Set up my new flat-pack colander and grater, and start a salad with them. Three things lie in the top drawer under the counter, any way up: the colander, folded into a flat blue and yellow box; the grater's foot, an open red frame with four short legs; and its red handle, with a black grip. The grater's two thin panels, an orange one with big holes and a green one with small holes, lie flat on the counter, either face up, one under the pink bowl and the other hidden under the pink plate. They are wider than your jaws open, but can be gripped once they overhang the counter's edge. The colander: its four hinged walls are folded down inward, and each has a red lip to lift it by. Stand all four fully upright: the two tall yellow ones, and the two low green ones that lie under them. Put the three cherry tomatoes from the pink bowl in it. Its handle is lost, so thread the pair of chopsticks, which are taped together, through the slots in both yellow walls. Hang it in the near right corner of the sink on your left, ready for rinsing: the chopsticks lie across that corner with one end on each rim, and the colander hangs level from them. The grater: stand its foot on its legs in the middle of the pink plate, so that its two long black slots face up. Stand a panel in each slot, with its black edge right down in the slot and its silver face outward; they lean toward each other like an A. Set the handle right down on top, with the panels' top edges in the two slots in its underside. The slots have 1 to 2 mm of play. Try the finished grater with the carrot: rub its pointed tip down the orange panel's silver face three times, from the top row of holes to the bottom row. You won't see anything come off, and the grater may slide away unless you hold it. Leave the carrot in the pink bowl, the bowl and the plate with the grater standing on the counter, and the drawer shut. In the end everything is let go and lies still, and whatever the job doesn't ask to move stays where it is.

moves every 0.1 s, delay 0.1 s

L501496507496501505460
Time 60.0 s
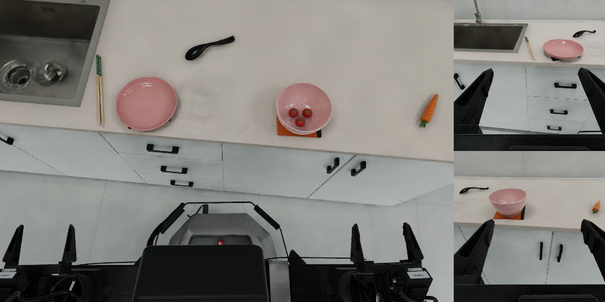C569 R578663275497498600600502503093 L411663274499501600600501501093

L502495514492502510460
L503495521488503513461
L504497524487504514480
L503505528487504515492
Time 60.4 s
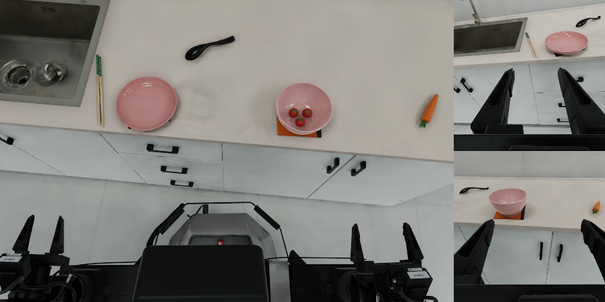C569 R578663275497498600600502503093 L411661279502510599599515497044

L502511529487504515500
L505517530487505515500
L507520530487506515500
L513521531487508516500
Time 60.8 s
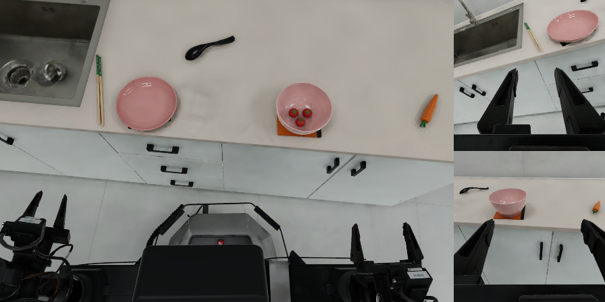C569 R578663275497498600600502503093 L413662291504525597593534487040

L513521531487506516500
L519522529488508515500
L521521528490508514500
L515517518492505510500
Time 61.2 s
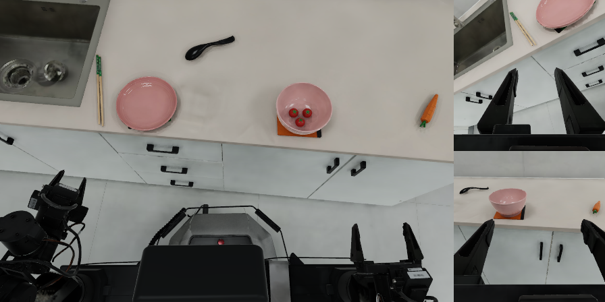C569 R578663275497498600600502503093 L419669303506540591582550473040

L517518516493505510500
L520519518494506512500
L520521517493507511500
L517527513493506510500
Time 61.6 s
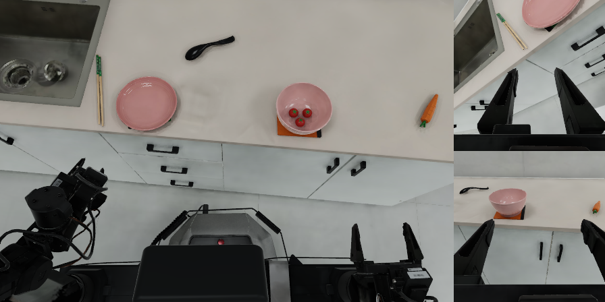C569 R578663275497498600600502503093 L426676310506549587572558463040

L515531512494506511500
L514534510493506511500
L512538506492506511500
L513538504494506510500
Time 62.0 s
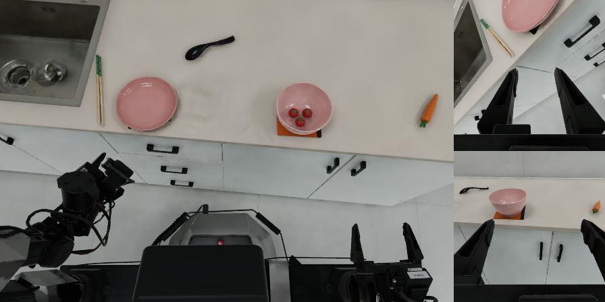C569 R578663275497498600600502503093 L432685316507555584562564454040

L512541502494505510500
L507529499495503508500
L507528501495504508500
L511530504495506510500
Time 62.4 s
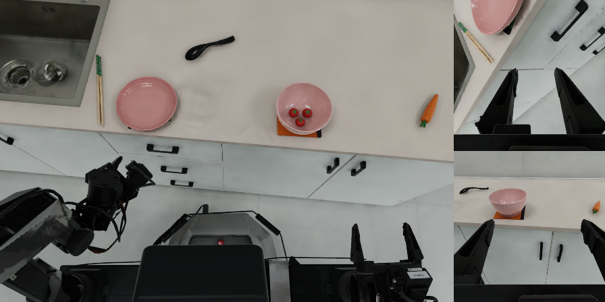C569 R578663275497498600600502503093 L437697318505560580552567446040

L512538504493507512500
L512538506493508512500
L513536509494509513500
L509527506495506510500
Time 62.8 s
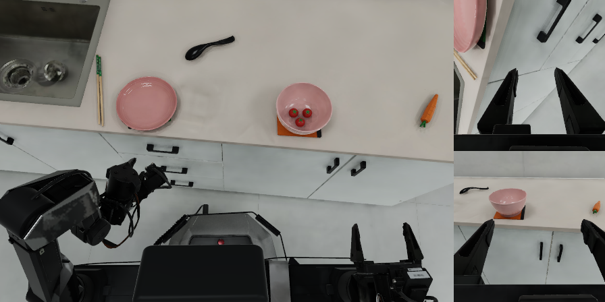C569 R578663275497498600600502503093 L442710320504567575536569437040

L510526508494507511500
L510527511494509513500
L508519510496506509500
L506518507495506509500
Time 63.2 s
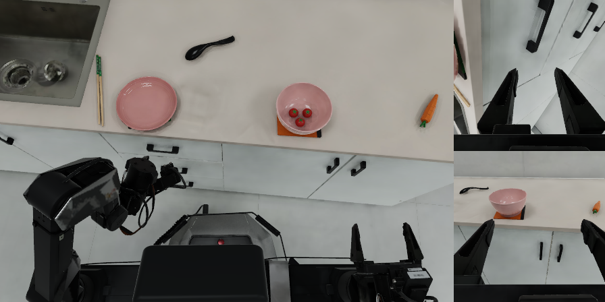C569 R578663275497498600600502503093 L446719324502572570519568429040

L506515508496507510500
L507513510497506508500
L504513505496504507500
L503510505497503506500
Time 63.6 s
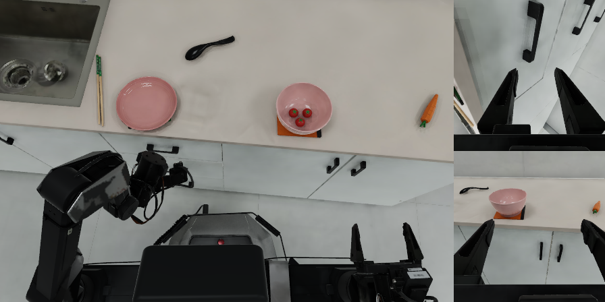C569 R578663275497498600600502503093 L449724328499575566506566425040

L502508505498504505500
L502508504498503505500
L500508502497503505500
L501507503498503505500
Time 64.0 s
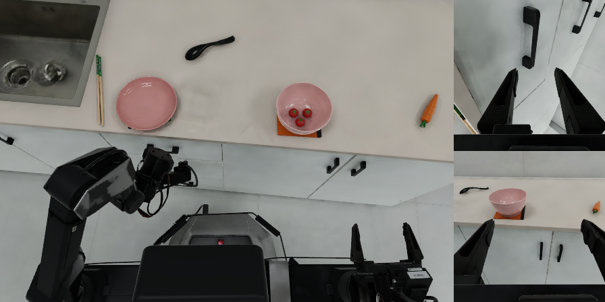C569 R578663275497498600600502503093 L451727330498577564499564423040

L501507503498503504500
L500506502498502503500
L499504500
L498503499
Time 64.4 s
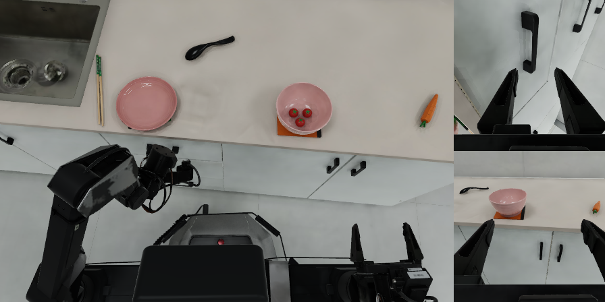C569 R578663275497498600600502503093 L452728331497578563494563422040

L497503498
L497503498
L497503498
L498502499
hold
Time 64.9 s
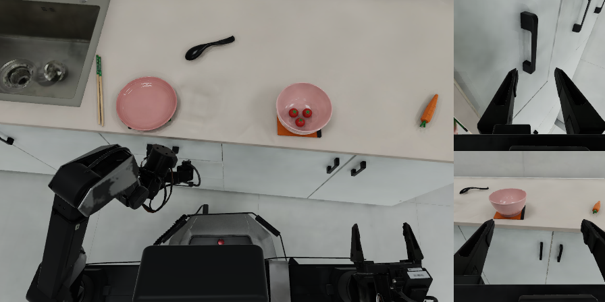C569 R578663275497498600600502503093 L452729331497578563494562422040

hold
hold
L498510508500500500486
L496520516500500500486
L494524518500499500492
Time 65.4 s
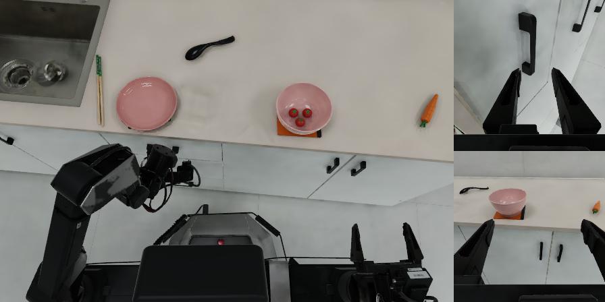C569 R578663275497498600600502503093 L451731333497578562493562422030

L495521516
L497516514
L498513512
L499512512
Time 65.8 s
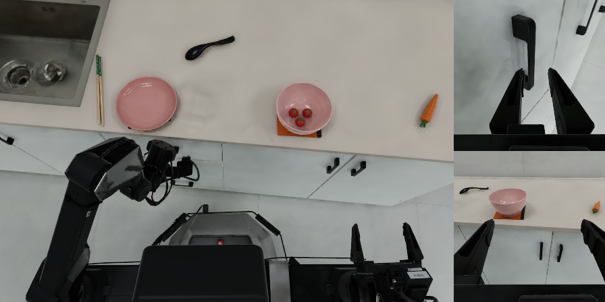C569 R578663275497498600600502503093 L450739338496578562493562422026

L499512511
L499507507500500500474
L499502503500500500474
L500501500500500500488
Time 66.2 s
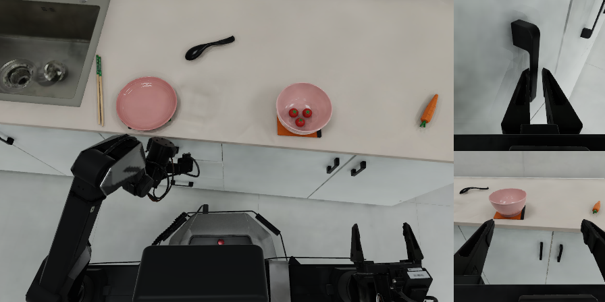C569 R578663275497498600600502503093 L449742342496578563493563422010

L500501500500500500491
L500501500499500500491
L500501500499500500491
hold
hold
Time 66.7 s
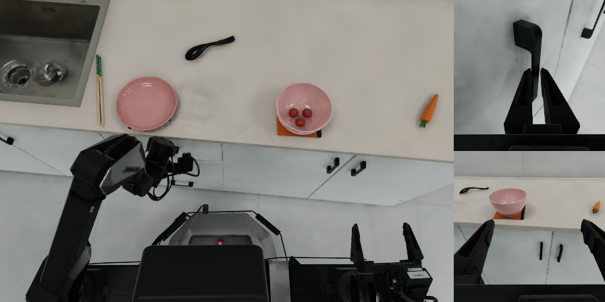C569 R578663275497498600600502503093 L449742342496578563493562422009

L499501491
L498501483
L497500473
L496500465
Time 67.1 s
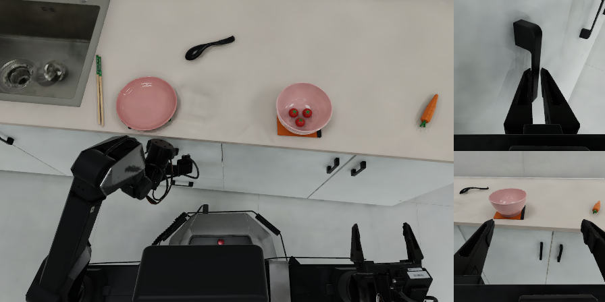C569 R578663275497498600600502503093 L449742339497577563493563423009

L496501460
L496501458
L497501468
L497501470
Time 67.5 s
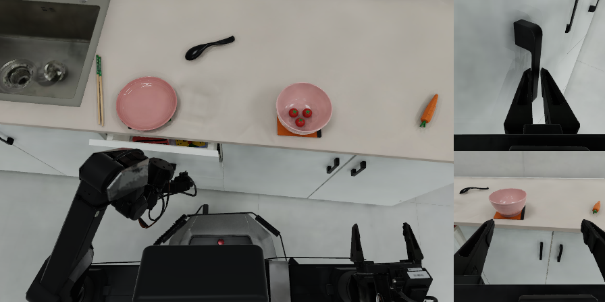C569 R578663275497498600600502503093 L448742326497577563494563423009

L497501471
L497501470
L498501479
L498501483
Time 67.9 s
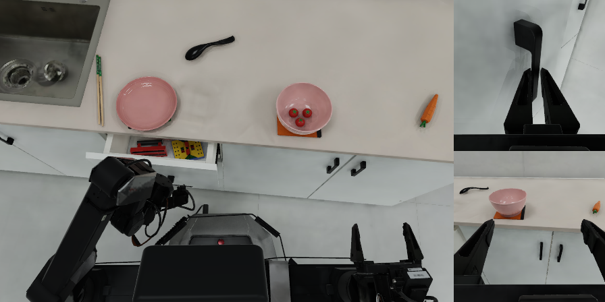C569 R578663275497498600600502503093 L447742317496577563494563423009

L498501484
L498501484
L498501486
L499502488
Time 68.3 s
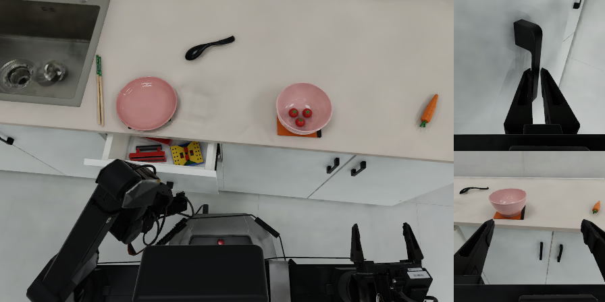C569 R578663275497498600600502503093 L447742313496577563494563423009

L499502488
L499502488
L499502488
L499502491
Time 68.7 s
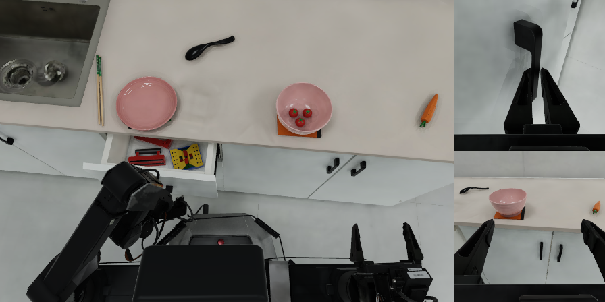C569 R578663275497498600600502503093 L446742310496577563494563423009

L499502494
L500502495
L500502496
L500502496
L500502496
L500502496
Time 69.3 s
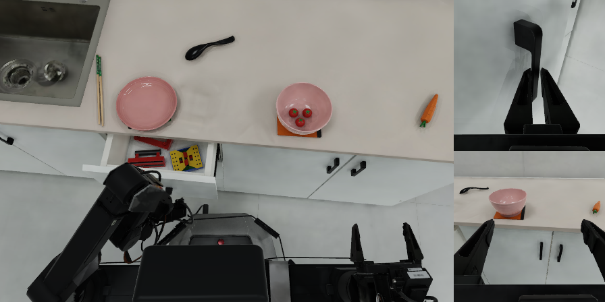C569 R578663275497498600600502503093 L446742309496577564494563423009

L500501497
L500501497
L500502498
L500501498
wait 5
L500501499
hold
hold
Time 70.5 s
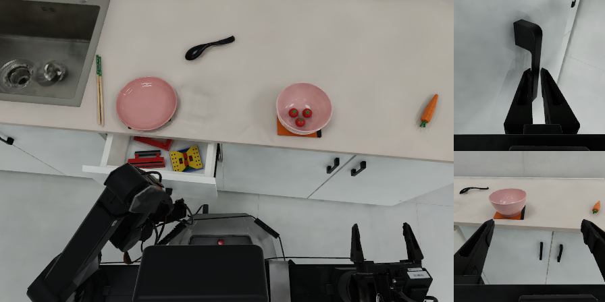C569 R578663275497498600600502503093 L446742308496577563494563423009

hold
L500501499500500500515
L500501499500500500515
L500501500500500500511
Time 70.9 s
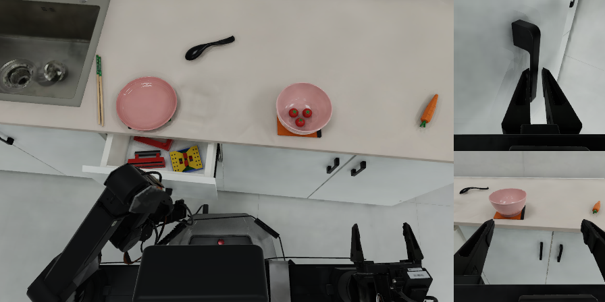C569 R578663275497498600600502503093 L446743307496578562493562422017

L500497504
L500497504
L500497504
L500497503
L501486495
L502476487
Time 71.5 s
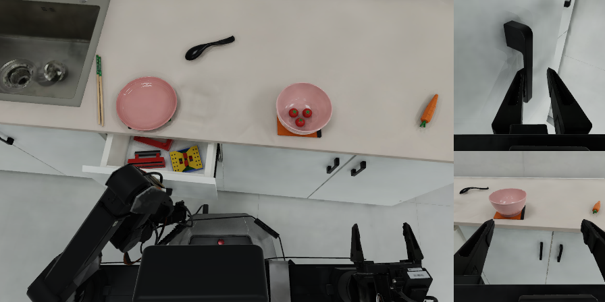C569 R578663275497498600600502503093 L446743306496579562493561421023

L505461486495501499500
L508451491491502497500
L514437502491500493500
L514434505490499492500
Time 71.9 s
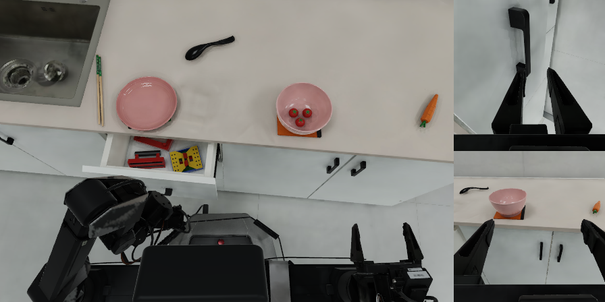C569 R578663275497498600600502503093 L447730299497586551491550414023

L515438512488498493476
L515444519486498494476
L514466531486496497490
L512485539487494499500
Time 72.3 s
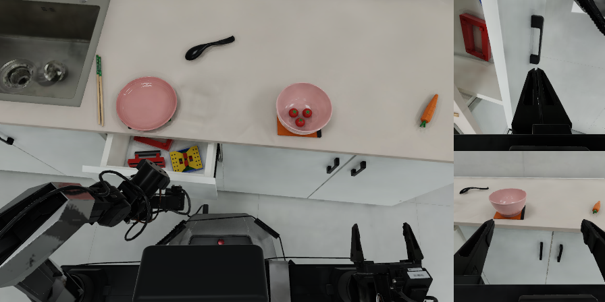C569 R578663275497498600600502503093 L452708302503595531495531405000

L508497532490496500500
L507500531489496501500
L508500533486496502500
L509498534491496500500
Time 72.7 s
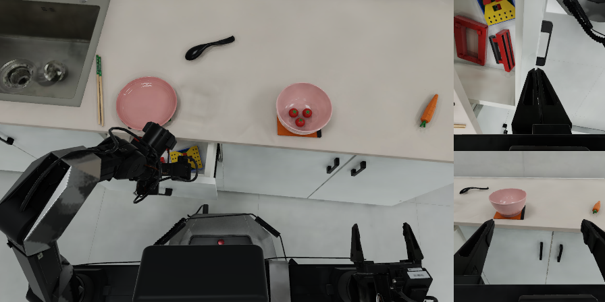C569 R578663275497498600600502503093 L455706313501599512500512401000

L505514524493497500500
L503527518493498501500
L502520513496498501500
L500525505
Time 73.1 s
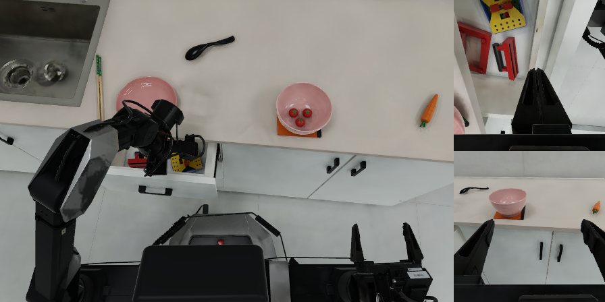C569 R578663275497498600600502503093 L458712322501600501504501400000

L499529501
L499522500
L498513489
L500506483
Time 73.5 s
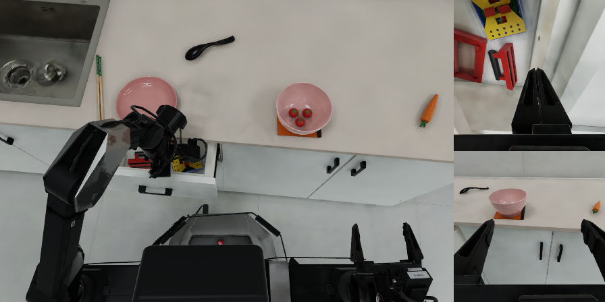C569 R578663275497498600600502503093 L458721322500600500505500400000

L501501476
L502499471501499500500
L499500459498497501500
L497501452497497501500
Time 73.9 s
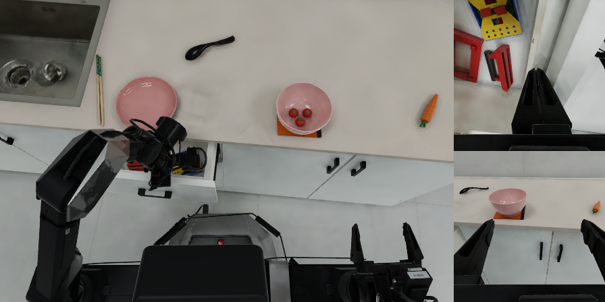C569 R578663275497498600600502503093 L459721315502600504508504400000

L496502459497498502500
L496502460497497502500
L497502460498496501500
L497501464498498501500
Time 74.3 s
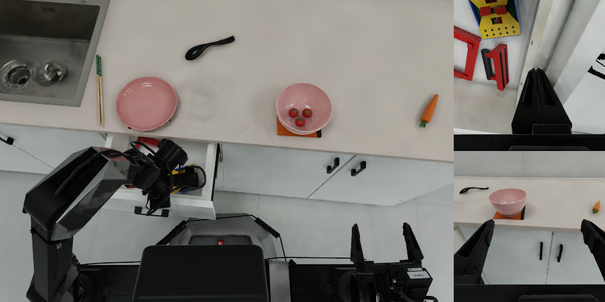C569 R578663275497498600600502503093 L458721301502600504515503401000

L496501462497498501500
L497501464498497500500
L497501466498498501500
L497501475
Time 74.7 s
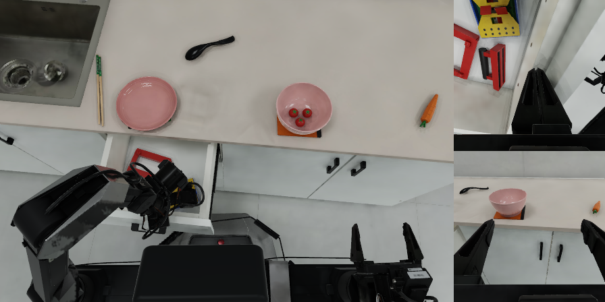C569 R578663275497498600600502503093 L458721289502600503521502402000

L498501480499500501500
L498501484500498500500
L498500483
L498501484499500501500
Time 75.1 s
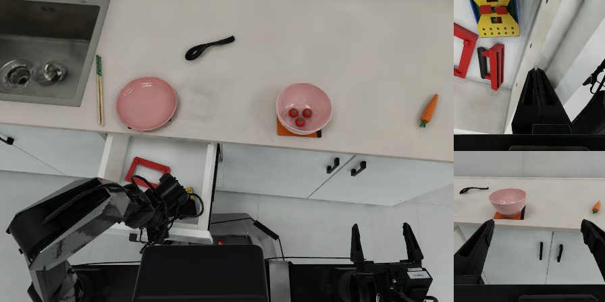C569 R578663275497498600600502503093 L457721283502600502523502403000

L498501486
L498501489499499500500
L498500489
L498500489
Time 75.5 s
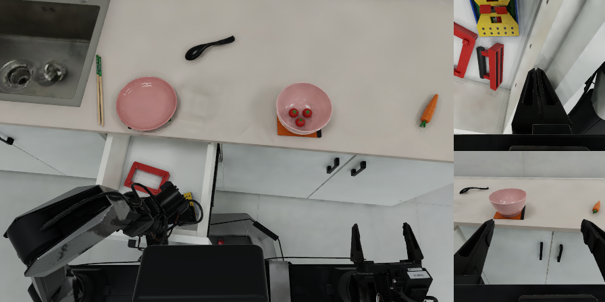C569 R578663275497498600600502503093 L457721279502600502525502403000

L498500489
L499501493
L499501495
L499500497
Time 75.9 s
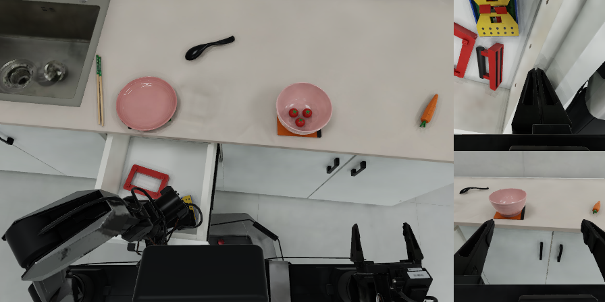C569 R578663275497498600600502503093 L457721277502600502525501403000

L499500497
L499500497
L499500497
L499500497
L499500497
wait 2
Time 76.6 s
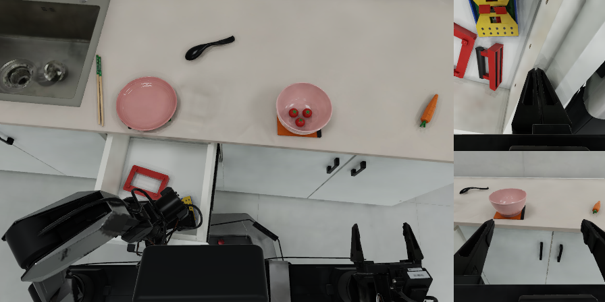C569 R578663275497498600600502503093 L457721276502600501525501403000

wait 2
R497500502499498499500 L500499510500493501500
R494499504498496499500 L500499519500486501500
R493499506497495499500 L501499529501482500500
R492500506496495498500 L504498535502480498500
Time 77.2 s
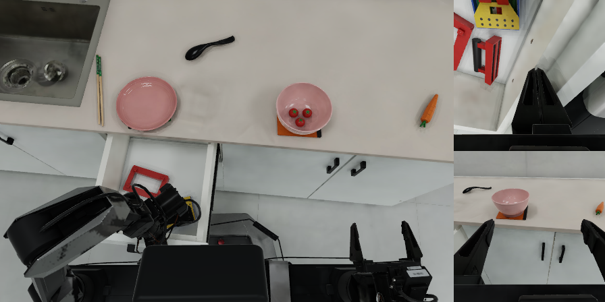C569 R576662276495499600600502505093 L455721278499600499536499407000

R491501506495495498500 L504500530502479498500
R493500506496496498500 L504502525503479499500
R494499507496495498500 L503503520502480500500
R492499507496494498500 L503503520502480500500
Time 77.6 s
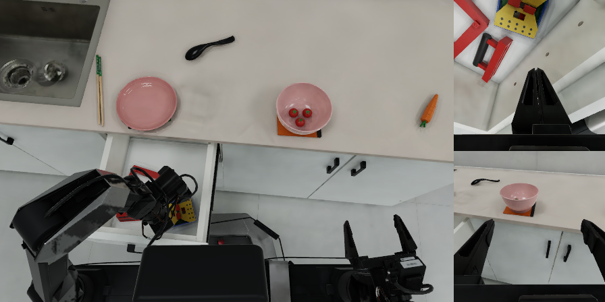C569 R573662278487504599599500513093 L456721286500600498561499421000

R489500507496493498500 L503504521503480499500
R492499507496494498500 L503504521503480499500
R493500508495495498500 L503504520502480499500
R488499508495492498500 L503504521502480500500
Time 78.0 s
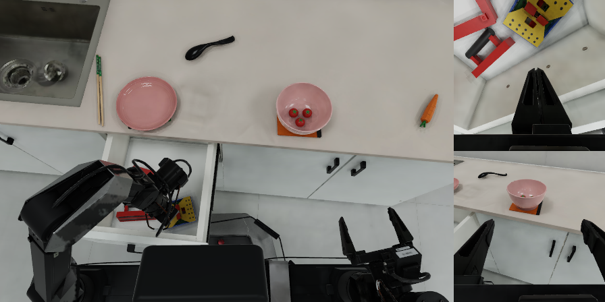C569 R569662280479510597598498522093 L457723291500600498581499442000

R493500509496495498500 L503504517502480500540
R492500508496494498500 L503504514502480499540
R490501507496493498500 L502503510502480499540
R490500508496493498500 L502503509501480499540
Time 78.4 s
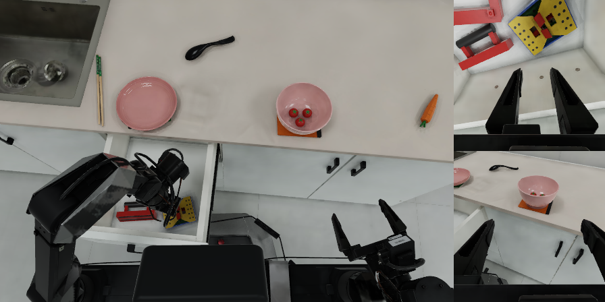C569 R566662283471515595595497530093 L457725294500600497595499468037

R491500508496493498500 L503503509501481499540
R491501508496494498500 L503504510502481499529
R494502509496496498500 L503504509501480499513
R489502508496492498500 L503503509501480499500
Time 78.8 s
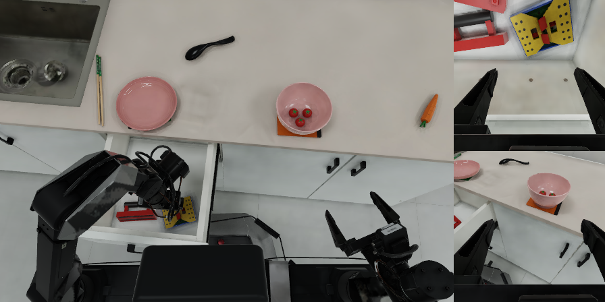C569 R562662286463520591592496538093 L457726294501600496600499496086

R490502508496493498500 L503503509502480499500
R492503509495495498500 L503503508502481499500
R489504508496493498500 L503504508501481499500
R487504508496493498500 L502504509501480499500
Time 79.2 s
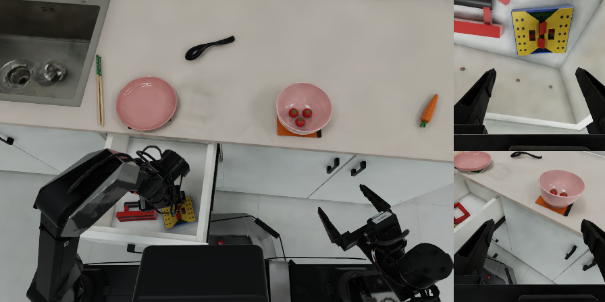C569 R558662289455526586588495547093 L458727295502600495597499525087

R487506508496493498500 L502504509501480499500
R486505507496492498500 L503504509502480499500
R487506507496493498500 L503504509502481499500
R485505507496493498500 L503504509501481499500
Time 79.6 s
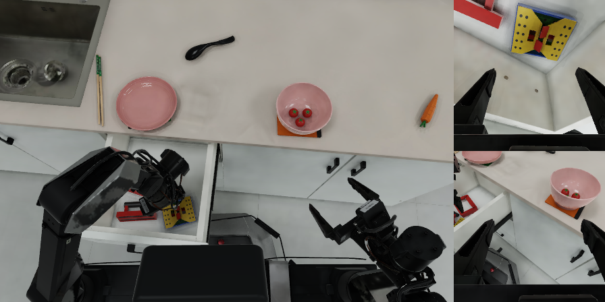C569 R553664291448531580583495555093 L459729295504600494586500552087

R484505507496493498500 L502504509501480499500
R484505508497493498500 L502504509501480499500
R484505508497493498500 L503503509502481499500
R483506507496493498500 L502504509502481499500
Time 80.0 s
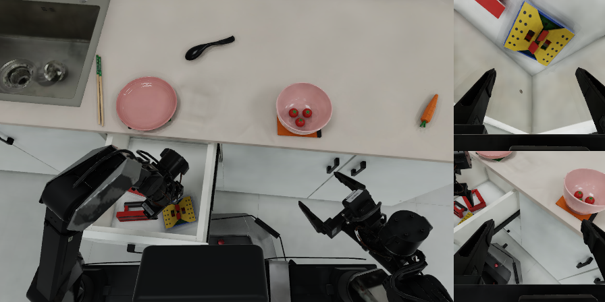C569 R548665294442535574578496563093 L459730296506600493567501574087

R482504507496492498500 L502504509502480499500
R481503508496492498500 L501504507501480499500
R481503508497493498500 L502504508501481499500
R480504507497493498500 L502504508501481499500
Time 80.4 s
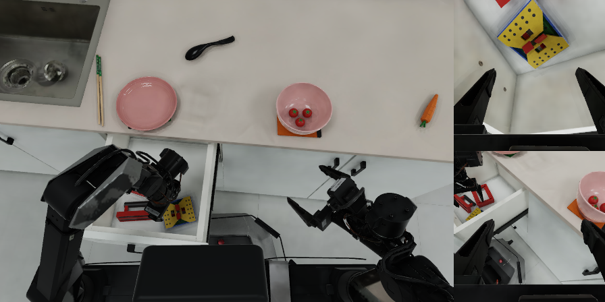C569 R541666297436540566571497570093 L460731296508599494543502590087

R487503504498495499500 L502503508502488499500
R490502504498496499500 L501502508502488499500
R489501505498495499500 L502503508501484499500
R491501504498496499500 L501502508501489499500
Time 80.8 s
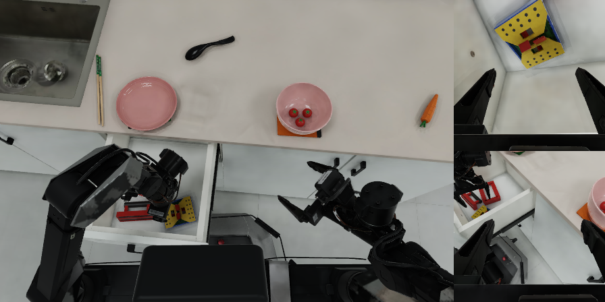C569 R536667299433542561566498575093 L461732296510599495523503597087

R493502503498497499500 L501503508502489500500
R492501503498496499500 L502502508502486500500
R492501503498496499500 L502502507502488499500
R492501504498496499500 L501502508502490499500
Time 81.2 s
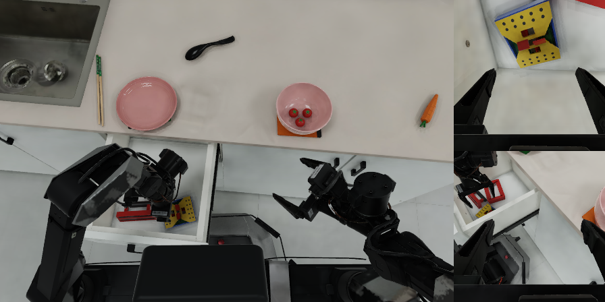C569 R533667300430544556563500578093 L461733297511599495506505600087

R492501503498496499500 L501502508502490499500
R493501504499496499500 L502503508502489499500
R495501502 L501502507502493499500
R498501501 L501501507502498500500
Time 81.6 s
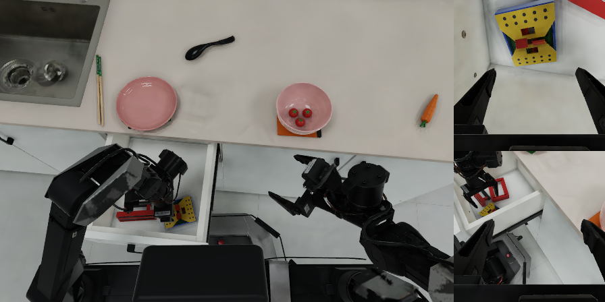C569 R531667301428546552559500581093 L461734297512599496492505600087

L501500507
L501500507
L501500507
L501500507
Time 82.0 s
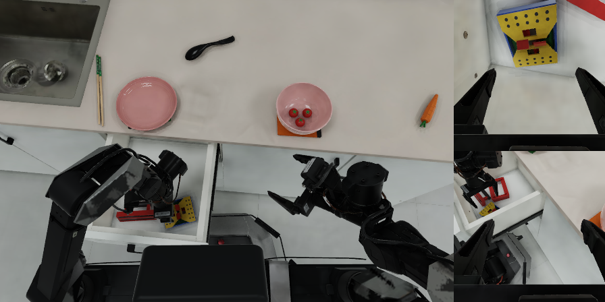C569 R530668301428546552559500581093 L461734296511599495492506599087

L500500506
L500500505
L500500503
hold
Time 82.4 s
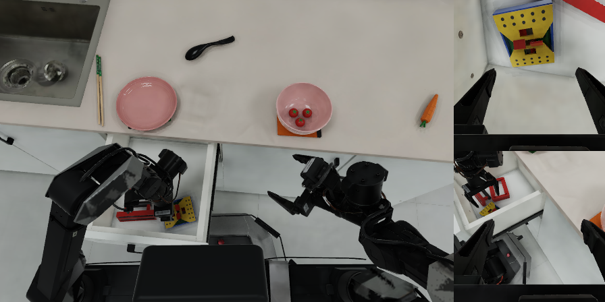C569 R530668301428546552559500581093 L461734298511599496491505599087

hold
hold
L503514497502494500500
L506528494503489500500
L503525489500493501500
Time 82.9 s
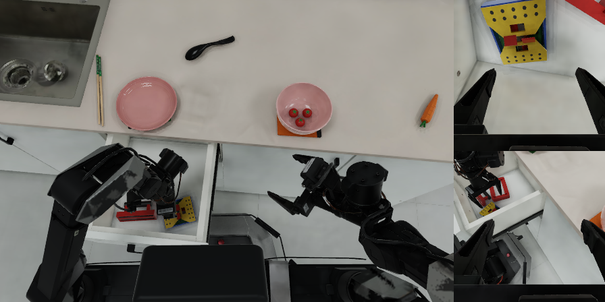C569 R530668301428546552559500581093 L462737300513599502484501599087

L502524489500495502500
L505526493502492501500
L505527493501496500500
L500526492
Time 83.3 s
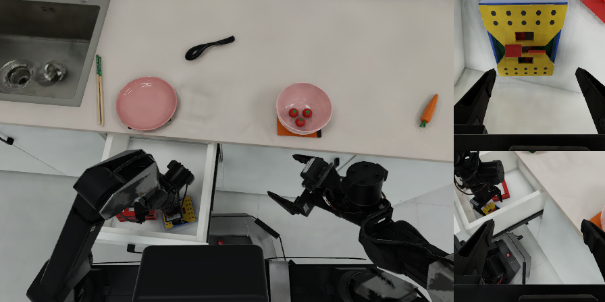C569 R530668301428546552559500581093 L464747298512599505473498596087

L501523497
L502522499
L502514498499500501472
L501505498500500500472
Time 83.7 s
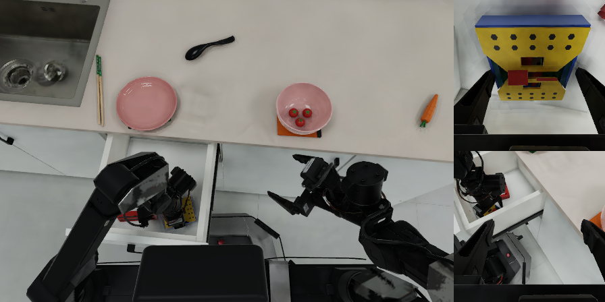C569 R530668301428546552559500581093 L464756296511599503473500596083

L501501499500500500481
L502500500500500500480
L501500499500500500480
L502499499
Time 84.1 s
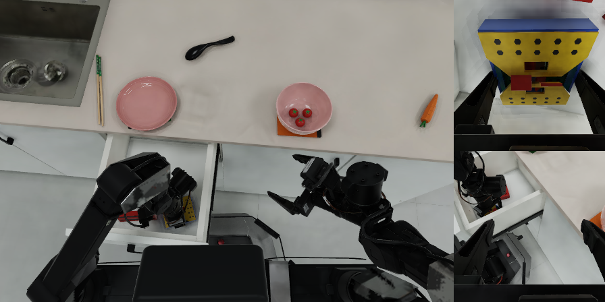C569 R530668301428546552559500581093 L464757296511599503473500596080

L501500499
L501491500
L501482500
L500471500
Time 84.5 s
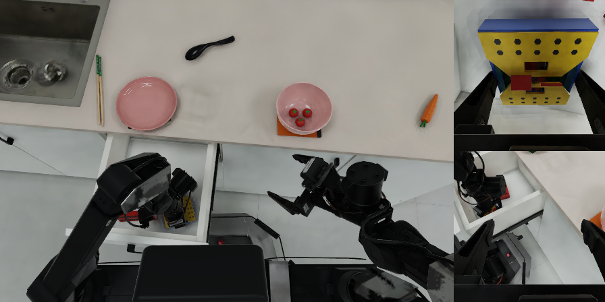C569 R530668301428546552559500581093 L464756296510599503473500596080

L502463501
L501463500
L501466500
L500480500
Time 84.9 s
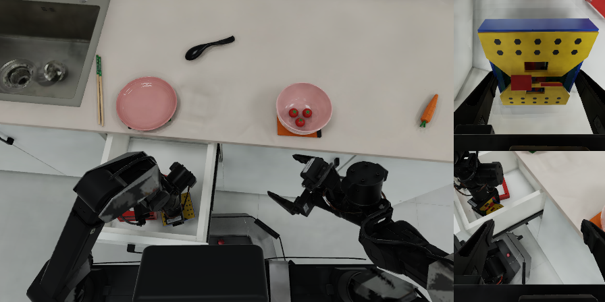C569 R530668301428546552559500581093 L464743296510599503473500596080

L500492501
hold
hold
hold
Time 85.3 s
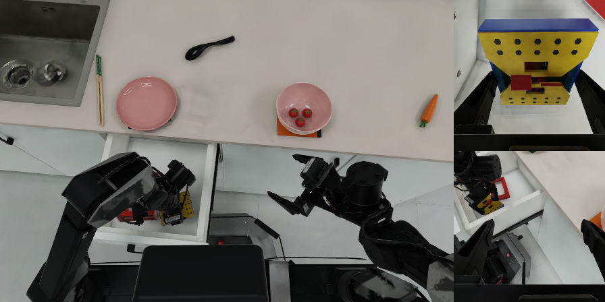C569 R530668301428546552559500581093 L464740296511599503473500596080

hold
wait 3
R495501502500498498500 L500485500
R490501504501496497500 L500470500
R491501504501497498500 L503470503
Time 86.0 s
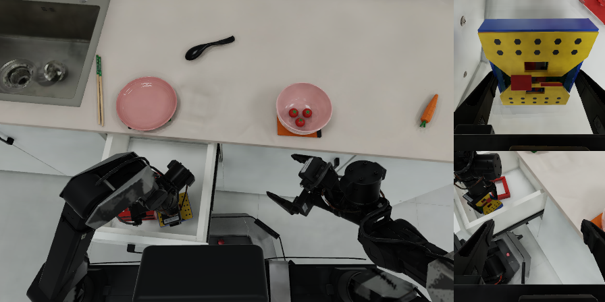C569 R529668302428547550557499582093 L463737295509600502473501596080

R492502503500498498500 L503469503
R492501504501497497500 L501466501
R491500504501496497500 L501461501
R494501503 L504474503
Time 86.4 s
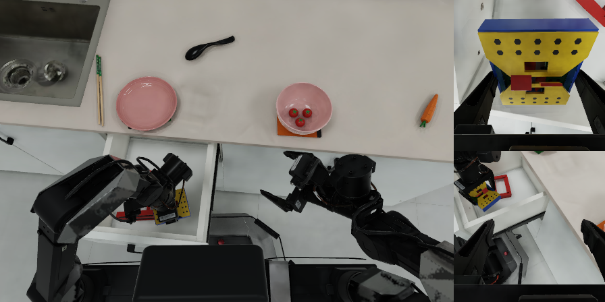C569 R525668303427549548553496585093 L463724295509600502473501596080

R493501503501498498500 L503475502
R490501504502497496500 L502469500
R487501505501496496500 L502463501
R492501504500497498500 L504474503502501498490
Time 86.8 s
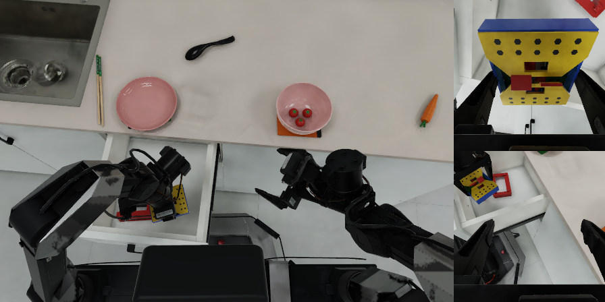C569 R522668304427551545549493587093 L463713295509600502473501596080

R492501504501497498500 L507476505503503498490
R490501504501496497500 L509471507502505498490
R488501505501496496500 L512465510503506497490
R492502504501498497500 L509476508503504498490
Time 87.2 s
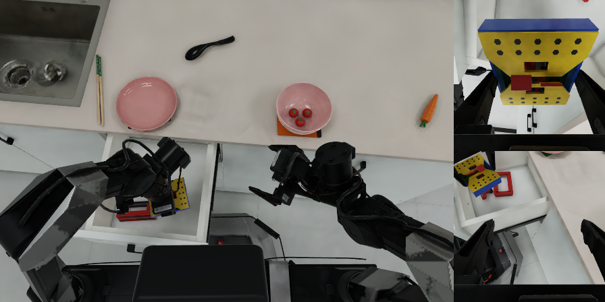C569 R518668306426553542544490589093 L466702297511599504477499597080

R491501504501497497500 L514482511504507497490
R488501505501495496500 L520482515505512497490
R488501506501496497500 L521482517505510496490
R487502506501496497500 L522483517505511496490
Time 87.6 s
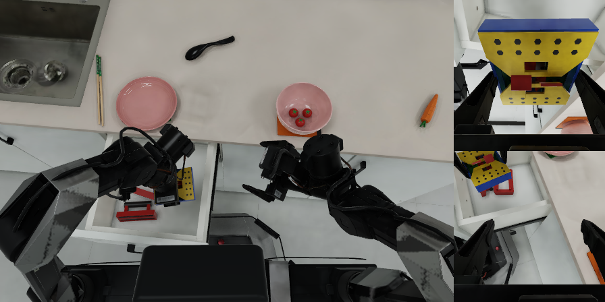C569 R514668307427555539539486591093 L471694302515598508488494599080

R486502506502495495500 L524482519505514495490
R488502505501496496500 L521486516504510496490
R490501504501496497500 L518487516504509497490
R492501504501497497500 L517487514504510497490
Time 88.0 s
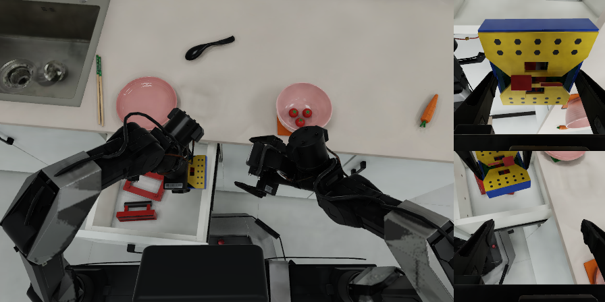C569 R509669309427558536532482593093 L479687308522597511504488599080

R492501504501498498500 L518487515504509496490
R494501503501498498500 L513490511503506497490
R495501502 L511493509502505498490
R495501503500498499500 L509494507502505498490
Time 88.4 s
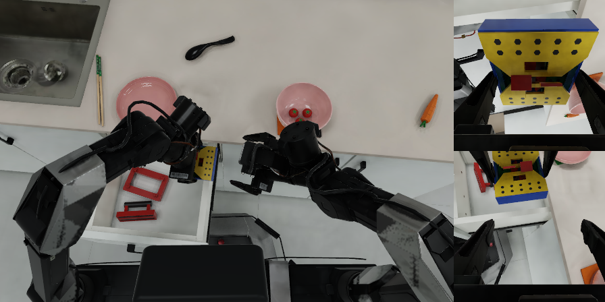C569 R507669310427560534528480594093 L484683313527596513514483597080

R496501502500498498500 L508495507502504498490
R496501502 L507496506502503499490
R496500502501499499500 L506496505501503499490
R497501502 L506496505501503499490
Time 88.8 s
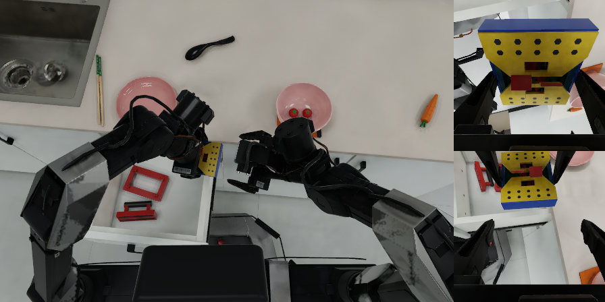C569 R505669311428561533525480595093 L487681315529595513519480596080

R497501502500499499500 L506496505502503498490
R498501501 L506497504502503498490
R499500501 L504498503
L503499502
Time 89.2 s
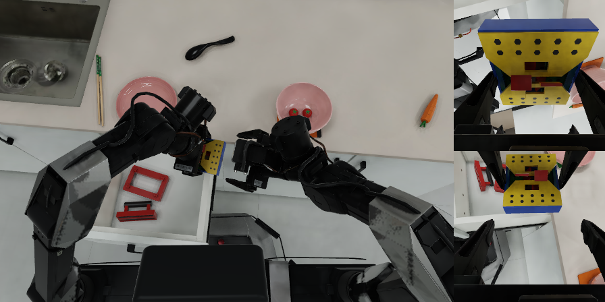C569 R504669311428561532524479595093 L488680316531594514523479595080

hold
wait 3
R491508503501499500500
R484513505
R484516504
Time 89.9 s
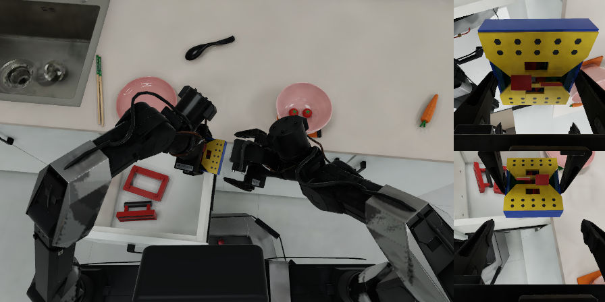C569 R502670312427561532523478595093 L489680317531594514523478595080

R487514503
R489511504500499500500
R491509504
R495505503
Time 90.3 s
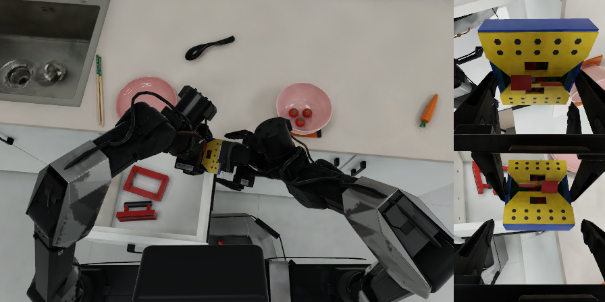C569 R497675313427561531522477595093 L489680317531594514523478595080

R496504502
R495503503
R494504503
R494505503
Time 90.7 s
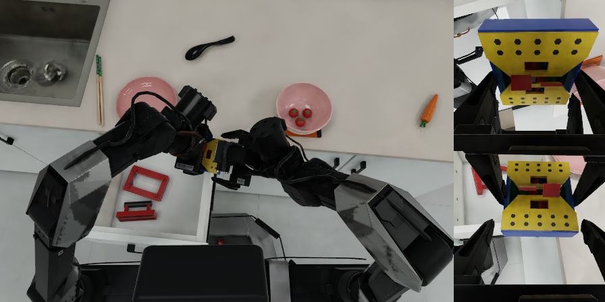C569 R495677314427561531521477595093 L489680317531594514523478595080

R494505503
R496504502
R498502501500501500471
R499500501500501500471
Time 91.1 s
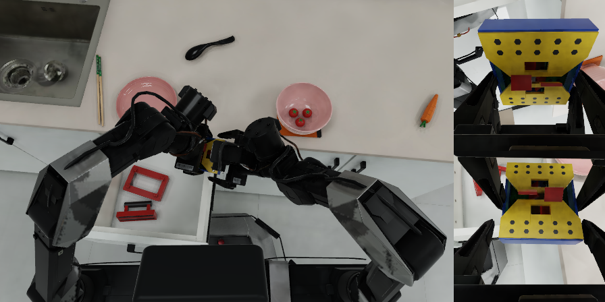C569 R493678315427561531521477595087 L489680317531594514523478595080

R500499500499500500484
R499499500499500500485
R499500500500500501485
hold
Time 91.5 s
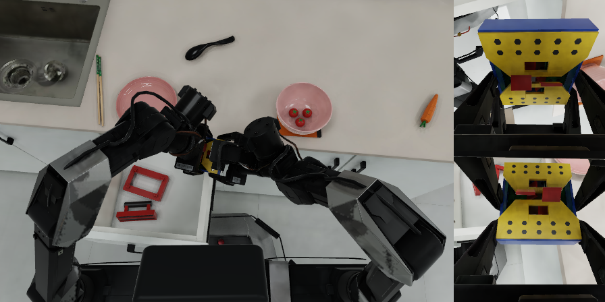C569 R493678315428562532522477595080 L489680317532594514523479595080

hold
hold
hold
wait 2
L500499500500500500514
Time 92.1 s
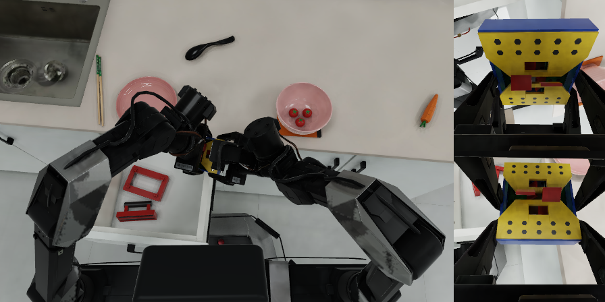C569 R493678315428561532522477595080 L489680317531594514523478595080

L500499500500500500513
L500500500500500500510
L499502499
L498502499
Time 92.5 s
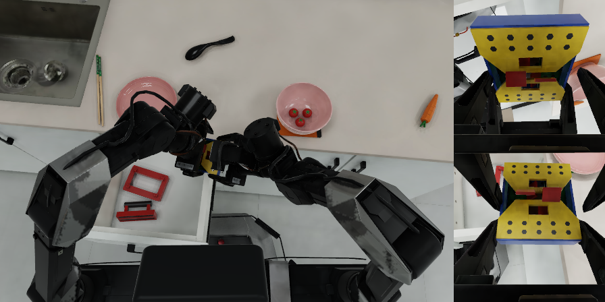C569 R493679315427561531522478595080 L489679317532594515523477595091

L498502499
L499501499
L495486497
L490473495
L492470498
L491469498
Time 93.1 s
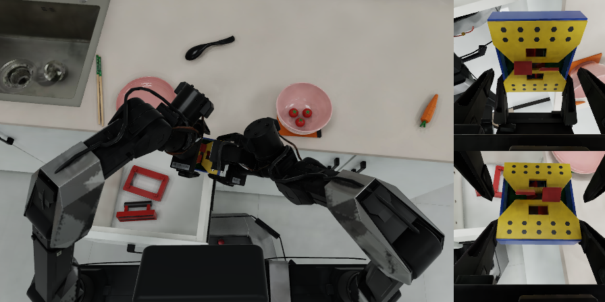C569 R493679315428562531522478595080 L487674315531594513523479595091

L489467497
L491472498
R501501504500502501490 L493486500504505501460
R502502507499504501490 L492498500506510504460
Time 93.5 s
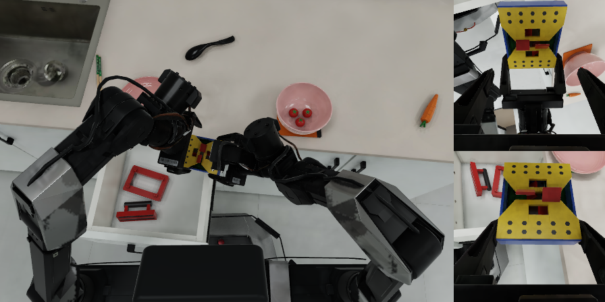C569 R493679315427561531522478595080 L484662314532594515525477594085

R503505509499505501490 L489503499508513505460
R503507509498505502490 L489502499510515505460
R504508510498505502490 L488502497510514506468
R504508510498506501490 L489499497510514505485
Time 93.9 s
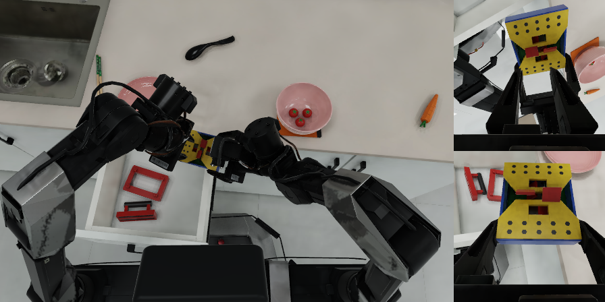C569 R493679318428559535528479594080 L480663314528594520544469584024

R504508511499506502490 L488501497510515505500
R504508512499506502490 L488502498510515506500
R506509513498507502490 L488502497510515506500
R505509513498507502490 L489502497510515505500
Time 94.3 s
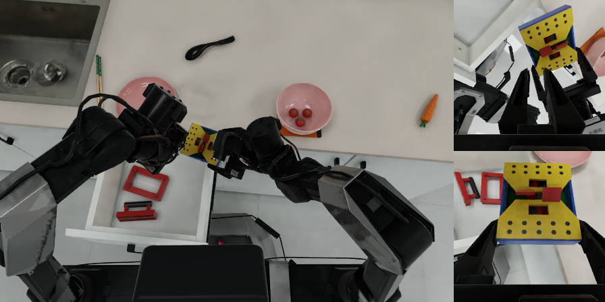C569 R494681322429558540536481591080 L475664314526592528564462567015

R505509512498507502490 L489502497509515505500
R505509512498506502490 L488501498510515506500
R505509512498506502490 L488501499510514506500
R505509513498507502490 L488501497510514505500
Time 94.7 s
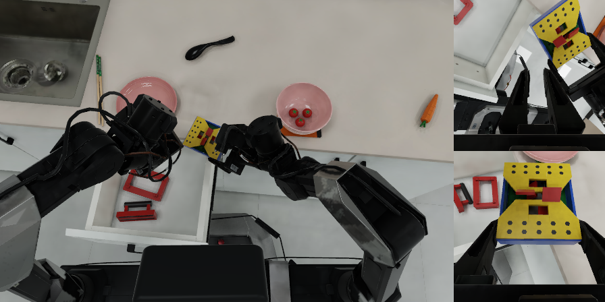C569 R495684326430556545544485588080 L471664313525590535581460544015

R505509512498507502490 L488502498510514505500
R505509512498507502490 L487502498510514506500
R505509513498507502490 L487502499510514506500
R505509513499506502490 L487502498510515505500
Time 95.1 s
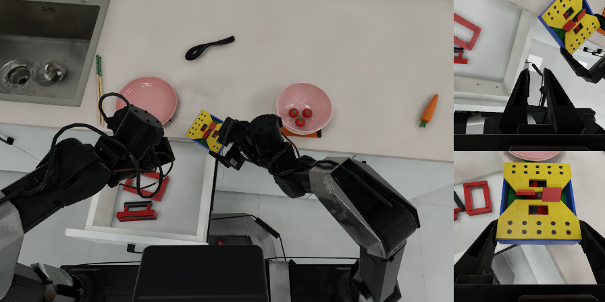C569 R496686331433555550553488584080 L467665312527586543591463519015

R505509513499506502490 L487502498510514505500
R505509512498507503490 L487502498510514505500
R505509512498507502490 L487501498510514505500
R505509512498507502490 L487502498509514505500
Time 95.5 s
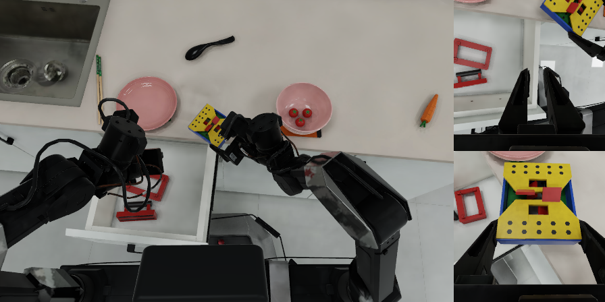C569 R497688335435553555560492579080 L463666312530582549595470492015

R504508513498507502490 L488502498510514505500
R504507514499506502490 L488502499510514505500
R504507512499506502490 L487502498510515505500
R504507511499506502490 L487502499509514505500
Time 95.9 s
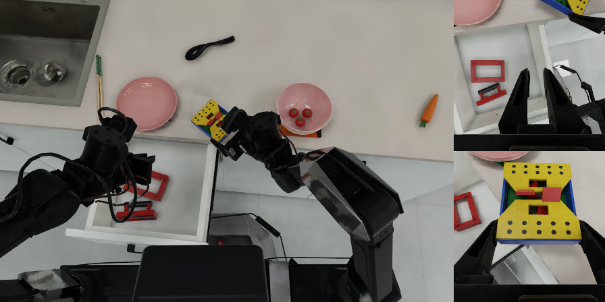C569 R498691339439552559567495574080 L459666311535577553592481467015

R503505507500503501490 L491501499505507503500
R503504507500503501490 L493501499505506502500
R503503508499504502490 L493501499507509503500
R503504508499504502490 L491501499506509503500
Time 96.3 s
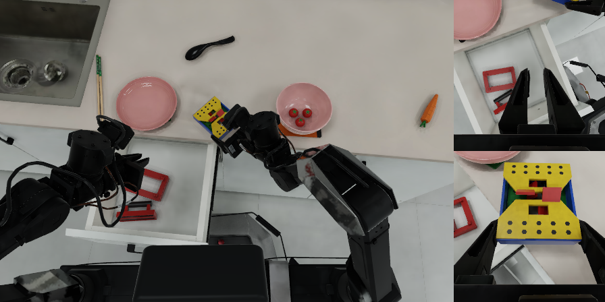C569 R499692342440552562570497571080 L455667311539574555587490452015

R504504508499504501490 L492501499506508503500
R504505508499504501490 L492501500506508503500
R503504508499503501490 L493501499505507502500
R503503505 L495500500502503501500
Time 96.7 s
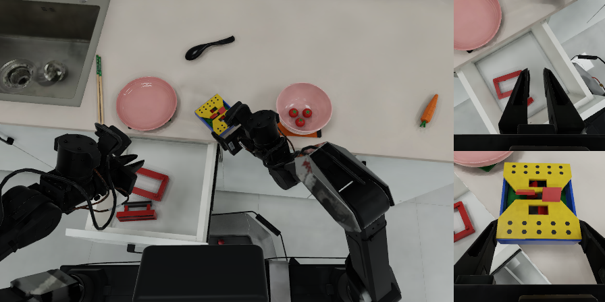C569 R499693344442551563574499568080 L453667310543571556580498440015

R502502503 L498500500
R502501502
R502501502
R502501502
R502501502
R501501502
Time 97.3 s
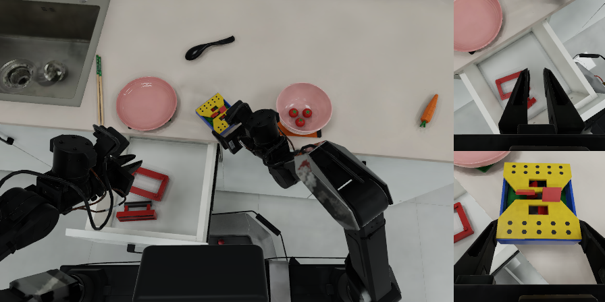C569 R500694345443551564574499567080 L452667310544571556579499439015

hold
hold
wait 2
R500514500
R500528499501501500490
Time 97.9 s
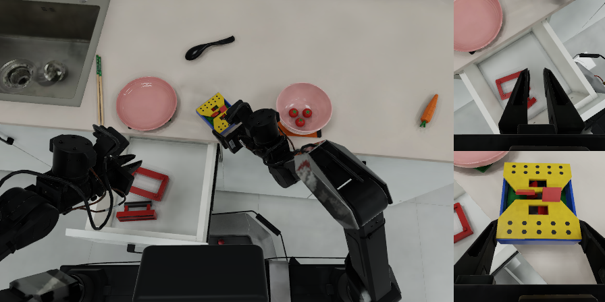C569 R500694346442550564574499567080 L452667310544571556579499439015

R502533497
R502532495497500497490
R500521497
R499514499
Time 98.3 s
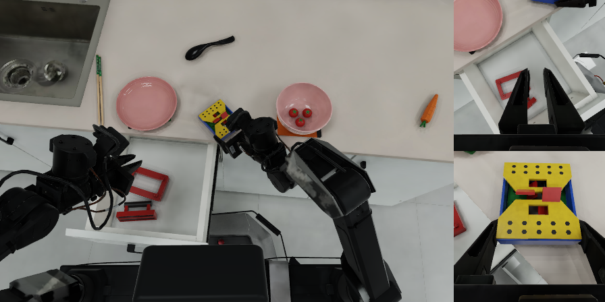C569 R500704345444551565575499566080 L452667310544571556579499439015

R499510499500500500514
R500506498500500499511
R500504498500499499507
R500505497
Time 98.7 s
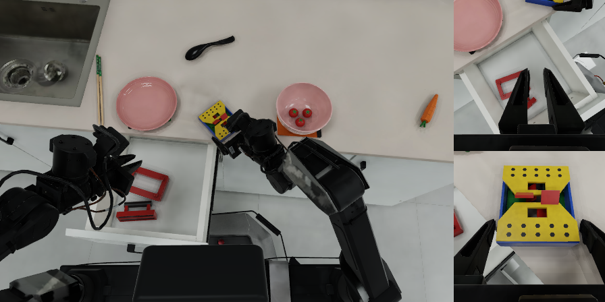C569 R500706346444550566576499565091 L452667310544571556579499439015

R500505497
R500504496
R503496494
R507487491
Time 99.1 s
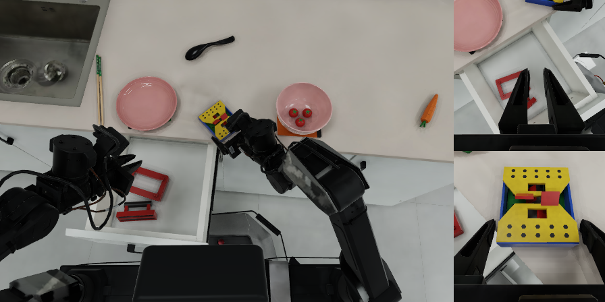C569 R500706346444550566576499566091 L452667310544571556579499439015

R508475489
R509467489
R510464488
R510462488
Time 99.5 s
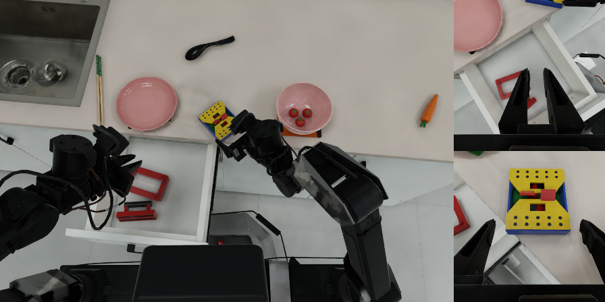C569 R503698341444551565575499566091 L452667310544571556579499439015

R507474493
R503488498
R502500499
R502502499
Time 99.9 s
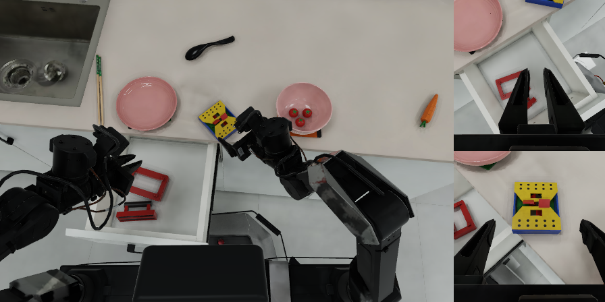C569 R505689339443550566575499566091 L452667310544571556579499439015

R501502500
hold
hold
R506499496498501499460
R510496492497501498460
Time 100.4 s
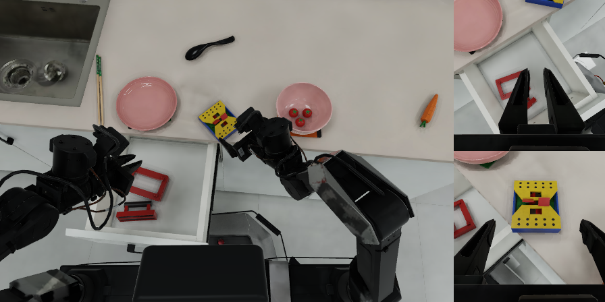C569 R506690339444551565575499566083 L452667310544571556579499439015

R513492490498501499460
R512489491499501499460
R514491489497502498472
R515490488497502498488
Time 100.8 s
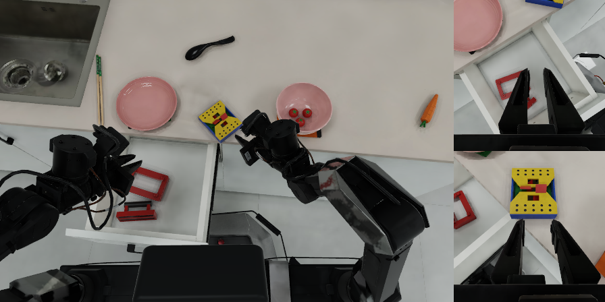C569 R510689335446555563576500565022 L452667310544571556579499439015

R515489488498502498500 L510506510
R515490489498501498500 L520512519500502500500
R511492492 L520513517499503500500
R510492493499501499500 L521513517499503501500
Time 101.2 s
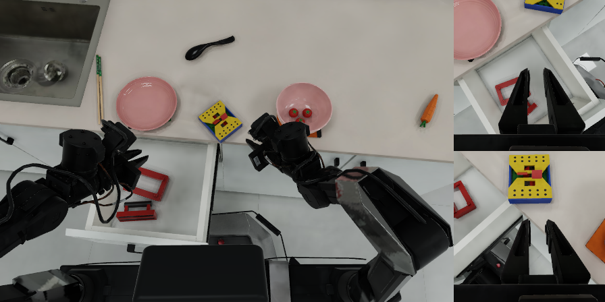C569 R516686330449560562577500564015 L456670314544571555578500438015

R510493492498501499500 L524512520500503500500
R511492492498501499500 L528513524501504500500
R507494495 L518512514
R507494494499501499500 L518511514500503500500
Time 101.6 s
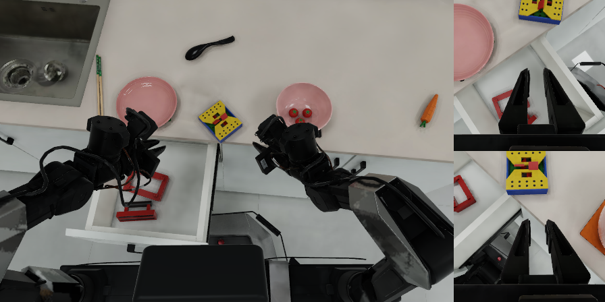C569 R520684327451562561578500563015 L464675322546571553576499435015

R509495492 L523510519500503500500
R511493492499501499500 L528512524500503500500
R508495495 L519512514
R507494495499501499500 L518511514500503500500
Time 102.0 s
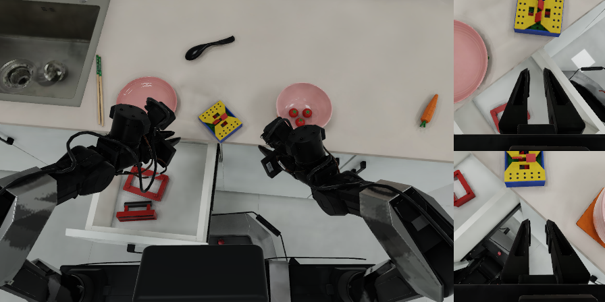C569 R523683325452565560578500562015 L472679329547572551574500433015

R509495493498501498500 L523511519501504499500
R510493492 L529512524501504499500
R506493496500501500500 L518512513
R505494497499501500500 L519511513500503500500
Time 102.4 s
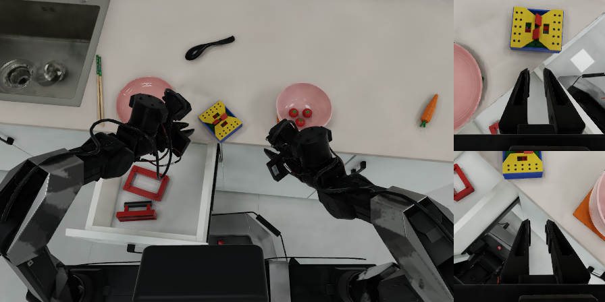C569 R526682322454567558579500562015 L479683336550571550571500430015

R506495495 L522510516500503500500
R506494496499501499500 L524510519500503500500
R505494497 L519513514499503501500
R505495497 L515509511
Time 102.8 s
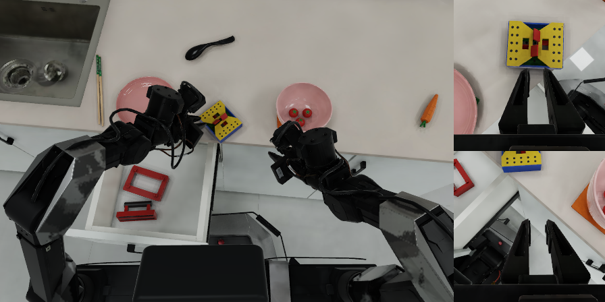C569 R529681320456569557579501561015 L486687343551571548569500427015

R505495497 L514507509500502500500
R504496498500500499500 L512505507
R503497498 L510505506
R503497499 L508504504500502500500
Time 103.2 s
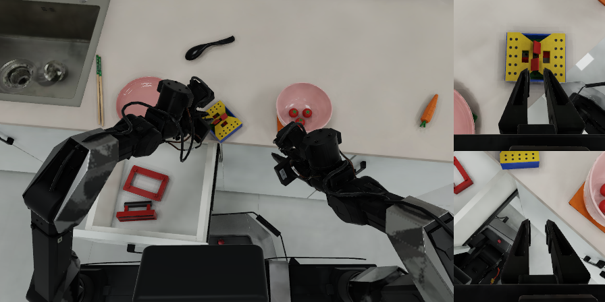C569 R531680319457570556579500561015 L490689347552571547568500426015

R502496499500501500500 L508504503
R502497499 L508503504
R502497499 L508504504
R502497499 L507504503
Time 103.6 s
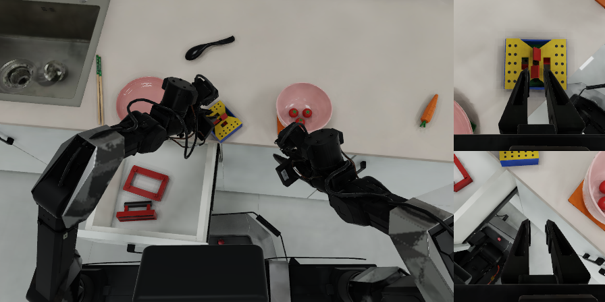C569 R531680318457571556579500561015 L493690349552571547567500425015

R501498499 L505503501
L503501499
L502500499
L502500499
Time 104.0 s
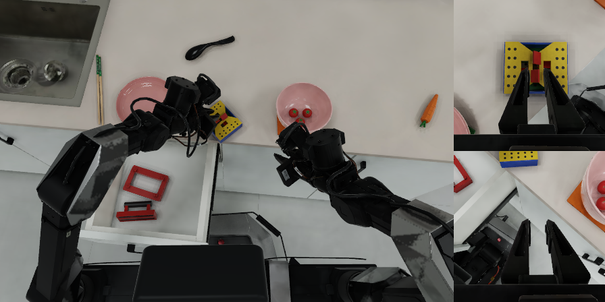C569 R532679318457570557580500560015 L494691349552571546566500425015

L502500499
L502500499
L502500499
hold
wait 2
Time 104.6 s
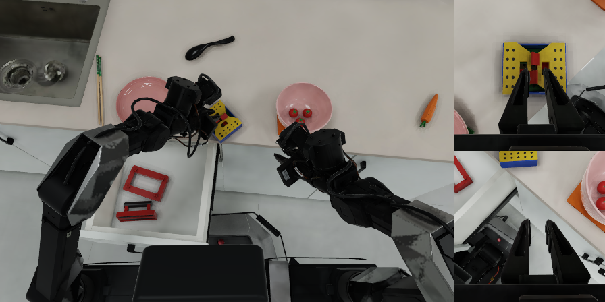C569 R532679318457570557580500560015 L494691349553571546566500425015

hold
L509509507499501501500
L519518514498501502500
L516527512498501502500
L508530506
L502520502
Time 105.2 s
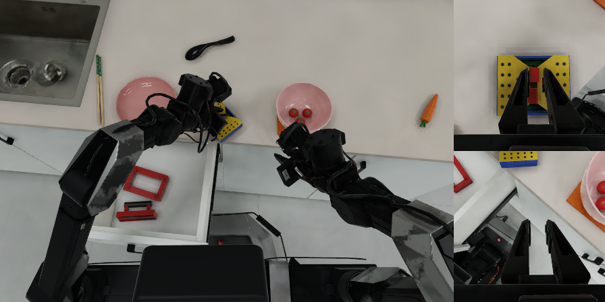C569 R532679318457570557580500560015 L500698353552573544565500424015

L500510501
L499504500499499501484
L499501500499499501484
L499501500500500501489
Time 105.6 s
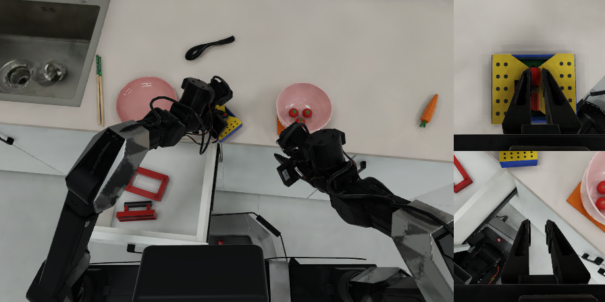C569 R532679318457570557580500560015 L500701354552573544565500424011

L499502500500500500490
L499502500500500500490
L500495498502500502490
L502487496504500504490
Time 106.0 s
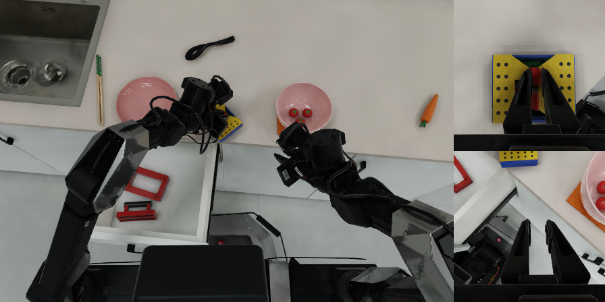C569 R532679318457570557580500560015 L500700354552573545565500424010

L504484495509500508490
L505487494512501511491
L506490493514501511492
L506491493514501511493
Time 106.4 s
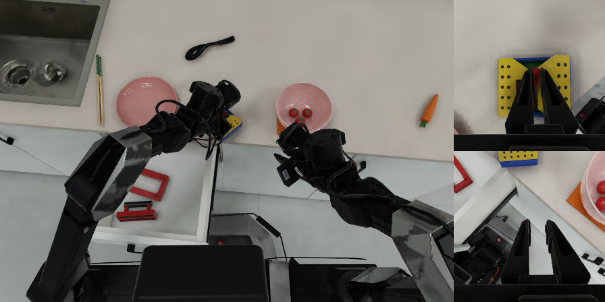C569 R532679318457570557580500560015 L501696353542572555565519426007

L506493493514501512493
L506493493514501512493
L507494492514501511493
L507494492514501511493
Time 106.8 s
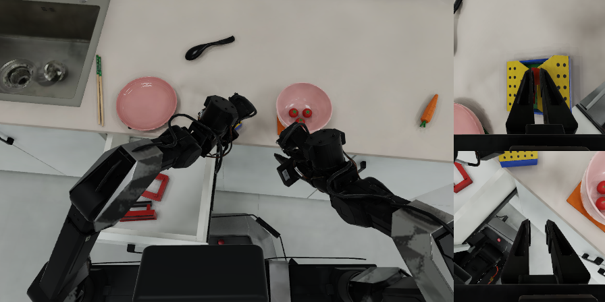C569 R532679318457570557580500560015 L502693351529566569560545433007

L507495492513501510493
L507496492512501509494
L505498495506501505514
L503500497501501501509
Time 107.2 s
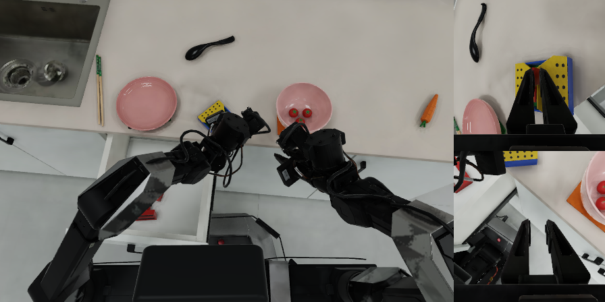C569 R532679318457570557580500560015 L504691348520556580552563442007

L500500500500500500505
hold
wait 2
L503490497497502495500
L506481494494503490500
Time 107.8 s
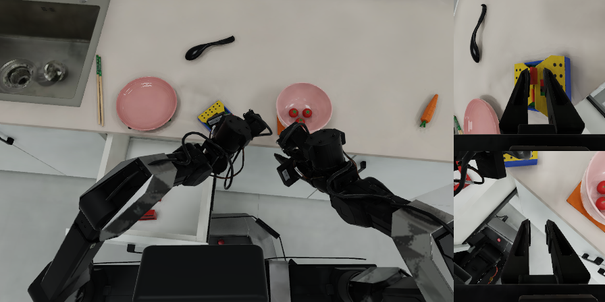C569 R532679318457570557580500560015 L505692348521557580551563442015

L501484496490502487500
L496486501488501486500
L488493508486499487500
L486498512486498488500
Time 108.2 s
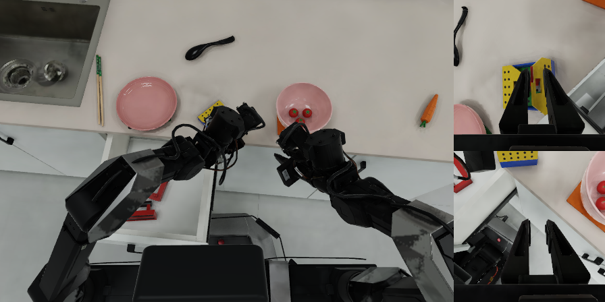C569 R532679318457570557580500560015 L506689345535564568558543430015

L485500512486498489500
L485500512486499489500
L485501512486499488500
L485501512486498488500
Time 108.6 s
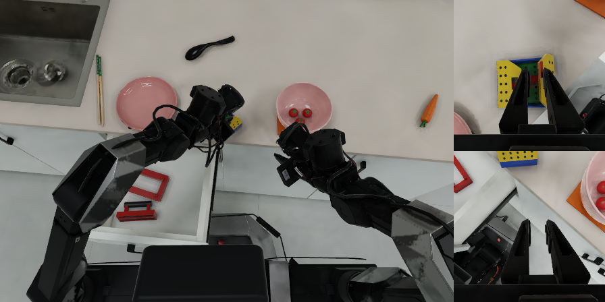C569 R532679318457570557580500560015 L502689348546570554563517424015

L483513505489498494500
L481527498492498499500
L487524495494499500500
L493525496497500501500
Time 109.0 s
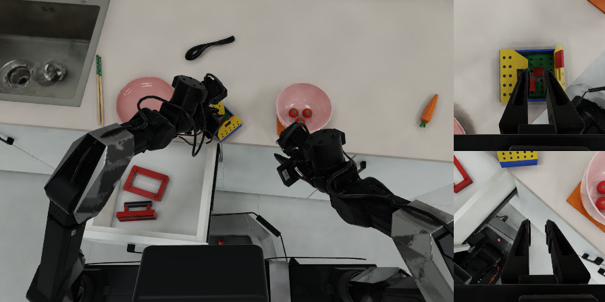C569 R532679318457570557580500560015 L496693349552573545565501424015

L496524499
L497518499
L497513499
L499504501499499500485
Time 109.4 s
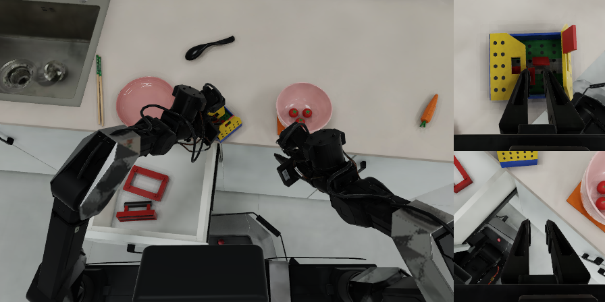C569 R532679318457570557580500560015 L495701349552573544565500424015

L499503501499499500485
L499503500499500500493
L499503499499500500493
L499503500499500500493
L498495502497500498493
L496488503495500497493
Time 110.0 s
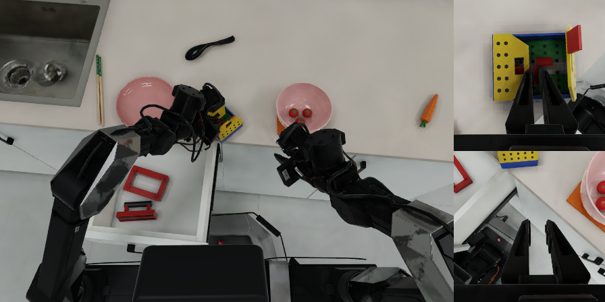C569 R532679318457570557580500560015 L495700349552573544565500424007

L494487504491499493493
L494487506488499490493
L493488508487499489494
L494489509487499488494
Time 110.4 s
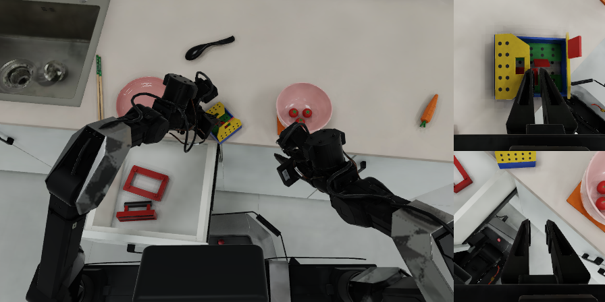C569 R532679318457570557580500560015 L494697349560573532563481425006

L494491509487499488494
L494492509487499488494
L493493510487499488494
L492494511487499488494
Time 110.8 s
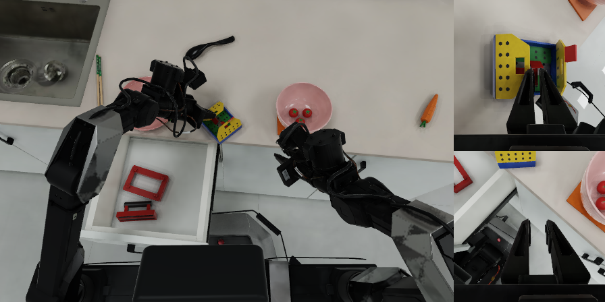C569 R532679318457570557580500560015 L493694351573566517557455432006

L492495511488498489494
L492496510490498491494
L495498507495499495514
L497499505499499499509
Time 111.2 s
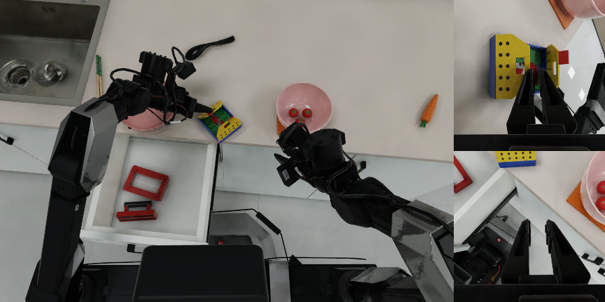C569 R532679318457570557580500560015 L491692353582557507549436441007

L498499502500499500505
L499498501
L499497501
L499497502
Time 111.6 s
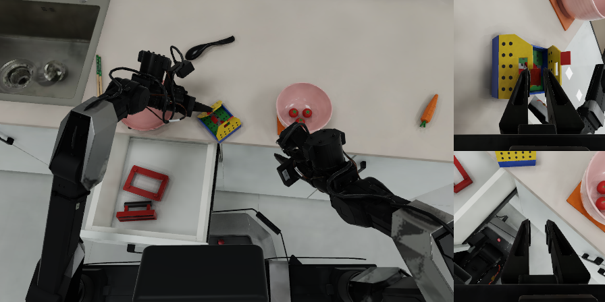C569 R532679318457570557580500560015 L490693354582556507549435442014

L497490505506499503500
L494482507511498505500
L498483504515498508500
L504485500516499509500
L511494493514501511500
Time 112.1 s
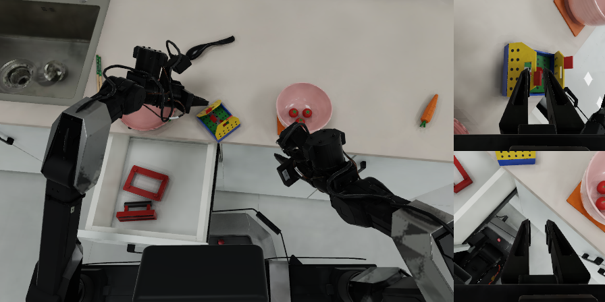C569 R532679318457570557580500560015 L488688357576562520557450436014

L516499489514502512500
L517502489514502512500
L516502488513502512500
L515502489513502512500
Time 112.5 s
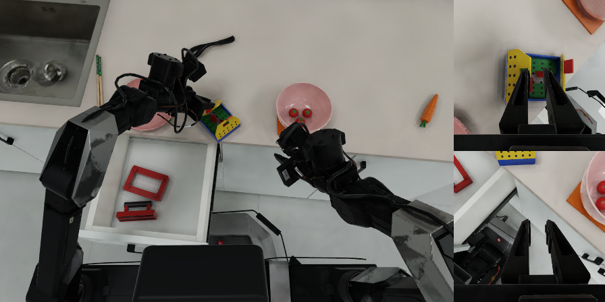C569 R532679318457570557580500560015 L492688355564569533564474428014

L516501489514502512500
L514506491511502509485
L512513491507502506485
L506522495504501503500
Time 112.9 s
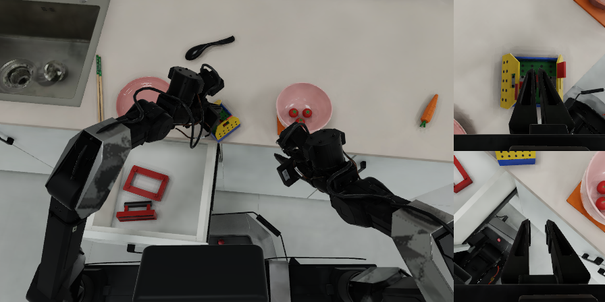C569 R532679318457570557580500560015 L497690353555571545566497425001

L502528496
L499523497
L499510497499501502533
L501498499500501501533
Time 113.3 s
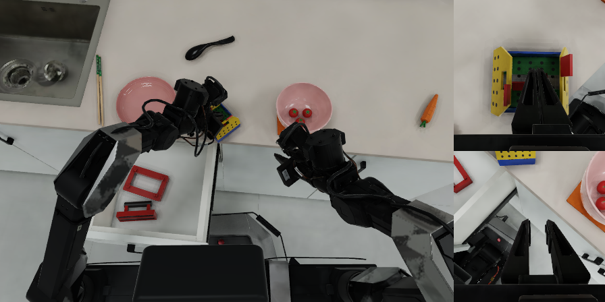C569 R532679318457570557580500560015 L498698352553572545566499425005

L501495500500500500540
L501496500501500500540
L501499499500501500533
L501500498500501500516
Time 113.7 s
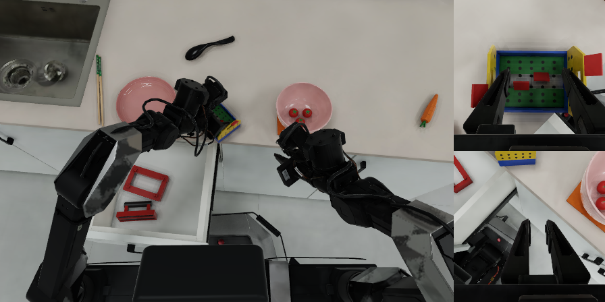C569 R532679318457570557580500560015 L498697352553572546566500425061

L500501498500500500506
L501500499500500500505
L501500499500501500505
L501500499500501500505
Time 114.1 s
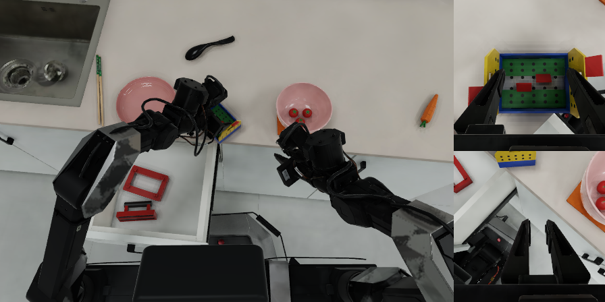C569 R532679318457570557580500560015 L498697352553571546566500425067

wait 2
L500490500500500500488
L500480500500500500488
L501474500500500500493
L502469501
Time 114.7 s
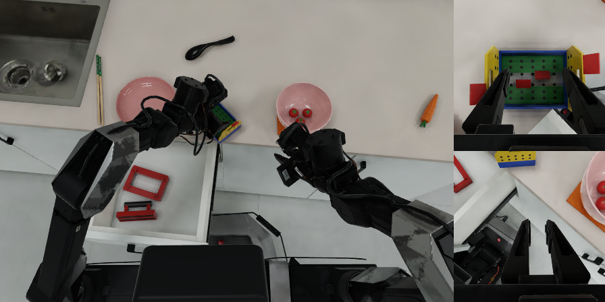C569 R532679318457570557580500560015 L497694351552573544566499425057

L501480501
L500493501
hold
hold
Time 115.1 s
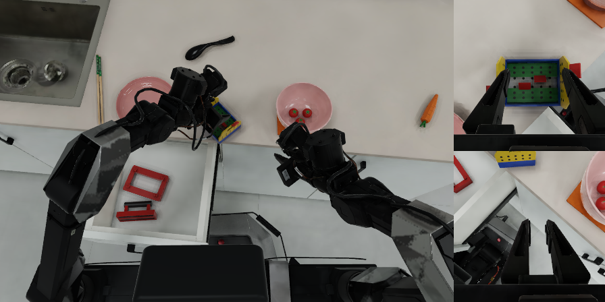C569 R532679318457570557580500560015 L498686352553571546566500424057

hold
L488493504500496500477
L475485508500491500477
L477485508501492500487
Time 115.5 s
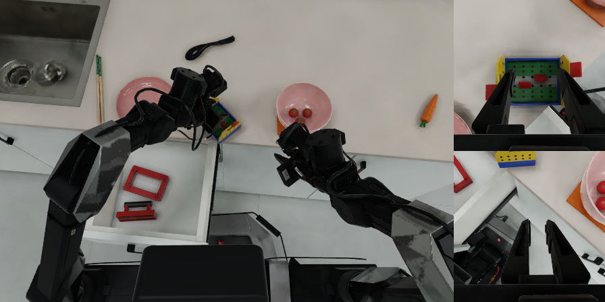C569 R532679318457570557580500560015 L496686352552572546567499426041

L473486510502491499500
L467493510500489500500
L462495511500488500500
L461498512501487500500
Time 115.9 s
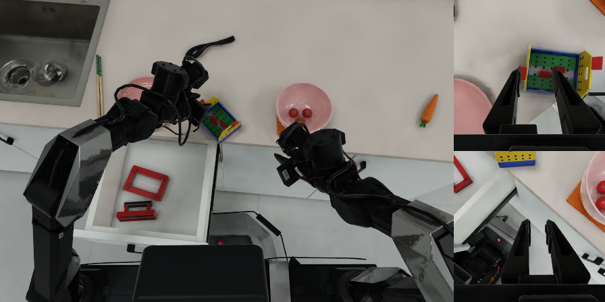C569 R532679318457570557580500560015 L485682355546571553576500435033

L462503512501487500500
L462504512501488499500
R495498505498500499500 L461505512500488499500
R491496509497499498500 L460505511500487500500
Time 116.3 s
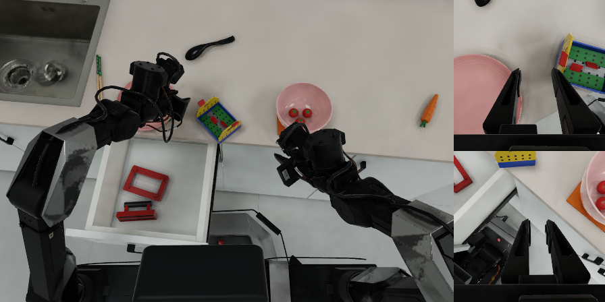C569 R532679318457571556580500560015 L471684359537571560585500448033

R487494512 L462504511501487500500
R482496515497499498500 L462505511501487500500
R478496518495499496500 L461505512501487500500
R475496521495498496500 L461505511501488500500
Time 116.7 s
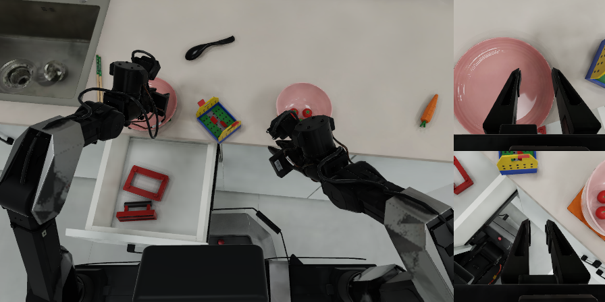C569 R527676323459574553579500561015 L456686364526571566593500463033

R473499522495498496500 L462505511501488499500
R473502523495499496500 L461505511501487499500
R472504523495498496500 L461505512501487500500
R473509522494498496500 L462506511500487500500
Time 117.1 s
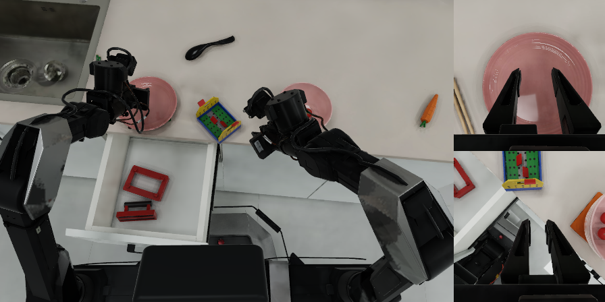C569 R517675331462579548578499563015 L442688368515570570598500479033

R473514523494499496500 L462506511500487500500
R474517522494499496500 L461507511501488500500
R475520521495498496500 L461506511501488500500
R477521519495499496500 L463505511501488500500
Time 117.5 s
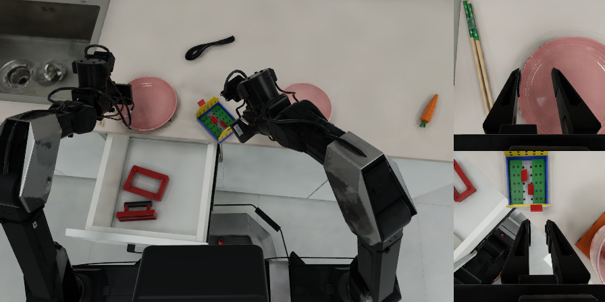C569 R508678339466584541577500564015 L427690371504570572600500495033

R480521515496499496500 L468505510500489500500
R484518512497499497500 L475503508501491499500
R487515509497499498500 L480502506501493499500
R490512508 L482502505501494500500
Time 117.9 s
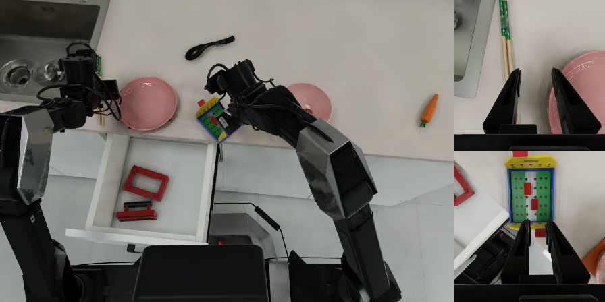C569 R501684345469588537576500565015 L417692374495570572600499508033

R491511506498499499500 L484502505501495500500
R492509505 L487501504501496500500
R493507504 L489500504500496500500
R493507503499499499500 L490499504501497500500
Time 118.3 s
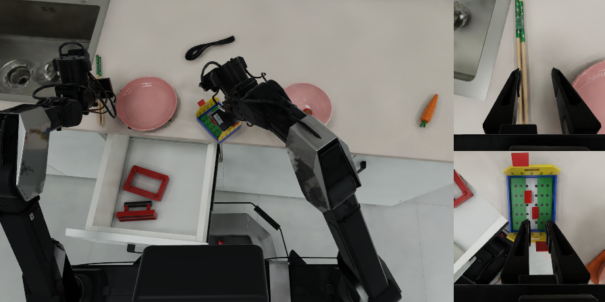C569 R499687348470589535576500565015 L412693376491569571599500513033

R494507503 L490500503501497500500
R493507503499500499500 L490502502500496500500
R495507502 L491501502500497500500
R496505501 L494500502
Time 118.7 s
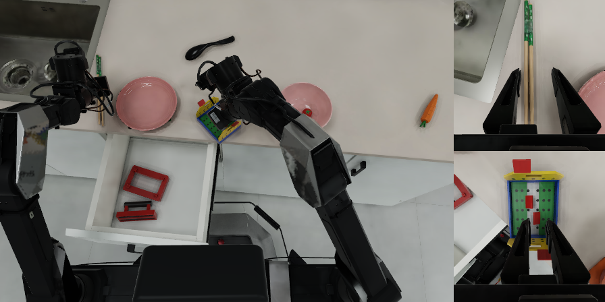C569 R497689349471589534576500565015 L409693377488569571599499517033

R498503500 L496499501
L498500500
hold
R499501499
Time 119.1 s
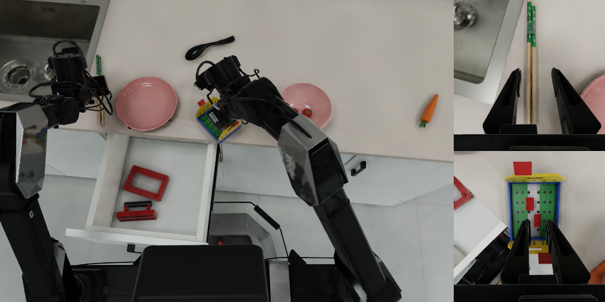C569 R496690349471589534576500565015 L408693377488569571598499517033

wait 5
R495511504
R489522508501499501500
R488530509
R490531506500499500500
R494528504499499499500
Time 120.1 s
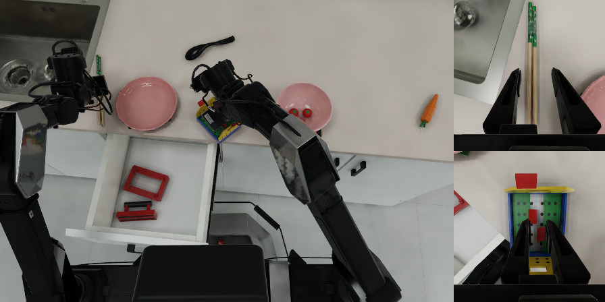C569 R492697352469588535575500566015 L408693377488569571598499518033

R497526501497499498500
R499518500
R500510500
R500504500500500500485
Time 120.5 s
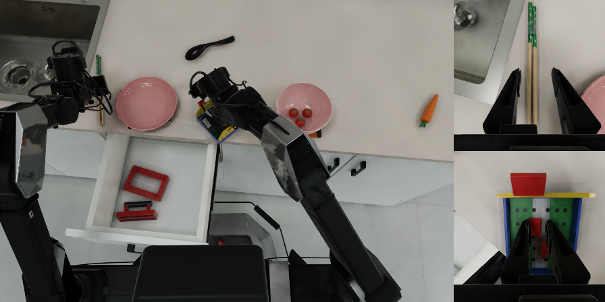C569 R491705353471590533575500566015 L408693377488569571598499518033

R500501500500500500485
R501501500500500500490
R501503500500500500491
R501503500500500500491
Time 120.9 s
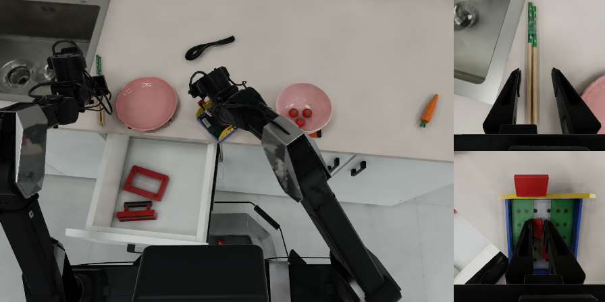C569 R491705353470589533575500566010 L408693377488569571598499518033

R501503500
R500497498502500496492
R498492497505500494492
R497492496508500490492
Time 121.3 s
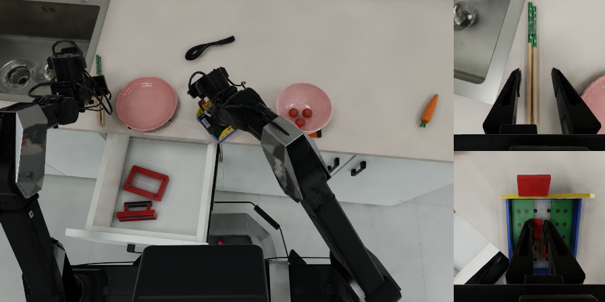C569 R491704353473589536575496566009 L408693377488569571598499518033

R496492496510499488492
R495493495511499486493
R495495495512499486493
R494496495512499487494
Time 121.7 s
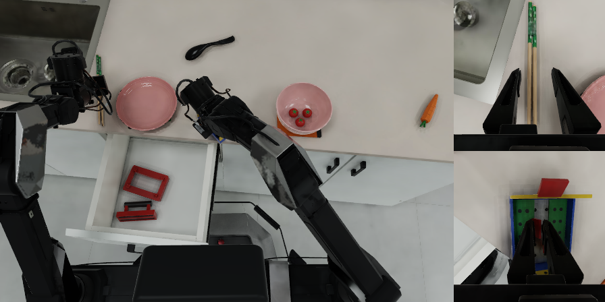C569 R490701352489586549573473563007 L408693377488569571598499518033

R494496494511499487494
R494497494511499487494
R494498494511499486494
R493498495510499488494
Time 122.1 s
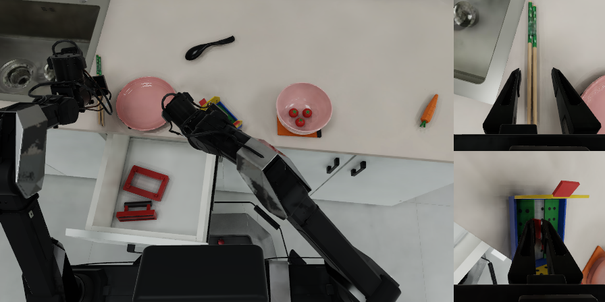C569 R489700351506577564566449555007 L408693377488569571598499518033

R494500495509499489494
R495500496505499494514
R496501497501499499510
R498500499499499501506
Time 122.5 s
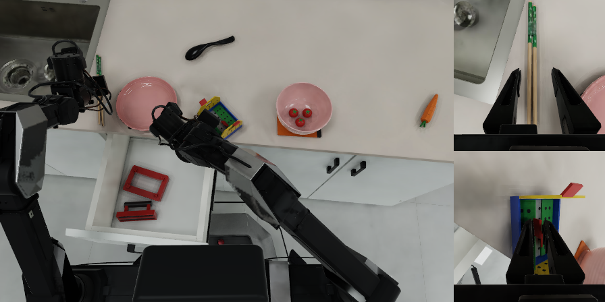C569 R488700350515568572558435550013 L408693377488569571598499518033

R499497500
R499497500
R499497500
R496490498498499506500
R494482495496498511500
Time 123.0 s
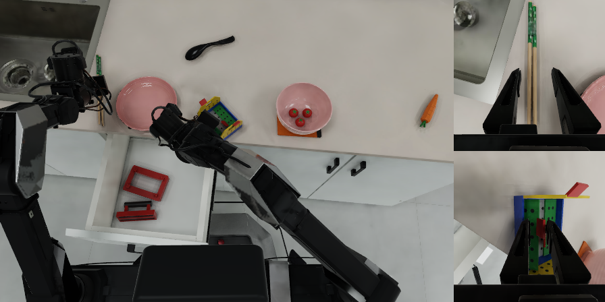C569 R487700349513570570558437551016 L408693377488569571598499518033

R498480497493498514500
R504482501491499515500
R512488506490501514500
R515494507489502514500
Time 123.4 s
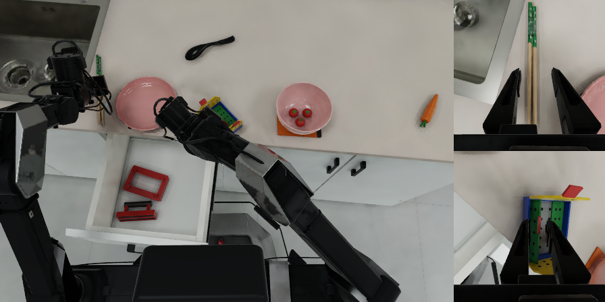C569 R485695347496579561566456561016 L408693377488569571598499518033

R516496508488502514500
R516496508488502513500
R517496508489503513500
R516497507488502513500
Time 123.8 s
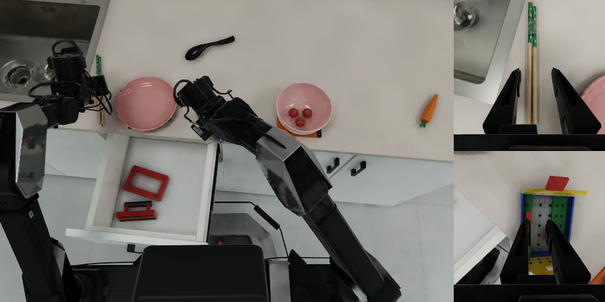C569 R490695349480587546572481567016 L408693377488569571598499518033

R517507505491502510500
R519517504494502507500
R514524499496501503500
R509526500
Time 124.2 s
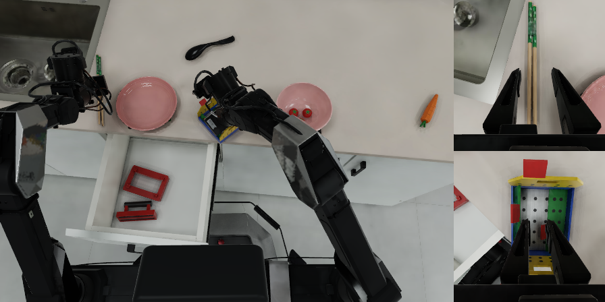C569 R495699350469588536574499567016 L408693377488569571598499518033

R504518500
R502510499
R501503500500501500484
R501502500500501500484
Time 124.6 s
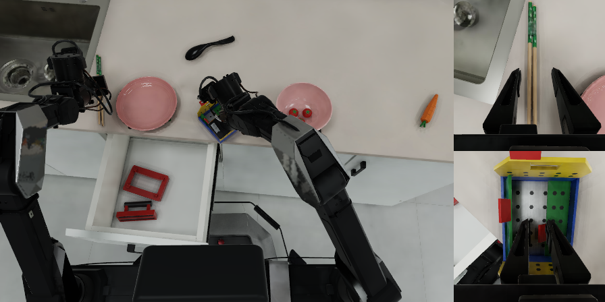C569 R496704350468588536575500566011 L408693377488569571598499518033

R501502499500500500495
R502502499
R502503499
R503497501496501503496
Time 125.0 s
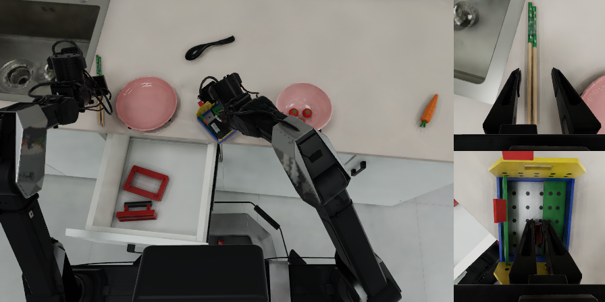C569 R496704350468587536575500566005 L408693377488569571598499518033

R504491502494500505496
R506492504491500509496
R505492506490501512496
R506493508490502513496
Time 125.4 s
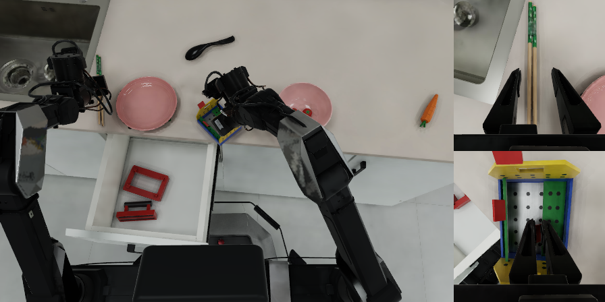C569 R497702349459588525573515567005 L408693377488569571598499518033

R506493508490502514496
R506494507489501514496
R506495508489501514496
R506496508489502513496
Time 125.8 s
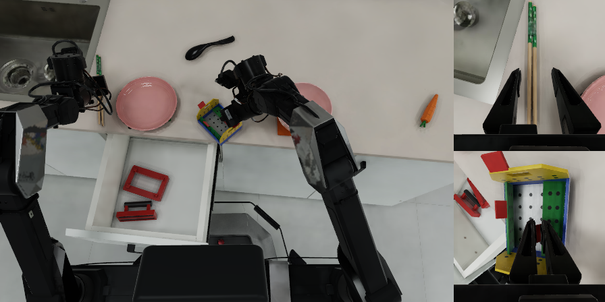C569 R498700350442581511568540562005 L408693377488569571598499518033

R507497508489502513496
R506498508490501512496
R506498508492501511496
R504500506496501506514
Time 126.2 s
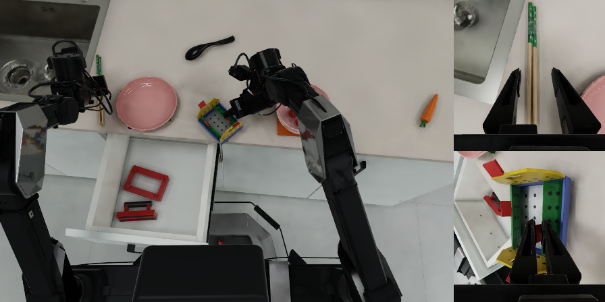C569 R499699352429570498559561553005 L408693377488569571598499518033

R503500505499501501511
R501499503501501500507
R501499502
R502499501
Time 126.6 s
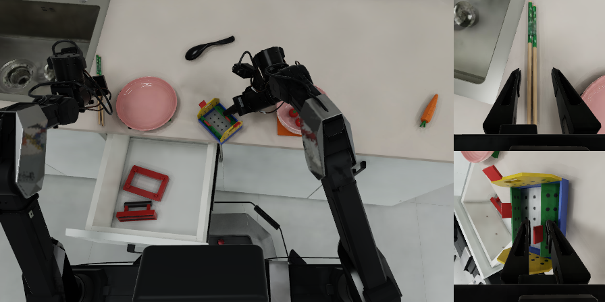C569 R500700353426567497557565551015 L408693377488569571598499518033

R501496502
R504489505506501497500
R507482507510503493500
R502480504513502491500
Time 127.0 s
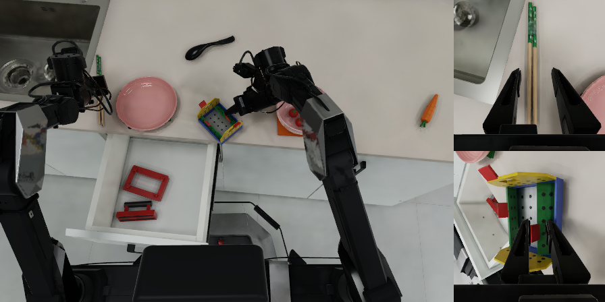C569 R501698354429570501560560552015 L408693377488569571598499518033

R496484500514500489500
R488492494512499486500
R484497491512498485500
R483499491511497485500
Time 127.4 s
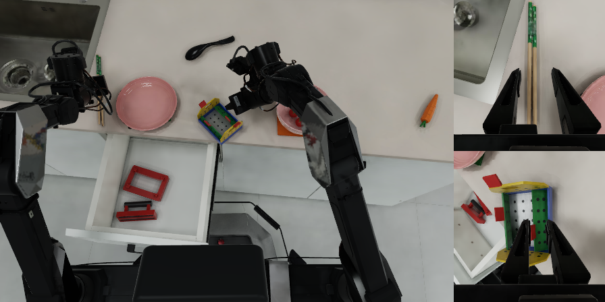C569 R501694356443581517571538559015 L408693377488569571598499518033

R483500491511497486500
R484500493511498486500
R484500492511498486500
R486508493507498489485
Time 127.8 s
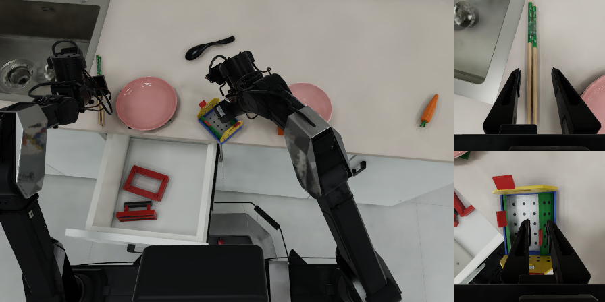C569 R497694354462587530576512564015 L408693377488569571598499518033

R489516494504498492485
R494526496501498494500
R498534496498498496500
R499523497497499498525
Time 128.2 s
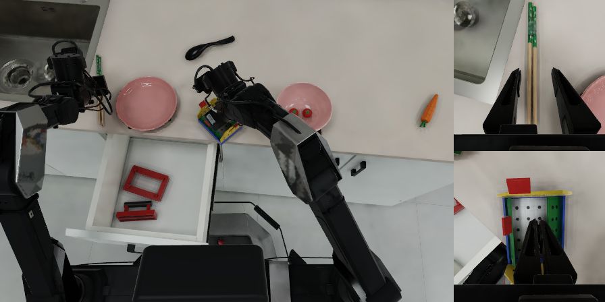C569 R494699353470589535576500565000 L408693377488569571598499518033

R499508497498499499525
R498500499500500500540
R498498500501500500532
R498500499500499500519
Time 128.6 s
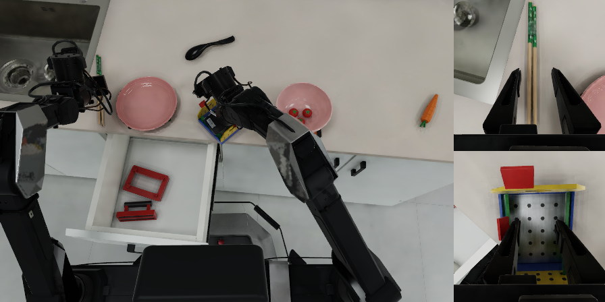C569 R494704352471590533576500565042 L408693377488569571598499518033

R498500499500499500506
R498500499500499500506
R499500499501500500506
R499500499501500500506
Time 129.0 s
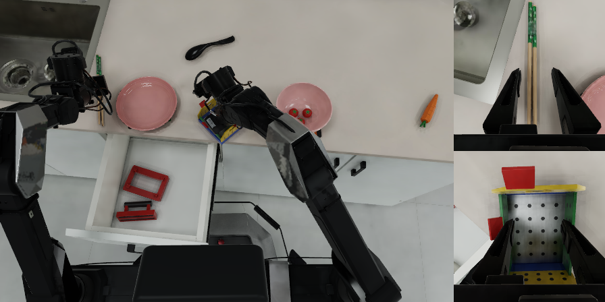C569 R494704352471590533576500565049 L408693377488569571598499518033

R499499499500499500506
R499485499501499502490
R499472500503500503490
R499462501505500503493
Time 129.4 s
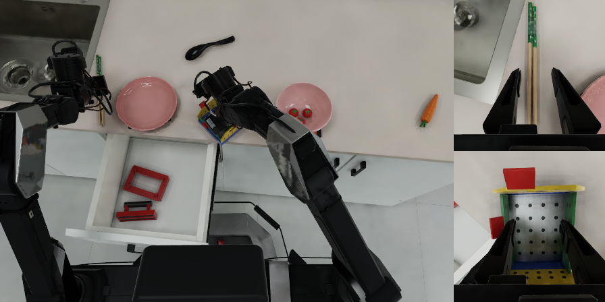C569 R494701352470590533575501566043 L408693377488569571598499518033

R499460501505500503500
R500476500503500502500
R500491501
hold
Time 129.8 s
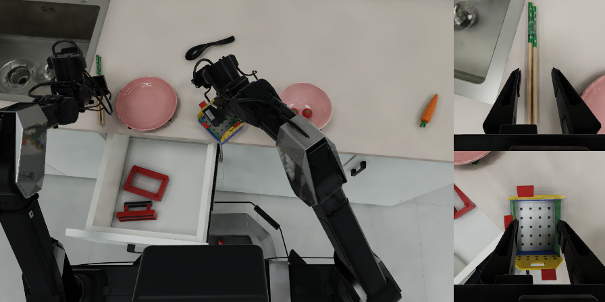C569 R493689352467586538575500566040 L408693377488569571598499518033

R501503500
R501503500
R501502500
R501502500
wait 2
R514494499500503500500
R528487498500507500500
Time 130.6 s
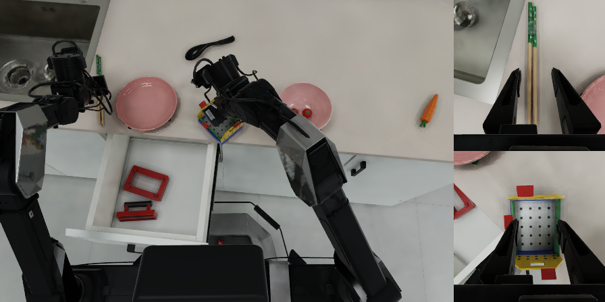C569 R494689352467587538575500566040 L408693377488569571598499518033

R526485499501506501500
R527481501502507501500
R531482498500508501500
R536482498500508501500
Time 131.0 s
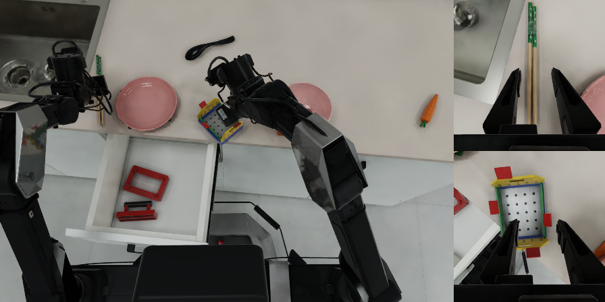C569 R503685351471587540580499560040 L408693377488569571598499518033

R538482499501509501500
R539484498501509501500
R538487497500509500500
R539491498500510500500
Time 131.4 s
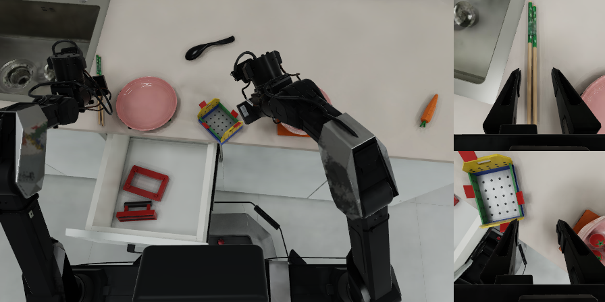C569 R517681350475587543586500551040 L408693377488569571598499518033

R539495498501509501500
R540497497501509501500
R540500497500509501500
R537502497500509501500
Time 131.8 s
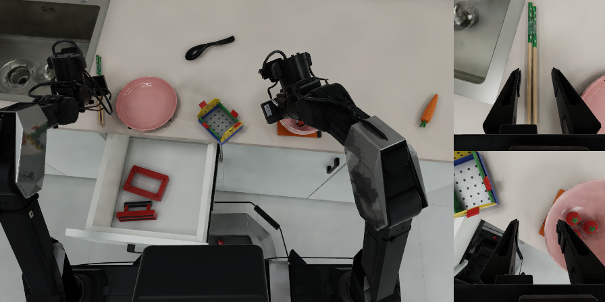C569 R532680349480587546592500540040 L408693377488569571598499518033

R533504498500508500500
R525503498501506500500
R520502499501505500500
R517501498500504500500
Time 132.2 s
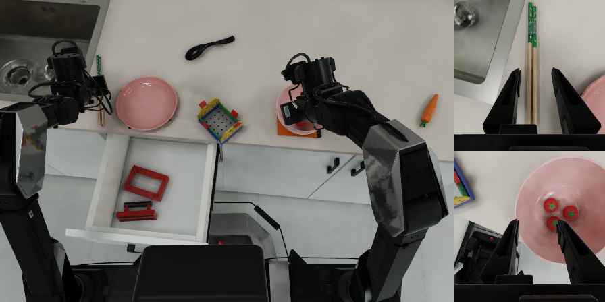C569 R543682348484587547595500532040 L408693377488569571598499518033

R515501499500504501500
R513501500501503501500
R511501500501503500500
R509500499
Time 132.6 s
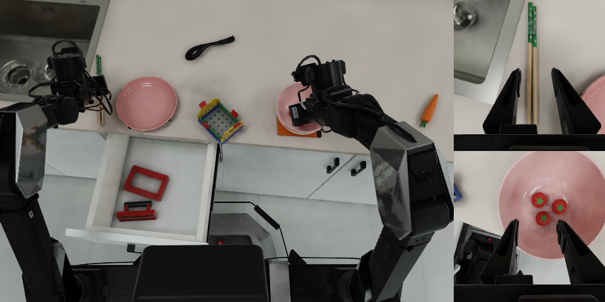C569 R548683348486587548596500528040 L408693377488569571598499518033

R509500499500502500500
R509500500500503501500
R508500500
R505499500
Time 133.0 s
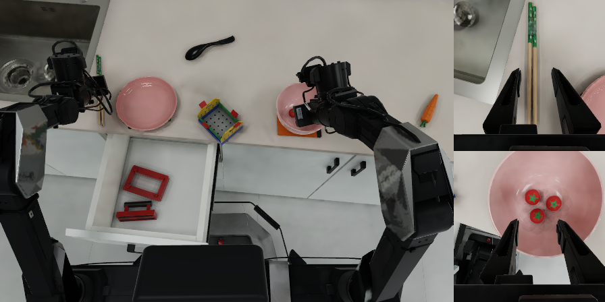C569 R551684348488587548597500525040 L408693377488569571598499518033

R503498500
R501498500
R501498500
R501499500
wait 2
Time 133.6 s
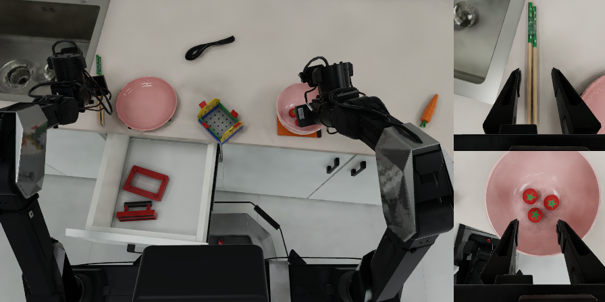C569 R551683348488587548597500525040 L408693377488569571598499518033

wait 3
R500507501495503500500
R500514502490506500500
R499521504486508499500
R499525504484509499500
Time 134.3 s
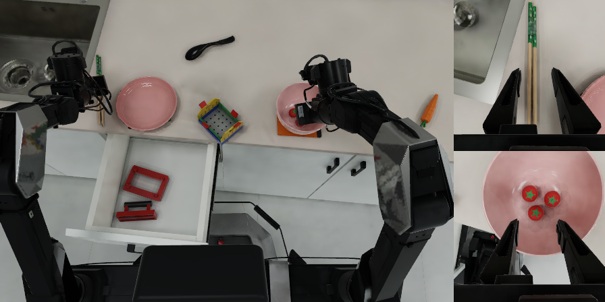C569 R552686348490590542598503519040 L408693377488569571598499518033

R499525504486508499500
R499524504488506499500
R499523502492503500500
R499524502496502500500
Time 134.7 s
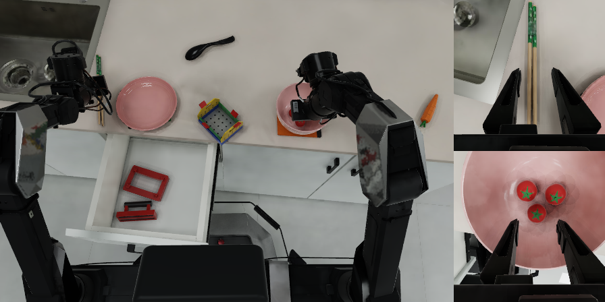C569 R551694349494596526600504508040 L408693377488569571598499518033

R500524500
R500524499
R500516498499500499478
R501508498499500499478
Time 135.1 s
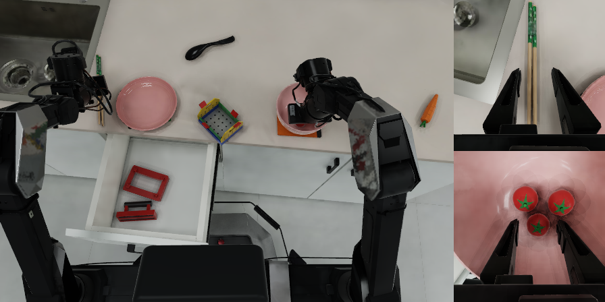C569 R551702349494597525600505506034 L408693377488569571598499518033

R500502500500500500489
R500501500500500500492
R500501500500500500492
R500501500499500499492
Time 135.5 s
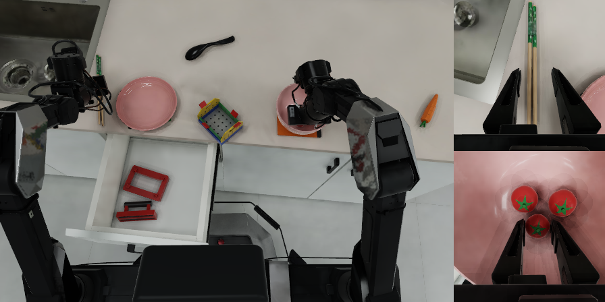C569 R551703349494597524600505506026 L408693377488569571598499518033

hold
hold
R500490499
R500478500
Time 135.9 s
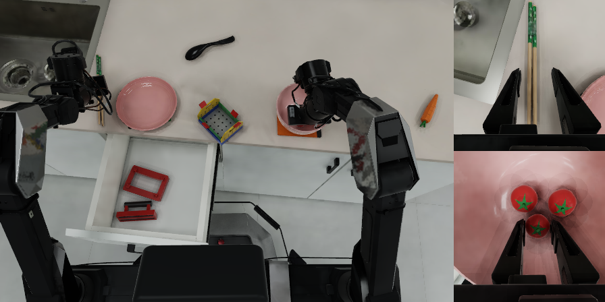C569 R552702349495597523600504506026 L408693377488569571598499518033

R499464502
R499456503
R499458503
R499463503
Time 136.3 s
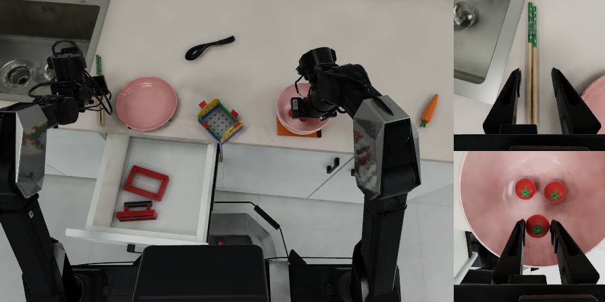C569 R552691349495597522600504506026 L408693377488569571598499518033

R499478502
R499491502
hold
hold
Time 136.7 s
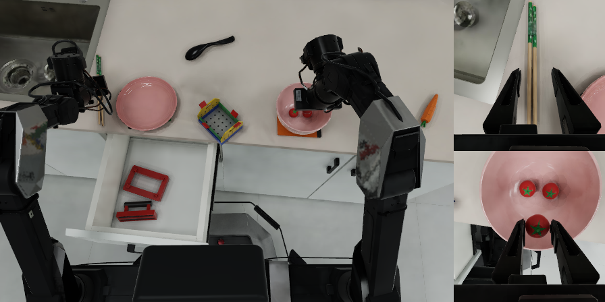C569 R552683349495597524600504506026 L408693377488569571598499518033

hold
hold
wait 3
R485496501503495501490
R470493503505490502490
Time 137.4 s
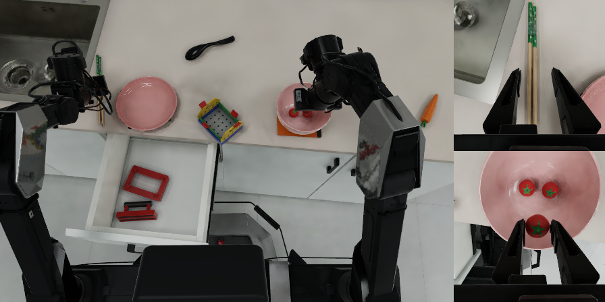C569 R551683349495597524600504506026 L408693377488569571598499518033

R469492502505490502490
R468492503505490502490
R466491503506489502490
R460490504507488502490
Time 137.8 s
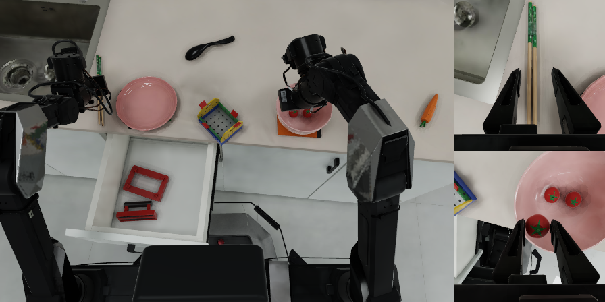C569 R540680350489595529598505519026 L408693377488569571598499518033

R473495502504492501490
R473498502504491501490
R468499503505489502490
R460498503506487502490
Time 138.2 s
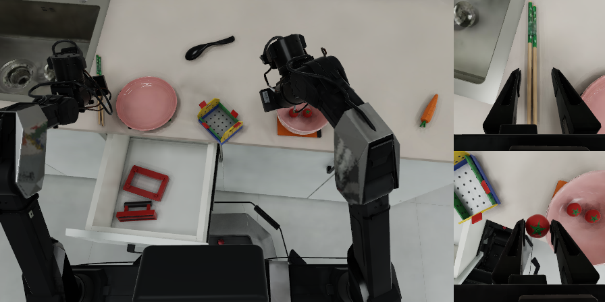C569 R529678351484593534595505531026 L408693377488569571598499518033

R473499501504492501490
R474503502504492501490
R468505503505490502490
R461508503506488502490
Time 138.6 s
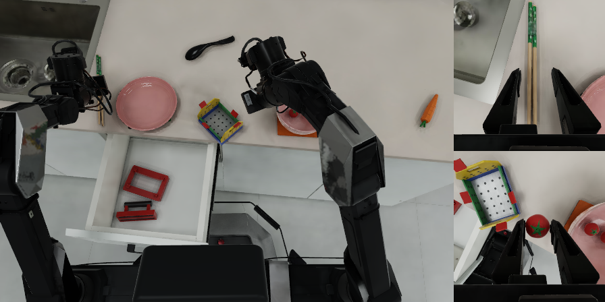C569 R517678352478590538590504543026 L408693377488569571598499518033

R473506500504491501490
R475508501503492501490
R469510502505490502490
R462512503506488502490
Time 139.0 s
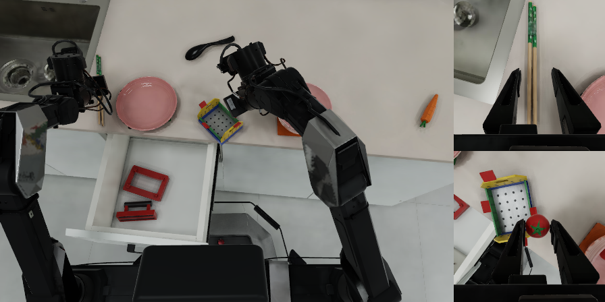C569 R506680354471587541584503555026 L408693377488569571598499518033

R473511499503491501490
R476515501502493500490
R473519502503492500490
R479515501502493500490
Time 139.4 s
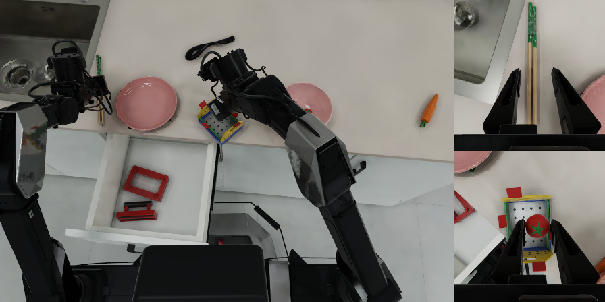C569 R495685354465584541577500564026 L408693377488569571598499518033

R490523498499496499490
R497528500498499498490
R499531499497499498490
R500533499496499497490
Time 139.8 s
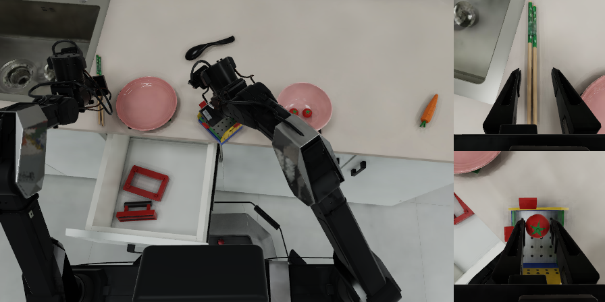C569 R490693354464584540574500568026 L408693377488569571598499518033

R501528499497499498490
R500522500
R500513499499500500514
R500504499500500500509
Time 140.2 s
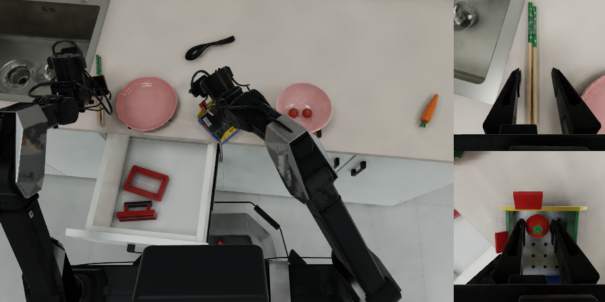C569 R490703354466587537573500568027 L408693377488569571598499518033

R500500500500499500505
hold
hold
hold
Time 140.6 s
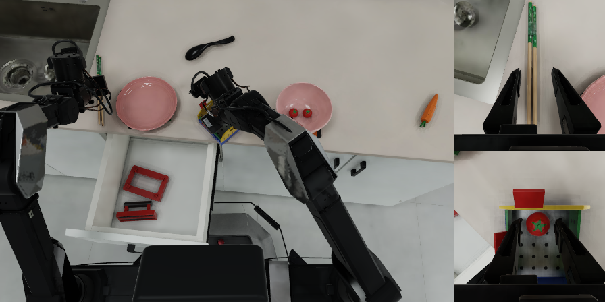C569 R490704354466587536573500568035 L408693377488569571598499518033

R500482500501500501500
R500466500502500501500
R498454502504500502500
R498451503504500503500
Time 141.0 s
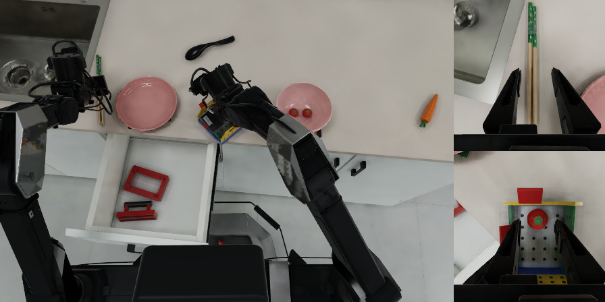C569 R491697353466587536573500568035 L408693377488569571598499518033

R499471502
R499489502
R501503499
R501504499
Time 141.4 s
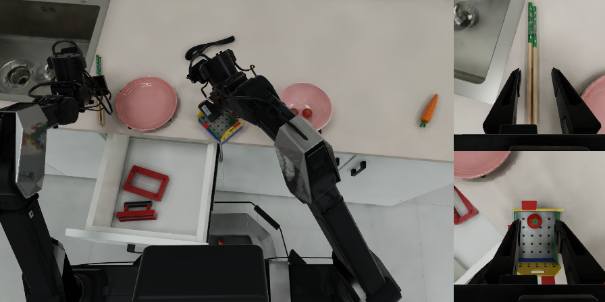C569 R490686354463584540573500568035 L408693377488569571598499518033

hold
hold
hold
R514494499500503500508
R528489498500507500508
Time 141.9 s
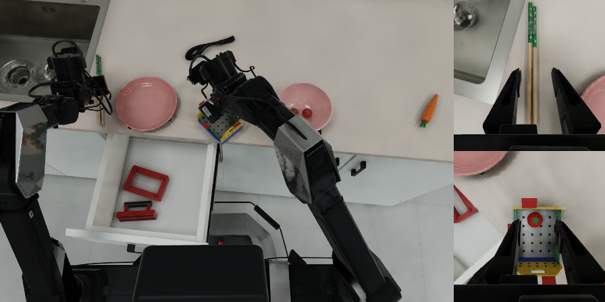C569 R491687354464585539573500568036 L408693377488569571598499518033

R530486498500507500500
R531482499500507500500
R533483498500508500500
R538484498500509500500
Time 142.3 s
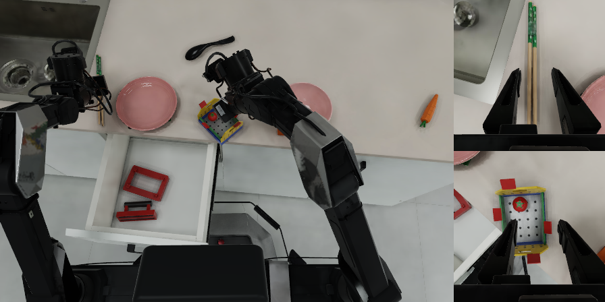C569 R501683353468585541579500562042 L408693377488569571598499518033

R526487499500506500500
R526488499500506500500
R532489498500508500500
R539488497500510500500
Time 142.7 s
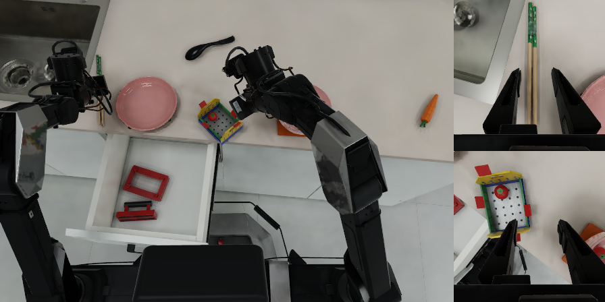C569 R512679352472586543584500555042 L408693377488569571598499518033

R527489499500507500500
R526495498500506500500
R533502497500508500500
R541505496499510500500
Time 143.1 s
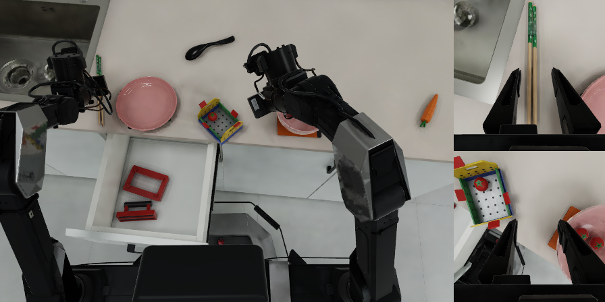C569 R523677352476586546589500546042 L408693377488569571598499518033

R528500498500507500500
R527502498500506500500
R531506498500507500500
R535507496499508500500
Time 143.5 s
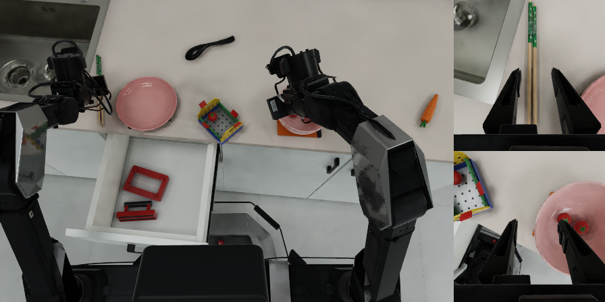C569 R535679351481586548593500537042 L408693377488569571598499518033

R527505497499507500500
R521503498500506500500
R518503499500505500500
R516502498500504500500
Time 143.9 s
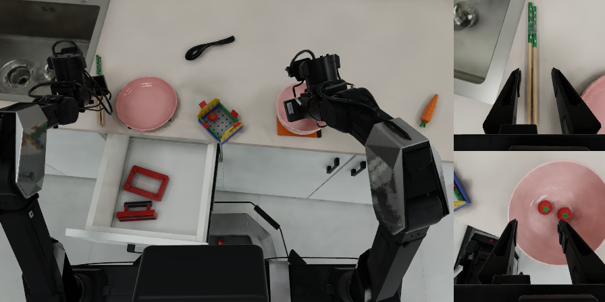C569 R545681350485586548596500530042 L408693377488569571598499518033

R513502499500503500500
R511501499
R510501499500502500500
R510501499500503500500
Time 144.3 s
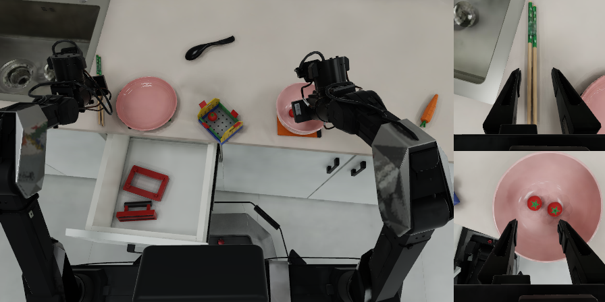C569 R549682350487586549597500526042 L408693377488569571598499518033

R509501499
R509502499500502500500
R506501500
R503500500
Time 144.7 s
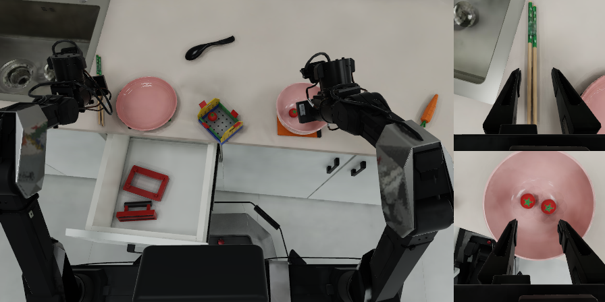C569 R552683350488586549597500524042 L408693377488569571598499518033

hold
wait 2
R500502501499495497500
R498505503498490495500
R497508505496486494500
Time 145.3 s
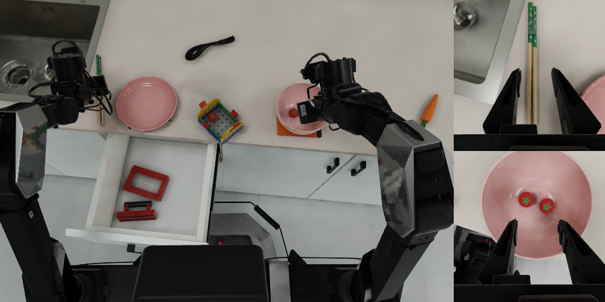C569 R553683350488587548596498528042 L408693377488569571598499518033

R496512505495484493500
R496512507495484492500
R496512506495484492500
R495512506496484492500
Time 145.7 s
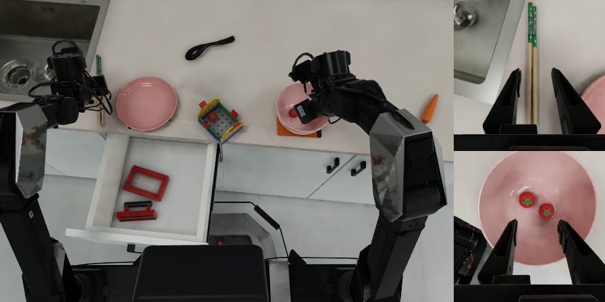C569 R551686352488591540586490550042 L408693377488569571598499518033

R494512506496484493500
R494512506495484493500
R494512506495483492500
R493512505495483492500
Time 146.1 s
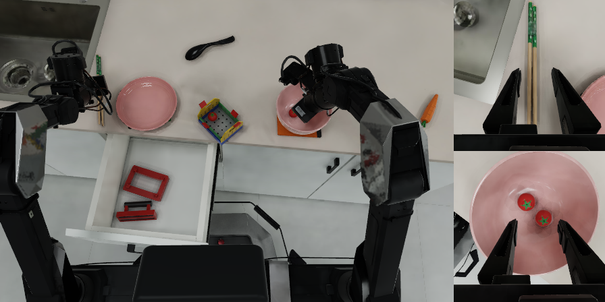C569 R551689354489594533571484569042 L408693377488569571598499518033

R493512505495484492500
R494512505496485493500
R494513505497487494500
R496518502498492496500
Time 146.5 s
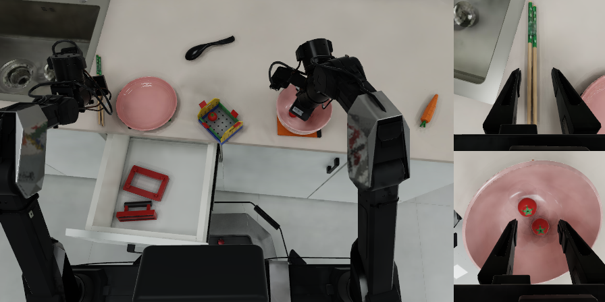C569 R549693356493596526552481583042 L408693377488569571598499518033

R496522501498496498500
R498524498
R498525499
R498516498499499499475
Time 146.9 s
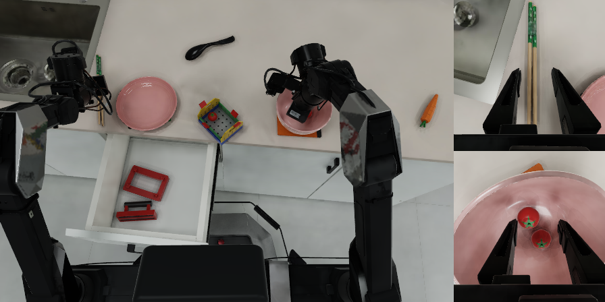C569 R548700357494597525547481586042 L408693377488569571598499518033

R498507498499499499475
R498502499500499500487
R498501499500499500492
R498501499500499500492
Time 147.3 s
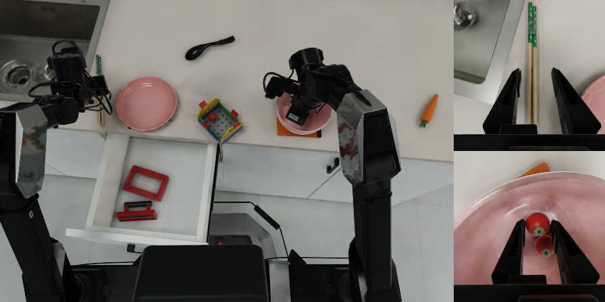C569 R548703357494597524547481586026 L408693377488569571598499518033

R498501499500499500492
R498501499
hold
R499489499
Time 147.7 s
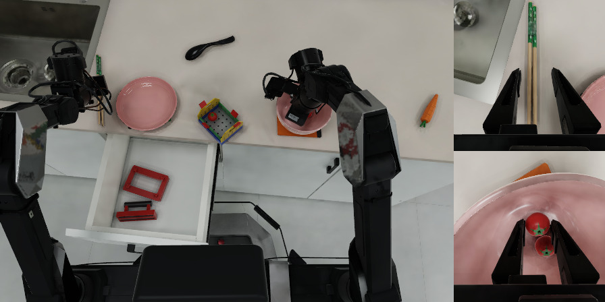C569 R548703357494597524547481586026 L408693377488569571598499518033

R500477500
R499464502
R499457503503500501490
R499460503504500501490
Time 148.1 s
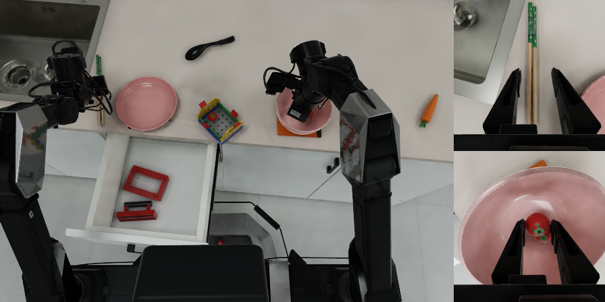C569 R548694356494597523546482587026 L408693377488569571598499518033

R500465503504501501490
R499480502503501501490
R499492502
hold
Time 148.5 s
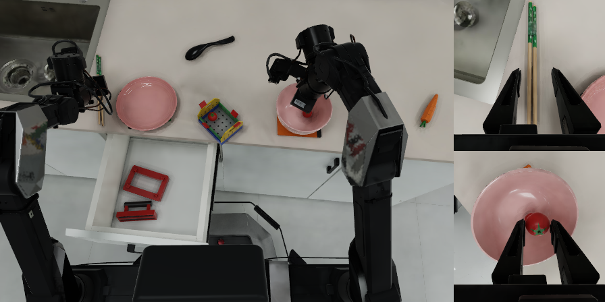C569 R548683357493596528546479586026 L408693377488569571598499518033

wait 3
R486497498501502503490
R471492497502504506490
R473492497502502506490
R473491498502502506490
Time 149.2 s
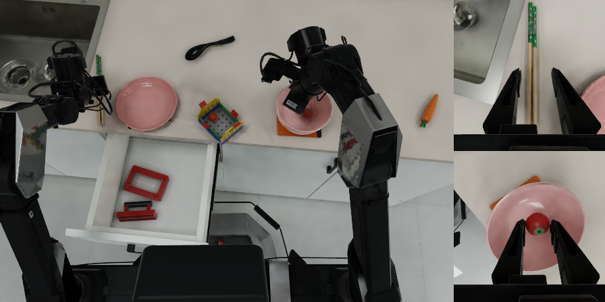C569 R541682356490596528550481584026 L408693377488569571598499518033

R470490498502505507490
R464489497503504508490
R462494496502504508490
R462497497502505508490
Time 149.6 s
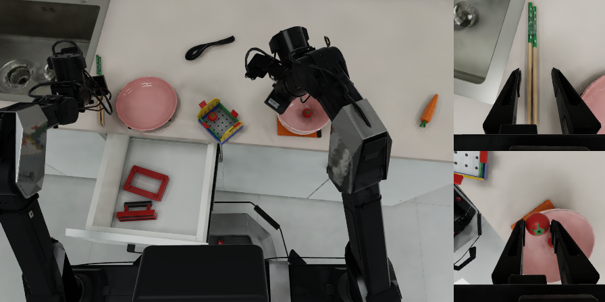C569 R529678355482593531558484580026 L408693377488569571598499518033

R463499496502504508490
R463504496501504507490
R464508495500504507490
R464508496501504507490
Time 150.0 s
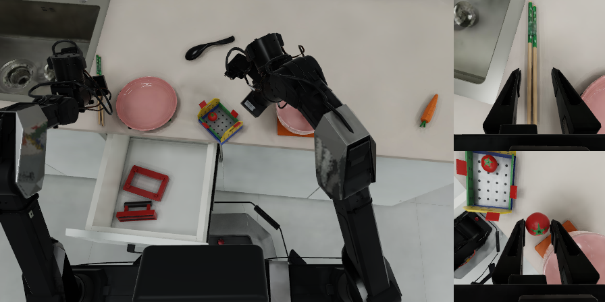C569 R515679353475590535566489575026 L408693377488569571598499518033

R465512495500504506490
R465514495499504506490
R468515496499504505490
R476520497498503503490
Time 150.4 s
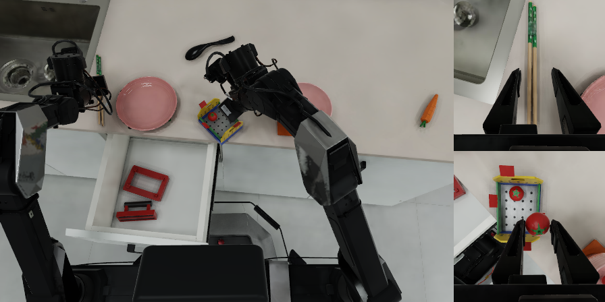C569 R501682352469587537571496570026 L408693377488569571598499518033

R482525498497502501490
R492530499496501498490
R497532499496500497490
R500529500496500497490
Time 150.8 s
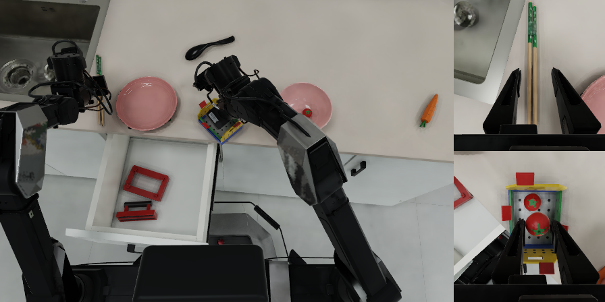C569 R495692351469589534573499569026 L408693377488569571598499518033

R500528500496500497490
R500524500497500498490
R500520500
R501511500500500500514
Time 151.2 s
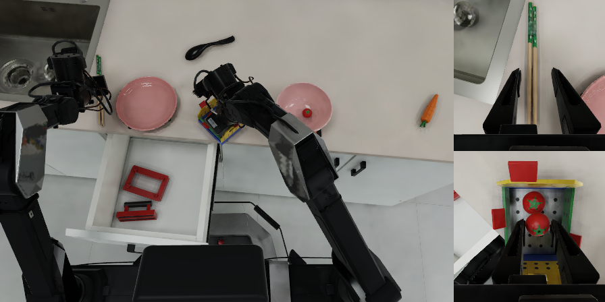C569 R495702351472591530573500569026 L408693377488569571598499518033

R501503500500500500509
R500498501500500500505
R500497502
R500499502
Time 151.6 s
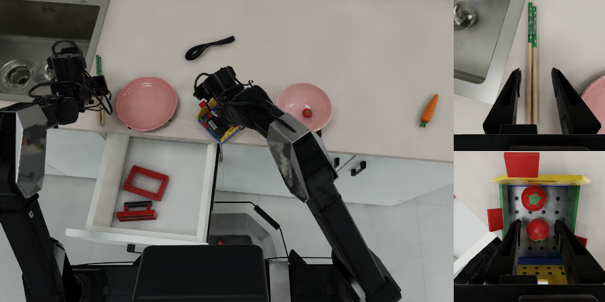C569 R495704350472591530573500569035 L408693377488569571598499518033

hold
R501484501502501501500
R500466501503501503500
R500454501505500504500
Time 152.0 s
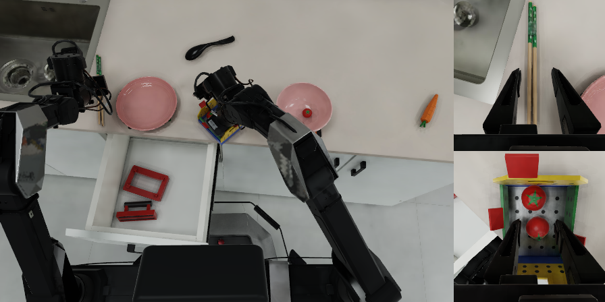C569 R495702350472591529573500569035 L408693377488569571598499518033

R499449503506500504500
R500469501504500502500
R499487502
hold
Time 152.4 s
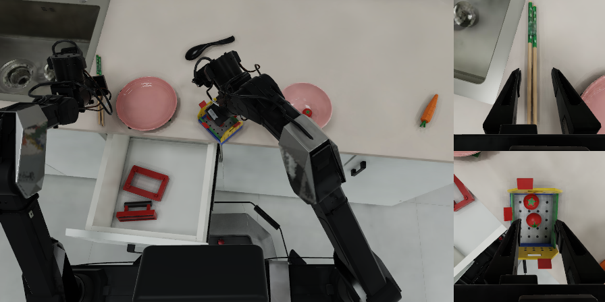C569 R495686351468588535573499568035 L408693377488569571598499518033

hold
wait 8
R511495500500503501507 L500514497
R523491500500506501507 L500529494500501500500
R533484499500509501500 L499534492
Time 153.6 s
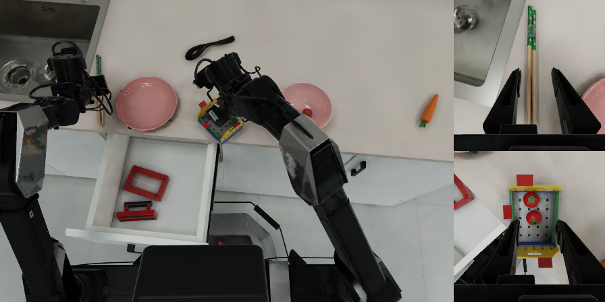C569 R497687350469588535574499567039 L408695377488567573598499518033

R538478502502510501500 L499529493
R525484502502506501500 L500513498
R525486501501506501500 L500508500
R531486501501508501500 L500509501
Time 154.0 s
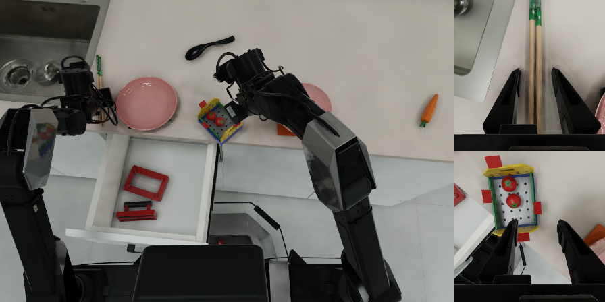C569 R508682350472588539580499560041 L407705375488570571598499518033

R528489501500507500500 L500509500
R528486502502508501500 L500507498499501500466
R533487500501509501500 L500503499500501500466
R528489500501507501500 L499500500500500500481
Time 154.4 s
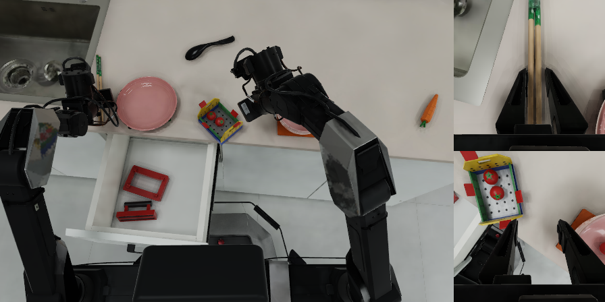C569 R518679350476588541585499552041 L408707375488569572598499517016

R530493502501508501500 L500500500500500500487
R534500500501509501500 L500500500500500500487
R529502500501507501500 L500500500500500500487
R530501500501507501500
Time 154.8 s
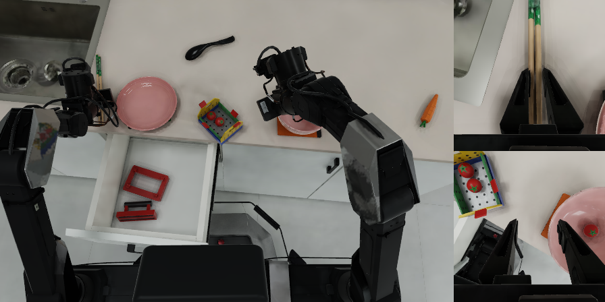C569 R529678350480588544590499543041 L408707375488569572598499517013

R534503500501509501500
R528503499500508500500
R526503500501507500500 L500491500
R525504500501507501500 L500483500
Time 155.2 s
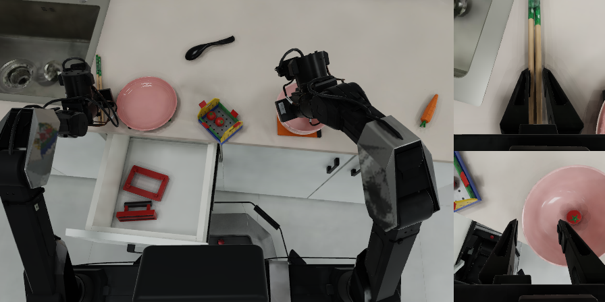C569 R539680350484587546594499535041 L408707375488569572598499517013

R528504499500507501500 L500483499
R522502500501505501500 L500479502
R516501501501504501500 L500482501
R511500500501503500500 L500485501
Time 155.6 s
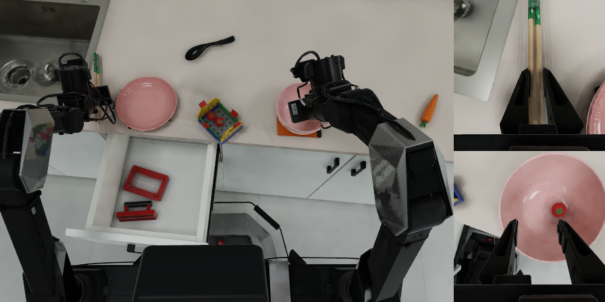C569 R548682350487587548596500528041 L407701375488570571599499517013

R510500501501503500500 L500488501
R509500501 L500489501
R509500501 L500490501
R508500500500502501500 L500490501
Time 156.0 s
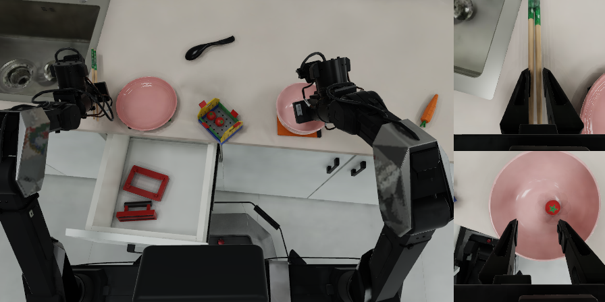C569 R550683350488587548597500525041 L407698375488570571598499517013

R508499500501503501500 L500490500
R507499501 L500492501
R504499501 L500495501
R503498501 L500498501
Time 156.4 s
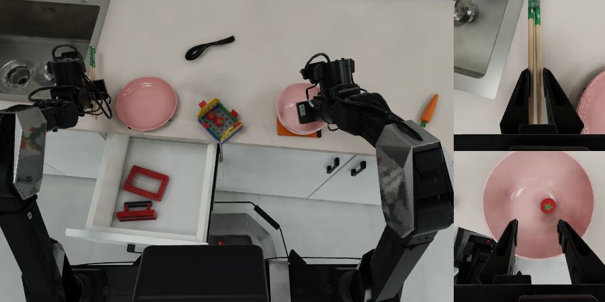C569 R552683349488587549597500524041 L407695375488570571598499517014

R502498501 L500499500
R502498501
R502498501
R502499500
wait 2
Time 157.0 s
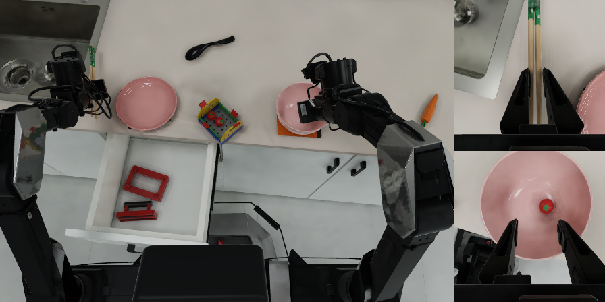C569 R553683350488586549597500523041 L407695375488570571598499517014

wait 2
R501503502498495497500
R502506504496490495500
R503510506495486493500
R504514506494485492500
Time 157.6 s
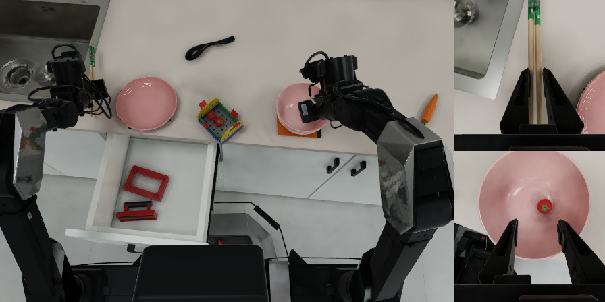C569 R553683350488588546595496532041 L407695375488570571598499517014

R503515506494485493500
R503514507494485493500
R504514507494485492500
R503514507494484492500
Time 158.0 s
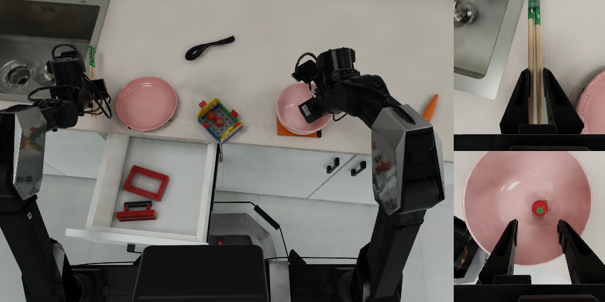C569 R555688352489592537584489553041 L407695375488570571598499517014

R503514507494484492500
R504514507494485492500
R504514506495487493500
R503514505496489494500
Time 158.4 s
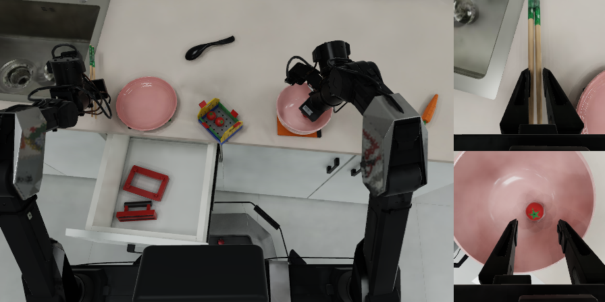C569 R556692355492596528568485572041 L407694375488570571598499517014

R502518503497493496500
R501522502498497498500
R501524500
R501525499
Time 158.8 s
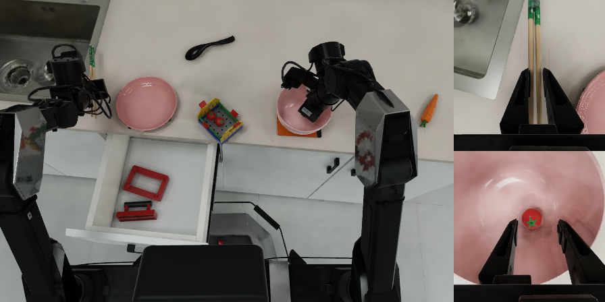C569 R556698356493597525561484577041 L407694375488570571598499517014

R501516499499500499476
R501507498499500499476
R500502499500499500487
R500502499500499500492
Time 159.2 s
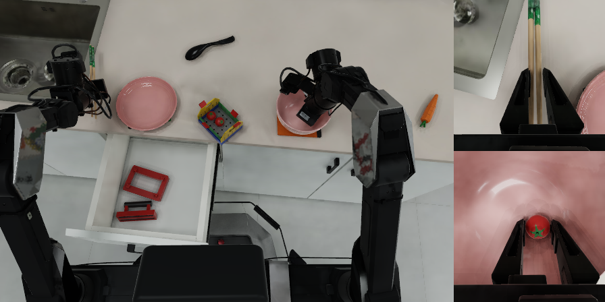C569 R557703356494597524561485578026 L407694375488570571598499517014

R501501500500500499492
R501501500499500499492
hold
hold
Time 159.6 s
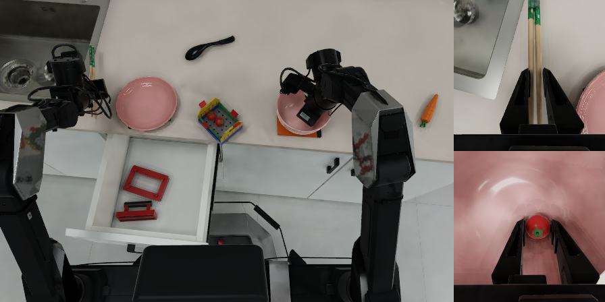C569 R557703356494597524561485578026 L407694375488570571598499517014

R500489500
R500477500
R499465501
R499457502
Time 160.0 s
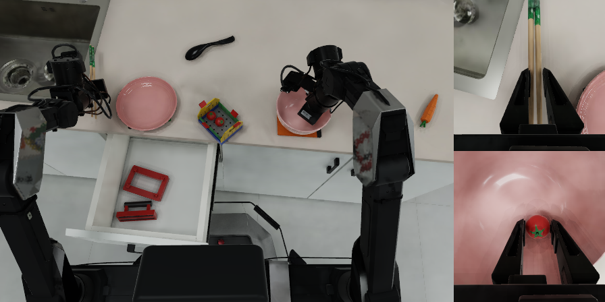C569 R557698355495597522561486578026 L407694375488570571598499517014

R499459503
R499464503
R499481502
R499495502
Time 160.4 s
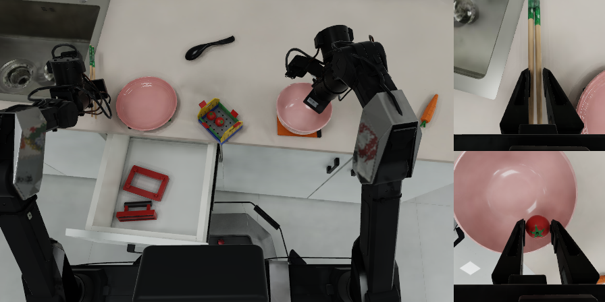C569 R557683356494597524561484578026 L407694375488570571598499517014

R499502500
hold
hold
hold
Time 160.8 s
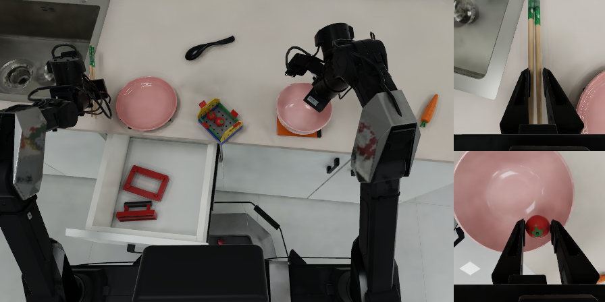C569 R557683356494597524561485578026 L407694375488570571598499517014

R485496497501501502490
R471492495502502505490
R470492494502500504490
R469490494503500504490
R466491494503501505490
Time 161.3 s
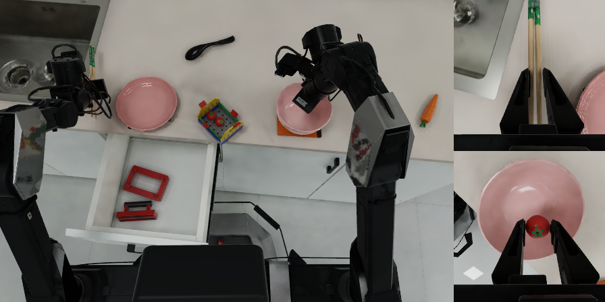C569 R549681355491596526564486576026 L407694375488570571599499517014

R460490493503500506490
R473493495502500504490
R474495495501500504490
R468496494501502505490
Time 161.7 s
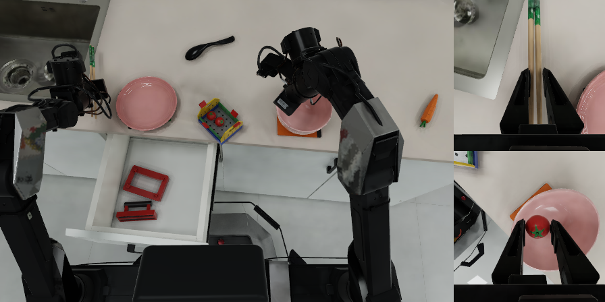C569 R537679353485595528566488574026 L407694375488570571599499517014

R460497493502501506490
R471498495502499504490
R474502494501500503490
R469503494501502504490
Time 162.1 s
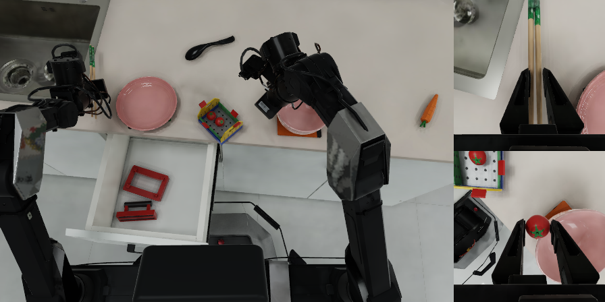C569 R525678351480593531568491572026 L407694375488570571599499517014

R461505492501501505490
R473504494500500503490
R475507494499500503490
R469510494500502504490
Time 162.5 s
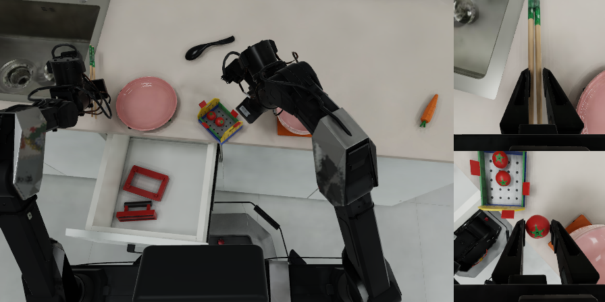C569 R514679349476592532571494571026 L407694375488570571599499517014

R462511493500501504490
R474509492
R479514495499500501490
R477519496498501502490
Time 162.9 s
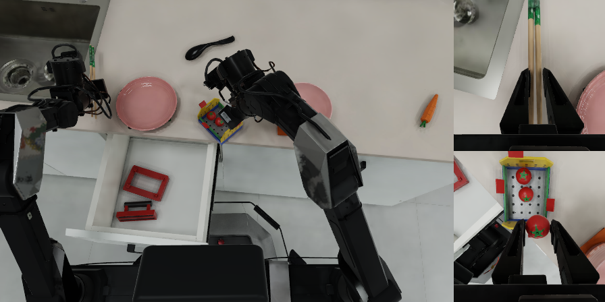C569 R503683347473591532572497569026 L407694375488570571599499517014

R482527496497500500490
R491535496495500497490
R498534498494500496490
R500532499495500496490
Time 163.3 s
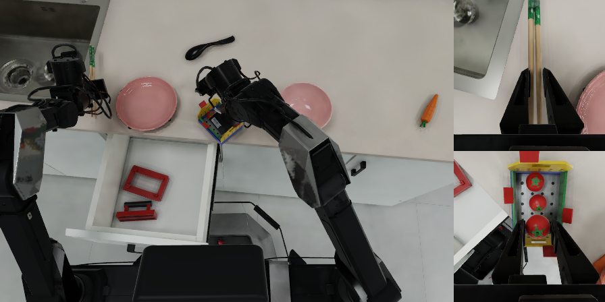C569 R498692346474592529573500568026 L407694375488570571599499517014

R499526500497500498490
R499520500
R500512499499500500514
R500505498499500500509
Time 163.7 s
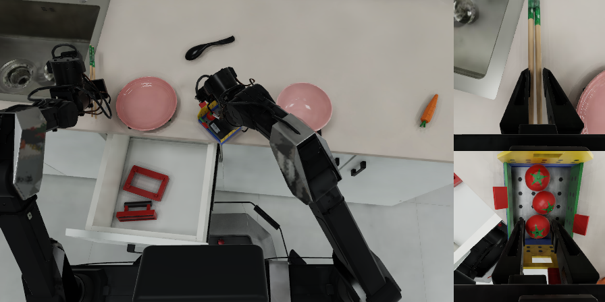C569 R498702346476594525573500568027 L407694375488570571599499517014

R499500499500500500505
hold
hold
hold
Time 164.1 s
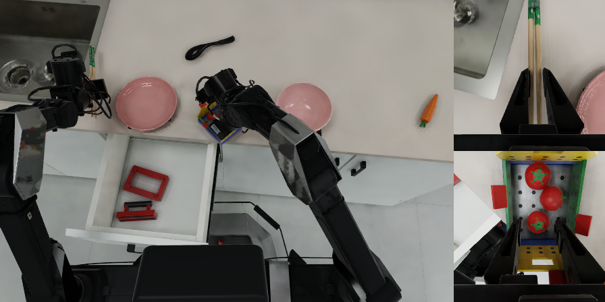C569 R498702346477594525573500568035 L407694375488570571599499517014

R499483500502500501500
R499467500503500502500
R498454501505500504500
R498452502506500504500
R499471501503500503500
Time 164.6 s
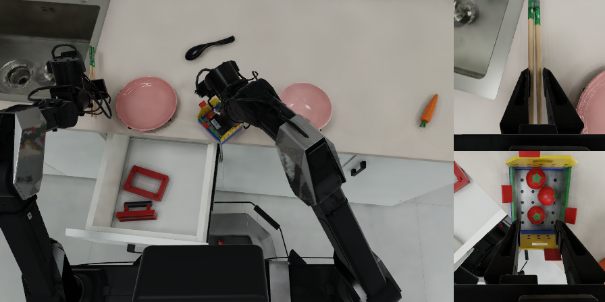C569 R498691345474592528573500568035 L407694375488570571599499517014

R499489501
hold
hold
hold
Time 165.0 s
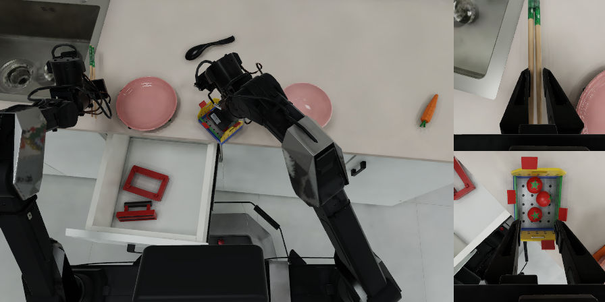C569 R498685346472591531573499568035 L407694375488570571599499517014

hold
hold
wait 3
R504497494501497501500 L511495491500506500490
R507495489501494502500 L523489482500511500490
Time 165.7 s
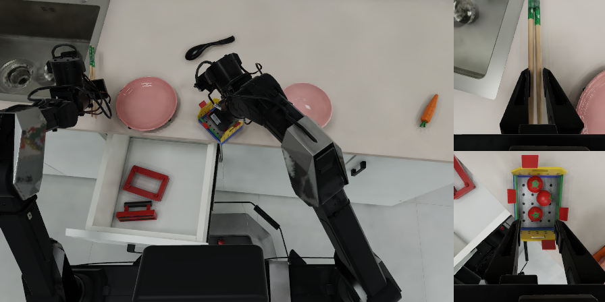C569 R498686345472591530573500569035 L408694375489569571599499516014

R508491489501495502500 L520488483500509500490
R509488492503495503500 L524488483501511500490
R509489491503494503500 L526489480500513500490
R512491489502494503500 L529489476499513500490
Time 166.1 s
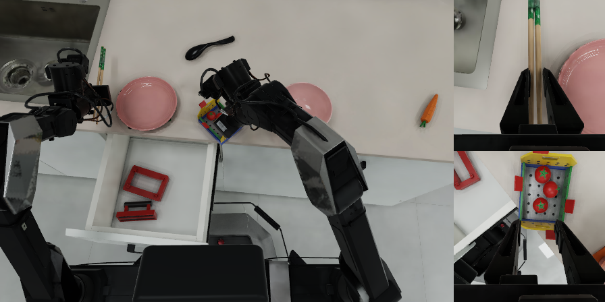C569 R500685341467590528567501574035 L416690368499569572600500501014

R511489489502494503500 L529486477501513500490
R513489488502494503500 L530486476500514500490
R512489488502493504500 L530488476500514500490
R512489488502493504500 L530487476500514500490
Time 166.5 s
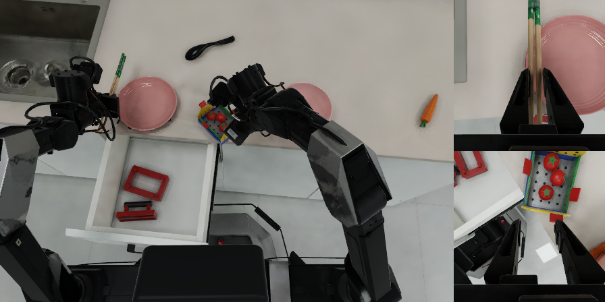C569 R504683336461588525559503581035 L427685359513569571598500482014

R512489488503494503500 L529488475500514500490
R512490488503494503500 L529487476500514500490
R512490487502493504500 L529488476500514500490
R513491487502493504500 L530488476500514500490
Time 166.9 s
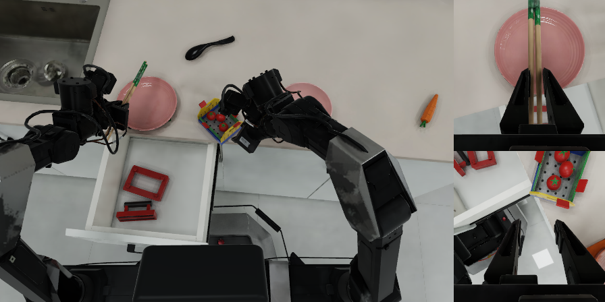C569 R508680330454586522550504586035 L438679351526569567593500464014

R512492488502494503500 L529489476499513500490
R512493488502494503500 L529491475500514500490
R512493487503493504500 L530493475500515500490
R512494488503493503500 L529495475500514500490
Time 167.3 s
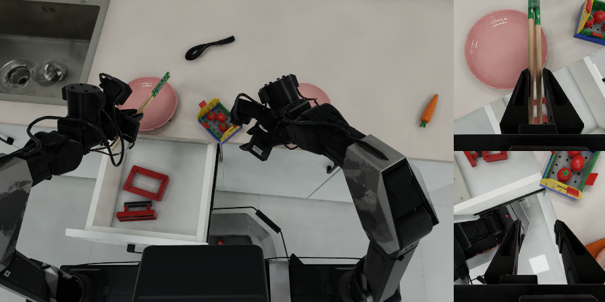C569 R512678324448583518541505591035 L449675341539569561585500447014

R512495488502494503500 L529499476500514500490
R512497488502493504500 L530502474499514500490
R512498488502494503500 L528504475499513500490
R512499488502494503500 L528506475500514500490
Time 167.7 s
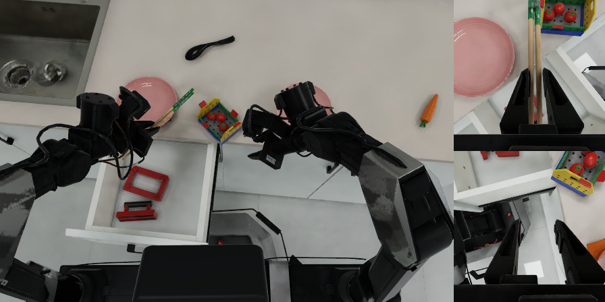C569 R516678319442581514530505595035 L460675332549569553573500432014

R512499488503493504500 L528509475500514500490
R512500488502494503500 L528510475499514500490
R512500488502494503500 L529511475499514500490
R512501487502493503500 L529512475500514500490
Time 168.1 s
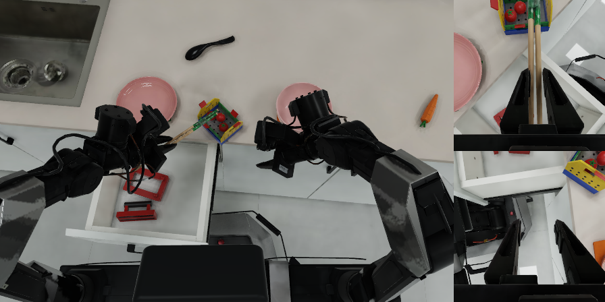C569 R520678313438578509520505598035 L471677323559569543559500419014

R512502488502494503500 L529513475500514500490
R512502488502494503500 L528513475499514500490
R512502488502494503500 L529512475499515500490
R512503488502494503500 L528512475500514500490
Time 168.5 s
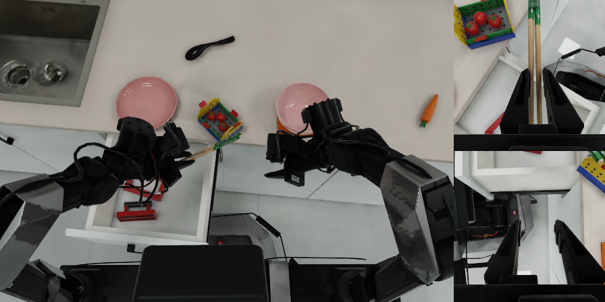C569 R524679308433574504510503599035 L482681314566568531542500409014

R511503488501494503500 L528513475500514501490
R510503489501495503500 L527512475499514501490
R509502491501496502500 L524511479499512500490
R507501493501497501500 L518507485500509500490
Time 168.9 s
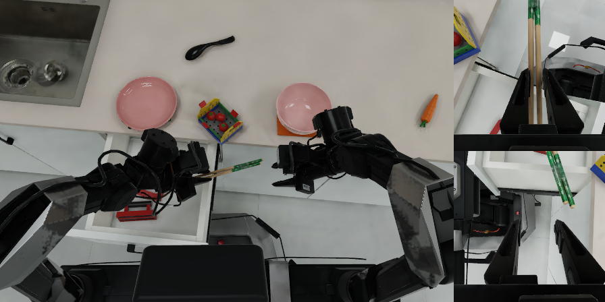C569 R528681303430572499501502600035 L492685305570569518525500403014

R506500495501497501500 L515506487500507500490
R505501495501497501500 L513505489500506500490
R505501496501498501500 L512505490500506500490
R504500496 L510504492500505500490
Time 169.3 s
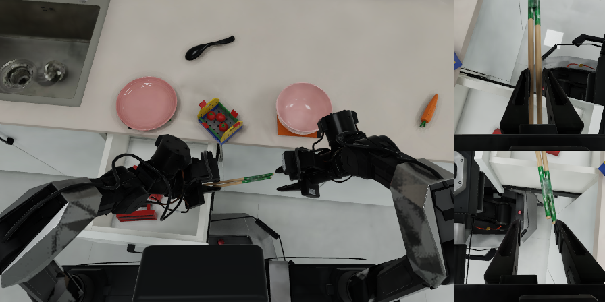C569 R530682301429571496496502600035 L497688300571569512516500401014

R504500498501499501500 L508503493500504500490
R503499498 L507502493500503500490
R503500498501499501500 L507502494500503500490
R503500498501498501500 L508503494500504500490
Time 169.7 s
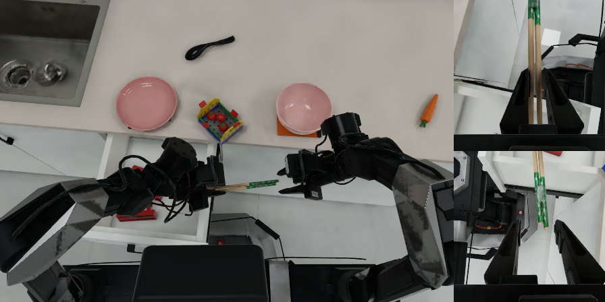C569 R531682299428570495494501600035 L500688298572569508512500401014

R503500498 L507503494500503500490
L504503496
L502501497
hold
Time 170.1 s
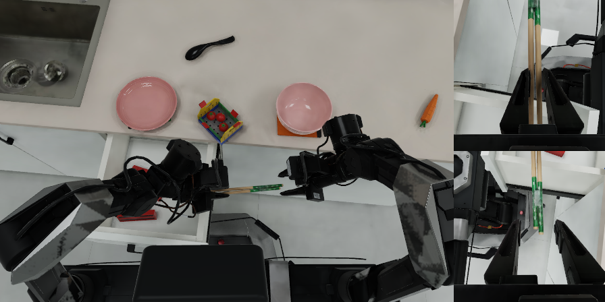C569 R532682299428569494493501600035 L502689297572569507509500400014

hold
hold
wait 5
R494507500500499500500
R488512499
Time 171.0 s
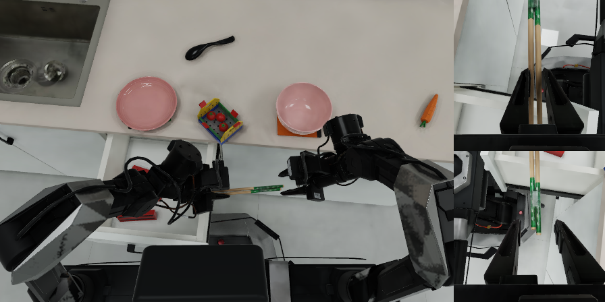C569 R532682299428569495493500600035 L502689296572569506508500400014

R488513497500498500500
R490512497
R491510498
R491509498
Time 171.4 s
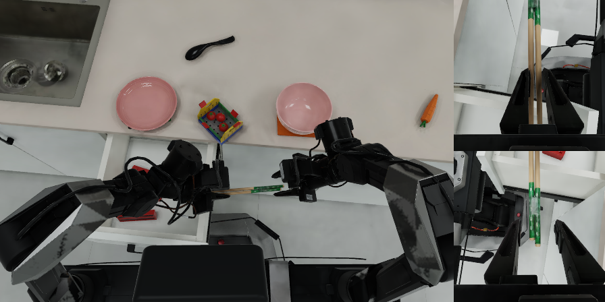C569 R528686299427569495492498600035 L502689296572569506508500400014

R494506498
R495506498
R495506498
R494507498
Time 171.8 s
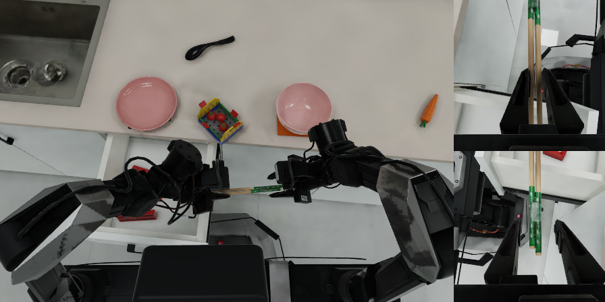C569 R526688299427569495491498600035 L502689296572569506508500400014

R494507498
R495506498
R497504498
R498502499
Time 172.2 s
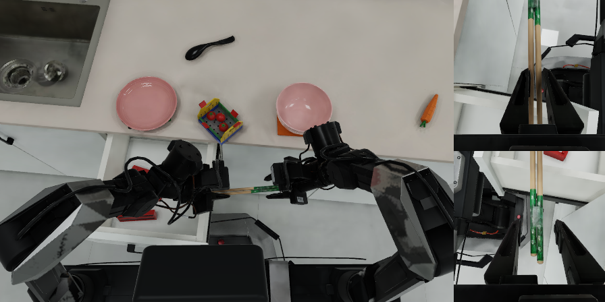C569 R524690298427569495491499600035 L502689296572569506508500400014

R499501500499500500465
R499501500499500500466
R499501500500500500481
R499501500500500500488
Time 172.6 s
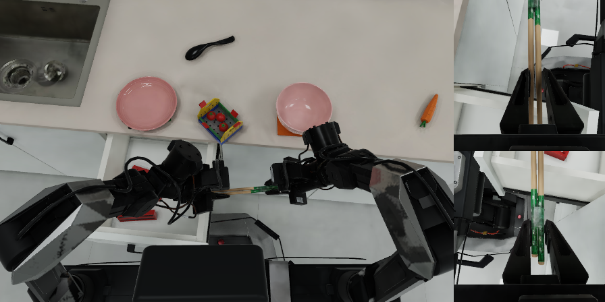C569 R524690298428569494491499600013 L502689296572569506508500400014

R499500500500500500488
R499500500500500500488
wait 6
L500500500500500500518
L500500500500500500518
L500500500500500500514
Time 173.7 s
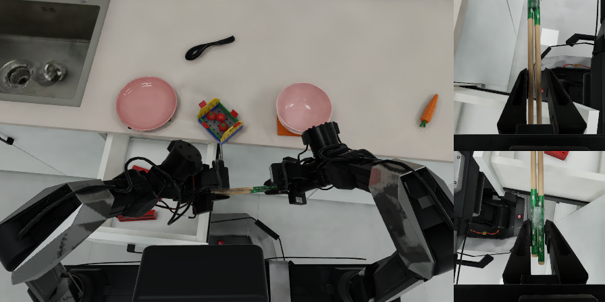C569 R524690298428569494491499600013 L502689296572569506508500400023

hold
hold
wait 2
L492492500
L484485499
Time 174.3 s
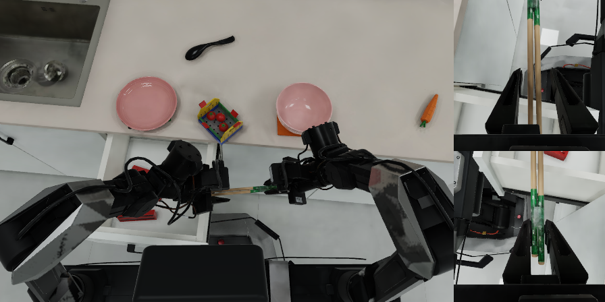C569 R524690298428569494491499600013 L502689296572570506508500400031

L479479500
L478477501
R505500495500506500490 L483484514500495500486
R509500490500512500490 L488488528500490500486
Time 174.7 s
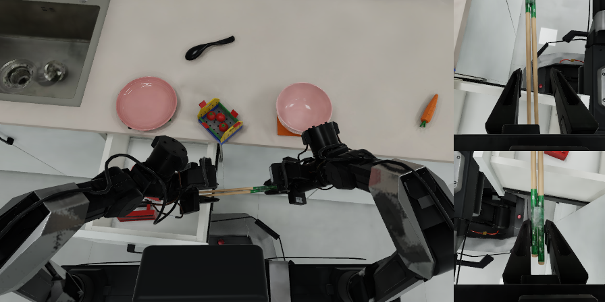C569 R524691298428569495493500600013 L495682296572569506508500400028

R512499485501515500490 L491490537500488500493
R512499485502516500490 L490494538499487500500
R509499488502511500490 L492496529500490500500
R508498490502510500490 L491498529500490501500
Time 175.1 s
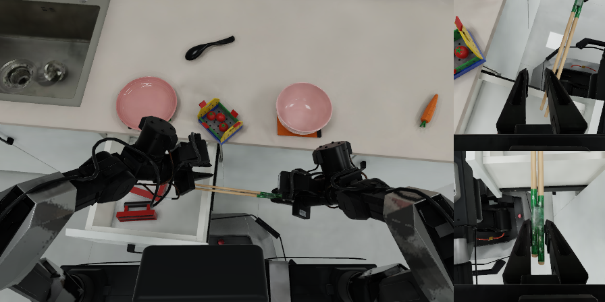C569 R529691293428569509514501599013 L492678308571568516522500403018

R510499491501514500490 L490499534499488501500
R509499491501511500490 L492500531500489500500
R509499494502511500490 L492503530500489501500
R511500498502514500490 L491505534500488501500
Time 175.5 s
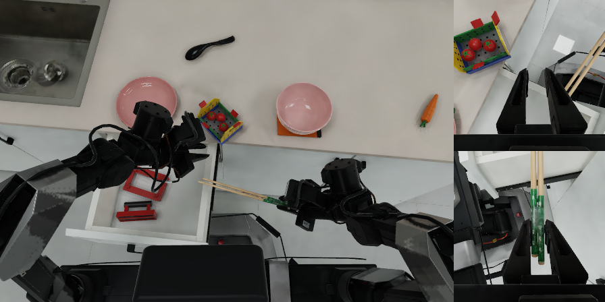C569 R532692290432570522531501595013 L489677319568569526536500407018

R509500497501511501490 L491505530499490500500
R510500501501511501490 L491509530499490500500
R512501506501514500490 L491511534500488500500
R511501505501512500490 L492511529500490500500
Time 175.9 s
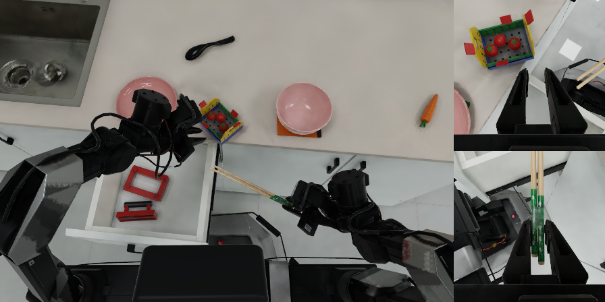C569 R536692291436569534548501588013 L486679331564569535549500413018

R511501507501511500490 L492512525500491501500
R511501509501512500490 L492512525500491501500
R510501508501511500490 L493511524500492500500
R508501506501507500490 L494510518499494500500
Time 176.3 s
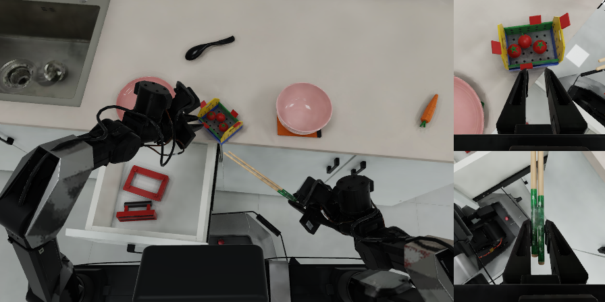C569 R540693294443569544561501579013 L484683341559569543559500419018

R507500505500506500490 L495508514500495500500
R506500505500506500490 L495506513500495500500
R505500504501505500490 L495505512500496500500
R504500504501505500490 L496505510500496500500
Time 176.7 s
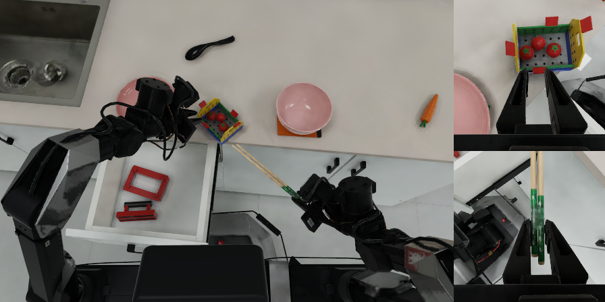C569 R542693295446569548567500574013 L483686346556569546563500423018

R504501503500504499490 L496505509500496500500
R504501503500503499490 L496505508500497501500
R504500503500504500490 L496504509500497501500
R503500503500504500490 L496503508500497500500
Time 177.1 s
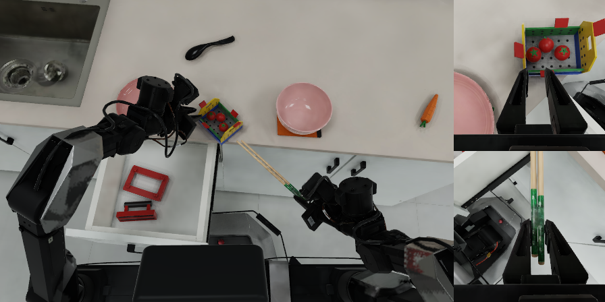C569 R544693296449569551571500570013 L482687349554569548566500425018

R502500502 L496503505
L497502503
L497501502
L497502502
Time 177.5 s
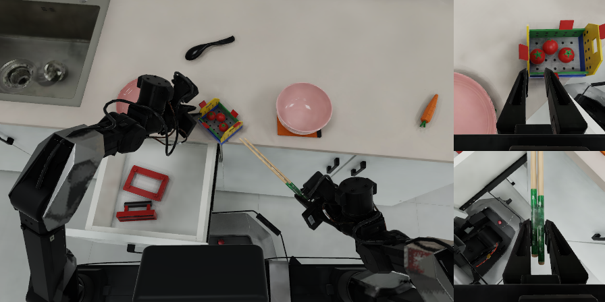C569 R544693297451569553573500568013 L482688350554569549567500426018

L497502502
L497502502
L498501501
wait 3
R499502501 L499513501
R499504502 L498523503
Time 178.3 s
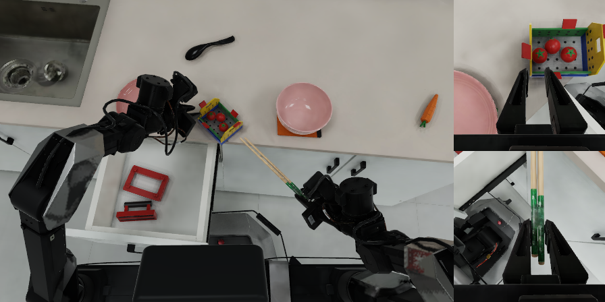C569 R545693297451569553573500568013 L482688351554568550568500426018

R499504501 L498524500
R499505501 L501519502
R498505502 L506513505
R498504500 L506507504
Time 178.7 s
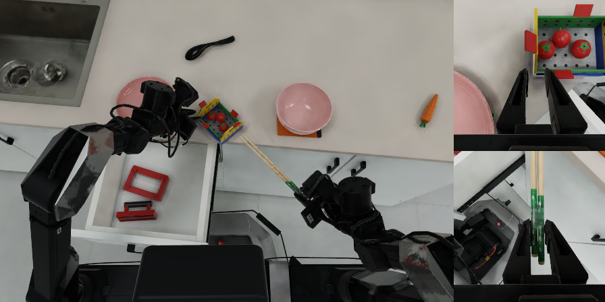C569 R544695298451569554574500568013 L481697352553569549568500427018

R498503500 L507504505
R498501502 L508503505
R498501502 L508505505
R498501501 L507504502
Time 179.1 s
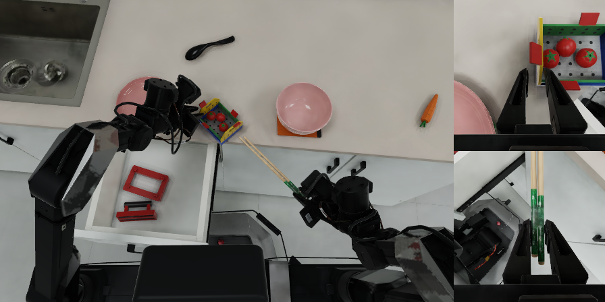C569 R544696298451570553574500568013 L483698355553568550568500427018

R497500502 L504502500
R496501503 L502501498
R495500504 L502501498499500500482
R495500504 L502500498499500500482
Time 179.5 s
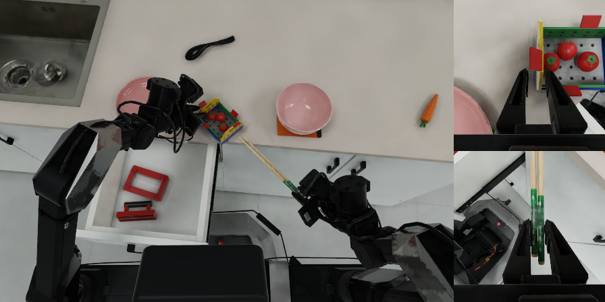C569 R543696299451570553574500568013 L484698356553568550568500427012

R495499505 L501500498500501501494
R495499505
R497500503
hold
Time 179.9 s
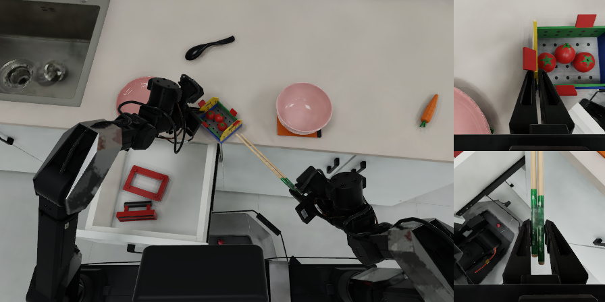C569 R542696301451570553574500568013 L484698355553569550569500427003

hold
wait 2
R496499504
R493499508500499500490
R490500511
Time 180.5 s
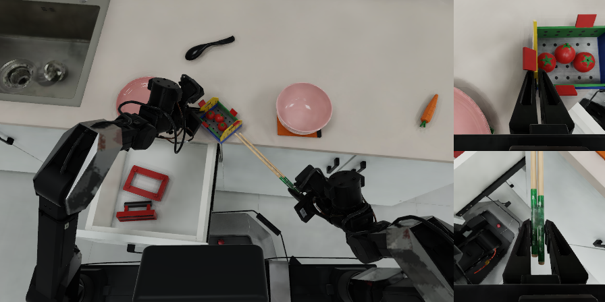C569 R541696302451569553573500568013 L484698355553569550568500427003

R490501511
R489502512
R487502513
R484501517
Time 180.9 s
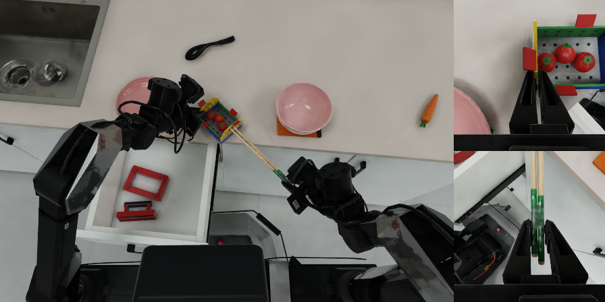C569 R537696306451569553573500568013 L484698355553569550568500427003

R483501518
R485501516
R491502508
R493501507
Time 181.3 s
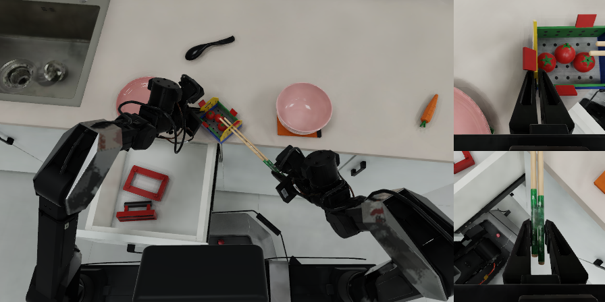C569 R531696313451569553573500568013 L484698355553569550568500427003

R493501508
R492501508
R493501506
R494501505
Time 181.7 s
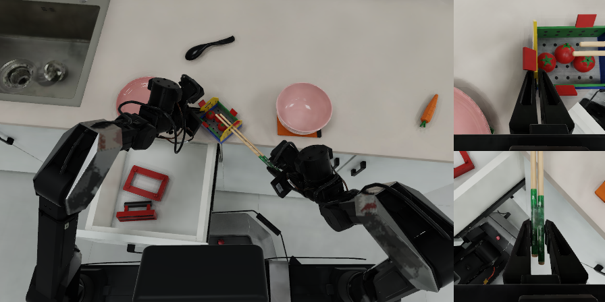C569 R528696315451569553573500568013 L484698355553569550568500427003

R495500506
R495500506
R495500505
R497501502
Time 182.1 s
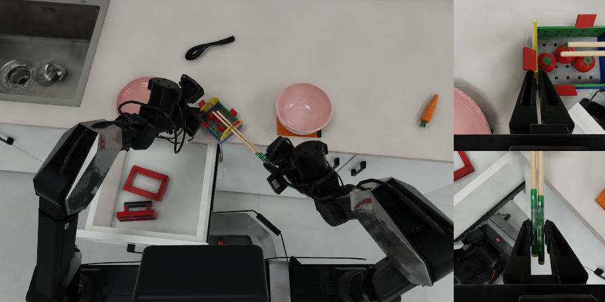C569 R526696318451569553573500568013 L484698355553569550568500427003

hold
hold
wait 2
R497500503
R494500506
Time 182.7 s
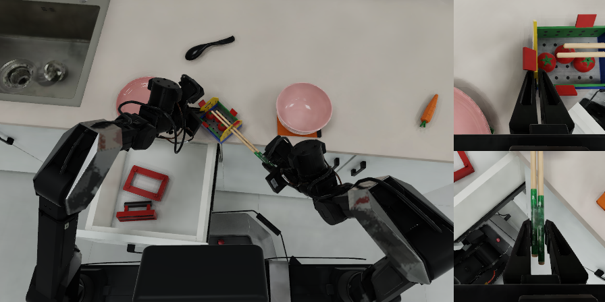C569 R526696318451570552573500568013 L484698355553569550568500427003

R491500509
R491500510
R491500510
R491500511
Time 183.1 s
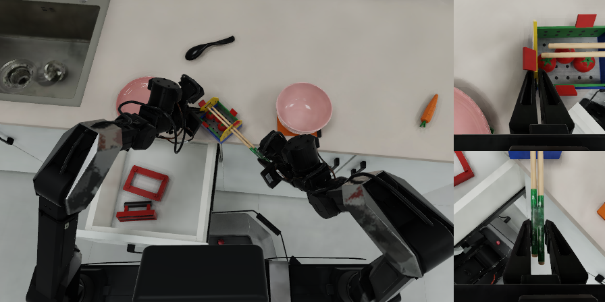C569 R523696321451569552573500568013 L484698355553569550568500427003

R487500514
R483501518
R480501521
R479502522
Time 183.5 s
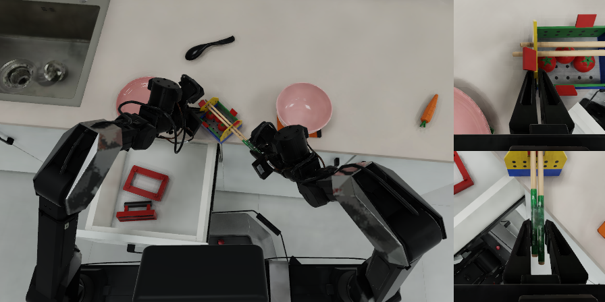C569 R517696327451569553573500568013 L484698355553569550568500427003

R479502523
R479502523
R487502514
R495501505
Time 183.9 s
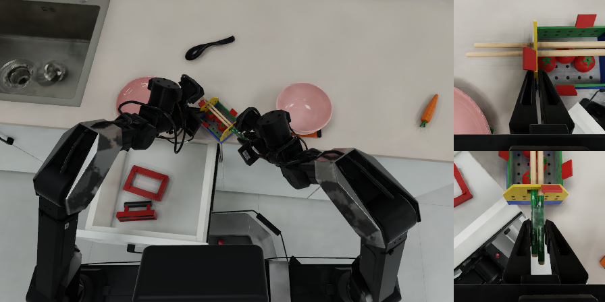C569 R510696336451569553573500568013 L484698355553569550568500427003

R500501500500500500518
R501500499500500500518
R500500500500500500514
hold
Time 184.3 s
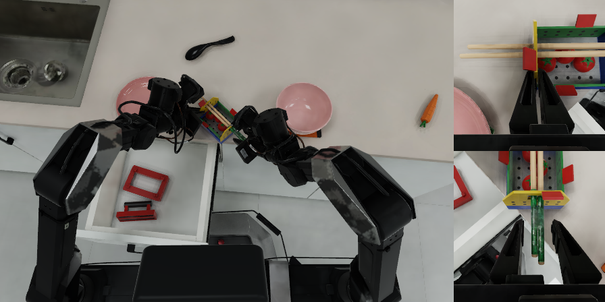C569 R509697336451569552573500568029 L484698355553569550568500427003

hold
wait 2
R505488495
R509476491
R511465490
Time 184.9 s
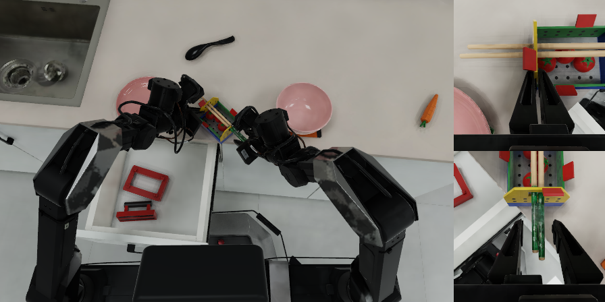C569 R510695335451570552573500569030 L484698355553569550568500427003

R511463490
R507476495
R503488500
R502499501
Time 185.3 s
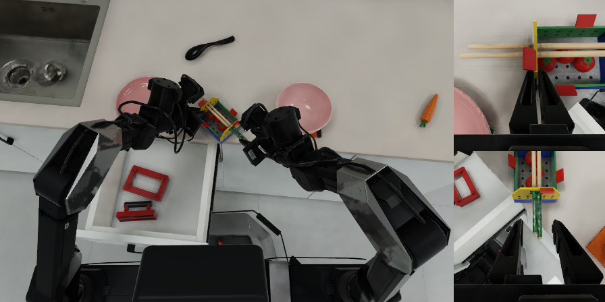C569 R513685331451569553573500568030 L484698355553569550568500427003

R502501500
hold
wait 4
L500486500
L500471500
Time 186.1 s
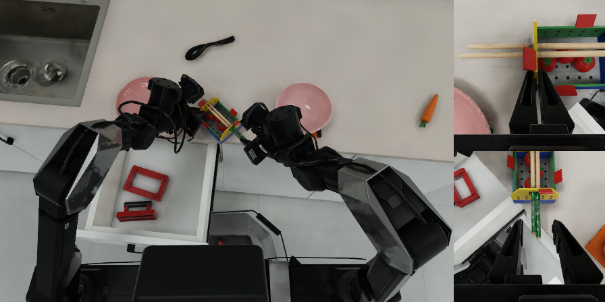C569 R513684331451569553573500568030 L484698355553569549568500427003

L500471500
L499461504503497497497
L495456502503495498497
L493455500503495498497
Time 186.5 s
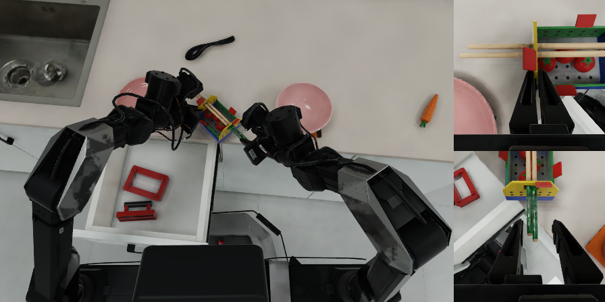C569 R513684331451569553573500568030 L483691353550572547569499428003

L489455498504494497497
L484459495504491498497
L480460493503489498497
L486470496502493498497
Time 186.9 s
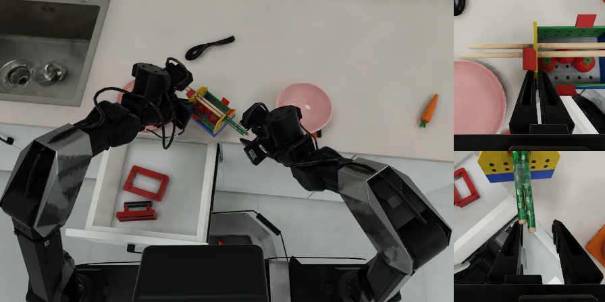C569 R513684331451569553573500568030 L478677351545572553576500435003

L481476496503491498497
L472479495502487499497
L469476493503486499497
L466480495503485498497
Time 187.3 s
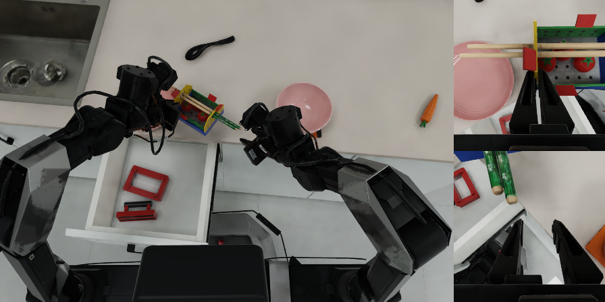C569 R513684331451569553573500568030 L470671347537572558584500446003

L464487495503485498497
L466491497503486498497
L465491498503486498497
L463490499503485498497
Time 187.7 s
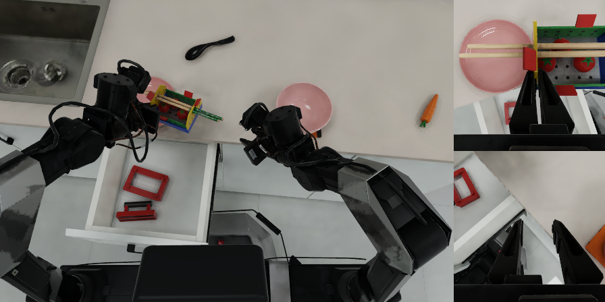C569 R513684331451569553573500568030 L457668344526572565593500463003

L465491499503486499497
L465491502503486499497
L463492505503485499497
L463492506503485499497
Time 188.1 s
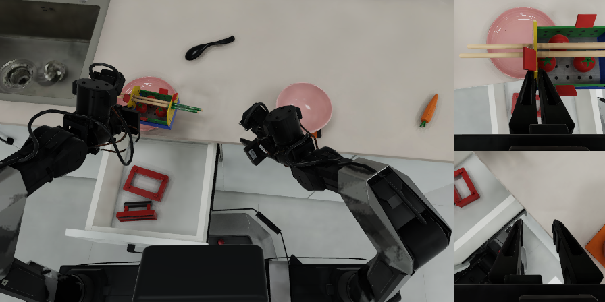C569 R513684331451569553573500568030 L443668342513572568598501481003

L464492508503486499497
L462493510503485499497
L461493512503485499497
L462494515503485499497
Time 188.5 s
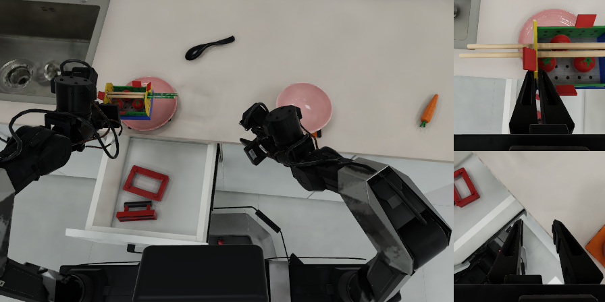C569 R513684331451569553573500568030 L429667344499572570600501500003

L462494518503485499497
L462495519503486499497
L473494514503490499497
L473494515503490500497
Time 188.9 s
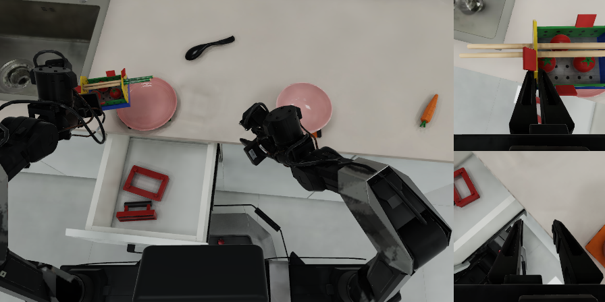C569 R513684331451569553573500568030 L416668349487571569598501518003

L468494518503488500497
L462494521503486500497
L472495515503490500497
R500500501500500500494 L473494516503491500497
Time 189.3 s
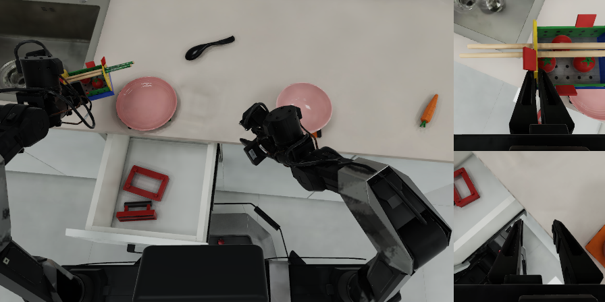C569 R513684331451569553573500568030 L405668354477571566595501531003

R501499501500500500494 L468493518503488499497
R502499501 L461493521504486500497
L471494516503490500497
R508499502500502498500 L473495515503490500497
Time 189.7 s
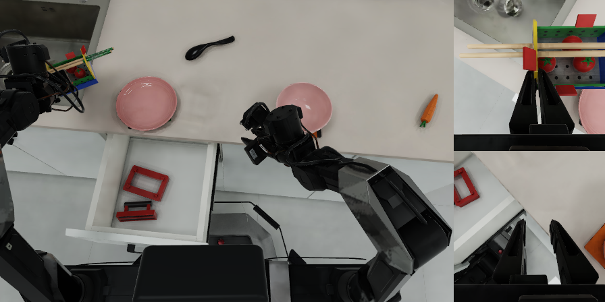C569 R514684332451569553573500568025 L394668360468571563590501544003

R514497505500504496500 L468495518503488500497
R518495506500504495500 L462495521504487500497
R512494505500503497500 L471495515503490501497
R514494506500504497500 L474502514503492501497
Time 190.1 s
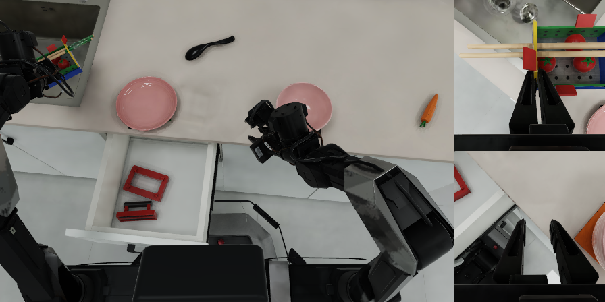C569 R519684333456572553576497565025 L383669365460571558583502556003

R519495507500504495500 L473509517503492500497
R523493509500505494500 L469515520503491500497
R515494506500504497500 L476509513503493500497
R514494506500503497500 L484515510503496500497
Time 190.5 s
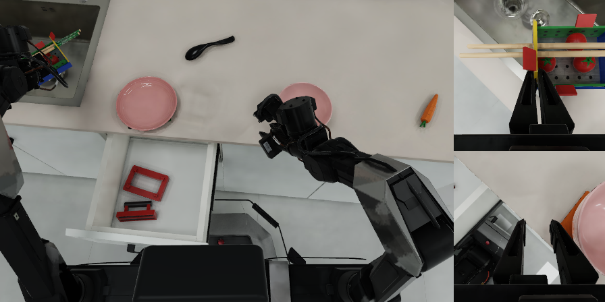C569 R526683335464575555579493561025 L374675371454571554577502563003

R517495506500504495500 L487517512504497501497
R519494508500505495500 L488523511503498501497
R515495506500503496500 L488522508
R513495505500503497500 L490516506
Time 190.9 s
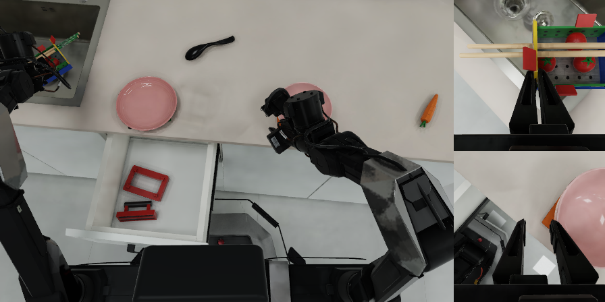C569 R532682337472578556581488558025 L371684374453570553576501565003

R511496504500503498500 L491508507504499500497
R509496504500502498500 L492505507504499500497
R507497503500502498500 L493505506503499501497
R506497503 L494503505
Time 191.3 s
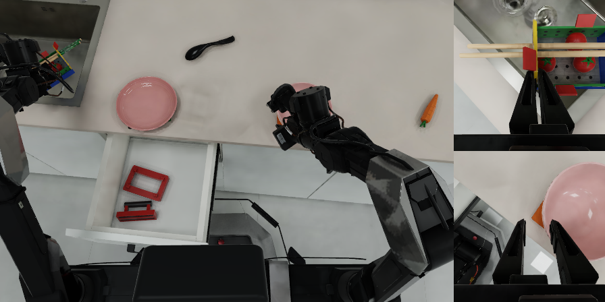C569 R536681339476579556582486555025 L369690376453570553576501566003

R505498502500501498500 L495501504
R505498502 L494500505503499500497
R505498502500501499500 L494500505503499500497
R505498502500502499500 L493500505503499501497
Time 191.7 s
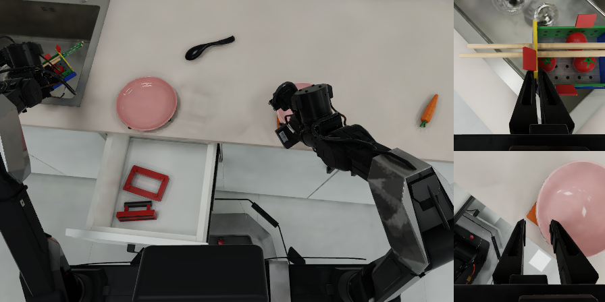C569 R538680339478580557583484554025 L369694376453571553576501565003

R503498502 L494497505503499501497
R501499501 L495494504503499500497
L495493503503499500497
L495491503504499501497
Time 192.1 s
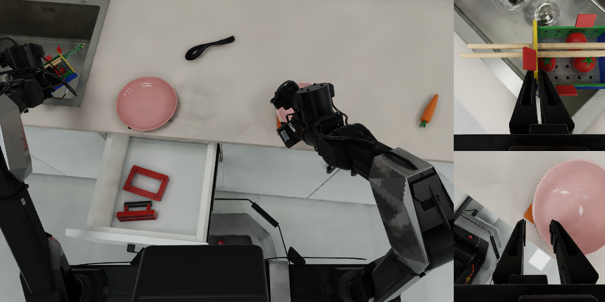C569 R539680340479580557583484553025 L369696377453571553576502565003

L495492503504499501497
L496491503503499500497
L496492502
L498495502
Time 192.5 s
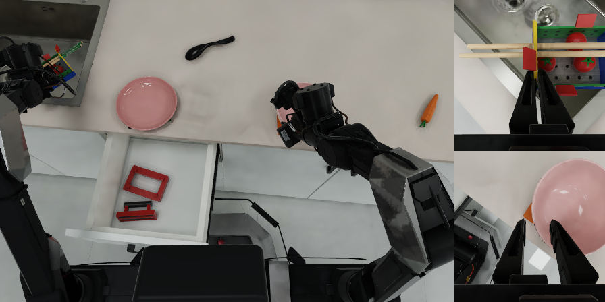C569 R539680340480580557583483553025 L368695377452570554575501566003

L499498501
hold
hold
L499511502500502501497
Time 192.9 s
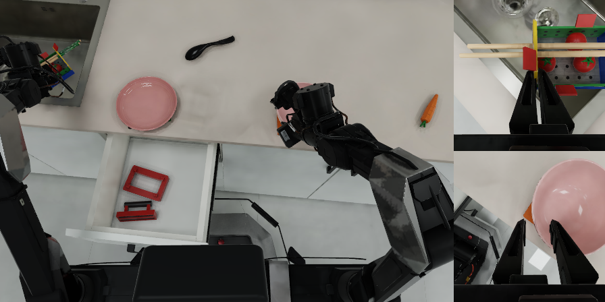C569 R539680340480580557583483553025 L367694377452569554575500566003

L498522503500504501497
L498532499498503500497
L499535497
L500530497
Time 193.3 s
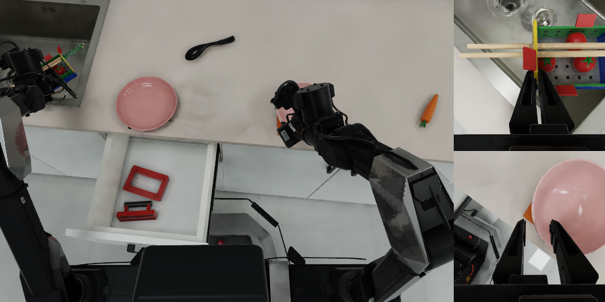C569 R539680340480580557583483553025 L367700378453568556577500563003

L500522499
L500516499
L500513499
L500511499
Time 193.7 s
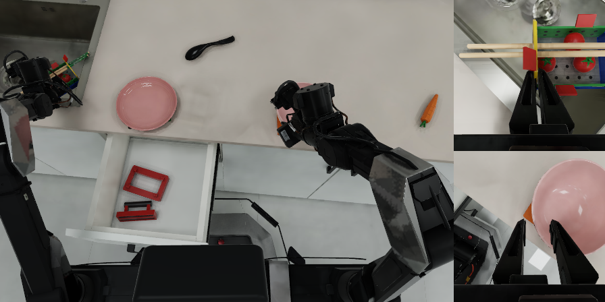C569 R539680340480580557583483553025 L367708378454569556577501563003

L500511499
L500508498
L500506498
L500504498499500500514
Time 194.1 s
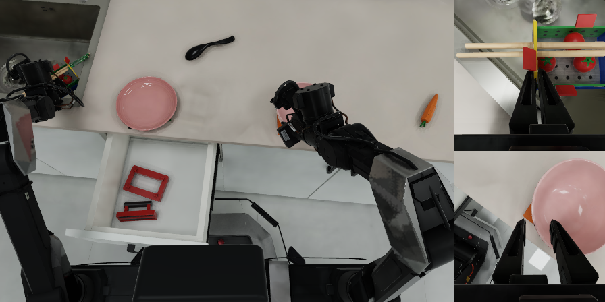C569 R539680340480580557583483553025 L367710378454568556577500563003

L500504498499500500510
L501505497498500500506
L501507496
L501506497
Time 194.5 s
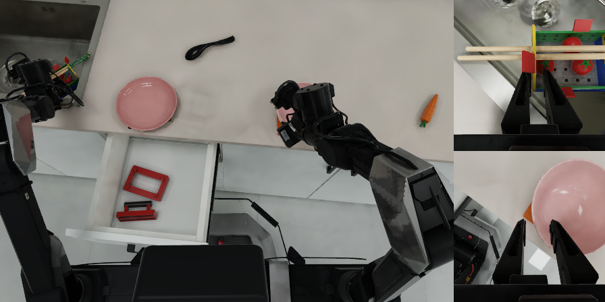C569 R539680340480580557583483553025 L367709379453567557577500563012

L501504498
L503496495
L505488493
L507483491
L507480493
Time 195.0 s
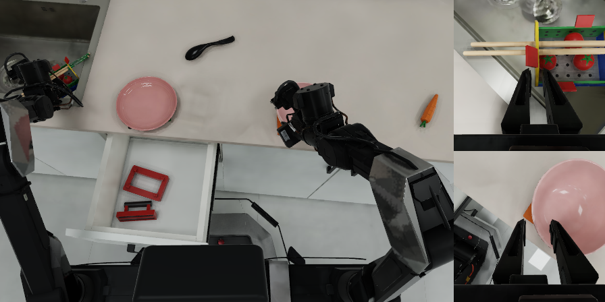C569 R539680340480580557583483553025 L367708377454569556577501563012

L509475492
L510470490
L510466490
L511464491
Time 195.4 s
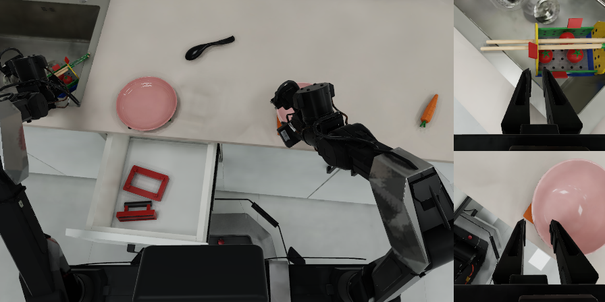C569 R539680340480580557583483553025 L370698373454569556578501563012

L507478495
L504491499
hold
L501503500
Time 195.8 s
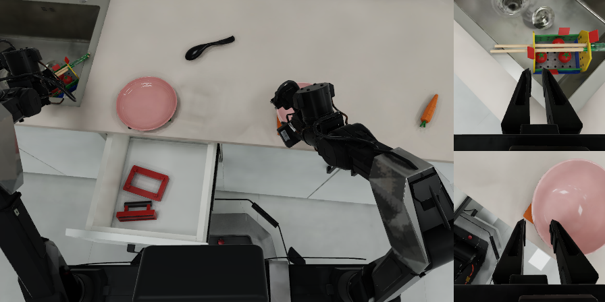C569 R539680340480580557583483553025 L372689371453568557578500563012

L501502500
L501502500
hold
hold
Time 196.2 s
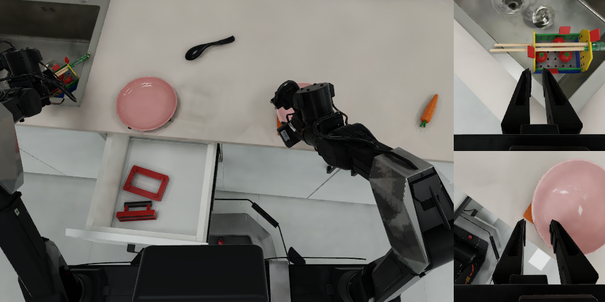C569 R539680340480580557583483553025 L372689371453568557578500563012

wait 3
R500508501497497497500 L506498498500500497507
R501517503493495495500 L511497495500500494507
R500522504491495495500 L514495494499501494500
R500523504492495495500 L514493494499501494500
R499520506495497497500 L515492493500501493500
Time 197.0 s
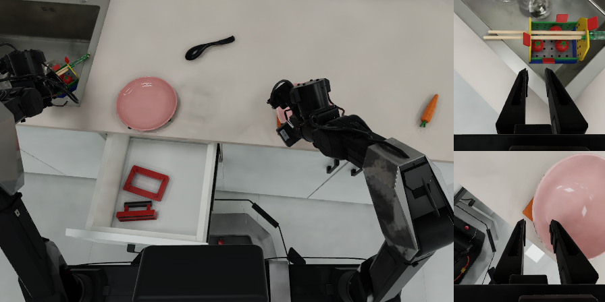C569 R539685341482585550579482559025 L376691369458572555577496564018

R498519507497499499500 L517493492499501492500
R497518507 L517491492499501492500
R497518508 L518493492499501492500
R498512505500500500476 L518492493500500492500
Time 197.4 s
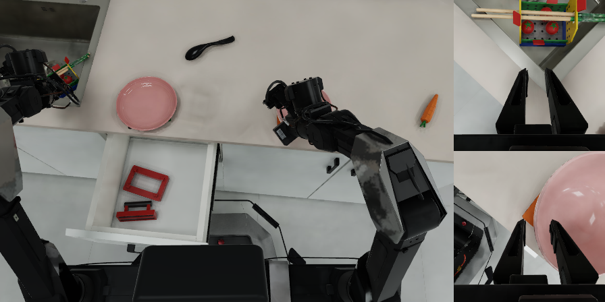C569 R538691343482587547577483561025 L382689366467578553577489563018

R500506501499500500476 L518492492500501492500
R500503499499500500490 L518493492499501492500
R500502499 L518492492499501492500
R504494500 L518494492499501491500
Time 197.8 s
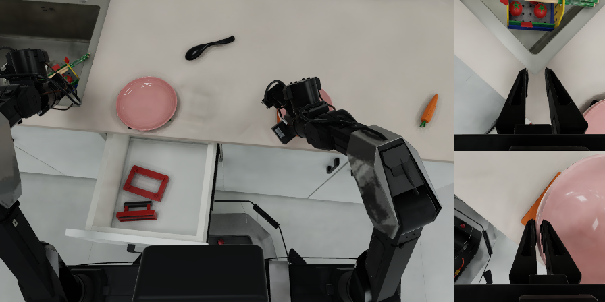C569 R538693345482586547578482561005 L390687362476582553575481563018

R510486502 L518494492499501491500
R522489508 L515495493499501493500
R531492515 L514496493499501494500
R532497514 L512497494500500495500
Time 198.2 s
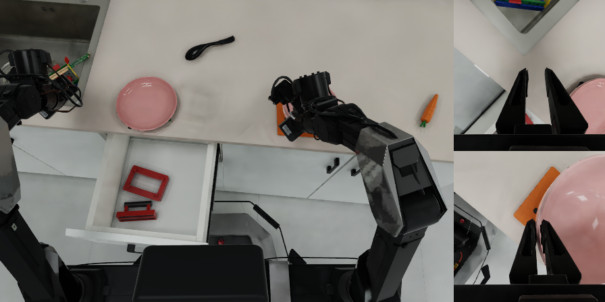C569 R543690346482587545577484562005 L396686360486585551573474563018

R533499513 L512497495500500495500
R534500514 L513498494499501494500
R535500515 L512498494499501494500
R535500515 L512498494499500494500
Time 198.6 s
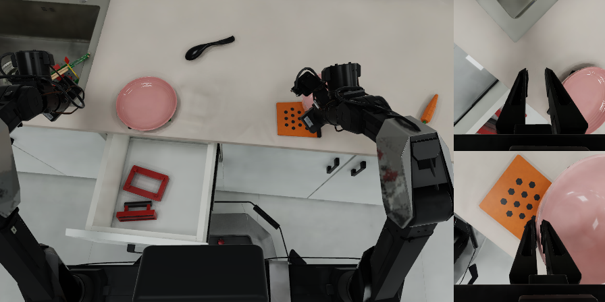C569 R556690351482587546577483562005 L401685358493586551571468563018

R536500515 L512499494499500494500
R536500516 L512500494500501495500
R536500516 L513500493500501494500
R536500515 L515500493500501493500
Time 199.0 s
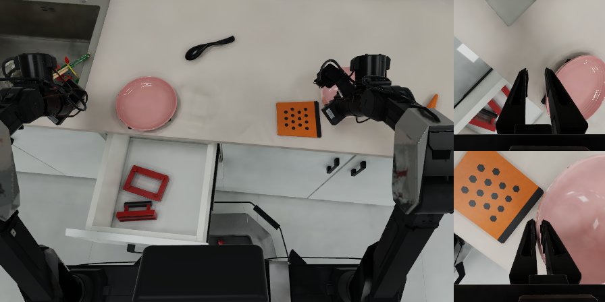C569 R569690356482587545577484562005 L406686355500587549568464564018

R530500513 L512499495500501495500
R523503510 L513500494499501494500
R518506509 L516501493499500492500
R512511506 L517502492499500492500
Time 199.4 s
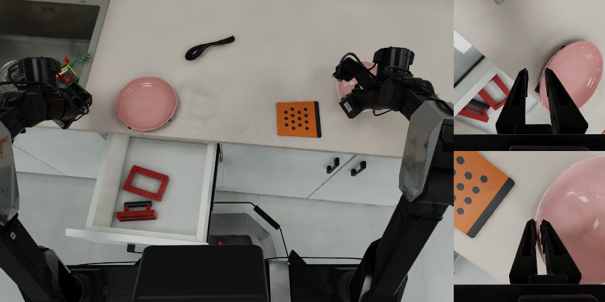C569 R580691361482587546577484561005 L411687353508587548565459564018

R506514503 L518502492499501492500
R501510502501499500514 L518502492500501491500
R499505500500499500514 L518503491500501491500
R502492494499500500510 L517503491499501492500
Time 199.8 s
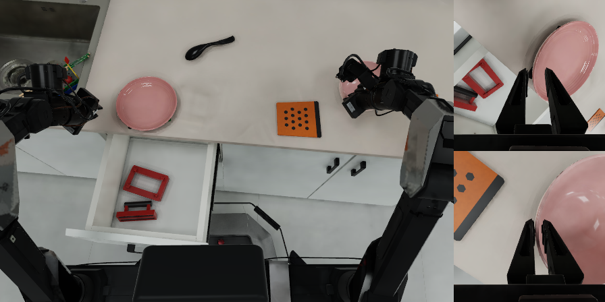C569 R582694362482586547577483561012 L418688349519586547559452565018

R504480489 L518503491499501492500
R505471490 L515502494500501493500
R504468494 L511501495500501495500
R502473496 L508500496500500496500
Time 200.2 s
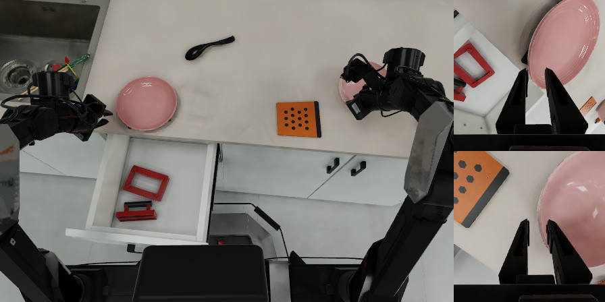C569 R583688358482587545577484561018 L424690346528585545555447565018

R501483498 L505499498
R501487499 L505499499
R501487499 L505499499501500498500
R501487500 L505499498500501497500
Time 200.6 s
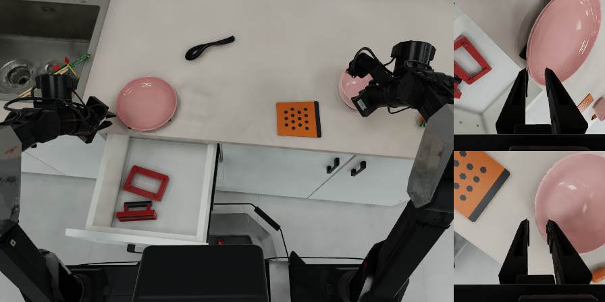C569 R584682357482587545577484561018 L427691345531584545553446566018

R501488500 L504499498
R501491500 L503499499
R501491500 L503499499500500498500
R501491500 L503498499
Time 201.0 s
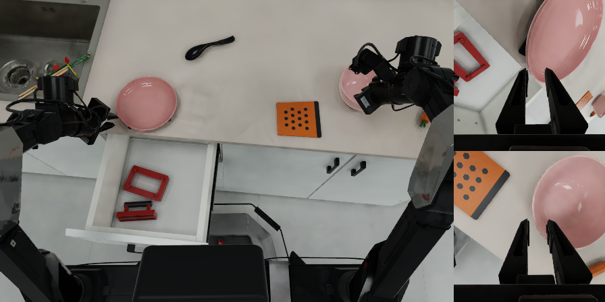C569 R584678357482587546577484561018 L428691344533584544552445566018

R500491499 L503498499
R500494500 L502498500
R500496500 L501498501
hold
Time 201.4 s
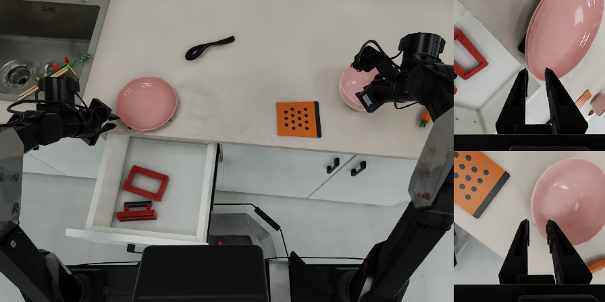C569 R584676357482587546577483561018 L429691344534583544551445566018

hold
hold
R497501499501501500539 L504512504
R494503499501502501539 L507526507
R491505497501503502524 L508530505
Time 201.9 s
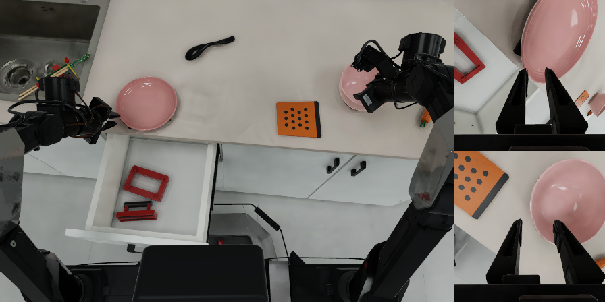C569 R584676357483586547578483560042 L430692346534582546551442564018

R489506497500503502505 L507528503
R489505497500502501500 L507520506
R489504498501502501500 L507518508
R489505497501502502500 L505511505500501500481
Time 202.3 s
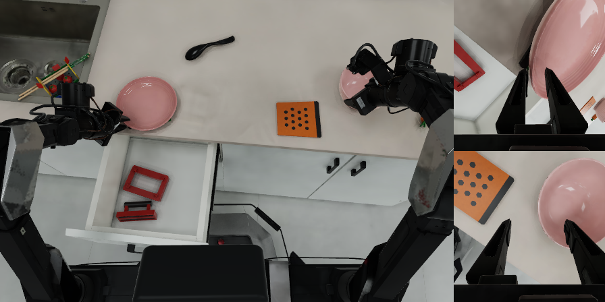C569 R581677356483586548581484557056 L433702348535583545551444565018

R489505497500502502500 L501506502500500500481
R489506497500503502500 L500502501500500500493
R488506497501503501500 L500500501500500500495
R487506496501503501500 L506491500500500500495
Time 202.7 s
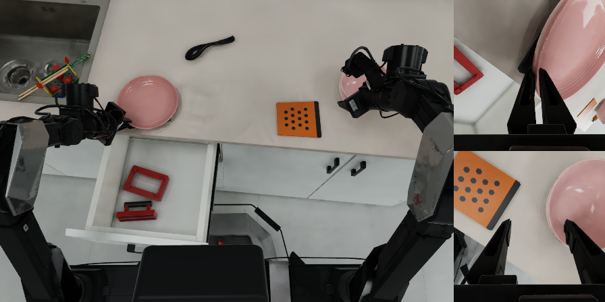C569 R577680355482585550584486553056 L433704349535582545551443565005

R487506496501503502500 L511484499500500500495
R488506496501503502500 L525488498
R489506496500503501500 L534492501
R490504497500502501500 L536497500
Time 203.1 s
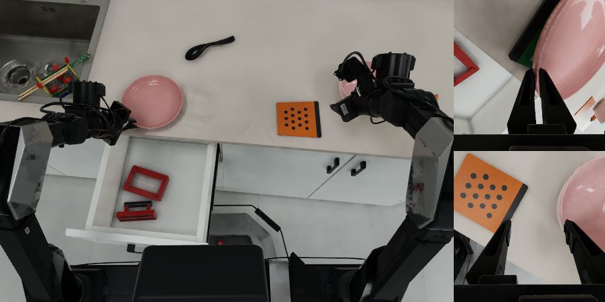C569 R574682354483584552587488548056 L439701348534584543550445567005

R491504498501501501500 L536499500
R491504498501502501500 L537499501
R491505497500502502500 L539498501
R490505497500502502500 L539498500
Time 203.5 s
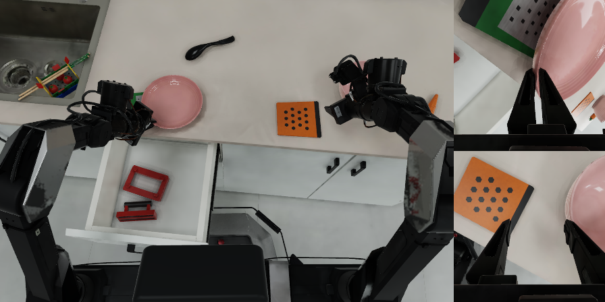C569 R571683353483583553589489545056 L453701348534583543551445566005

R491505497500503501500 L539499499
R490504497500502501500 L538499499
R490504498501502501500 L539500499
R491504498501502501500 L539500500
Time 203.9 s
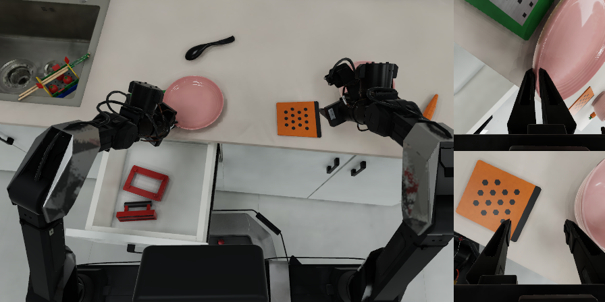C569 R568685352483583554590491542056 L467701347534583543551445566005

R491505497500502501500 L539499500
R490505497500502502500 L539499499
R489505497501502502500 L539499499
R491505497 L533499499
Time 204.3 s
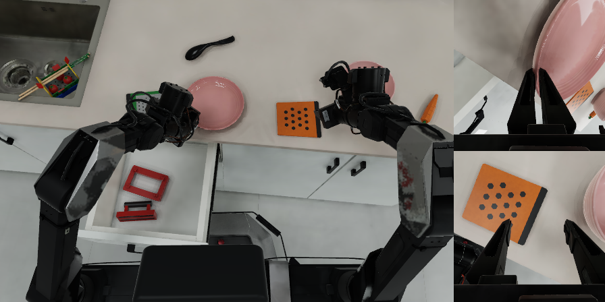C569 R565687352483582555592493538056 L482702347534583543551445566005

R490505497500502501500 L526502500
R489506497501504502500 L521505501
R487507496501503502500 L513510501
R487507495500503502500 L506513500
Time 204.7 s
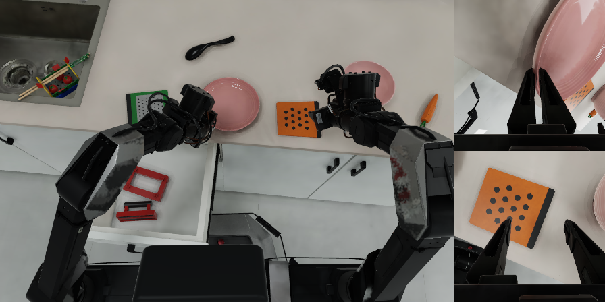C569 R562689351484581557594495534056 L491703347535583543551444565005

R488506496500503502500 L501509501500500500514
R489506497501502501500 L499504500499500500513
R490506497501502501500 L495491495500500500509
R489506496500503502500 L492481490
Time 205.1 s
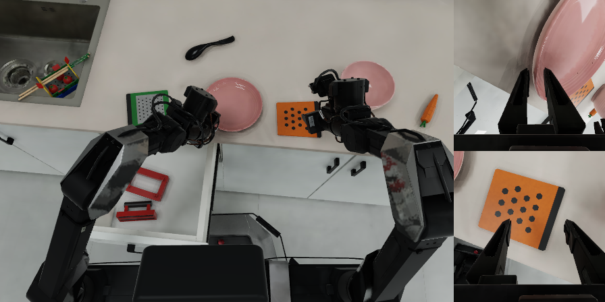C569 R558691350484580559595497530056 L493705347535582544551443565016

R490506497 L491473490
R491505497500501501500 L494470494
R493505498 L496476495
R495504498500501500500 L497486498
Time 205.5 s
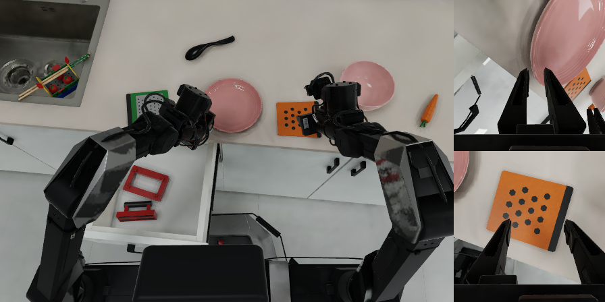C569 R555692349484579560596499527056 L490696343535583544551444565016

R496503498 L498488498
R496504498500501501500 L499488499
R496503498 L499489499
R496503498 L499490499
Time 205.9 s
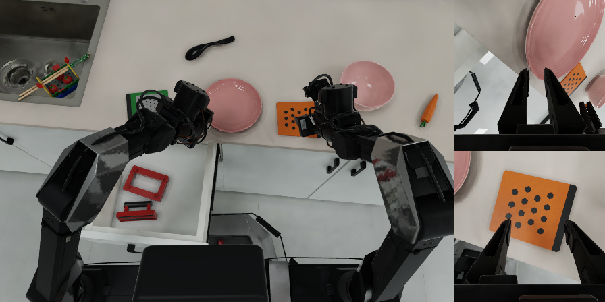C569 R554692349485578560597499525056 L489692343535583544551444565016

R496503499 L499490499
R496503499500501500500 L500491499
R496503499 L500491499
R496503498 L499491499
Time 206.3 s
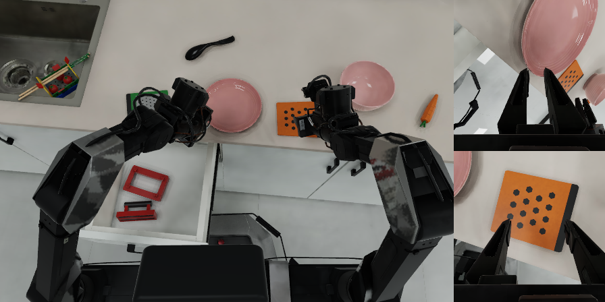C569 R553693349485578561597500524056 L489689342535583544551444565016

R497503499 L500494500
R498503499 L500497500
R498502499
R499502499
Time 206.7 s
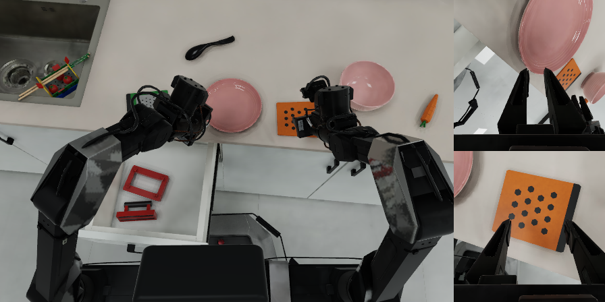C569 R553693348485578561597500524056 L489687342535583544551444565016

R499502499
R499502499
hold
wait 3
R500504510495504500506 L493495496499498503519
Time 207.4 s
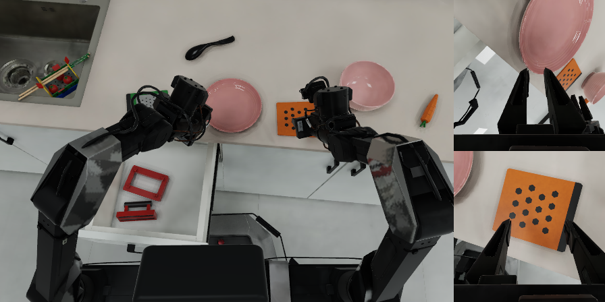C569 R552694348485578560597500524056 L489687342535583544551444565016

R500509520491507499506 L485490493498496506519
R499513531489508499500 L482489491499495507510
R498516534487509499500 L481493490499495507500
R499512523491505499500 L489499492499498504500
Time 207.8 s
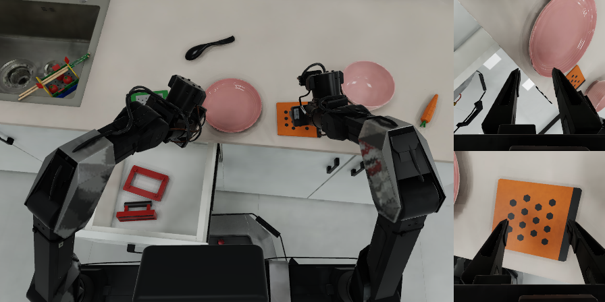C569 R552697356492586551599501514062 L483684340525586544552449569035

R500512524491505499500 L487508492498497505500
R501514527488508498500 L480515489498495508500
R500514532490508499500 L477521487497495509500
R501517525490507499500 L477525486497495509500
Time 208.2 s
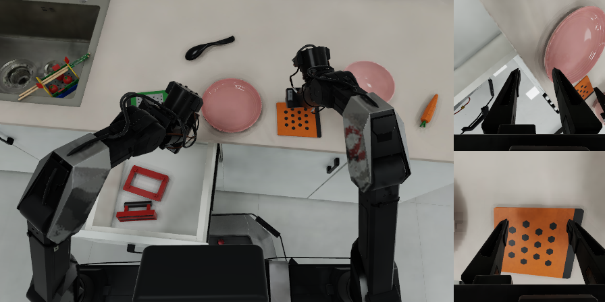C569 R551700365497592538600501505062 L476687336515589543552456573035

R502517516494504499500 L478526488498495509500
R502517510498502499500 L478527487497495509500
R503517503 L478527487497495508500
R503513502 L478527488497495508500
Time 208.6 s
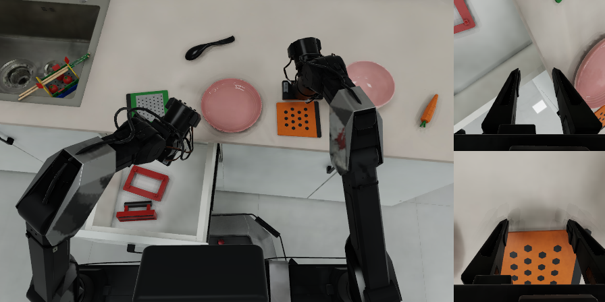C569 R551706371500595532600500500062 L467697331501591541551464579035

R503508493497501501500 L477528488497495509500
R503505483494501500500 L477528488497495509500
R503505474492500500500 L477529487497495509500
R502505469492500500500 L477528487497495509500
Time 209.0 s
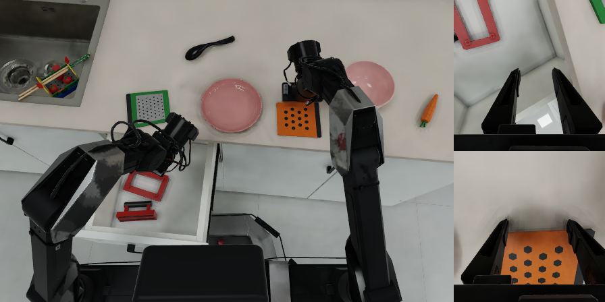C569 R551708369500595531600500499062 L459706327487592538548472583035

R502505466492500500500 L477529487497495509500
R501505465492500500500 L476529488497494509500
R500505465492500500500 L476529488497494509500
R500505464492500500500 L476528487497494509500
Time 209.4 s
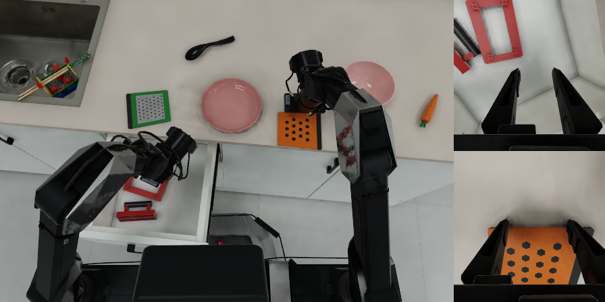C569 R552708359500597525600500499062 L451717322474590534545480587035

R500496473496499500500 L476528487497494509500
R500486482500499500500 L475528487497495509500
R500481482509500500500 L475528488497495509500
R499478478516500500500 L476527488496494509500
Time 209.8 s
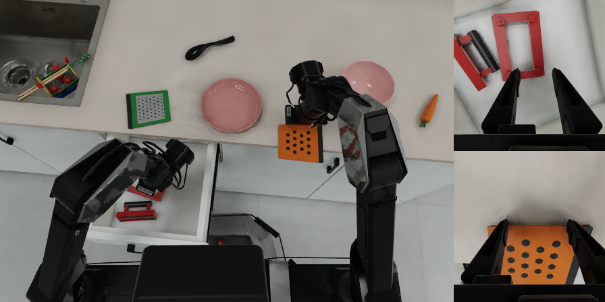C569 R552706350500597523600500499062 L442727317460587529540488591035

R499483480511499500500 L485518492497496505500
R499485482510499500500 L488515493498497504500
R500487485512500500500 L487513494499497504500
R500488480510500500500 L488513495499497504500
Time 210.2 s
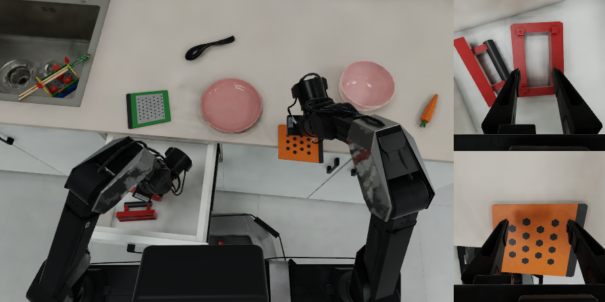C569 R552701343501592539600500499062 L436734314452585524536494593035

R500488486508500500500 L489511494499498504500
R500491489506500500500 L491510495499498503500
R499492492506500501500 L492508496499498502500
R499493492505499501500 L493508497499498502500
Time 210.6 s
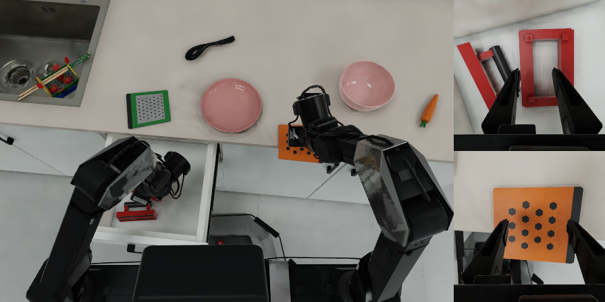C569 R552698338501588548600500499062 L433738312448583522533496594035

R500493493505499500500 L493507497499498502500
R500494493505500500500 L493507497499499502500
R499494493505500500500 L493506498499499502500
R500495494504500500500 L494506498499499502500
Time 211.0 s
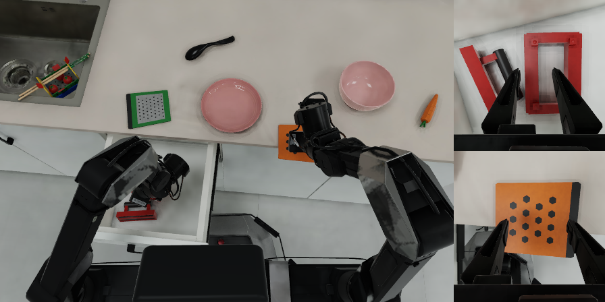C569 R552696335501584554600500499062 L431740311446582520532498595035

R500496497 L496504498
R500498499 L498502499
hold
hold
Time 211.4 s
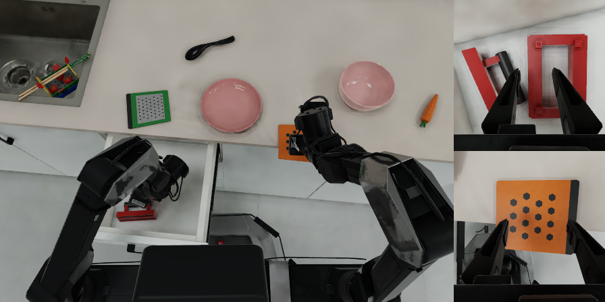C569 R552696334501583556600500499062 L430741311444581519532499595035

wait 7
L499511501
L499522502499499500500
L495524501
L494520502
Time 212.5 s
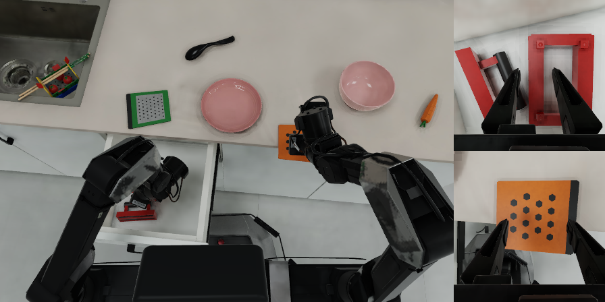C569 R552695334501583556600500499062 L429747311444581518530500595035

L492516503
L491515503
L490514502
L489514502
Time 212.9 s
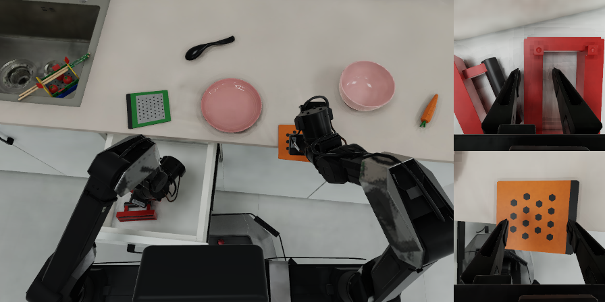C569 R552695334501583556600500499062 L427753313444581518530499595035

L493509499498500500464
L497503499499500500464
L500500499499501500479
L500500500499501500479
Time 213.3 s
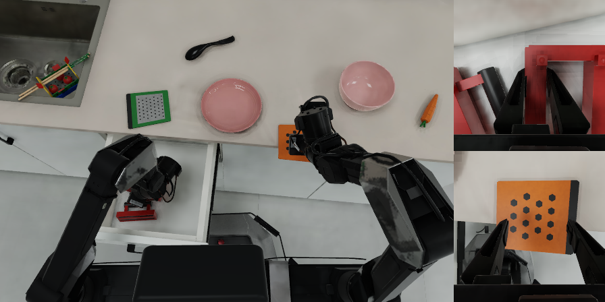C569 R552695334501583556600500499062 L424756313444581518530500596021

L500500500499500500479
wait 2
L499491498
L500482499
L500471500
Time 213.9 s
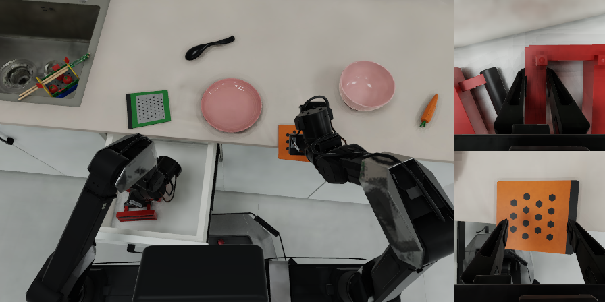C569 R552695334501583556600500499062 L424755312444581516530502595021

L502463504
L502463504
L502466503
L502480502
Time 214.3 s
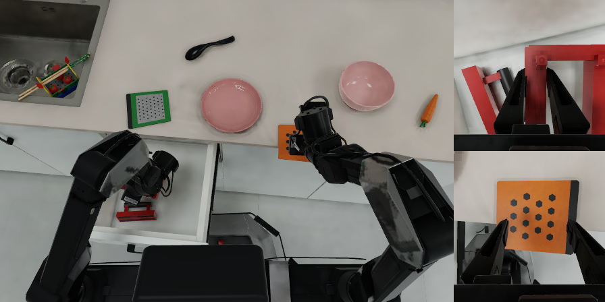C569 R552695334501583556600500499062 L424743312444581515530503595021

L502492502
L501499502
L501500501
L502499501
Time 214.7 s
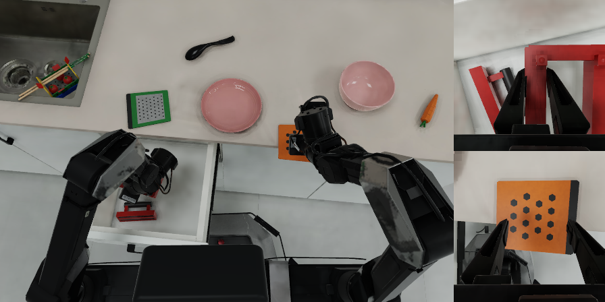C569 R552695334501583556600500499062 L424739313444581516530502595021

L502499501
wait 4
R496494497497500503473 L500484501
R492489495495500507473 L500469501
R492487497497500507485 L501469502
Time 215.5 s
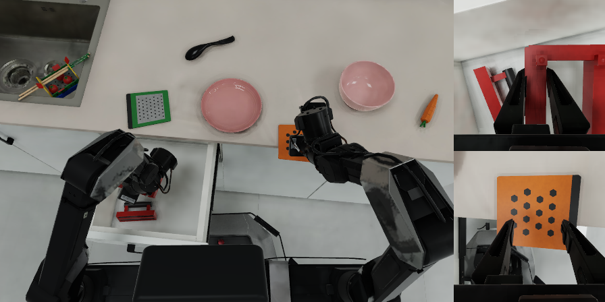C569 R551695333499585553600503499043 L423736312443581515530503595021

R493487497497501506500 L502469503
R492487495495501507500 L501466501
R491485496496501508500 L501461502
R495489498498500506500 L502474503
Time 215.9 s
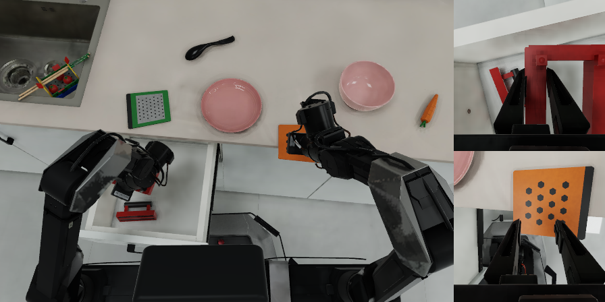C569 R547690330490587548599512497035 L423723312443581515530504595021

R494490497497500506500 L502475502
R493488495495501507500 L502469501
R492485496495501508500 L503462502502500498490
R495489498497501505500 L504473503503500498490
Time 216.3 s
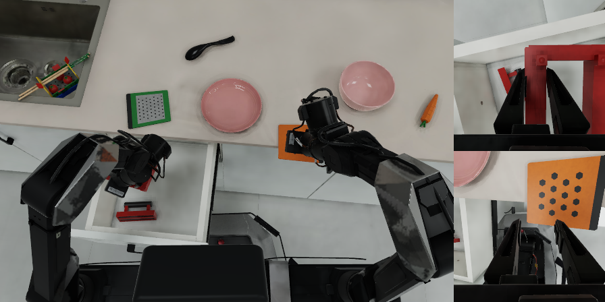C569 R543686328482589542598522496035 L423711312443581515530503595021

R495488497496501506500 L510476501504500495490
R491486494494501509500 L517473500506500491490
R492485496496501508500 L518473501507500491490
R491482495495501510500 L524480502509500488490
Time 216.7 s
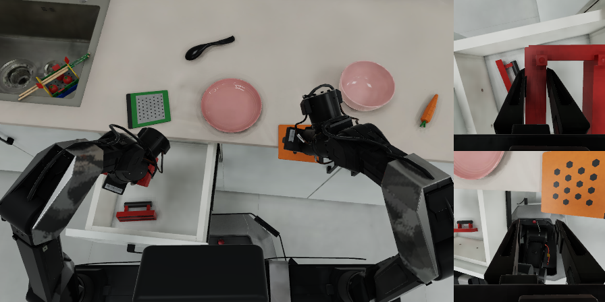C569 R540682326473589536595531494035 L427701312449584520529495596021

R488479492492502512500 L531491500510500485490
R487478493492502513500 L535493500512500484490
R486480493492501513500 L534493499512500484490
R487484492492502513500 L534493499512500484490
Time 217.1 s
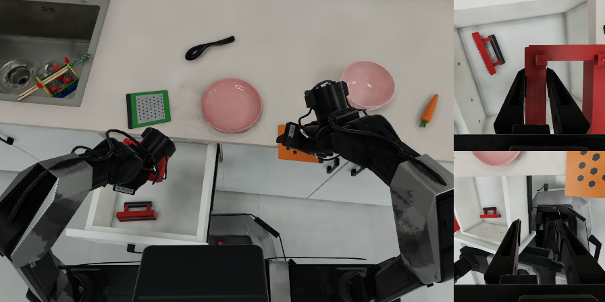C569 R534674322458587526588546488035 L439696313466588532525475594021

R487487492492502513500 L534493499512500484490
R487491491491501512500 L534493499512500483490
R487493492492501512500 L535492499512500483490
R487498492492502513500 L534492498512500484490
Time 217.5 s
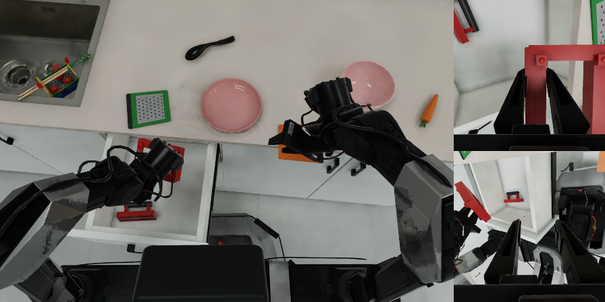C569 R528669318443580517578559480035 L452694312485587547515455588021

R487501491491502513500 L535492498512501484490
R488505490491501512500 L534492499513501484490
R487506491491501512500 L534492499513500483490
R487507490491501513500 L534492498512500483490
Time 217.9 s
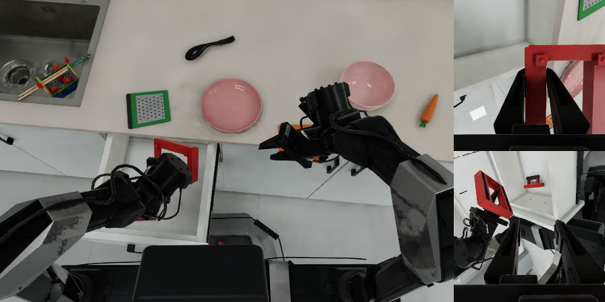C569 R521669314429570508565570471035 L465691312503579561502439579021

R486507490491501513500 L534492498512500484490
R486508489491501512500 L535492499512500484490
R486508490491501512500 L534494498511501485490
R492506493494500507500 L521497498507501491490
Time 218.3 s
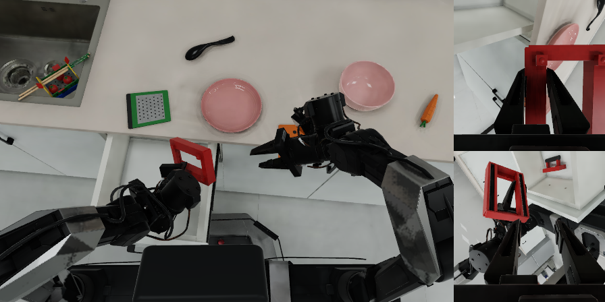C569 R516670310417556502550577460035 L478688311519565574486427567021

R494506494496500505500 L518498499506500492490
R492503494495500507500 L519496500507499490490
R492504493495500507500 L521496499506501490490
R494504495497500504500 L515497499505501493490
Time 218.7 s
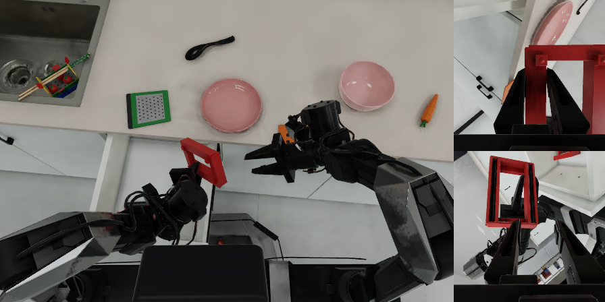C569 R513671308412547499542578454035 L485687311526555579477424560021

R495504496497499503500 L512497500504500494490
R496503497497499504500 L511497500504500495490
R496504497497500504500 L510497500504500495490
R497503497497500503500 L510498500503500495490
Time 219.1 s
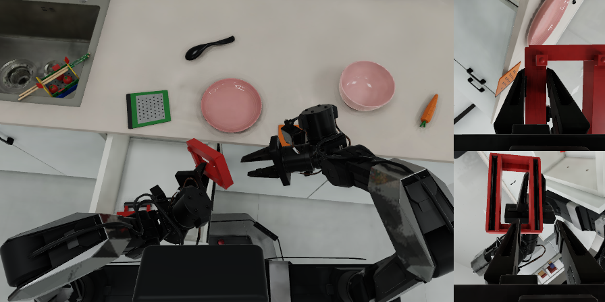C569 R511672306409542497538579451035 L489686311529548582471422556021

R496503496498500503500 L510498500503500496490
R496503497498500503500 L510497500503500496490
R497503497 L508497500502500496490
R499502499 L505498500501500497490
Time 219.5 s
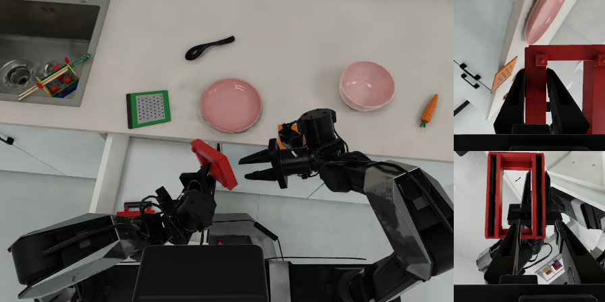C569 R509673305408538496535579449035 L492685311531544584468422553021

L503498501
L502498501
L502498501
L502498501
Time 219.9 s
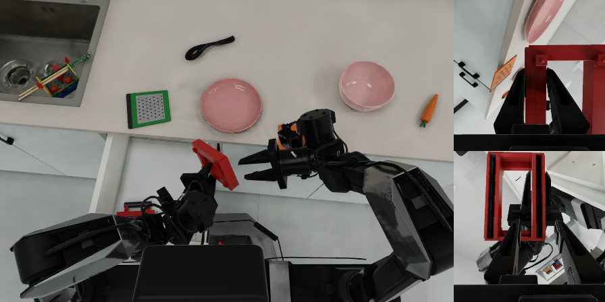C569 R509673305408538496535579449035 L493685311532544584467422553021

L501498500
hold
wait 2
R490506499499500501500
R482511499
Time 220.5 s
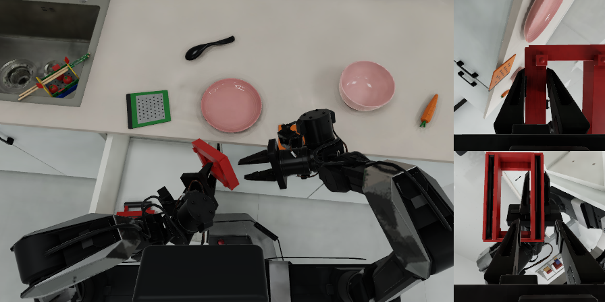C569 R509673305407537496534579449035 L493685311532543584466422553021

R482513497
R485510497
R486507498
R488506499500499501500
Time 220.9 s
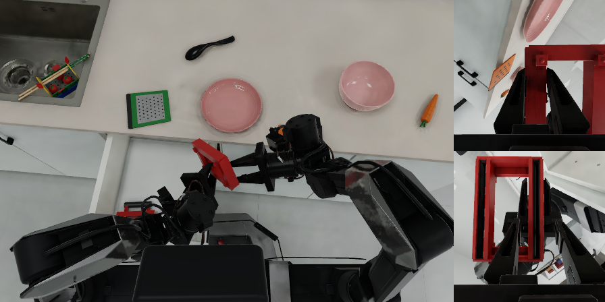C569 R502677305407537496534579448035 L493685311532543584466422553021

R493504499
R495504500
R494502500
R493503500
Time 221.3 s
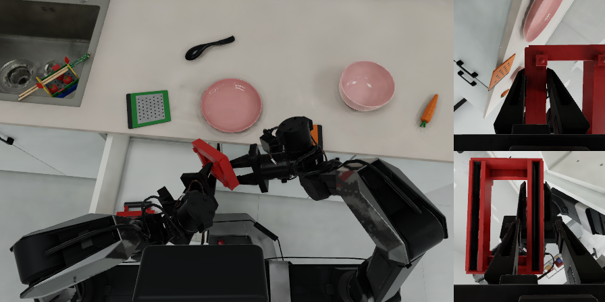C569 R499678304407536495533579448035 L493685311532543584466422553021

R492503500
R492503500
R495502500
R498501501500500499465
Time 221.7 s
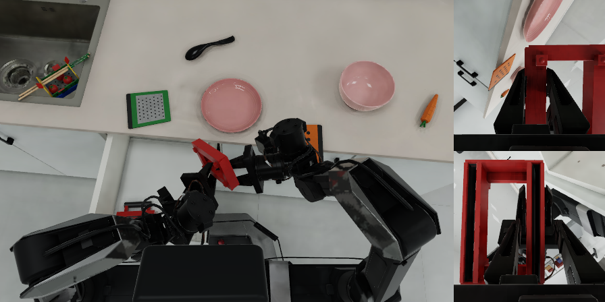C569 R496679304407536494533579448035 L493685311532543584466422553021

R499500501500501499466
R500500500500501500480
R500500500500501500481
R500500501500500500481
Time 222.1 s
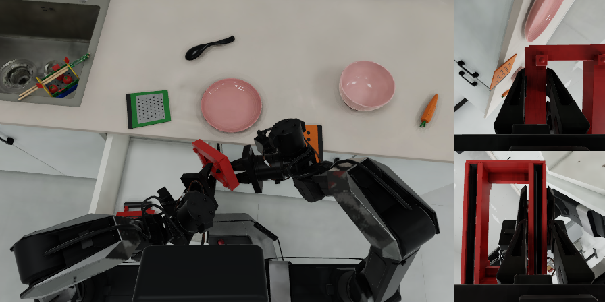C569 R496679304407536495533579448020 L493685311532543584467422553021

hold
hold
hold
hold
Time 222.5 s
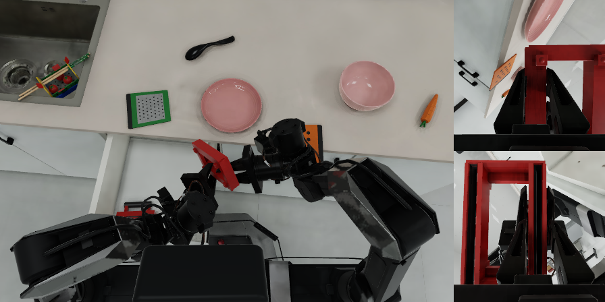C569 R496679304407536495533579448020 L493685311532543584467422553021

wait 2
L501500501501500500514
L501500501501500500514
L501500500500500500511
L499504499
L499504499
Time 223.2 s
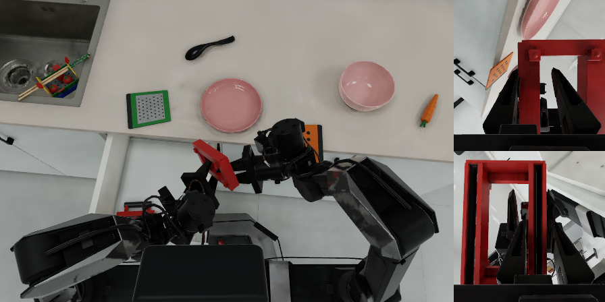C569 R496680304407537495534578447020 L494684311532542585465422552033

L499504499
L499504499
L494497486
L489490474
L491487474
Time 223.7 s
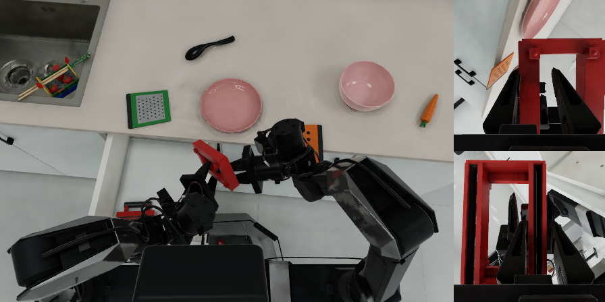C569 R496680304407537494534578447020 L492683308532542585465422552033

L491487474
L489487470
L491490474
R501498506503501496490 L492496493501506505522
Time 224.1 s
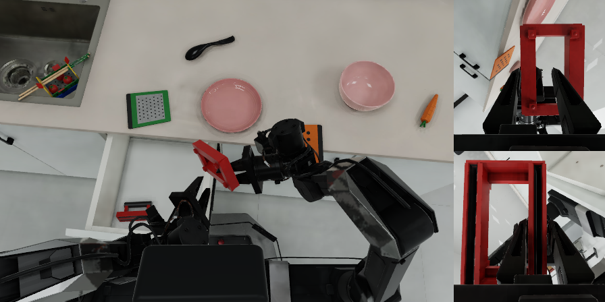C569 R496680304407537494534578447020 L489677298532542585464422552034

R503497512506501491490 L490504509501508511522
R503491517509500490490 L484508519501509514511
R503489520510500490490 L483507522502510515500
R505489522510501489490 L480507523503509515500
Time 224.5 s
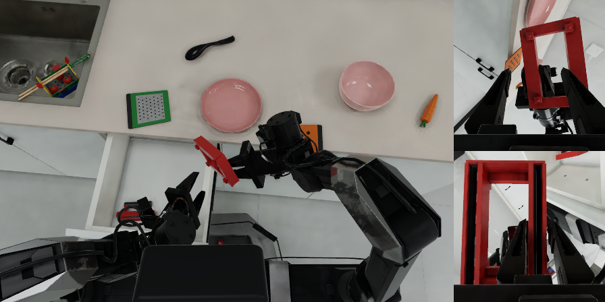C569 R497681308413549498544576453020 L485678300537546581485417554055

R505490522509501488490 L481507523502509515500
R505490522510501488490 L481507523502509515500
R504490522510501489490 L481507523502509515500
R504492521509501488490 L481507522502510515500
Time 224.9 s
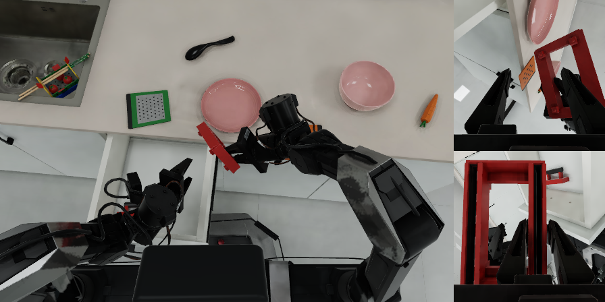C569 R500678316423564507557573463020 L479680309539550577513414550055

R504493521509500488490 L481508523501510515500
R504493521509500488490 L481507523501509515500
R503494520509500488490 L482506524502509515500
R502495519509500488490 L483507523502509515500
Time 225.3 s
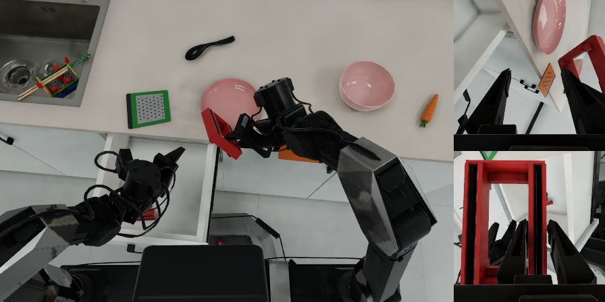C569 R503676325437575517570565471020 L472682317540557572539418542055

R502497519509500488490 L482508523502509515500
R503500519510500488490 L482509522501510515500
R503502520509500488490 L482509523501510515500
R502504519509500487490 L483508523501510516500
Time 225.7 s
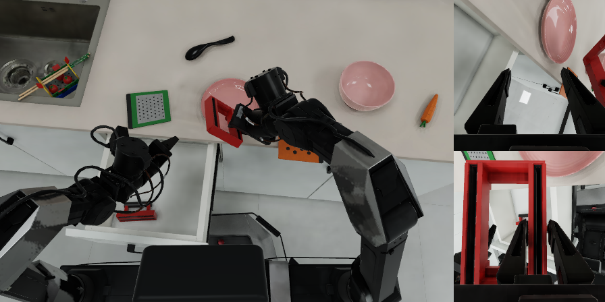C569 R505676333451583528581555478020 L466684326538562568563428530055

R502506520509500487490 L483509522501510516500
R502509518509500488490 L483508522501510515500
R503510519509500488490 L482509522501510515500
R503511519509500487490 L483508523501510515500
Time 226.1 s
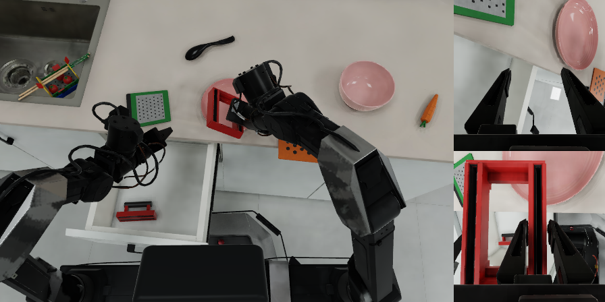C569 R508679341467586540590541484020 L460686334534568565582444516055

R502511520509500488490 L483508522501510515500
R502511520509500488490 L483508522501510515500
R503511520509500487490 L483509522501510515500
R502511520509500487490 L484509522501510515500
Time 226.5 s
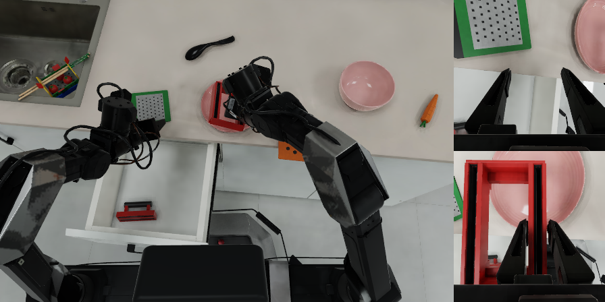C569 R510683349484584551596526488020 L453688343528573562593464500055

R501511519509500488490 L484509521501510514500
R500508511506500493490 L489506513500505508500
R500506509505500495490 L490506511500504507500
R501504510505500493490 L491506511501506509500
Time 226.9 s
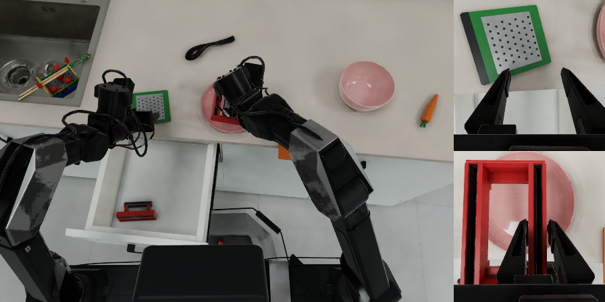C569 R511687355496580560599513490020 L449690350523576561597480488055

R501505510505500493490 L490506512501505508500
R500505507504500495490 L492507508499504506500
R500503506503500497490 L493505507499503505500
R500502506503500496490 L494504506500503505500
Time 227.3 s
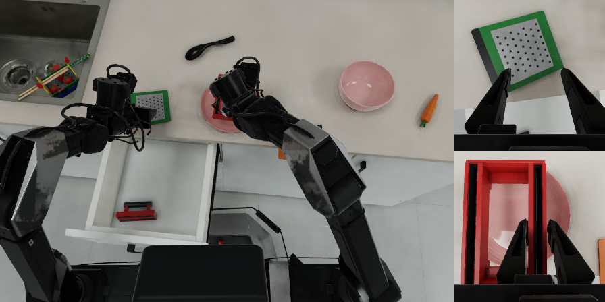C569 R512689359502577564599506490020 L446691353520577560597490480055

R500502507503500496490 L494505506500503505500
R499502507504500497490 L494505505500503505500
R500501506504500497490 L493505506499503505500
R500501504503500497490 L494504504499502504500
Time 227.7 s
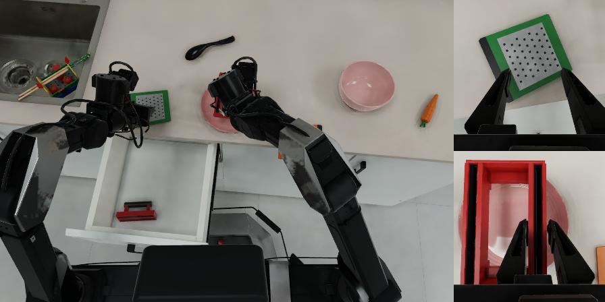C569 R513690361506574567599501490020 L444692356518578560597497475055

L496504502
L498504500
R499498500 L499503500
R499498500 L499503500
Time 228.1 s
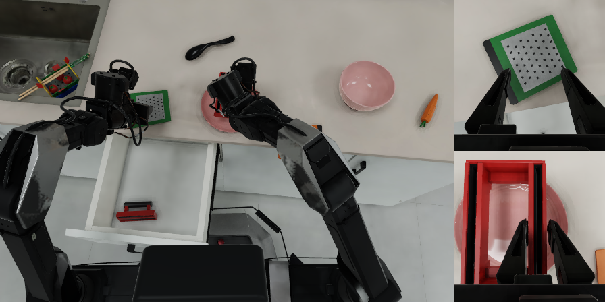C569 R513691362508573568599499490020 L444692357517578560597499474055

R499498500 L499503499
R499498500 L499502499
hold
hold
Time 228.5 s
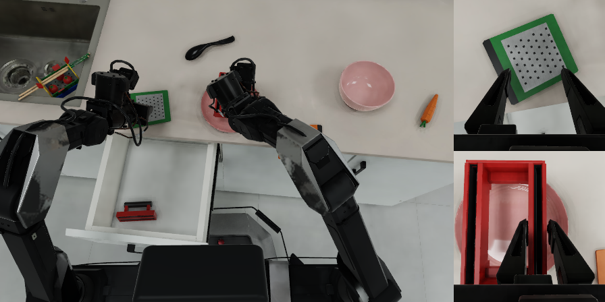C569 R513691362508573568599499490020 L443693357517578560597499474055

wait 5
R500514500
R499528500
R500532499498500498490
R501530498498500498490
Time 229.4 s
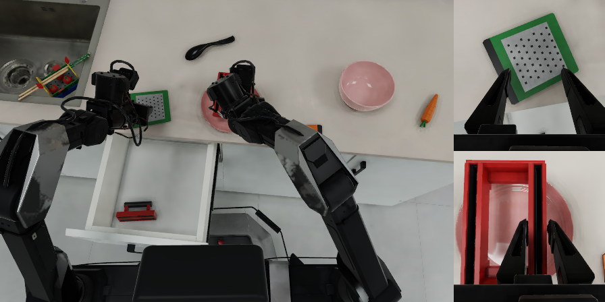C569 R512695362507572570599500490020 L443693357517578560597499474055

R501523499
R501517500
R501511499499500499514
R501507499499501499512
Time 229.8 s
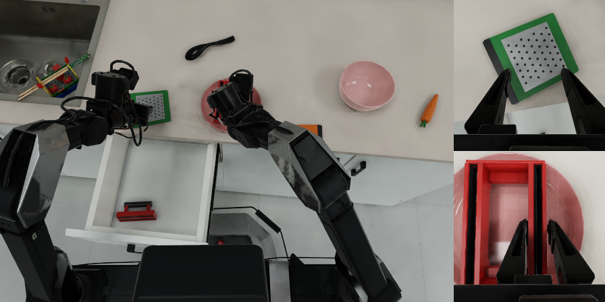C569 R512702362508572569599499490021 L443693357517578560597499474055

R501504499499500500509
R501506498
R501506498
R502507498
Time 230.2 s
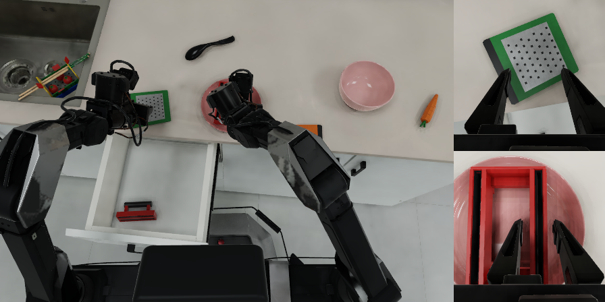C569 R512701363508571570599500490031 L443693357517578560597499474055

R501497495
R500486491
R499473489
R497465488
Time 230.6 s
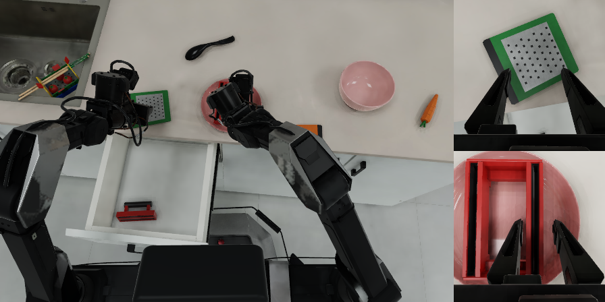C569 R513700360508573568600497490031 L443693357517578560597499474055

R496460488
R496459488
R497473493
R498488498
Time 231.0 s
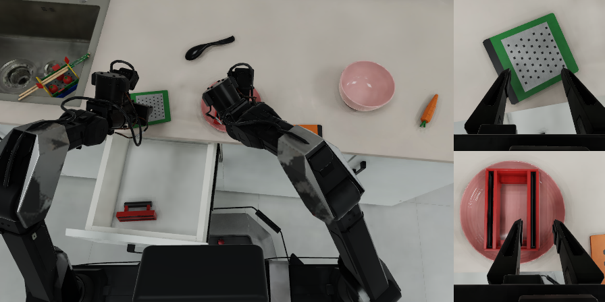C569 R512686356508573568600498491031 L443693357517578560597499474055

hold
R500502499
R500502499
R500502499
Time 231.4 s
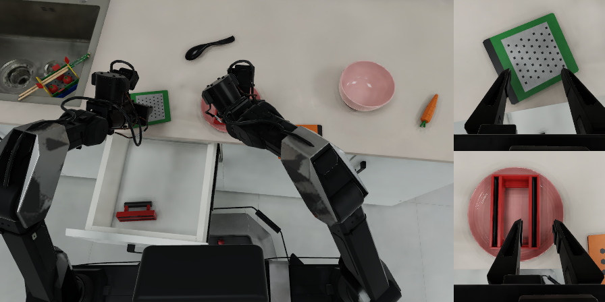C569 R512684356507572569600499491031 L443693357517578560597499474055

hold
R503500498502497500529 L499505510498494500507
R506498497504493502529 L498510520496489500507
R510495496505491503516 L500514528494486500500
R512490497506491504500 L500515531493485500500
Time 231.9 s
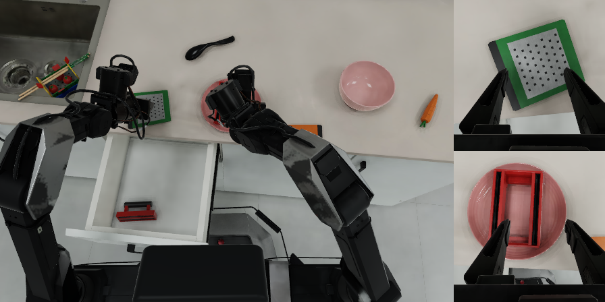C569 R512685354502570571600500498059 L442695362510581558599499485061

R514491497506491504500 L501514534494485500500
R514492496507490503500 L501515534494484500500
R515492496507490503500 L501513530495487500500
R515492495506490504500 L502512525496490500500
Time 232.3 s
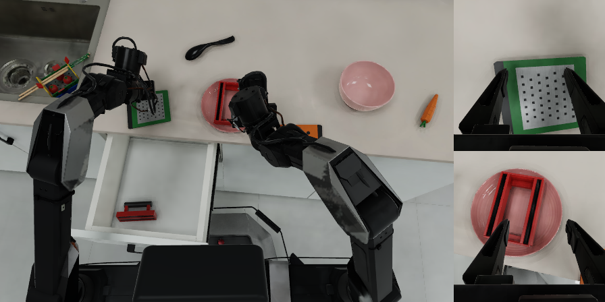C569 R515683353487564576599504513060 L440701374497587550600499508061

R515492496506490504500 L502511517498493500500
R515492496507490504500 L502511510500496500500
R515493496507490504500 L501513503
R516493496506490503500 L501513501
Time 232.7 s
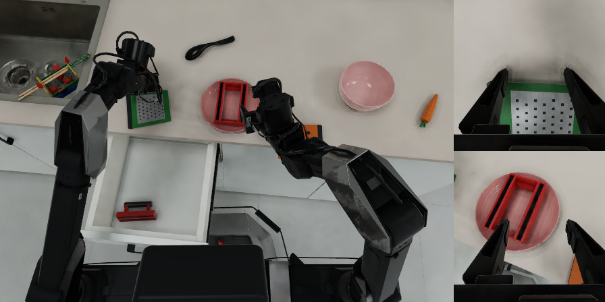C569 R519680351471556578595508530060 L440706379492588546599500516061

R516493496506490503500 L503508493497500499500
R515493497507490504500 L504504485493500498500
R515494496507490503500 L505504475488500498500
R516495496506490503500 L506504471486500498500
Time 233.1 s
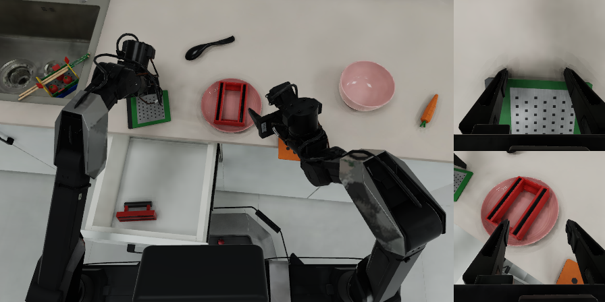C569 R523678349455547576588509546060 L441707377493590543599499517061

R515494496506490503500 L508504470486501498500
R516493497507491503500 L509504470487502498500
R515494497507491504500 L510504473490507499500
R515495497507490503500 L512505475491511499500
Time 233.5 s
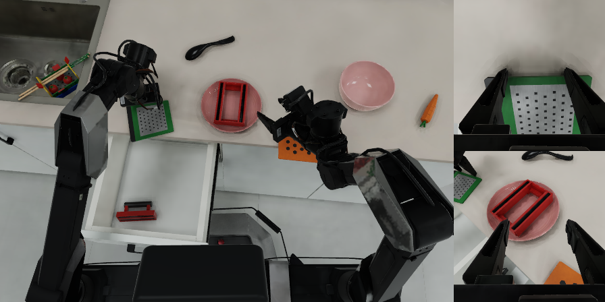C569 R527676347441538571579509561060 L443707367496596528599500515061

R515496497506490503500 L509495482496508499500
R515496497506491503500 L505486489501503500500
R515496497506491503500 L504481484509501500500
R515497497506490503500 L505479477515500500500
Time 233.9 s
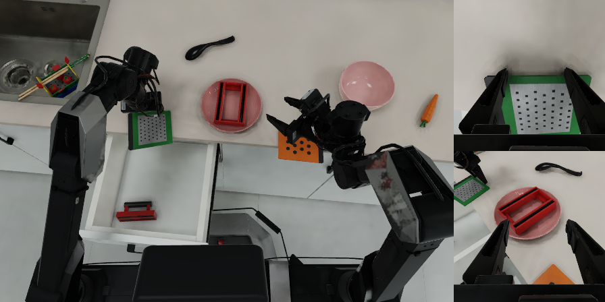C569 R531673345428528563567506574060 L445706360498597525600500507061

R511499500504495501500 L504483478511500500500
R510500501502497501500 L504487478509501500500
R507498498503495502500 L503489482510500500500
R509497499504496501500 L503491480509500500500
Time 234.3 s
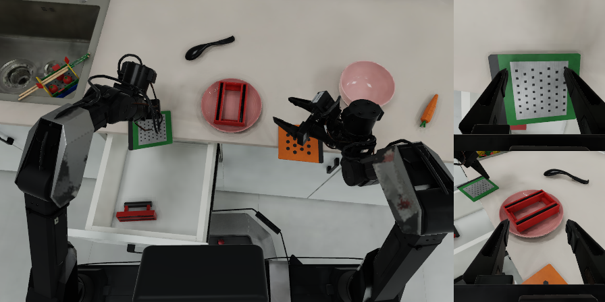C569 R534672344421523557559504580060 L445700354498591541600499507061

R507498500503497501500 L504492485508501500500
R506498500502497501500 L503491488506501500500
R506499500502498501500 L503493490505500500500
R505499500502498500500 L503494492505500499500
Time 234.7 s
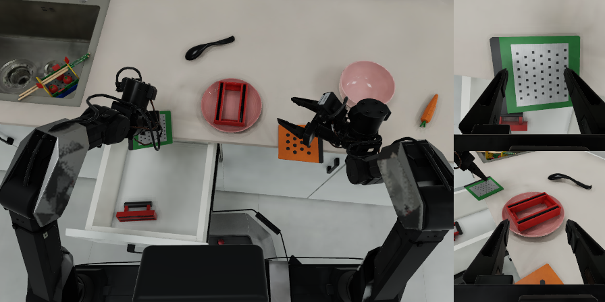C569 R535672343418520553555503584060 L446698348497587549600500506061

R504499500502498500500 L503495493505500499500
R505498500502498501500 L502494493504500500500
R505498500502498501500 L503494492504501500500
R505499501 L503495494504500499500
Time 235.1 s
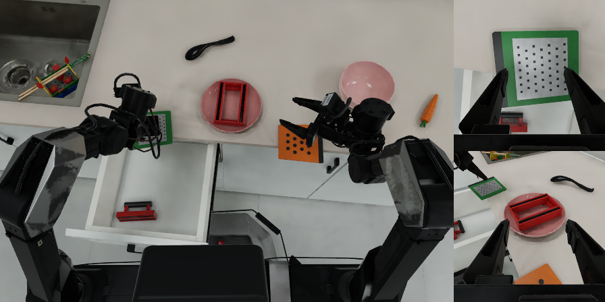C569 R536671342416518550552502586060 L446696346496584554600500506061

R503499501 L503497496
R503499501 L503498499
R502499501 L503498500
R502499501 L502498500
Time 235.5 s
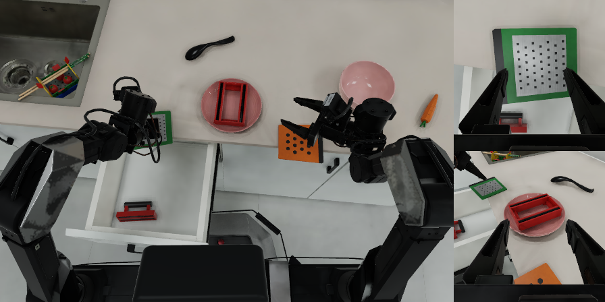C569 R537671342415518550551502586060 L446696344497583555600500507061

L502498500
L502498500
hold
hold
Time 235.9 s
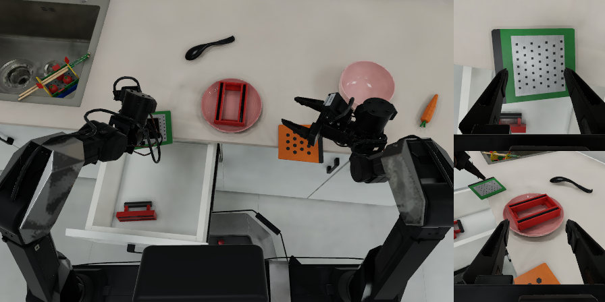C569 R537671342415517550551501586060 L446695344497583556600499507061

hold
hold
L500499497501503506464
L501497495501505512464
L504497492501506516478
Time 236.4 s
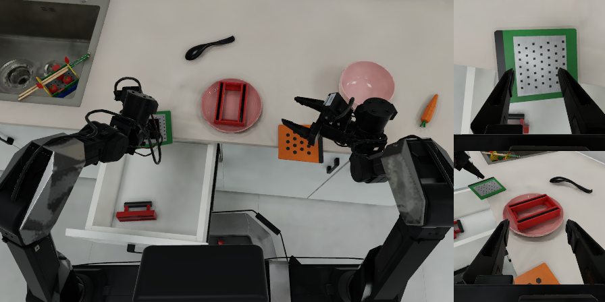C569 R537671342415517550551501586060 L446695344493582557600505505039

L504497491501507518495
L505497491502508518500
L504497491502507518500
L504497491501507518500
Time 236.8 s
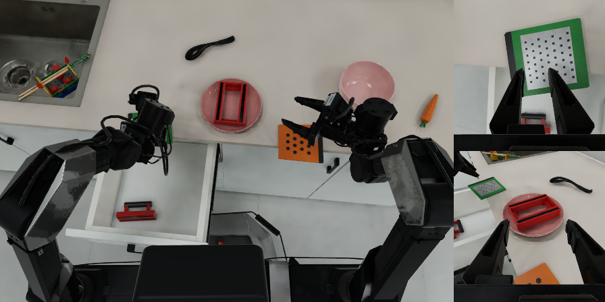C569 R537671342415517550551501586060 L447692341478576561596529498026

L504498490500507518500
L504499490501507518500
L504499490501507519500
L503499490501507519500
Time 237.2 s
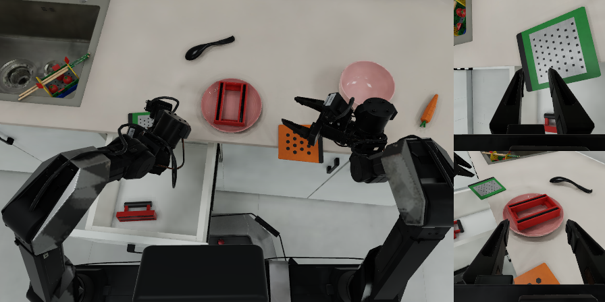C569 R537671342415517550551501586060 L448689338465566566584553492026

L503499491501507519500
L503499491501507518500
L504499491501507518500
L504499491501507519500
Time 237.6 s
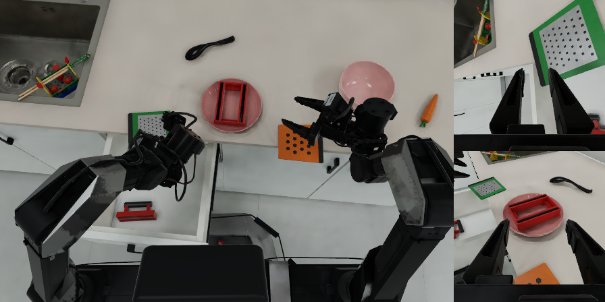C569 R537671342415517550551501586060 L448688334455553571566574487026

L504499491500507519500
L503499491501507518500
L503498491501507518500
L503506490501507518500
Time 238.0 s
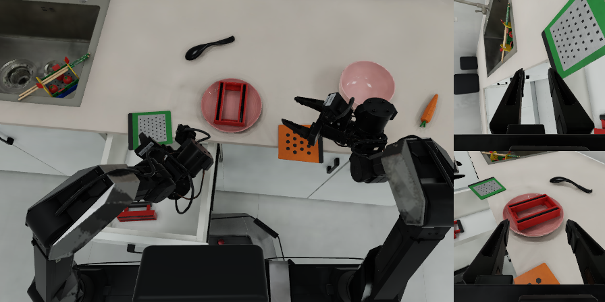C569 R537671342415517550551501586060 L450686331449539577543589484026

L503513491501507518500
L502527492501505516500
L501537493501504513500
L500537494499503510500
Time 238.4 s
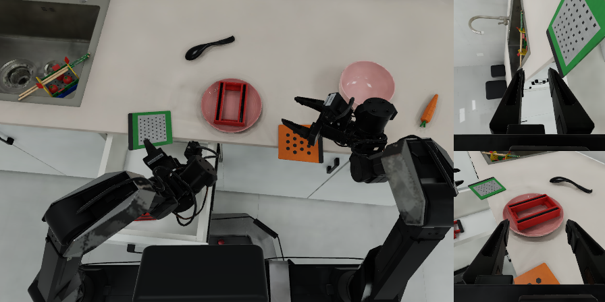C569 R537671342415517550551501586060 L451691329448524582521597485026

L497537497498502506500
L497537502499501503500
L493527508
L488518513
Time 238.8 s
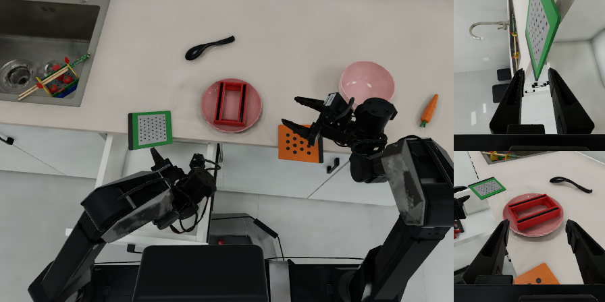C569 R537671342415517550551501586060 L452704329449521584513598484026

L485509516
L487504516
L488503515
L488502515
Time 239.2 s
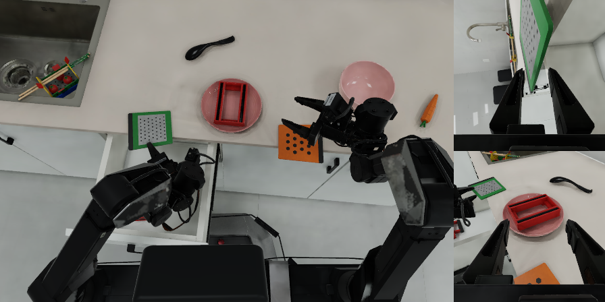C569 R537671342415517550551501586060 L448707334449520584513598484026

L491503509499499501474
L495501503499499501474
L499501500499500501488
L500504500498501501494
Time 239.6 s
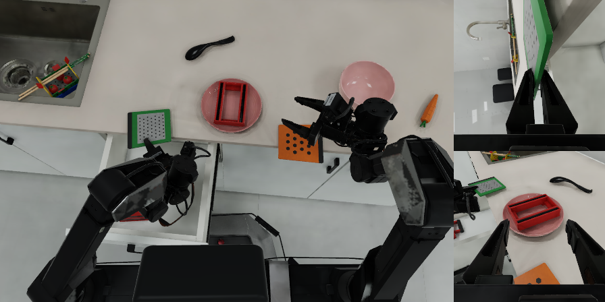C569 R537671342415517550551501586060 L445706338448519583514598486006

L499506500498501501494
L499506500498501501494
L500496500
L500486499
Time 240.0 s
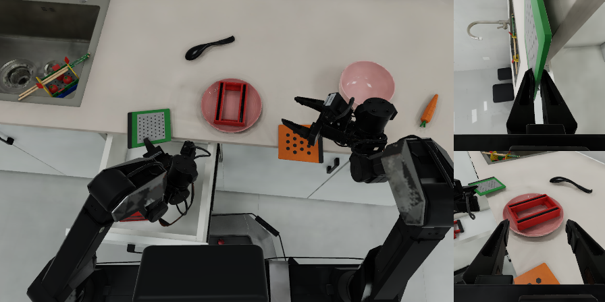C569 R537671342415517550551501586060 L445706338448519583513598486006

L500475500
L500468500
L500477500
L500485501503499499500
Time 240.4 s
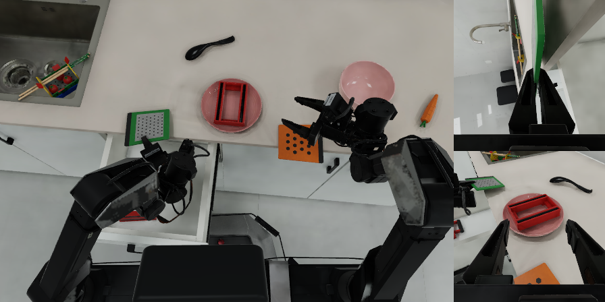C569 R537671342415517550551501586060 L444700337449522583510598480003

L500492501503499499500
L500494501502499498497
L500494501502499498497
L500494501
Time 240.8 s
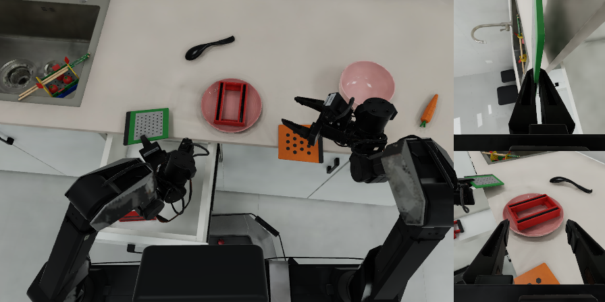C569 R537671342415517550551501586060 L444699337449522583510597480003

L500494501503499499497
L500496500
hold
hold
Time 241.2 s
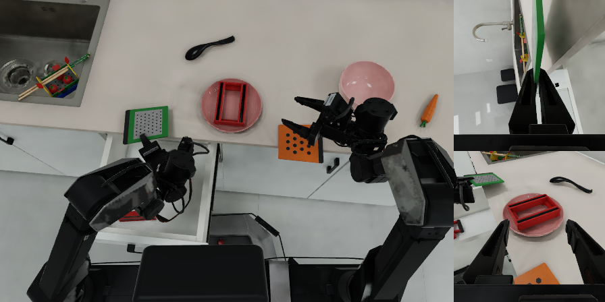C569 R537671342415517550551501586060 L444697337448521583511598483003

hold
L509490500500500494497
L518480501501501487497
L528466504504502482497
L530463504504501480497
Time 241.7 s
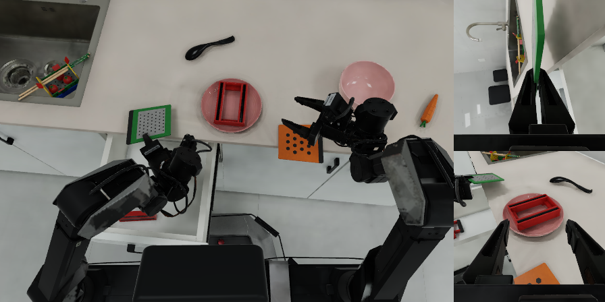C569 R537671342415517550551501586060 L448694337451526583522596483003

L531465503503502480497
L531464503504502480497
L531466503504501480497
L531469502503502480497
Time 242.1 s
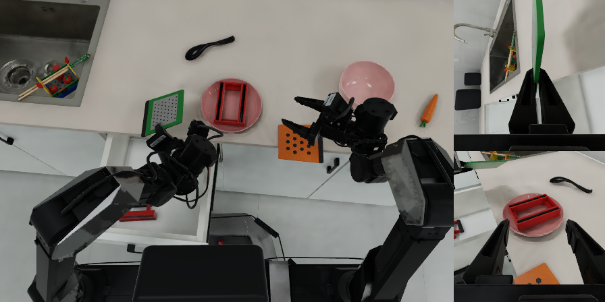C569 R537671342415517550551501586060 L460681338460535585548587487003

L531476502503502480497
L530481502503501480497
L531491502503502480497
L531497502503502480497
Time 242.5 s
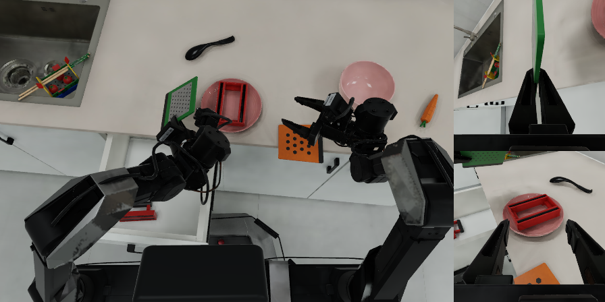C569 R537671342415517550551501586060 L471672338473541587571570490003

L530503502503501480497
L531507503503501481497
L531510502502502481497
L531509502502502480497
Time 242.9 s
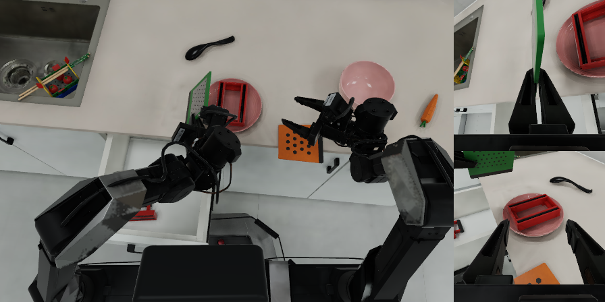C569 R537671342415517550551501586060 L483673339486543589588547491003

L530510507503501481497
L531511512503501481497
L523511520502501488497
L512510524501501496497
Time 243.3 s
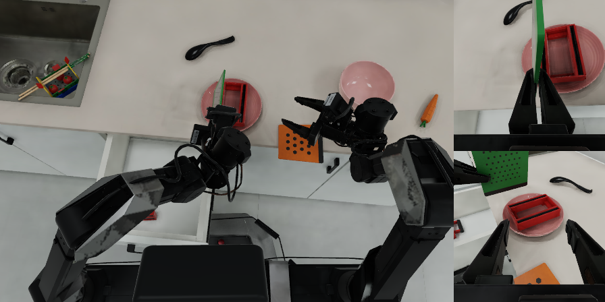C569 R537671342415517550551501586060 L495677342499542591597523490003

L505509524
L503507521
L503504514
L501504509
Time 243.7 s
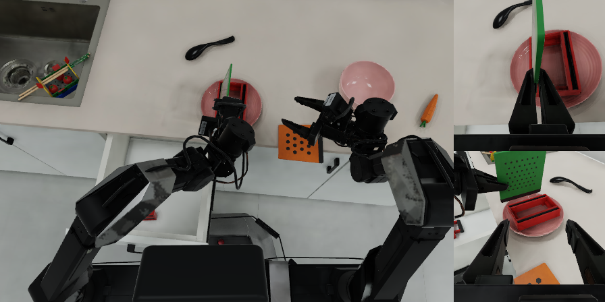C569 R537671342415517550551501586060 L498681350500542591597522490003

L500506508
L500507508
L500507507
L500507506
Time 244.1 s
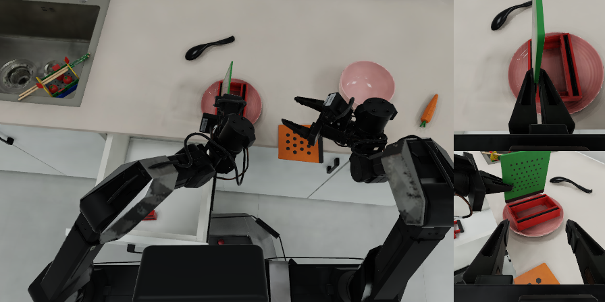C569 R537671342415517550551501586060 L499682352500541591597521490003

L500506506
L500506507
L500504506
L500500504
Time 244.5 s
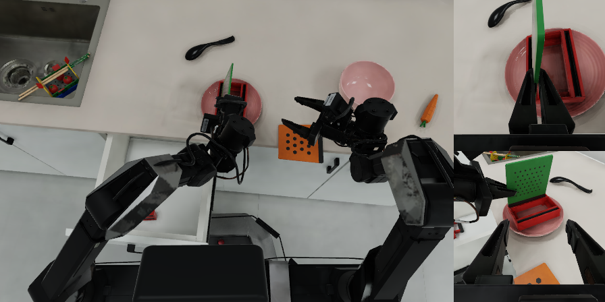C569 R537671342415517550551501586060 L499686353500542591597522490003

L500498503
L500498502
L499499502
hold
hold
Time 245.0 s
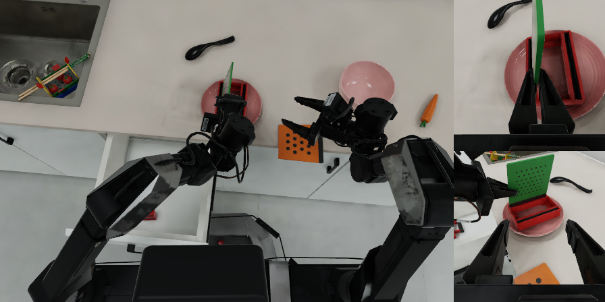C569 R537671342415517550551501586060 L499686354500541591597521490003

hold
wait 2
L498499501500500498507
L496498503500500496500
L496498502
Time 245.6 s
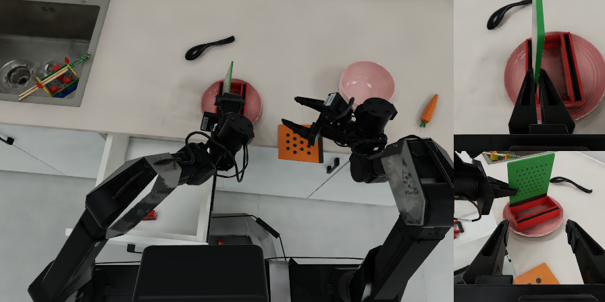C569 R537671342415517550551501586060 L499685354502541591597520489003

L498498501
L500502500
L499505500
L499508499
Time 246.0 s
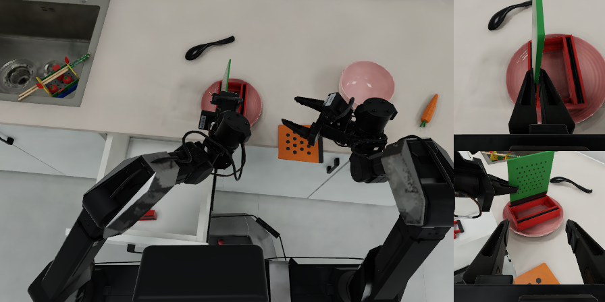C569 R537671342415517550551501586060 L498685355502541591598518490003

L498509499
L498509500
L498510500
L498509500
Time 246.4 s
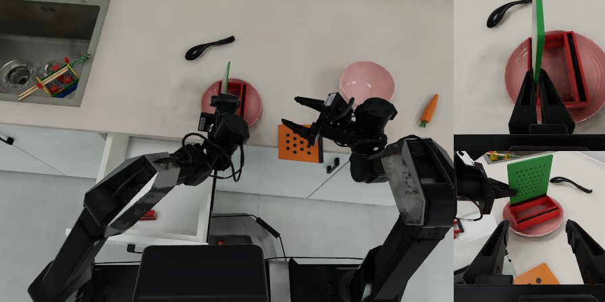C569 R537671342415517550551501586060 L497688355502541591598518490003

L499509500
L499509500
L498508501
L499505501
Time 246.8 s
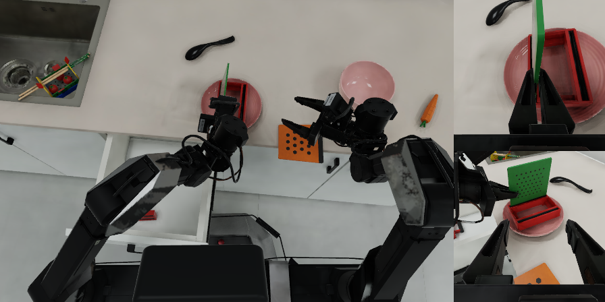C569 R537671342415517550551501586060 L497689355502540592598517490003

L499505500
L499505500
L499505500
L499505500
L499504500
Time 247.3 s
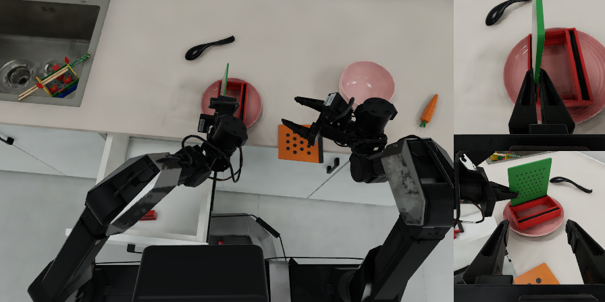C569 R537671342415517550551501586060 L497690355502540592598517490003

hold
hold
hold
L500499499500500501514
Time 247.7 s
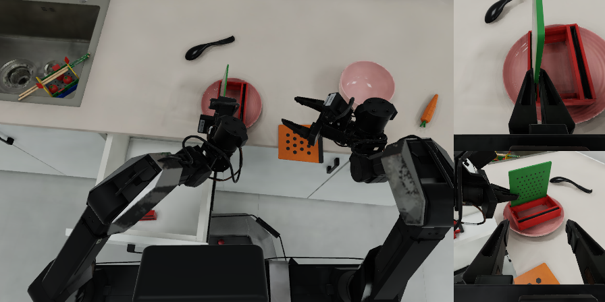C569 R537671342415517550551501586060 L497691355502541591598517490003

L500499499499500501507
hold
hold
L501494491
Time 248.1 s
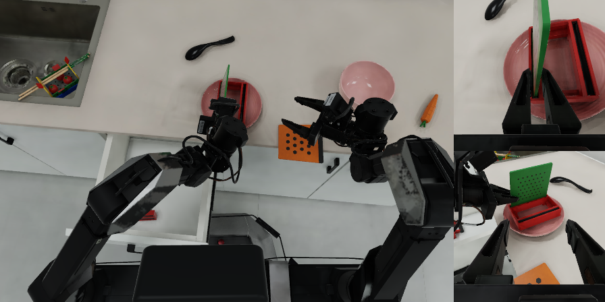C569 R537671342415517550551501586060 L496692355501542591598519490011

L500490481
L501486475
L502487476
L500492484
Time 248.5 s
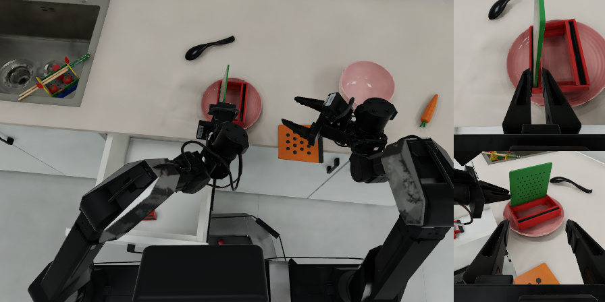C569 R537671342415517550551501586060 L496688349501541591598518490011

L499488479
L497482472
L500485479
L501492491
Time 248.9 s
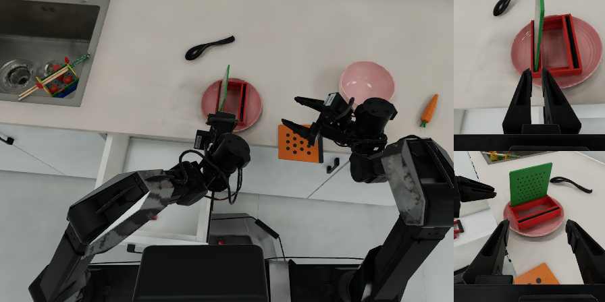C569 R537671342415517550551501586060 L496683341502542591598518490011

L499499498
L499503499
hold
hold
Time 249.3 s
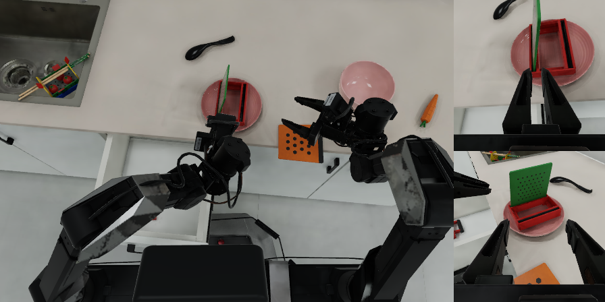C569 R537671342415517550551501586060 L496681339503541591598517489011

hold
hold
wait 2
R500498497502502495466 L499499498501502499517
R501497494503506489466 L498498495501504498517
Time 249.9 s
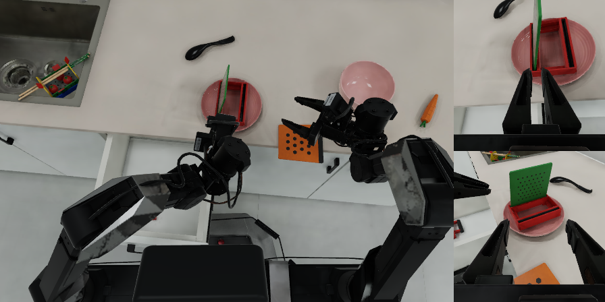C569 R538672343416518551552500585053 L496681339502541591598517490014

R500492490504508486480 L496498494500506499509
R497489487505508484500 L497494494501506498500
R497489486505508484500 L496493495501506497500
R497489486505507484500 L495495494500507498500
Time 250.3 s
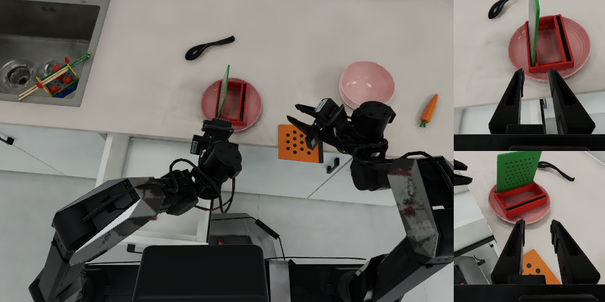C569 R539671341429532563561484577027 L495681337510541591597516482027

R497490486505508484500 L494495494501507498500
R497490486505508484500 L494494493501507498500
R496490485505507484500 L494495493501507498500
R496490486505507484500 L494494493501507498500
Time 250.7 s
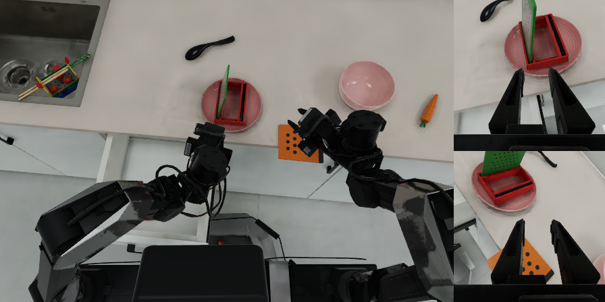C569 R540668337448543574565463567027 L494680334520540589595513472027

R496492486505507484500 L494494493501507498500
R496494487504507484500 L494494493501507498500
R496500487504507484500 L494494493501507498500
R496504487505507484500 L494495493501507498500
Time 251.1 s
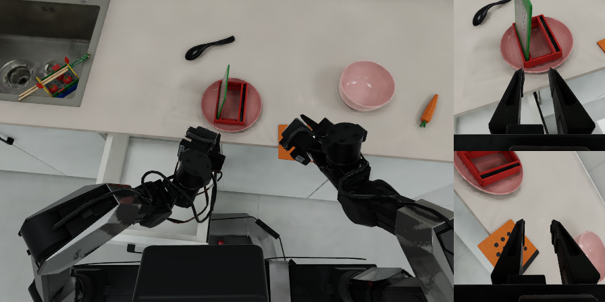C569 R541667332471548582562444555027 L492679331531539587592511463027

R496512487504507484500 L495495493501507498500
R496519486503507484500 L494494493501507498500
R496526487503508483500 L494494493501507497500
R496530487502507483500 L494494493501507497500
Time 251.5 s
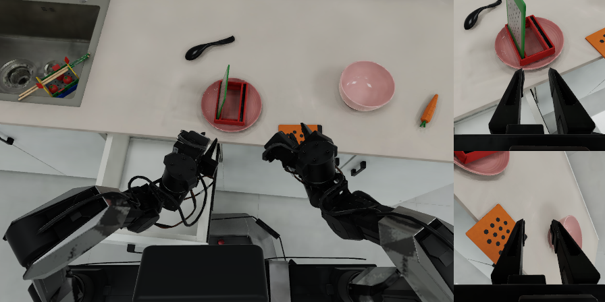C569 R542670328494545589555427541027 L491677328541537583588508453027

R495533487502507482500 L494495493501507498500
R497532487502508482500 L494494493501507498500
R496533487502507482500 L494494493501507498500
R497533487502507482500 L494494493501506498500
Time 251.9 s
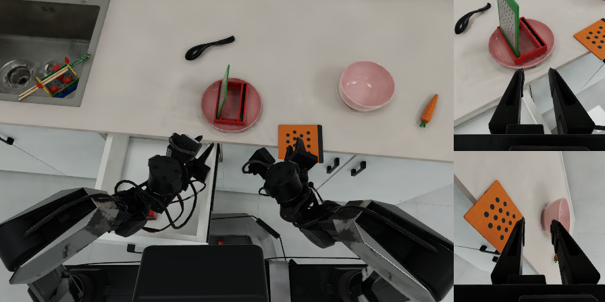C569 R542680324517539591540413530027 L489676324551535579583506444027

R497534487502508482500 L494494493501506498500
R498533488502508482500 L495494493502507498500
R497533489502507482500 L494494493502507498500
R498533489502507483500 L494495493501507498500
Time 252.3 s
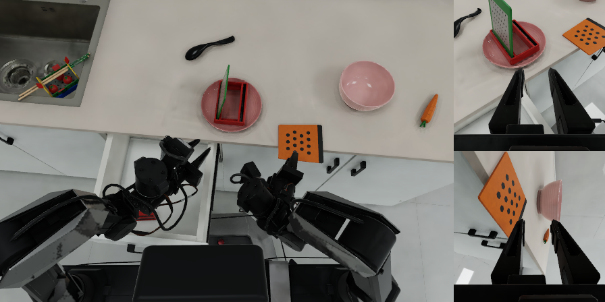C569 R542691320537528589522405520027 L488674321559533574577504436027

R498538494500504488500 L494494494501507498500
R498541500498501493500 L494494494502507498500
R501527501499501497500 L495495496501504498500
R505515506 L495496496501504498500
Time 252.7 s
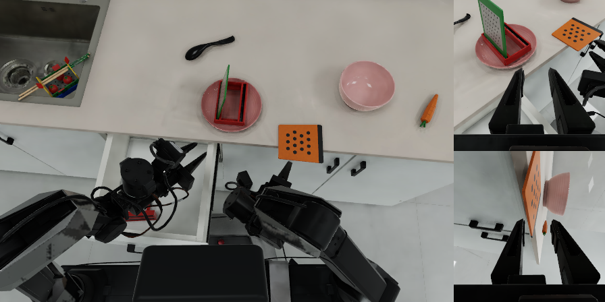C569 R542705318545521587510402519027 L486673318567531568570503429027

R507509514 L496494494501506498500
R512507516 L494494493501506498500
R514506514 L494494493502507498500
R512503514 L494495493502507498500
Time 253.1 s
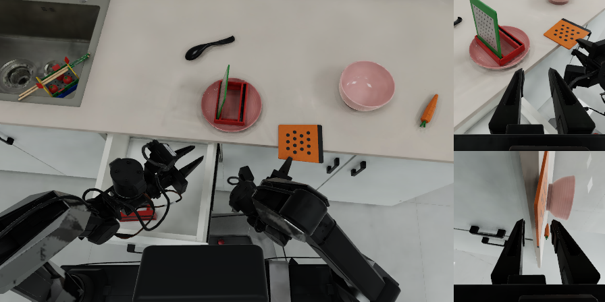C569 R544707323545521587510402518027 L485672316573529561564501423027

R511502514 L494495494501507498500
R507501508500500500474 L494494493501507498500
R504501502500500500474 L494493494502506498500
R501501500500500500488 L494494493502506498500
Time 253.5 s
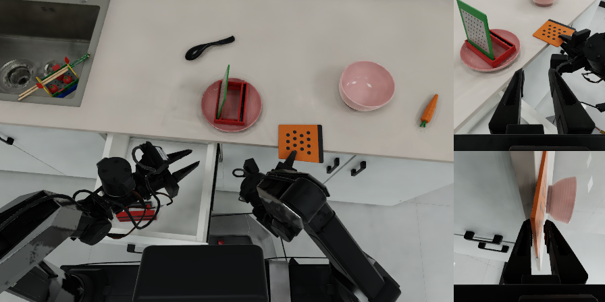C569 R547707328546520587511402517010 L483671313580527553555500417027

R501503499498500499494 L495494493502507497500
R501503499498500499494 L495495493502507498500
R501503499498500499494 L494495494501506498500
R501495499 L495495495501505498500
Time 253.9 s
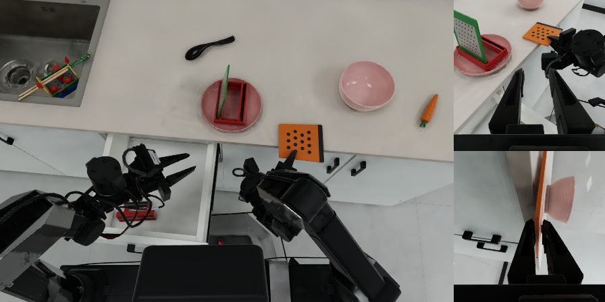C569 R547707328546520587510402517007 L482669309586524545547499412027

R501487499 L495496496502504499500
R500485500 L497496497502503499500
R500485501 L497496498501502499500
R499487500 L498497498501502499500
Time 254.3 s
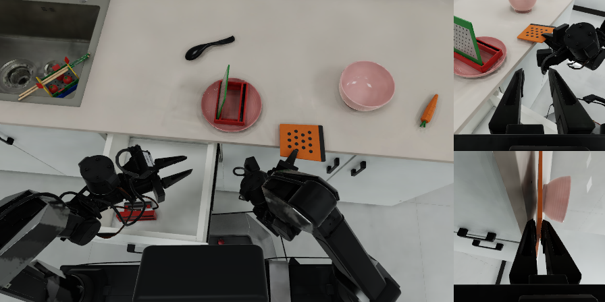C569 R547703328546521586509402519004 L480668308589522541542499409027

R499488500 L498497498
R499489501 L498498498501502499500
R499488501 L499497498
R499486501503500502498 L498498499501502500500
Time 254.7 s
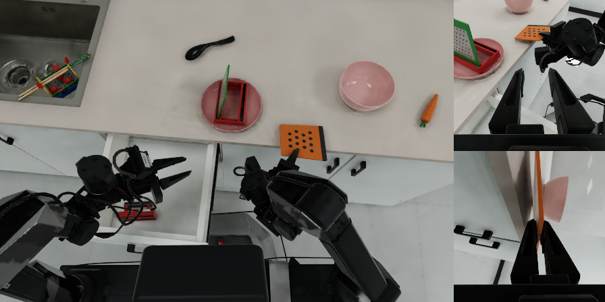C569 R547701327546522586508403521003 L480668307590521539540499408027

R499486501503500502498 L499498499
R500489501 L498498500
R500492501 L499498499
R500494501 L499498500
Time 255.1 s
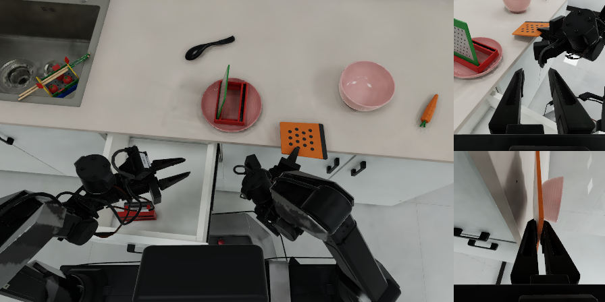C569 R547698328545521587510402519003 L480668306590522537538498408027

R500494501 L500498500
R500494501 L500498500
R500495501
R500496500
R500497500
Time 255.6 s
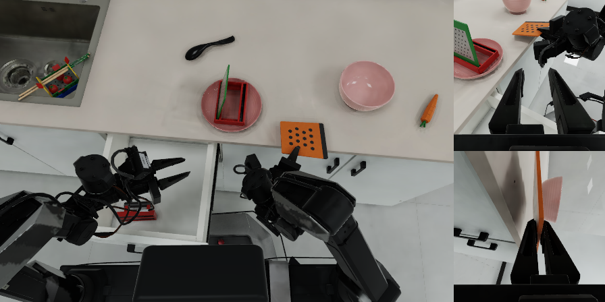C569 R547698328545521587510402519003 L479668306590521537538499408027

hold
hold
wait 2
R497496498497495502498 L502499499502501500500
R494491495494490505498 L505499498504501501500
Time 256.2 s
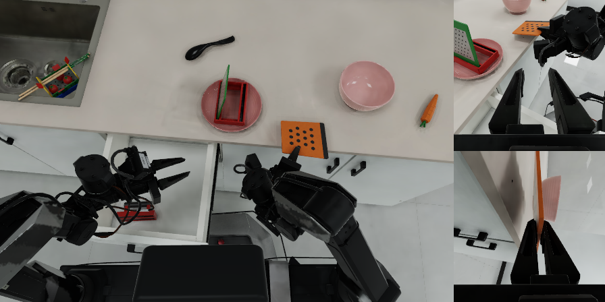C569 R547697328544522587511402519003 L479667306590521537538500408027

R494485492493487507498 L507499498504501501500
R493482491493485508498 L509499497504502501500
R494481491493485508498 L509499497505502501500
R495481491493486508498 L509499497505502501500
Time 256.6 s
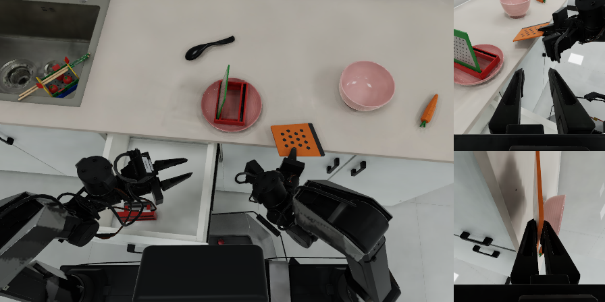C569 R543693325524535591514406533003 L481666305591520537537506407027

R495481492493485508498 L510500497505502502500
R495480492493485509498 L511499497505502502500
R495480492493486509498 L511499496506502502500
R495480492493486509498 L510500496505502502500
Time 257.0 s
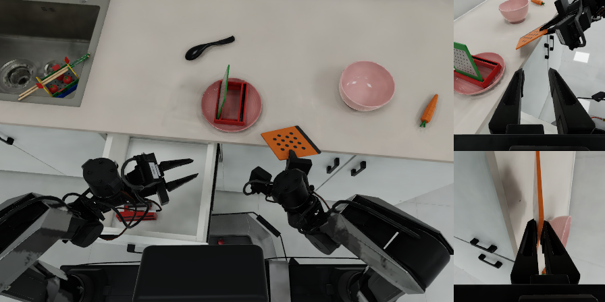C569 R540688321499548588514413548003 L485665305591519537534515407027

R494479493493486509498 L511500496505502502500
R494478493494486509498 L511499497506502502500
R494478494494486509498 L511500496505502502500
R495479494494486509498 L511500496505502502500
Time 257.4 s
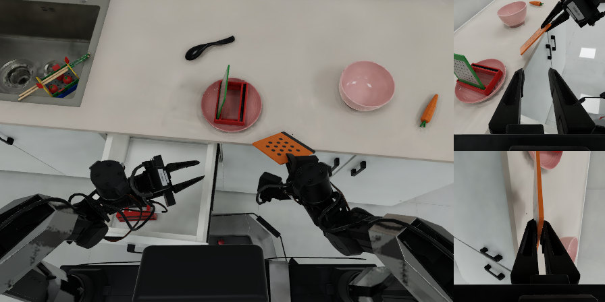C569 R537682317474558578511422562003 L488665304591518536532523408027

R495479494494486508498 L511499496506502501500
R495480494493486508498 L511500496505502502500
R494480494493486509498 L511500496505502502500
R495480495493486508498 L511499496506502502500
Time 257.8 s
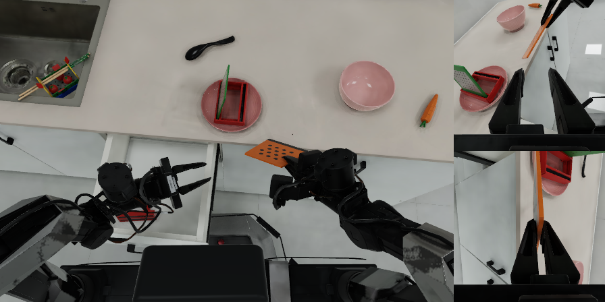C569 R534676313451562562504431572003 L492664302592518536529532410027

R495482495493486508498 L511499496506502502500
R495482495493487508498 L511500496505502502500
R494483494492486508498 L510500497505502502500
R494484494492486507498 L509501497504501502500
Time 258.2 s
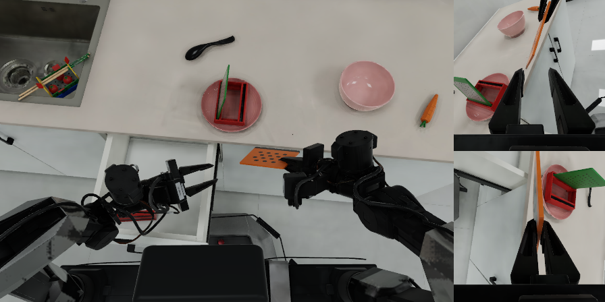C569 R531669309433561542495439579003 L495663301592517535526540412027

R497491499495492504498 L506501497
R497493499495494504498 L506501497502501501500
R496492496495491505498 L506501498
R497492498495492504498 L505501498502501501500
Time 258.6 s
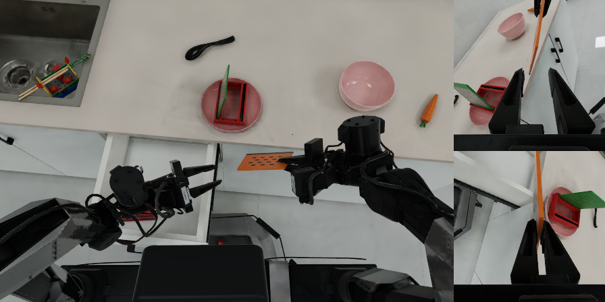C569 R529664306423558527487445583003 L497663301592517535525544414027

R498495500496495503498 L504501498
R497495499496495503498 L504501498501501501500
R497495497496494503498 L505501498502501501500
R497494498496494503498 L505501498
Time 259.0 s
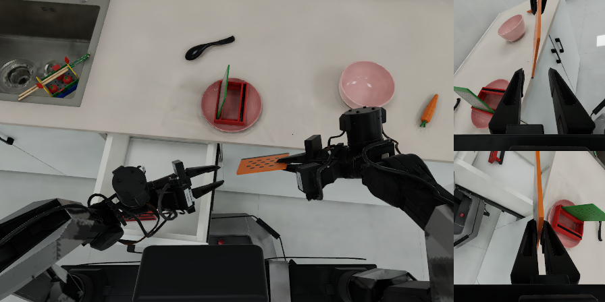C569 R528661305419556517482449584003 L499663300592517535523547415027

R497495498496494503498 L505502498502501501500
R498497500498497502498 L504501499
L502501499
hold
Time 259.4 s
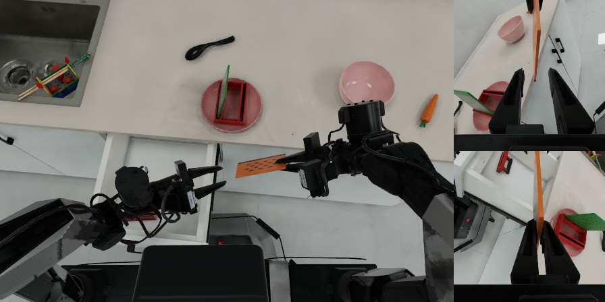C569 R527660304417555510478451584003 L500663300593517534522549416027

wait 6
L510505505
L518509508
L518510507
L515506505
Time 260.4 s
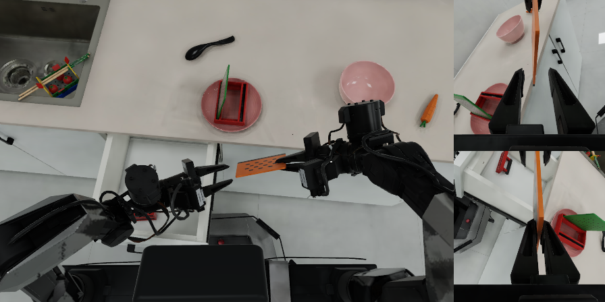C569 R527660304417554510478451584003 L504666302592517534522549416027

L513502505
L511501505
L507501503
L506503502
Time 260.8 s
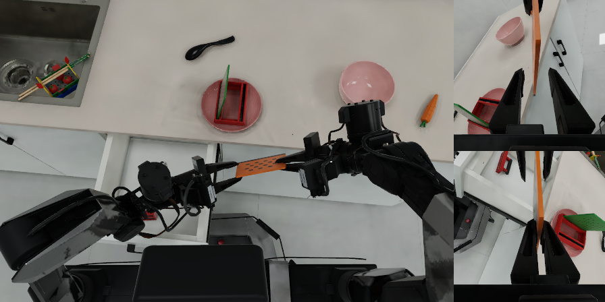C569 R527660304417554510478451584003 L508666304593516534522550416027

L506501502
L507501502
L507501503
L508502503
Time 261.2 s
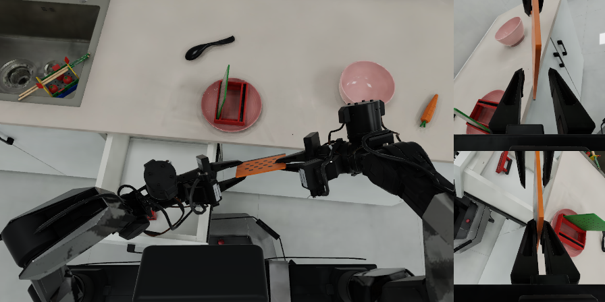C569 R527660304417554510478451584003 L511667304593517534522550416027

L505501502
L502501501499499500472
L501500500499499500472
L501499499499500500487
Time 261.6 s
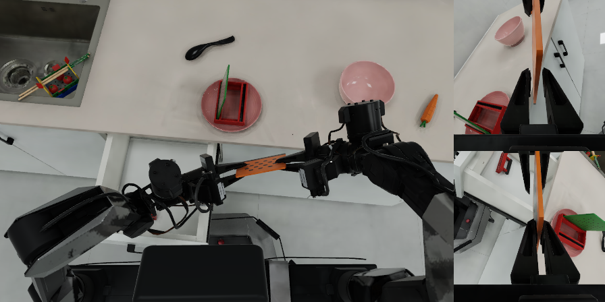C569 R527660304417554510478451584003 L512667305592517535522550416008

L500499500
hold
hold
hold
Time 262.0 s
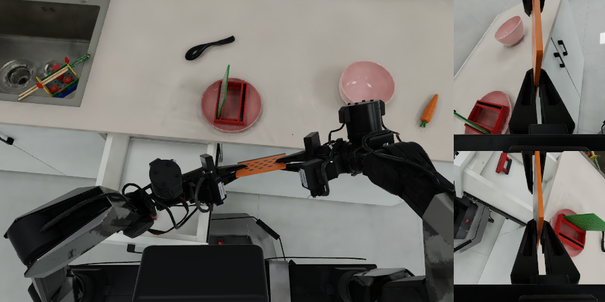C569 R527660304417554510478451584003 L512667305592517535522550416003

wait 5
R500500500500500500518
R500500500500500500518
R500500500500500500512
hold
hold
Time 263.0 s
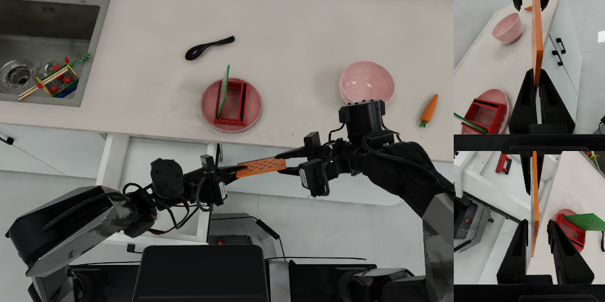C569 R527660304417554510478451584020 L512669305592519534522548415003

L501498500
hold
R510494498
R521487497
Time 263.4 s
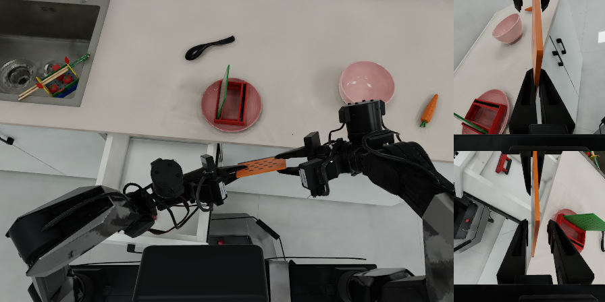C569 R527659304417554509478451584020 L513669305592518535522549415003

R527483498
R528481499
R517491505498504503540 L498500497497495498497
R506500512496506505540 L497501495494490496497
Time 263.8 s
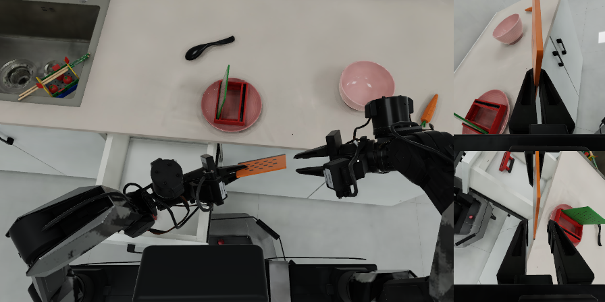C569 R536653303416553510478450584027 L513668306592517536524548416003

R501507513495506505525 L496502489492488495497
R501508513495506505506 L496502487491487495497
R501509514495507505500 L496501487491486494497
R501510515494507506500 L496500487491486494497
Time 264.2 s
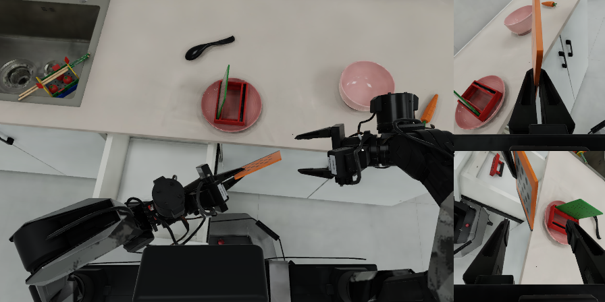C569 R537654309413548514489454588060 L511668304584516552544536418003

R501510515494507506500 L496501487491487495497
R501510516494507506500 L496501487491486495497
R501510516495507507500 L496501491491486494497
R501511516495507506500 L498502495491487495497
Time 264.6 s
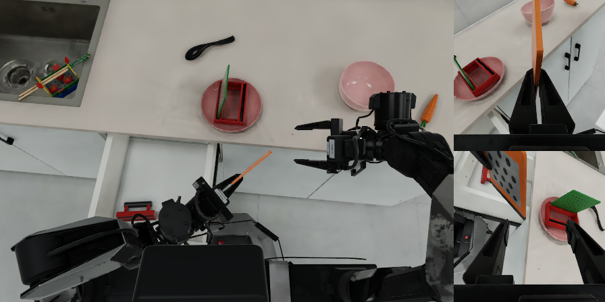C569 R537657315411541520502460592060 L509669300572516568565520427003

R502511515495507506500 L498503505491486495497
R501510515495507506500 L499501512491485494497
R501510515494507506500 L499501523491485494497
R501510515494507507500 L500502530491485495497
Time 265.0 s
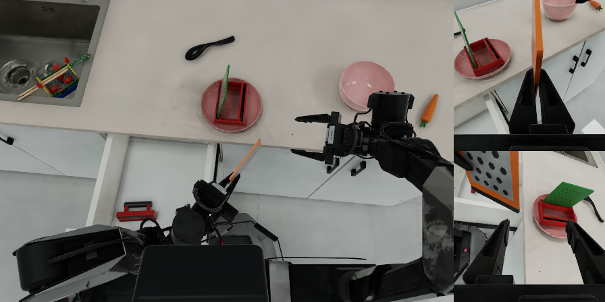C569 R537660322410535526515467593060 L507670303558521579580504440003

R501511515495507506500 L499502537492484495497
R501511514495507505500 L499503539492485496497
R501508509497504504500 L499503528494490498497
R501508509497504504500 L499502528494490497497
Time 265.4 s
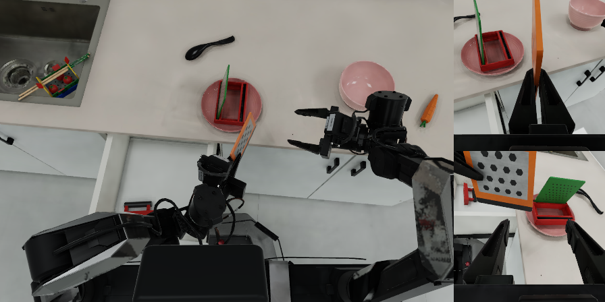C569 R537663328410529532526475593060 L507670316543527586590492457003

R501509512495506505500 L499503533492487495497
R501508509496504503500 L498501528495489497497
R500509509496504503500 L498501528495490498497
R500508512496506505500 L498504533493488496497
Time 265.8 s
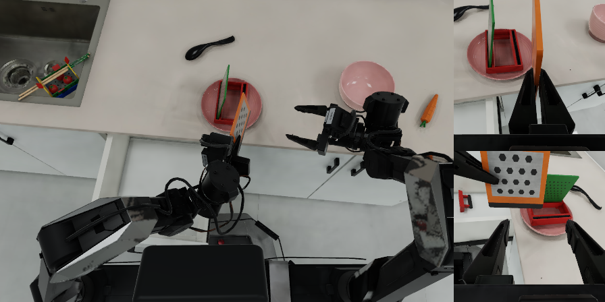C569 R537665332410525537533481593060 L507672326532533589595484471003

R500509509497504504500 L498501529495489496497
R500509507496503503500 L498503530497492498497
R500507508496504503500 L499506533497494499497
R500508509497505504500 L499507538496494499497
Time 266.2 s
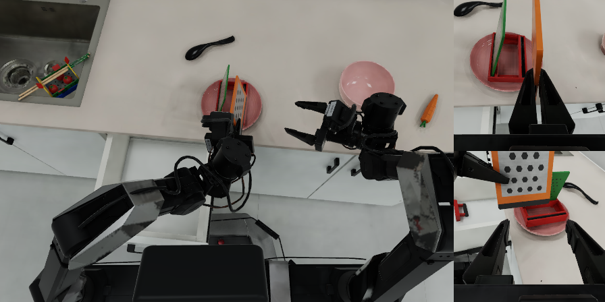C569 R537667336412522542540487591060 L507671338523537590596478484003

R499507505497503502500 L497505526497496500497
R499507504497502502500 L498504523
R499505506497502503500 L499505523
R499506506498502502500 L499504523
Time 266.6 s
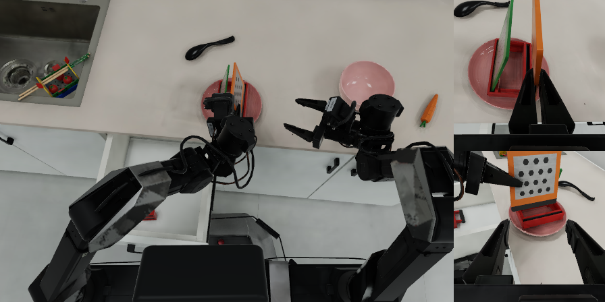C569 R537668339413519545545492589060 L508675348520540589597477489003

R499506504497502501500 L497506520
R499504502 L498505514
R499503503499502502500 L498507507
R499504504498502502500 L498508501
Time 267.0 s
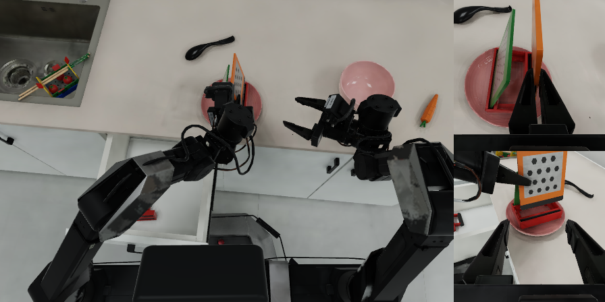C569 R538669341414518548547495588060 L507676355519540590597476490003

R498506503498501501500 L499509499
R498504503498501502500 L498510498
R499503503498502502500 L498510498
R499505502 L498510498
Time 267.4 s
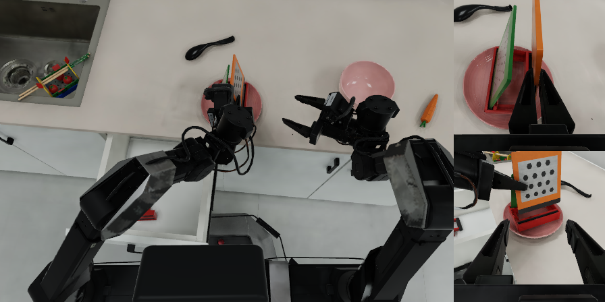C569 R537670343415517549550498587060 L507678355519539590596476490003

R499504501498501501500 L499508498
R499503501 L499504499
R499502500
R499502499
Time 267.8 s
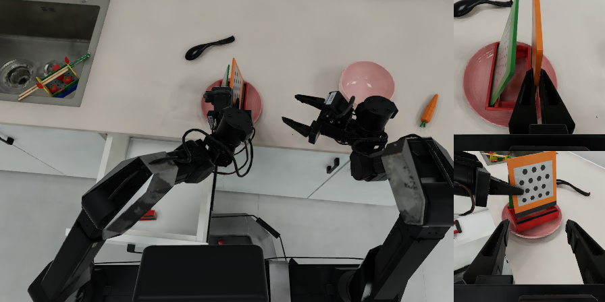C569 R537670343415517550551499586060 L507681355519540590597476490003

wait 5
L501505500500500500507
L503509500
L502508500
L501505500
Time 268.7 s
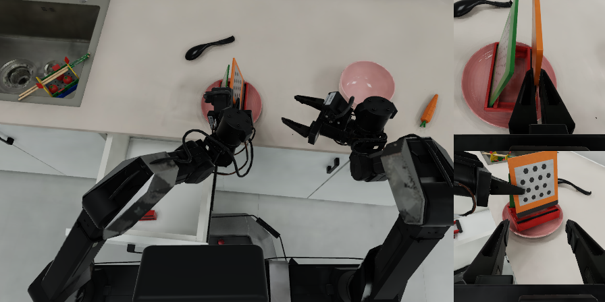C569 R537671343415517550551500586060 L507681355520539590596476490003

L501505500
L502507500
L502507500
L502507499
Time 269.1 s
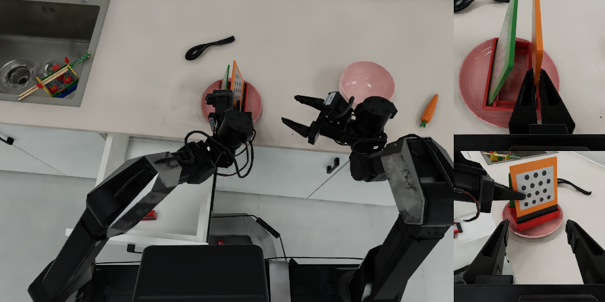C569 R537671343415517550551500586060 L508684355519540590597476490003

L502508499
L503509499
L502509499
L502508499
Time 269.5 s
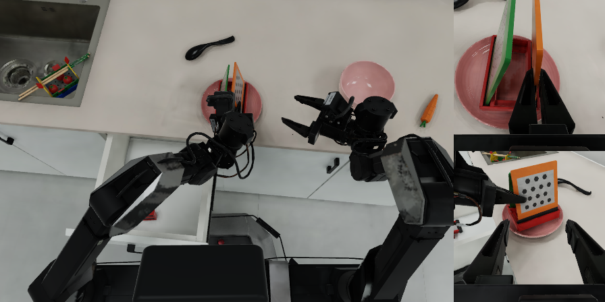C569 R537671343415517550551500586060 L508686355520539590597476490003

L502509499
L502509499
L502506499
L501505499
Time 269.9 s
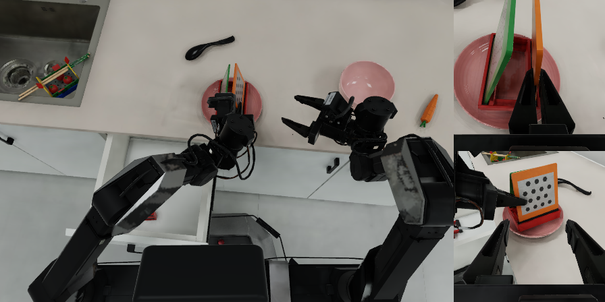C569 R537671343415517550551500586060 L509687355519539590596476490003

L501505499
L500505499
L500505499
L500504499
L500504499
L500503499
L500503499
L500503499
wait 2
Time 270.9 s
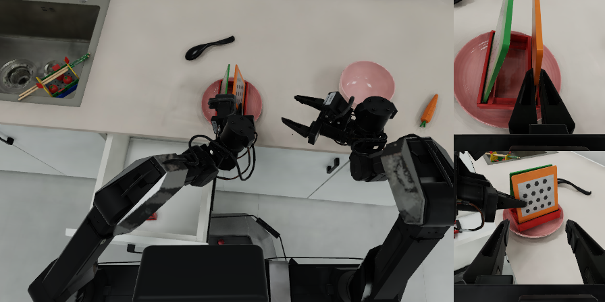C569 R537671343415517550551500586060 L509688355519539590597476490003

L500499500500500500514
L500499500500500500507
L500498500
L501497500
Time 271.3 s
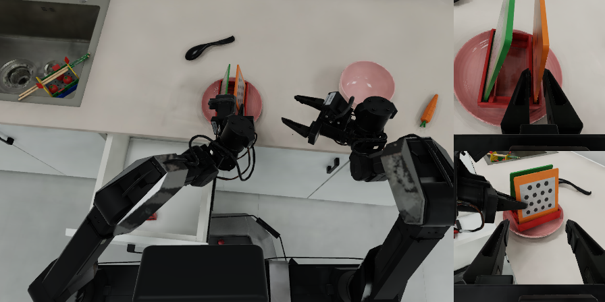C569 R537671343415517550551500586060 L509689355519539590597477490012

L498492491
L496488482
L496486477
L497483479
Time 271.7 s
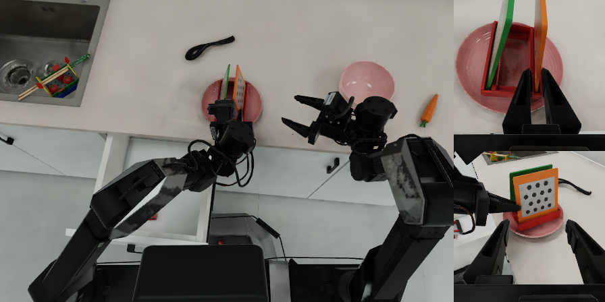C569 R537671343415517550551500586060 L508688350519541589597478490011

L498489486
L497486481
L496479474
L499483480
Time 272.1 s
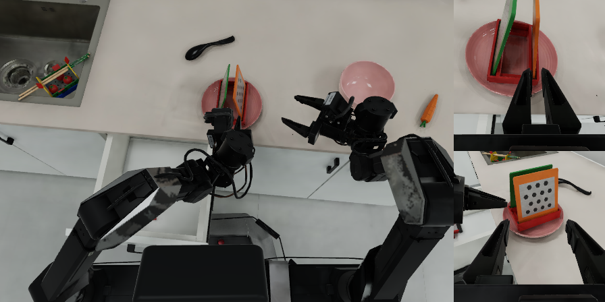C569 R537671343415517550551500586060 L507684343519540590597477490011

L501489493
L499497501
L498502502
L498501502
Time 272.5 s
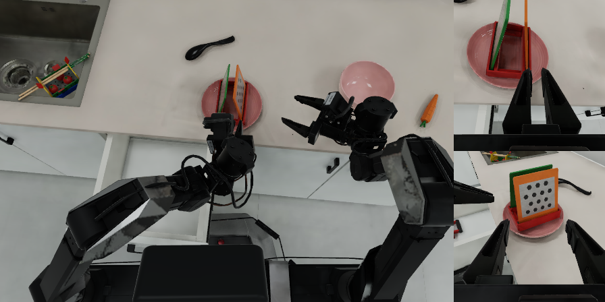C569 R537671343415517550551500586060 L507679338521539590596476488011

L498500502
L498500501
hold
hold
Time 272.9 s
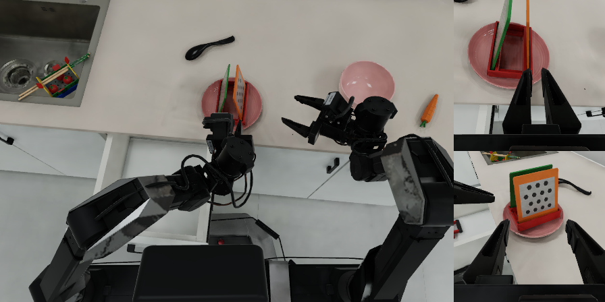C569 R537671343415517550551500586060 L507679339520539590596476489011

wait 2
R499499495500500499474 L491506496498504503540
R498499490499500498474 L481513491495509506540
R497498486499501498487 L473519488493512509540
R497496486499501498500 L470516488493513509528
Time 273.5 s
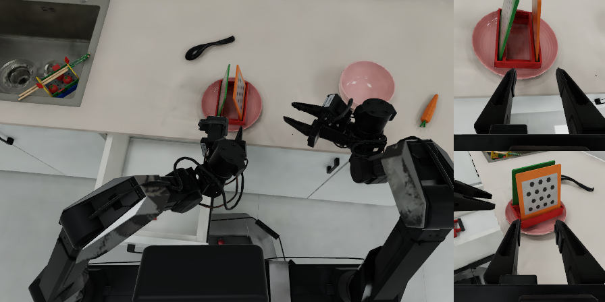C569 R537671341416519551552501586035 L503685336525546586597482482050

R498497490 L480510492495508506515
R498497491500500498500 L479512491495508506505
R498498489 L477515487494513508500
R498498491500500498500 L479512491495508506500
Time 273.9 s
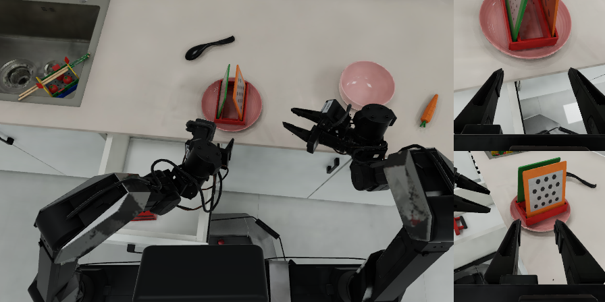C569 R536671337417522551553501585035 L494690332533555577594489468071

R498498490499500498500 L479511493496507506500
R498497488499500498500 L477515488494512508500
R498497490 L480512491495508506500
R498497489500501498500 L478513492495508506500
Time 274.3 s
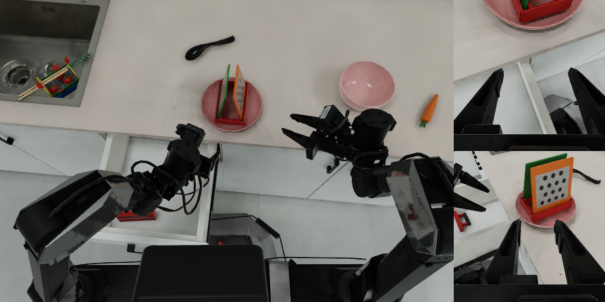C569 R535671333417524551553501585035 L485696328536564568590496456071

R497498486499501497500 L476517487494512508500
R497496488 L479513491495507506500
R498496488500500498500 L479513491495508506500
R498498486499501497500 L476516488493513508500
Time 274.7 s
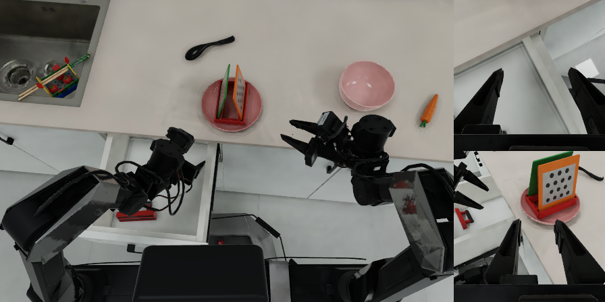C569 R535670329419528552554501584035 L478702324538572558583500445071

R498497489 L479512492495507506500
R497496488500500499500 L479513492495507506500
R497497486499500498500 L477516487494513508500
R497498488 L480512491495507507500
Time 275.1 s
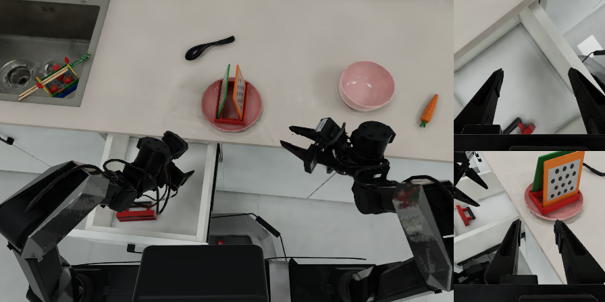C569 R534670325420531552555501584035 L470707320539580546573503432071

R498496489499500498500 L480512491495507506500
R498498486499501497500 L477516488494513508500
R498496488 L480513491494507506500
R497497487500500498500 L480513491494507506500
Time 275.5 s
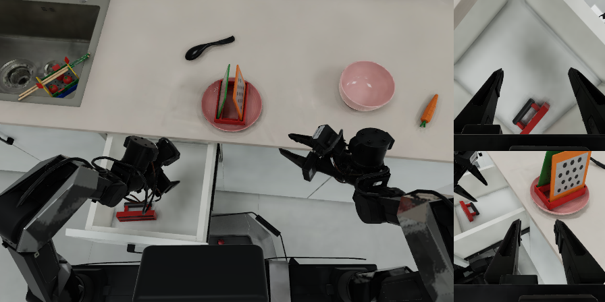C569 R533670320422534552556501583035 L461713316536586536563505423071

R497498486499500497500 L476516488493512508500
R497497488 L481514491494508506500
R498496489500500499500 L481514491494508506500
R498498486499501498500 L476517488493512508500
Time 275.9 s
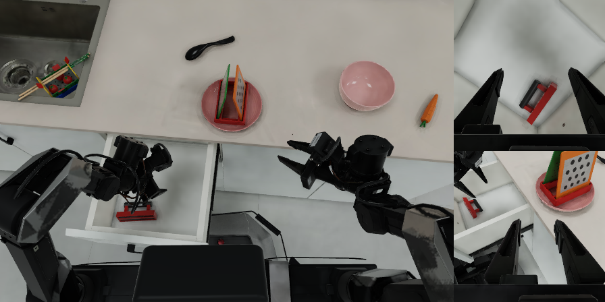C569 R532669316423537552556501583035 L453718312531592524552505415071

R498498488 L481514491494507505500
R498497489499500498500 L482513491495508505500
R498498487 L477516488494512508500
R497496490 L481513491494507506500
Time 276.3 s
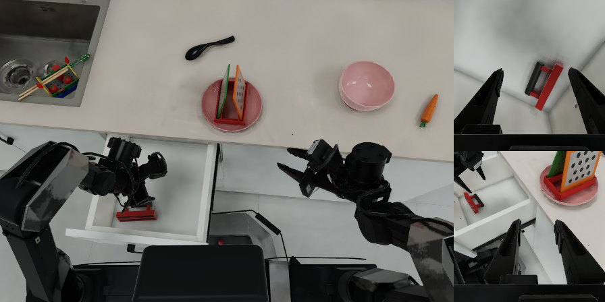C569 R532669311425541552557500582035 L445724308525596513538503408071

R498497490500500499500 L481514491494508506500
R498498489499501498500 L476517490494512508500
R498497490 L482513492495507506500
R498497491500499499500 L484512491494506505500
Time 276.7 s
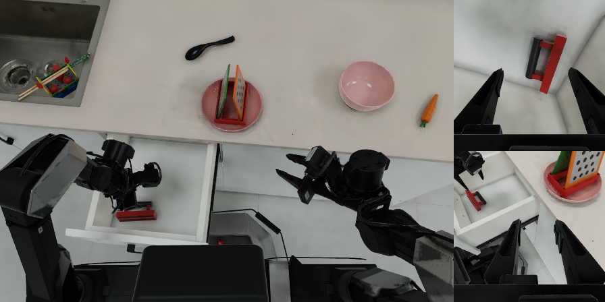C569 R531668308426543552558500582035 L436730303516599502526498403071

R499499492499500498500 L483511492495509505500
R499498492 L483511493496507505500
R498497494 L488510494496505504500
R499498495500500500500 L491508495497505503500
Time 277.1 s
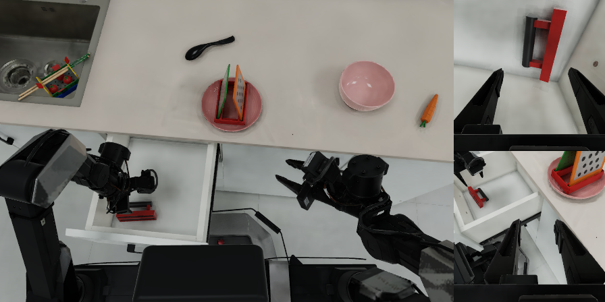C569 R531668305427545552558500582035 L430734301509600495516494402071

R499499495 L492506496497505503500
R499499495499500499500 L492505496498504502500
R499499495 L494505497498503502500
R499498496 L494504498498503502500
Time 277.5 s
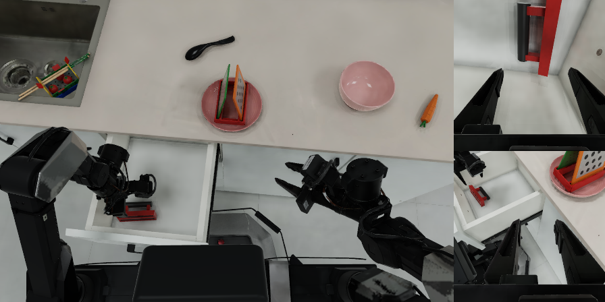C569 R530669303428546551558500582035 L426736299504600491511491401071

R499497497 L495504498499503502500
R500498496500501499500 L494504498499503502500
R500499497 L496503498
R499498498 L499502499
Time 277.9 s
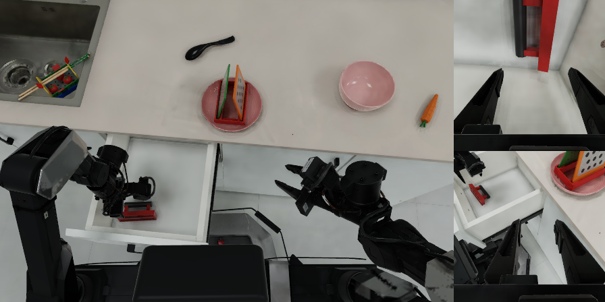C569 R530668302428547552558500581035 L424738298501599490507490401071

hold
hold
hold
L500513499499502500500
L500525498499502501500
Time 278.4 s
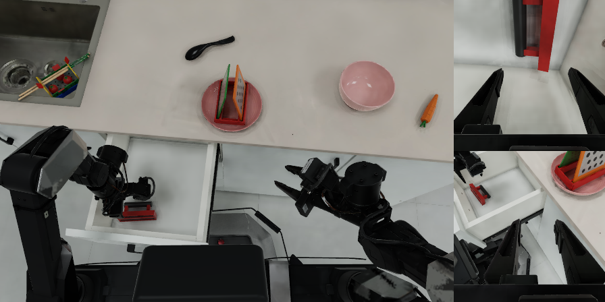C569 R530668301428547552558500581035 L424738298501599490507490401071

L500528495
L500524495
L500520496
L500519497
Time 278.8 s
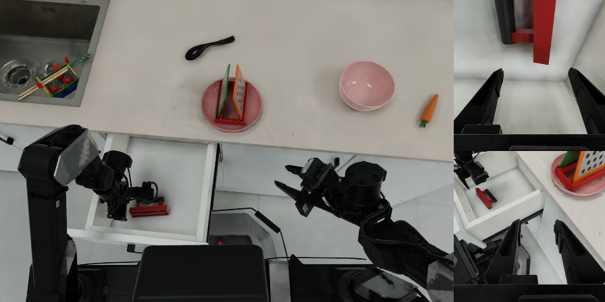C569 R530668301428547552558500581035 L424748298500599489506489401071

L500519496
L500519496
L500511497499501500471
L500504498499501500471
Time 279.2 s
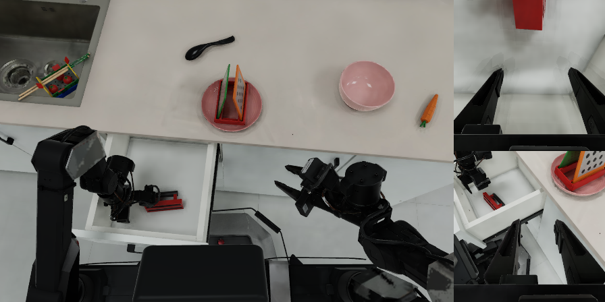C569 R530668301428547552558500581035 L424755297500599489506489401065

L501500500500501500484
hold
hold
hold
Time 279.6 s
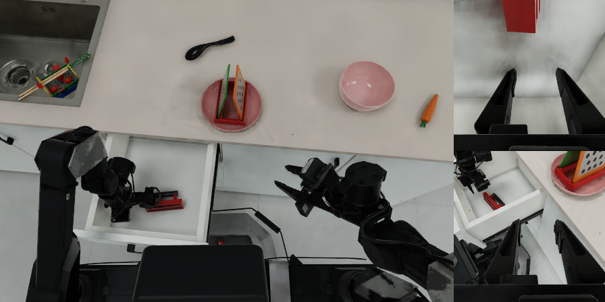C569 R530668301428547552558500581035 L424756296500599488506488401043

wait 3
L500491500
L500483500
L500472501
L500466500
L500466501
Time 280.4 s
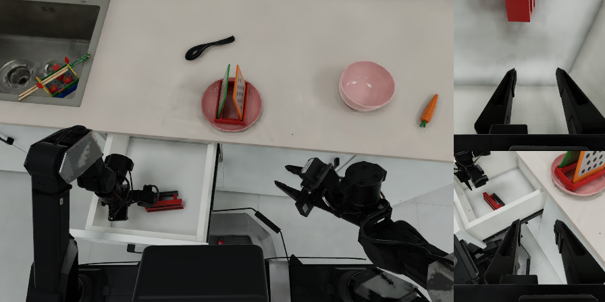C569 R530668301428547552558500581035 L424748296500599487505487401043

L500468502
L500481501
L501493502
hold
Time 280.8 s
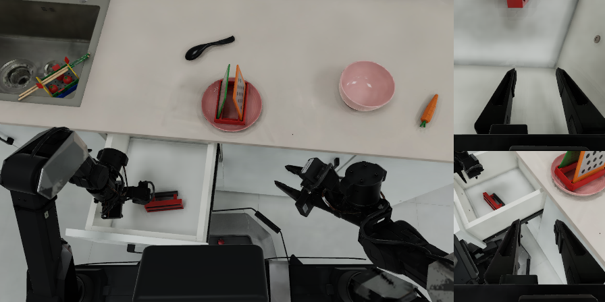C569 R530668301428547552558500581035 L423738296500599488505488401043

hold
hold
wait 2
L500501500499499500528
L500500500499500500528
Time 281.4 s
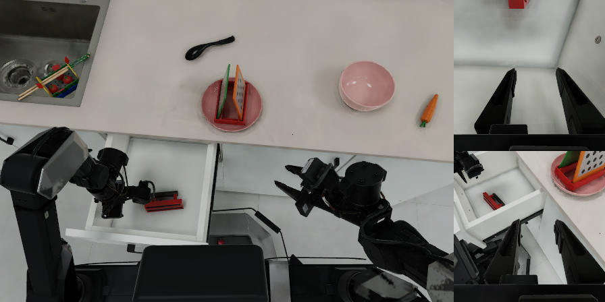C569 R530668301428547552558500581035 L424738296500599488505488401049

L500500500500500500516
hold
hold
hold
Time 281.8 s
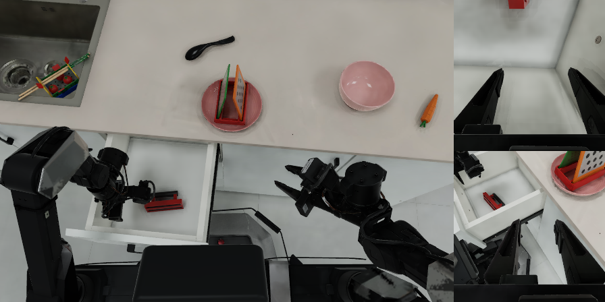C569 R530668301428547552558500581035 L424738296500599488505488401071

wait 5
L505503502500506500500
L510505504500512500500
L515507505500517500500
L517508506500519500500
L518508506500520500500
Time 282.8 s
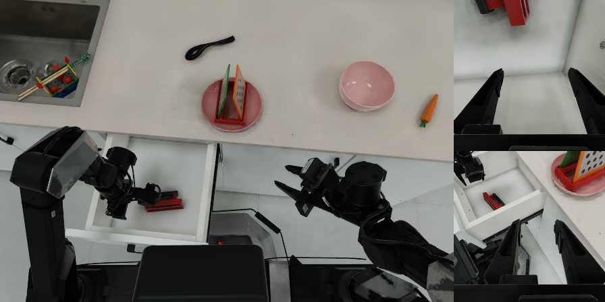C569 R530668301428547552558500581035 L428740298498599489488489401071

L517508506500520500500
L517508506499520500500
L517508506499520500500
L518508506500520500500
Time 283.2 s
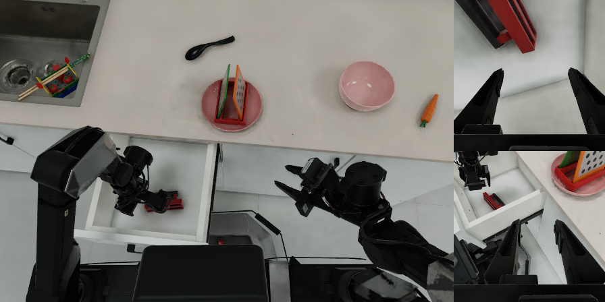C569 R530668301428547552558500581035 L435743301496599490460489409071

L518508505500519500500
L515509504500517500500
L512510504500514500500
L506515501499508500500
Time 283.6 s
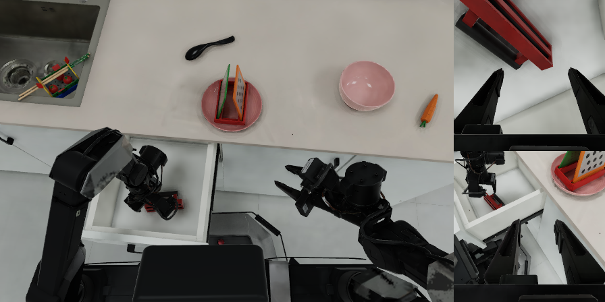C569 R530668301428547552558500581035 L441746303494599492438490422071

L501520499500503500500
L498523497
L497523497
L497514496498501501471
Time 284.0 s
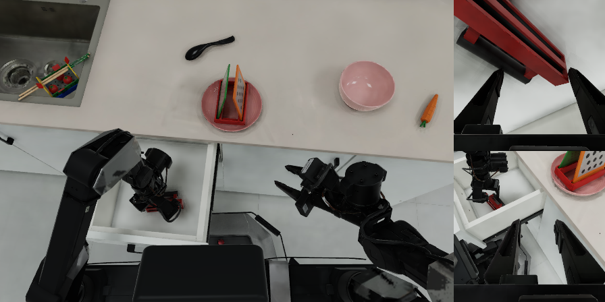C569 R530668301428547552558500581035 L443752304494600494435491425071

L497513496498501501471
L496513493497501502476
L495512491497502502493
L496510492497501502500
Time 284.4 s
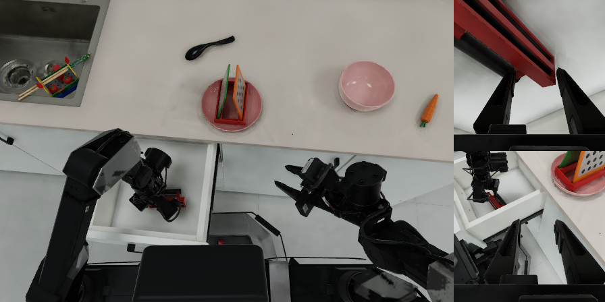C569 R530668301428547552558500581035 L443752305494600494435492424044

L497510493497501501500
L497510493
L497510493497501501500
L497510493
L496501493498501502500
L496492493498501502500
L498479494
L498468496
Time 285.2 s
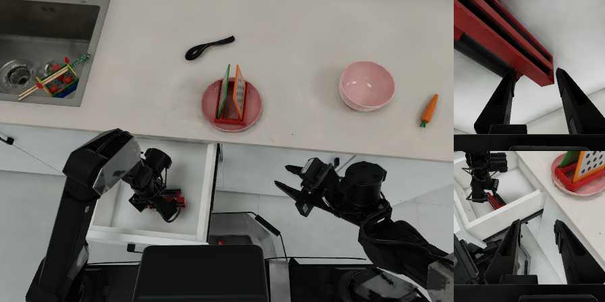C569 R530668301428547552558500581035 L442751303493599492435490425043

L501464501
L501467501
L500481501
L500493501
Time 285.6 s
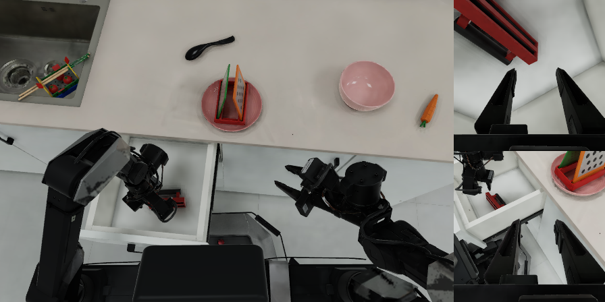C569 R530668301428547552558500581035 L442739302493599492434489425043

hold
hold
hold
L499500499499500500528
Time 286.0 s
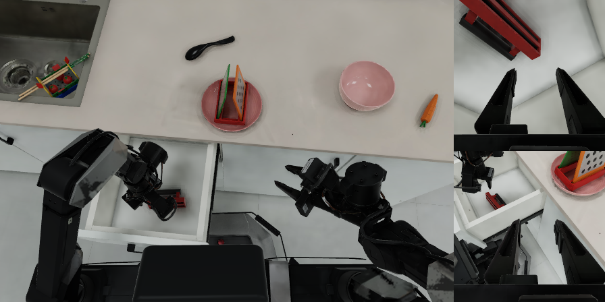C569 R530668301428547552558500581035 L442738303493600493434490425043

L499500499499500500528
L500500500500500500516
hold
hold
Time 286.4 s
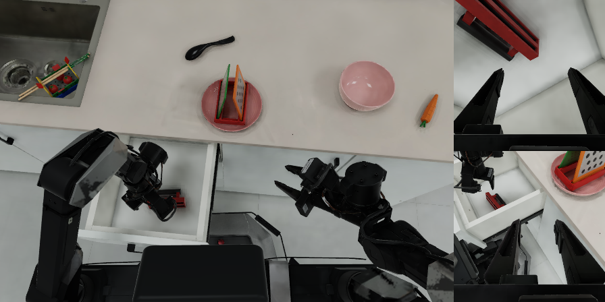C569 R530668301428547552558500581035 L442738302493599492434489425071

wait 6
L501502501500493500500
L503504503500487500500
L504506504499484500500
L505507505499482500500
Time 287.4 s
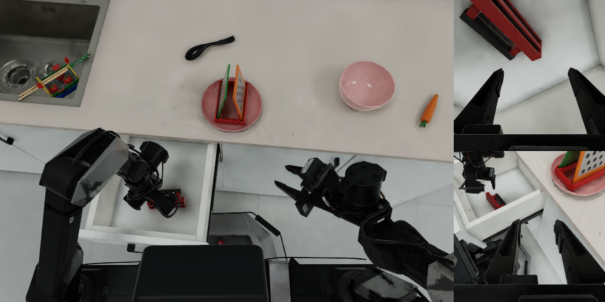C569 R530668301428547552558500581035 L443739303494599492444490418071

L504508505500481500500
L503508505500481500500
L504507505499481500500
L504507506500481500500
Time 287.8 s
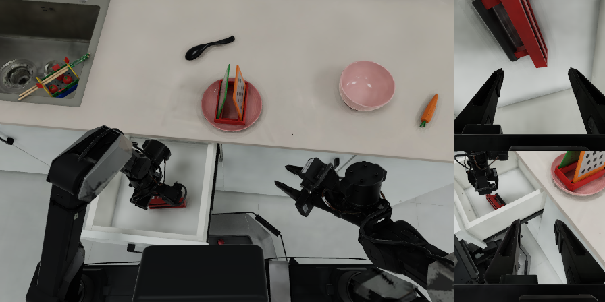C569 R530668301428547552558500581035 L444741305496599490468489406071

L504507505500481500500
L504508504499481500500
L504509505500484500500
L503509504500487500500
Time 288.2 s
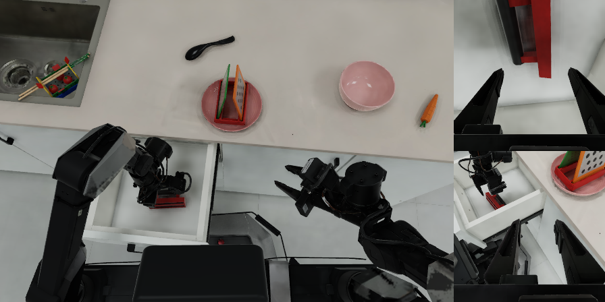C569 R530668301428547552558500581035 L446744307499599489495489401071

L501514501500493500500
L500519499
L499523496
L499523496
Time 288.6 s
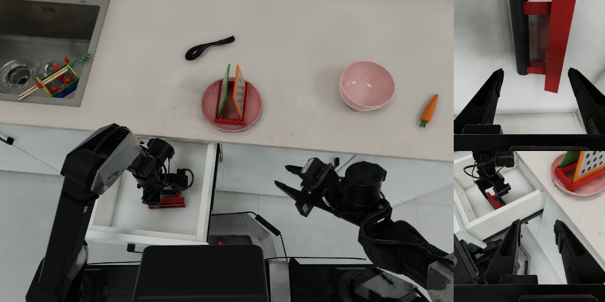C569 R530668301428547552558500581035 L447750308500600490503490401071

L499514496499499500471
L499505497499499500471
L500501499500499500484
L500500500500499500487
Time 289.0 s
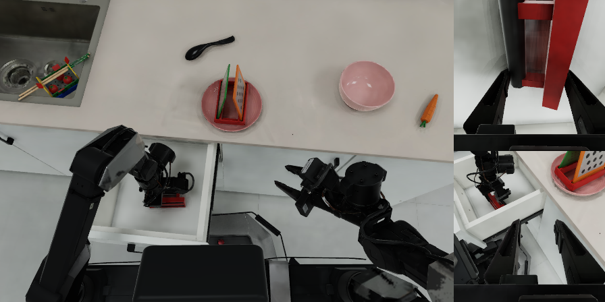C569 R530668301428547552558500581035 L447755307500599489504489401056

L500500500500499500487
L500500500500499500487
hold
hold
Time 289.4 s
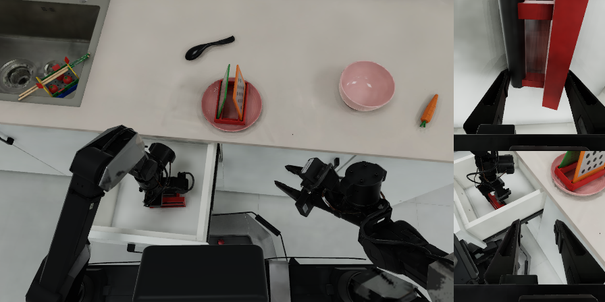C569 R530668301428547552558500581035 L447755307500599489505489401056

L500491500
L500482500
L500471500
L501464501
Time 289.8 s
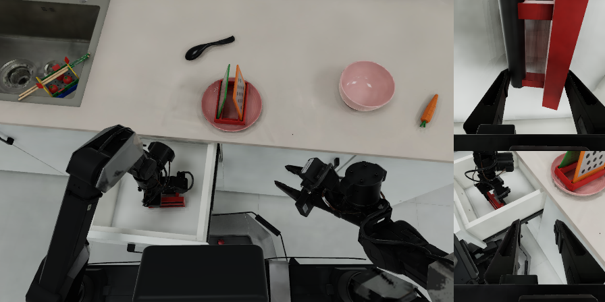C569 R530668301428547552558500581035 L447751307500599488505488401056

L501464501
L501467501
L500481501
L501492502
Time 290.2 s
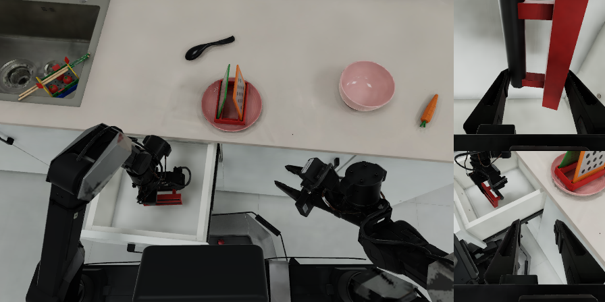C569 R530668301428547552558500581035 L446739306500599488505488401056

L501498501
hold
hold
hold
hold
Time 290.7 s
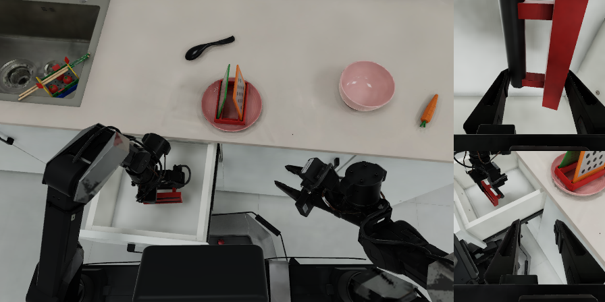C569 R530668301428547552558500581035 L446737307500599489505489401056

hold
R498501501497501502500 L500485500
R495501501494502503500 L500470499
R495501501496502502500 L501471502
R495502500496502502500 L502469504
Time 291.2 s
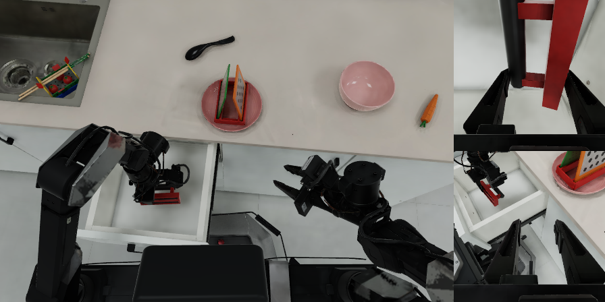C569 R529668301428547551560505580035 L446731306499599487505487401056

R495502500495502503500 L501466501
R494502501494502503500 L501462501
R496502501496502502500 L503474504
R495502501496502502500 L503475503
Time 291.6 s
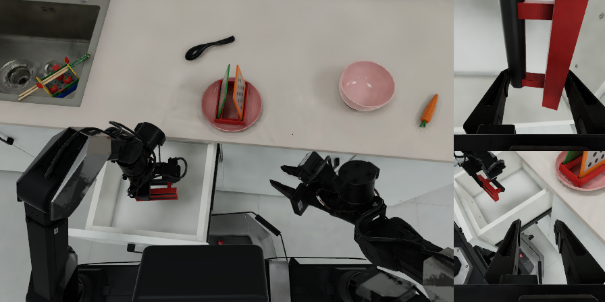C569 R527668301428548550562513577035 L446719306500599488506488401056

R494502501495503503500 L502469500
R493502501494503503500 L502462500501501499490
R495501501496501501500 L503473503502501498490
R495502501496501502500 L508476502504503497490
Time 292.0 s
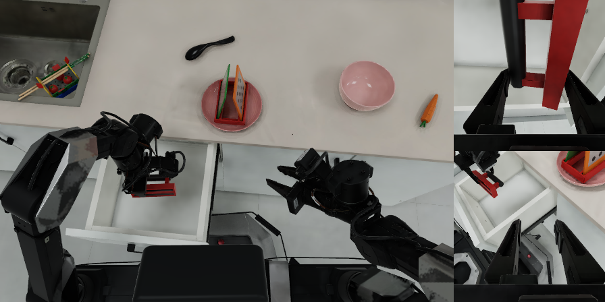C569 R525669302428549550565520573035 L446708306500599488505488401056

R494502500494503503500 L512472501506505495490
R494503500494503503500 L514469501506506494490
R492502501493503504500 L520472503510507491490
R491503502491504505500 L526480503512509489490
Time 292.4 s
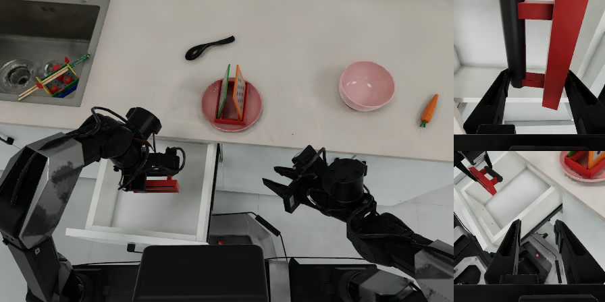C569 R523669302428550549567529569035 L451698307506600495500495400056

R489503502490504505500 L529483502513511488490
R489503501490505505500 L528484501512511489490
R490503501491505505500 L528485500512510489490
R490504501491504505500 L529485501513510488490
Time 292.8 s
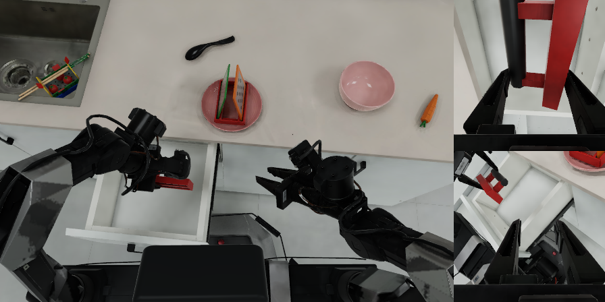C569 R520670302428551547568544558035 L462691308522597509487512402056

R490503502491504505500 L529485500513511488490
R489503502490504504500 L528484501513511489490
R489503501490504504500 L528484500512510489490
R490504501491504505500 L529484500512510488490
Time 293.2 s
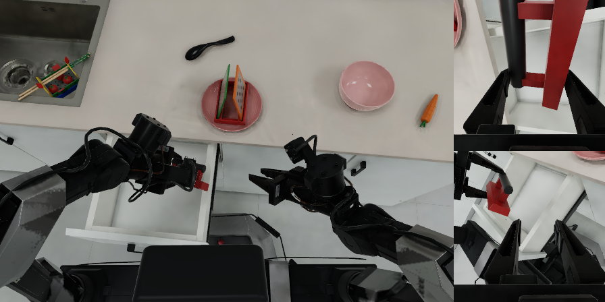C569 R516671303427552544568557547035 L473685309539590521477531408056

R490504501491505505500 L529484500513511488490
R490504501490505505500 L528484501513510488490
R493502501494502503500 L517490500508506493490
R494502501496502502500 L516496500507506494490
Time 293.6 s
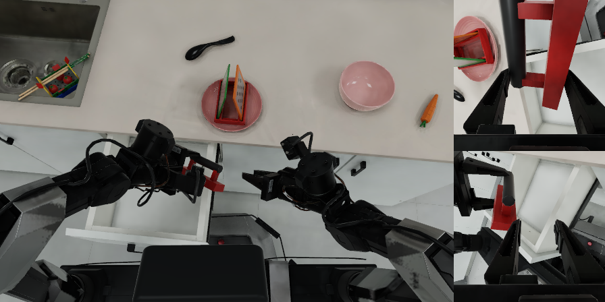C569 R513672303426552543567566534035 L483680310555579528472549417056

R494502501494503503500 L519498500509507492490
R494502500495502503500 L518499500508507493490
R495502501496501502500 L512505498505505495490
R496501500497501501500 L509507500504503496490
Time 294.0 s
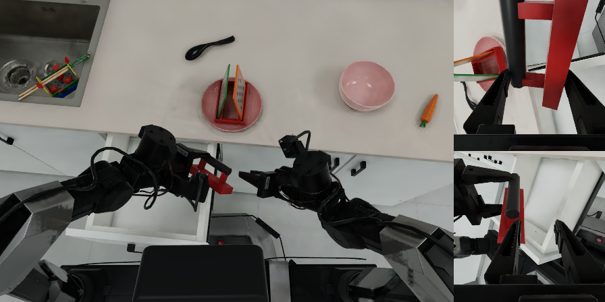C569 R511672304426552542565571527035 L489679310564570531471560425056

R497501500 L507507500503503497490
R497501500498501501500 L506507499503503498490
R498502500 L506506500503502498490
R498501501498501501500 L506505499503502498490
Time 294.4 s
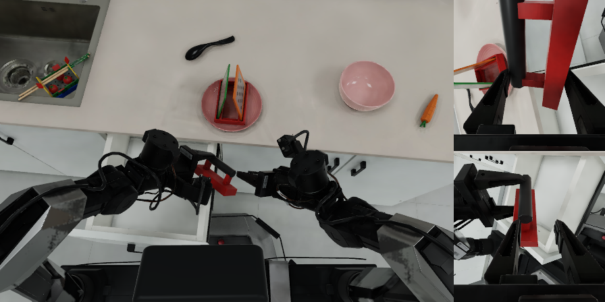C569 R510673303426553541564573524035 L492682310567567531471563428056

R498501501 L506505499503503498490
R498501500498500501500 L505503499502502498490
R498501500 L503501500
hold
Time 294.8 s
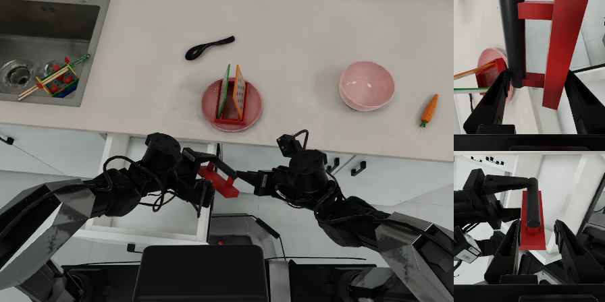C569 R509673304425553541564574521035 L494684310569565531470565430056

L501499500
L502498500
L502498500
hold
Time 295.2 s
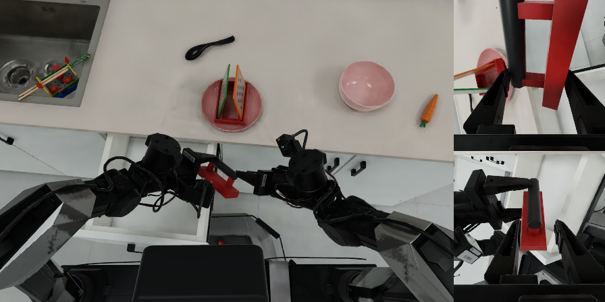C569 R509673304425553540564574521035 L494684310569565531470565430056

hold
hold
hold
R491505504
R484508508500500499500
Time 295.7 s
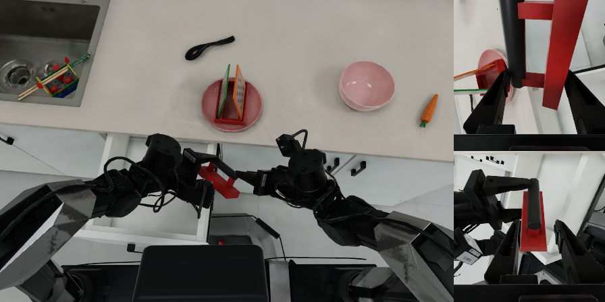C569 R508673304425552540563574521035 L494684310570565531471566431056

R485510507
R487509506
R489508505
R490508504500499499500
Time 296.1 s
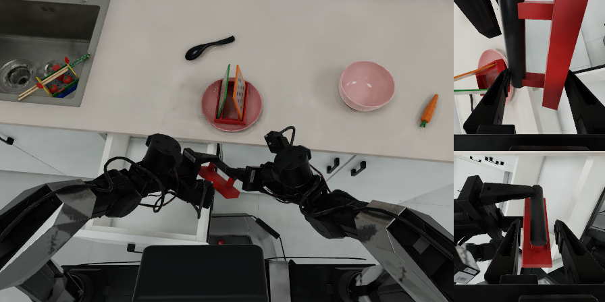C569 R503676307425553540564574521035 L494684309570565531471566431056

R494505503
R496504503
R495503502
R494504502
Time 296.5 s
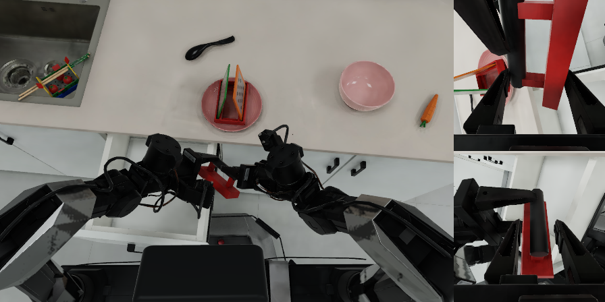C569 R501678308425554539564574521035 L494684309570565531471566431056

R494504503
R494505503
R496504502
R498502500500500500466
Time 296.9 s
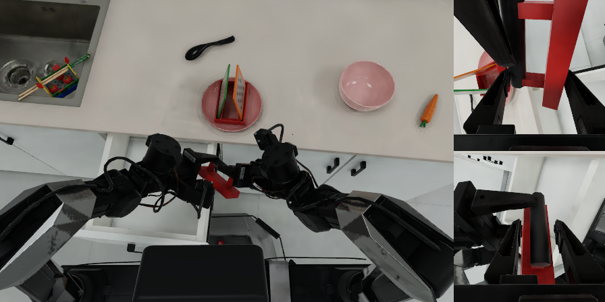C569 R499679309425554539564574521035 L494684309570565531471566431056

R499500500500500500466
R500500500500500500481
R500500500500500500483
R500500500500500499483
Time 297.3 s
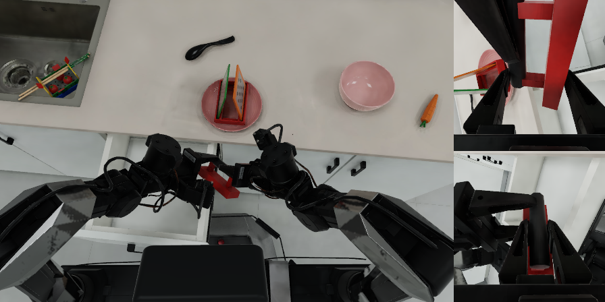C569 R498680309425554539564574521018 L494684310570565532471566431056

R500500500500500500483
hold
hold
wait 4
L500500500500501500514
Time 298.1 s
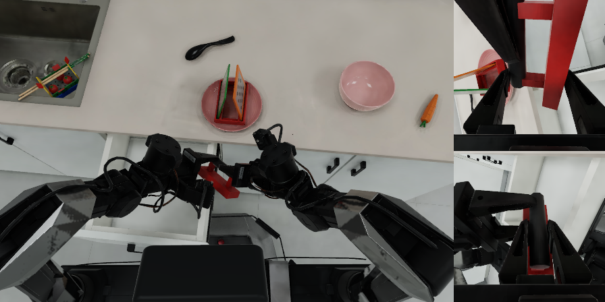C569 R498680309425554539564574521018 L494684310570565532471566431056

L500500500500501500514
L499501501500500500510
hold
hold
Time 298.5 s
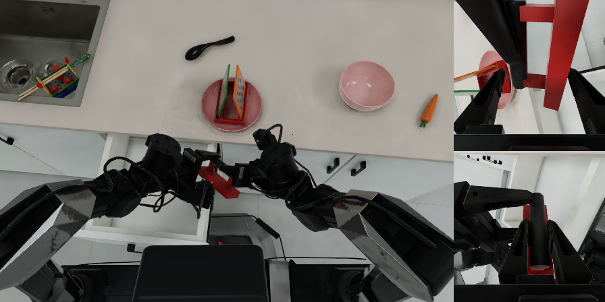C569 R498680309425554539564574521018 L494684309570564531471566431069

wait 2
L489491495
L479481490
L479478492
L479479492
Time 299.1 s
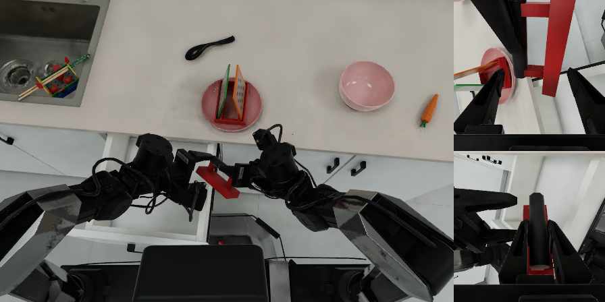C569 R498680309425554539564574521018 L490679307571564531470566431069

L475478490
L478483492
R500489509503503496490 L487488503498496495486
R500479518506506492490 L493496511495494492486
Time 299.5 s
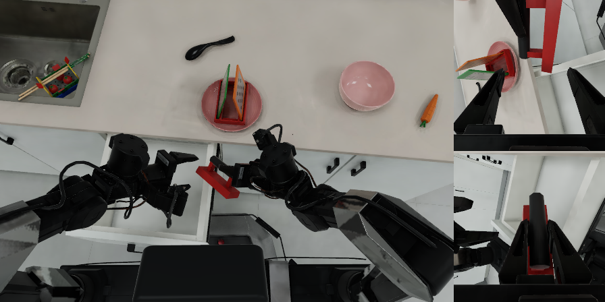C569 R499680310427555540566572520018 L482671304572562532472567431066

R497466523510507492490 L493503515492492491493
R497463524511507493490 L494502517492492490500
R497471517508505495490 L494502513494494493500
R497473517507505494490 L494502513494494493500
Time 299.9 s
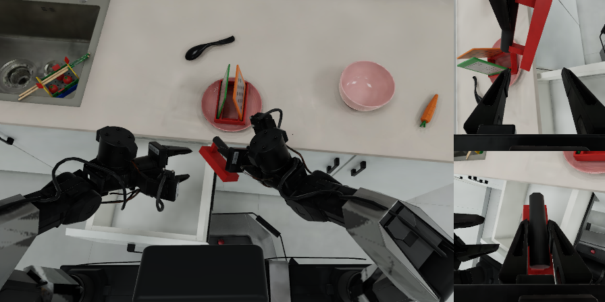C569 R499670318439559553576562519018 L480670309576556533487563424056

R498471521508506492490 L494501515493492490500
R497474518508505494490 L495502513494493493500
R497475519508506493490 L494503513494494493500
R498475522508507491490 L494500516493493489500
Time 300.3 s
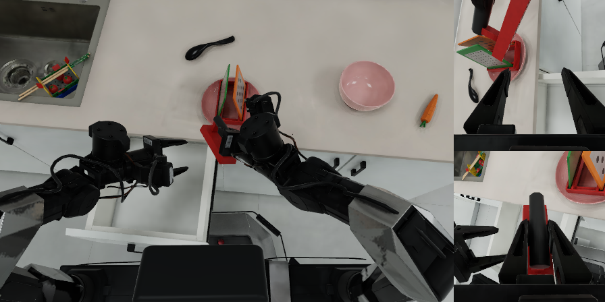C569 R500660326451558565584551518018 L479670314580549535500557418056

R496479518506505494490 L494503513494494492500
R497484519507505493490 L494504513493494493500
R499485524509507490490 L494501516491492489500
R497487528510509489490 L492501520491490488500
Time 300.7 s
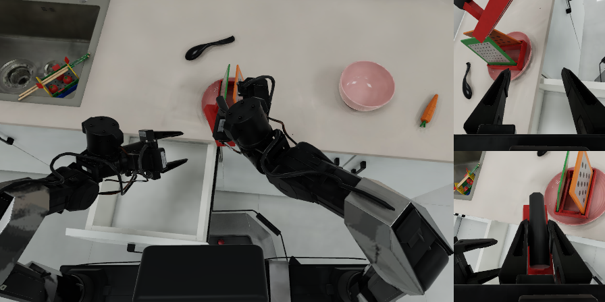C569 R500653334464556575591539514018 L477670320583541537515548414056

R497494528510509489490 L492503519491491488500
R496503528510509488490 L493502519491491488500
R497508529510509488490 L492503520491491488500
R496510528510509489490 L492502519491491488500
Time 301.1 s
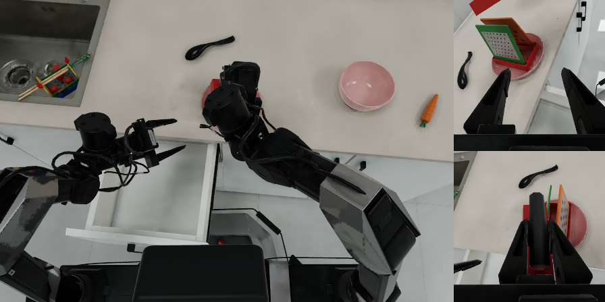C569 R501650346485547587597522506018 L475669327585531544534532412056

R497511528509509489490 L492503519491491488500
R497509517505505493490 L495502512495495493500
R497507515505504494490 L496503510495496494500
R500503517507505493490 L496501511494494492500
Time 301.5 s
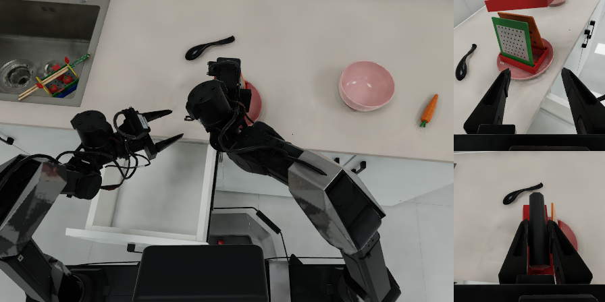C569 R500654355500539592600508497018 L472669334584524549546518413056

R499504518506505494490 L495500512495494493500
R499506511503504496490 L496504507496497496500
R502506508502502498490 L497502506498497497500
R504504507502502499490 L497501506497497497500
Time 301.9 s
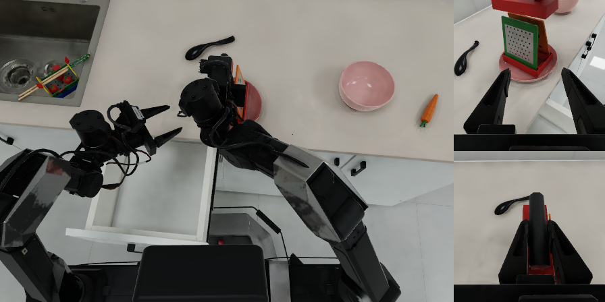C569 R499655359507533594600501492018 L471669337583519552551509415056

R506503507 L498501505497498497500
R506505507501502498490 L497501505498498497500
R506504507 L497501505498497497500
R506505507501501498490 L497501505497497497500
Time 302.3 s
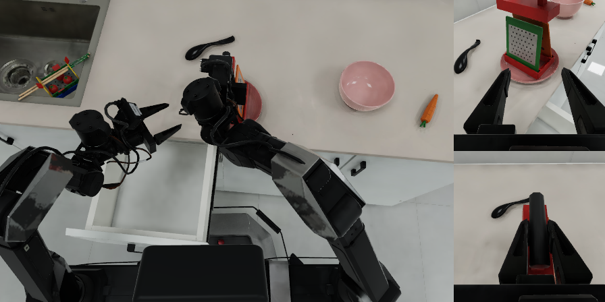C569 R500656362509531595600500491018 L471669338583517554554504416056

R506504506 L498501504498498498500
R504503504 L498501503
R502501502 L499501502
L499501502
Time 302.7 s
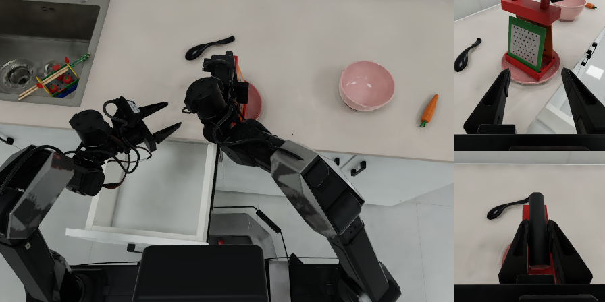C569 R502658363510530595599499490018 L470669339582517555555501417056

R501499501 L499501501
hold
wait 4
R502502501
R504506502
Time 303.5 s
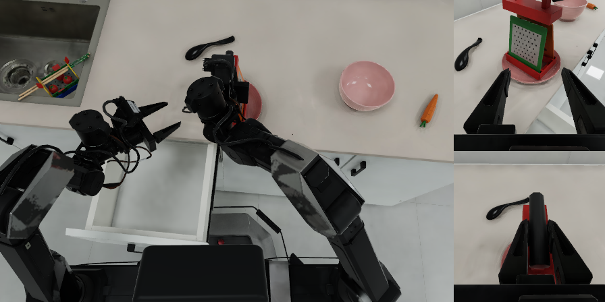C569 R502658363510530595599499490018 L470669339582517555556501417056

R505509503
R505510503
R503506502
R501503500
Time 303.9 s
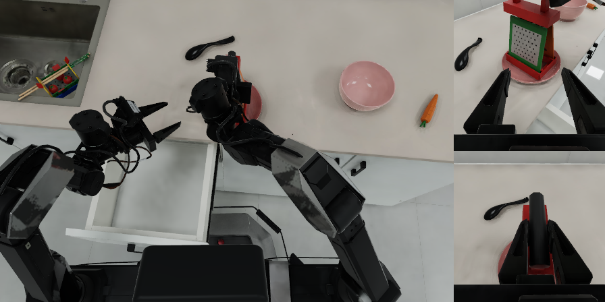C569 R504660365510529595599499490018 L470669339582517555556501417056

R500504499
R500507499
R500509499
R500510499
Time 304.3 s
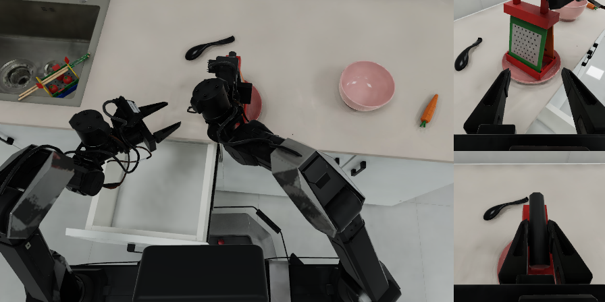C569 R504661365510529595599499490018 L470669339582517555556501417056

R500507500
R500507500
R500508499
R500509499
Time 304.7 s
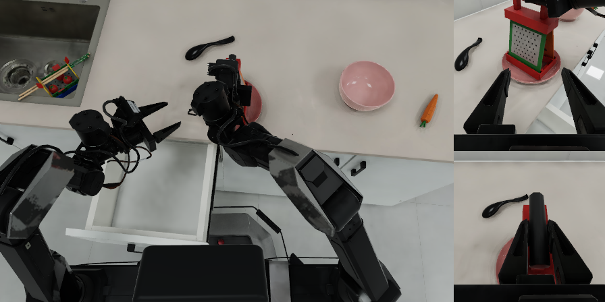C569 R504663365510529595599499490018 L470669339582517555556501417056

R500507499
R500504500
R500502500
R500502499
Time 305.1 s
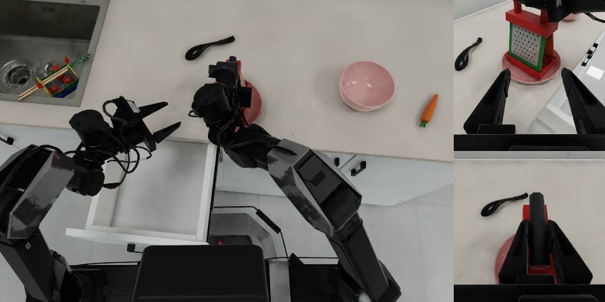C569 R504665365510529595599499489018 L470669339582517555556501417056

R500502499
R500502500
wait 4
R500500500500500500515 L500495493498500503460
R500498500500500500515 L499491485495499506460
R500499499500501500512 L500485480495500507460
R500499500 L502483478497501507477
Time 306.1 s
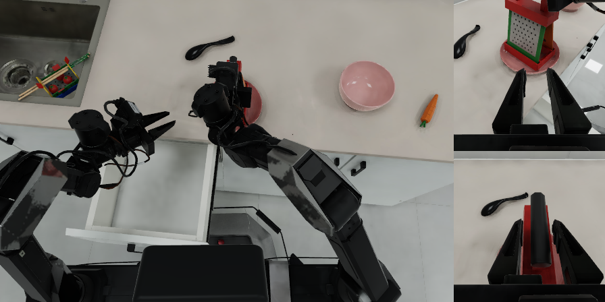C569 R504665365510530595599499490031 L469670336579526555558497418014

R498490490 L501492476495501508493
R498481480 L501498474494501509500
R502469479501500501507 L501502474494500510500
R508463482501500501507 L502505474494501509500
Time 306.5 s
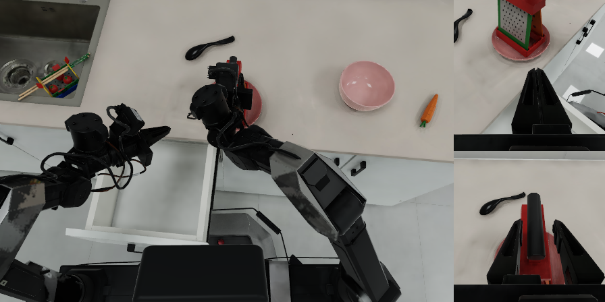C569 R505661361512530595599497489033 L468669328575540553559498419000

R508474489 L503503483497502505500
R514476495500501502500 L502504487498501504500
R521476498499502501500 L501508485496500506500
R526471500499503501500 L501509481495501507500
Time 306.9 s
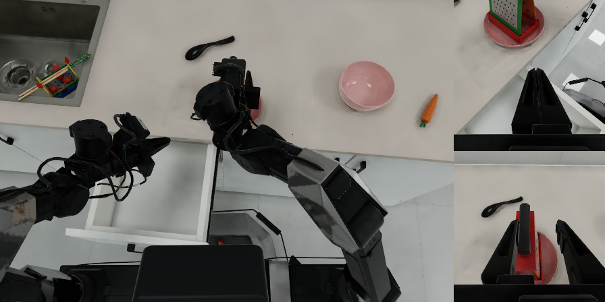C569 R509652357512531594599497489038 L468671322571549551559498420000

R518475500501503502500 L502504487498501504500
R523486500501503502500 L501505488498501504500
R531495500499503501500 L501508484496501505500
R541496500498504500500 L501510481495501506500
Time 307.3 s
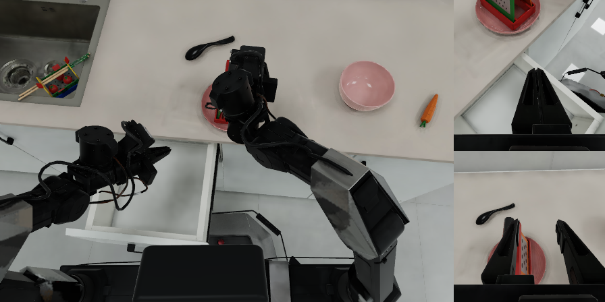C569 R517645357514532594599499486038 L468673317567556549560498420000

R526494499 L501505487497501504500
R524500499500503501500 L501506487497501504500
R529509499499502501500 L500508485496501505500
R538515499498503500500 L501509482495501506500
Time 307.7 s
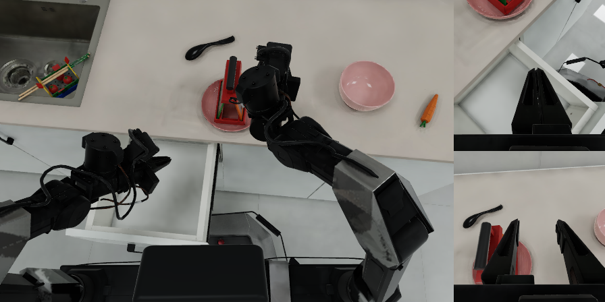C569 R528645357516533593598501482038 L468677312563563546560498420000

R527508499499503500500 L501506487497501504500
R525507499499503501500 L501505487497501504500
R529510499499503501500 L500508485496500505500
R538514499498504500500 L501509482496501506500
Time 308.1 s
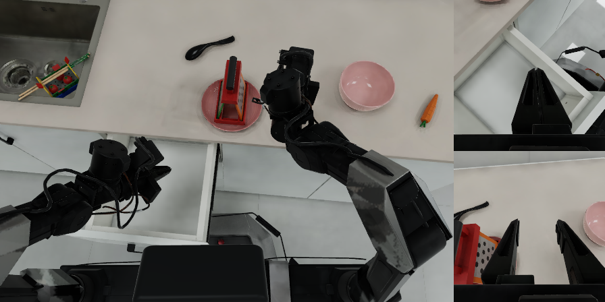C569 R539650358519535592598501479038 L468680307558569542560498420000

R526509499499503500500 L501506487497501504500
R526508499499503501500 L501506486497501504500
R530510499499503501500 L500508484496500505500
R538513499498504500500 L500510481495501506500
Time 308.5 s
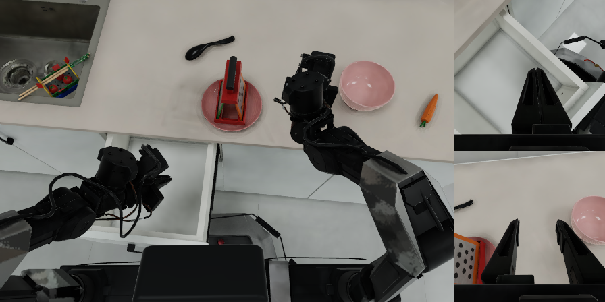C569 R550654358522538590597501476038 L468683302553575539561498421000

R525509499499503500500 L500507487497501504500
R525509499499503500500 L500506487497501504500
R530511499499503501500 L500508484496501506500
R538514499498504501500 L500509482495501507500
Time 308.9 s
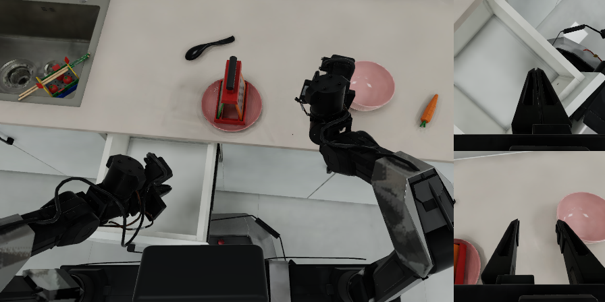C569 R561659358524539589596501473038 L467686297548580535561498421000

R526509499499503500500 L501506488496501504500
R526508499499503500500 L501506488497501503500
R530511499499503500500 L500508485496500505500
R538514499498505500500 L500510482495501507500
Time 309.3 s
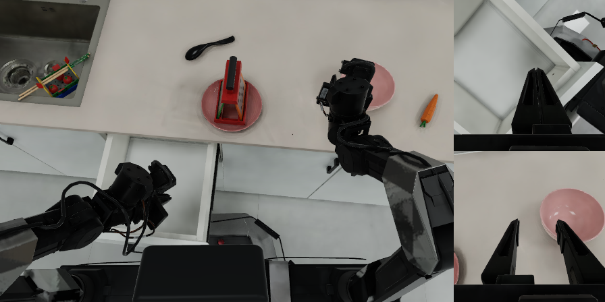C569 R572663358526541587596501470038 L467689292542585532562498422000

R525510499499503500500 L501507487497502505500
R525510499499503501500 L501506488497501504500
R529514499498503501500 L500508485496500505500
R538517499497504500500 L500510482495501506500
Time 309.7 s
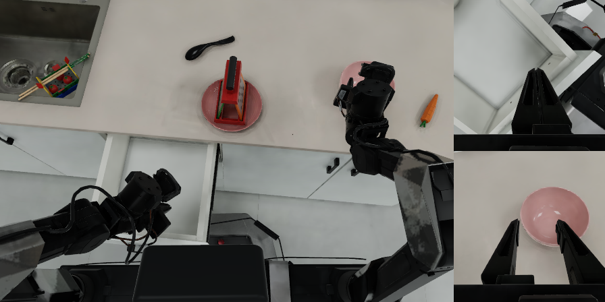C569 R582666358529542586594502467038 L467692287536589527562498422000

R525512499498503500500 L501506488497501504500
R526511499499504500500 L500506488497501505500
R529513500499503501500 L500508485496501506500
R538517499497504501500 L500510482495501506500
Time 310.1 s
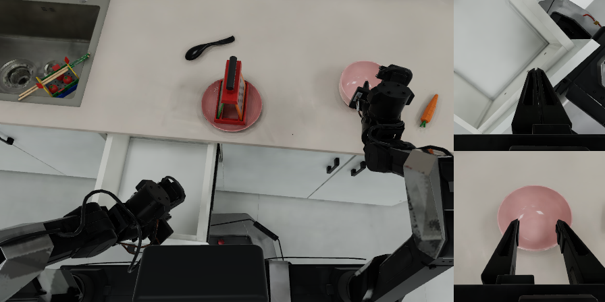C569 R593671358532544584593502464038 L466695282530593522563499422000

R526513499498503500500 L500507488496501504500
R525511499499503500500 L500506488497501505500
R529513499498503500500 L500508485496501506500
R538517498497505501500 L500510482495501506500
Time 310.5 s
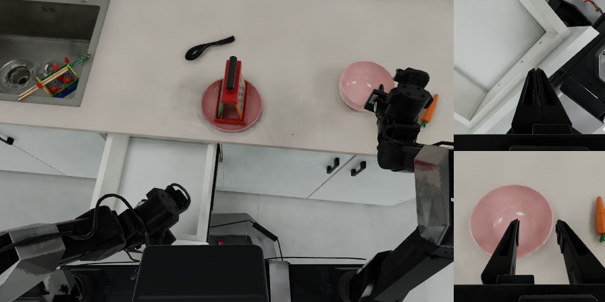C569 R604675358534546582592502461038 L466698277523596517563499423000

R525513499498503501500 L499507488497501504500
R525511500499503500500 L499506488497501505500
R530512501499503500500 L499508485496501506500
R537516500498504501500 L500510483495501507500
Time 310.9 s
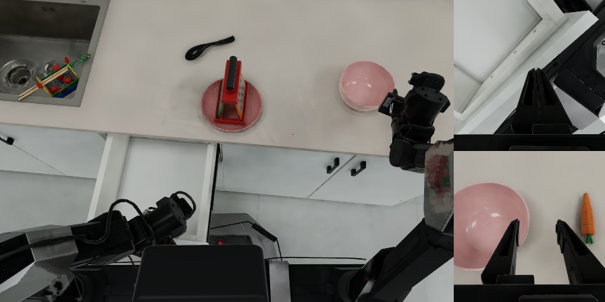C569 R615680358536548580591501458038 L466701272517598512564499423000

R525512499498503501500 L500507488496501504500
R525511499498503500500 L500506489497501504500
R528512500498502500500 L499506488497501505500
R532514500498504501500 L499507487496501505500
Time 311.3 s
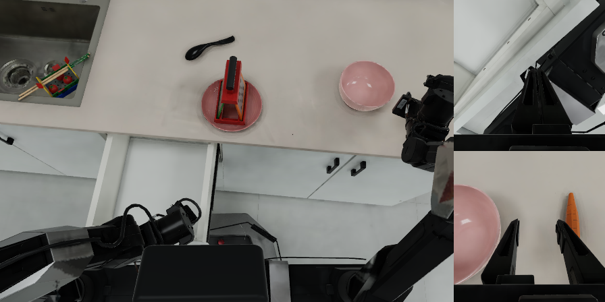C569 R626684358538550578589501455038 L465704268510599508564499423000

R526513499498503501500 L500506489497501504500
R520510500499502500500 L500505490497501503500
R517508500 L500504491497501503500
R514507500499502500500 L499503492498501503500
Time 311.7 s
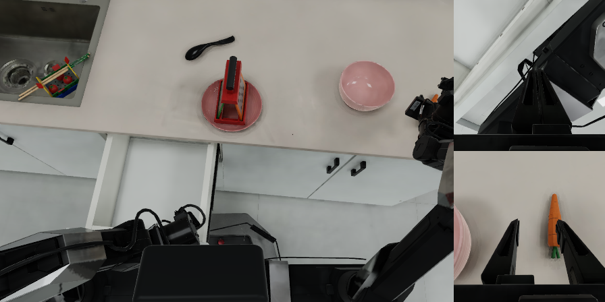C569 R635688358540552576588501452038 L465706264505600504564500423000

R512506500 L500503493
R510504500 L500502494498500501500
R509504500 L499502494498500502500
R508504500 L499502495
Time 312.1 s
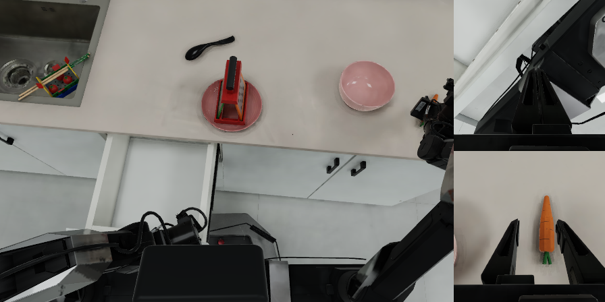C569 R639690358541552575587501451038 L465707262503600502564500423000

R508505500499501501500 L500502495499501502500
R508504499 L500502495
R505503500 L500501496
R502501500 L500500497
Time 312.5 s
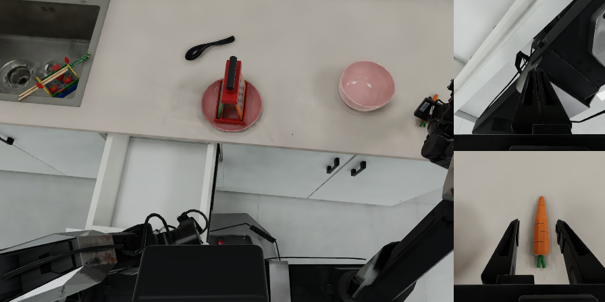C569 R642691358541553574587501451038 L465708261501600501564500423000

hold
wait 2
R505515501500502499500
R509529502500504499500
R507535500498503501500
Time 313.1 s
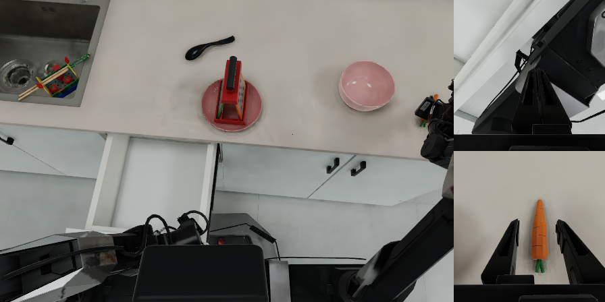C569 R643693359543550575586500450038 L465708261501600501564500423000

R503533498498502502500
R502525499
R501522499
R501516498499501500462
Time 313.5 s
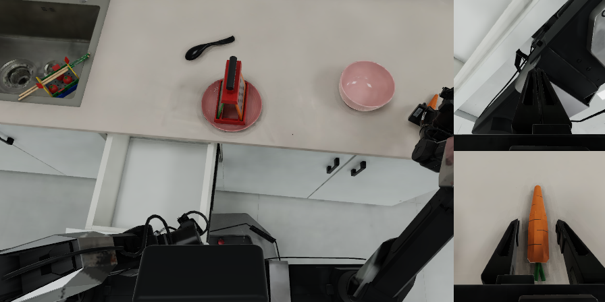C569 R645703360544552573586500448038 L465708260501600501564500423000

R500508498499501500462
R500502499500501500477
R500501499499500500478
R500501499499500501478
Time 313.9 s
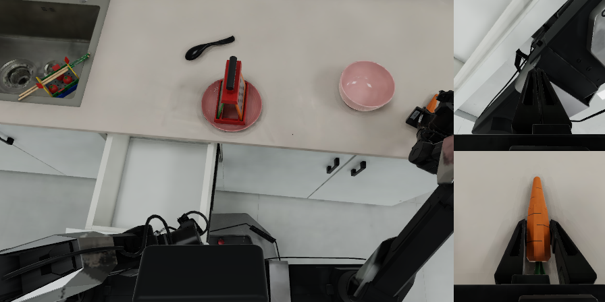C569 R645706359545552573585500448023 L465708260501600501564500423000

hold
hold
hold
R500489499
R500478499
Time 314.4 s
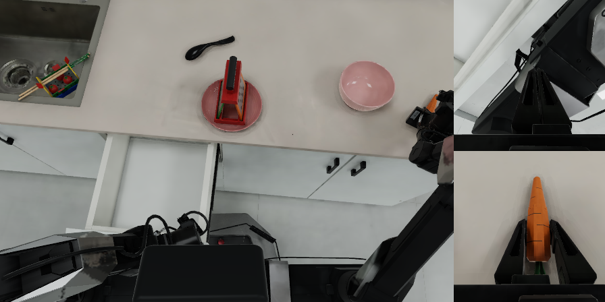C569 R645706359544553572585500448023 L465708260501600501564500423000

R501469501
R502463503503500498490
R502473503503500498490
R501486502
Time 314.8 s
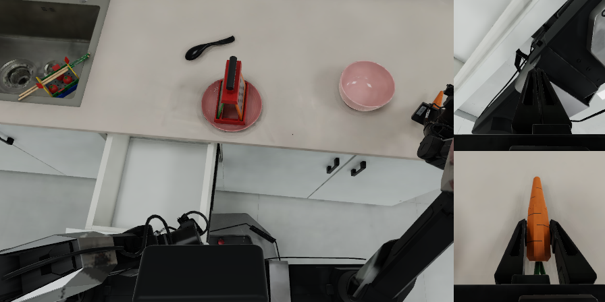C569 R645698358544554572585500448023 L465708260501600501564500423000

R500495502
R500498502
R500497502
R500497502
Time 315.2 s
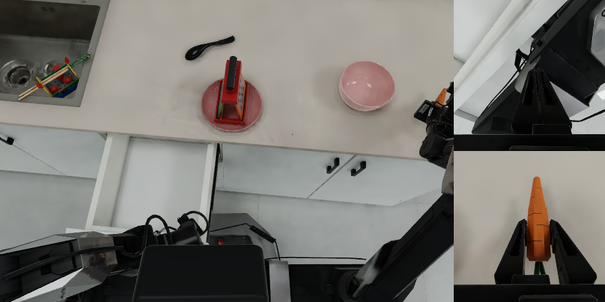C569 R645696358544554572585500448023 L465708260501600501564500423000

hold
hold
R491494501502496496490 L500515500
R482489501503491492490 L500530500
R472487501504488489490 L497534503
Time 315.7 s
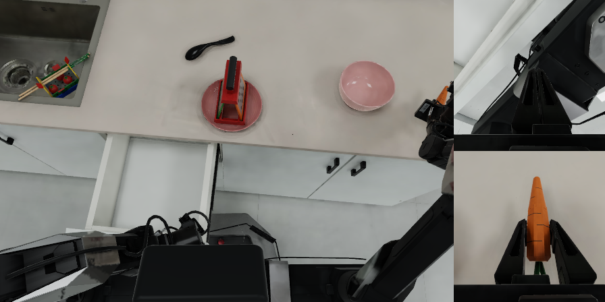C569 R644694359545550574586498450023 L467711261503600502564499423000

R468484502505487488490 L497530506
R466483501504486487490 L500517514
R466483501504486487490 L500506521500499500500
R467483501505486488490 L503502530504493496500
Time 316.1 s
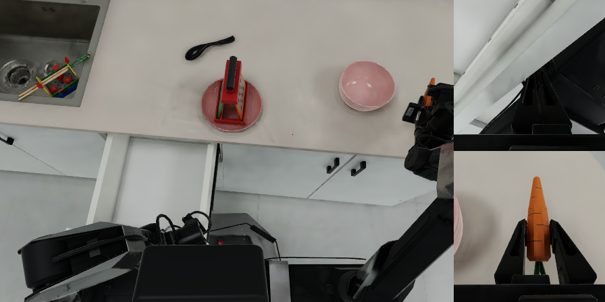C569 R633688359538537585592483465023 L465721263500600500563500422000

R467484501505486488490 L505502540509488493500
R469485500504487488490 L506502546512487492500
R470485501504487488490 L505502545512487492500
R478489500503491492490 L503501534509490495500
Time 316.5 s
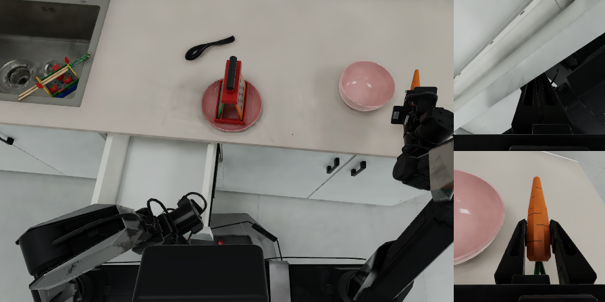C569 R621681360527526593593468482023 L467721276508599509572500431000

R479489500503491493490 L502501534508489495500
R475487501503489490490 L503502538509488493500
R479489501503491492490 L503501535509489494500
R478489500503491492490 L503501536510489494500
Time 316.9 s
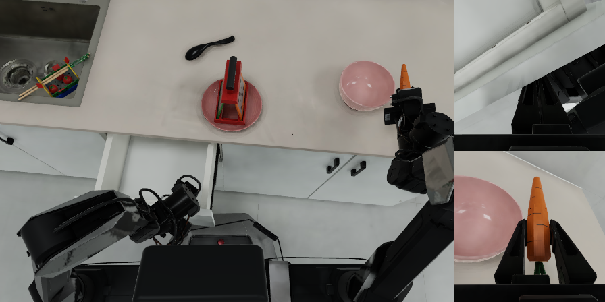C569 R612677360517518597590457492023 L468722288514597521581501441000

R475488500503489490490 L504502538510489493500
R478489500503491493490 L503501535510491494500
R479488500504491492490 L503500538512491494500
R475487500504489489490 L503500539513490494500
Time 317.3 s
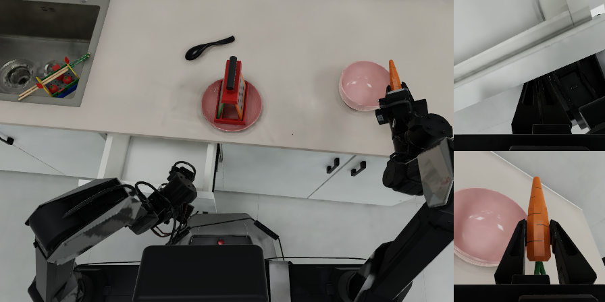C569 R604673361507513599585447501023 L470723299518593533587500451000

R479490500503491492490 L503500534511491495500
R478491500503491492490 L503500535512492494500
R474491501503489489490 L503501539515492494500
R479493500502491493490 L502500532512493495500
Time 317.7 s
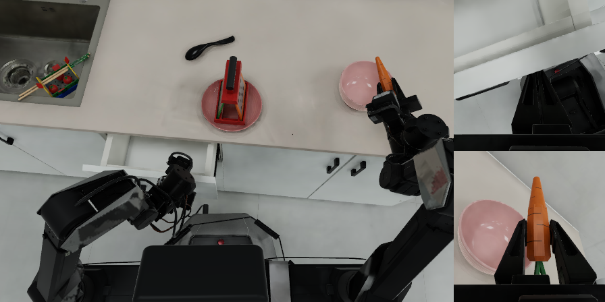C569 R596669361495508600576435509023 L471724311520586548592500461000

R479494500501491493490 L502500532513493495500
R475496500502489488490 L502502535515493495500
R480496501502491492490 L502498532513494495500
R480499501501491492490 L502499531512495495500
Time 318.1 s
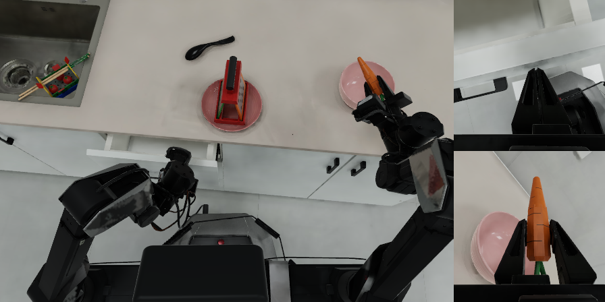C569 R588667361483507598565426517023 L472725322520575563595500469000

R474501500501489488490 L502501532513494496500
R468502500501486487490 L503497534513494495500
R468502501502486487490 L502497529509496496500
R470503501503486487490 L500499521505498498500
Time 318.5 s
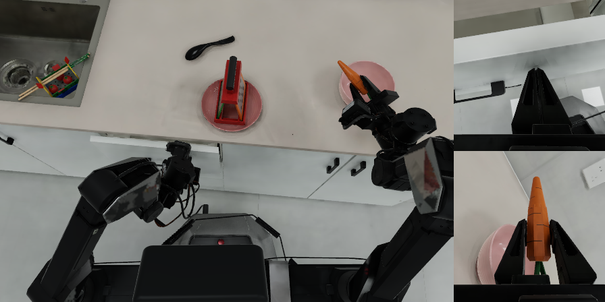C569 R578668361469509594548415524023 L473726332520565573597500474000

R469504501503486487490 L500497520503498499500
R469505501503486488490 L500496520502498499500
R468505500503485488490 L500496519
R469505500504486488490 L500496519
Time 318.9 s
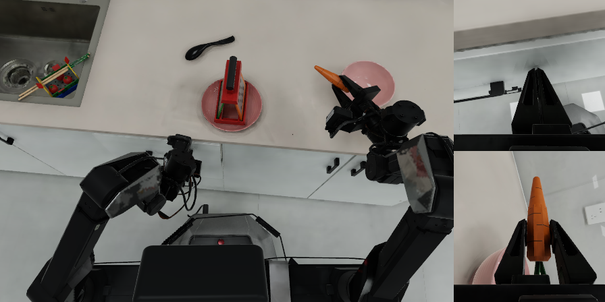C569 R566669361453512587525407526023 L474726337519564575597499476000

R469505501505486489490 L500496520
R468505501506485489490 L499496515
R469506501506485489490 L499495510
R469506500506485490490 L499496505
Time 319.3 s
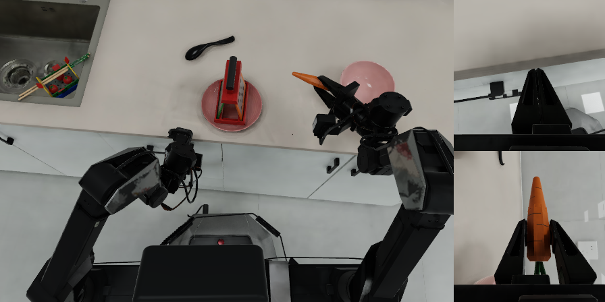C569 R554670361438514578504402520023 L474726342519563575597499476000

R468506500506485490490 L498497505
R469505500507485491490 L498497505
R472504500506487492490 L498497505
R480504500504491495490 L498497505
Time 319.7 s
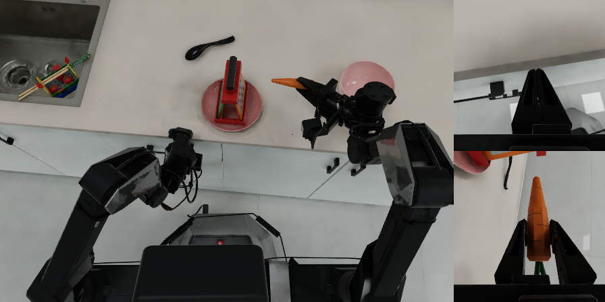C569 R543672361426516565486401509023 L474726342519563575597499476000

R483504500502494498490 L498497504
R485504501501497498490 L499498503
R486504500501497498490 L500498502
R488503499
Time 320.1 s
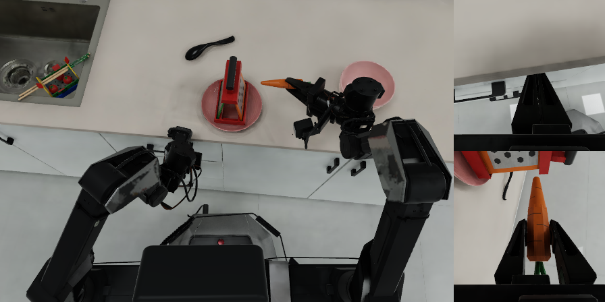C569 R537673362422517561482402504023 L474726342519563575597499476000

R490503500
R490502500500498499490
R490502500
R491502500501498499490
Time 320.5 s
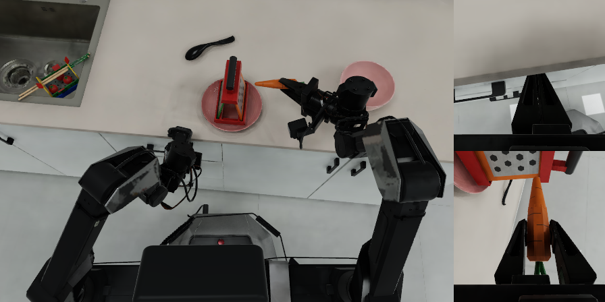C569 R533674362421517559481402503023 L474726343519563576597499476000

R493503499
R496502499
R498501499
hold
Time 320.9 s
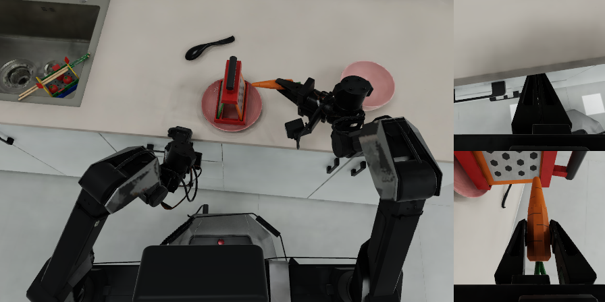C569 R532674362421518558480402502022 L474726343519563576597499476000

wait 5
L499492487
L497485474
L499488470
L501480467496503502500
L500465468496503502500
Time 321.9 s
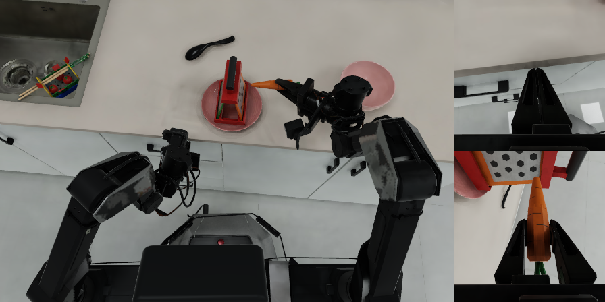C569 R531674362421518558480402502022 L473717338518558579598499479000

L504454464497503500522
L507453461498502499522
L521464472499500497515
L534471486501499495500
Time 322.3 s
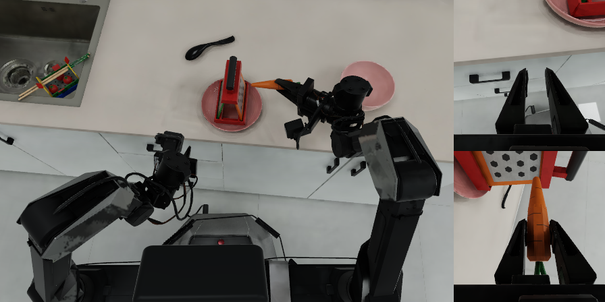C569 R531674362421518558480402502022 L474697329518557580598496481020

L538486502502500495500
L534498510501500497500
L530507514500499498500
L521510507
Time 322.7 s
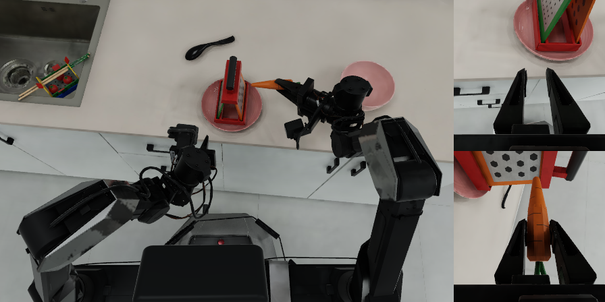C569 R531674362421518558480402502022 L487686333519548585598487485021

L522509507498500499500
L526507510499499498500
L529505512500500497500
L523511507499501499500
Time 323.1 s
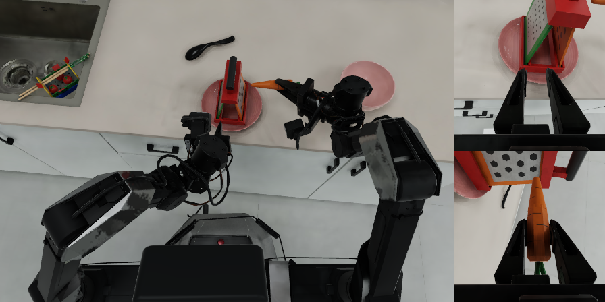C569 R531674362421518558480402502023 L495683340519543588598482488021

L519512504498501500500
L517512502498501500500
L515511500
L512513498497501502500
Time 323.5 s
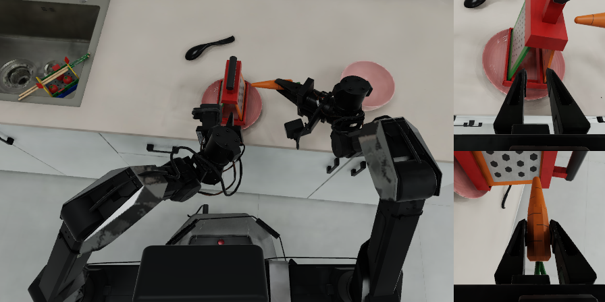C569 R531674362421518558480402502023 L501681345519540590597478490021

L510514497497501501500
L510515496497502502500
L510515496497502502500
L510514496497502502500
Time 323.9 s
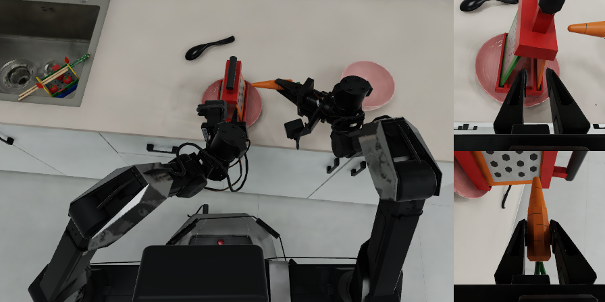C569 R531674362421518558480402502023 L504680347518538591597476491021

L510514496497502502500
L507515495496502503500
L505516493496502503500
L504516492496503503500
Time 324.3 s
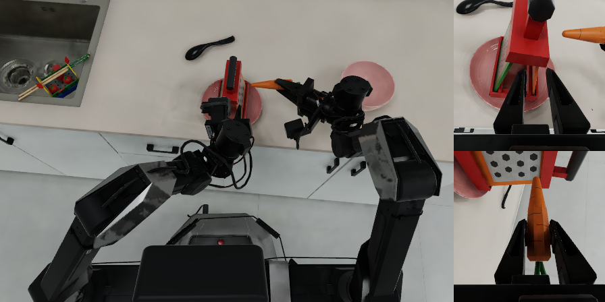C569 R531674362421518558480402502023 L506679349518537591596475492021

L504517492496503503500
L504517492496503503500
L503517492496503503500
L503512493497502502500
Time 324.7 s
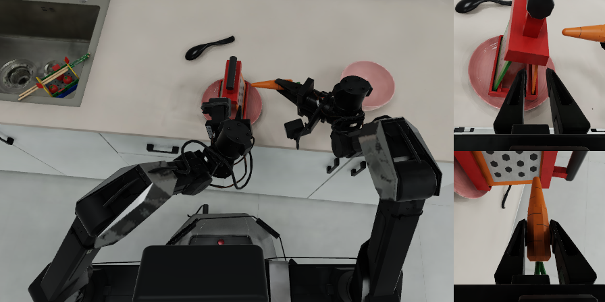C569 R531674362421518558480402502023 L506680348518538591596475491021

L501507496
L501504498
L500502499
hold
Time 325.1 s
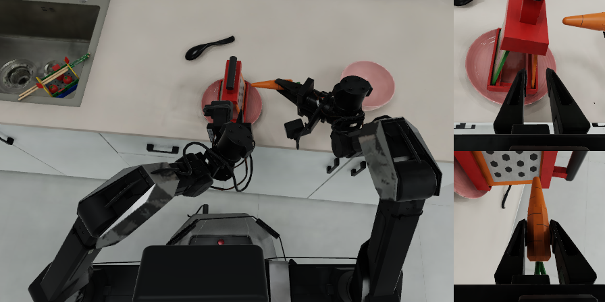C569 R531674362421518558480402502023 L507682347519540590597476490021

hold
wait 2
L502504505500500501500
L504507510500501502500
L503507509
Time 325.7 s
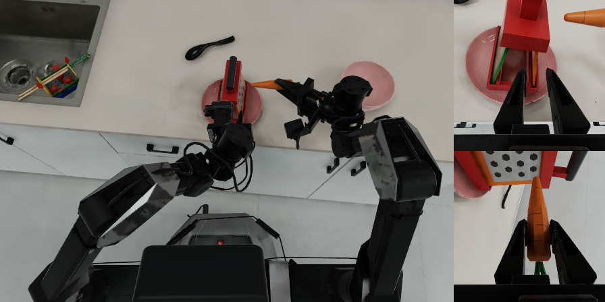C569 R531674362421518558480402502023 L507684348519541589597477490021

L501505510
L501503511
L500501510
L499503509
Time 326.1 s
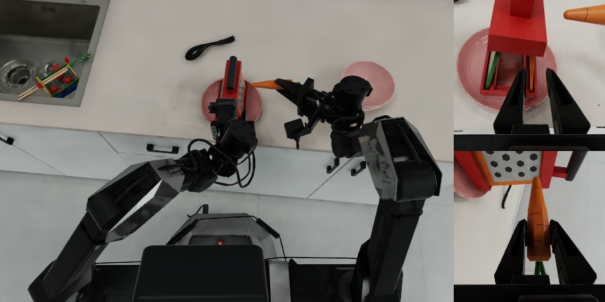C569 R531674362421518558480402502023 L509686350519541589597478489021

L500503509
L500503509
L499502508
L499501505501500500478
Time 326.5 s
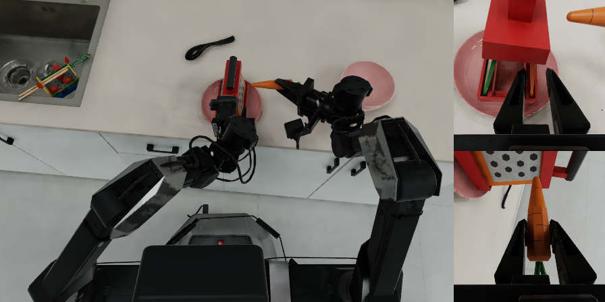C569 R531674362421518558480402502023 L509687353519541589597478489021

L499499504501500500478
L499499503501500500491
L499498502
L499498502
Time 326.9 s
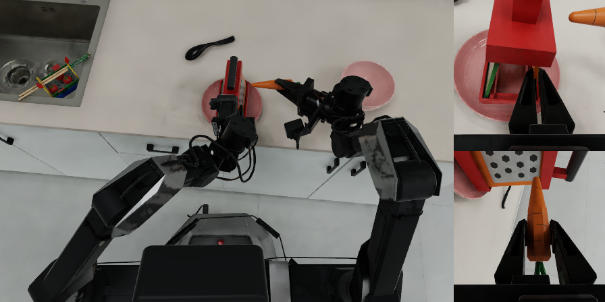C569 R531674362421518558480402502023 L509688353519541589597478489003

L500497502
L501498502
L502499502
L502499501
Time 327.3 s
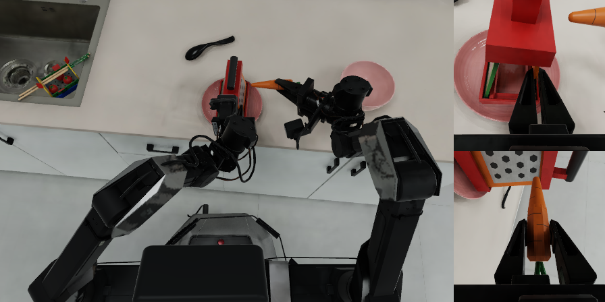C569 R531674362421518558480402502023 L509688354520541589597478489003

hold
hold
hold
R490501501
R481501501
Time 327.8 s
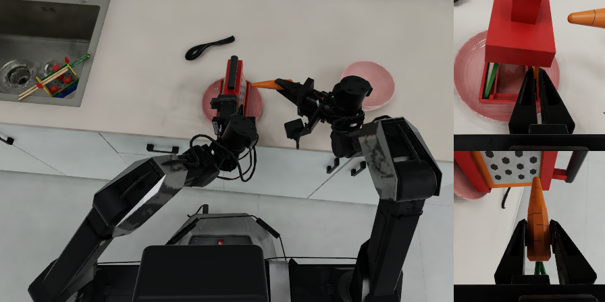C569 R531674362421518559480402502023 L510688354519541589597478489003

R480502499
R486502500
R490502501
R490503502
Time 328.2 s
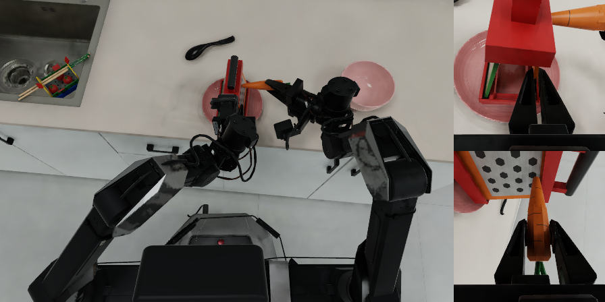C569 R525675362421518558479402501023 L510688354519541589597478489003

R493502501
R496501500
R499508499
R501515499
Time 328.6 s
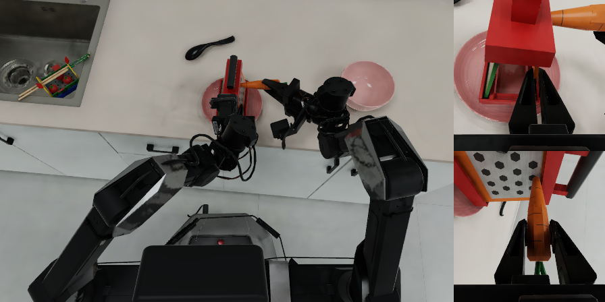C569 R524675362421517559479402501023 L509688354519541589597478489003

R503520499
R504524499
R504524499
R504523499
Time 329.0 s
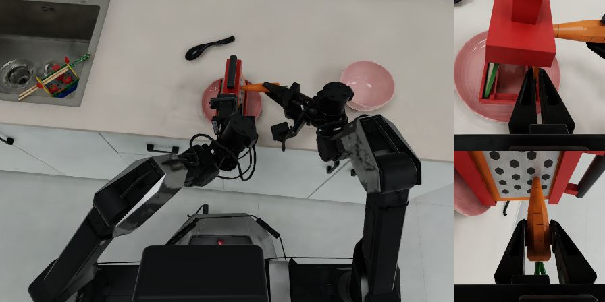C569 R525680363421516559480402499023 L509688354519541590597478490003

R504522498
R504519498
R503516499
R502511499
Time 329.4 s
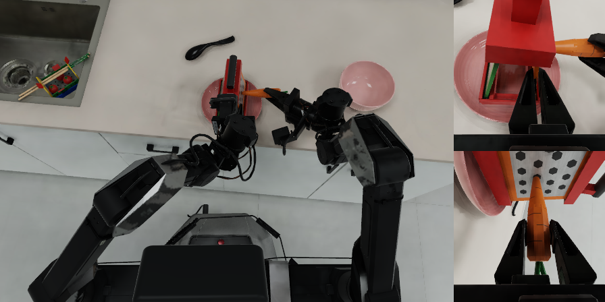C569 R526687363421517559480402500023 L509688354519541590597478490003

R502510499
R502510499
R502512499
R503512499
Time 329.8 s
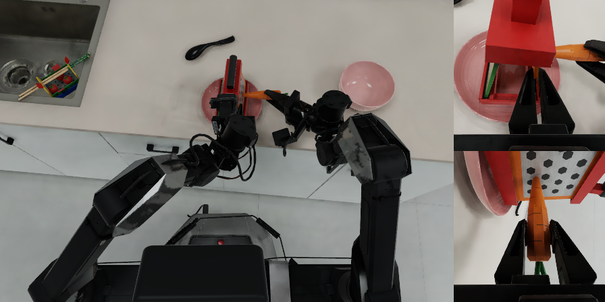C569 R527689363421517559480402500023 L509688354519541590597478490003

R502510499
R501507499
R501504499
R501503499
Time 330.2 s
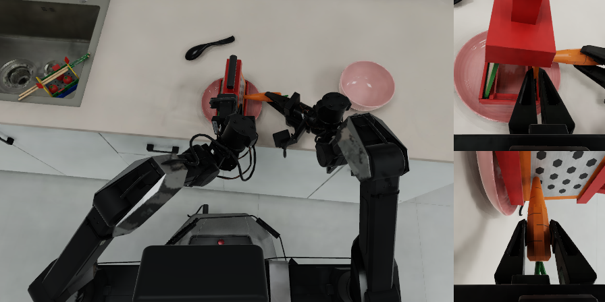C569 R527691363421517559480402501023 L509688354519541590597478490003

R501503499
R500503499
hold
hold
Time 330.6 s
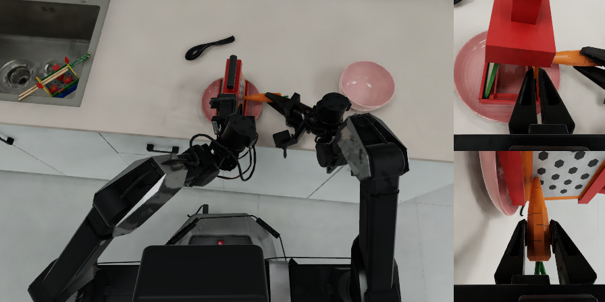C569 R527692362421517559480402502023 L509688354519541589597478490003

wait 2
R507495499
R513490498
R507474499
R499457502
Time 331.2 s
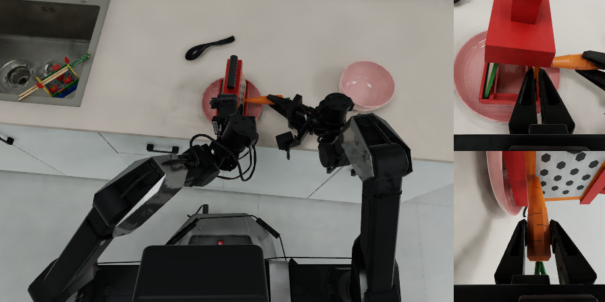C569 R529692361420519557479402504023 L510688354519541589597478489003

R490451503503501501490
R485452503503500501490
R489470502
R496483501
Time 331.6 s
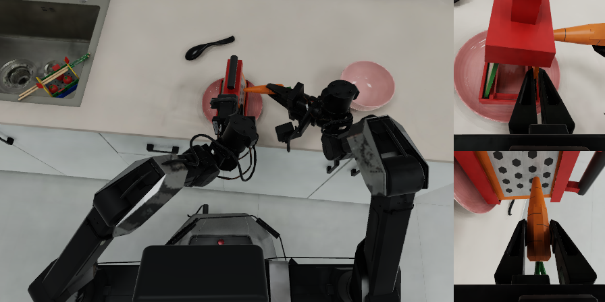C569 R526678361420519557479402503023 L510688354519541589597478489003

R500493501
R500497501
R500497502
R500497502
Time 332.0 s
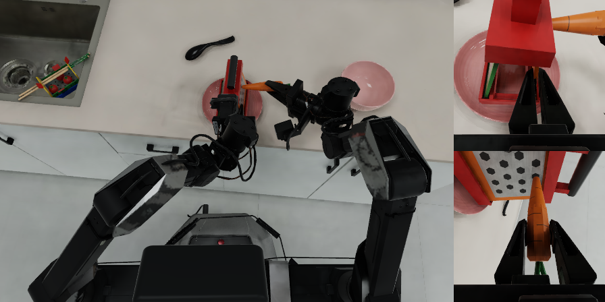C569 R526676361420518557479402503023 L510688354519541589597478489003

R500498501
hold
hold
hold
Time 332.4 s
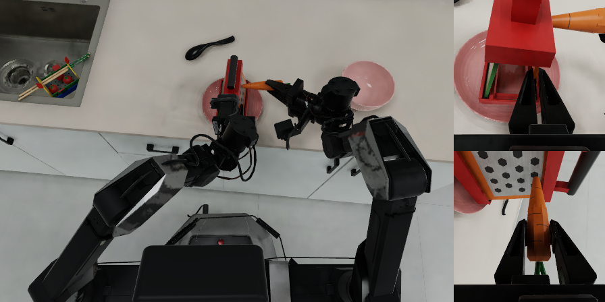C569 R526676362420518558480402503023 L510688354519541589597478489003

hold
R497498501
R494497502
R492499502
R492501501
R495502501
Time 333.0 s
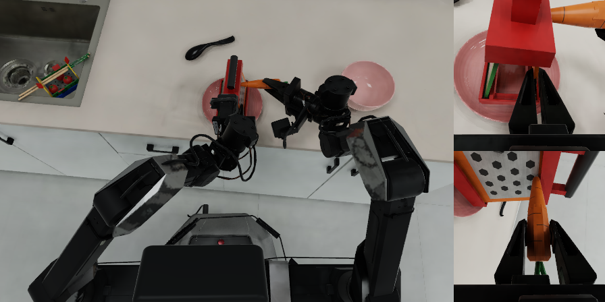C569 R524675362421518558480402502023 L510688354519541589597478489003

R496501500
R498508499
R500515499
R502521499
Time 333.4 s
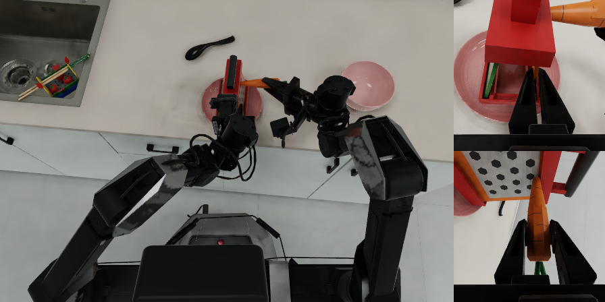C569 R523675363421516559480402500023 L509688354519541589597478490003

R504526498
R504528497
R504527497
R505526498
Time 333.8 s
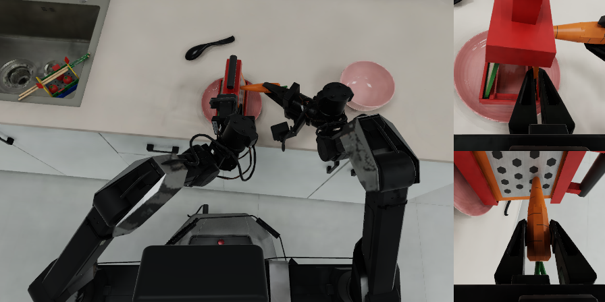C569 R525681363421516559480402500023 L509688354519541590597478490003

R505526498
R505526498
R505525498
R503518498
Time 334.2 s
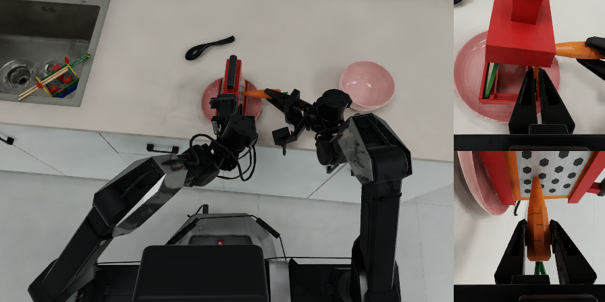C569 R526689363421516559481402501023 L509688354519541590597478490003

R502510498
R508501497
R516497496
R510480498
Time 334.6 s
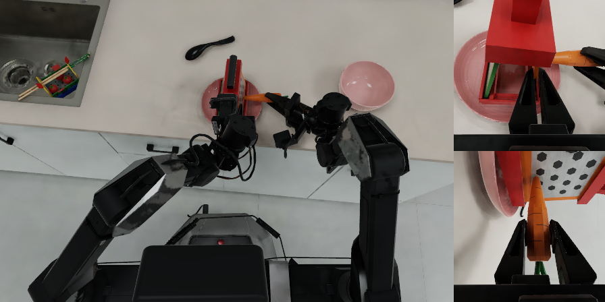C569 R528692362420518557480402503023 L509688354519541589597478490003

R502463502
R493454502
R488454502503500500490
R487470501
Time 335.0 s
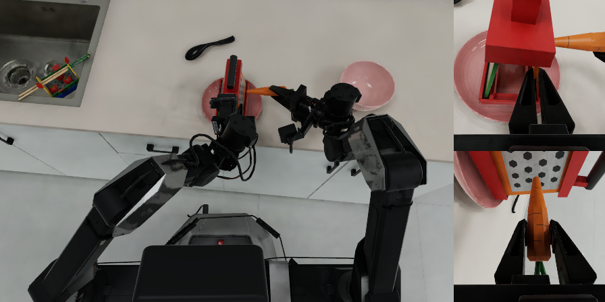C569 R528681362421519558480402504023 L509688354519541589597478489003

R487484501
R489497501
R489502501
R493503501
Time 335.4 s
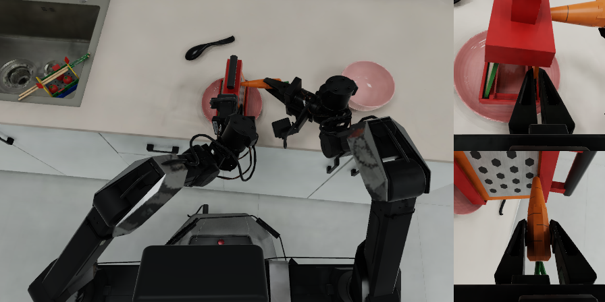C569 R524674362421518559480402502023 L509688354519541589597478489003

R496501500
R499508499
R500515499
R502521499
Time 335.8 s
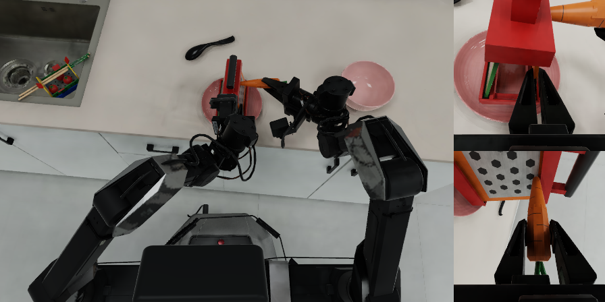C569 R523675363421516559480402500023 L509688354519541589597478490003

R503526498
R504528497
R504528497
R502520497
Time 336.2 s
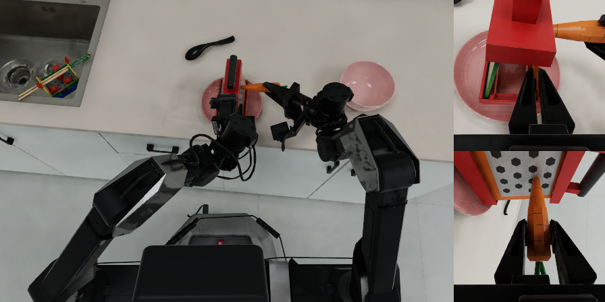C569 R525681363421516560480402500023 L509688354519541589597478490003

R502518498
R502516498
R502518497
R502515497
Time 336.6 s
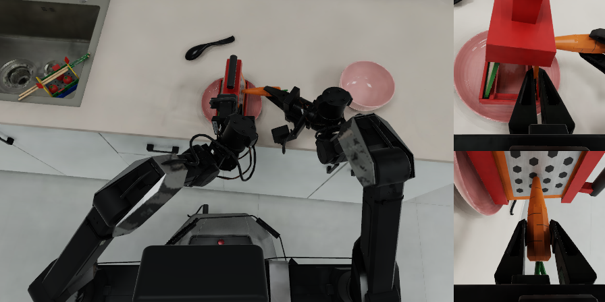C569 R526686363421516560480402500023 L509688354519541589597478490003

R501513498
R501512498
R501513498
R502514497
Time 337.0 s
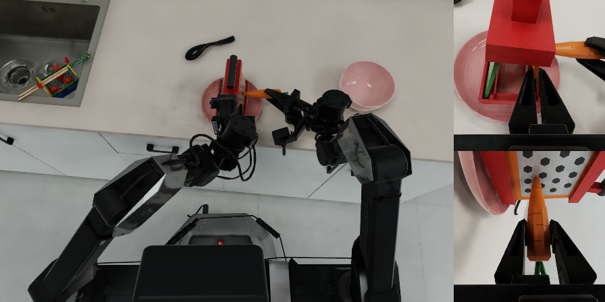C569 R526688363421516560480402501023 L509688354519541589597478490003

R502514497
R501511498
R500508498
R500505498
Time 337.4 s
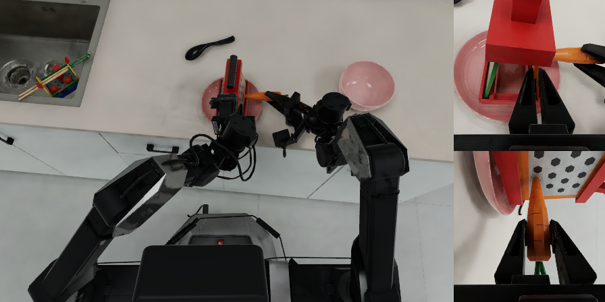C569 R527691363421516559480402501023 L509688354519541589597478490003

R500505498
R499505498
R499505498
R499505498
R499504498
R499502499
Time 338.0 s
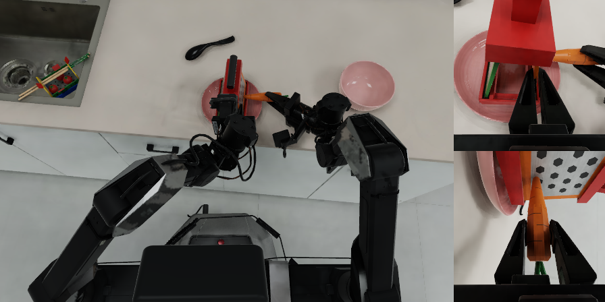C569 R527692363421517559480402502023 L509688354519541589597478490003

R499502499
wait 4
R507497499
R516494498
R522479500
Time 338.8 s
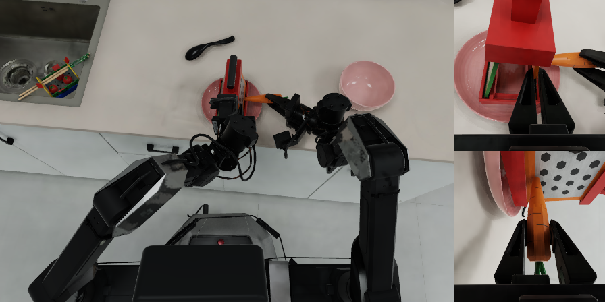C569 R528693361420519557480402504023 L509688354519541589597478489003

R526464503502504501490
R520466505504504501490
R519474506501508504490
R522482506495513507490
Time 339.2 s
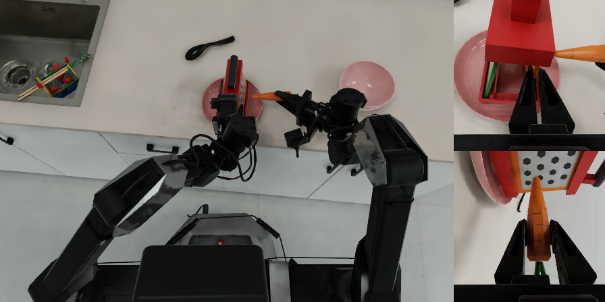C569 R533686360420518557481402506023 L510688354519541589597478489003

R526485507494516509490
R525483507495516509490
R524486507494516509490 L499500501500499500514
R524486506493516509490 L499500501500499500511
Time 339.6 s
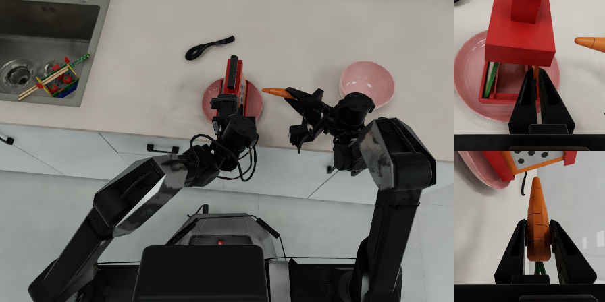C569 R540684361429518568495402521023 L510687354519541589597478489005

R525485506494516509490 L499500501500500501507
R525485506494516509490 L498501501
R524485506494516509490 L496499496
R524485506494516509490 L496497491
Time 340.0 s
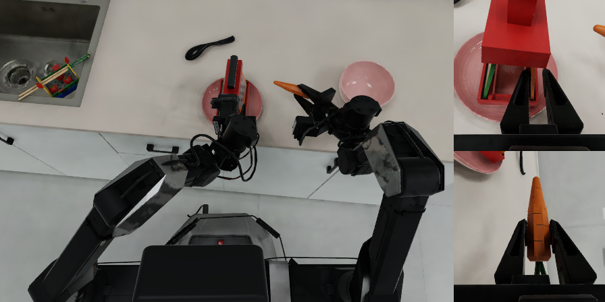C569 R547682363441521578513407534023 L510687354520540589597478489013

R524485505493516509490 L497496488
R525485505493517509490 L498491487
R525484505494516509490 L497492487
R524484505494516509490 L496493488
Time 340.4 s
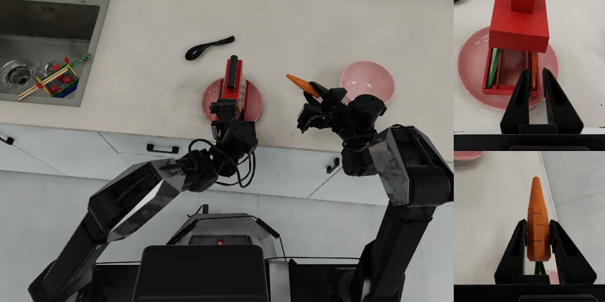C569 R554681364455527585533416543023 L509686350519541589597479489013

R525484506494517509490 L496494488
R524482506495516509490 L496493488
R525482506495516509490 L490493488500502501500
R525482506495516509490 L485493488500504502500
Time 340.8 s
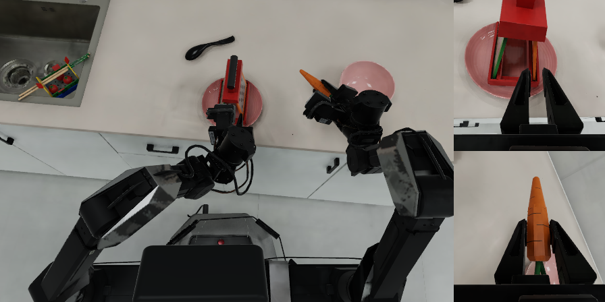C569 R561680365469535588552428547023 L507684345520541589597479488013

R525482506495516509490 L481493489500505502500
R525482506494516509490 L480493490500504502500
R525482506494516509490 L476493491499504503500
R525481506495516509490 L475493491499506504500
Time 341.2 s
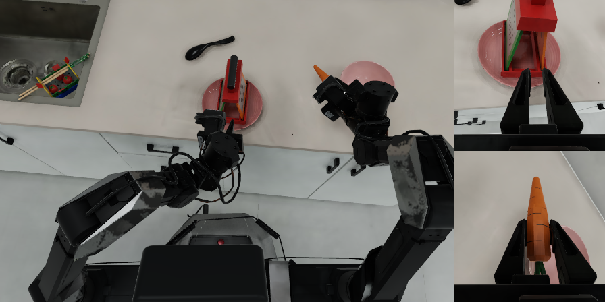C569 R567679365481545587570443544023 L501681340525542587597482481013

R525482506495516509490 L472491491500506503500
R526483505494517508490 L472492491500505503500
R526483506494517508490 L472492490500505504500
R525482506495516509490 L473492490500506503500
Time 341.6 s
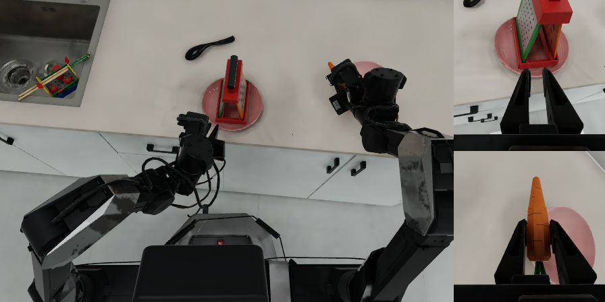C569 R574677366492555583584459535023 L492679336531544584595487472013

R525482506495516509490 L473492490500506503500
R526484506494516508490 L472492491500505504500
R526485506493516508490 L473492490500505503500
R526488506493516508490 L472492490500505503500
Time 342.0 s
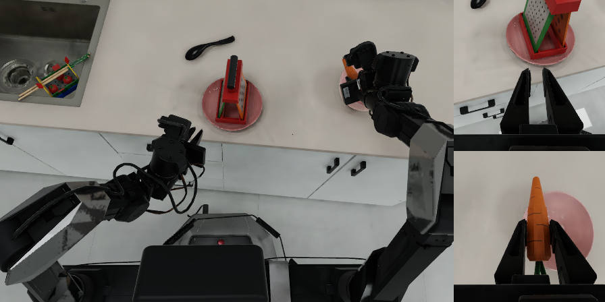C569 R581673367499565576594475522023 L483676331537546581593492463013

R526491506494516508490 L472493490500505504500
R525494506494515507490 L474493491500505503500
R520495505497511504490 L482496494500503502500
R519499505497510504490 L485497496500502502500
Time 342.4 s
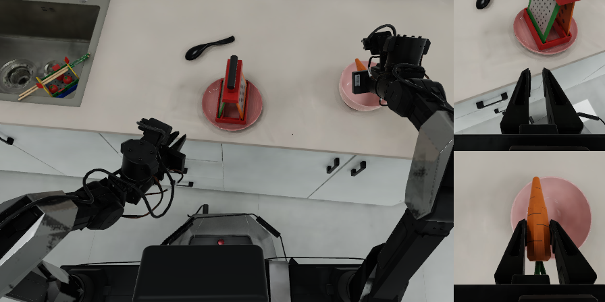C569 R587673368504575566599488507023 L474673327541547578589496455013

R519501504496511505490 L486497495499503502500
R520501505497511504490 L485498496499502502500
R515499504499508502490 L490497498
R513498503500506501490 L492499498
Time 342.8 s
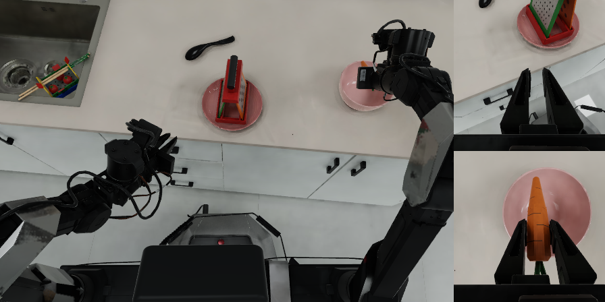C569 R591676369505580560600496497023 L469671326543548576588497452013

R513498503500506501490 L492500497499501502500
R514498503500507502490 L491499497500502502500
R514499503500507502490 L491497498
R514499503500506501490 L491499497500501501500
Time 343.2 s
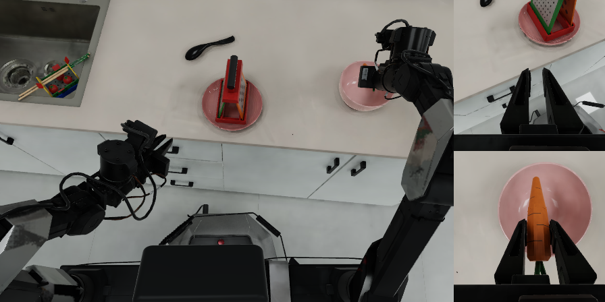C569 R593677369506583556600499492023 L467671324544549575587499450013

R513498503500505501490 L493499498
R510496503501504500490 L495500499
R509494503503503499490 L497501500
R508493503503503499490 L498501500
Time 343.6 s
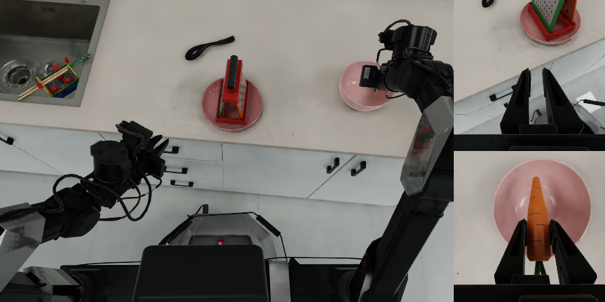C569 R594679369506584554599501489023 L465670324545549575586499449013

R508493502503503499490 L498501500
R508493502502502499490
R507494502
R504496501
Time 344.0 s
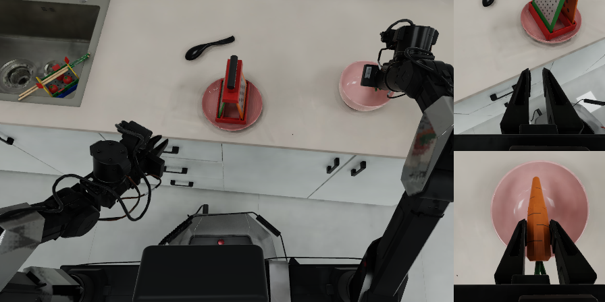C569 R595679369506584555599501488023 L465671324544549575586499450013

R502498501
R501498501
hold
hold
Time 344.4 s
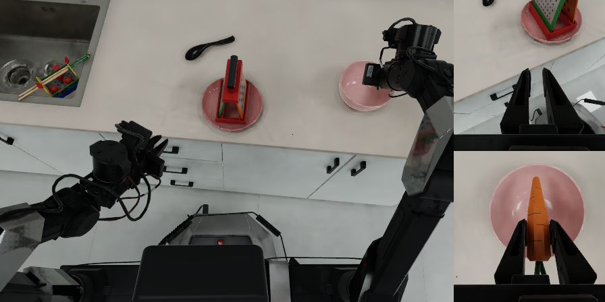C569 R596678370507583555599500487023 L465671324544549575586499450013

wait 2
R501514499
R501527499500501500490
R501530497
R500527498
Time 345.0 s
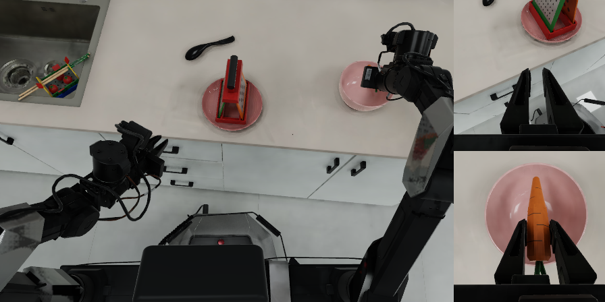C569 R596682370508582556599500486023 L465671324544549575586499450013

R500522499
R500520499
R500519499
R500520499
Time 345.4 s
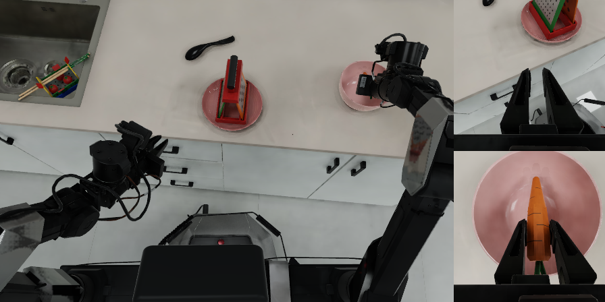C569 R596690370508582556599500486023 L465671324544549575586499450013

R499513499499500500514
R499507499499500500512
R499502500500500500509
hold
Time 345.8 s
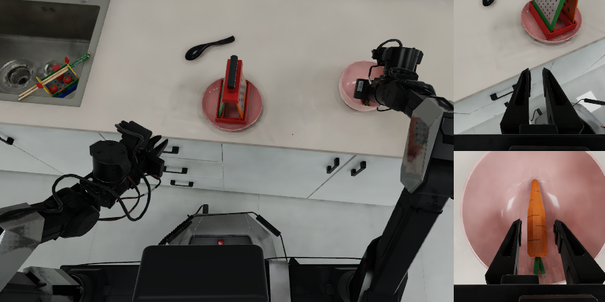C569 R597694370508583556599500486034 L465671324544549575586499450013

R499502499
R499501499
R498489496
R498476493
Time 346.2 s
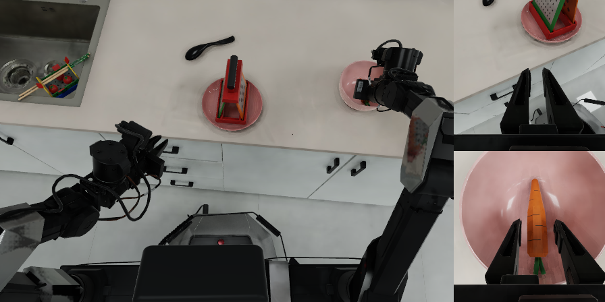C569 R597694369508583555599500486034 L465671324544549575586499450013

R498464492
R499458492
R498451487
R497444484
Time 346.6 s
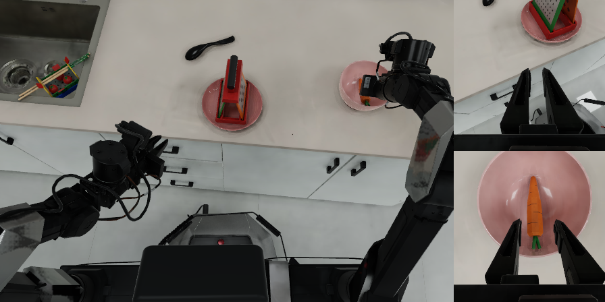C569 R596682365508584554599500486034 L465671324544549575586499450013

R497443485
R497447487
R497470493
R498488499
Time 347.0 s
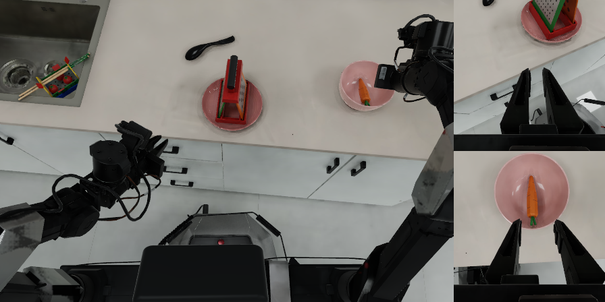C569 R596663359508583556599500485034 L465671324544549575586499450013

R498500500
R498502500
R498502500
R498501501
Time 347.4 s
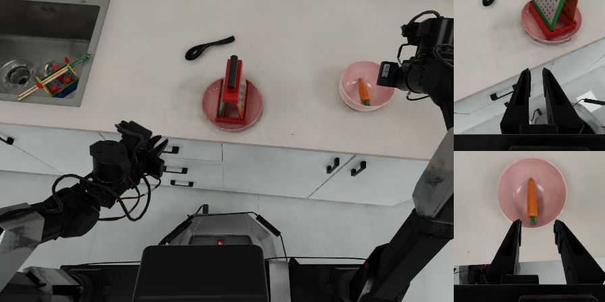C569 R596661359508582556599500485034 L465671324544549575586499450013

hold
hold
hold
hold
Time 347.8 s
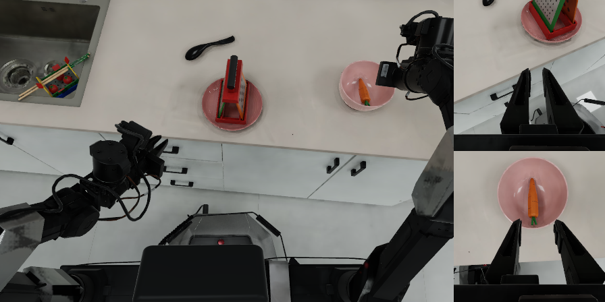C569 R595661359508583556599500486034 L465671324544549575586499450013

hold
hold
hold
hold
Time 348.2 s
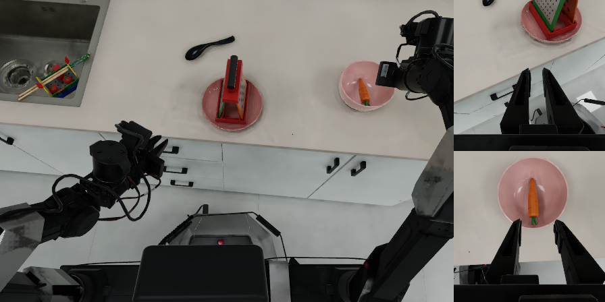C569 R595661359508583556599500486034 L465671324544549575586499450013

hold
hold
hold
hold
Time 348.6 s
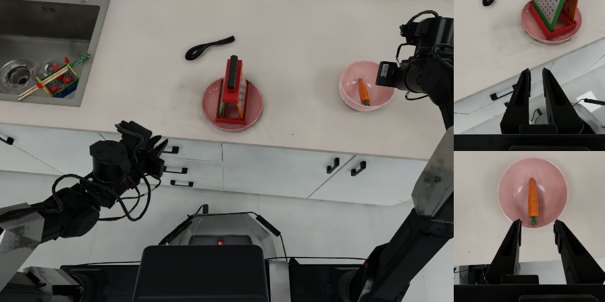C569 R595661359508583556599500486034 L465671324544549575586499450013

hold
hold
hold
hold
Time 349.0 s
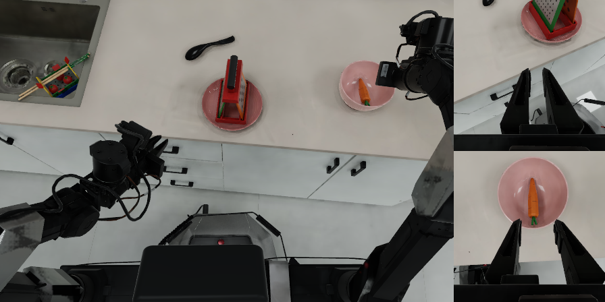C569 R595661359508583556599500486034 L465671324544549575586499450013

done
